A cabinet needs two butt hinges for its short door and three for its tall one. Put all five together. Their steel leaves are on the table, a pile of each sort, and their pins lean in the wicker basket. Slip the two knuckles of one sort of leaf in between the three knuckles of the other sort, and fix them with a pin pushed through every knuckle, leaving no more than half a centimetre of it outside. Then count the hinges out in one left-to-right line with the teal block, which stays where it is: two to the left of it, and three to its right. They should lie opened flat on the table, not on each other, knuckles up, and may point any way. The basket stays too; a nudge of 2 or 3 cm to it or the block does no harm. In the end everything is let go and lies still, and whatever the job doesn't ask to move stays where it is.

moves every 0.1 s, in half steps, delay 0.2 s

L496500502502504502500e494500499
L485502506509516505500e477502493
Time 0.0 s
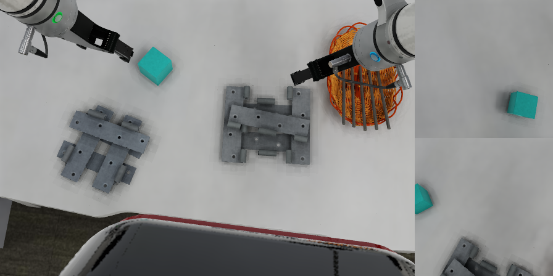C575 R540678322473595518589518543062e571607256 L464671327521597513592485465062e437609268

L468506504515532510500e454504485
L459514491516544516500e435504475
L462526468514552517500e424500468
L469538441508558515500e421498461
L474548414499558512500e425494456
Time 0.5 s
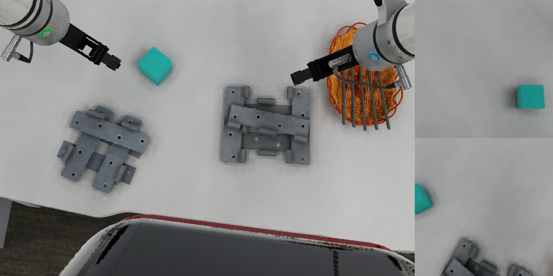C575 R540678322473595518589518543062e571607256 L458675323516597518572501431062e426609262

L481548402493552509500e433490457
L483540407491540505500e448490464
L489526439494522501500e467494476
L493510477498508500500e485496488
L496502496
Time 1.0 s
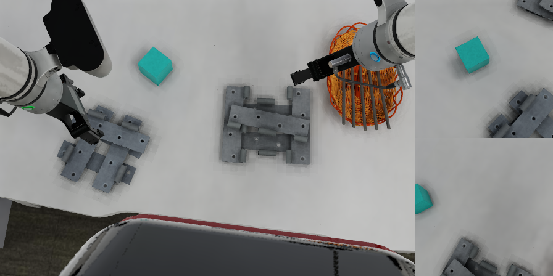C575 R540678322473595518589518543062e571607256 L455684303516598508543500410062e413607255

hold
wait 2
R498500498e500500500
R488498497500498496500e500498502
R475498491501496492500e500498504
R462496486503494490500e500498504
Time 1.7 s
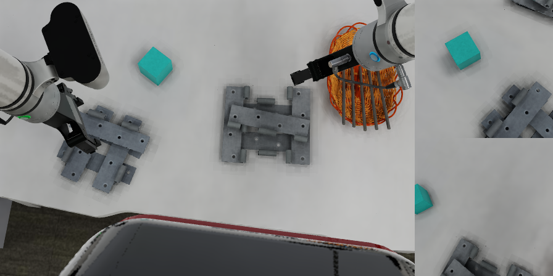C575 R538679321475595517589516543062e571607256 L455684303516598508542500409062e412607254

R455498479503492490500e498496504
R450502469503492488500e499496506
R445506460503490488500e499494508
R446510450501488488500e499494508
R455514443499490490500e499494508
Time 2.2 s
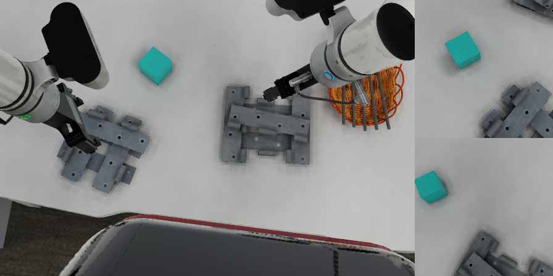C575 R527680314483597517588507548062e571606257 L455684303516598508542500409062e412607254

R463516440499490490500e501496506
R474516445499490492500e500496504
R481512456499492494500e500496504
R489508473e500498502
R495502491e500498502
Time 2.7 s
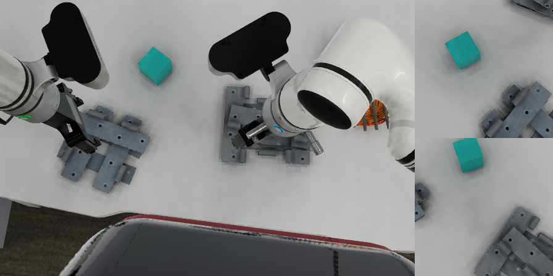C575 R518684299490598515584500554062e571605258 L455684303516598508542500409062e412607254

hold
hold
hold
hold
R503508506500484500460 L501508506500514500460
R507518509500470500460 L501516512500530500460
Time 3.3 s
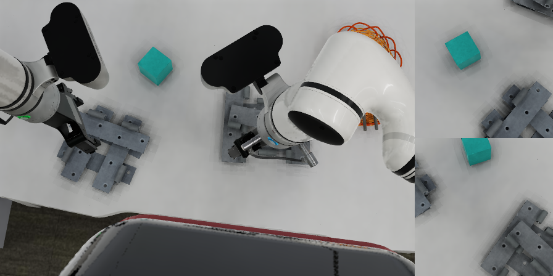C575 R518684298490598515584500554062e572605259 L455684303516598508542500409062e412607255

R514522515500466498466 L500520514500534500466
R513520513500468500485 L500518514500530500485
R507512509500482500495e512482515 L499512510500516500495
R509512507500484500500e510482515 L499510510500516500500
R507512511500478500500 L499514508500524500500
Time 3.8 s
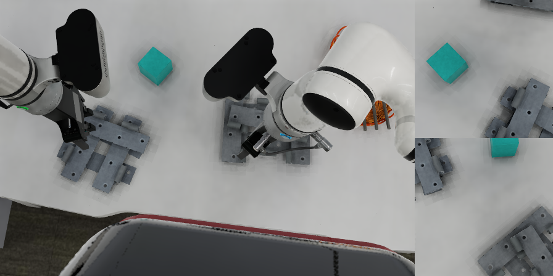C575 R520689300487598511567500574016e574603260 L455688306517598504518500402016e412605259

R511514511500482498500 L499512510500520500500
R507512509500482500500 L501510510498518500500
R505512507500480500500 L501510510500518500500
R509510507500482500500 L501510510500518500500
R505508506500486500500 L499510506500514500500
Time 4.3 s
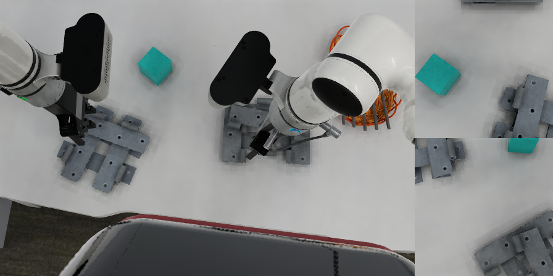C575 R521692302485598509551500586016e575600263 L455691308518598500498500400016e414603263

R507510507500488500500 L501508506500512500500
R505510506500488500500 L500508504500512500500
R504508504500488500500 L503506506500512500500
R502506504500488500500e497488510 L502506504500510500500
R502506504500492498500e497488510 L502506504500510500500
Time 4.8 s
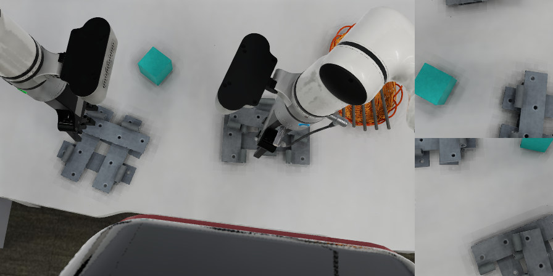C575 R522694303483598507539500592016e574599264 L455694310517599498485500401016e415602266

R505504506500492498500 L504506502498510500500
R502504504500492500500 L504504502498506500500
R500504502500494500500 L506504501500506498500
R500504502500494500500 L504506500500506498500
R500504500500494500500 L502506500500506500500
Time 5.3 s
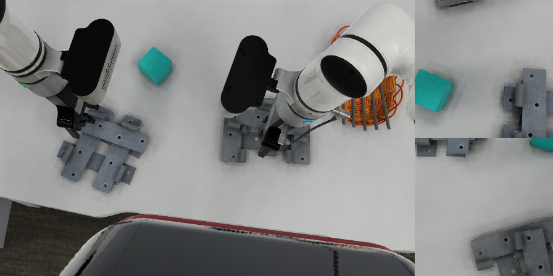C575 R523695304484598506531500595016e574597265 L455695311517599496477500403016e417601268

R502506500500494500500 L504504502500506500500
R500506502500494500500 L504504502500506500500
R500506502500494500500 L504504502500506500500
R500504500500492500500 L504506500498506500500
R500504500498492500500 L504506500498506498500
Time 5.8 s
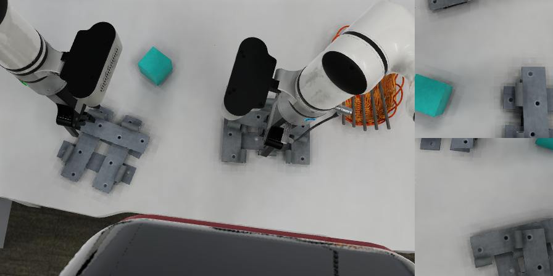C575 R523696305483598505527499596016e573597265 L454696311516599496472500404016e418601269

R500504502498494500500 L504504502500506498500
R498504504500496502500 L504504502500506500500
R498504502500496502500 L504504502500506500500
L504502500
hold
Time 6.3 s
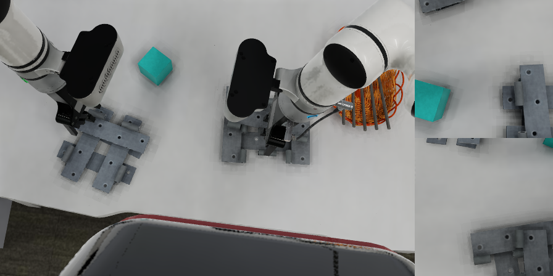C575 R524697305483598504521500598016e572597266 L455697312516599494467500406016e419600271

hold
hold
hold
hold
hold
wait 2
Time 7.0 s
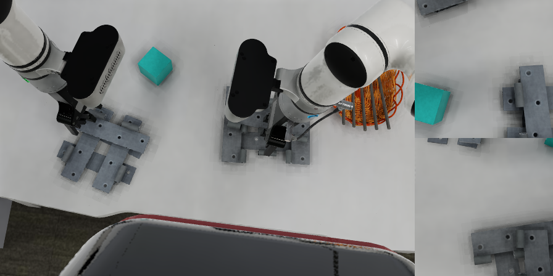C575 R523697305483598504521500598016e572597266 L455697312516598494466500406016e420600271

R502502498 L500502500
L500504502
R502504498 L500504504
R502506498 L502504504
R504508498 L502504502
R504508500 L500506502
R504506500 L500504502
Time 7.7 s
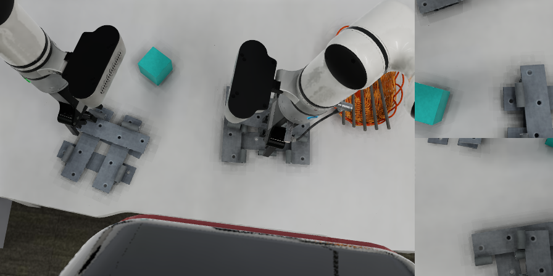C575 R523698305482598504521500598016e572598266 L455698312516598494466500406016e420601271

R502504498 L500504502
R500506498 L500504502
R502506498 L500504502
R504506500e497492506 L500504502
R504506500e497492506 L500504502
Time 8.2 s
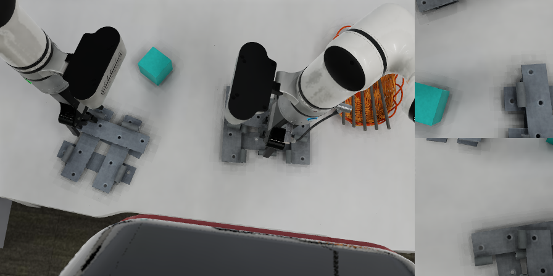C575 R523699305482598503521500598016e572598265 L455699312516598494466500406016e421601271

R504504504 L500504500
R502504502 L500506500
R502506500 L500506500
R500504500 L498506500
R502504500 L500504502
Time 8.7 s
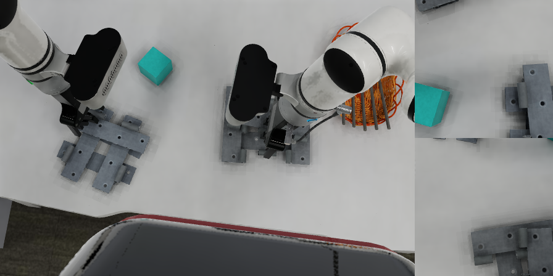C575 R524700305482598504521500598016e571597266 L455700312516598494467500406016e422601271

R500506500 L500504502
R500506498 L500504502
hold
hold
hold
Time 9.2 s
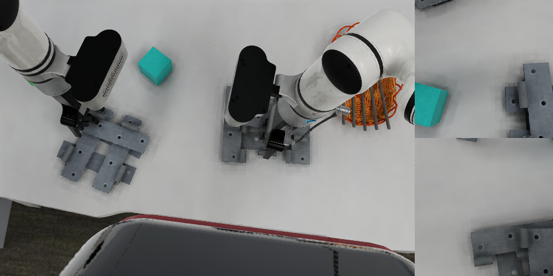C575 R524701305482598504521500598016e571598266 L455701312516598494467500406016e422601271

hold
R502502500 L500504500
R502504500 L500506500
hold
hold
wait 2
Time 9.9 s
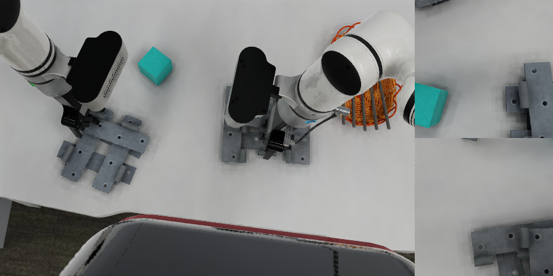C575 R524702305482598504521500598016e570598266 L455702312516598494466500406016e423601271

hold
R500502500
R500504500 L500504500
hold
hold
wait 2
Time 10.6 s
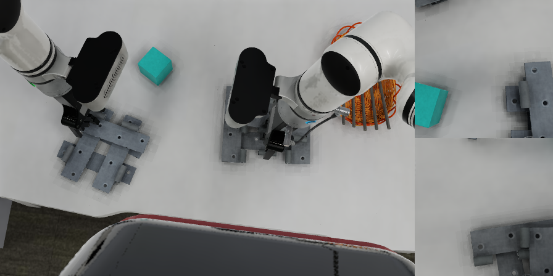C575 R524702305482598504521500598015e570598266 L455702312516599494466500406016e423601272

hold
hold
L500502500
hold
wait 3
R500500500500500498484 L502500498500500500484
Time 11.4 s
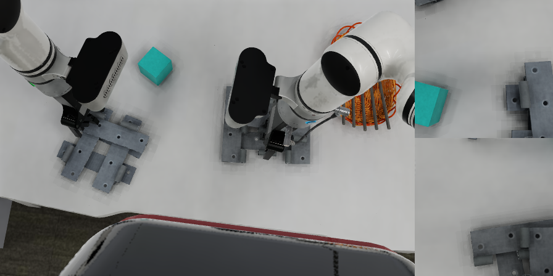C575 R524702305482598504521500598015e570598266 L455702312516599494466500406016e423602272

R500500500500500498484 L502500498500500500484
R500500500500500500491 L500500498500500500491
R500500500500500500491 L500500498500500500490
R500496500500500500491 L500496498500500500490
R500490500 L500490498
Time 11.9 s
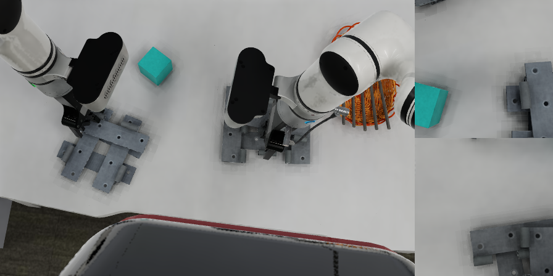C575 R524702305483598504521500598010e570598266 L455702312516599495466500406010e422601271

R500480500 L498480500
R502472502 L494472503
R502474502 L494474503
R502486504 L494486501
R502494504 L496494500
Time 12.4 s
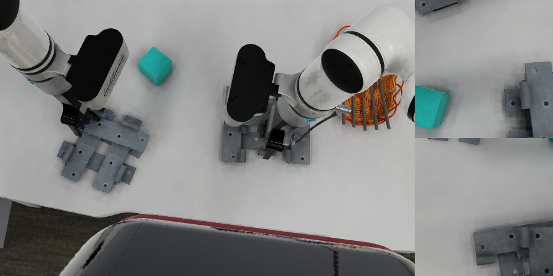C575 R524698304483598503521500598010e572597266 L456698312516599494466500406010e421601271

R502496504 L496496500
R500496504 L496496502
L496498502
L496498502
L496498502
L498496502
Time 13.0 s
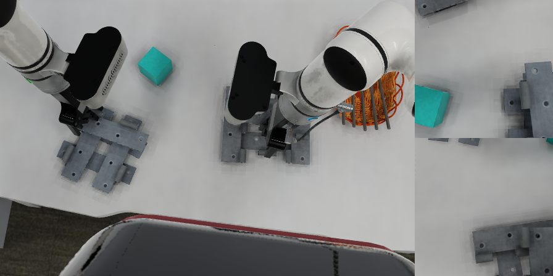C575 R524698305483598504521500598010e573596267 L455698312516599494466500406010e420601271

L498496502
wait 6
R493502491
R484504482500502500491
R481506474500504500491
R481506472
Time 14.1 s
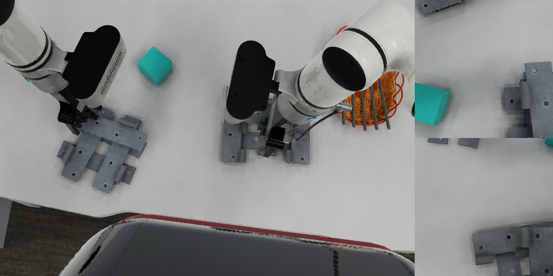C575 R522697303483598504523500597010e572597266 L455697312516599494466500406010e420601271

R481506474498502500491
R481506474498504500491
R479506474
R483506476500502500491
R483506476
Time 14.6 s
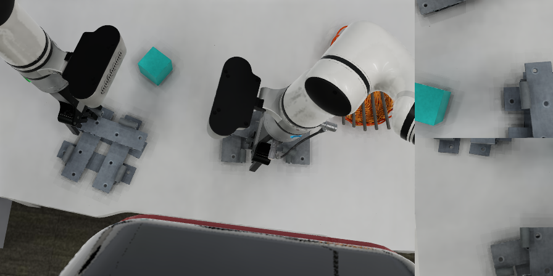C575 R517698298483598504526500597010e572598265 L455697312516599494466500406010e420601271

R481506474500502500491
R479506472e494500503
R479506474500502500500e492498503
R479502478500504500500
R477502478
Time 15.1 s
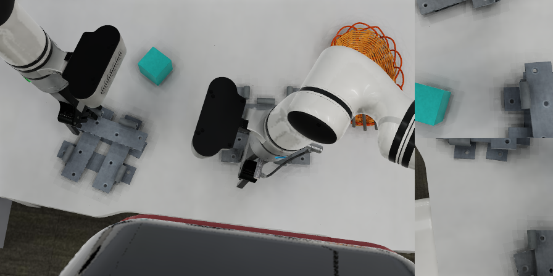C575 R513699292483598505529500596000e571599264 L455697312516599494466500406010e420601271

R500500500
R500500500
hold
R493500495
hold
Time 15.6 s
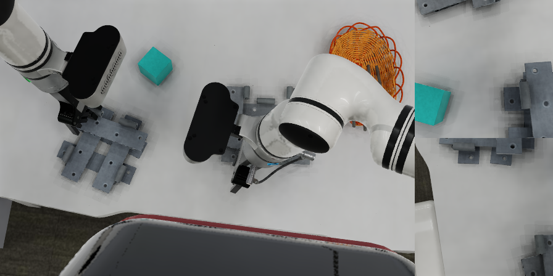C575 R511699291483598505530500595000e570599264 L455697312516599494466500406010e420601271

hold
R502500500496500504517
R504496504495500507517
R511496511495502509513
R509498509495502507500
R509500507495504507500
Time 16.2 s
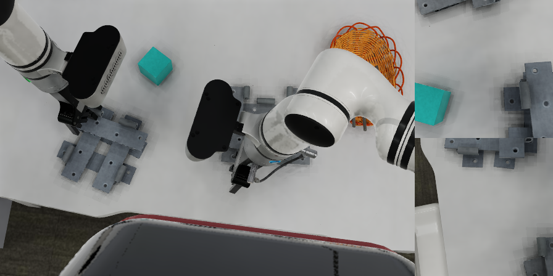C575 R512698291479598502528504596016e572599264 L455697312516599494466500406010e420601271

R505498507495502507500
R507500507495500507500
R507500507495500507500
R505498506497502506500
R505500506496502504500
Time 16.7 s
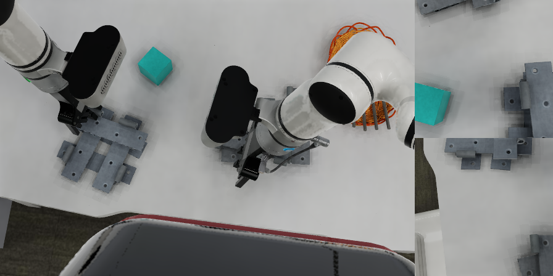C575 R513698293474596497528510596016e574599264 L455697312516599494466500406010e420601271

R504500504496502504500e503492506
R505500506496502504500
R505502507496500504500
R505502507
R502502504496502504500
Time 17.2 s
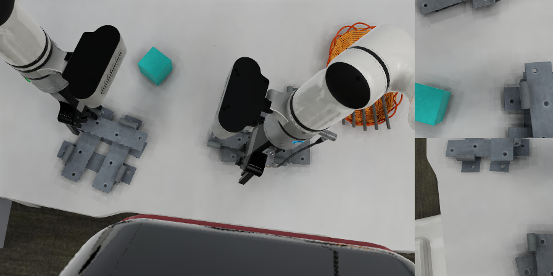C575 R514698294470595494527514595016e574598265 L455697312516599494466500406010e420601271

R502500502497500506500
R504502504494500505500
R504502504494500505500
R502502504
hold
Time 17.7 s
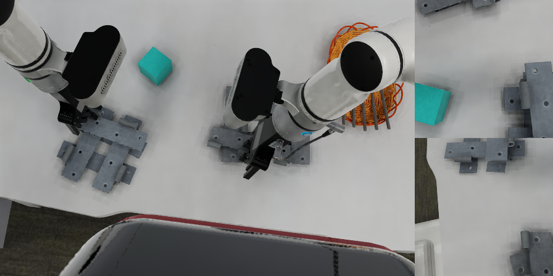C575 R515698296466594491526518595016e574598265 L455697312516599494466500406010e420601271

hold
hold
hold
R498504498498502498500
R498506498495502494500
R498510498
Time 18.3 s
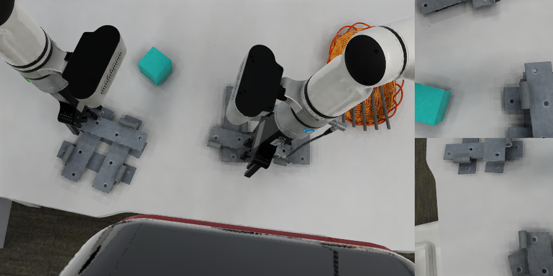C575 R516699296466594490527520594016e572598265 L455697312516599494466500406010e420601271

R496512500
R498508500
R496504500
R498504502
R500504502
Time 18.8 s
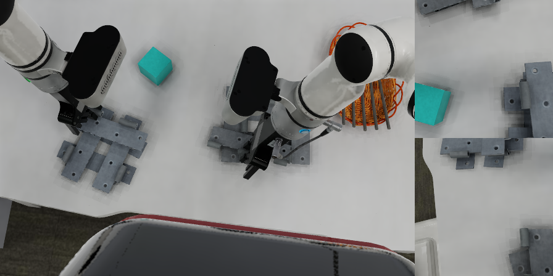C575 R515701295467594489528520594016e569598266 L455697312516599494466500406010e420601271

R500504502
R500504500
hold
R500504500502500500484
R500504500502500500484
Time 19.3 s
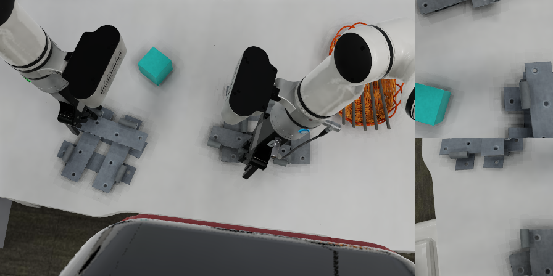C575 R515701295467594490528520594013e569598265 L455697312516599494466500406010e420601271

R502502500500500500491
R502502500500500500491
R502498498500500500491
R502492498
R504482500
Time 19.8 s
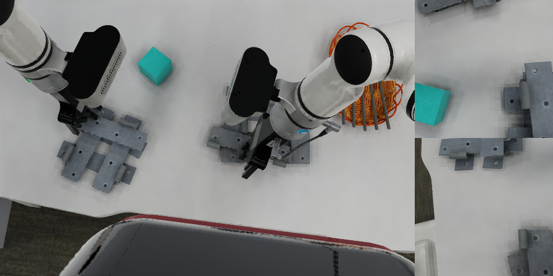C575 R515701295467594490528520594010e570598266 L455697312516599494466500406010e420601271

R504474502e521480512
R504478502e517480512
R503488506
R503496506
hold
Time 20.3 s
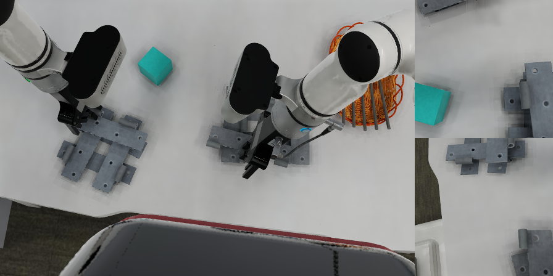C575 R515697295467594490528520594010e573596267 L455697312516599494466500406010e420601271

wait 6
R493504491504502500491
R486506481506502499491
R483506476508500501491
R484506480508502501491
R483508478508502499491
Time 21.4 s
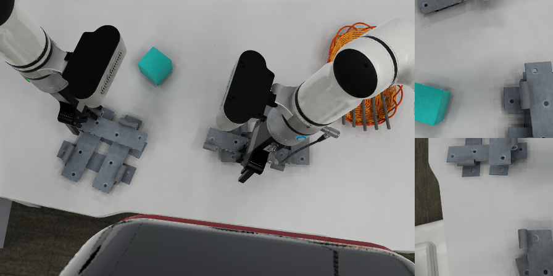C575 R512697292467594495530516594010e576597265 L455697312516599494466500406010e420601271

R483508478508502499491
R481506478508502501491
R486506481508502501491
R486506481508502499491
R484506480508502499491
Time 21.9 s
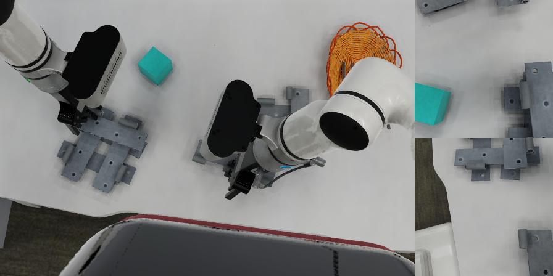C575 R508699287467594501533510594010e578599262 L455697312516599494466500406010e420601271

R479510478508500501491
R482516480506500501491
R484516482504502502491
R484514482504502502491
R486510485
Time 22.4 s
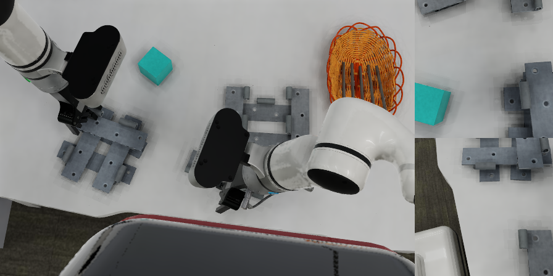C575 R505702283468594509535504593010e578603259 L455697312516599494466500406010e420601271

R488510487504500500491
R489510489
R488510485504500500491
R491506491
R495506493
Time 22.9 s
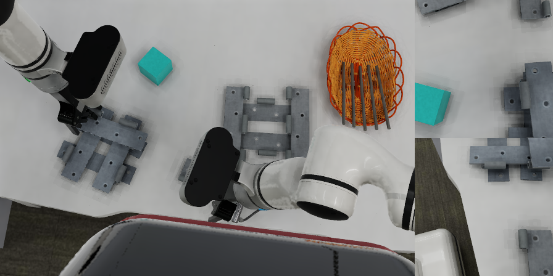C575 R503705281468594512536500593010e576605256 L455697312516599494466500406010e420601271

R498508498
R500508500
R498506498
R498506496
R498506496
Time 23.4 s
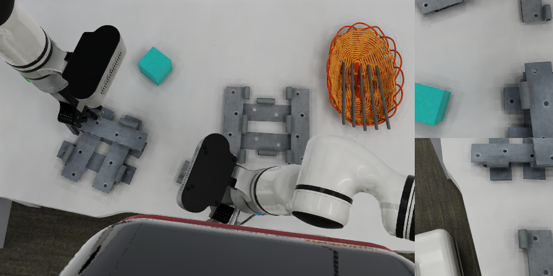C575 R502706280469594512536500593010e575606255 L455697312516599494466500406010e420601271

R500504498
hold
R500500498500500500514
R500498498500500500506
hold
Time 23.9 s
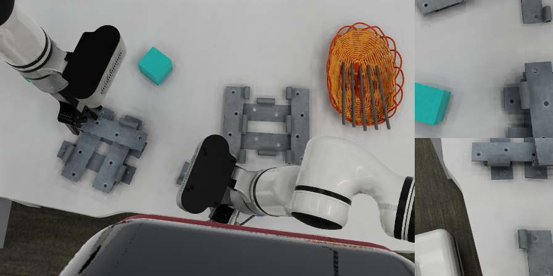C575 R502707280468594512536500593011e575607255 L455697312516599494466500406010e420601271

hold
R502494500
R502486500
R500478502500500500494
R500474504500500500494
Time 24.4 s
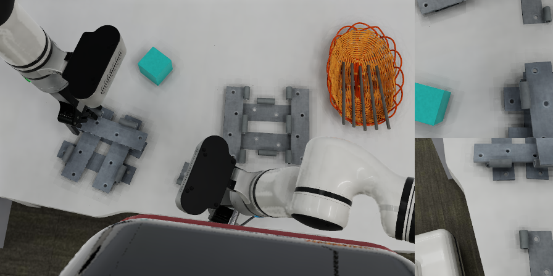C575 R502704279468594512536500593015e576606255 L455697312516599494466500406010e420601271

R500484504
R500496502
R502500500
hold
R507500505500504500500e504500498
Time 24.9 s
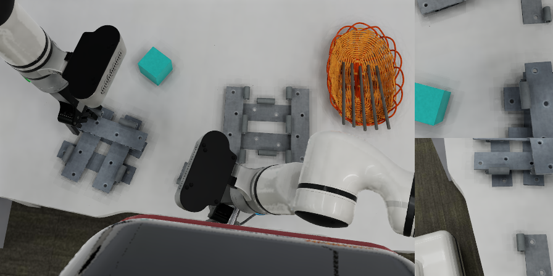C575 R502702280468594512536501593010e577605256 L455697312516599494466500406010e420601271

R520500516498516498500e506498499
R539498528493530495500e510496501
R559496540491542491500e514494500
R576496546489554491500e518492500
R590494548489562491500e522490501
R598490545487568489500e522488501
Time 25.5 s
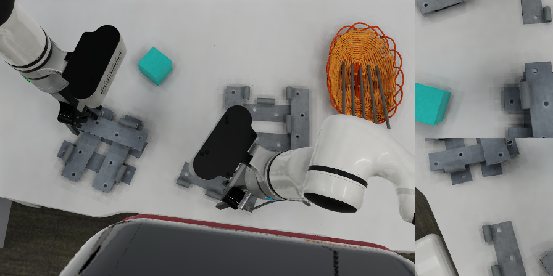C575 R515701289478596515568504573010e580604256 L455697312516599494466500406010e420601271

R601486543487572489500e520488502
R601482537489572491500e522488501
R596480531491568491500e522488500
R589478522491564493500e520488500
R578478515493558495500e518490500
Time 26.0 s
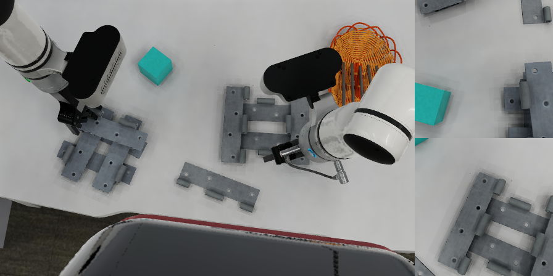C575 R537697298493599514597504523010e585601257 L455697312516599494466500406010e420601271

R566482511495548494500e516492500
R547486507496536496500e510494501
R528492503498520498500e504496502
R512496501498508498500e502498500
hold
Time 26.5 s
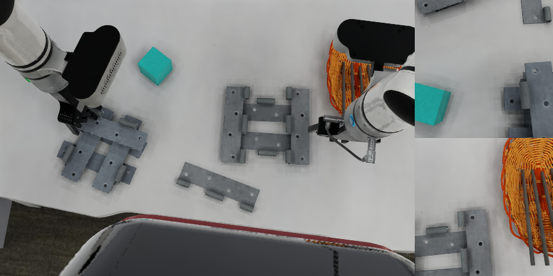C575 R552692301501599511599500484010e588599257 L455697312516599494466500406010e420601271

hold
hold
hold
L504502498e502500500
L519504488498500502490e506504499
L537508474e512508499
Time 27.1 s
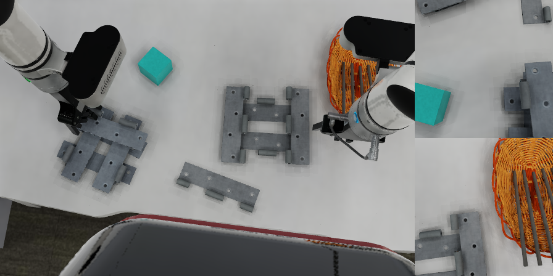C575 R552692301502599510599500483010e588599257 L455698312516599494466500406010e421601271

L560508461498504504490e517514494
L571510452e523516493
L586508440500506502490e525518493
L591504433e525518491
L594500427e527518491
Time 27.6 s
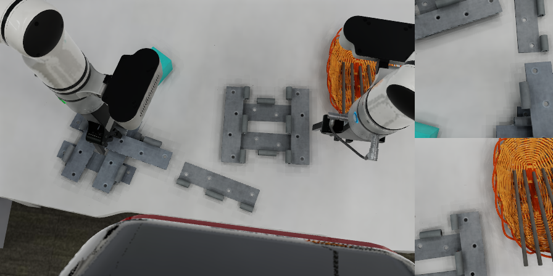C575 R552692301502599510599500483010e588599257 L471700300512599493466498406010e425604270

L590496425502504496490e525516489
L586490428501504494490e523514489
L571490436501502494490e519512492
L554490448501502494490e515508494
L535494468e509506495
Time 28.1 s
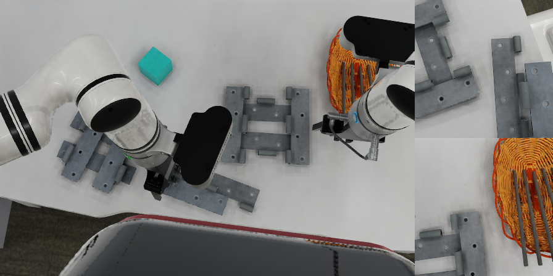C575 R552692301502599510599500483010e588599257 L491698283515599494465500406010e430607268

L515498488e506504497
L506500497
hold
hold
hold
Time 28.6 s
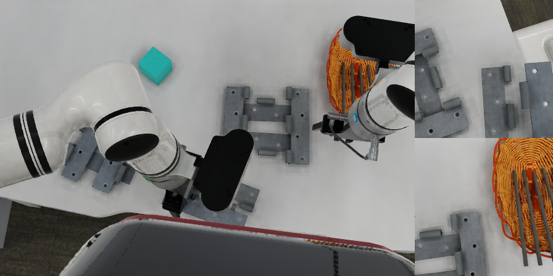C575 R552692301502599510599500483010e588599257 L494698280516599494465500406010e432608267

R503502510 L502512498
R504502520 L502524500
R503502528 L500530498
R501502528 L502528498
R500502516 L502518498e503494510
R500502516 L502518498e503492512
R502502522 L498522504
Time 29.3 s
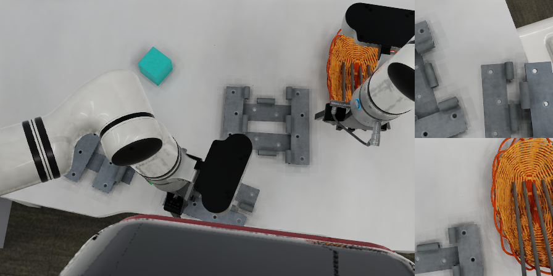C575 R553693306502599510599500483010e586598259 L494704279516598494465500406010e433609266

R502500518 L496516502
R499506508 L504508498
R498514504 L504508500
R498512504 L504506500
R498508502 L506502501e506490515
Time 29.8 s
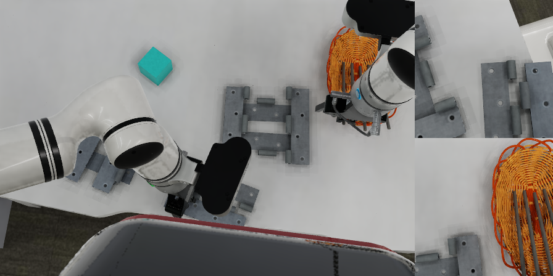C575 R554695309502600510599500483010e584598261 L494707280516599494465500406010e434608268

R498506500 L508500501e506488517
R500506500 L508500503
L506500503
L506500501
R502502500502498500490 L507500505
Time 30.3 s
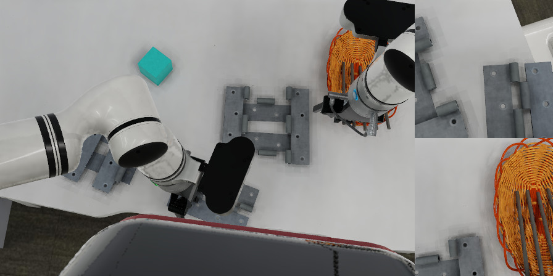C575 R553696309502600510599500483010e584598261 L495707281516599494465500406010e435607269

R502502500502498500490 L505500507
L505500509e506488515
L505500509e506486517
R502498500 L505500511
R502496500 L504500514
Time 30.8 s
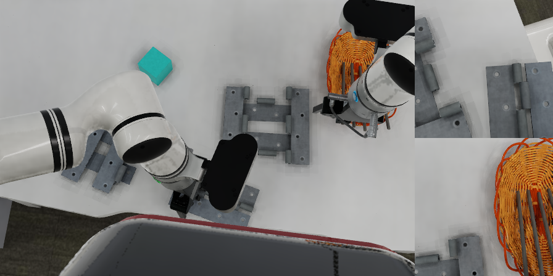C575 R553696309501599511599500484004e584599260 L496707281516598494465500406010e436606271

R502494502514500496497 L501500508
R502492502526502495497 L501500506
R500492500530498495497 L502498502500502500514
R504492502530498495497 L502496502
R502492500532498494497 L510498497
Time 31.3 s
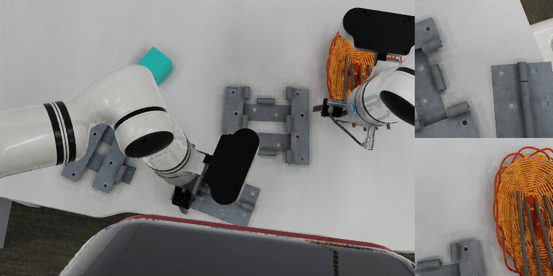C575 R553694310505596528599500483004e588602254 L497707283516598494464501407016e437605273

R502494500530500495497 L513500490500500502493e517492512
R496498498516500498497 L511500493500500502491e516490514
R496496498506486501497 L517500492500502500495
R496492500502474502497 L514502496
R504494500500476500497 L513500494
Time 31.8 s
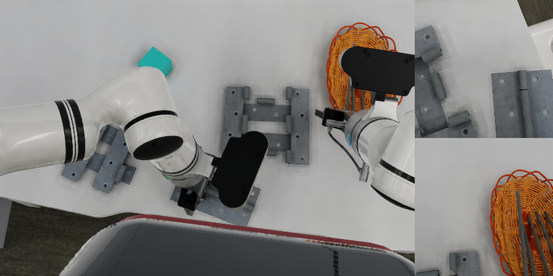C575 R553692310504590544600500490004e593604246 L500707282515599495464500407014e440604274

R504492502500472500497 L506502497
R502488502500464500497 L500504500
R504486504500462500497 Le507492509
R504486504502464500497 Le507490511
R502490504502478500497
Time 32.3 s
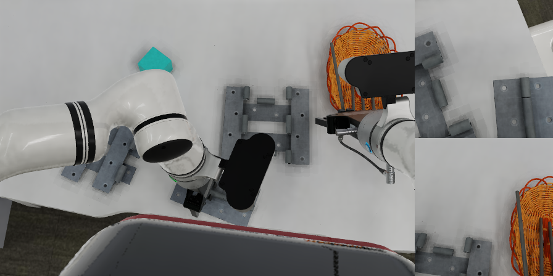C575 R553691309492590543598500518004e600598246 L501707282515599495464500407014e441604274

R502492504500480500497 L500502500500498502486
R498492502500474500497 L500502500500498502486
R507490505500478500497 L500502500500500500491
R504492504500480500497 L500502500500500500490
R503492506502480500497 L500502500500500500490e503490510
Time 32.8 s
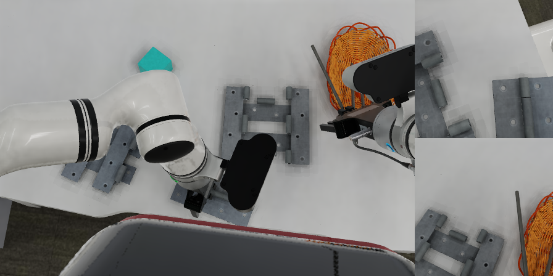C575 R552689309482590540592500540004e606589249 L501707282514599494465500407010e442602276

R502492504502480500497 Le503490510
R502492504500482500497
R503492506500484500497
R503492508500484500497
R503492506500484500497
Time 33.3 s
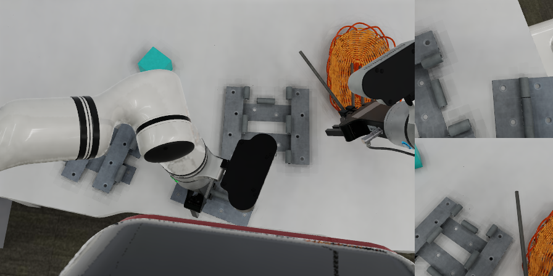C575 R552688309475590535582500558004e608582252 L501707282514599494464500407010e443601277

R503492506502484500497e502486504
R501492506502488500497e504498496
R502496502500490502497 Le501490510
R502496502500486500497 Le503490510
R503492506500486500497
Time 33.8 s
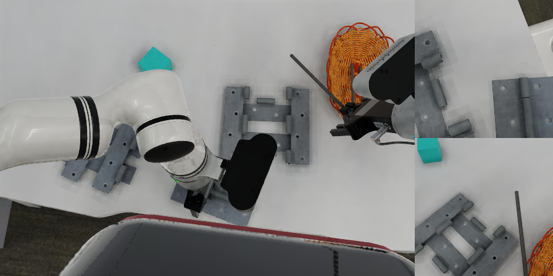C575 R552687309470590532573500568004e608578254 L501707282514599494464500407010e443601277

R499490508500484502497e504502496
R503494506500490502497e506516483
R502502496
R499504494
hold
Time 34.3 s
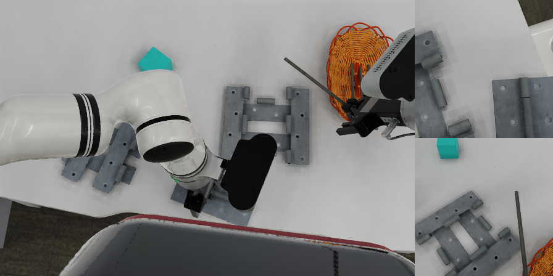C575 R553685309466590529565500576004e608577254 L501707282514599494464500407010e443600278

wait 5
R501506488498496498497e502506496
R499526456496490498497e507524477
R496550412496482500497e514546448
R490566374494476501497e517562422
R486566359494474503496e513568402
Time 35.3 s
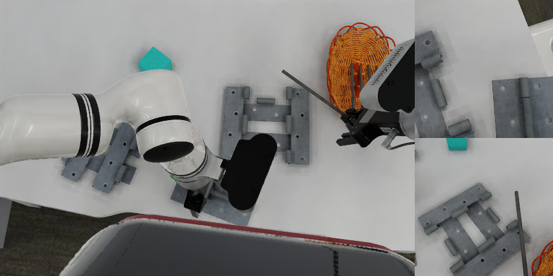C575 R552692298464590524557500582004e610584246 L501707282514599494464500407010e443600278

R482558359496474502496e506566389
R483548369498478502496e497556386
R483534389502482502497e490544392
R488524415502490502497e488530411
R492514449500494502496e490516445
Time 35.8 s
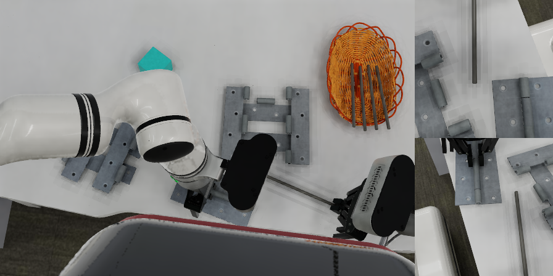C575 R549703270460590517539500592004e611595226 L501707282514599494464500407010e443600278

R496504478e495506476
R498500496
hold
hold
hold
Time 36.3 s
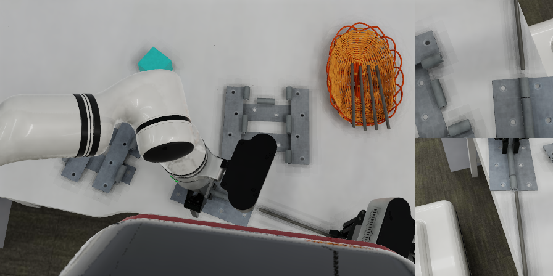C575 R548705263459590516536501593004e609599217 L501707282514599494464500407010e443600278

hold
R498502500
R496502500
R496504500
R496504502
R496506502
R496504502
R494502503
R494502503
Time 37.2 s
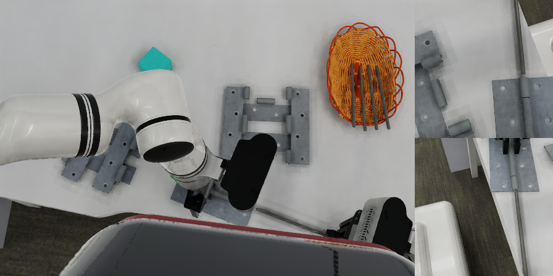C575 R547706263459590515536501593004e608600217 L501707282514599494464500407010e443600278

R496502500
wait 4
R498502498
hold
hold
hold
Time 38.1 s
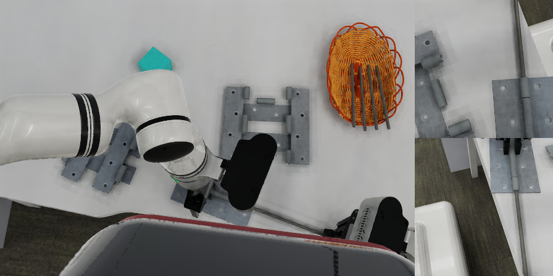C575 R546707264459590516536501593004e608600217 L501707282514599494464500407010e443600278

hold
R498500502
R496500502
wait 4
R494500503
R489500505
R481498508
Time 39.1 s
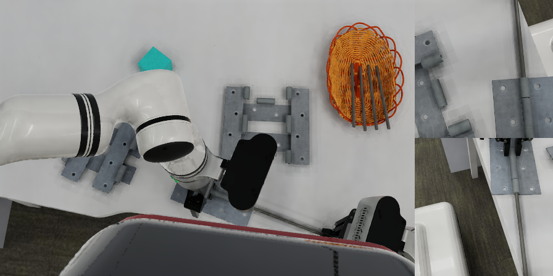C575 R545707264459590515536501593004e607601218 L501707282514599494464500407010e443600278

R477498511502500502497
R477498511
R479498510
R477496511
R473496513
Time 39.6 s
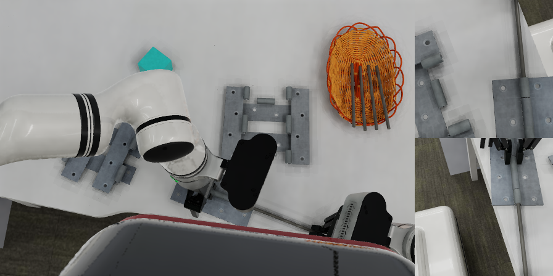C575 R540707266459590516537500593004e604604219 L501707282514599494464500407010e443600278

R469496514
R469496514
R469498514
R469498514
R469498514
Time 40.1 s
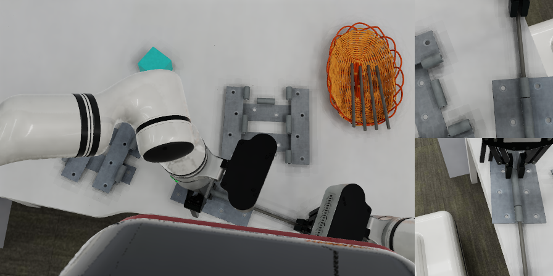C575 R534707269459590516536500593004e600607221 L501707282514599494464500407010e443600278

R469498514
R469498514
R469498514
R469498514
R469498514
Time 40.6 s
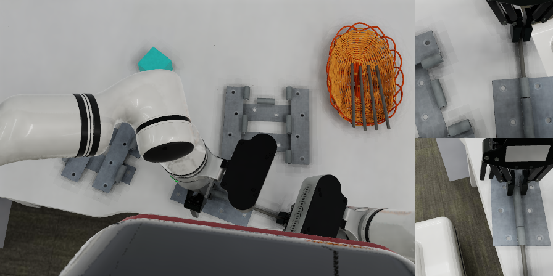C575 R528707271459590516536500593004e596610223 L501707282514599494464500407010e443600278

R461494514
R469496514
R477498511
R483500508
R491498505502500502514
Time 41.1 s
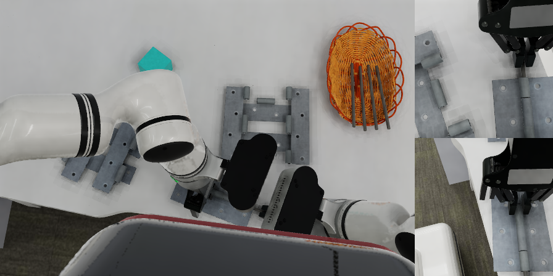C575 R522707273459590516536500593004e592612226 L501707282514599494464500407010e443600278

R496496502500500502506
R508498497
R520502496
R525504493 L500496500
R523504491 L500492500
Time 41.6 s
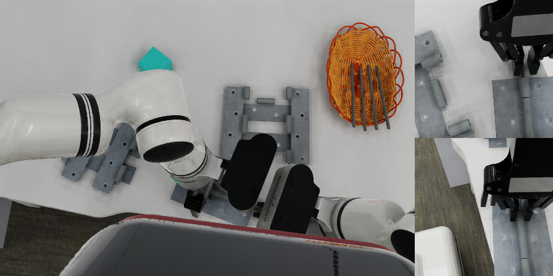C575 R522707273458589516536500593009e593612226 L501707282514599494464500407010e443600278

R515502492 L500494502
R513500494 L500494504
R515500494 L500492502
R515502494 L500492502
R507502495 L500494502
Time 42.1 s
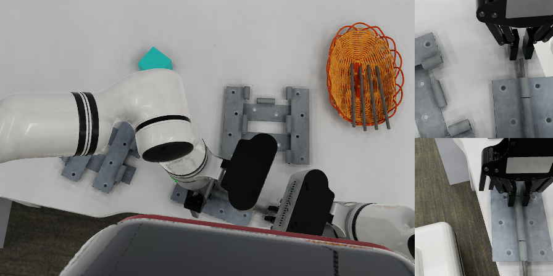C575 R526707272458589516536500593009e595611224 L501706281514599494464500407010e443599278

L500496504
R502500498500500500491
R502500498500500500491
R496500500
R492500503
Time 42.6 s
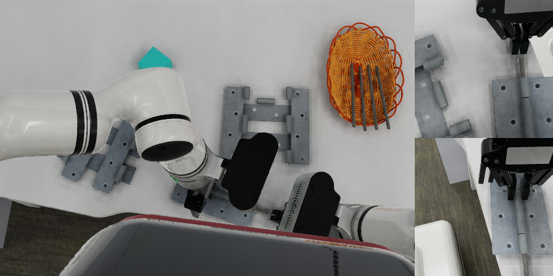C575 R527707271458589516536500593000e595610224 L501705281514599494464500407010e442599279

R488500503
R491500505
R491500505
R493500505
R493500505
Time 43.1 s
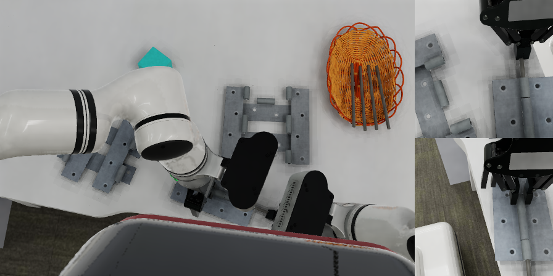C575 R524707272458589516536500593000e594611224 L501705282514599494465500407010e442599279

R494500505
R494500505
R494500505
R496498504
R496498504
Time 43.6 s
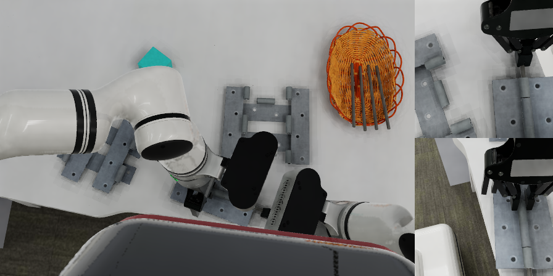C575 R522707273458589516536500593000e593612225 L501705282514599494465500406010e442599279

R496500504
R496500504
R498500504
R496500504
R496500504
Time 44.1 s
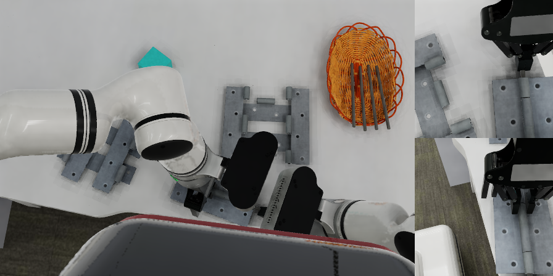C575 R522707273458589516536500593000e592612226 L501705282514599494465500406010e442599279

R496500504
R496500504
R496500502
R496500502
hold
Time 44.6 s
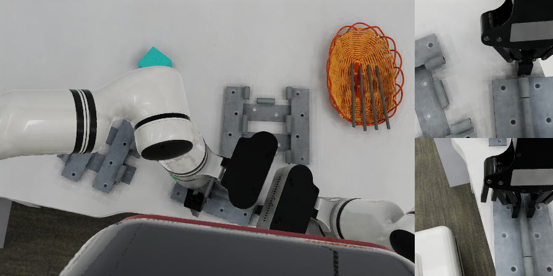C575 R520707274458589516536500593000e591613226 L501705282514599494465500406010e442599279

hold
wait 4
R508490499 L499494508500490498490
R516482496 L498486516502480498490
R521480494500502500517 L495482523502478500490
R523480489500502500517 L494482521502478500490
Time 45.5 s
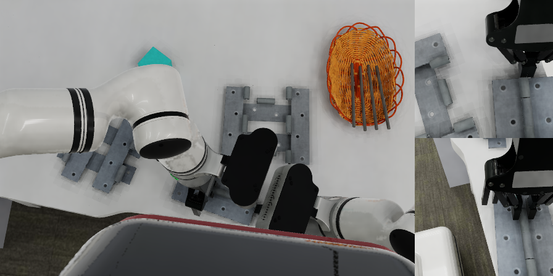C575 R521705274458589516536500593000e592612226 L501704283516599496472501404010e441599279

R517486504498512498513 L495490525502476498490
R512494521496522496500 L495496525500476498490
R505496526496524496500 L495500525500474498490
R501494524496524498500 L495500525502474500490
R503494524496524496500 L493502525502472500490
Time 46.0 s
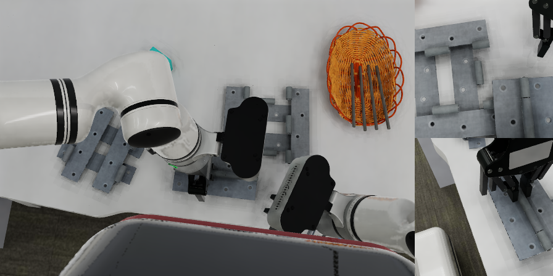C575 R525702277462591519549502587016e592612224 L501701289518598500493501400010e438598279

R503496524494524497500 L495500525502474498490
R501496526494524499500 L495502523502474498490
R503496528496526496500 L495502527502474498490
R503496526496524496500 L497500525500476498490
R501494524496522496500 L499500522500474498490
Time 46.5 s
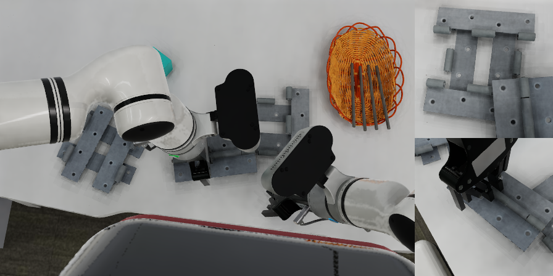C575 R527702284470593523568504573016e586615225 L500701296519598506517503402010e437599278

R503494526496524496500 L499502522502472498490
R503496526496524496500e487498532 L496504521502474500490
R503496526494524497500e492496537 L496504521500474500490e504500502
R507496529495522494500 L498502520500474498490
R505498528496524496500 L499502522502476498490
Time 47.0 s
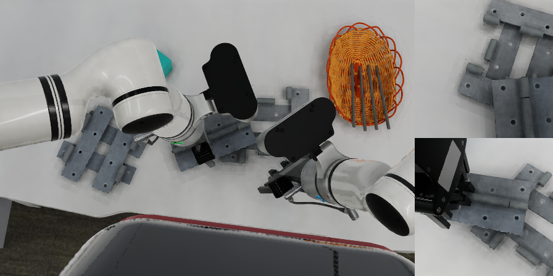C575 R529700291480595524585505553016e580617230 L499701303518598512543503410010e437601277

R501500526496524496500 L499502524502476498490
R505500526494524497500e489490544 L499504522502474498490
R503500526494524497500e495486549 L499504522502474498490
R507500529495522494500 L498506520500476498490
R507500527496522496500 L498506520500474498490
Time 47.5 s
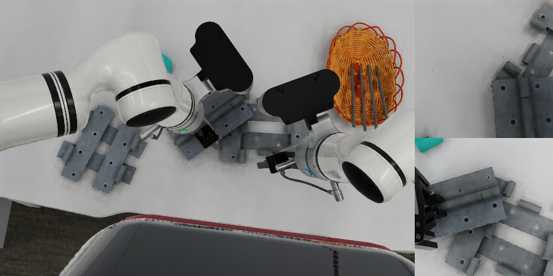C575 R531700297487596523594504533016e576616238 L498701309517597517561503421010e438601277

R503500526496524496500 L499504522502474498490
R505502526496526496500e485480548 L500504522502474498490e515496504
R501502526496522496500e490476551 L499504522500476498490e517494508
R508500533495522494500 L501502524502476500490
R506500532496526496500 L501504524502474498490
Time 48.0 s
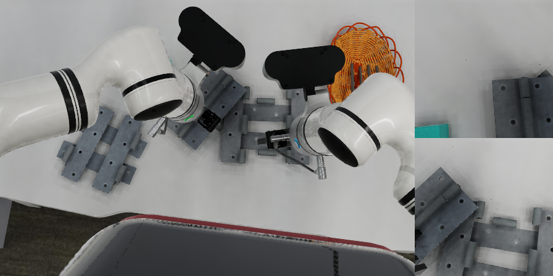C575 R532701304496598520599502510016e571613247 L497702315514597521578502438010e441602276

R501500524494522497500 L502504520502476498490
R500500514496512498500e494478533 L499504524502472498490
R496498504e511482523 L499504526502472498490
R502498504 L500504520500478500490e523490509
R504498504 L500504520500476500490e527488511
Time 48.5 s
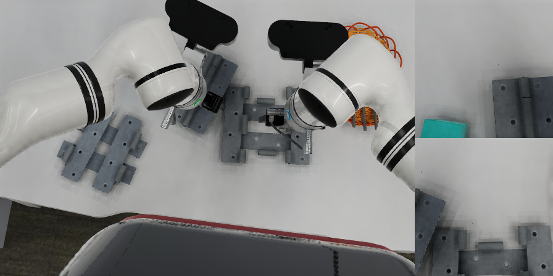C575 R533701308501599517600500494016e567608255 L496703322509596526593501462010e447601277

L503502526502472498490
L500502522502478498490
Re512486515 L502504520502480498490
Re514484517 L500504522502476498490
R501498506 L501506512502486500490
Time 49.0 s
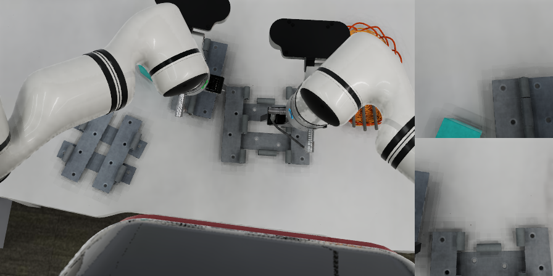C575 R533701308501599517600500494016e568607257 L496703328504596528599500484010e453600277

R500498504 L504510502
L504514496
L502514498e512494503
Re508488513 L502510498e509492505
Re508486515 L502504500
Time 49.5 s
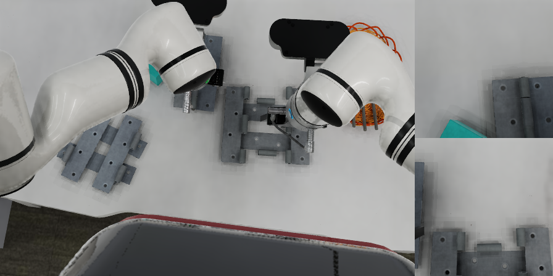C575 R534701309501599517600500494016e569605259 L496706329503596529599500488010e457599277

R501498506 L500504500
L500506500
L500504498
hold
L500500498500500500514
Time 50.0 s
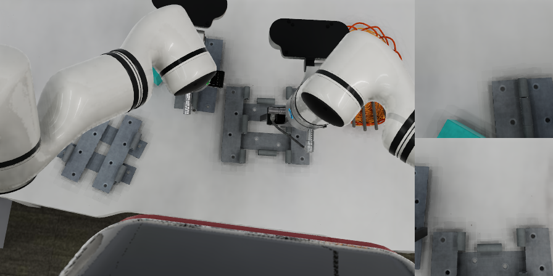C575 R534701309501599517600500494016e570604260 L496707329504596529599500488010e458598277

L496500500500500500507
L496500500
Re505492507 L494502499
Re505490509 L494490499
L494480501
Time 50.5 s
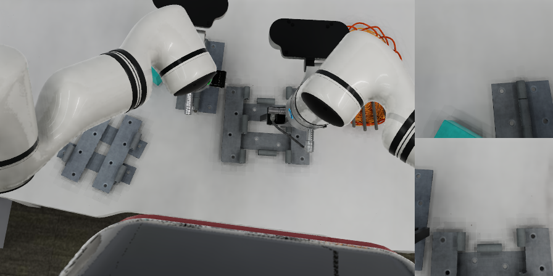C575 R533701308501599517600500495016e570603260 L497706329505596529599499488017e456598278

L492478503e484484518
L492480501e486482518
L494480503
L494482503
L494484501
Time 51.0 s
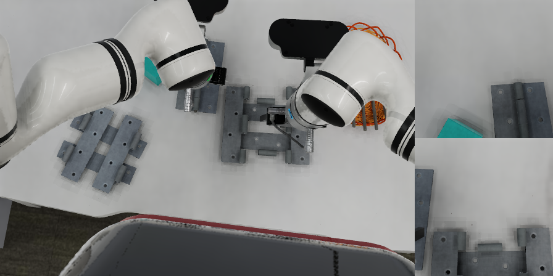C575 R533701309501599517600500495016e571602262 L497700329505596529599499488017e453595281

Re505488509 L494486501
Re505486511 L494488501
L494490501
L494492503
L496492502
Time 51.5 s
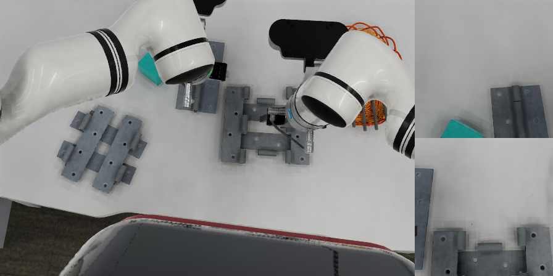C575 R534701309501599517600500495016e571601263 L497697329504596529599499488017e451594283

L496492500e499486510
L498492500e499486510
L496492502
L498496500
Re503490510 L496498500
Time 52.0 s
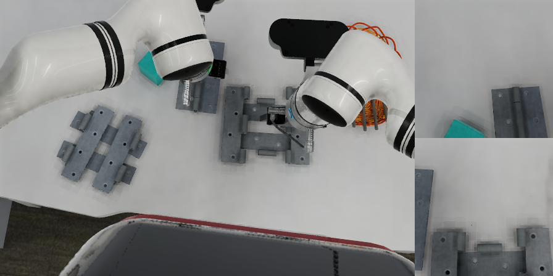C575 R534701309501599517600500495016e571601263 L497695329504596529599499488017e450592284

Re503488510 L496496500
L496496500
L496496500
L496496500
L498496500
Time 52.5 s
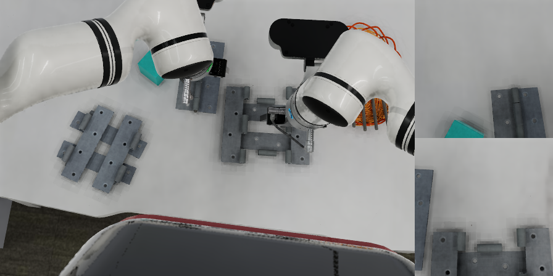C575 R534701309501599517600500494016e572599264 L496694329504596529599499488017e450591285

L498496500
L498494500
L496496500
L496496500
Re501490508 L496496500e503488508
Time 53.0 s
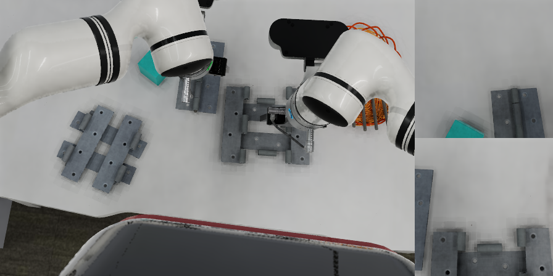C575 R534701309501599517600500494016e572599264 L497692329504596529599499488017e449590285

Re501490508 L498496500e503488508
L498498502
L498500500
hold
hold
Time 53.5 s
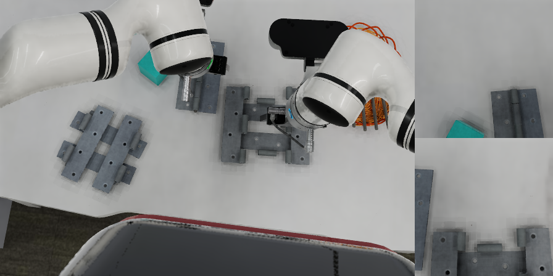C575 R534701309501599517600500495016e572598265 L497692329504596529599499488017e449589286

L496502500
L496502500
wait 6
L492504499e494502499
L469510493496504500500e470506497
L436518487496510500500e435512493
L403526479496510500500e404516485
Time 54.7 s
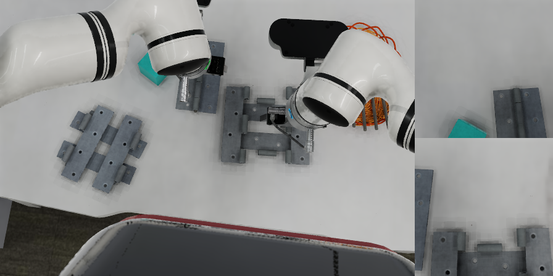C575 R534701309501599517600500495016e572598265 L492693328505596527599499485017e442590284

L379530461494514503500e384516471
L365530445492516503500e372512456
L359526427492516503500e370506440
L364518415494516503500e375498428
L379510407494516503500e391492424
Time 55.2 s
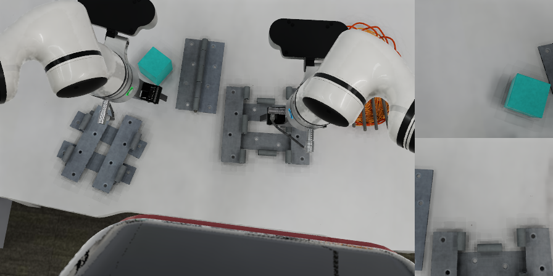C575 R534701309501599517600500495016e572598265 L463700314507598521595500469017e418592275

L399504409493514505500e413486427
L425500426494510503500e439486442
L457498457498506500500e461488462
L480498484e484494484
hold
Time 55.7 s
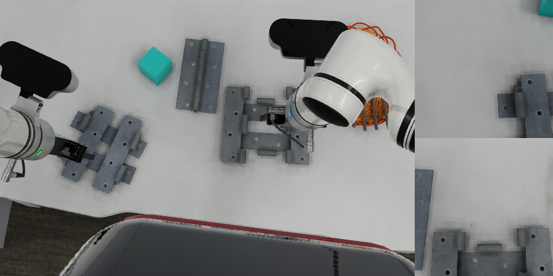C575 R534701309501599517600500495016e572598265 L443701297507598516592500460017e400591263

hold
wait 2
R500504500 L502506500
R500510500 L504514500
R498508498500498500500 L504514498
R496510496 L504512496
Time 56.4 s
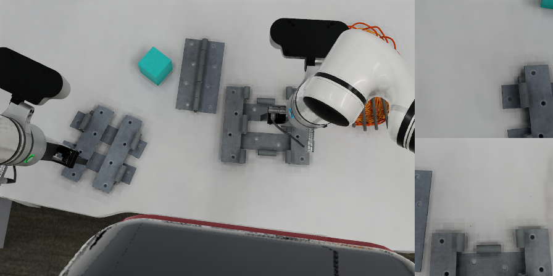C575 R534702309501598517600500494016e571598265 L443702297507598517591500459017e399591261

R498514498 L502514498
R500512498 L502510496
R498506496 L504506498
R498504496 L502506498
R498506498 L502506498
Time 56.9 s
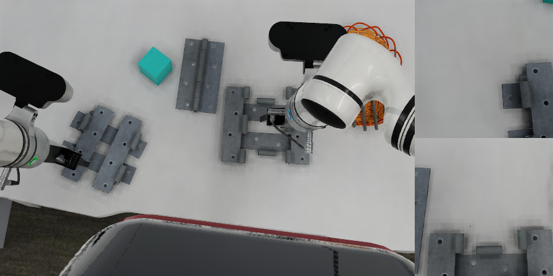C575 R534704309501598517600500495016e570599265 L444704297507598517591500459017e399592261

R500506498 L502506498
R498504496e499492506 L502504498
R498502496e499492506 L502502498
R498502498500498500484 L502502498500502500483
R498504496500500500484 L502504498498502500483
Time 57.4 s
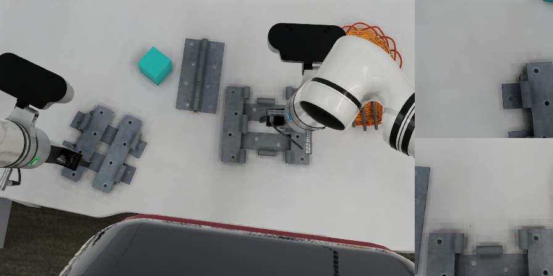C575 R534704309501598518600500495016e570599265 L444705297507598517591500459017e400592261

R498504496500500500491 L502504498498500500491
R498502496500500500491 L502502498500498500490
R498498496498500500491 L502498498500500500490
R498492496 L502492498
R498482498 L502482498
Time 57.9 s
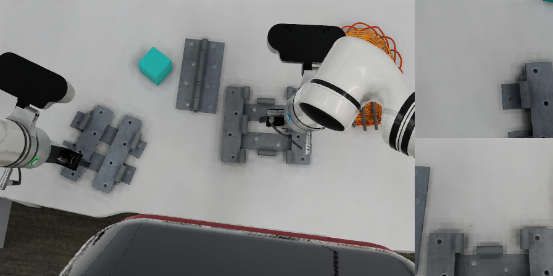C575 R534704309501598517600500495010e571598266 L444704296507598516591500459010e399592261

R500472502 L500474500
R500474502 L498476502
R500488502 L498486502
L500496504
L502498502
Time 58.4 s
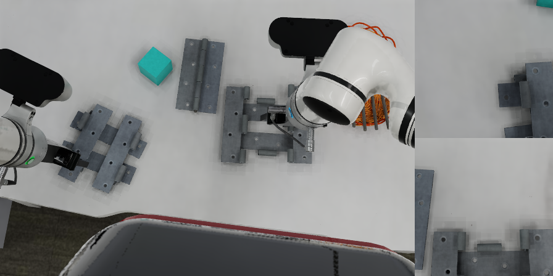C575 R534700309501599517600500495010e572596266 L444700296507598516591500458010e398589262

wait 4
R491500491500490500491 L500500502500516500490
R482500482500480500491 L500500502500532500490
R479500478500476500491 L498500502500536500490
R482500482502476500491 L498500504500536500490
R482500484502476500491 L498498504500536500490
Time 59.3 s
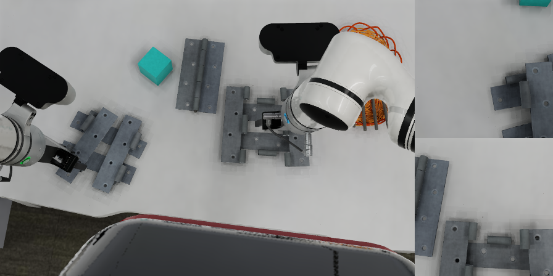C575 R530700306499599517600500506010e572596266 L444700296510598514581500442010e398587264

R482502482500476500491 L498498504500534500490
R482502482500476500491 L500498504500536500490
R480500480500478500491 L500500504502536500490
R478500480500478502491 L501498506502536500490e503492508
R478500482500476502491 L498500502500536500490
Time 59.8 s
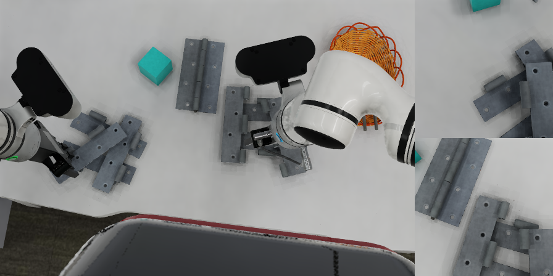C575 R525700301495598517595500530010e573596266 L444700296515598510553500415010e398581269

R480500482500476500491 L498500502500534500490
R480500482500476500491 L498500502500534500490
R476500481500476500491 L500498504500534500490e504502502
R475502479500476500491 L500498504500534500490e502508498
R475500479500476500491 L500502496498534500490
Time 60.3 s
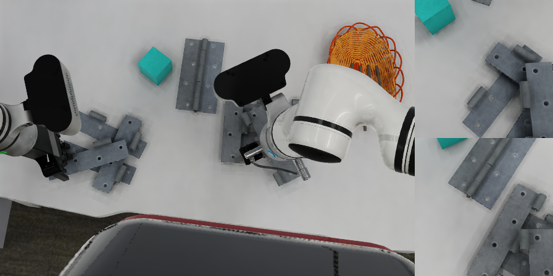C575 R520700297492599515588499548010e572596267 L444700297517598505524501403010e400580271

R475500479500476502491 L499504494498534500490
R475500479500476502491 L504502500500520500490
R477500478500478500491
R475500479500476500491 Le497512490
R475502479498476500491 Le497514488
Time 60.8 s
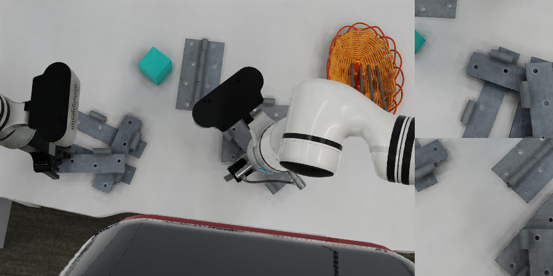C575 R515700292489598514576499565010e570596267 L444700296517599501502501400010e400580272

R475502479498476502491 L501502494
R478500480500476502491 L499502494
R478500480500478500491
R475502479500478500491e489512493
R478508480500478500491e489516489
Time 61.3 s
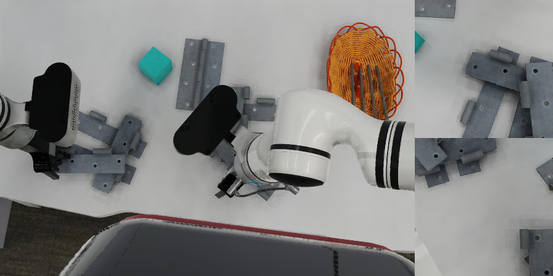C575 R509700287486599511560500580010e568596268 L444700296517599501502501400010e400582271

R482514480500480500491
R482516480500480500491
R482516482500482500491
R489508489498490500491
R491508491498490500491
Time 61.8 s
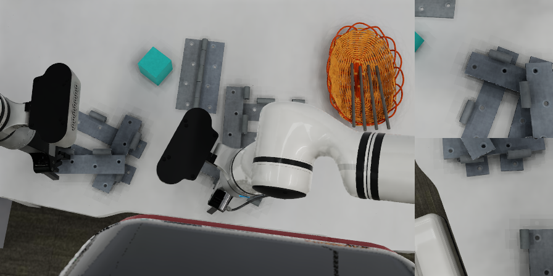C575 R504703282485599508543499590010e564598267 L444700296517599501502501400010e400582271

R489512491500488502491e495512491
R487512487500490502491e495516489
R493510491
R498508496
R498508500
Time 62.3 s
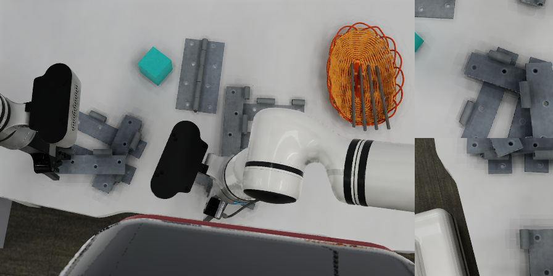C575 R502705281484598506536500593010e562599265 L444700296517599501502501400010e400582271

R498506500
R500506498
R500506498
R500504496
R500502496
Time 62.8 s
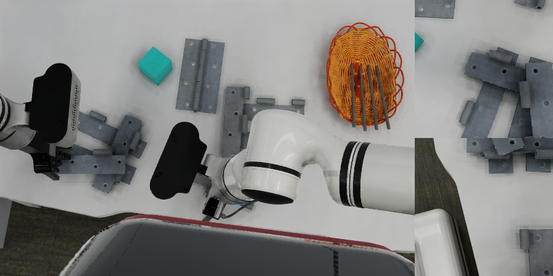C575 R502707281484598507536500593010e562600265 L444700296517599501502501400010e400582271

R500500498500500500514
R500498498500500500506
hold
hold
R502492502 L500488500
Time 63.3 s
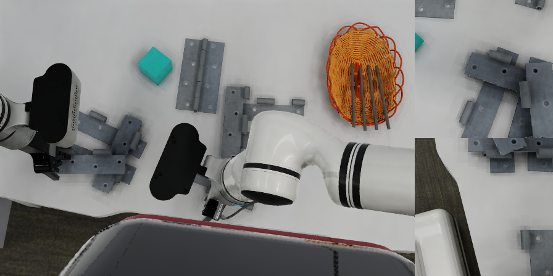C575 R502707280484598506536500593016e562600265 L444700296517599501502501400010e400581271

R502486502 L500476500
R500490502 L498480502
R500486500500500500494 L496480504
R500478500500500500494 L496474502
R500484502 L496480504
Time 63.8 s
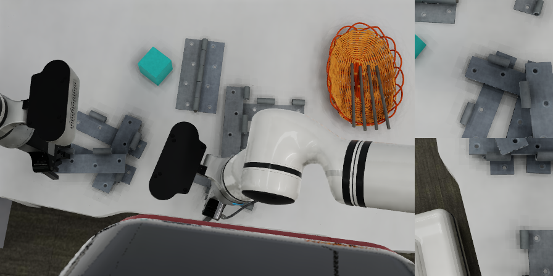C575 R502703280484598506536500593012e563599266 L445696296518598501502500400010e399579271

R502494502 L496492502
hold
hold
hold
hold
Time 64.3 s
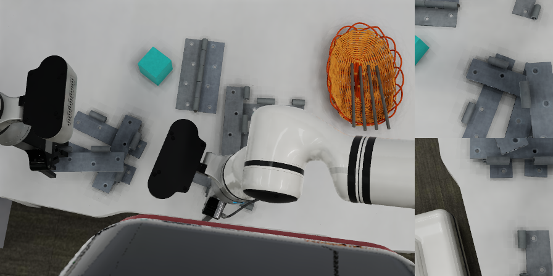C575 R502702281484598507537500593010e565598266 L444694296517598501502501400010e398577271

R504500504500506500500e504500500
R520496514498520500500e516500498
R544492529496538500500e532502494
R567490543496554498500e547502491
R588490550496566496500e557502486
R607488552496576498500e564502481
R622486549496582496500e572500476
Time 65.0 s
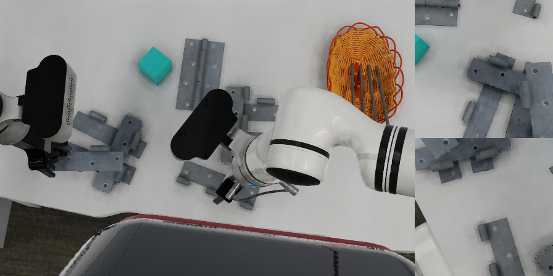C575 R513699289487599509569503572010e572598264 L444694296517598501502501400010e398577271

R632486543498582496500e569498472
R633484535500578496500e565496470
R629484524499570494500e559496469
R612486515499560494500e547496473
R587490508502544496500e536496478
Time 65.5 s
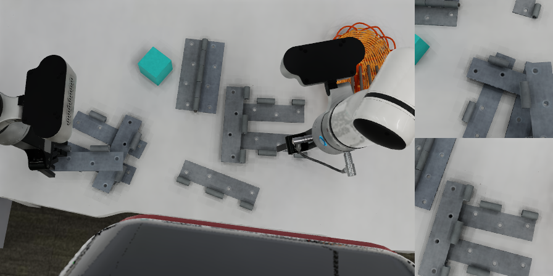C575 R547695300498599513600502502010e588598258 L444694296517599501502501400010e398577271

R555494504502526498500e522498485
R524498499500510498500e509500493
R506500499
hold
hold
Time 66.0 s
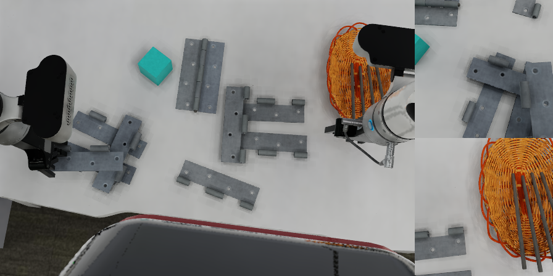C575 R557693300502599514599500485010e593597255 L444694296517599501502501400010e399578271

hold
L512504499498502500490e507506505
L545512491498510498490e524524513
L591522482498518496490e547546521
L628526471496526496490e571564526
L647526463498532498490e591572526
L656522454500532498490e603570521
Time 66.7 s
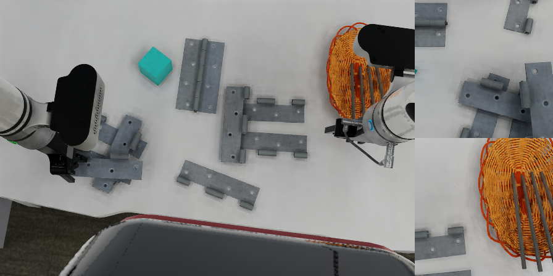C575 R557693300502599514599500485010e593597255 L462698292517599496488498401010e409586274

L649514449500532498490e604562512
L631506451502528498490e597550505
L604502456502520500490e580536499
L563500471502512500490e552522496
L529500487e522510498
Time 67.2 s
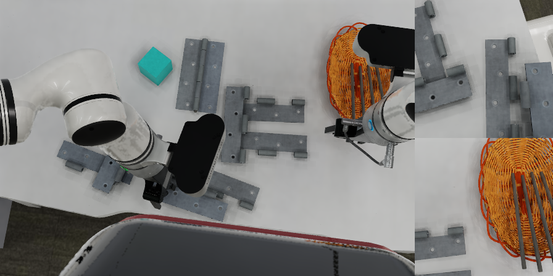C575 R557693300502599514599500485010e593597255 L492701282516599494466500406010e428598277

L506500497
hold
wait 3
R501502510 L502512500
R502502520 L502524500
R499502524 L502530498
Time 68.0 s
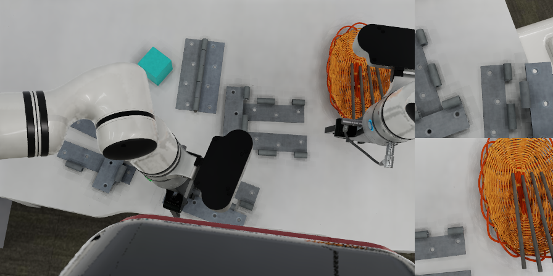C575 R557694301503599514599499486010e593597256 L494701281516599494465500406010e432600277

R499502522 L502528496498502500490
R499502522 L504518498
R501502524 L504512498
R498508516 L506506499
R497514508 L506502499
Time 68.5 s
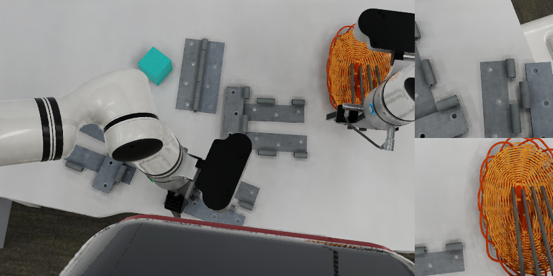C575 R558694307503599514599499486010e590597258 L494707281516599494464500407010e435602276

R496512502 L508500501
R498506500 L510500501
R498504498 L512502503
R498506498 L512502503
R500504498 L515500506
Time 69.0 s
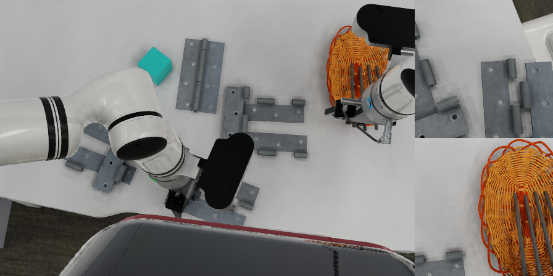C575 R558696308502599514599500485010e589597259 L494707281514599493464498407010e436602276

L515500508
R500502498500498500490 L515500512
R500502498500498500490 L516500514e509492509
L518500516e509490511
L518500520504498496491
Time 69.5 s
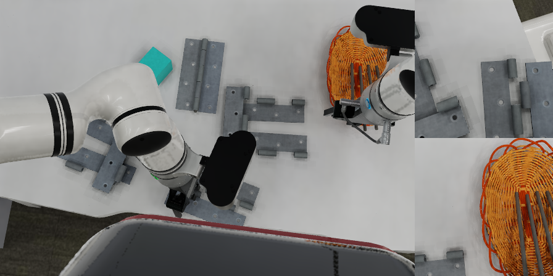C575 R558697308502599514599500486004e588597259 L494707281513599492464497407010e437601276

R500500500 L500500500500500500491
L500500500500500500490
hold
L503500506
hold
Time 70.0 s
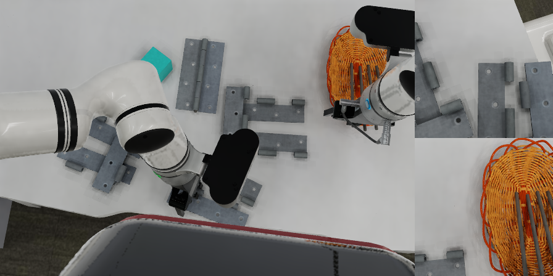C575 R558697308502599514599500486004e588597259 L495707282514599492464498407010e438600277

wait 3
L500500502502504498490e498498500
L499500506502514498490e498496502
L495500509502516498490e498496504
L497500506e498496502
hold
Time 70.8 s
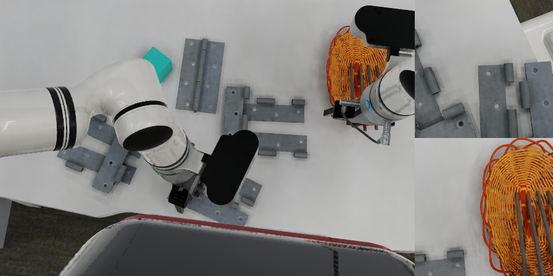C575 R558697308502599514599500486004e588597259 L496707284515598492457500410010e438600277

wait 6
R500498500 L500500502
R500496500 L500502504
R500492502512500499497 L503502506
R500490502524500497497 L504502504
R502494500528498497497 L507500505
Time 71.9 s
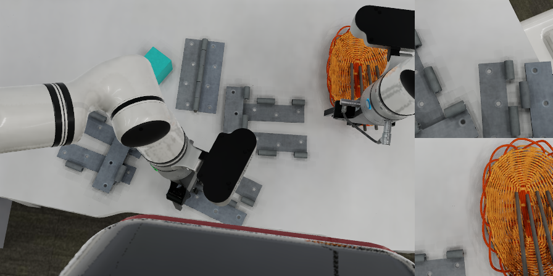C575 R557696309503598517599500485004e590598257 L495707284515598492457499410010e438600278

R502494500530500495497 L509500505
R500492500530500495497 L509500505
R498492498528498497497 L508500501
R498494498516498498497 L508500503
R498494498 L509500505
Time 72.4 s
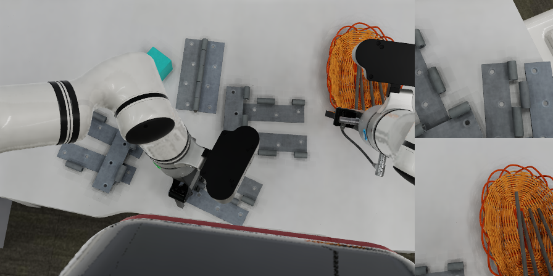C575 R558694309507590542599499486004e595602248 L496707285515599492457499410010e439600278

R496490502500484502497 L507500507
R498490502500468502497 L507500507
R502488502500462500497 L507500507e511492509
R502488502500462500497 L507500507e511490509
R503488506502462502497 L507500507
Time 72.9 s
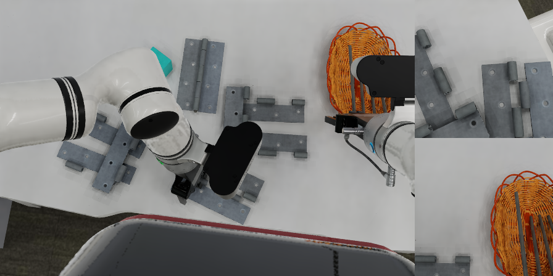C575 R557692308496590543600500510004e601597245 L497707286515599492457499410010e440599279

R503488506502462500497 L505500506
R505488506502462500497 L502500500500500500514
R503488506502462500497
R507490505500472500497 L506500497
R503490508500482502497 L507500495500500500493
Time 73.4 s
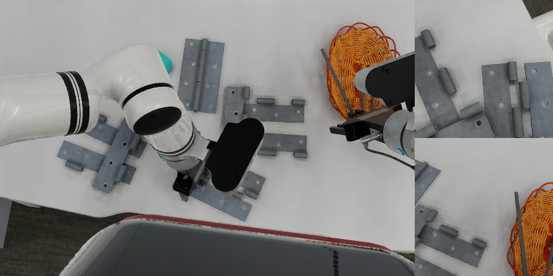C575 R556690308482590540591500542004e607588248 L498707287515599492457500410021e442598280

R501492508502486502497 L509500493500500500491
R500494504502488500497 L509500493500500502494
R500494502500488500497 L509500493
R498494504500490500497 L506502495
R501494506502492500497e503502494 L504502496
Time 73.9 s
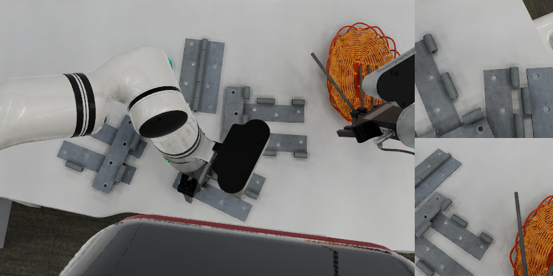C575 R557689308476590536583500555004e609580252 L500707286515599493457500410014e443598280

R498496502502492500497e505508489 L504502496
R502500498498494502497 L506500495e507492507
R500500498498492500497 L506500495e509492507
R501494506500492500497e502500498 L506500499
R496496504500490502497e503506492 L504502500
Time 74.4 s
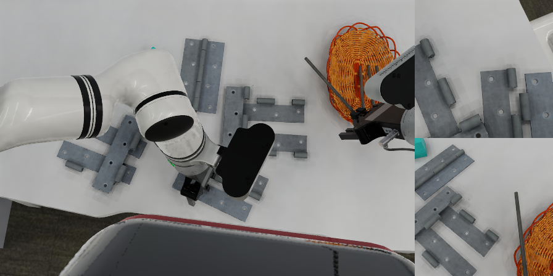C575 R557688309473590534578499563004e609579252 L501707286515599493457500410014e444598280

R500500498498496502497 L504502498
R498498498500494502497 L506500495502502500500
R498498500500492500497 L506500495
R500498504 L506502495
R498496504e504516485 L504504498
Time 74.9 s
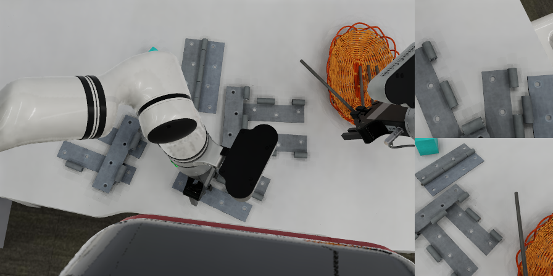C575 R557688308470590532574500568004e609578252 L501707286514599494457500410014e445597280

Re506520481 L502504498
R499504494
R497504494
R496500500 L500502498500500502486
L500502498500500500486
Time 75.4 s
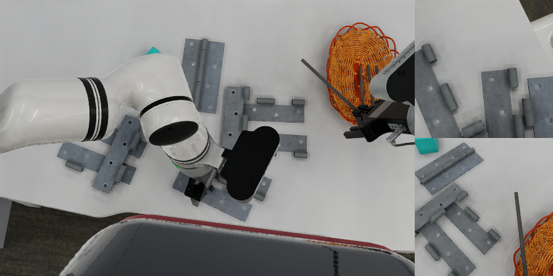C575 R557688309471590532573500568004e610580251 L502707285514599494457500410012e446598280

L500500500500500500491
L500500500500500500491
L500500500500500500491
hold
hold
hold
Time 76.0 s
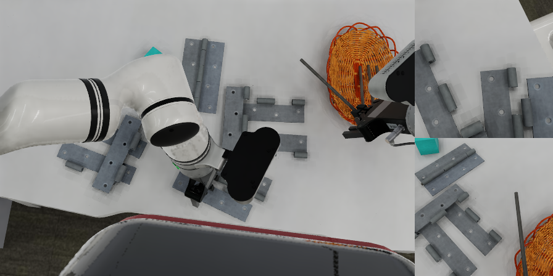C575 R557688309470590532573500568004e610580251 L502707285514599494457500410010e446598280

L500500496
L497500492
L495500491
L493500491
L499500492
L505500493
L511500493
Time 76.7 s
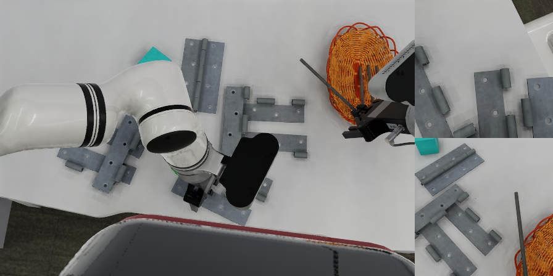C575 R557688309470590532574500568004e610580251 L501707283514599494457500410010e445598280

L517500490
L515500492
L515500492
L515498492498500496514
L515496492498500496507
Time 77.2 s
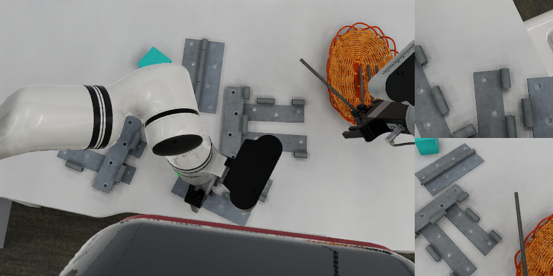C575 R557688309470590532574500568004e610580251 L501708283512599494457500410011e446598280

L515486490500500496505
L513480487
L506486503
L504496516
L512498513500498498500
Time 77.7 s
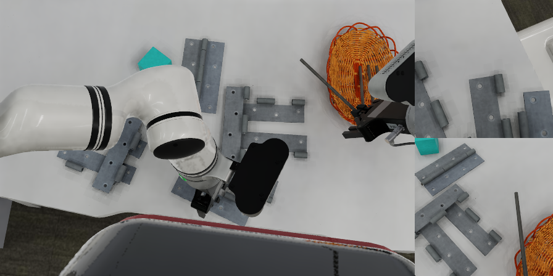C575 R557688309470590532574500568004e610580251 L504705282514599493457500410016e446597280

L513500507
L511500507
L511498505
L511498505498498498500
L509500505
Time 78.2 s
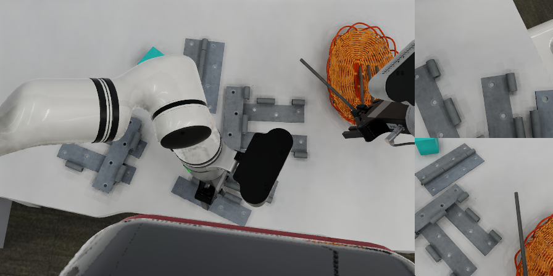C575 R557688309470590532574500568004e610580251 L506705284515599493458500409016e448597280

L507500505
L508498503
L508498503
L504502502
L502504500
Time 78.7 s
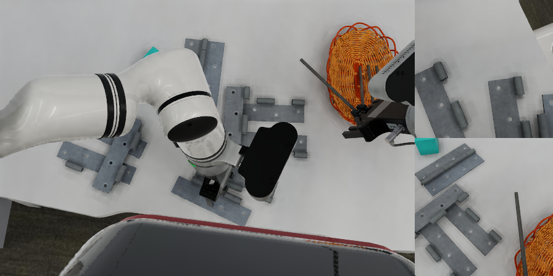C575 R557688309470590532574500568004e610580251 L508705285516598493458500409016e450597280

L502504498e505494506
L502504498e505492506
L500504504
L498504504
L498504500
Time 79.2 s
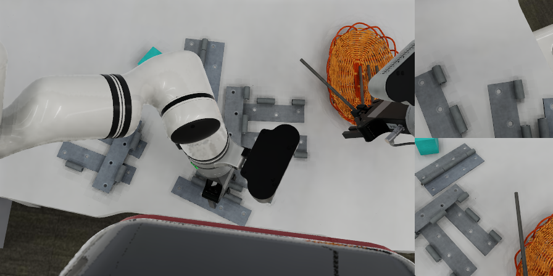C575 R557688309470590532574500568004e610580251 L508706285516598493458500409016e451596281

L500504498
L500504500
L500504498
L500504498
hold
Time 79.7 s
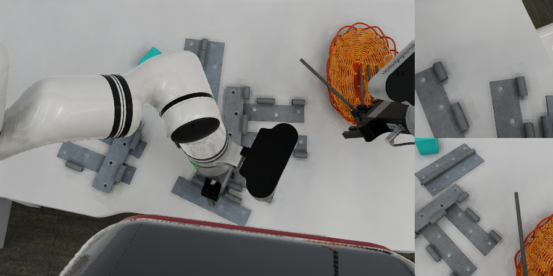C575 R557688309470590532574500568004e610580251 L508707285516598493458500409016e451597280

hold
L500502500500500500484
L500502500500500500484
L500502500500500500491
L500502500500500500490
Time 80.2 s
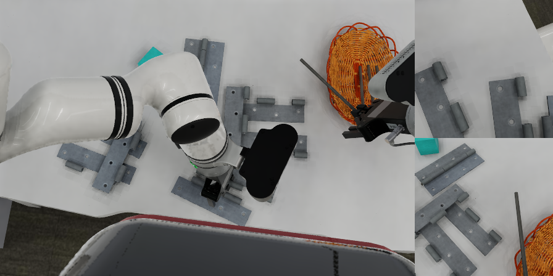C575 R557688309470590532574500568004e610580251 L508707285516598493458500409010e451597280

L500502500500500500490
hold
L500500500500500500514
hold
hold
L502500502502500500495
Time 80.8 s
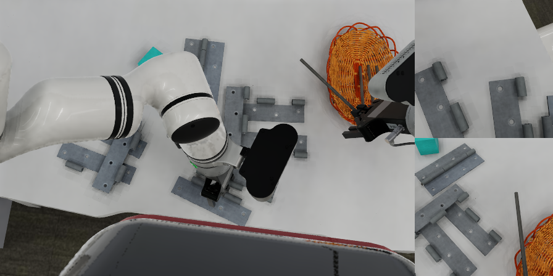C575 R557688309470590532574500568004e610580251 L508707285516598492458499409018e451597280

L508500499502496500495
L512500497500494500500
L515498492500496500500
L517498492500494498500
L511498495
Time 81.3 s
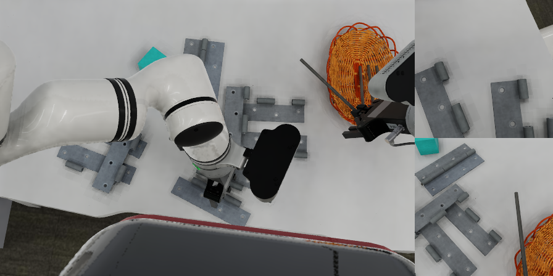C575 R557688309470590532574500568004e610580251 L509707285515599493462500408014e452597280

L504500500
L500502500
hold
hold
L500502500500500500486
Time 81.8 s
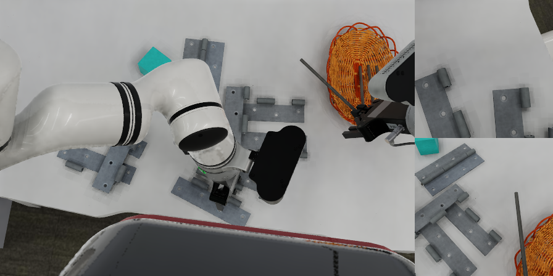C575 R557688309470590532574500568004e610580251 L511707284516598494463500407014e453597279

L500502500500500500486
L500500500500500500490
L500500500500500500490
L500500500500500500490
hold
L502500502
L503498506
L499498506
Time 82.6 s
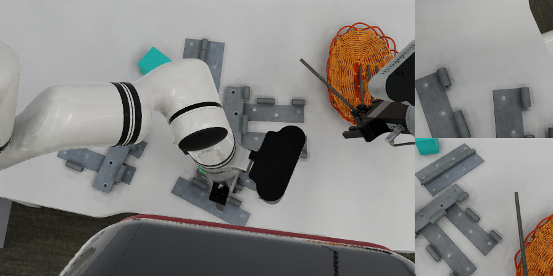C575 R557688309470590532574500568004e610580251 L511707284516598494463500407010e453597279

L495498507500502500490
L493498507
L493498507500502500490
L491500507
L491500505
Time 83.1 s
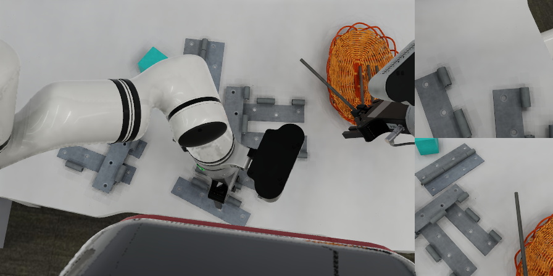C575 R557688309470590532574500568004e610580251 L510707285516598493460500408010e453597280

L493498505500502500490
L494498505
L494500505
L494500505
L496498504
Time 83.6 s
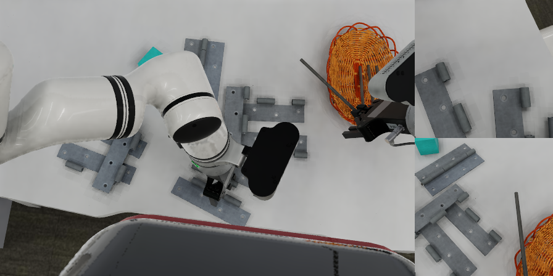C575 R557688309470590532574500568004e610580251 L508707286516598493459500409010e451597280

L494498505500502500490
L494498503
L494500505
L494500505500502500490
L494498505
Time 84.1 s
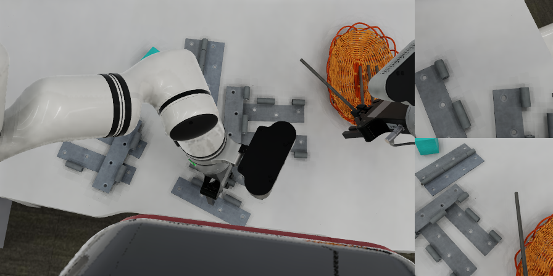C575 R557688309470590532574500568004e610580251 L507707286516598492458500409010e451597280

L494498505
L494498505
L496500502
L496500502
hold
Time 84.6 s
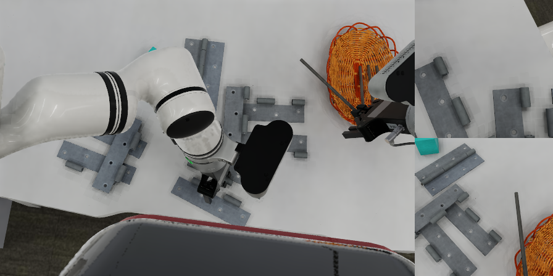C575 R557688309470590532574500568004e610580251 L506707287516598492457500410010e450597280

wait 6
L500500498500506500490
L499500494500510500490
L497500492
L495500491
L495500493
L494500497
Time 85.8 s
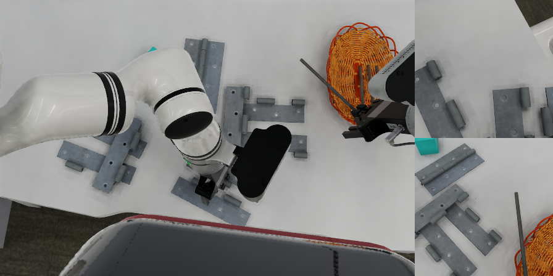C575 R557688309470590532574500568004e610580251 L506707285516598492453500412010e449597280

L498500496
L499500494
L501500494
L502500496
L498500498
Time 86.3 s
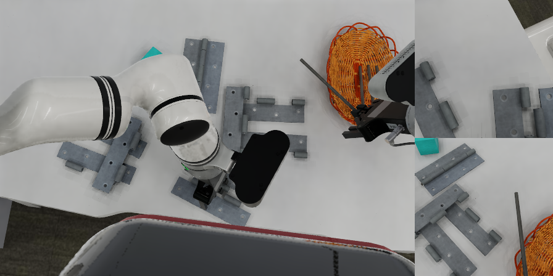C575 R557688309470590532574500568004e610580251 L505707284516598492453500412010e448597281

L496500498
L496502502
L496502502
L496500500
L496500498
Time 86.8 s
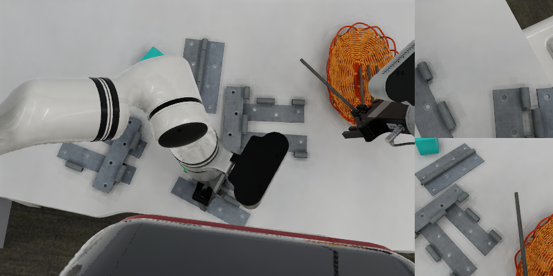C575 R557688309470590532574500568004e610580251 L505707283516598492453500412010e448597281

L494500501
L494502501
L494502501
L496500500
L494500501
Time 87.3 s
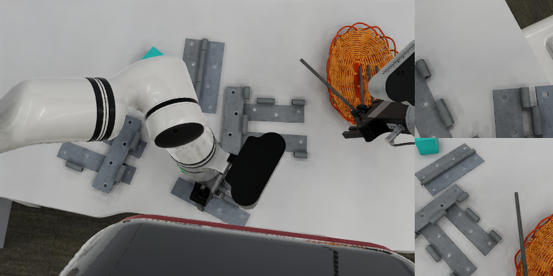C575 R557688309470590532574500568004e610580251 L504707283516598492453500412010e447597281

L494500501
L496500500
L496502498
hold
hold
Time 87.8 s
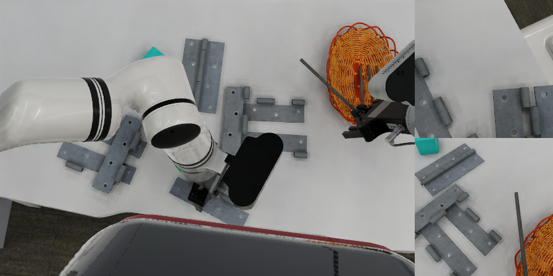C575 R557688309470590532574500568004e610580251 L503707283516598492453500412010e446597281

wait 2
L498500498
L498500496
L495500494
L495500494
L495500493
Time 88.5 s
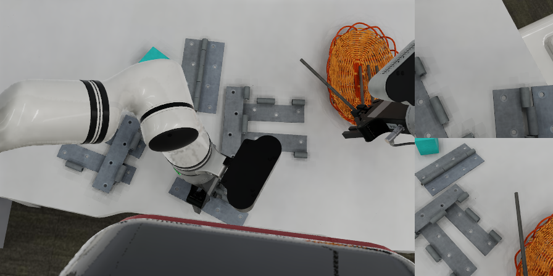C575 R557688309470590532574500568004e610580251 L503707282516598492453500411010e445597281

L495500493
L498500496
Le495510493
L500498500500500500514e495510493
L502498496
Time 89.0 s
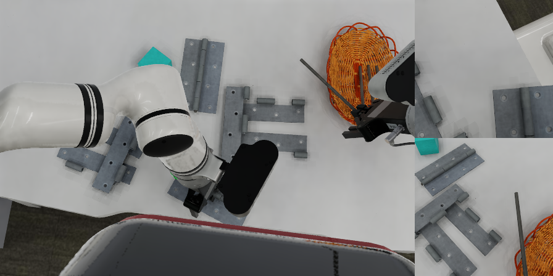C575 R557688309470590532574500568004e610580251 L502707282516598492454500411011e444597280

L500500496
L498500498500500502493
L496500498500500502491
L496500498500500502494
L498500500
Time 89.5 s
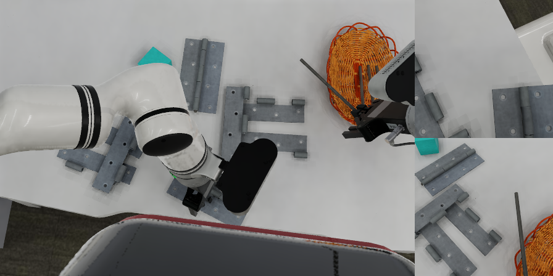C575 R557688309470590532574500568004e610580251 L501707282515599492454500411015e444598280

L496500502
L494500503
L492500503
L494500501
L496500500
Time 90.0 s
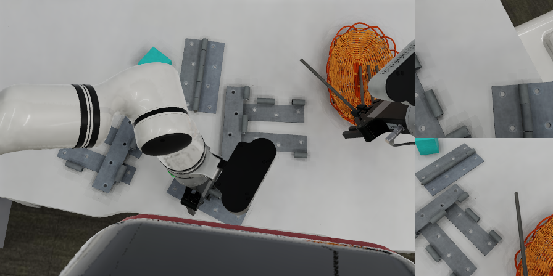C575 R557688309470590532574500568004e610580251 L500707282515599493454500411014e443598280

L496500500
L498502500
L500504498
L500504498
L502502496
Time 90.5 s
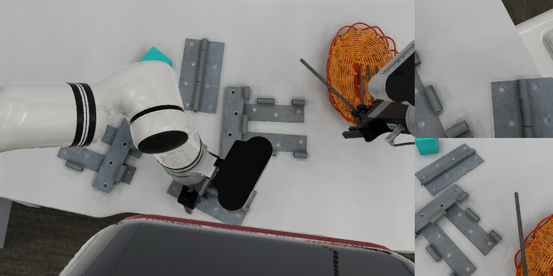C575 R557688309470590532574500568004e610580251 L499707283515599493454500411014e443598280

hold
L502502498500500502486
L502502498500500502486
L502502498500500500491
L502502498500500500490
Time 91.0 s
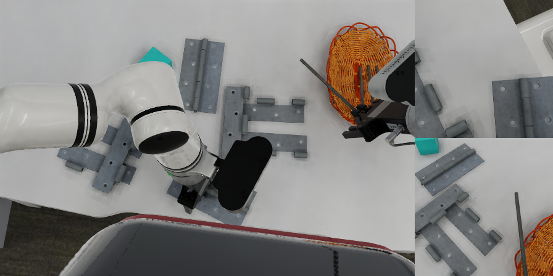C575 R557688309470590532574500568004e610580251 L499707282514599493454500411010e443598280

L502502498500500500490
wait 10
R499506490e503506492
R496520462498492500497e505518477
R489538425496484500497e509534457
R484552393492482501497e509548439
R476554374494478501497e507554421
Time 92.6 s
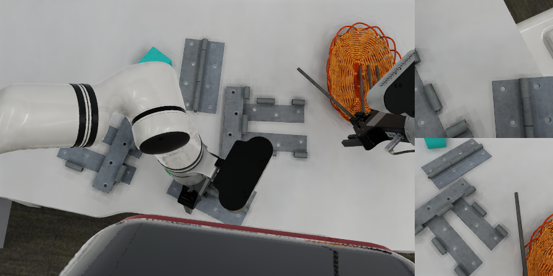C575 R556691302469590530569500572004e610584245 L499707282514599493454500411010e443598280

R469550369496478502497e504556407
R465540371498478502497e496552398
R465530383498482504497e488546397
R465520401502484504497e483536401
R473512423502490502497e480526416
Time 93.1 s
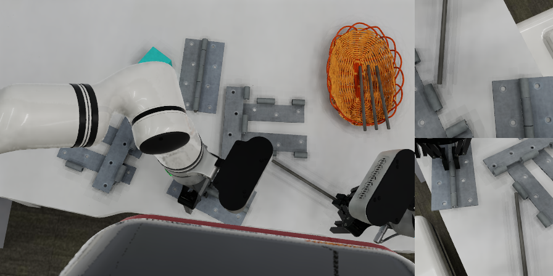C575 R549702271463590521552502585004e611595225 L499707282514599493454500411010e443598280

R480506444502492500497e482518434
R488502467e487510459
R494500487e496504482
hold
hold
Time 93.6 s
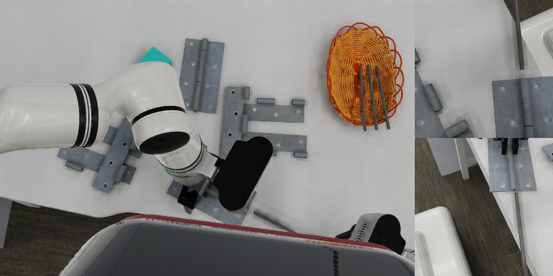C575 R545704259461590520547500588004e607600210 L499707282514599493454500411010e443598280

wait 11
R498502500
R496504500
R498504500
R498504500
R498506500
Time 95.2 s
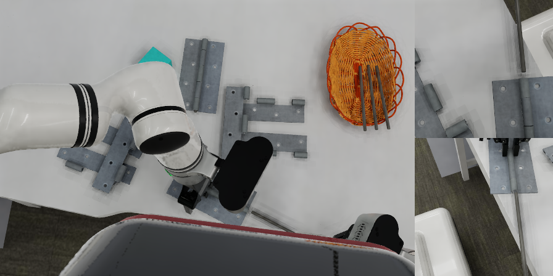C575 R544704259461590520547500589004e607601210 L499707282514599493454500411010e443598280

R500506500
R500504502
R496504502
R496504502
R498504502
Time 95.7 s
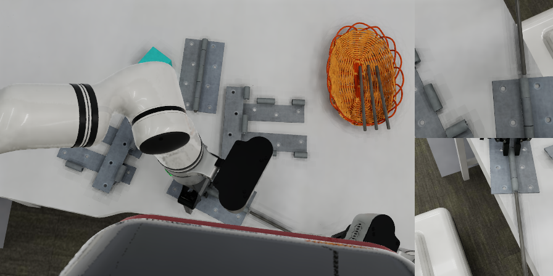C575 R543705259461590520547500588004e606601210 L499707282514599493454500411010e443598280

R498502502
hold
hold
hold
hold
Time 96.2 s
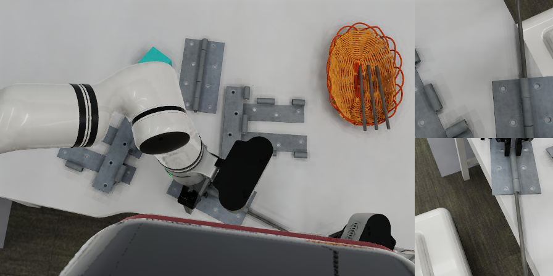C575 R542706260461590520547500589004e606602210 L499707282514599493454500411010e443598280

hold
hold
hold
hold
hold
hold
hold
hold
hold
R500500502
R500500504
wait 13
R494502503
R489502507502500502497
R483502508
R481504508502498504497
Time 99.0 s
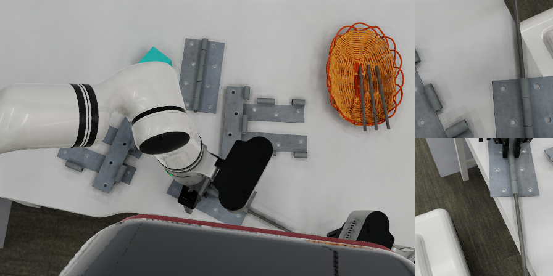C575 R541706261461590521547500588004e605603211 L499707282514599493454500411010e443598280

R479502508
R479500508
R477498509
R475498511
R473500511
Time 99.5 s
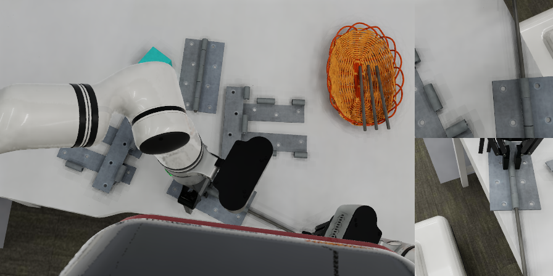C575 R536706264459589521546500589004e602606213 L499707282514599493454500411010e443598280

R471500511
R469500514
R472498515
R472498515
R470498516
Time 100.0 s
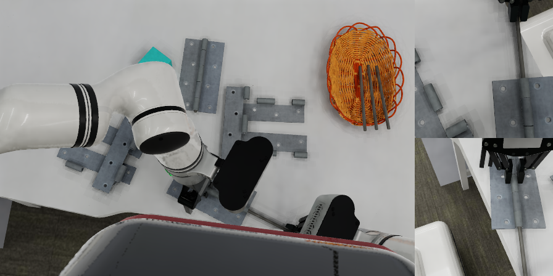C575 R530706267460589521546500589004e598609215 L499707283514599493454500411010e443598280

R468498516
R470498516
R470498516
R468498516
R462494518 L502502496
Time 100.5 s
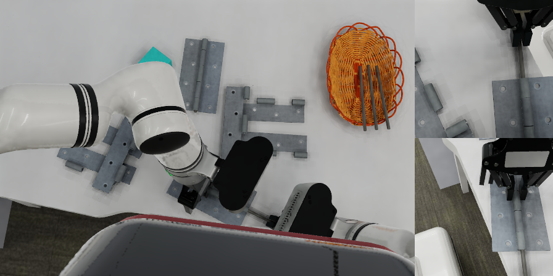C575 R525707269460589521546500589004e593612218 L499707283514599493454500411010e443598280

R468498516 L502502496
R477498511 L502500496
R485500506 L502500496
R490498503500500502514 L502502496
R496498502500500502506 L502502496
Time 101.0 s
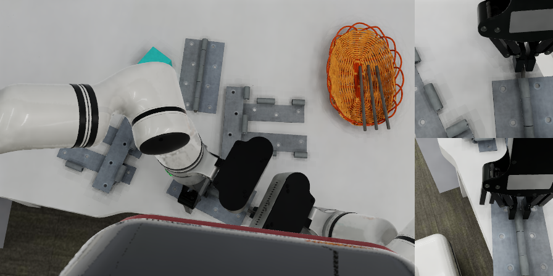C575 R518706273459589521546500589004e589614220 L499707283514599493454500411010e443598280

R507500495 L502502496
R521504488 L502500496
R526506483 L502496496
R524508481498500496500 L502492496
R517506486 L502494498
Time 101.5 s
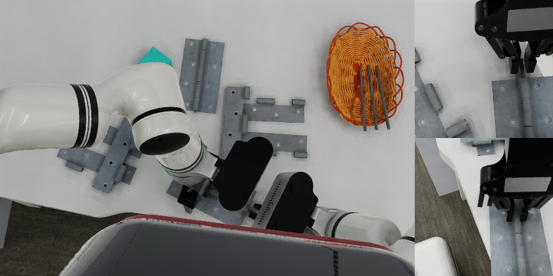C575 R520706272458588522546500589009e591614220 L499707282514599493454500411010e443598280

R519506488 L500494502
R521506488 L500490502
R519506486 L500490502
R511506489 L502494502
R503504492 L502496502
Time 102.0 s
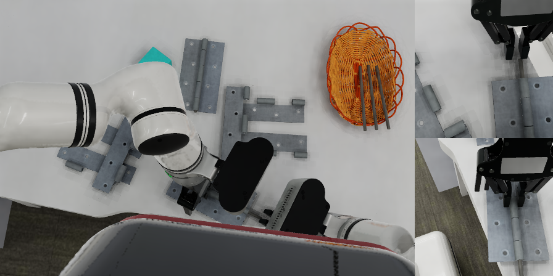C575 R524707271459589522547500588009e593613218 L499706282514599493454500411010e443597280

R503504494498500498491 L502496502
R503504492498500498491 L502498504
R498502496 L502498504
R492502499 L502498502
R488502501 L504496502
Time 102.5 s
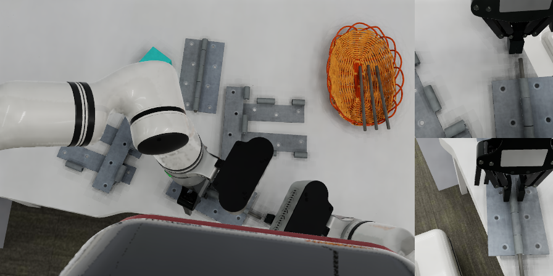C575 R524707270460589522547500588000e593613218 L499706282514599493454500411010e442597281

R490502501 L504496502
R492502501 L502498502
R494502503
R496502500
R496502500
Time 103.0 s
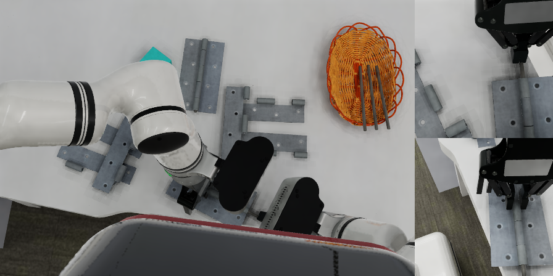C575 R521707271459589522547500588000e591614219 L499706282514599493454500411010e442597281

R496504498
R496504500
R498502498
R498502498
R498502498
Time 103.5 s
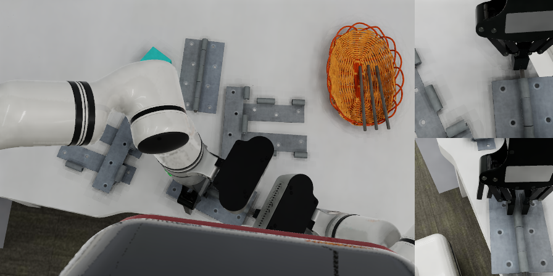C575 R520707272459589522547500588000e590614220 L499706282514599493454500411010e442597281

R498502500
R500504500
R498504498
R498502498
hold
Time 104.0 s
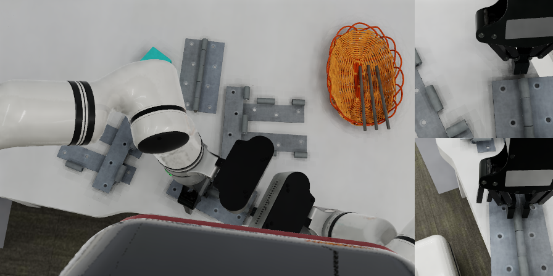C575 R519707273459589522547500588000e589615220 L499705282514599493454500411010e442597281

R500502498
R498504498
R496504498
hold
hold
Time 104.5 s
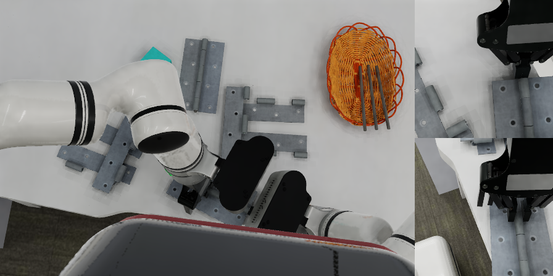C575 R517707273459589522547500588000e588615221 L499705282514599493454500411010e442597281

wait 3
R509492495 L490496503500494500490
R515484492 L481494508500486500490
R519480490500500500517 L471494513502482500490
R521480490500500500517 L469494514502482500490
R512488503498508498513 L469494514500484500490
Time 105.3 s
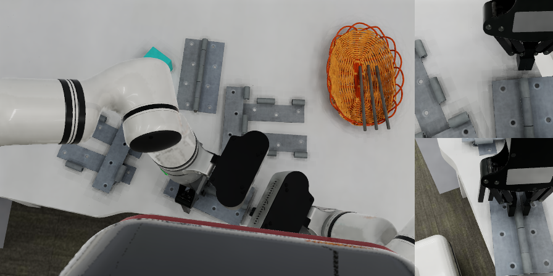C575 R520703272459589521546500589009e589615220 L496704284515599495463501407010e438596281

R506496515496516498500 L472494515500482500490
R494496521498518498500 L472494515500480500490
R494498519498518498500 L471494513500482500490
R492496519496518500500 L471494513500484502490
R494496521496520498500 L471494513500482502490
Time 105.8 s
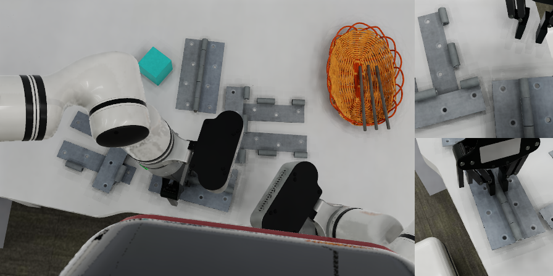C575 R521702276464590524558501581016e587616219 L490702287516599497478501402010e430595280

R496498521498518498500 L471494513500482500490e471502489
R492498519498516498500e483506512 L469494514500482500490
R496500519496518498500e486504520 L469498514500482502490
R494498521498516498500 L470500516500482502490
R495498523498518498500 L472500515500480500490
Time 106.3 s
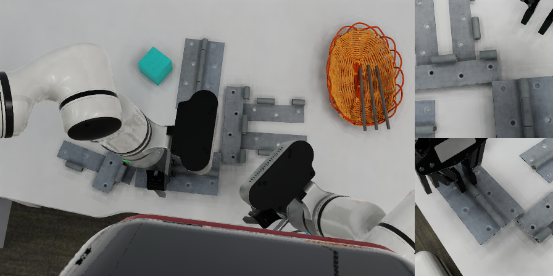C575 R520702281469591527571503571016e581618220 L484700290516599499492501400010e424595279

R494498521498518498500 L472500515500480500490
R492496521498518498500e489500529 L472500515500482500490
R494496521496518498500e494498537 L472500517500482500490
R497496525498514496500 L472500517500480500490
R499498522498516496500 L474500515500480500490
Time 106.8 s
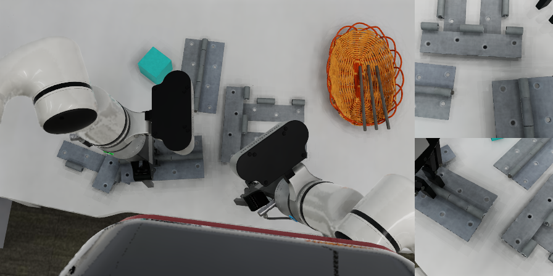C575 R519701286476592529582504557016e577619225 L478700294517599502509501400010e419594277

R492498521498518498500e489496531 L474502515500482500490
R494498521498518498500e495494541 L474502517500482500490
R497496523498514496500 L472502517500480500490
R498498520498516498500 L472502515500480500490
R492498521498518500500 L472502517500480502490
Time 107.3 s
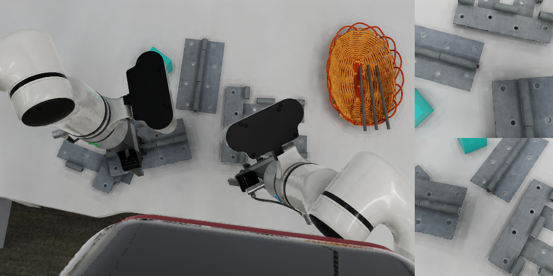C575 R518701292483594530590503543016e573618233 L472700299517598505526500403010e415594275

R494500521496518498500e491488543 L472502519500480502490
R492498521496518498500e494484553 L472502519500480500490
R499498524498514496500 L472504517500480500490
R500500522498516496500 L474502517500480500490
R494500521498516498500 L474502517500482502490
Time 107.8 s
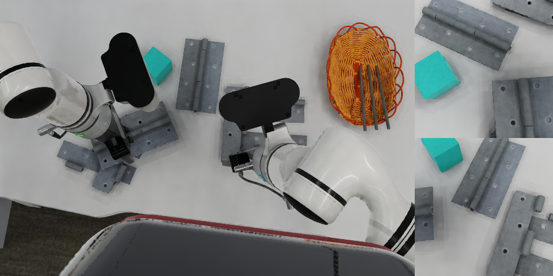C575 R518701298489595530596503526016e568616241 L466700303516598508542500409010e413594273

R492500521498516498500e485480544 L472502519500480502490
R494500521498518498500e488476552 L472504519500480500490
R499498528498516496500 L472504519500480500490
R499500524498516496500 L474504519500480500490
R492500519498516498500 L476502519500480500490
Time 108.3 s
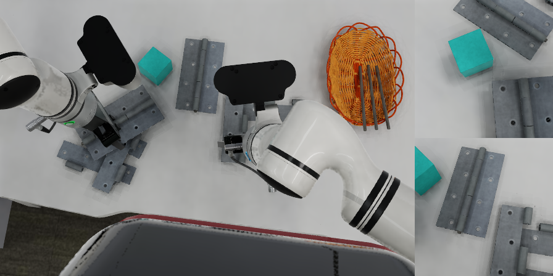C575 R517701304497596528600501508016e562612250 L460700309514598511558501419010e411594272

R492500519496518498500e476474539 L474504519500480500490
R493500523496518498500e477468545 L474504519500480502490
R495498527500514498500 L476504519500480502490
R498498516500508498500 L478504521500482500490
R494498503e500484520 L478504521500482500490
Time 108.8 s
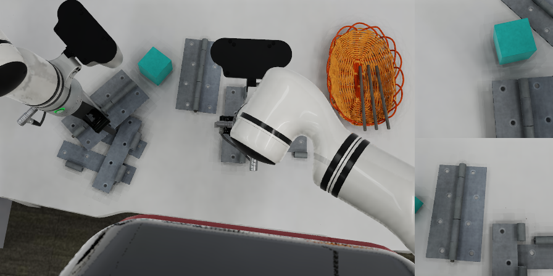C575 R516701309502597526600500492016e557607257 L455701314512598514572501430010e410594271

Re506484519 L480506518500480500490
R503498506 L482506518500482500490
R503498506 L482504518500482500490
L482504520500480500490
Re508486515 L484504522500482498490
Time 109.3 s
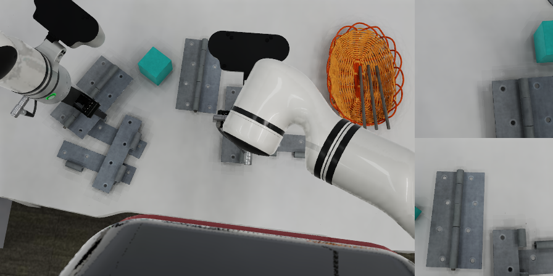C575 R515701309502597526600500492016e556604260 L450701319510598516581501442010e411594271

Re508482519 L484504520500482498490
R501498506 L484502520500482500490
L484504522500482500490
L484504522500482500490
L484504520500482500490
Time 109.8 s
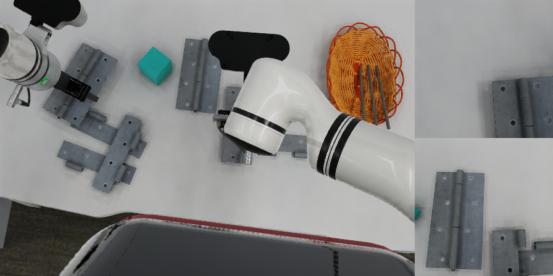C575 R515701309502597526600500492016e556602263 L445702325508598517590501456010e412594272

Re506484515 L486504522500482500490
Re504482518 L485504524500482500490
R503496506 L486504522500482500490
L486504522500482498490
L488506521500482498490
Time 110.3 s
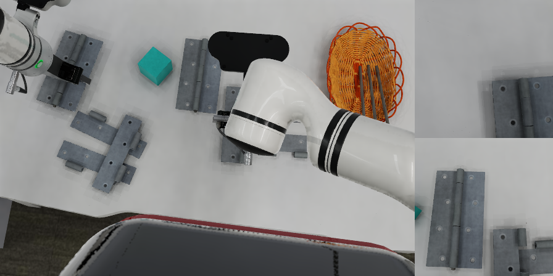C575 R515701309502597526600500492016e557600264 L441703331504598518596501472010e416595274

L486510522500482500490
Re501486512 L488512521500482500490
Re502484514 L490510519500484500490
R498498504 L497510510500492500490
L502512502
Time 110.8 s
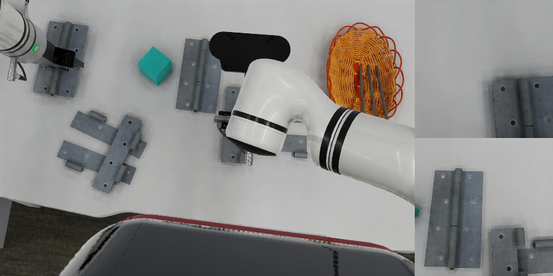C575 R516701309503597525600499492016e557599265 L437704336502598519599500488010e421595277

L502512498
L500508498
Re501488510 L502506498
Re499486512 L502506500
R500498504 L500504498
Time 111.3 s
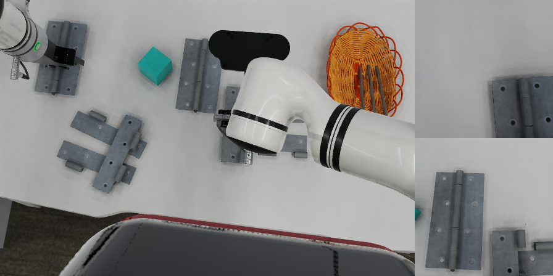C575 R515701308502597525600500492016e557598266 L437706337502598519599500488010e424596277

hold
L500500498500500500514
L496498498500500500507
L494500499500500500505
L491502495
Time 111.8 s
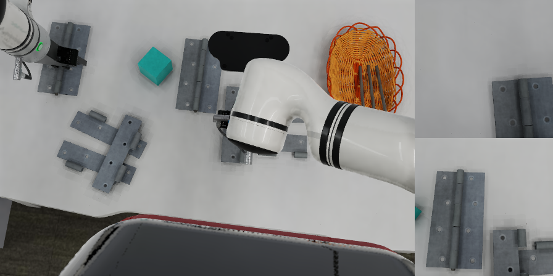C575 R515701309502597526600500492016e556597268 L438706337503598520599500488018e424596277

L493494495
L494484497
L492482497
Re499488510 L491484495
Re499486510 L491486495
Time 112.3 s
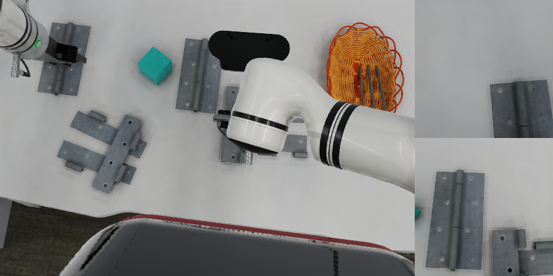C575 R515701309502597526600500492016e556596268 L438703337503598520599499488018e421595277

R500498504 L492488497
L492490497
L491490495
L491492495
L491494495
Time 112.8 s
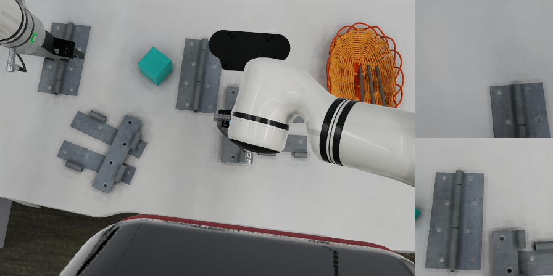C575 R515701309502597526600500492016e556595269 L438699337503598520599499488018e418593277

L491494495
L491494495
L491496495
L493498495
L491498495
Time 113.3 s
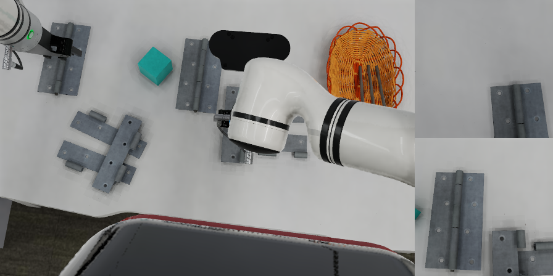C575 R515701309502597526600500492016e556595269 L438697337503598520599499488018e417592277

L492498497
L494498497
L496498496
L496498496
L494498497
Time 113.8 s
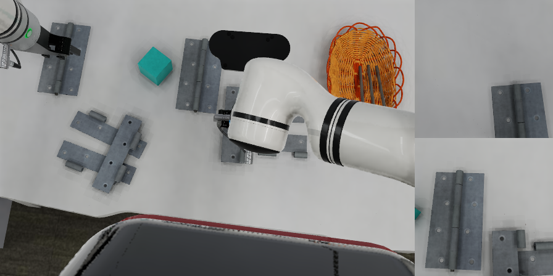C575 R515701309502597526600500492016e556595269 L438696337503598520599499488018e416591277

L494496497
L493496495
L493498495
L491498495
L492498497
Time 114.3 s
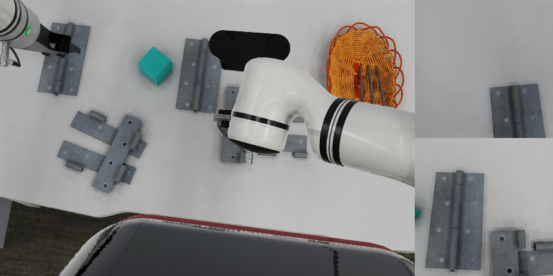C575 R515701309502597526600500492016e556595269 L438695337503598520599499488018e415591277

L494498497
L496500496
L496502496
L494502497
L494502497
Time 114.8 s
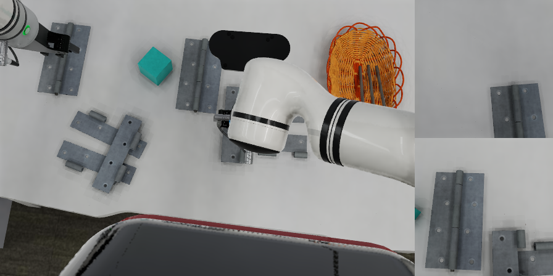C575 R515701309502597526600500492016e556595269 L438694337503598520599499488018e415590277

L494502497
L496502496
L496502496
L496502496
L496502498
L496502498
L496502498
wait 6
L503506490498502502500e502502500
L510516465494506505500e499510492
L521528433491512505500e496520480
L529538404489516507500e490530469
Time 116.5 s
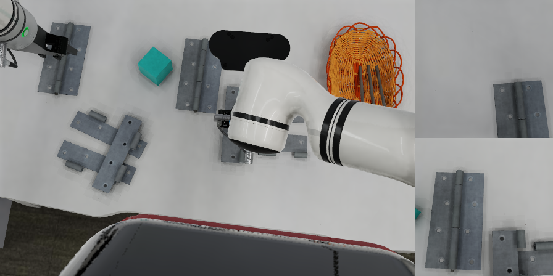C575 R515701309502597526600500492016e556595269 L439696333501598517599502485018e414593275

L536538387489520507500e490534461
L547532382493522505500e491536455
L553522383496520502500e490538451
L562510390498518500500e494536448
L568496404502514496500e496534450
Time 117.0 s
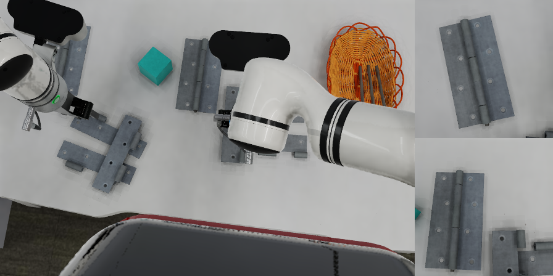C575 R515701309502597526600500492016e556595269 L448703308498599511595505470018e412599267

L568486422505510491500e497528452
L560480439507506491500e497522458
L545480457507502491500e498516468
L529486475503502494500e500510478
L511494489e501504490
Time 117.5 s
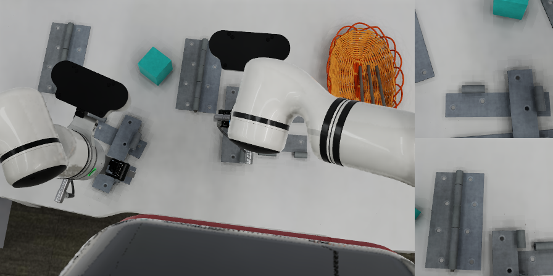C575 R515701309502597526600500492016e556595269 L464699290505599516593501462018e412605257

L504498498
hold
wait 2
L502508500
L504516500
R500504498 L502520498500498500500
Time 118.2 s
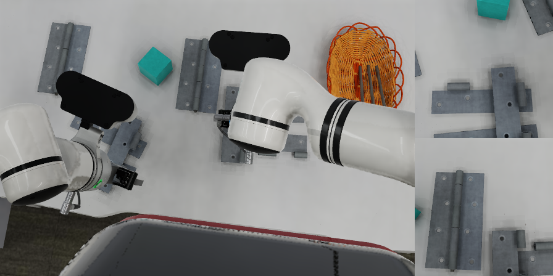C575 R515701309502597526600500492016e556595269 L465699288506598516593500462018e412607255

R500508498 L502518498
R500508498 L502510498
R498510498 L502510500
R498512500 L500514500
R498510498 L500510500
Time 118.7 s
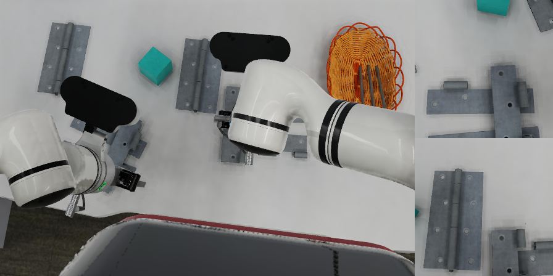C575 R516703309502597526600500492016e555596268 L465703288506598516593500463018e413608254

R498506498 L500506498
R498504498 L500504500
R500506498 L500504498
R500506498 L500504500
L500504500
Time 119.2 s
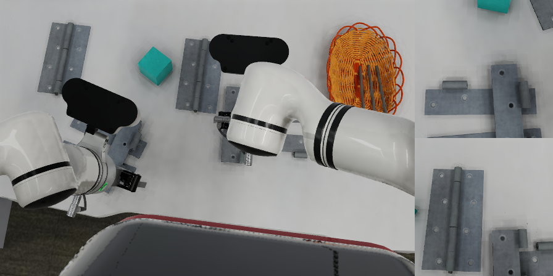C575 R515704309502597526600500492016e554596268 L465704288506598516593500463018e414608254

hold
R500502498500500500484 L500502500500500500483
R500504498500500500484 L500502498500500500483
R500502498500500500491 L502502498500500500490
R500502498500500500491 L502502498500500500490
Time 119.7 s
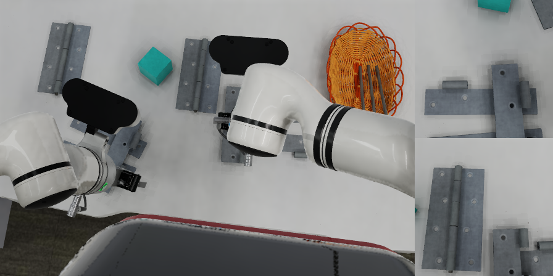C575 R515704309502597526600500492010e554596268 L465705288506598516593500463010e414608254

R500498498500500500491 L502496498500500500490
R500492498 L502492498
R500480500 L500482500
R502472502 L496474502
R500474504 L496476504
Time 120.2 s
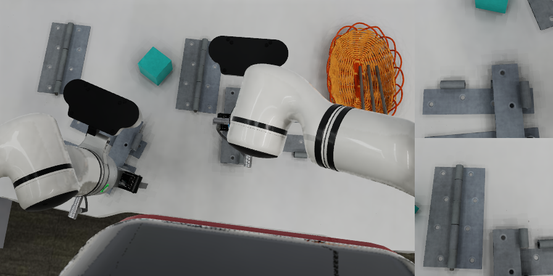C575 R515703308502597526600500492010e555596268 L466703288506599516593500463010e414608254

R500488504 L498488502
R500496502 L498496502
L498498502
L498498504
L498500504
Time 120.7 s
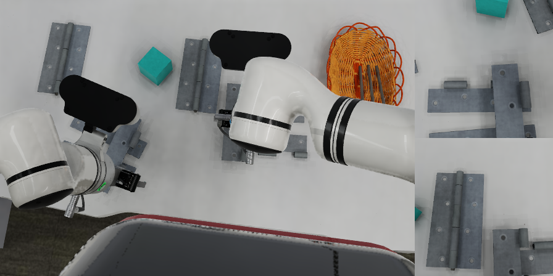C575 R515700309502597526600500492010e557594269 L466700288506599516593500463010e412606255

L498500504
L498500502
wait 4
R495502491500486500491 L498498502500516500490
R490504481500472500491 L498498502500534500490
R489506473500466500491 L498500502500538500490
R491506475500466500491 L498500502500538500490
R489506475500464500491 L498500502500538500490
R489506477500466500491 L498500504500538500490
R489508475498466500491e521512490 L498500502500538500490
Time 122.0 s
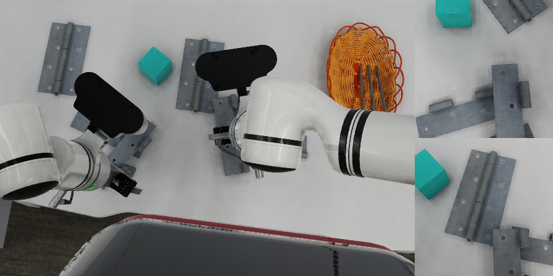C575 R512701303495597526598499522010e561594269 L466700288511598513575500434010e409602260

R491508475498466500491e523516487 L496498502500536500490
R491508473498468502491 L496498502500536500490
R489506473500466502491 L496500504500538500490
R491506473500466500491 L498500504500538500490
R489506473500466500491 L498500504502536500490
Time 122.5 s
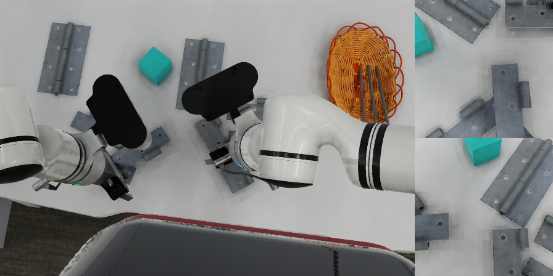C575 R509702296486597522584499555010e566596268 L466700287516598507543500410010e407595267

R489506475498466500491e515516486 L500498504502538500490
R487506475498466500491e514520482 L498498502500538502490
R491510471498470500491 L498498504500536500490
R488510469498468500491 L498500504500536500490
R492506481498482502491 L498500504500520500490
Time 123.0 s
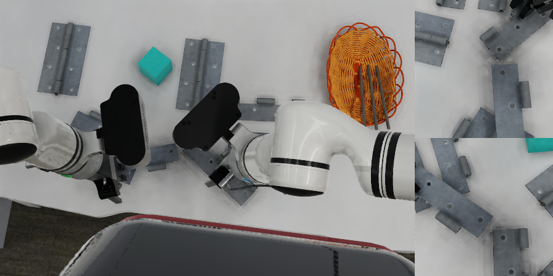C575 R507703291481597517565499576010e568597267 L466700287517598502512500401010e408591272

R492504487500484502491e507512489 L500498504
R494506483500474500491e507516487
R492506479498480500491
R492506481498484500491
R492504483498480500491
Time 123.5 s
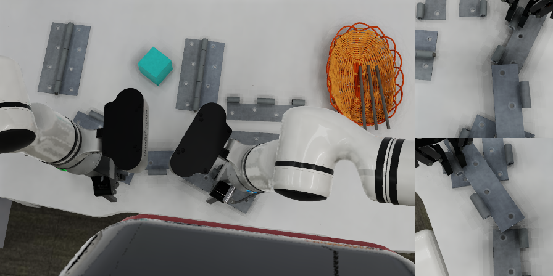C575 R505704287478597513548499588010e569598265 L466700288518598501503500400010e409589274

R492504483498480500491 Le499510492
R495504489500488500491e503514488 Le499510492
R499506494e504520481 L502502496
R499510494
R498508496
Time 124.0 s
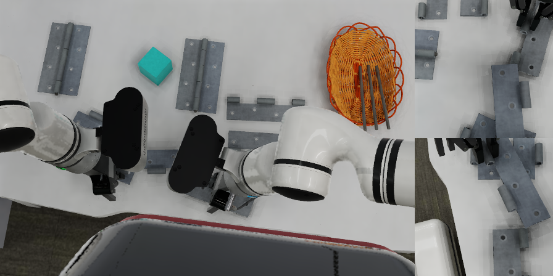C575 R503705284476597510536499593010e569599265 L466700288517598501503500400010e408590273

R498506496
R496506496
R498508498
R498504496e503512490
R497502494e503510490
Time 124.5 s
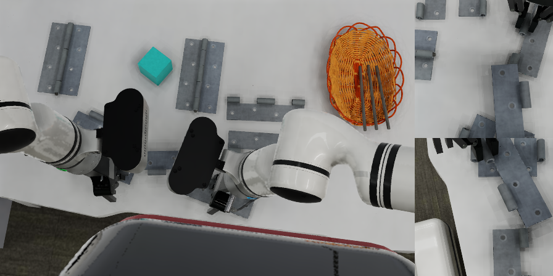C575 R504707285477597510536499593010e568601263 L466700288518598501503500400010e408590273

R499500494498500502514
R497498494498500502506
hold
hold
R500494498 L500494500
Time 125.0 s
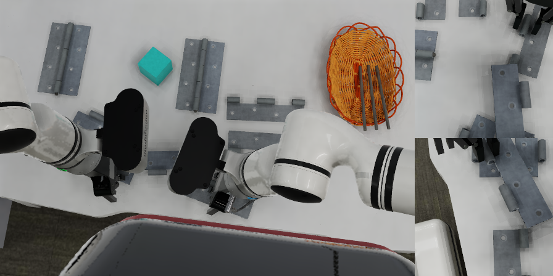C575 R503706284476597510536500593016e569602263 L466700288518598501503500400010e408590273

R500486498 L500488500
R502480500500500500494 L498484502
R502476500502500498494 L498484504
R502484502 L498490504
R500494500 L498494502
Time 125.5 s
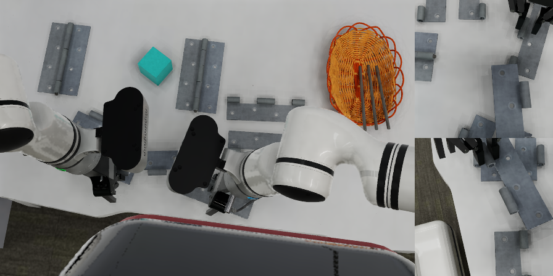C575 R503702284476597510536500593010e570601263 L466697288518598501503500400010e408589273

R502500500
hold
R506500503498504500500e504500500
R526498513496518500500e516500496
R552496528494538499500e529500493
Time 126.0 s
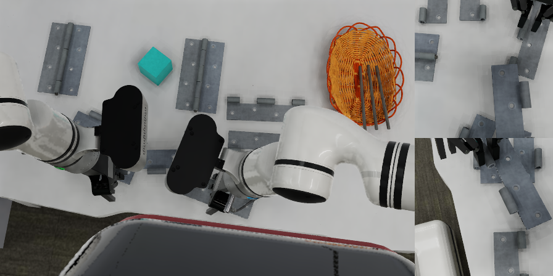C575 R503702284476597510537500593010e572600263 L466697288518598501503500400010e407588273

R579494537491554495500e541498489
R599490541491566495500e549498484
R617488541491574495500e558496479
R629488538491578493500e560494475
R637486533493578493500e557494471
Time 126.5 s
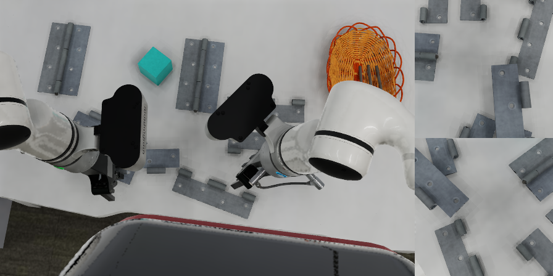C575 R526699294486598513583505556010e582599260 L466697288518598501503500400010e407588273

R635482523495576493500e557492469
R628482514495570493500e551490470
R609484506497558494500e541492473
R585488500499544494500e532492478
R552492498500524496500e519496486
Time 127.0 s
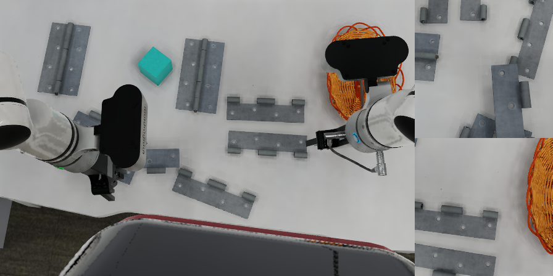C575 R557694299500599514600501496010e594598254 L466697288518598501503500400010e407588273

R520496500500508500500e507498493
R506500499
hold
hold
hold
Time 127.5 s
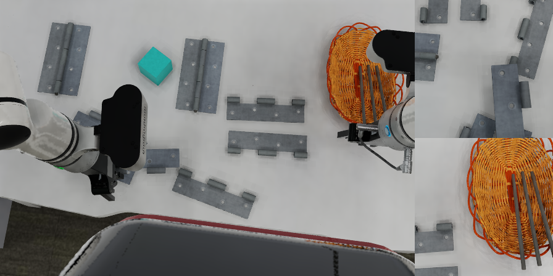C575 R561693299501599514599500489010e597597252 L466697288518598501503500400010e409589274

L509504507500504500490e511506505
L534510520502510500490e534516514
L568516533504520500490e563528523
L598520533504528500490e590536526
L613522521502532500490e605538524
L617520501498534498490e610532516
L607518482494532499490e604526508
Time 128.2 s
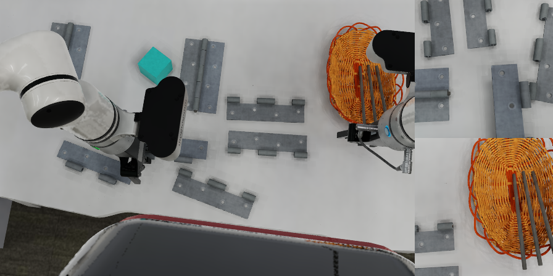C575 R561693299501599514599500489010e597597252 L485701296517599500481503402010e425594278

L585514472494526501490e587518500
L555508474496516500490e556512498
L522504485498508500490e522504498
L504502496
hold
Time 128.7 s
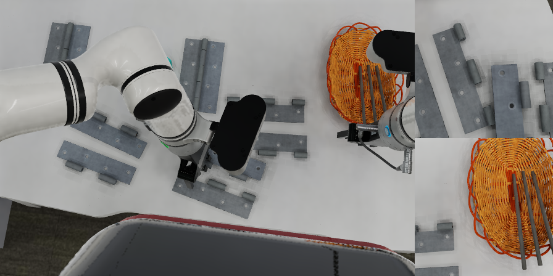C575 R561693299501599514599500489010e597597252 L499704292516598494465500406010e441598279

hold
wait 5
R501502508 L498504496
R502502518 L495506493
R499502524 L497514492
R497502527 L500518496
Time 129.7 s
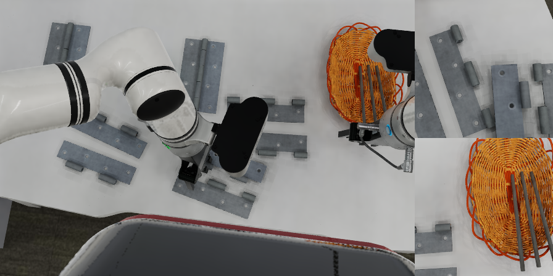C575 R562694301502599514599500489010e596597253 L499705291516599494465500406010e441599279

R497502525 L498516496
R497500525 L497510492
R496506517 L493506495
R495514511 L491502495
R494512503 L494500497
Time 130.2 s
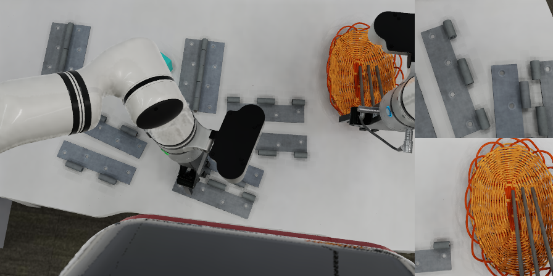C575 R563695306502599514599500489010e594596255 L498707290516599494465500406010e441600278

R496506498 L496500498
R498504498 L500502496e501492508
R498506498 L500502496e503490508
R498506498 L502500498
L502500496
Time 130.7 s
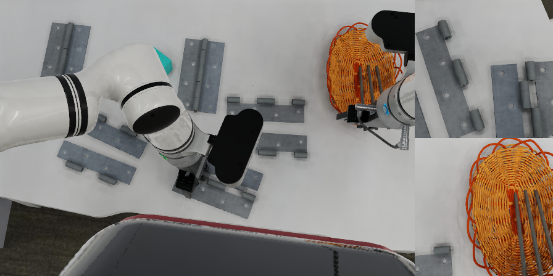C575 R562696307501599514599500489010e593597256 L498707289516599494465500406010e441600278

R500502498500500498490 L503500494
R500502498500500498490 L504500496
L501500494
L499500492
R498498498 L497500490
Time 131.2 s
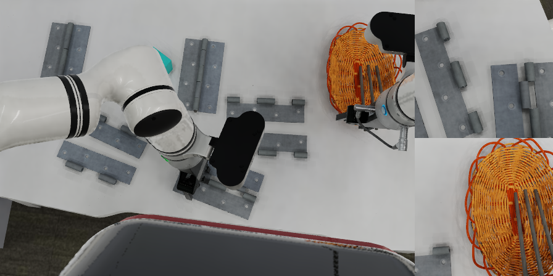C575 R562697307502599514599500488004e593597255 L499707288516599494465500406010e441599279

R498496498 L493500493
R498494500512498499497 L493502493
R500492502524498497497 L493502493
R502494498528498497497 L494500497e497492506
R502492500528498497497 L496500498e499492508
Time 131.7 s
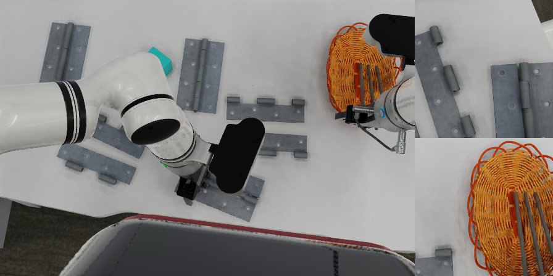C575 R562695307503597525599500488004e595599251 L498707286516598494465500406010e440599279

R500492500528498497497 L496500502500500500514
R500492500528500497497 L498498502
R498494496516498498497 L502498500
R493496495 L508500501502498502494
R498494500 L510500499502500502492
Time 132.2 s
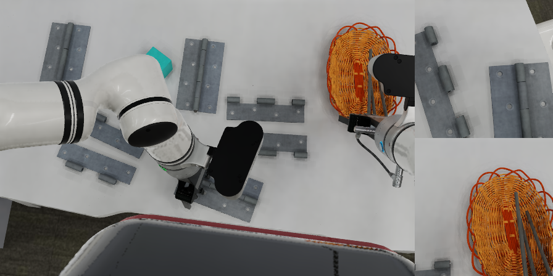C575 R562694307505590543599499489004e598603241 L498707285516598494465500406022e440599279

R500494500 L508500497500502500494
R502496500500492500497 L504502498
R500496500500486500497 L506502497
R500498502500484500497 L508500497500500502500
R498498500500484500497 L506500499
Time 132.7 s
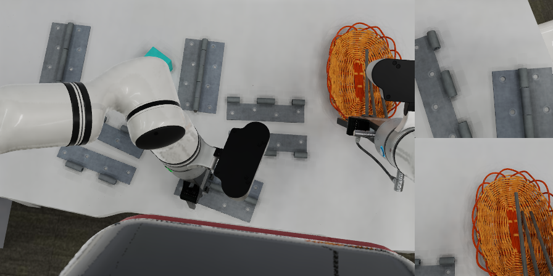C575 R562693307503590544600499494004e600602240 L500707285516599494465500406015e442599279

R500496502500486500497 L508500497
R500498502500492500497
R498496502500480502497 L500502500
R498496500500466500497 L498504502
R506496503502480500497 L500504502
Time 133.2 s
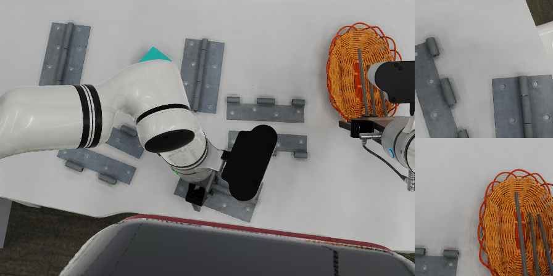C575 R561693307496590543600500509004e604598241 L501707284515599494465500406015e444599279

R504494504502478500497
R500496498500466500497
R504494504500462500497 L500502498502500500486
R505492506500462500497 L500502498502500500486
R503490508502462500497 L500502498500500500490
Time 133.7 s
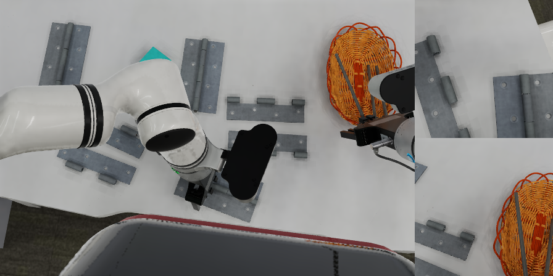C575 R561692306483590540593500538004e608588245 L501707284515599495465500406010e444599279

R503490508502462500497 L500502498500500500490
R503488508502462500497 L500502498500500500490
R504486514502464502497e484444550
R500484518502464502497e502498498
R497490510500466504497
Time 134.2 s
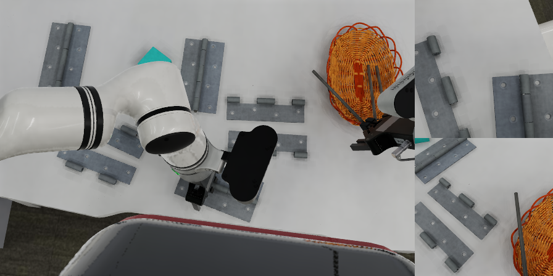C575 R561691307470590532570498571004e609576253 L501707284515599495465500406010e444599279

R496496496496478504497e511534469
R492502487495492507497e506520481
R497504490
R500502496
hold
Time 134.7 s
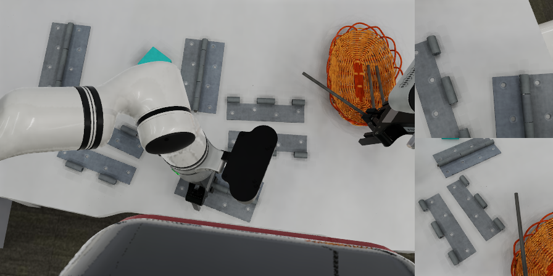C575 R561690307465590527561500579004e610578251 L501707284515599495465500406010e444599279

hold
R497506488498498500497e500504498
R488518463496492500497e502516486
R478532428494486501497e506532467
R466542399492480503497e508544449
R463544385493478505497e509552435
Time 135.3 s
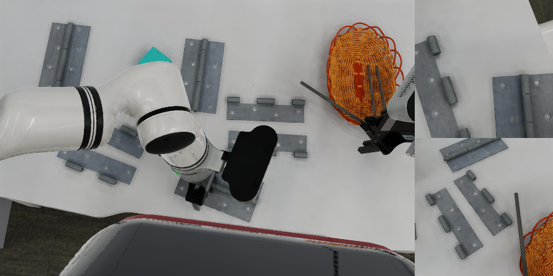C575 R559693301464590524557501582004e611581247 L501707284515599495465500406010e444599279

R463540385494480505497e505556421
R466534393498482502497e500552413
R469528405502484502497e496546412
R477520422504486502497e491538417
R487514441504492500497e488530427
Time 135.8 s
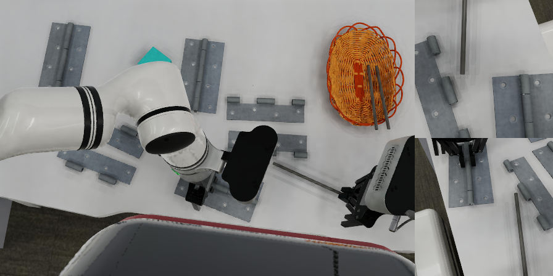C575 R551702275459590515540503591004e611593230 L501707284515599495465500406010e444599279

R491510459504496498497e488522443
R493506475e492514465
R495500491e496506484
hold
hold
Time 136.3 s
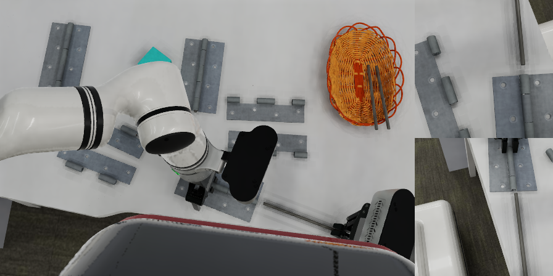C575 R550704265459590516536500593004e609598218 L501707284515599495465500406010e444599279

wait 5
R498502500
R498504502
R498504502
R496504502
R494504503
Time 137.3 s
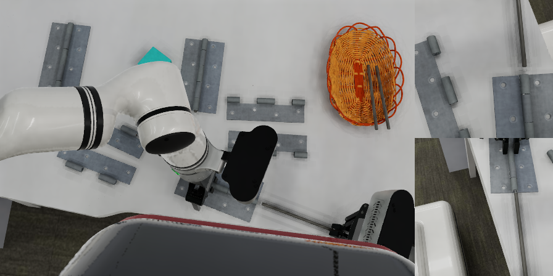C575 R549704266459590516536500593004e609599217 L501707284515599495465500406010e444599279

R496504502
R496504500
R496506500
R496504500
R496504502
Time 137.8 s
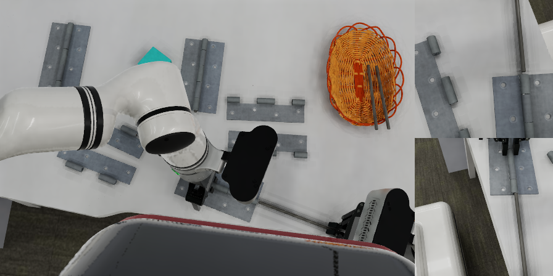C575 R548705266459590516536500593004e608600218 L501707284515599495465500406010e444599279

R496502500
hold
hold
hold
hold
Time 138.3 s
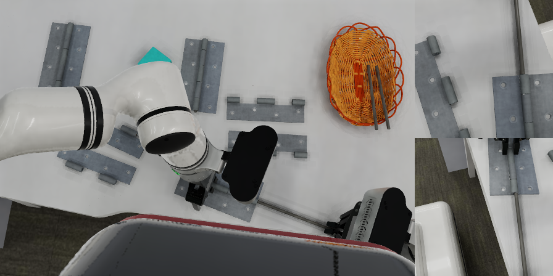C575 R548706266459590516536500593004e608600218 L501707284515599495465500406010e444599279

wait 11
R498500498
R496500498
hold
hold
hold
hold
hold
hold
hold
hold
hold
R500498500
R502498500
R506498499
R508500501
R510500501
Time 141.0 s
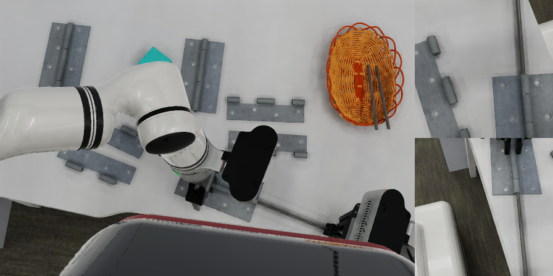C575 R547706266459590516536500593004e608600218 L501707284515599495465500406010e444599279

R512502501
R512502501
R512502501
R512502501
R512502503
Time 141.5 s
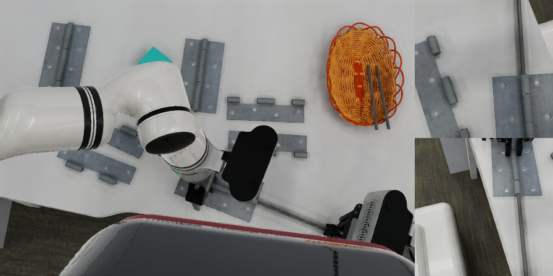C575 R547705266458589516536501593004e608600218 L501707284515599495465500406010e444599279

R512504501
R512504501
R512504503
R512504503
R512504501
R512504503
R512504503
R512504501
R512504501
R510504503502498498497
R508504503502498500497
R508504501502498502497
R508504501502496502497
R508506501
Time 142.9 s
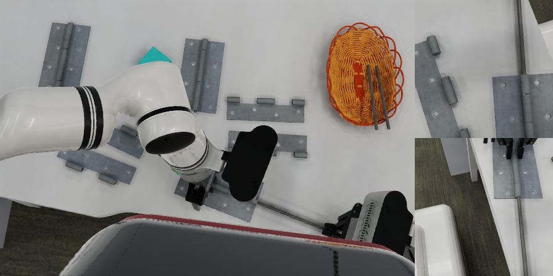C575 R546705266456588516534500594004e608600218 L501707284515599495465500406010e444599279

R508506501
R510506501
R512506501
R514506500
R514506500
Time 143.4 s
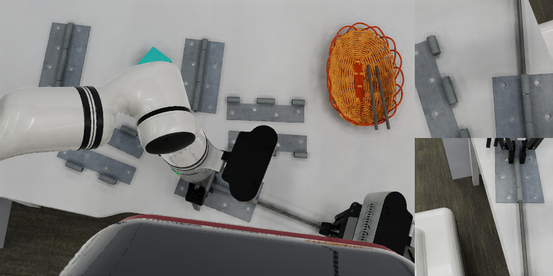C575 R545705266455588516533499594004e608600218 L501707284515599495465500406010e444599279

R514506500
R514506500
R514506500
R514506498
R512504499
R512504499
R510504499
R510504499
R510504499
R510504499
R510504499
R510504499
R506502499
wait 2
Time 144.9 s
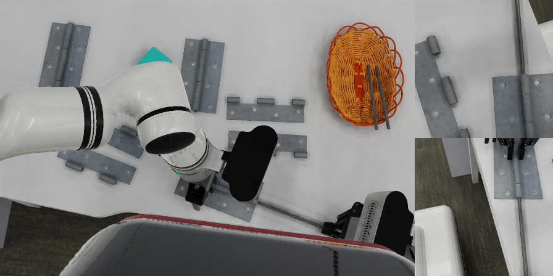C575 R547706266456588516533499594004e608600219 L501707284515599495465500406010e444599279

hold
R502498500
R500496500
R498496500
R496496502
R496498502
R496498502
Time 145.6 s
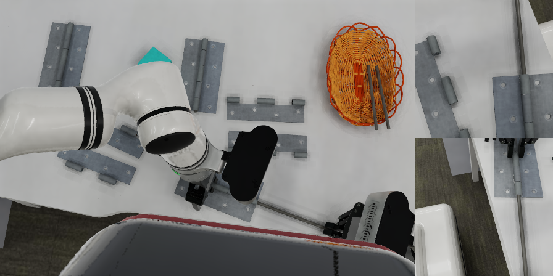C575 R547706266456588516533499594004e608600219 L501707284515599495465500406010e444599279

R496498502
R496498502
R496498502
R496498502
R496498502
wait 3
R492500503
R487500506
R483500508500500502497
R481500508
R479500508
R479500508
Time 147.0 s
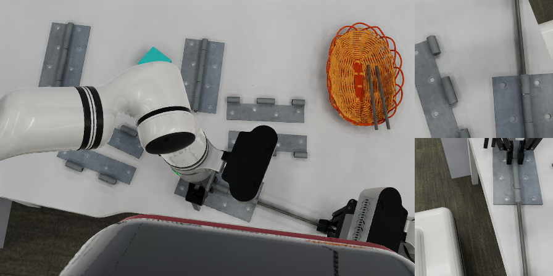C575 R544705268455588516534500594004e607601220 L501707284515599495465500406010e444599279

R477500509
R475498509
R473498509
R469498510
R465498512
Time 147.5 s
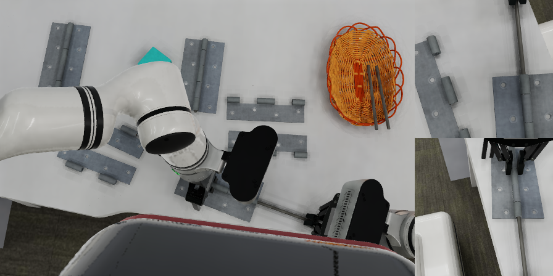C575 R539706270456588516534500594004e604604222 L501707284515599495465500406010e444599279

R467498512
R469498510500498504497
R459494513
R450490518503500506497
R465496512
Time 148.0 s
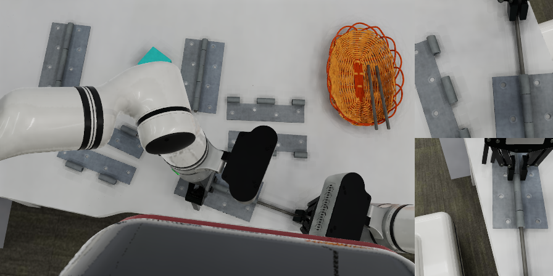C575 R532706273455588516534500594004e600607225 L501707285514599495465501406010e444599279

R467496512
R465496512
R463496514
R500500500 L500500500
R500500500
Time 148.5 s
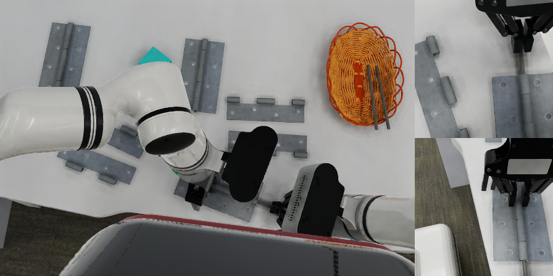C575 R525706275455588516533500594004e597609227 L501707284514599495465500406010e444599279

hold
R494500501
R502502498e500500500
R506500497e504498496
R508500497e504498496
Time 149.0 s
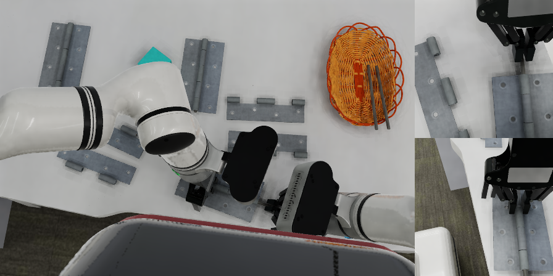C575 R524705275454587516533500594004e596610227 L501707284515599495465500406010e444599279

R506500497e504498496
R504500498
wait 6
R496502502
R489502505
R485500506
R483500506
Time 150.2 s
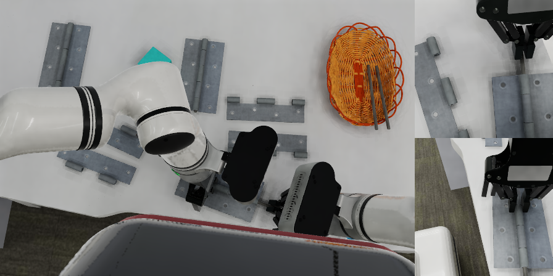C575 R525706275455588516533500594004e596610227 L501707284515599495465500406010e444599279

R483500506
R484502504 L504498498
R490500503500500502514
R494498503500500502506
R508500497 L504498500
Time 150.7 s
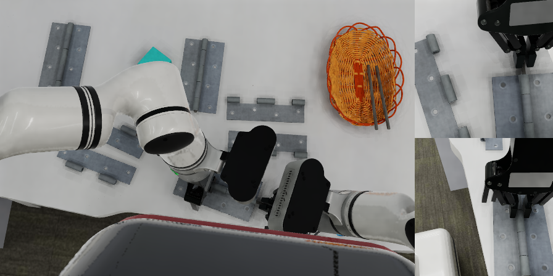C575 R522706276454588516533500594006e594611227 L501707284514599495465500406010e444599279

R521504494500502496500 L504498500
R527508491498504496500 L504494500
R525506489498502496500 L504490498
R517504494 L504492500
R515504494 L504492502
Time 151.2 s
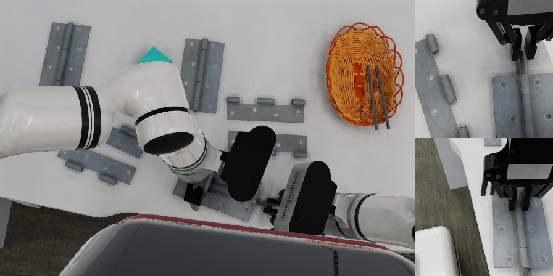C575 R526706275456588516535500594009e595610226 L501707284514599495465500406010e443599279

R517506494500502498500 L504490502
R517506494 L506490501
R508502497 L506494501
L504496500
R500500498500502500491 L504496500
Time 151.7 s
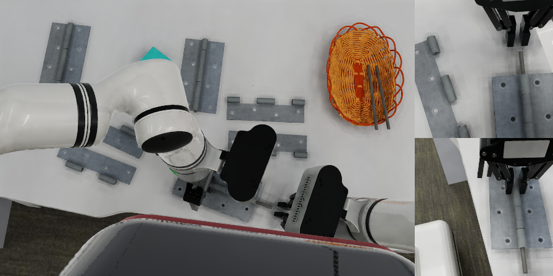C575 R529707274457589517536500593009e597609225 L500705284514599495465500406010e443598280

R502502498500502500491 L504498500
R496502500 L504498500
R489500505 L504498500
R487500506 L504498500
R487502506 L504498500
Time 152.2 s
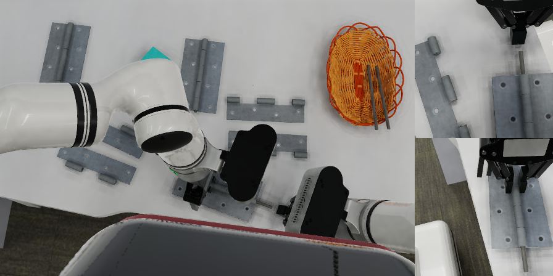C575 R528707274457589517537500593000e596610225 L501705284514599495465500406010e443598280

R490502503 L504498500
R490502503 L504498500
R491502505
R491500505
R491500505
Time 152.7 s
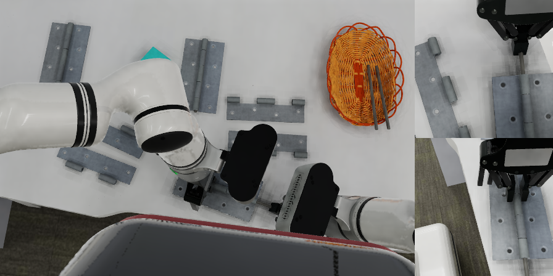C575 R526707275457589517537500593000e595611226 L501705284514599495465500406010e443598280

R492502503
R494502503
R496500502
R494500503
R494500503
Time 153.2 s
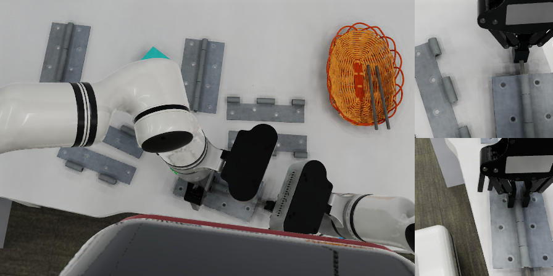C575 R524707275457589517537500593000e594611226 L501705284515599495465500406010e443598280

R494500503
R496502502
R494502503
R494502503
R496502502
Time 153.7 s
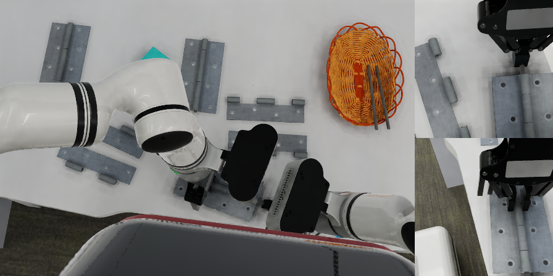C575 R523707276457589517537500593000e593612227 L501705284515599495465500406010e443598280

R496502500
R496502502
R494500503
R496502502
hold
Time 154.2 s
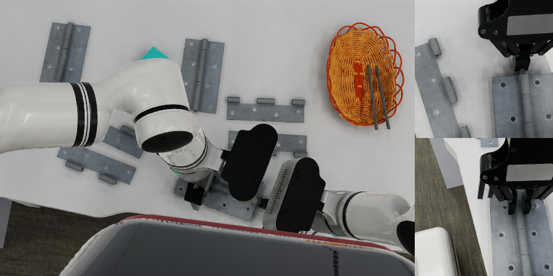C575 R522707276457589517537500593000e592612227 L501705284515599495465500406010e443598280

hold
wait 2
R496500500
R494498503
R496498500
hold
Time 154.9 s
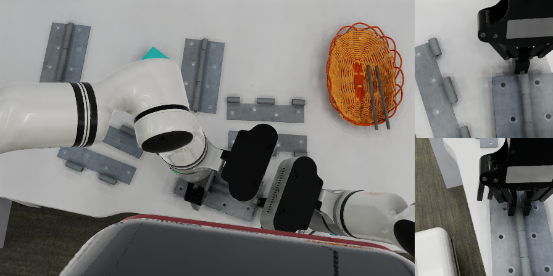C575 R521707277457589517537500593000e592612227 L501705284515599495465500406010e442598280

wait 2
R508492497 L493498509500492500490
R515484494 L486494518500482500490
R521480492500500498517 L477494525500478502490
R523480489498500498517 L475494525500478502490
R515490506500498496513 L476494523500478502490
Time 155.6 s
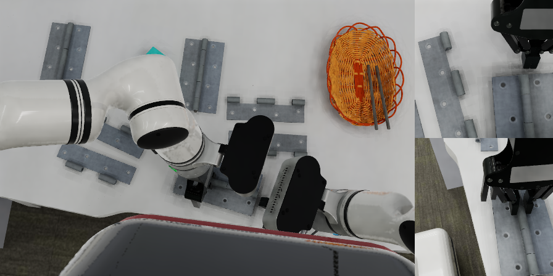C575 R523704276457589517536500593003e593611228 L499704287515599496475500403010e440598280

R508498521501496494500 L474494523500480502490
R499500528503494494500 L474494523502480500490
R499500528502494496500 L475494525502478500490
R499500528501496494500 L475494525500478502490
R499500528501496494500 L476492523500478502490
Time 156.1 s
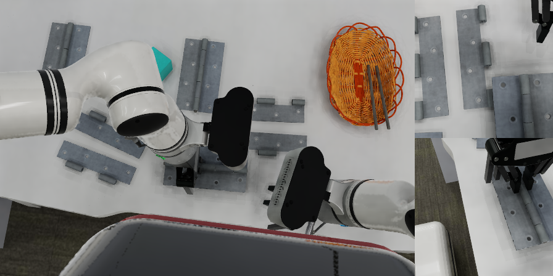C575 R525702280460590516533498594016e594610231 L495702292516599500495500400010e435597280

R495500527501494494500 L476492521500478500490
R499500528501494494500 L474494523500480500490
R497498527504494496500 L473494525500478502490
R499500526503494494500 L474494523500478502490
R499500528501494494500 L476494523500480502490
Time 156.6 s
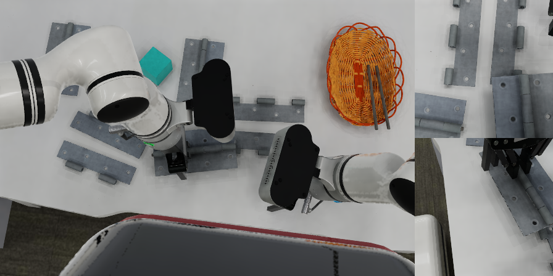C575 R524702287465592516529494596016e590609239 L490700298516599502515500401010e431596280

R497500530501494494500 L474494523500478502490
R497500528501496494500 L474494523500478500490
R497500527501496494500 L474494523500478500490
R497500527502494496500 L474494521500478502490
R497500527502494496500 L476492521502480502490
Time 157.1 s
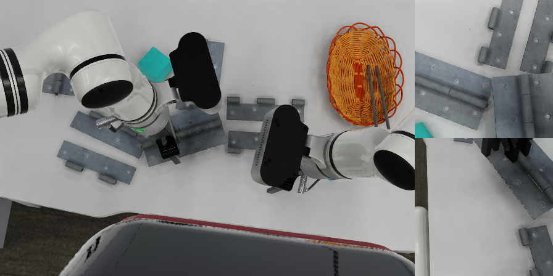C575 R524703295470594516523491597016e586608247 L485698303515599505536500407010e428595280

R499498528501496494500 L474492523502478502490
R497498527501494494500 L474494523500478502490
R497500527501494494500 L474494523500480500490
R497500527501496494500 L474494523500478500490
R497500527503496494500 L472494523500478502490
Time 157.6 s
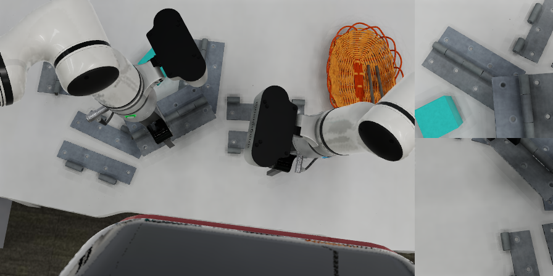C575 R524703302474595516518489598016e582606253 L481695309514599509553500415010e425594279

R497500527502494496500 L474496523500478502490
R497502528501494494500 L472498523500478502490
R497500530503496494500 L472498523500478502490
R493500527504494496500 L472500523500478502490
R497500528502494496500 L472500523500478502490
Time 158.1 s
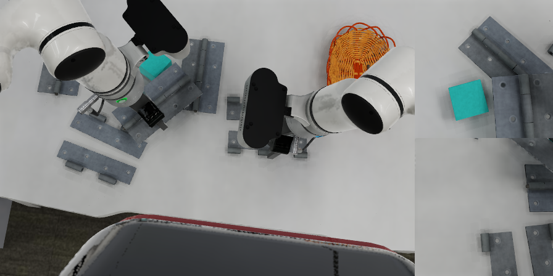C575 R524703309479596517513486598016e576603259 L476694314512599511569500428010e424594279

R495500529502496496500e475482527 L470502523500476502490
R495500529501496494500 L472502523500476502490
R497500528501494494500 L472502521500478502490
R495500529504494496500 L474502521500478500490
R495502529504496496500 L472502523500476500490
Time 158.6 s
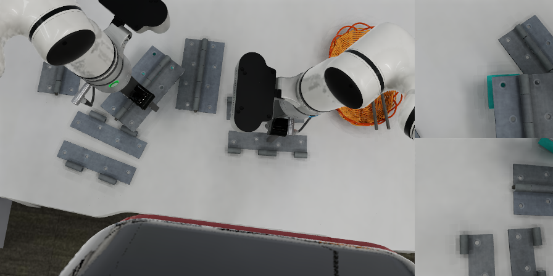C575 R524703315482597517508484598016e570600263 L471694319509599513581500442010e423594279

R495502527501496494500 L472502523500476502490
R494500515 L474502523500478502490
R493498505 L476500523500478500490
L480502520500478500490
L480502522500478500490
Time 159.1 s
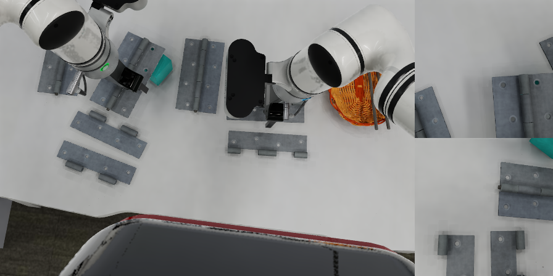C575 R523703320485597518504483598016e563598266 L465695325506599515593500462010e424594279

L478502523500478502490
Re505492507 L478500523500478502490
Re505490507 L484508518500484500490
R504498504 L487516513500486500490
R504498504 L491524507500490500490
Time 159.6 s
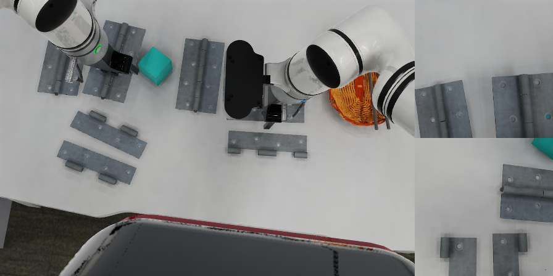C575 R523704319485597517504483598016e563598267 L461695330503599516598500478010e426594280

L493526507500492500490
L493528507500494500490
L495526507500494500490
L494526505500494500490
L494524505500494500490
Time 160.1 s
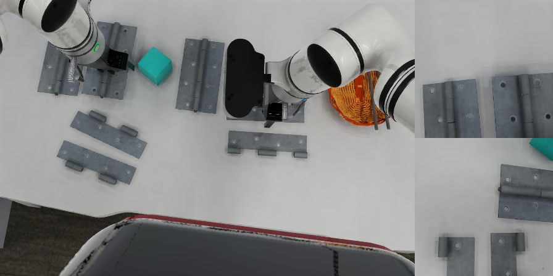C575 R523703320485597518504483598016e563597267 L459702333502599516599500487010e430596280

L496516502
L500510502
L500510500
L500508500
L498506500
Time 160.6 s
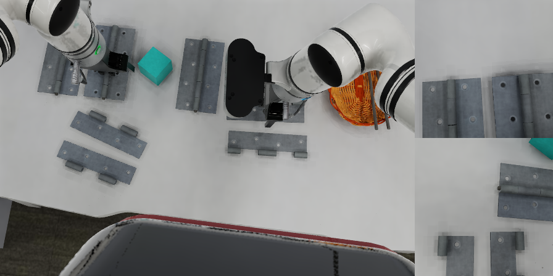C575 R523703320485597518504483598016e563597268 L458706333502599516599500489010e434597279

Re503490508 L498504500
Re503490508 L498504498
R498498504
L496502500
L496500500500500502514
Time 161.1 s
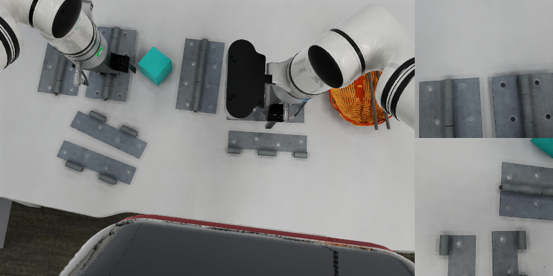C575 R524704320485597518505483598016e564596268 L458707333502599516599499489010e435597279

L498498500500500502507
hold
L494500499
L494494499
L494490499
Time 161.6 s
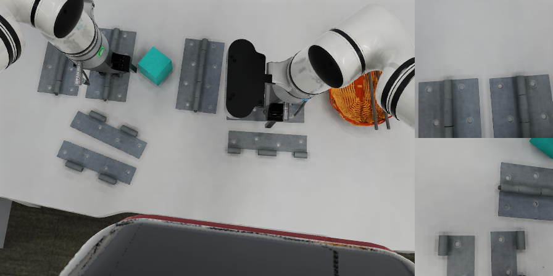C575 R523704320485597518505483598016e564596268 L459706333502599516599500489017e434597280

L492488499
L490490499
L492490499
L494492499
L492494499
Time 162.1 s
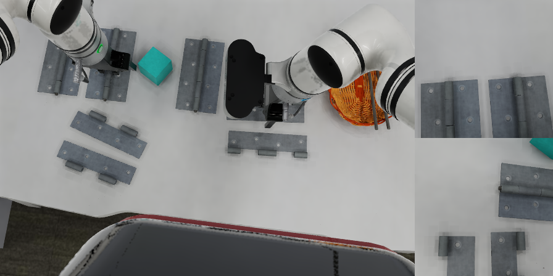C575 R523704320485597518504483598016e563596268 L459703333502599516599500489017e432596280

L492494499
L492494499
L494496499
L492496499
Re503490506 L492496499
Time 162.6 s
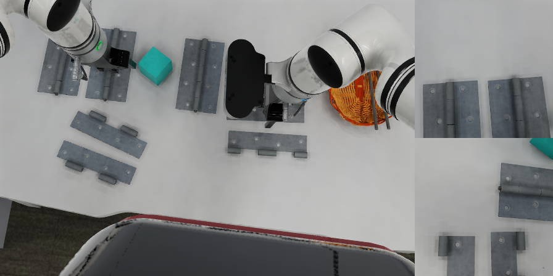C575 R523704320485597518504483598016e563596268 L459701333502599516599500489017e431596280

Re503490508 L492496499
R501496506 L494496499
R502498504 L494498499
L492498499
L492496499
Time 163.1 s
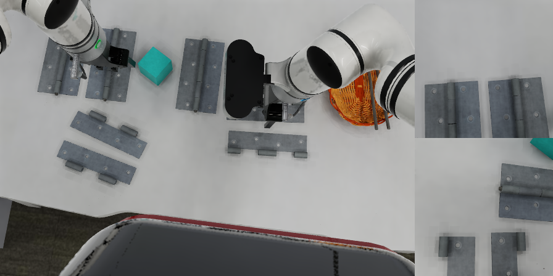C575 R523704320485597518504483598016e563595269 L459700333502599516599500489017e430595280

L492496499
L494496499
L494496499
L494498499
L492500499
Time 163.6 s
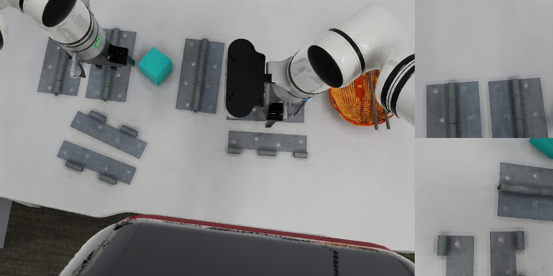C575 R523704320485597518504483598016e563595269 L459699333502599516599500489017e429595280

L492502499
L494502499
L494502499
L494502499
L494502499
L494502499
L496500498
L496500498
hold
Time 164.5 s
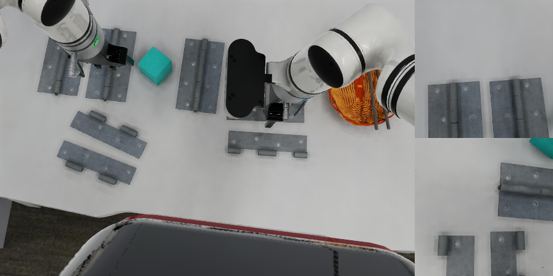C575 R523704320485597518504483598016e563595269 L458699333502599516599500489017e429595280

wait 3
Le498500500
L498502496500506500500e496500498
L497502494500512500500e494500497
L495502491498518500500e490502497
L495504489498524502500e487500495
L492504485498528502500e483500494
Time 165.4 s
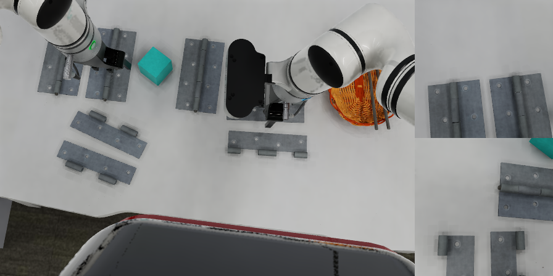C575 R523704320485597518504483598016e563595269 L457699332502599515598501480017e427595280

L492504481498534502500e479502490
L488506479498536502500e477502489
L487506475498540500500e475500489
L487506471498542500500e470500487
L484506470498544502500e472500487
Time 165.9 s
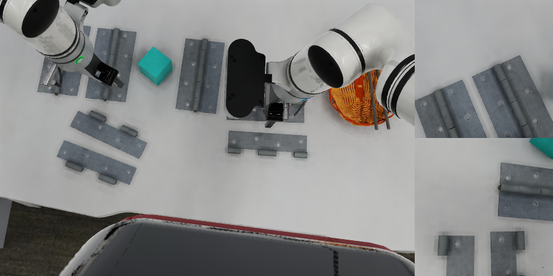C575 R523704320485597518504483598016e563595269 L455700327505599512586502448017e423595278

L486508465498548502500e472500485
L486508463498548500500e470498485
L486506461498548500500e470498483
L485506459498550498500e470498483
L487506455498550498500e470498481
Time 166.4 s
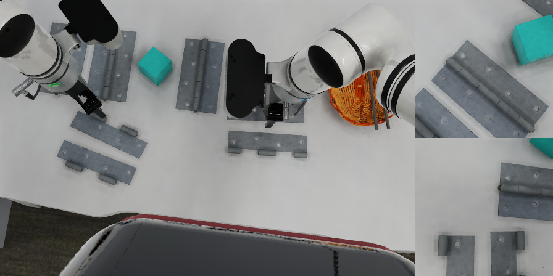C575 R523704320485597518504483598016e563595269 L452702318508599508554502416017e416595274

L485504455498548498500e472496481
L489504455498548498500e474496481
L489504455500544498500e474496481
L491504455500542496500e474496481
L489502457498540496500e478494482
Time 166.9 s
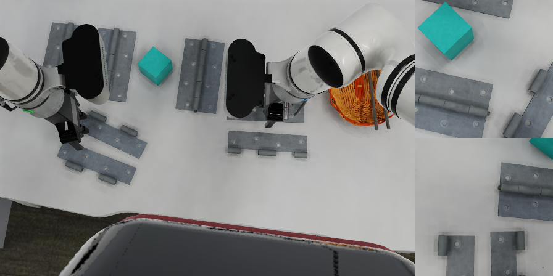C575 R523704320485597518504483598016e563595269 L448703305512599501506501400017e409594269

L489500459498538496500e480496484
L494500460500534496500e482496486
L494502464500528496500e482496486
L495500472500524496500e487496489
L496500478500520496500e491496491
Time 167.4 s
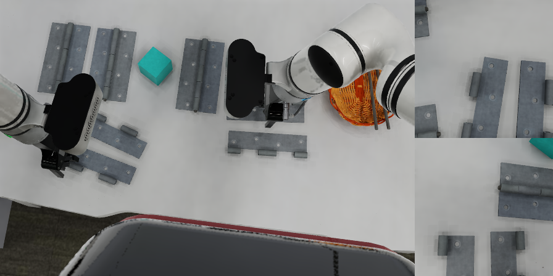C575 R523704320485597518504483598016e563595269 L447704295515599496475500403017e404593266

L498500482500514498500e493498495
L501500490500506498500e498500496
Le500500498
hold
hold
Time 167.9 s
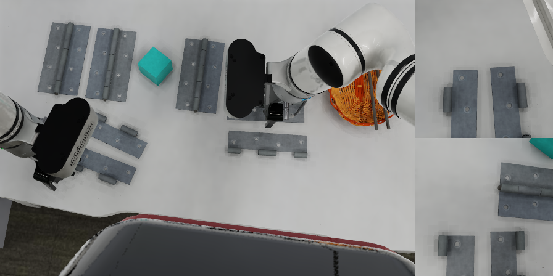C575 R523704320485597518504483598016e563595269 L446704291516598494465500406017e402593264

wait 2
R500504500 L498504502
R500510500 L496508502
R500514500 L500514500
R498514498 L506514497
R496508498 L506510495
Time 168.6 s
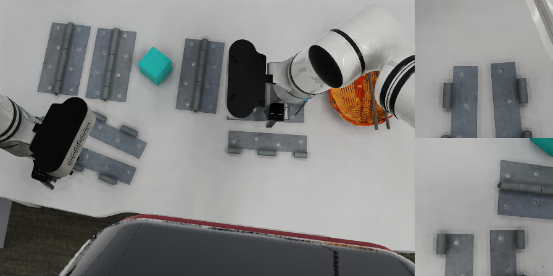C575 R524705320485597518504483598016e562595269 L445705292516599495465501406017e403593264

R496504498 L504506496
R496504500 L504506498
R498504500 L504506498
R498504500 L504504498
R498504500 L504502498
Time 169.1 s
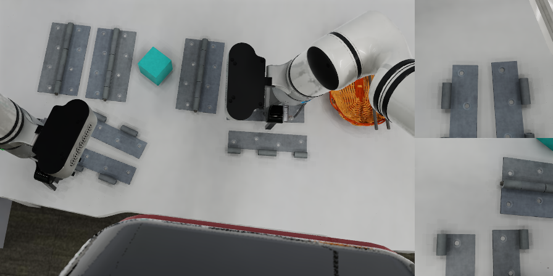C575 R524707320485597518505483598016e561596268 L445707292516599495465501406017e403594264

L504502498
R498504500502500500484 L504502498500502500483
R498504500502500500484 L504502498500502500483
R498502500500498500491 L504502498500500500490
R498502500500500500491 L504502498498500500490
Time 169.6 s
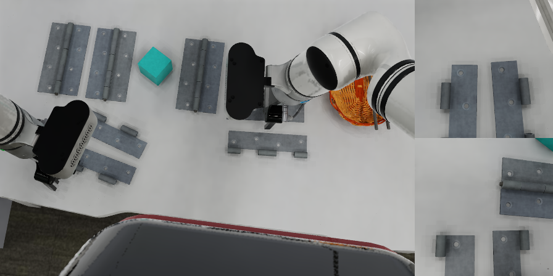C575 R524707320485597518504483598009e560596268 L445707292516599495465501406010e404594264

R500498498500500500491 L504498498498500500490
R500494498 L504492498
R502482500 L504480498
R504474502 L500472502
R504478502 L500476504
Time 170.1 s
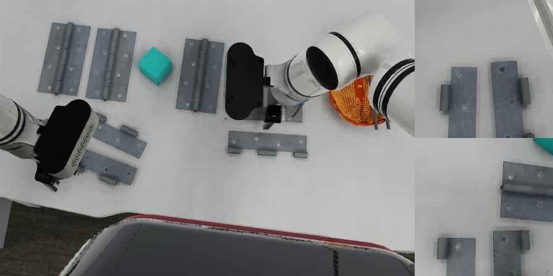C575 R523704320484597518505483598010e562595269 L446705291516598494465500406010e403593264

R506490501e511484511 L500488502
R506498499e505488507 L502496502
R500496504
R498498504
hold
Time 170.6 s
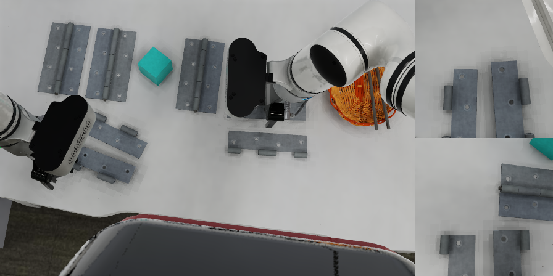C575 R524702320485597517504483598010e564593270 L445703292516599494465500406010e402592264

hold
hold
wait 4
R495500489500504500491
R490500479500508500491
R487500473500506500491
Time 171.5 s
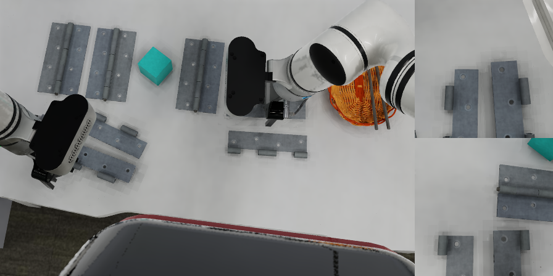C575 R523702319485597518506483598010e565593270 L446702292516599494465500406010e402592265

R491500477500506500491
R489502475500508500491
R491502475502508498491
R491502473500506498491
R494500479
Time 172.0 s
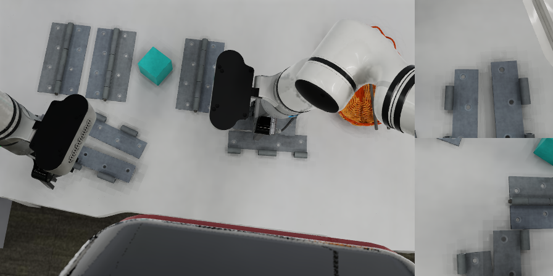C575 R519702313486597519514483597010e566593270 L446702292516599494465500406010e402592265

R494502479500506500491
R491502477500508500491
R491502473500506498491
R487502471500508498491
R487502471500508498491e497518488
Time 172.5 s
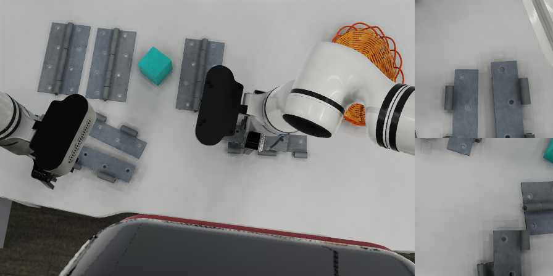C575 R516702307488597520521483596010e567594269 L446702292516599494465500406010e402592265

R487502471500506500491e498520486
R487502471500508500491
R489502477
R489502477500504500491
R489504473500508500491
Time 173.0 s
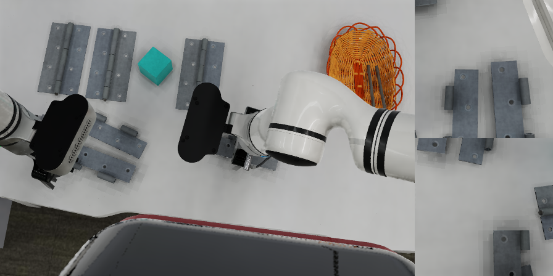C575 R512702301489597521527482595010e565596268 L446702292516599494465500406010e402592265

R487504471498508498491
R487504471498508498491
R485502474500508500491
R487502475500506500491
R489504475500506500491
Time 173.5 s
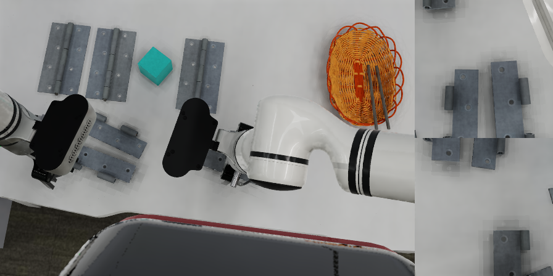C575 R509703295491597522535483592010e563599266 L446702292516599494465500406010e402592265

R489506475500506500491
R487506471500506500491
R487506473500508498491
R487506475500506498491
R489504477500506500491
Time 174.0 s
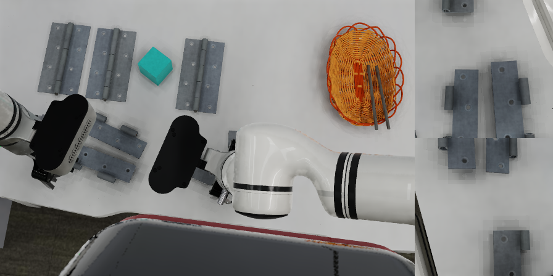C575 R505704288493597522542483589010e560601263 L446702292516599494465500406010e402592265

R494504485
R494504487500504500491
R494504487
R494504485500504498491
R497502488
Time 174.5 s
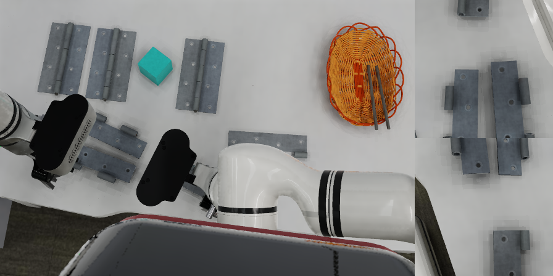C575 R503705285493597523545483588010e558603262 L446702292516599494465500406010e402592265

R499504494
R502506500
R502508500
R502506500
R502506500
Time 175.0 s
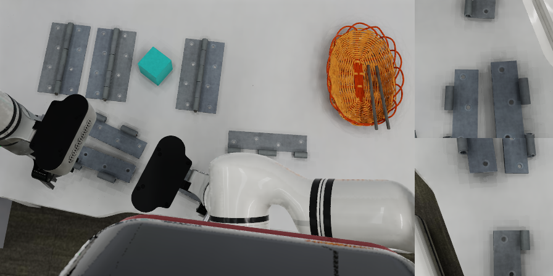C575 R503706284494597523546483587010e556604261 L446702292516599494465500406010e402592265

R502506500
hold
hold
R500500500500500500514
R500498500500500500507
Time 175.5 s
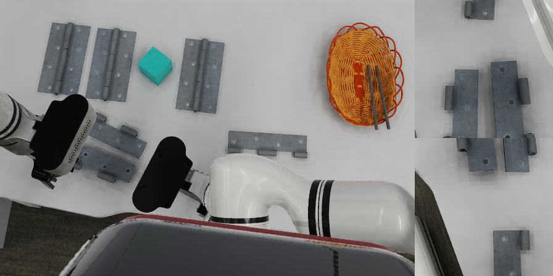C575 R503707284494597523546482587010e556604261 L446702292516599494465500406010e402592265

hold
hold
R500492496
R500486496
R502478502500502500495
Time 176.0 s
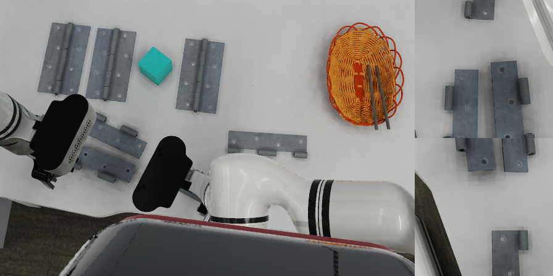C575 R502706283494597522546483587015e556604261 L446702292516599494465500406010e402592265

R505474506500502500495
R504482504
R504494504
R502498504
R502500504
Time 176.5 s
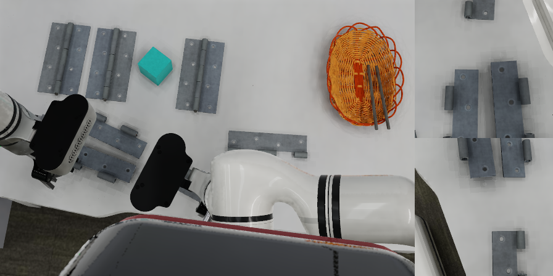C575 R503702283494597522546483587011e559603262 L446702292516599494465500406010e402592265

R502500504
R517498508498510500500e512500501
R555496526494536505500e542500499
R610494550489568507500e584498495
R664490564485592510500e617494485
R700484562487604510500e635488469
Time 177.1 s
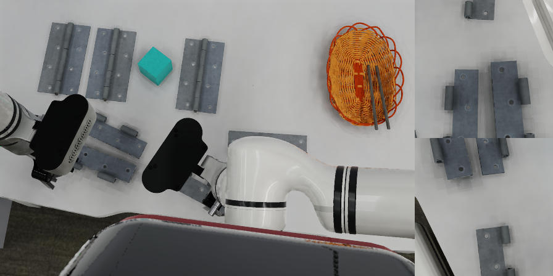C575 R512701288494598519567490574011e567602260 L446702292516599494465500406010e402592265

R721476549491602507500e636480452
R713470532494592505500e622476444
R681470516498572502500e595474447
R619480505500544500500e558480465
R552492498500518498500e522490485
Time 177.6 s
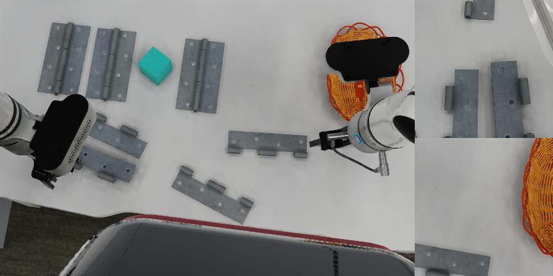C575 R562694300500599515600500497011e594599252 L446702292516599494465500406010e402592265

R512498499
hold
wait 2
L525502505500502498490e513506509
L589504518500504496490e552522532
L666502525502508496490e603534559
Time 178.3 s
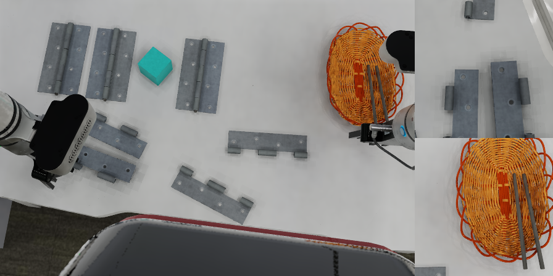C575 R566694299501599514600500492011e599597249 L447703292516598493465500406010e407593267

L719494511502514496491e644536566
L722486487500520498491e659526554
L681486467500520502491e645514534
L613490469500514504490e598506515
L545496485500508502490e543502503
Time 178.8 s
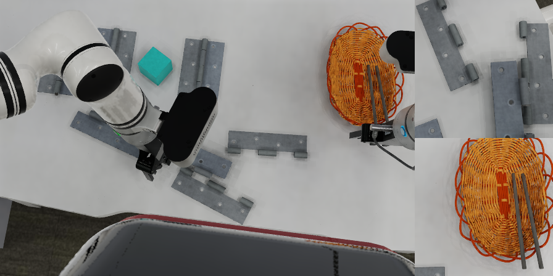C575 R566694299501599514600500492011e599597249 L493701293517598492457500410010e431599277

L506500499
L496502502
hold
hold
R499500510 L500512502
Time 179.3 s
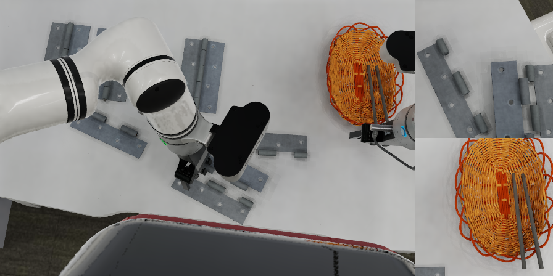C575 R566694299501599514600500492011e598597250 L499701291516598491454500411010e441600278

R500502520 L502524504
R499502526 L504528504
R499502524 L506528501
R497500525 L502518498
R497502525 L499510494
R496508519 L497506492
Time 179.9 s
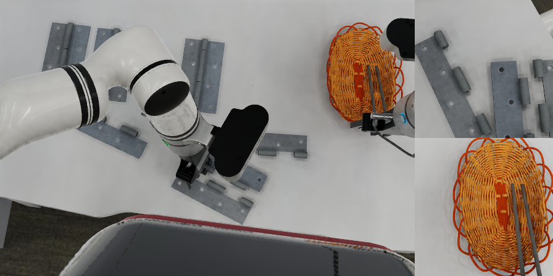C575 R567694305502599514600499492011e596597252 L499707291515598492454500411010e444601277

R497514510 L497502494
R496512504 L499500490e495490509
R496508500 L499500490e495490511
R498506500 L495500494
R500506500 L494500499
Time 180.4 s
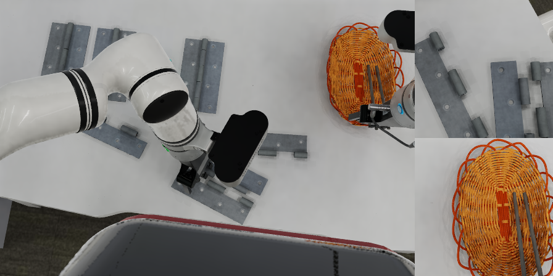C575 R566696307501599514600500492011e594597254 L499707289516598492454500411010e443601277

L492502501
L490502501
R500502500500498500489 L490500501
R500502500500498500489 L488502501
L488502501
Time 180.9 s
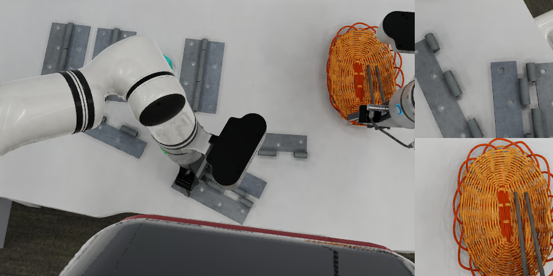C575 R567697307501599515600500492004e594597254 L498707289516598491454500411010e442600278

L488502501
R500498498 L490502499e493490509
R500496500 L489500495e493490509
R500494500512500499497 L489500493
R502492502524502497497 L489502493
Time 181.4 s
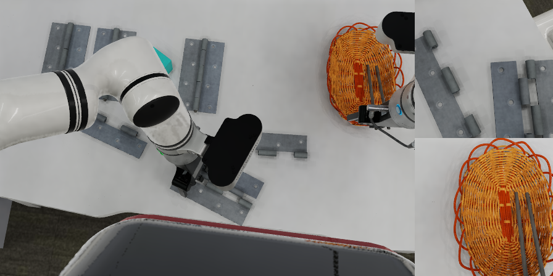C575 R566696307501599516600500492004e596598251 L497707288516598492454500411010e440600278

R502492500528500499497 L491502493
R504492500528498497497 L491500493
R504492500528498497497 L492500497
R502492500528500499497 L494502499
R500490498516500500497 L494502501502500502514
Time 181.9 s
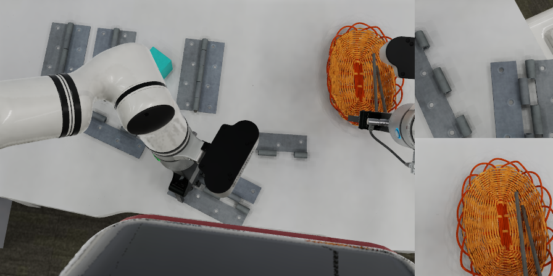C575 R567694308503593538600500492004e600601242 L496707287516598491454500411010e439599278

R497486494 L496500500
R500484502
R504490502500486498497 L500500500500500500493
R500490502500474498497 L504500498500500502491
R502490504500478500497 L506500495500500502494e511494507
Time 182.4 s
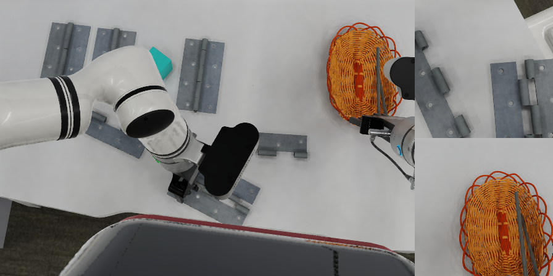C575 R566692307501590544600500499004e603601236 L496707286515599492454500411018e440599278

R502490504502478500497 L509502495
R502492504502476500497 L510500497
R502492502500478500497 L508500497
R504494504500486500497 L506500497
R504494504500486500497 L504502498
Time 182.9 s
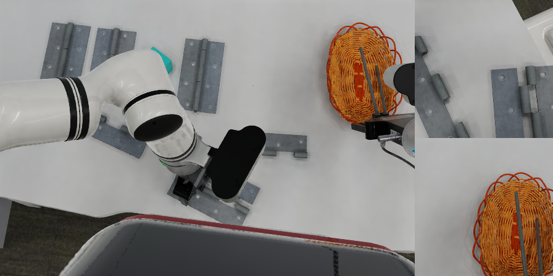C575 R566690307492590543598500519004e608595237 L498707285515599492454500411014e441599279

R502494502500484500497 L506500495
R504494504502486500497 L507500495
R504494504502488500497 L507500495
R504496504500488500497 L506500497e511492507
R502494504500490500497 L504500498500500502500e511492509
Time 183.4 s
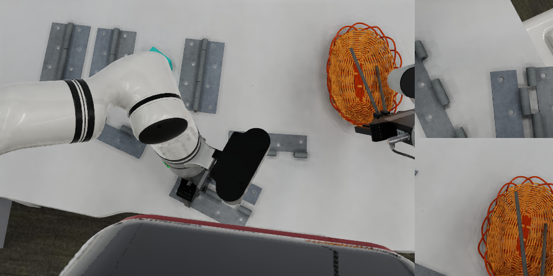C575 R566689307485590542595500532004e611589240 L499707284515599492454500411014e443599279

R502494504500488500497 L502500502
R500494502500482500497
R505492506502482500497 L500504500
R505490506502482500497 L500504500
R504494504500490500497
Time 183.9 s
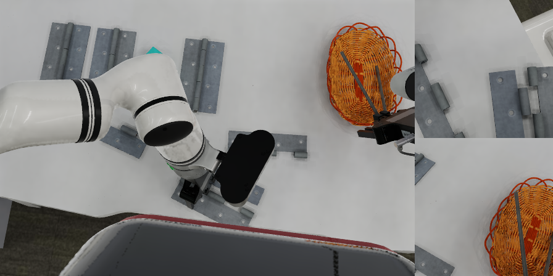C575 R565688307480590539590500545004e612584242 L500707284514599492454500411014e444598280

R503494506500490500497
R500494504502482500497
R503492506502482500497
R505490507500482500497
R503492508500490500497
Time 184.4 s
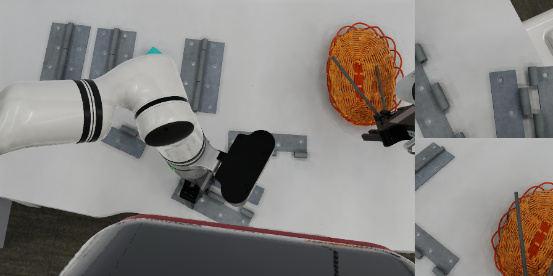C575 R565688307474590536582500558004e613579246 L500707284514599492454500411014e444598280

R503492512e503508490 L498502500502500500486
R498496504e504518481 L500502500502500500486
R499504494 L498502500500502500490
R500502496 L498502500500502500490
L498502500500500500490
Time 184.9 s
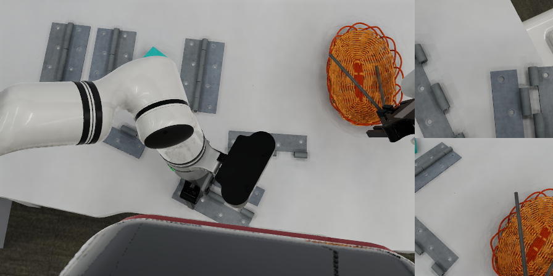C575 R566687308473590535579500561004e613577247 L500707284514599493454500411010e444598279

hold
hold
L498500500500500500514
L498498500500500500505
hold
L500500504
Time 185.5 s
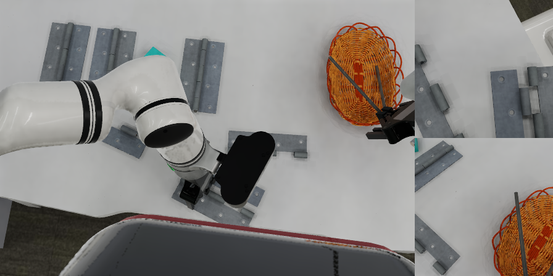C575 R566687308473590535579500561004e613577247 L500707284514599492454500411015e444598280

L496498504
L494496505
L496488504
L496480502
L504486498
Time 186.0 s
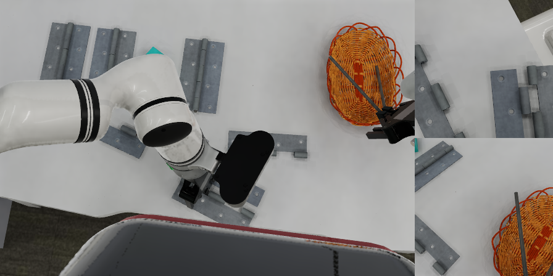C575 R566687308473590535579500561004e613577247 L500706284514599492454500411015e443598280

L507496493
L509500489
L509498487
L509498489
L509500491500500498500
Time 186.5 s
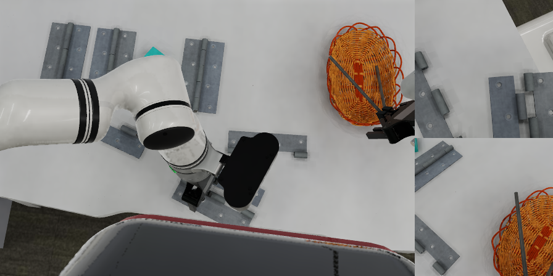C575 R566687308473590535579500561004e613577247 L501705282514599493454500411015e443597280

L509500491
L507500491
L507500489
L505500491
L503500494
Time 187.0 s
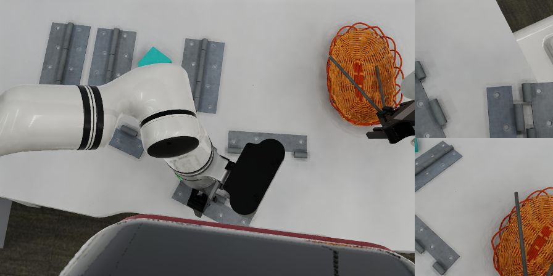C575 R566687308473590535579500561004e613577247 L504705280515599493455500411015e444598280

L503500494
L504500496
L502502498
L500504500
L498504500
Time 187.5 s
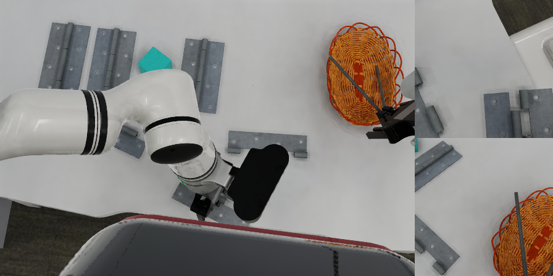C575 R566687308473590535579500561004e613577247 L504705279515599493454500411015e445598280

L500504500
L500506500
L500506500
L498506498
L498506498
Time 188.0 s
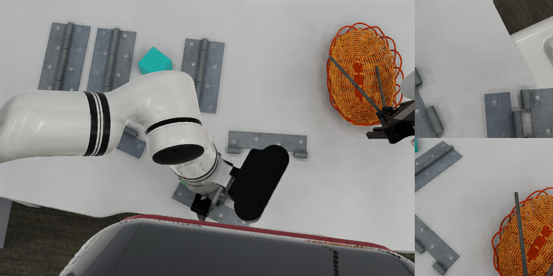C575 R566687308473590535579500561004e613577247 L504706279515599493454501411015e445599279

L498506500
L500504500
L500504498
L500504498
L498504498
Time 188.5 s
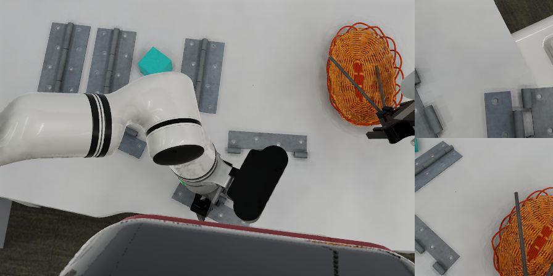C575 R566687308473590535579500561004e613577247 L504707279515599493454501411015e446599279

hold
L500502500498500500485
L500502500498500500485
L500500500500500500491
L500500500500500498490
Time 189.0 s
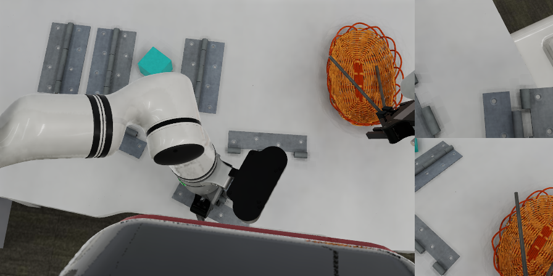C575 R566687308473590535579500561004e613577247 L504707279515599492454500411010e446599278

L500500500500500498490
hold
hold
hold
L500500502
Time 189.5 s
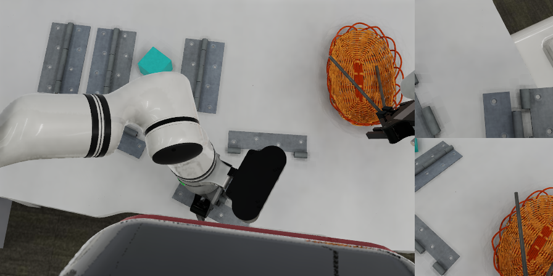C575 R566687308473590535579500561004e613577247 L504707279516598492454500411010e445599278

L498500504
L498500504
L497500506
L497500508
L497500508
L497500510
L499500510
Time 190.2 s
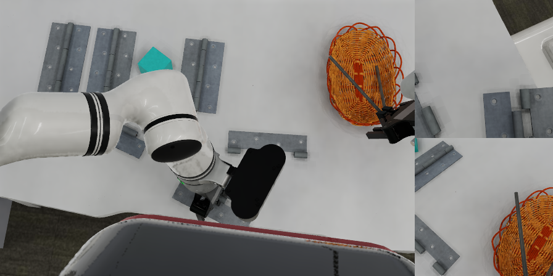C575 R566687308473590535579500561004e613577247 L504707279516598491454500411010e445599279

L499500510
L501498508
L501498506
L500500504
hold
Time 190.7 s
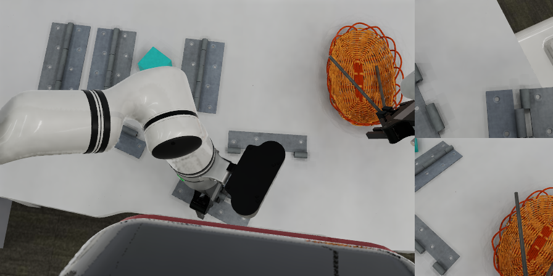C575 R566687308473590535579500561004e613577247 L504707281516598492454500411010e446599279

hold
hold
L502498504
L505498506
L505500506
L503500506
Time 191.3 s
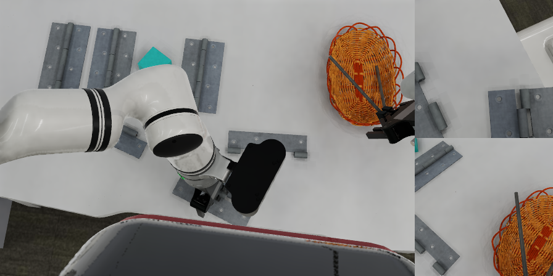C575 R566687308473590535579500561004e613577247 L504707282516598492454500411010e446599279

L505498506
L505498506
L505500506
L505500506
L504498504
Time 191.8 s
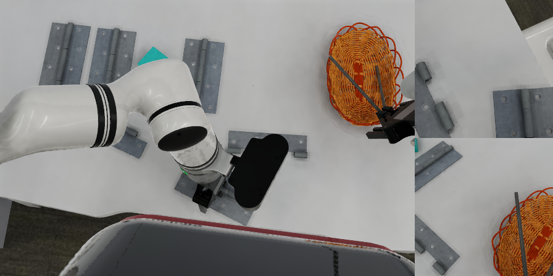C575 R566687308473590535579500561004e613577247 L505707283516598492454500411010e447599279

hold
L502498500500500500514
L500498500500500500505e503490508
L498498502e503490510
L494498505
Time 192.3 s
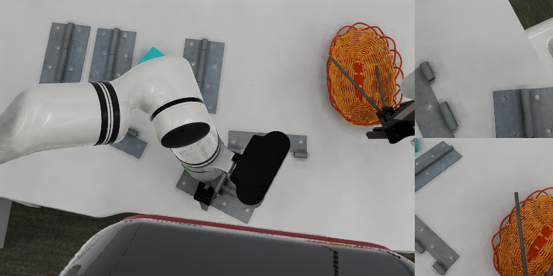C575 R566687308473590535579500561004e613577247 L506707283516598492454500411018e448598279

L493500505
L492500503500500502500
L492500503
L494500503
L493500505
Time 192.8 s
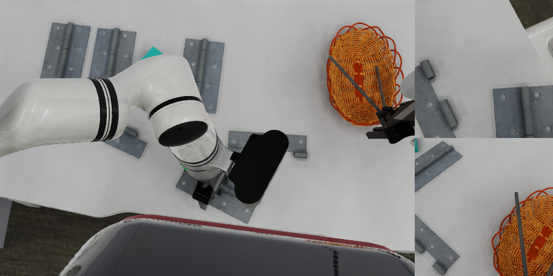C575 R566687308473590535579500561004e613577247 L505707284516598492454500411015e448597280

L493500505
L493500505502500502500
L492500503
L492500503
L490502503
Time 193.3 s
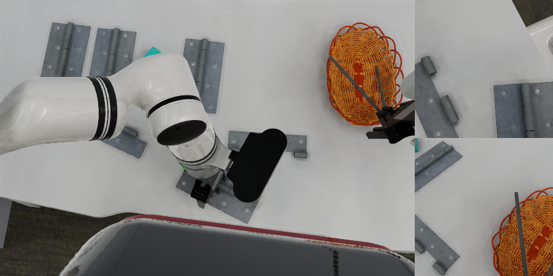C575 R566687308473590535579500561004e613577247 L504707285515599493454501411015e447597280

L492502501
L496502500
L498504500
L496504500
hold
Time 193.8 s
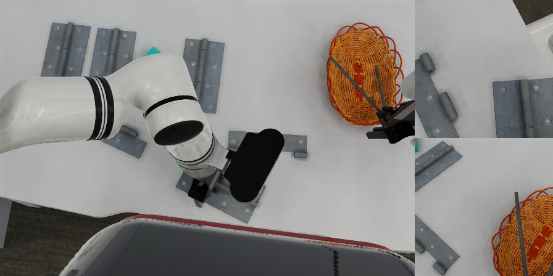C575 R566687308473590535579500561004e613577247 L503707285515599493454501411015e447597280

hold
L498502498500500502485
L498502498500500502485
L500500500500500502491
L500500500500500500490
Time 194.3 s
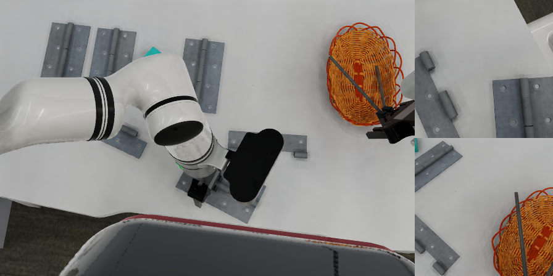C575 R566687308473590535579500561004e613577247 L503707285514599493454500411010e447597280

L500502500500500500490
hold
R496508486500496500497e501508492
R486528451498488498497e503526473
R471554405494478499497e504550449
R457566368492468501497e501566423
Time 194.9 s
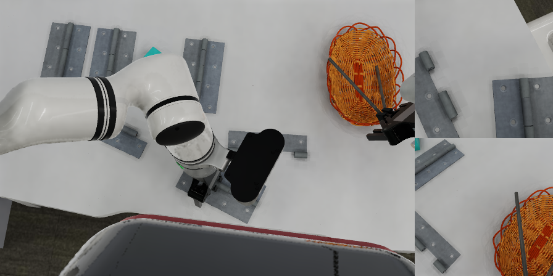C575 R565688305472590534577499564004e613580242 L503707285514599493454500411010e447597280

R447564355492466503497e495572404
R442556358496470504497e486570393
R443542372498474504497e477560390
R452528393500478504497e472546398
R461518424502484504497e473532419
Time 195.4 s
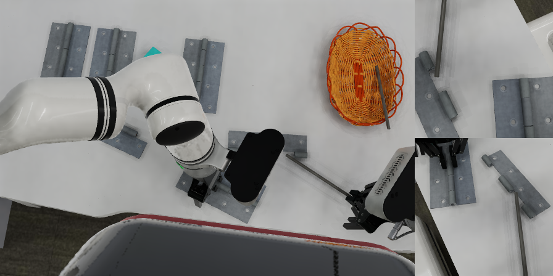C575 R553703272464591522553501585004e612594224 L503707285514599493454500411010e447597280

R476510452502492502497e480518448
R488502481e491508477
R496500496
hold
hold
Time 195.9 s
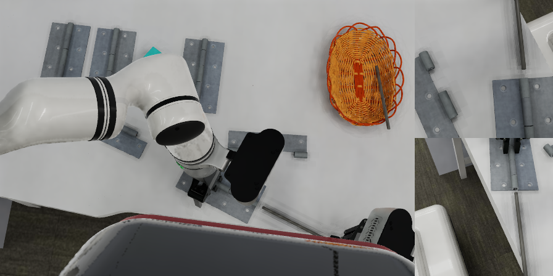C575 R548705261461590521546500589004e608600210 L503707285514599493454500411010e447597280

hold
R496502502
R496504502
R496504502
R496504502
R494502503
R496504502
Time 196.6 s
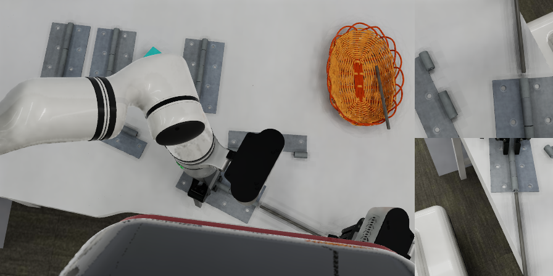C575 R547705262461590521546500589004e607600210 L503707285514599493454500411010e447597280

R494502505
R494502505
R496500502
hold
hold
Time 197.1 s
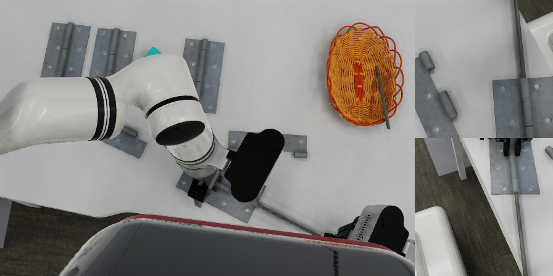C575 R546706262461590521546500589004e606601211 L503707285514599493454500411010e447597280

hold
R498500502
R496500502
R496500502
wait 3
R494500503
R487500508
R483502510500500502497
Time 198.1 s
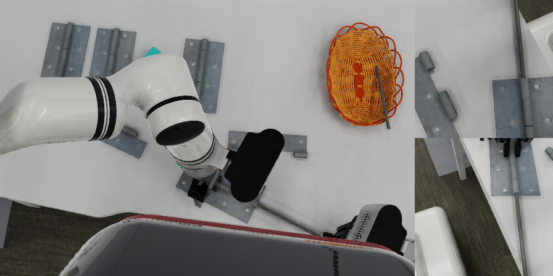C575 R545706263461590521546500589004e606602211 L503707285514599493454500411010e447597280

R479502510
R481500510
R479498510
R479498510
R472496515
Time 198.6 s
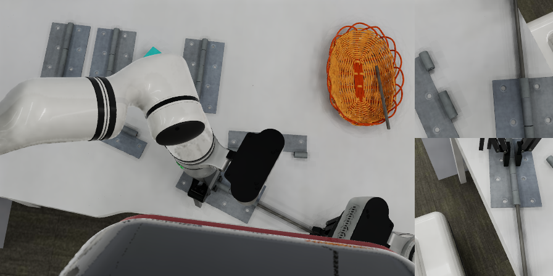C575 R542706265461590520547500588004e603605213 L503707285514599493454500411010e447597280

R462492520
R453488526505498507497
R466496518
R472498515
R472498515
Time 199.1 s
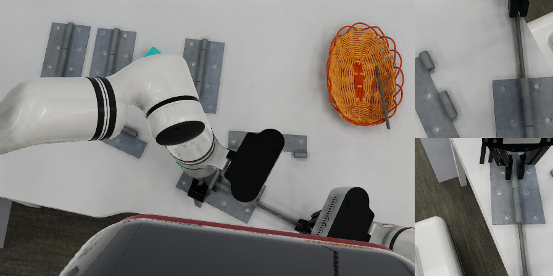C575 R535706268460589521546500589004e599608216 L503707285514599493454500411010e447597280

R470498516
R470498516
R470498516
R470498516
R470498516
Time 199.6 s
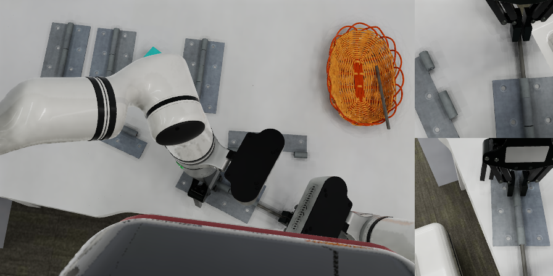C575 R529706271460589521546500589004e595611218 L503707285514599493454500411010e447597280

R464494520
R472496515
R479498510
R483500508
R491498507502500502514
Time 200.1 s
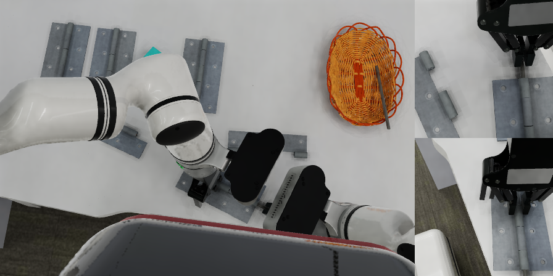C575 R523706274460589520546500589004e591613221 L503707285514599493454500411010e447597280

R496496502502500502506
R507498495
R521502490
R524506485498502498500 L500496500
R524504485 L500492500
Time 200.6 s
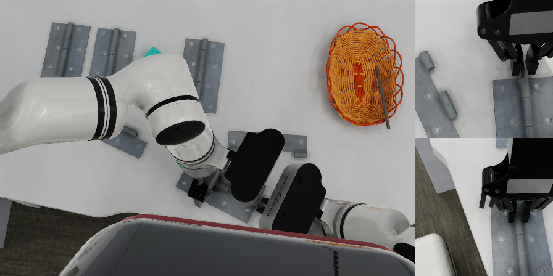C575 R524706274459589522546500589009e592613220 L503707285514599493454500411010e447597280

R515502488 L500492500
R515504490 L498492504
R515502488 L498492502
R517504488 L500492504
R509502491 L500494504
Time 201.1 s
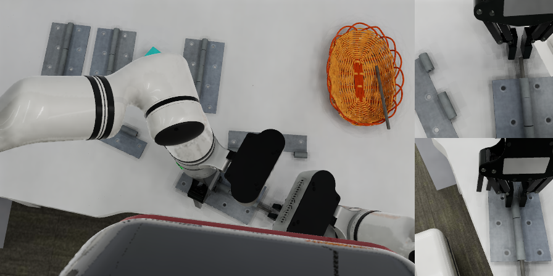C575 R528706272460589522547500588009e594612219 L503706285514599493454500411010e447597281

R504502496 L500496504
R502502496500500500491
R504502496500500500491
R498502498
R492500503
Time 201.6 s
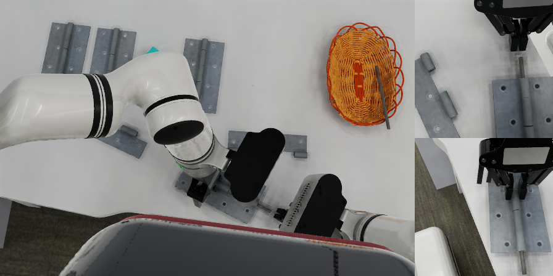C575 R528707272460589522547500588000e595611218 L503706285514599493454500411010e447596281

R488500503
R491502505
R492502503
R494500505
R494500505
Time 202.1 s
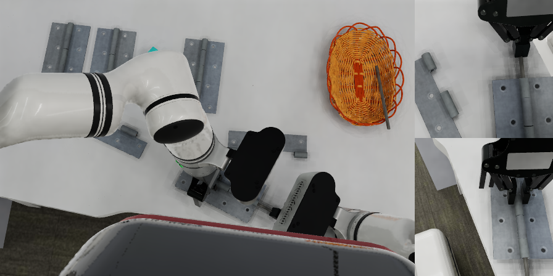C575 R526707273460589522547500588000e593612219 L503705285514599493454500411010e447596281

R494502505
R494502503
R494500503
R496500502
R496500500
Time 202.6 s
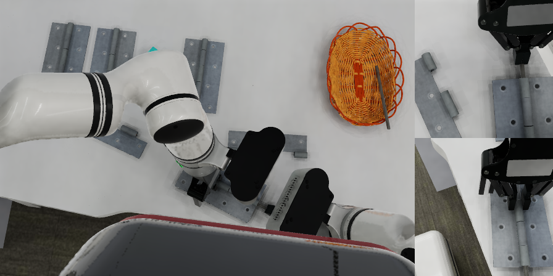C575 R524706274460589522547500588000e592613220 L503705285514599493454500411010e447596281

R498502500
R496502502
hold
R498500500
R498502500
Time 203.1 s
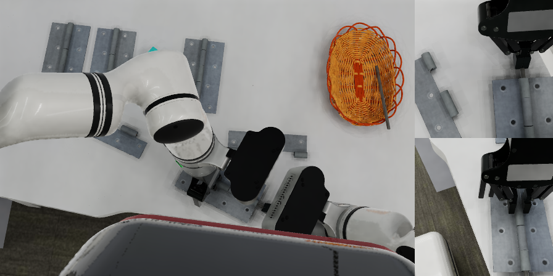C575 R523706274459589522547500588000e591613220 L503705285514599493454500411010e447596281

R496500502
hold
R498502500
R498502500
R496500500
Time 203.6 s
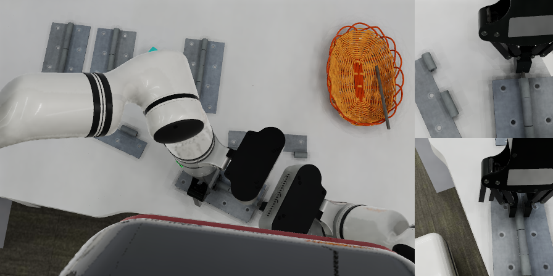C575 R522706275460589522547500588000e590614221 L503705285514599493454500411010e447596281

R496500500
hold
hold
hold
hold
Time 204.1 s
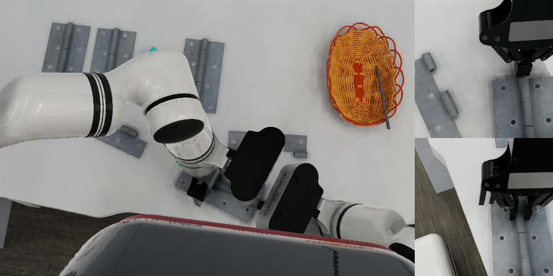C575 R522706275460589522547500588000e591614220 L503705285515599493456500410010e446596281

R507494495 L505496507500488498490
R515484492 L510492515500478496490
R521480490500500500517 L510492519502476496490
R523480489500500500517 L508494517502476496490
R515490494500500498513 L510494521499472494490
R508498497 L511496525499468494490
L506500519502478496490
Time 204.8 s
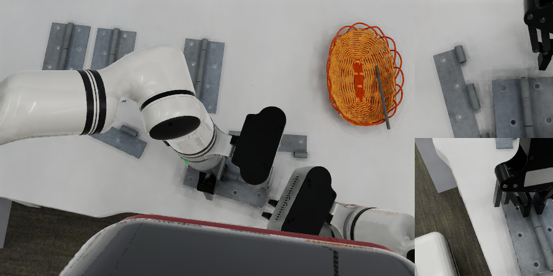C575 R525702273460589521546500589016e593612219 L507703289520598497476502403010e445596281

L506500517502478496490
L508498521499470494490
L506498517500478496490
L504500518500478496490
L509498523500470496490
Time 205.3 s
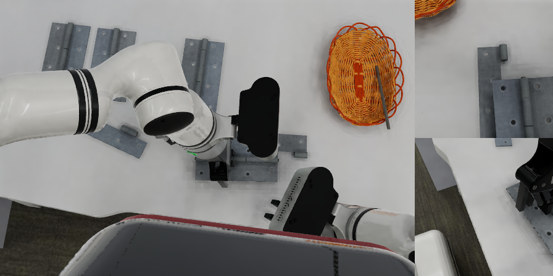C575 R525702273460589522546499589016e594612219 L509702295525597502500502400010e443597280

L506500517502478496490e500498502
L508500515502478496490
L509496523500470496490
L508496519502480496490
L506500513502480496490
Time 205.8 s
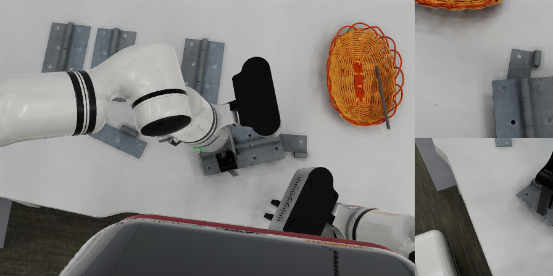C575 R525702273460589522546499589016e594612219 L512701301528596510527502404010e443598280

L506500519499470494490
L508498515500480496490
L506500515500478496490
L506498521499470494490
L504500516502480496490
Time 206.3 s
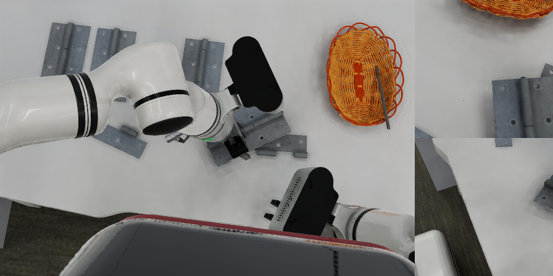C575 R525702273460589522546499589016e594612219 L513700306529594516549500413010e443600278

L504502514502478498490
L506500519500470496490e510500499
L506500515500480496490e509494505
L504498520502480496490
L503498526501470494490
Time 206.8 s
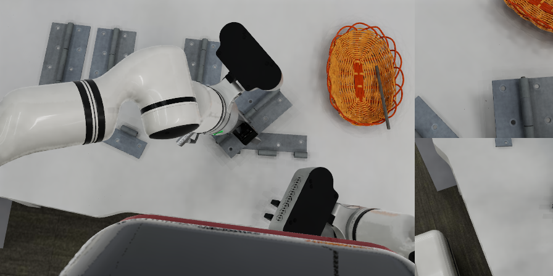C575 R525702273460589522546499589016e594612219 L515700311529593523567497426010e445601277

L502502518502480498490
L502504514500480498490
L502502522499470494490
L502502518500478496490
L502504514500478498490e516496502
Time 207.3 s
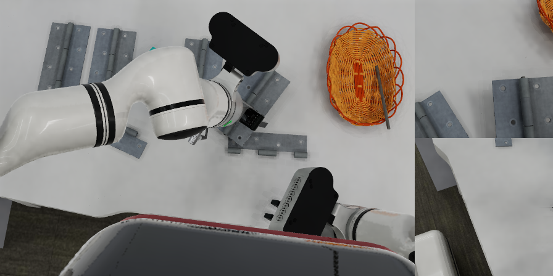C575 R525702273460589522546499589016e594612219 L516699317527592530583494444010e447602276

L502504522500470496490e523494503
L504500520502482498490
L504502518502480496490
L502504522501470494490
L502504518502480498490
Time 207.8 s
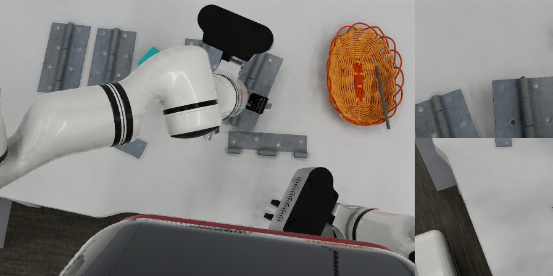C575 R525702273460589522546499589016e594612219 L516700322523591536593490466010e452601276

L504506514500482498490e525492503
L502508518500476496490e528490503
L500508522502478496490
L503510510502490498490
L502512500
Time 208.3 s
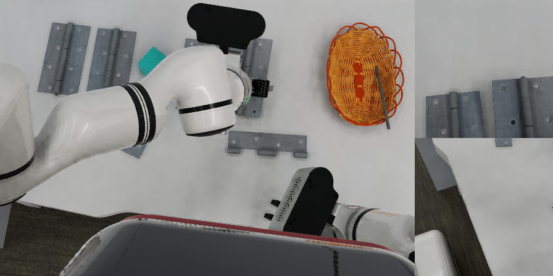C575 R525702273460589522546499589016e594612219 L516701327519590540598487485010e457601275

L502514498
L502514498e514492502
L500514498e514492502
L498514498
L498512496
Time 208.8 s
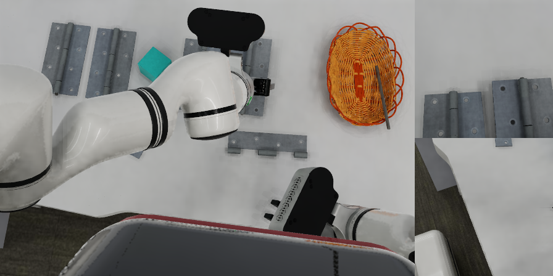C575 R525702273460589522546499589016e594612219 L516704328519590540598486485010e460601274

L498510496
L498508496
L496508496
L496506496
L496506496
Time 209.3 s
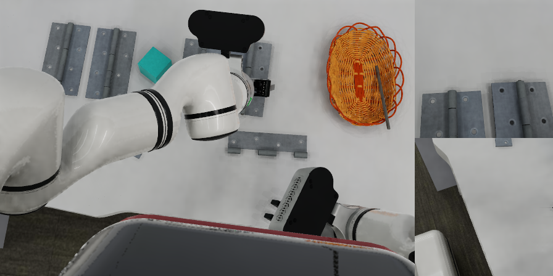C575 R525702273460589522546499589016e594612219 L517706328519589541598486485010e462601273

L496504496498500502514
L496500496498500502507
L496500496e501492508
Le501492508
R500488500 L496488502
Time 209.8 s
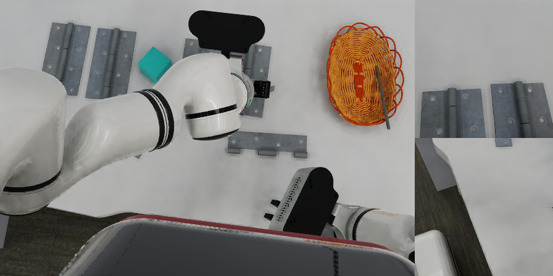C575 R525702273460589522546499589016e594612219 L517706327519590540598486485017e462600274

R500476500 L498478502
R500470504 L494476505
R502478504 L491484505
R502490504 L492494503
R504498504 L492500501
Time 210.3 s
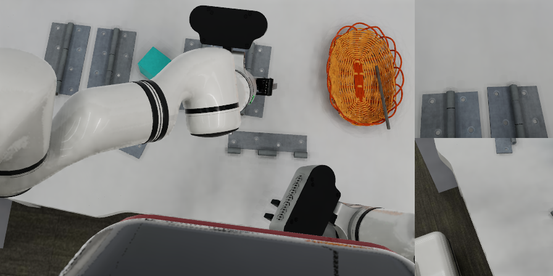C575 R525698273460589521546500589016e595611219 L517702327519590540598486485017e460598277

R502500504 L494502501
L494502501
L494502501
L494502501
L494502501
L494502501
L496502498
L496502498
L496502500
L496502500
L496502500
L496502500
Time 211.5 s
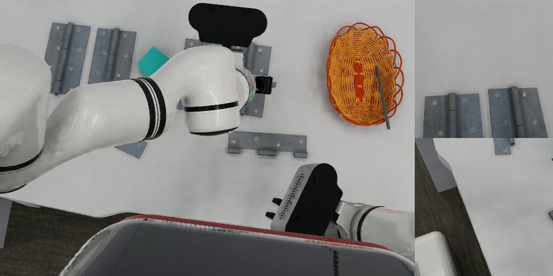C575 R525697273460589521546499589016e595611219 L516701327518590540598487485017e458598277

L496502500
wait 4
L488500497500510502500
L477500495500520504500
L470500497500520504500
L472500497498520504500
L472500497498522504500
L472500497498520504500
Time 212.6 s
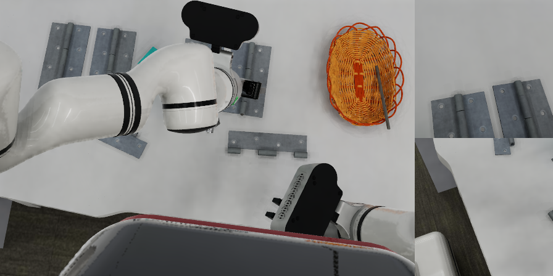C575 R525697273460589521546499589016e595611219 L511702326521591536595490469017e452597280

L472500497499520506500
L473498497500522504500
L473498497500522504500
L472500497498520504500
L475500495498520504500
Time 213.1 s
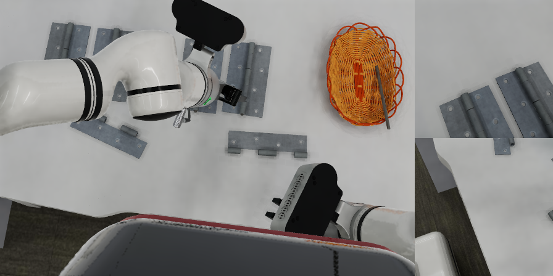C575 R525697273460589521546499589016e595611219 L504702324524592531586495450017e444595282

L473500495498520504500e470500499
L473498495500522504500e469502495
L469500495498518504500
L471500495498520504500
L473498497498520504500
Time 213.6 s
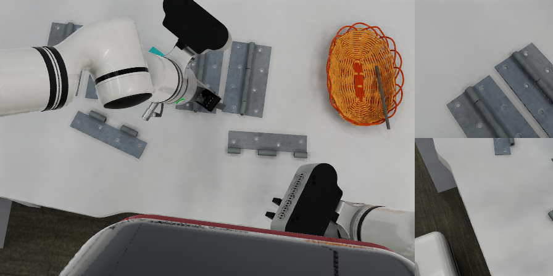C575 R525697273460589521546499589016e595611219 L497702322525593525574498433017e438593283

L473498497498520504500
L473500497500520504500e477502495
L473500497500520504500e477506491
L471502493499520506500
L471500495499520506500
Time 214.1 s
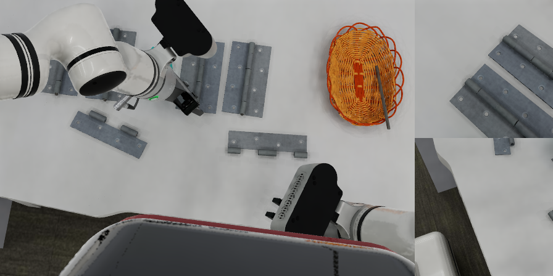C575 R525697273460589521546499589016e595611219 L491703321526595520558501419017e433591284

L472498497498520504500
L472500497498520504500
L470500497499520506500
L471500495499520506500
L472500497498520504500e485504494
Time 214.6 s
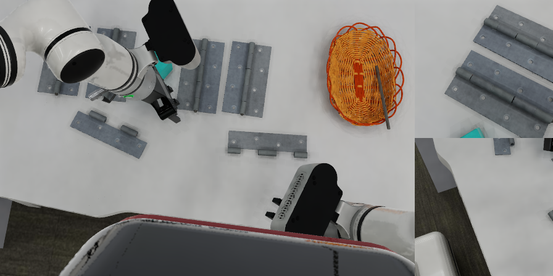C575 R525697273460589521546499589016e595611220 L483703319524596513538503408017e429590284

R499502510498496498500 L472500497498520504500e485504494
R500506520497490494500 L469502493499518506500
R499506526497488490500 L473500495499520506500
R497506527497486490500 L471500495500520504500
R495504527497486492500 L472498497500520504500
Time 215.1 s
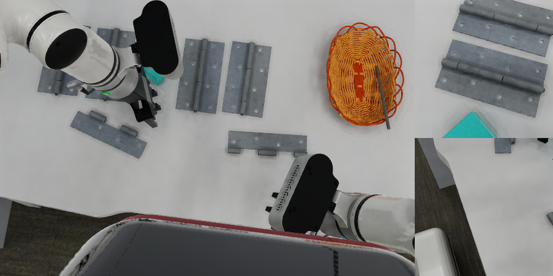C575 R525698276463591518542499591016e594611226 L477703318522597508520504402017e427590283

R499506526497488492500 L471500495499520506500
R499506526497488490500 L473500497499520506500
R499506526497488490500 L475498497498522504500
R497506525499486492500 L475498497500520504500
R499506524499488492500 L473498497501518506500
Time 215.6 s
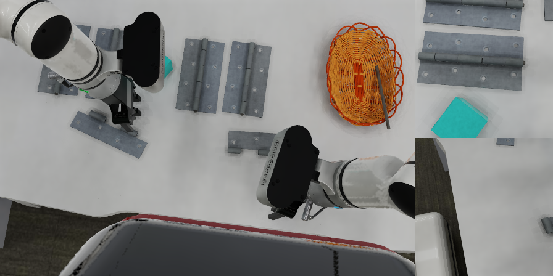C575 R525700284468594511529498596016e590610239 L469703316518598503497504400017e425589283

R498502514497494494500 L482500498498512504500
R497502512497494494500 L486500500498512502500
R500506514497490494500 L488498497500514502500
R500504516497492494500 L487500495500512502500
R498502514497494494500 L483500496500512504500
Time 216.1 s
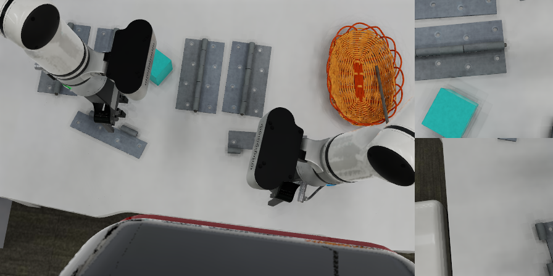C575 R525701289473596508522498598016e585608247 L464703315515599501484503401017e424588283

R497502512500492496500 L482500498498512504500
R499502512500494496500 L484500498498514504500
R499504510498496496500 L490498499500508502500
R497502510498494496500 L496498496500508500500
R499502508498494496500 L490500499500510502500
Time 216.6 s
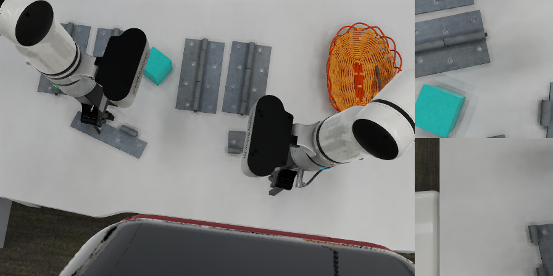C575 R525702292476597505517499599016e582606252 L460704314512599499474502403017e424588283

R499502508 L490500499500508502500
R501502506500496496500 L492500499500506502500
R501502506 L492500499500506502500
R498502504500496498500 L492500499500506502500
R500502502e496488517 L492498501
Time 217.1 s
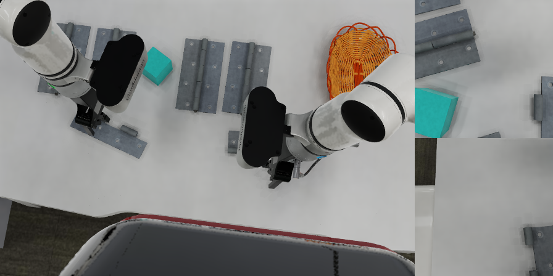C575 R524703294478598504513499599016e579605256 L458704314511599498467502406017e423588283

R498502504498498498500e496488517 L494498501500504502500
R505502507 L494500499500506502500
R503500506500498498500 L496500500
R500500502 L496500500500504500500
R500502502500498498500 L496500500500504500500
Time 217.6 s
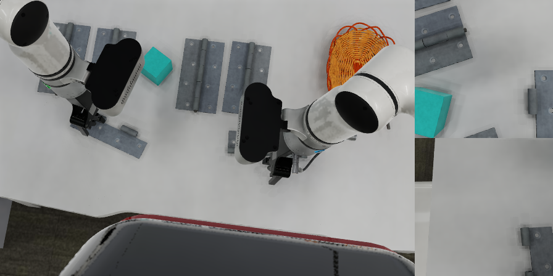C575 R524703296480598503511499599016e577603259 L457704314510600498464501407017e423587283

R500502502498498498500 L496498498498504500500
R498500502498496498500 L496498500
R500500504 L496500500500502502500
R500502502500498498500 L498500500500504502500
R500502504 L498498500500506500500
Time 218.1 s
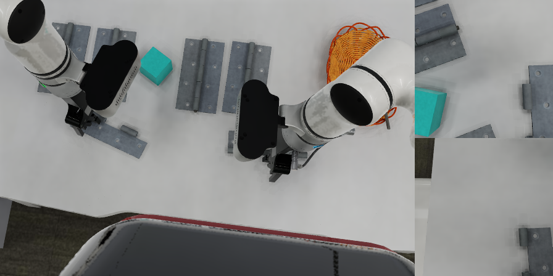C575 R524703297481598502508500600016e575602260 L455704313509600497461500408017e423587283

R498502504500498498500e492488515 L500498500500504500500
Re496488515
R502498504
R506500501
R504500500
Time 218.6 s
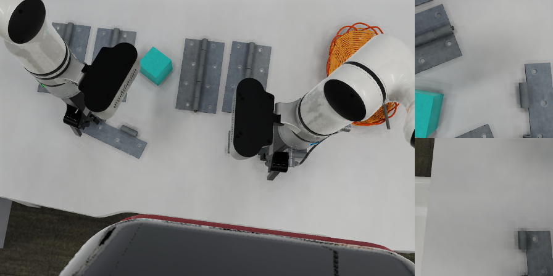C575 R524704297482598502507500600016e574601262 L455704313508600496458500409017e423587283

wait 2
R502506498 L498504502
R504510498 L498510500
R502514498 L502514498
R500516498 L504516498
R500510496 L504512498
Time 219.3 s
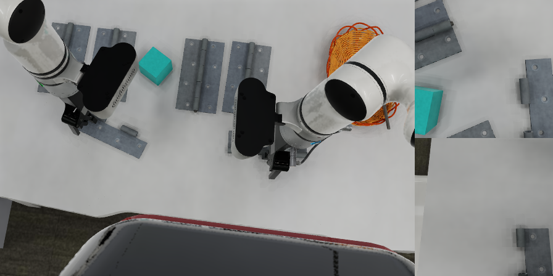C575 R524705298482598502507499600016e574601262 L454705313508600497458500409017e424588283

R500506496 L504508498
R500506498 L504506498
R502506498e495494507 L504506498
R500506498e495492509 L506506497
L504504498
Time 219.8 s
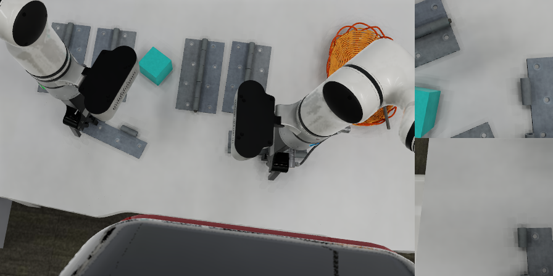C575 R524707297482598501507500600016e572601262 L454707313508600497458500409017e425590283

L504502500
R502502502500500498484 L504502500500500500483
R504502500500500498484 L504502498500500500483
R502502498500498500491 L504502498500502500491
R502502498500498500491 L504502500500502498490
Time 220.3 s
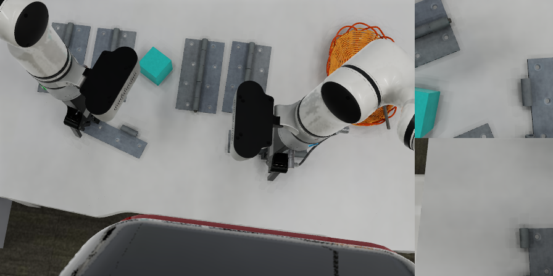C575 R524707298482598502507500600010e572601263 L454707313507600496458500409010e425590283

R502496498500500500491 L504496500500500498490
R502492498 L504492500
R502482498 L500482500
R504474500 L498474500
R504476500 L498476502
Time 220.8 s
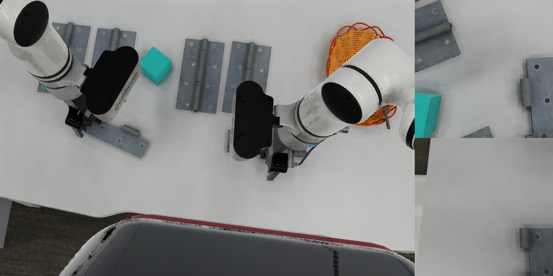C575 R524705297482598502507500600010e573600263 L455705313508600496458500409010e424589283

R504488502 L498488502
R502496502 L498496500
hold
hold
hold
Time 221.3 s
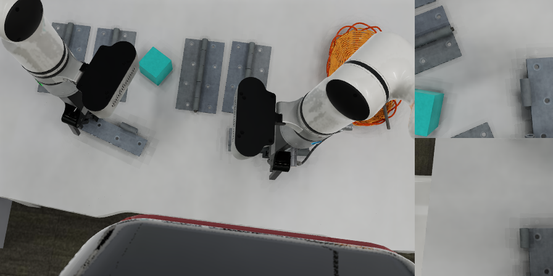C575 R524703297482598502507500600010e575599263 L454703313508600496458500409010e422586284

R489500495500510500491
R479502488500518500491
R472506481498518500491
R474506481498516500491
R476506481500518500491
R473506479500518500491
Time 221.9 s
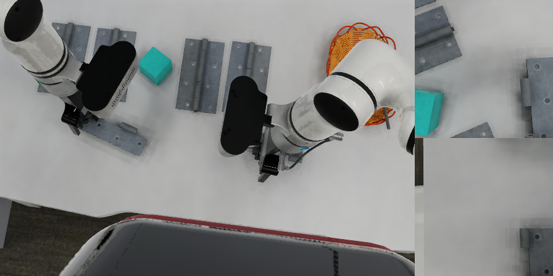C575 R520703296483598504521500598010e573601262 L454702313508600496458500409010e422586284

R473506479500518500491
R474506481500516500491
R474506481498516500491e486502502
R474506481498518500491e484500504
R472502485500516502491
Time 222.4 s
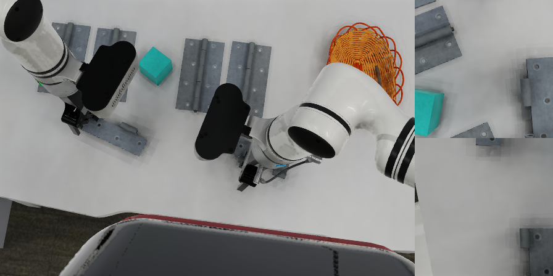C575 R514704291485599507541500591010e570603261 L454702313508600496458500409010e422586284

R474502485500514502491
R480504486500510500491
R485504488500510500491
R485504488500512500491e489496505
R484504486500510500491e487494510
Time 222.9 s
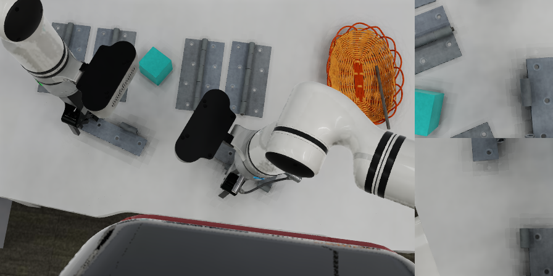C575 R509705289485598509553500585010e567604261 L454702313508600496458500409010e422586284

R485500492
R490502497
R494506499
R498508498
R498506496
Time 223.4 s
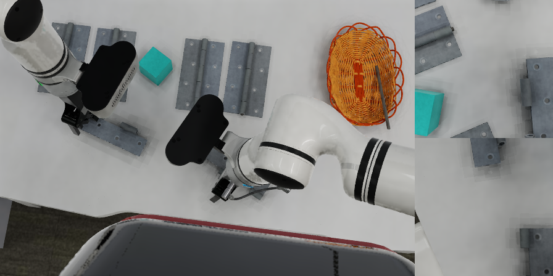C575 R508706288486598510555500583010e565603261 L454702313508600496458500409010e422586284

R498506496e495490511
R498508496e495488513
hold
hold
R500498500498502500514
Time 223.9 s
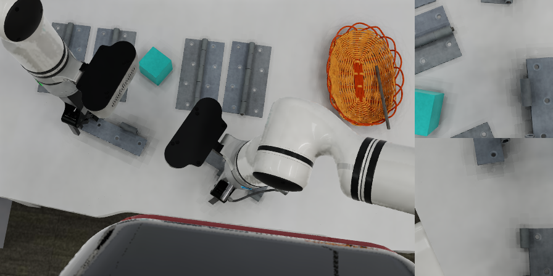C575 R507707288485598510555500584010e565602263 L454702313508600496458500409010e422586284

R500496500498502500506
hold
hold
R500492498
R500486498
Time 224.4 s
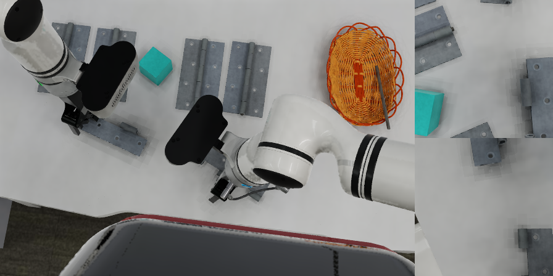C575 R507706288485598509555500583016e565601263 L454702313508600496458500409010e422586284

R500478500500500500494
R500474500500500500494e508480517
R500484500e504482516
R502496502
hold
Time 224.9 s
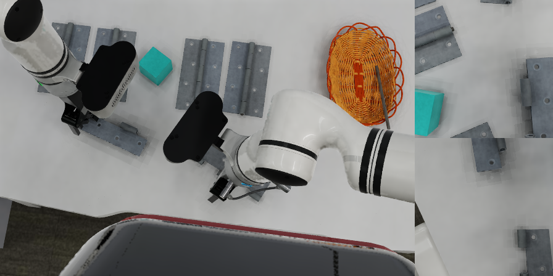C575 R507702287485598509556500583010e567600265 L454702313508600496458500409010e422586284

hold
R515500506500508500500e510500499
R555494524496532500500e538498496
R610488546494560499500e573496488
R665484556492580497500e602490474
R701478548491588495500e616484461
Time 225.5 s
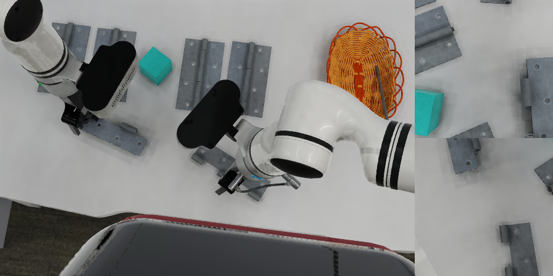C575 R521700294487599510578503563010e577597262 L454702313508600496458500409010e422586284

R717474532493590493500e617478450
R705470513495582493500e603474446
R669472499497564492500e581474451
R610482494499540494500e551482466
R545492493500516498500e522492483
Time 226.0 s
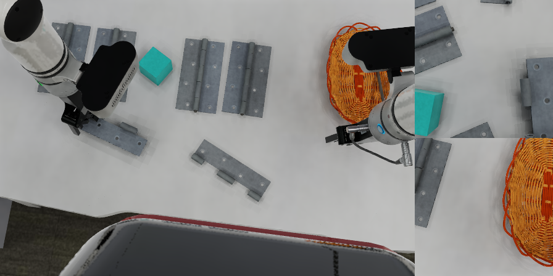C575 R565693300499599511600501502010e597594255 L454702313508600496458500409010e422586284

R507498495
hold
hold
hold
L513504492e506504501
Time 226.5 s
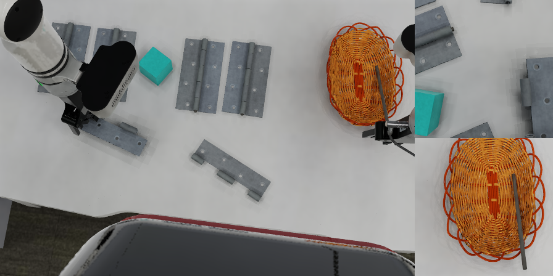C575 R570692299501599511600500495010e602592252 L454702313508600496458500409010e424587284

L547510471496506500490e524514501
L590516443494512501490e546528499
L628516423494516501490e566536497
L643512415496518500490e576538491
L645504415500518498490e579538487
L632498423504516498490e571532484
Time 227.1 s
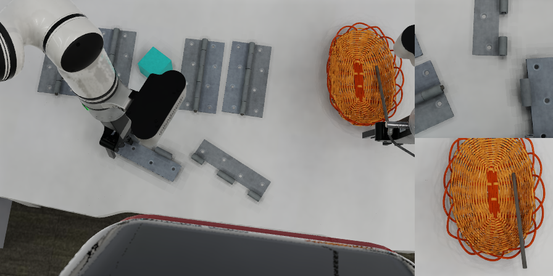C575 R570692299501599511600500495010e602592251 L476706300506600493452496412010e433592283

L606494440506512497490e558524483
L568492462504508496490e537514488
L528496483e513506494
L506500497
hold
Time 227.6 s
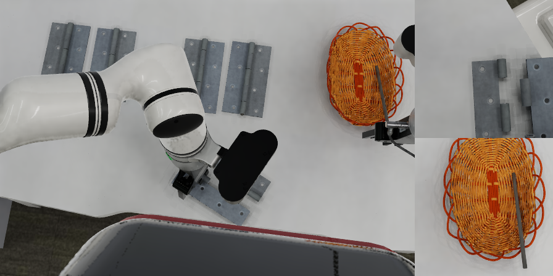C575 R570692299501599511600500495010e601592252 L497705287508600495446500416010e445598280

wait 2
R501502510
R502504520
R500502518
R498500516 L502506498
R498502518 L504512498
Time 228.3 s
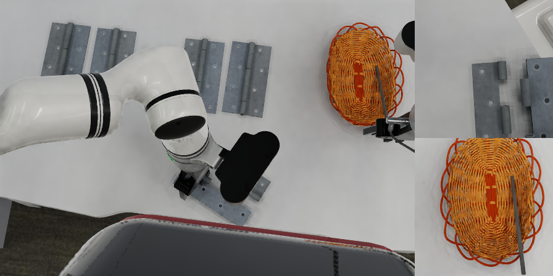C575 R571693301501599511600500494010e600592253 L498705287508600495446500416010e446598279

R498502518 L504512496
R498502516 L502508498
R498502516 L502506502e511492507
R498500518 L502506502e511490507
R498500514 L503502506
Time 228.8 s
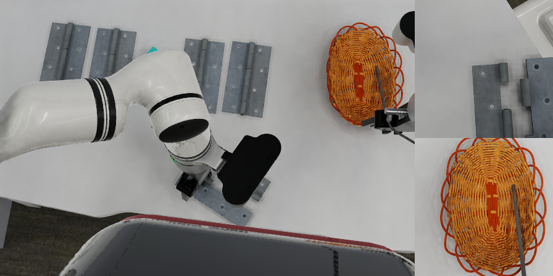C575 R571694305501599511600500494010e598592255 L498707287508600494445500416010e447599279

R499504508 L499502506
R499508506 L500500504
R498508504 L504500504
R498508504 L504500504
R498504504
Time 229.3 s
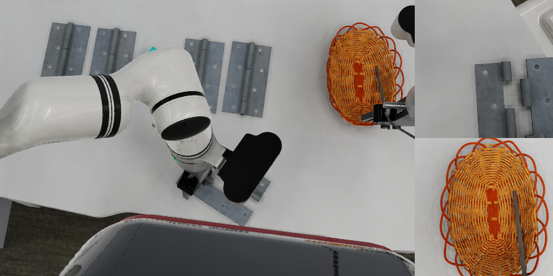C575 R571695307501599511600500494010e597593256 L499707288508600495446500416010e448598280

R500504502 L504500502
L504500504
L505500506e511490507
R502504502 L502500504e509490507
R502506502 L503500506
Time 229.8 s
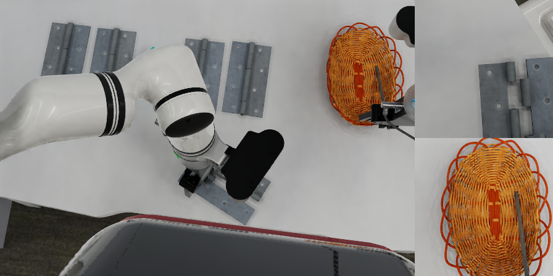C575 R571696307500599511600500494010e596593256 L500707289507600495445499416010e450597280

L499500508
L497500506
R500500500500498500490 L497500506
R500502500500498500490 L495500509
L495500511
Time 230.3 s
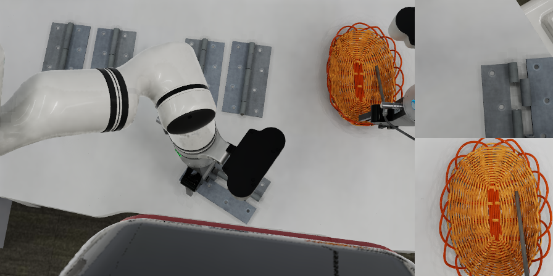C575 R571696307500599511600500495004e596593256 L500707289508600494445500416010e450596281

L495500511
R500498500 L497500508
R500496500 L499500508
R500496500 L501500506
hold
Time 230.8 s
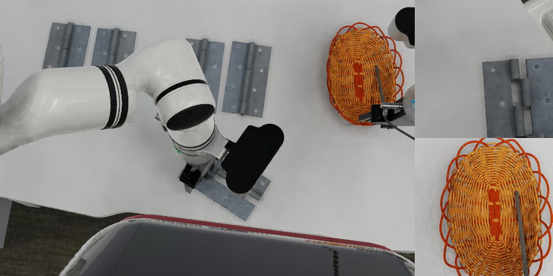C575 R571696307500599511600500495004e596593256 L499707291508600495446500416010e451596281

hold
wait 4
R500496502514500498496 L502500504
R500492502526500499496 L505500506500502500490
R504496496530498499496 L505500507
R508496497530500497496 L505500506
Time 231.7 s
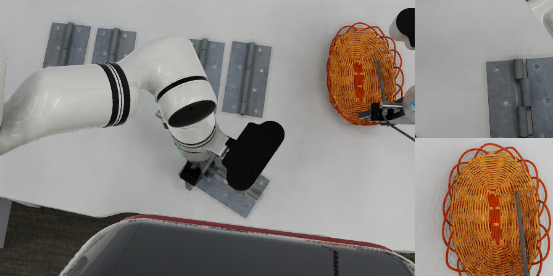C575 R570695308501597523600500494004e600595250 L500707292508600495445500417010e452596281

R502494498530498499497 L505500506
R500494498530498499497 L505500506
R502490496516482500496 L502500504
R495484494504468500497 L502500502
R504484504502480500497
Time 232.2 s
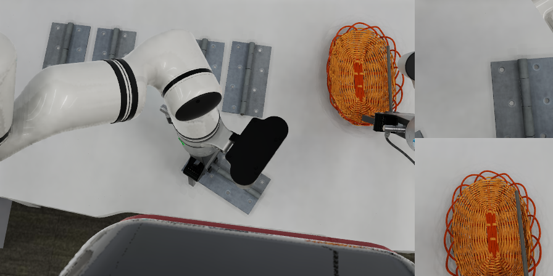C575 R570693307500590543600500500004e606597239 L501707293508600495445500417010e453596281

R502486502500480500496 L500500500500502500514e505490506
R500484500500472500496 L500498500500502500505e505490507
R504482504502476500496
R504484502502478500496 L500500502
R500486500500478500497 L502500498
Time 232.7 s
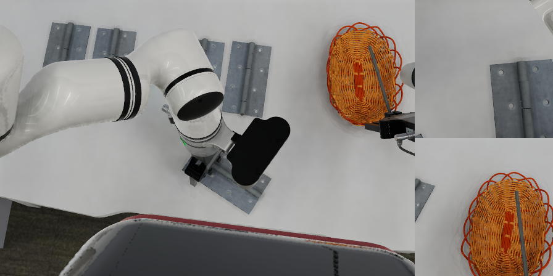C575 R570688308489590542597500525004e612588240 L502707293508600495444500417015e454595281

R500486504500480500496 L504500496500500498500
R503488506500484500496 L506500495498500496500
R504492504500492500497
R504492502502492500496 L498500500
R502492500500486500496 L500500498
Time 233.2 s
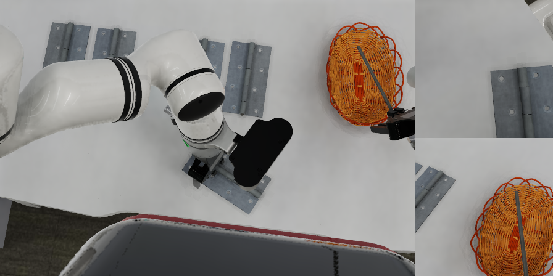C575 R570686308483590540592500538004e614580242 L503707292510599494444500417015e454595281

R500492500500486500496 L502502498
R503490508502490500497 L502502498500500498500
R502494502500490500496
R502494502500492500496 L500500498
R502494504502492500496 L498500500498500500500
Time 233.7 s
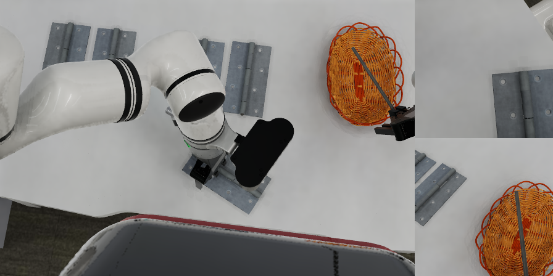C575 R570684307479590538587500549004e615576244 L504707291511599493444500417015e454595281

R502496502
R502498502 L500500498
L504500496500500498500
L504500496
L500502498
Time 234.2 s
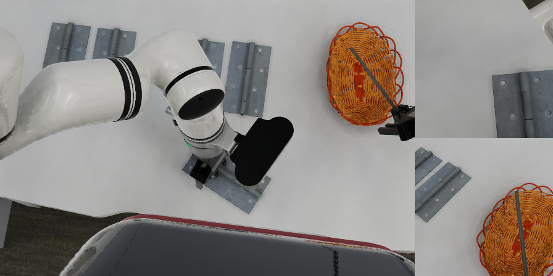C575 R570683308478590538586500551004e615574245 L505707291512599492444500417015e454595281

L498502500498500498500
L500502498
hold
L500502498
L500504500
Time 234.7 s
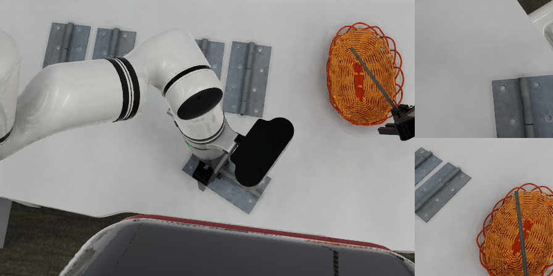C575 R570683308478590538586500551004e615574245 L505707290513599491444500417015e454595281

hold
hold
hold
L500502498500500500485
L500502498500500500485
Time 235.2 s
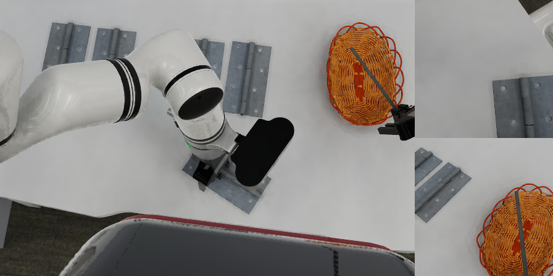C575 R570683308478590538586500551004e615574245 L505707291513599491444500417015e454596281

L498502500500500500491
L498500500500498500490
L498500500500498500490
hold
hold
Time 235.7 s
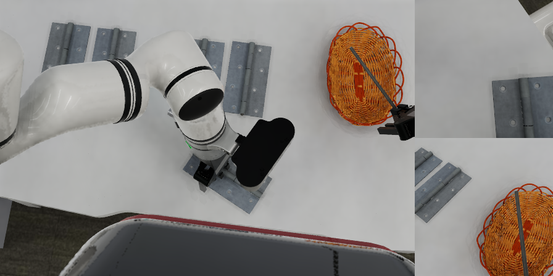C575 R570683308478590538586500551004e615574245 L506707290513599491445500417010e454596280

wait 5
R497506492498498500496e500502498
R490524467496490500496e500518486
R480546432494482499496e502538466
R469562401492478499496e502556445
R455566384494472501496e498566430
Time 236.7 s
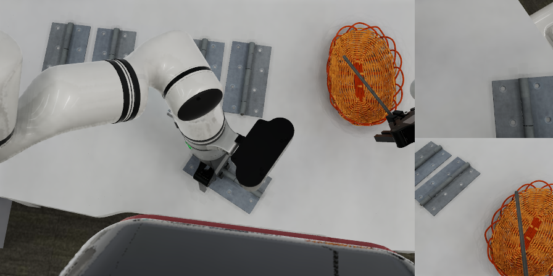C575 R567689299475591534580500560004e615580239 L506707290513599491445500417010e454596281

R448564377494472503496e493568416
R444556380496474504496e484566409
R441544390500476504496e477558406
R447534403502480504496e472550409
R455522425502484502496e471538421
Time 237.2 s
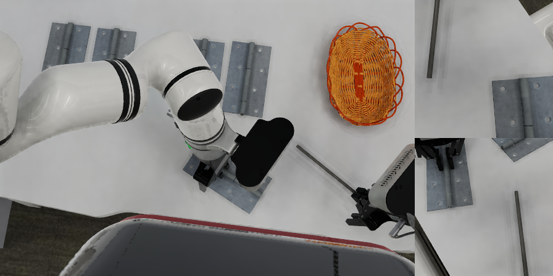C575 R555702274467591526563501578004e613593223 L506707290513599491445500417010e454596281

R468514445500492502496e473526439
R478508468500496502497e482516462
R492506485e492506483
R500502496
hold
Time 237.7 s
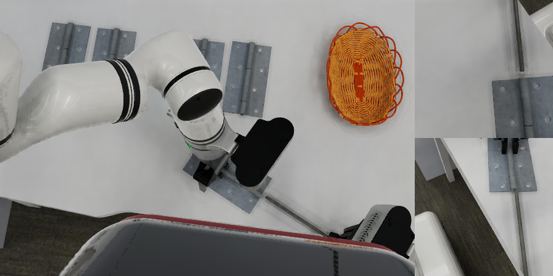C575 R548705262464590524556500583004e608600210 L506707290513599491445500417010e454596281

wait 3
R500502500
R498504502
hold
R498502502
R498504502
R498504502
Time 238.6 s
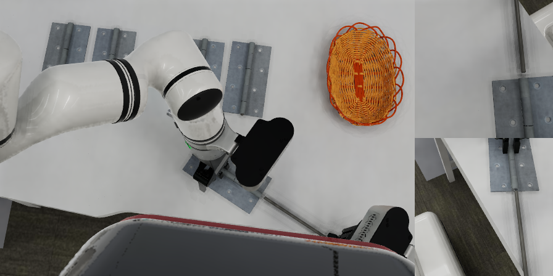C575 R547706262464590524556500583004e607601209 L506707290513599491445500417010e454596281

R496502502
R494502503
R496504502
R498502504
R496502504
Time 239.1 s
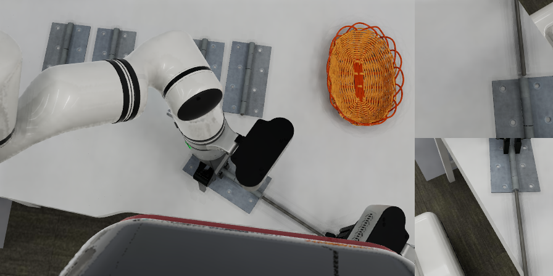C575 R547706262464590524556500583004e606601210 L506707290513599491445500417010e454596281

R496500502
hold
hold
hold
R498500502
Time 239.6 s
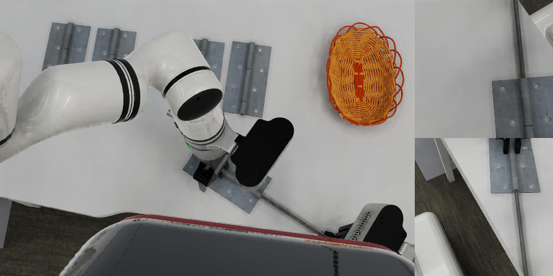C575 R546706263464590524556500583004e606602210 L506707290513599491445500417010e454596281

R496500502
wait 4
R494500505
R489500509
R483500512
R481500512502498502496
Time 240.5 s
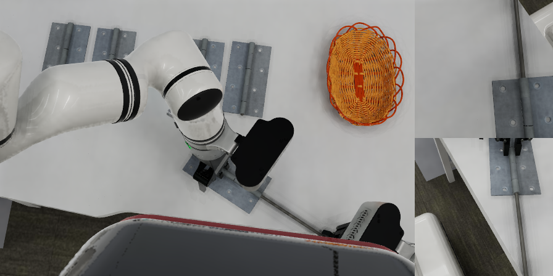C575 R545706264464590524556500583004e605603211 L506707290513599491445500417010e454596281

R481500512
R481500512
R478498515
R476498517
R474498517
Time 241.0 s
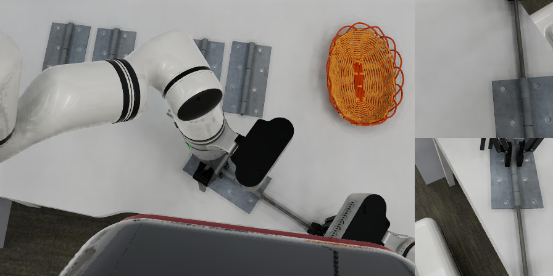C575 R540706267463590525555500583004e602606213 L506707290513599491445500417010e454596281

R474498517
R472498519
R472498519
R472498519
R470498520
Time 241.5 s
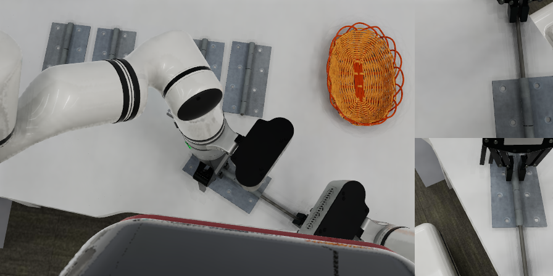C575 R534707271464590524555500583004e598609216 L505707290513599491445500417010e454596281

R470498520
R472496519
R472496519
R470496521
R468496522
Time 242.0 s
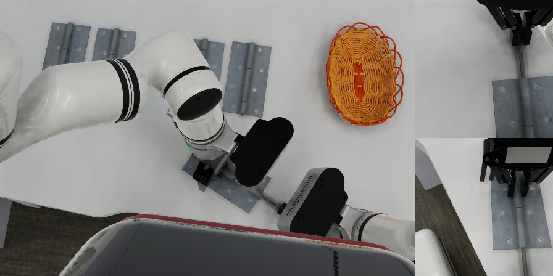C575 R529707274464590524555500583004e594612220 L505707290513599491445500417010e454596281

R470496520
R476498515
R481498512
R491498507502500502514
R494496505502500502505
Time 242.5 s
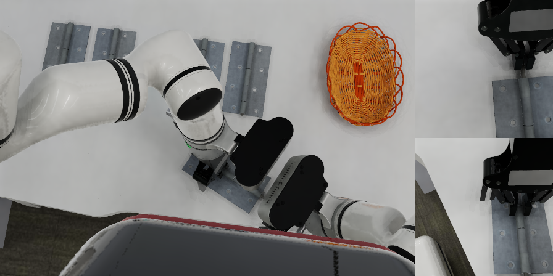C575 R524707278463590524555500583005e591614222 L505707290513599491445500417010e454596281

R506498495
R517500488
R522504483 L500496500
R522504483 L500492498
R513504488 L500492500
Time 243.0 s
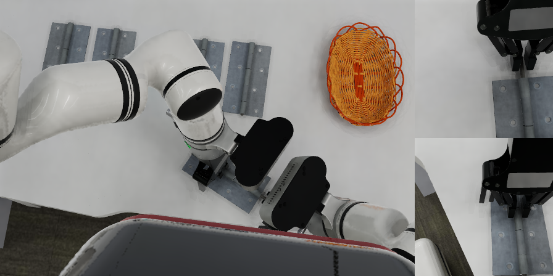C575 R525706277463589525555499583008e592613221 L505707290513599491445500417010e454596281

R515504490 L498492504
R515502490500500502500 L498492504
R517504488 L498492504
R511504493 L498494504
R506502495 L498496504
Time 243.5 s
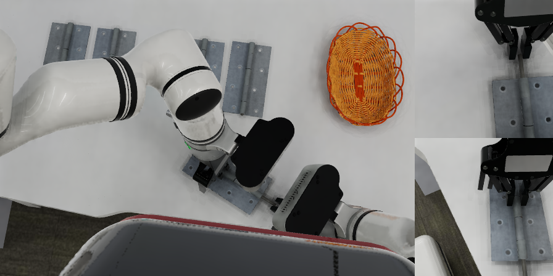C575 R528707275462589526556500583008e594612219 L506706290513599491445500417010e453595281

R502500496500500500492 L500496504
R502502496500500500492 L500496504
R498502500
R493502505
R489500505
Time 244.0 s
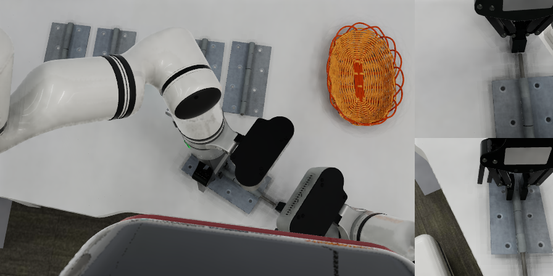C575 R529707275462589526556500583000e595612219 L505706290513599491445500417010e453595282

R491500507
R493500505
R493500507
R491500507
R491498507 L504500498
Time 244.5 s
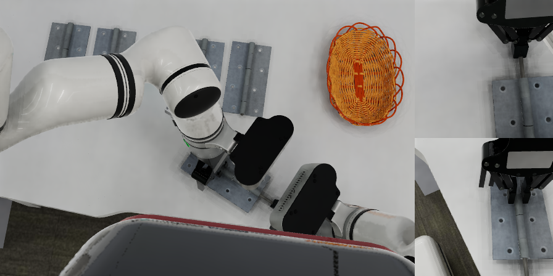C575 R527707276462589525556500583000e593612220 L505705291513599492445500417010e453595282

R489496507 L504500498
R489496507 L504500498
R489496507 L506500495
R493498505
R494500505
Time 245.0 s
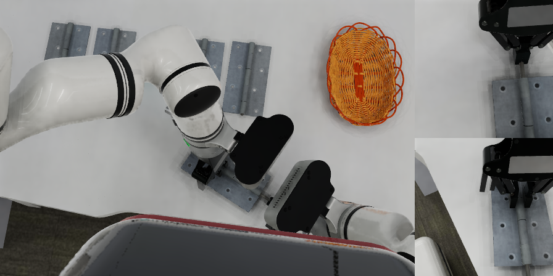C575 R525707277462589525555500583000e592613221 L505705291513599491445500416010e453595282

R496500504
hold
R498500502
R498502502
R498502502
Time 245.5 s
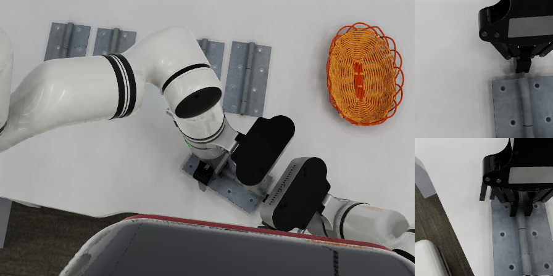C575 R524707278462589526556500583000e591613222 L506705290513599491445500417010e453595282

R498502502
R496500502
R496500502
hold
hold
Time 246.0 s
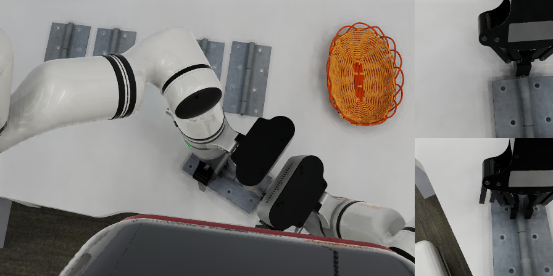C575 R523707278462589526556500583000e590614222 L505705290513599491445500417010e453595282

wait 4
R504500500 L498502500
R508500497 L498506500
R507498495500500500517 L500508500
R505496493500500500517 L500510498
R505496493500500500513 L500508498
R509498493 L500506498
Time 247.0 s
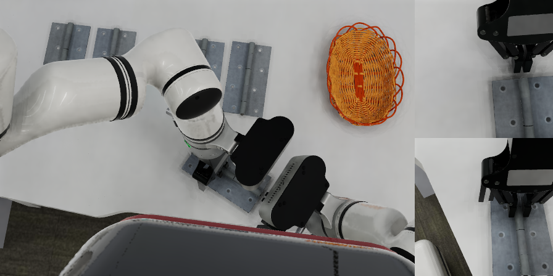C575 R524706278462589526556500583015e591613222 L505707291513599492445500417010e453595281

R506500495
R502500496
L502498498500500500514
L502498498500500500507
L500486500500502500505
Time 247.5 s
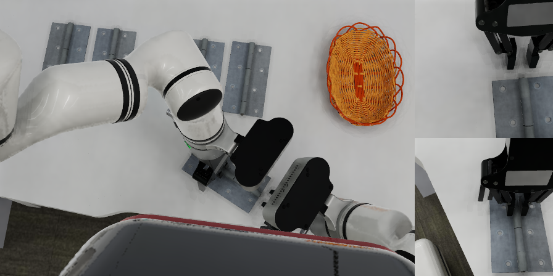C575 R525706278462589526556499583016e592613221 L506707290513599492445500417015e453595281

L496476500
L483482506
L471494509
L463498508
L464498506
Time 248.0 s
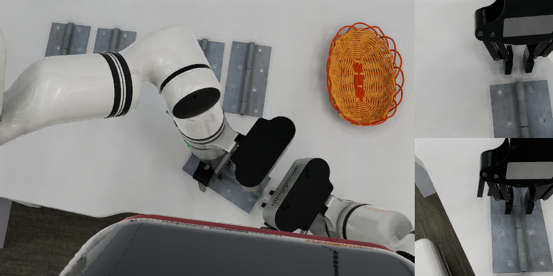C575 R525706277462589526556500583016e592613221 L504704290513599491444500417018e450594283

L464498506
L465498508
L465498508
L467500508
L466500506
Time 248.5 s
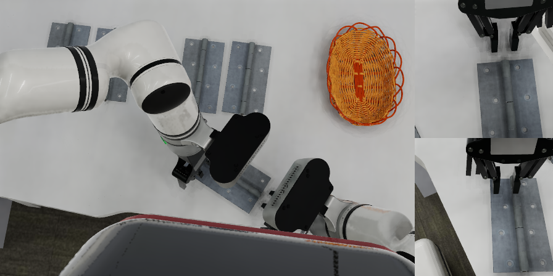C575 R525706277462589526556500583016e592613221 L497703291513599491444500417018e443593284

L466500506
L464500506
L466500506
R491498507495500493500 L466500506
R483496512490500485500 L466500506
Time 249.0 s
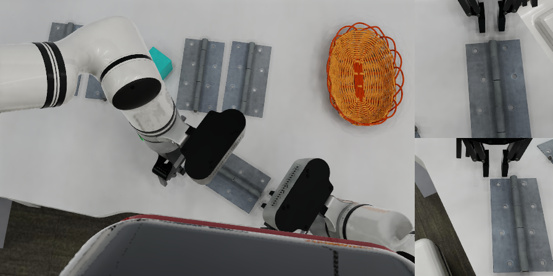C575 R525706277464590525556500583016e589614224 L489703292513599491444500417018e436592284

R470490521490500483500 L466500506
R470492520490500483500 L466500504
R470492520490498483500 L466500504e471504491
R472492519488498485500e452492578 L466500504e473504489
R479494514493500491500e475488559 L476502503
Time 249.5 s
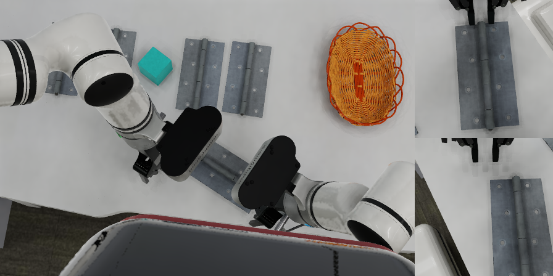C575 R521706280477596516556500583016e581615233 L482703293513599492444501417018e431591283

R485494512495498491500 L478500502
R485496510492498487500 L478500504
R479494512495500489500 L476500505
R485500506e484484538 L480500502
R494508503e503484528 L480500502
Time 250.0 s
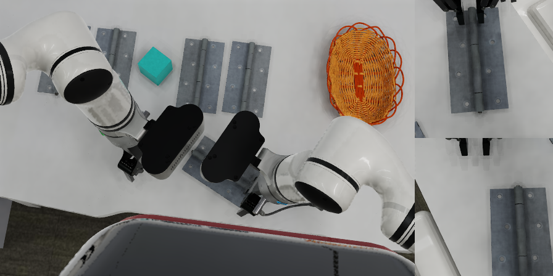C575 R517705283487599509556500583016e573613245 L477703294513599491444500417018e427591282

R505510507 L480500502
R503508506 L482498502
R498504502 L486498502
Re506488517 L486500504
R496502500e506486521 L486500504
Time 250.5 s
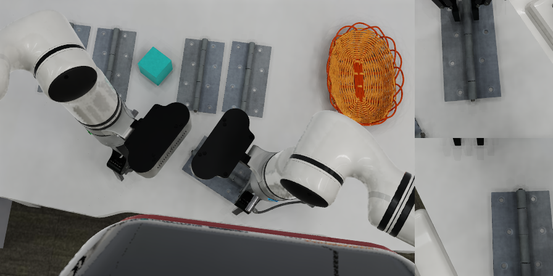C575 R517706283488599509556499583016e571611250 L474703294513599491444500417018e424591281

R501500506 L486500504
R503500506 L488500501
R500502504 L490500501
L490500501
R498502502e504488516 L492500501
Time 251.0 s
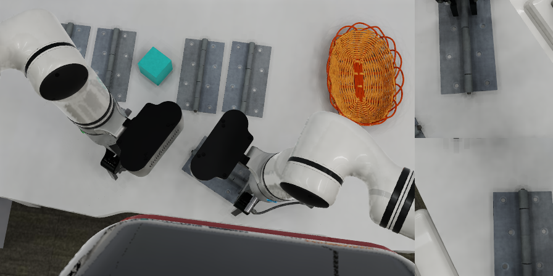C575 R516707283487599509556500583016e572609253 L471703294513599491444500417018e422590281

R498504502e504486520 L496500500
R500502504
R500502504
R498502504500500502484
R500504504500500502484
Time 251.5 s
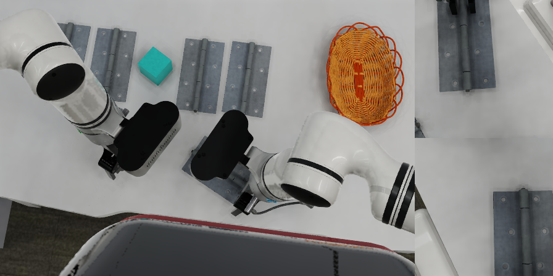C575 R516707283487599509556500583013e573608254 L471703294513599491444500417018e422590281

R502502502500500500491
R502502502500502500491
R502500502500502500491
R502498502
R500496502e502488514
R500494502e502486516
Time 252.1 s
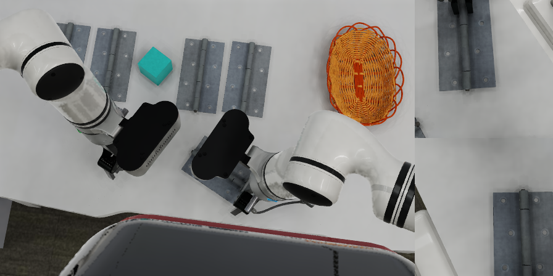C575 R516707283487599509556500583010e573608255 L471703294513599492444500417018e422590281

R498494504
R496494504
R496492502
R498492504
R498494504
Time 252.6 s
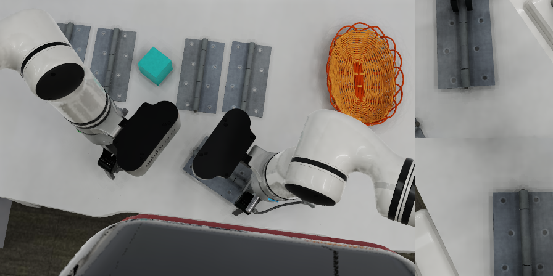C575 R516706282487599508556500583010e574606256 L471703294513599492444500417018e422590281

R496494504e498488514
R496496504e498488514
R497496506
R496498504
R496498502
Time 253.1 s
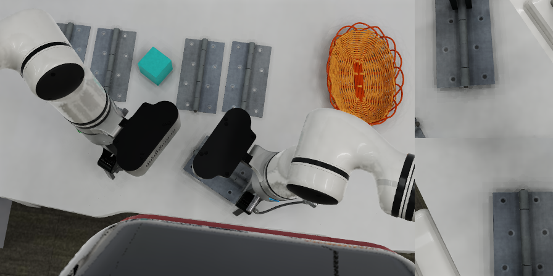C575 R517705283487599508556500583010e574605258 L471703294513599492444500417018e422590281

R494498503
R494498503
R496498502
R496498502
R496498502
R496498502
R496498502
R496498502
R496500502
R498500502
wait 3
R505496511500508500491
R510494521500518500491
R517492524500522498491
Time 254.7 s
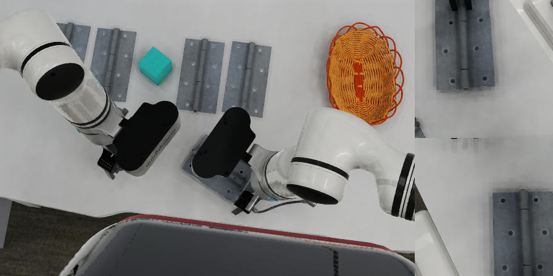C575 R516705283486599509558501582010e574605258 L471703294513599492444500417018e422590281

R519492524500520498491
R517494524500520498491
R517496524500522498491
R517498524500522500491
R515498522500522500491e501490510
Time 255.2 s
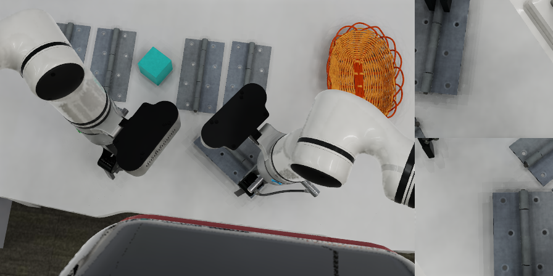C575 R520703290489599511574500567010e574604259 L471703294513599492444500417018e422590281

R517500524500522500491e501488512
R517498526502520498491
R517498526500522498491
R515500524500520500491
R515500522500522500491
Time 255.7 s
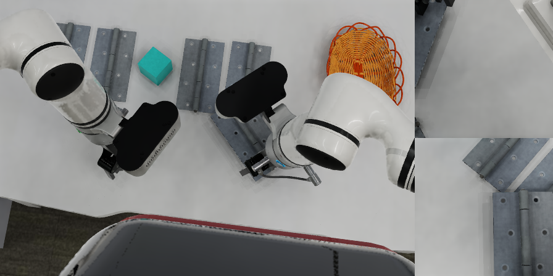C575 R524703297492599514586500551010e574603260 L471703294513599492444500417018e422590281

R513500523500522500491
R515500522500522500491
R515500522500522500491
R515502522500522500491e491488513
R513502525500520500491e490488515
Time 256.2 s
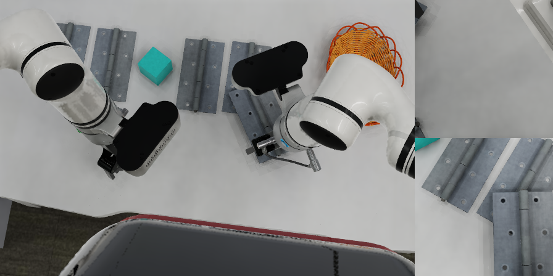C575 R528703303494599515595500532010e572602261 L471703294513599492444500417018e422590281

R515500526500520498491
R515500526500522498491
R512500521500522500491
R512500521500522500491
R513502523500522500491
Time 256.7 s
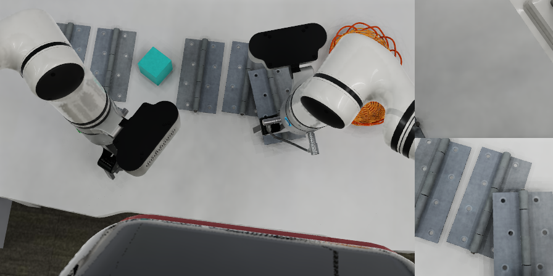C575 R532703309498599516599500513010e570600264 L471703294513599492444500417018e422590281

R511502523500522500491
R513502523500522500491
R511502523500520500491
R510510521500518500491e477488513
R508516517500518502491e473488511
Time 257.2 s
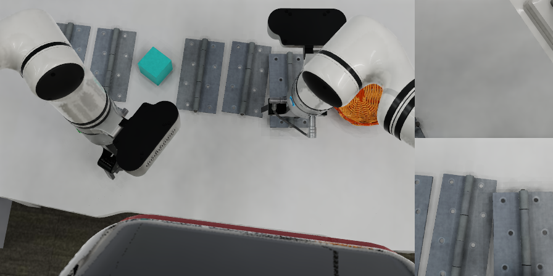C575 R535704315501599516600499495010e566599265 L471703294513599492444500417018e422590281

R505512509500510500491
R500510502
R496508498
R498506498
R500504500
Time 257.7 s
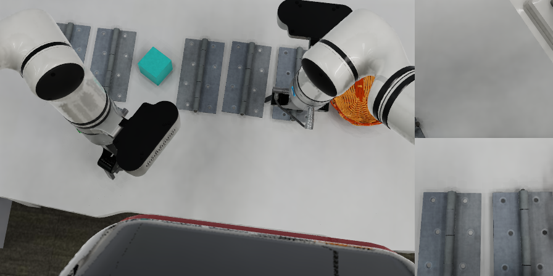C575 R536707317502599516599500488010e562598266 L471703294513599492444500417018e422590281

R500504500
hold
hold
R498500498500500500514
R498498498500500500507
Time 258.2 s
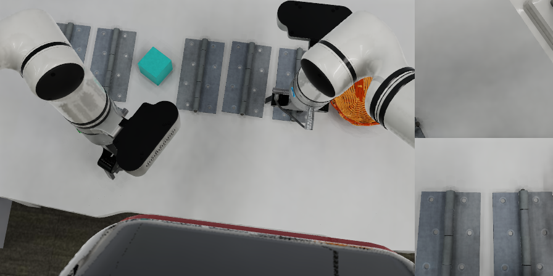C575 R536707317502599516599500488011e561598266 L471703294513599492444500417018e422590281

hold
hold
R506488497
R506478497
R506472499
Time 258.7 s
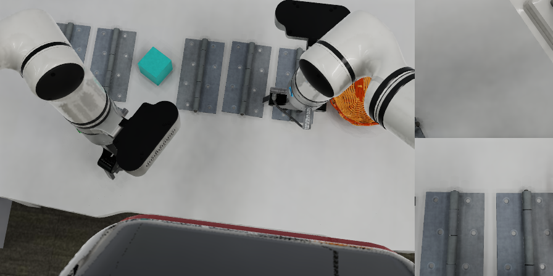C575 R535706317502599516599500488017e562598267 L471703294513599492444500417018e422590281

R506472499e524478513
R506472499e522476516
R504468504
R504470504
R504480502
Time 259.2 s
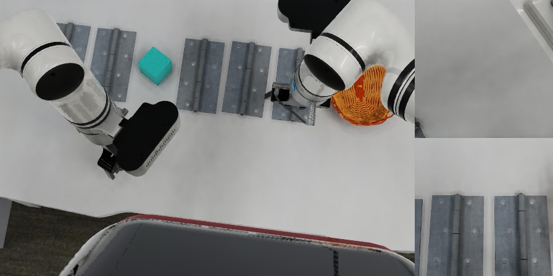C575 R536699317502599516599500488017e567594269 L471703294513599492444500417018e422590281

R502490500
hold
hold
hold
hold
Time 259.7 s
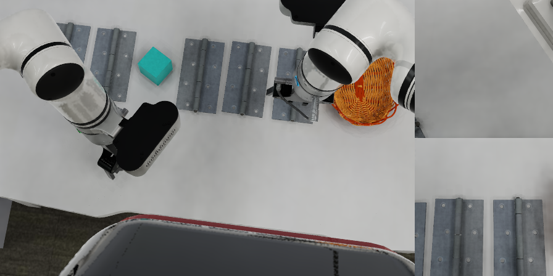C575 R536696317502599516599500488017e569593270 L471703294513599492444500417018e422590281

hold
hold
hold
hold
hold
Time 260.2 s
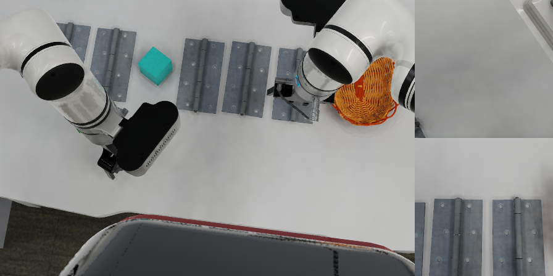C575 R536696317502599516599500488017e569593270 L471703294513599492444500417018e422590281

hold
hold
hold
hold
hold
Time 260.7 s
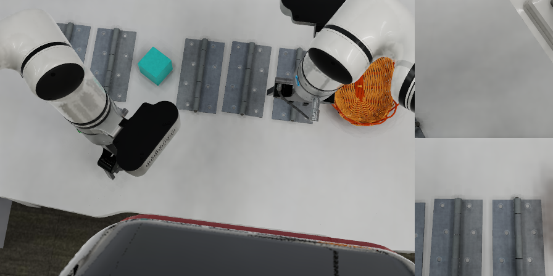C575 R536696317502599516599500488017e569593270 L471703294513599492444500417018e422590281

done
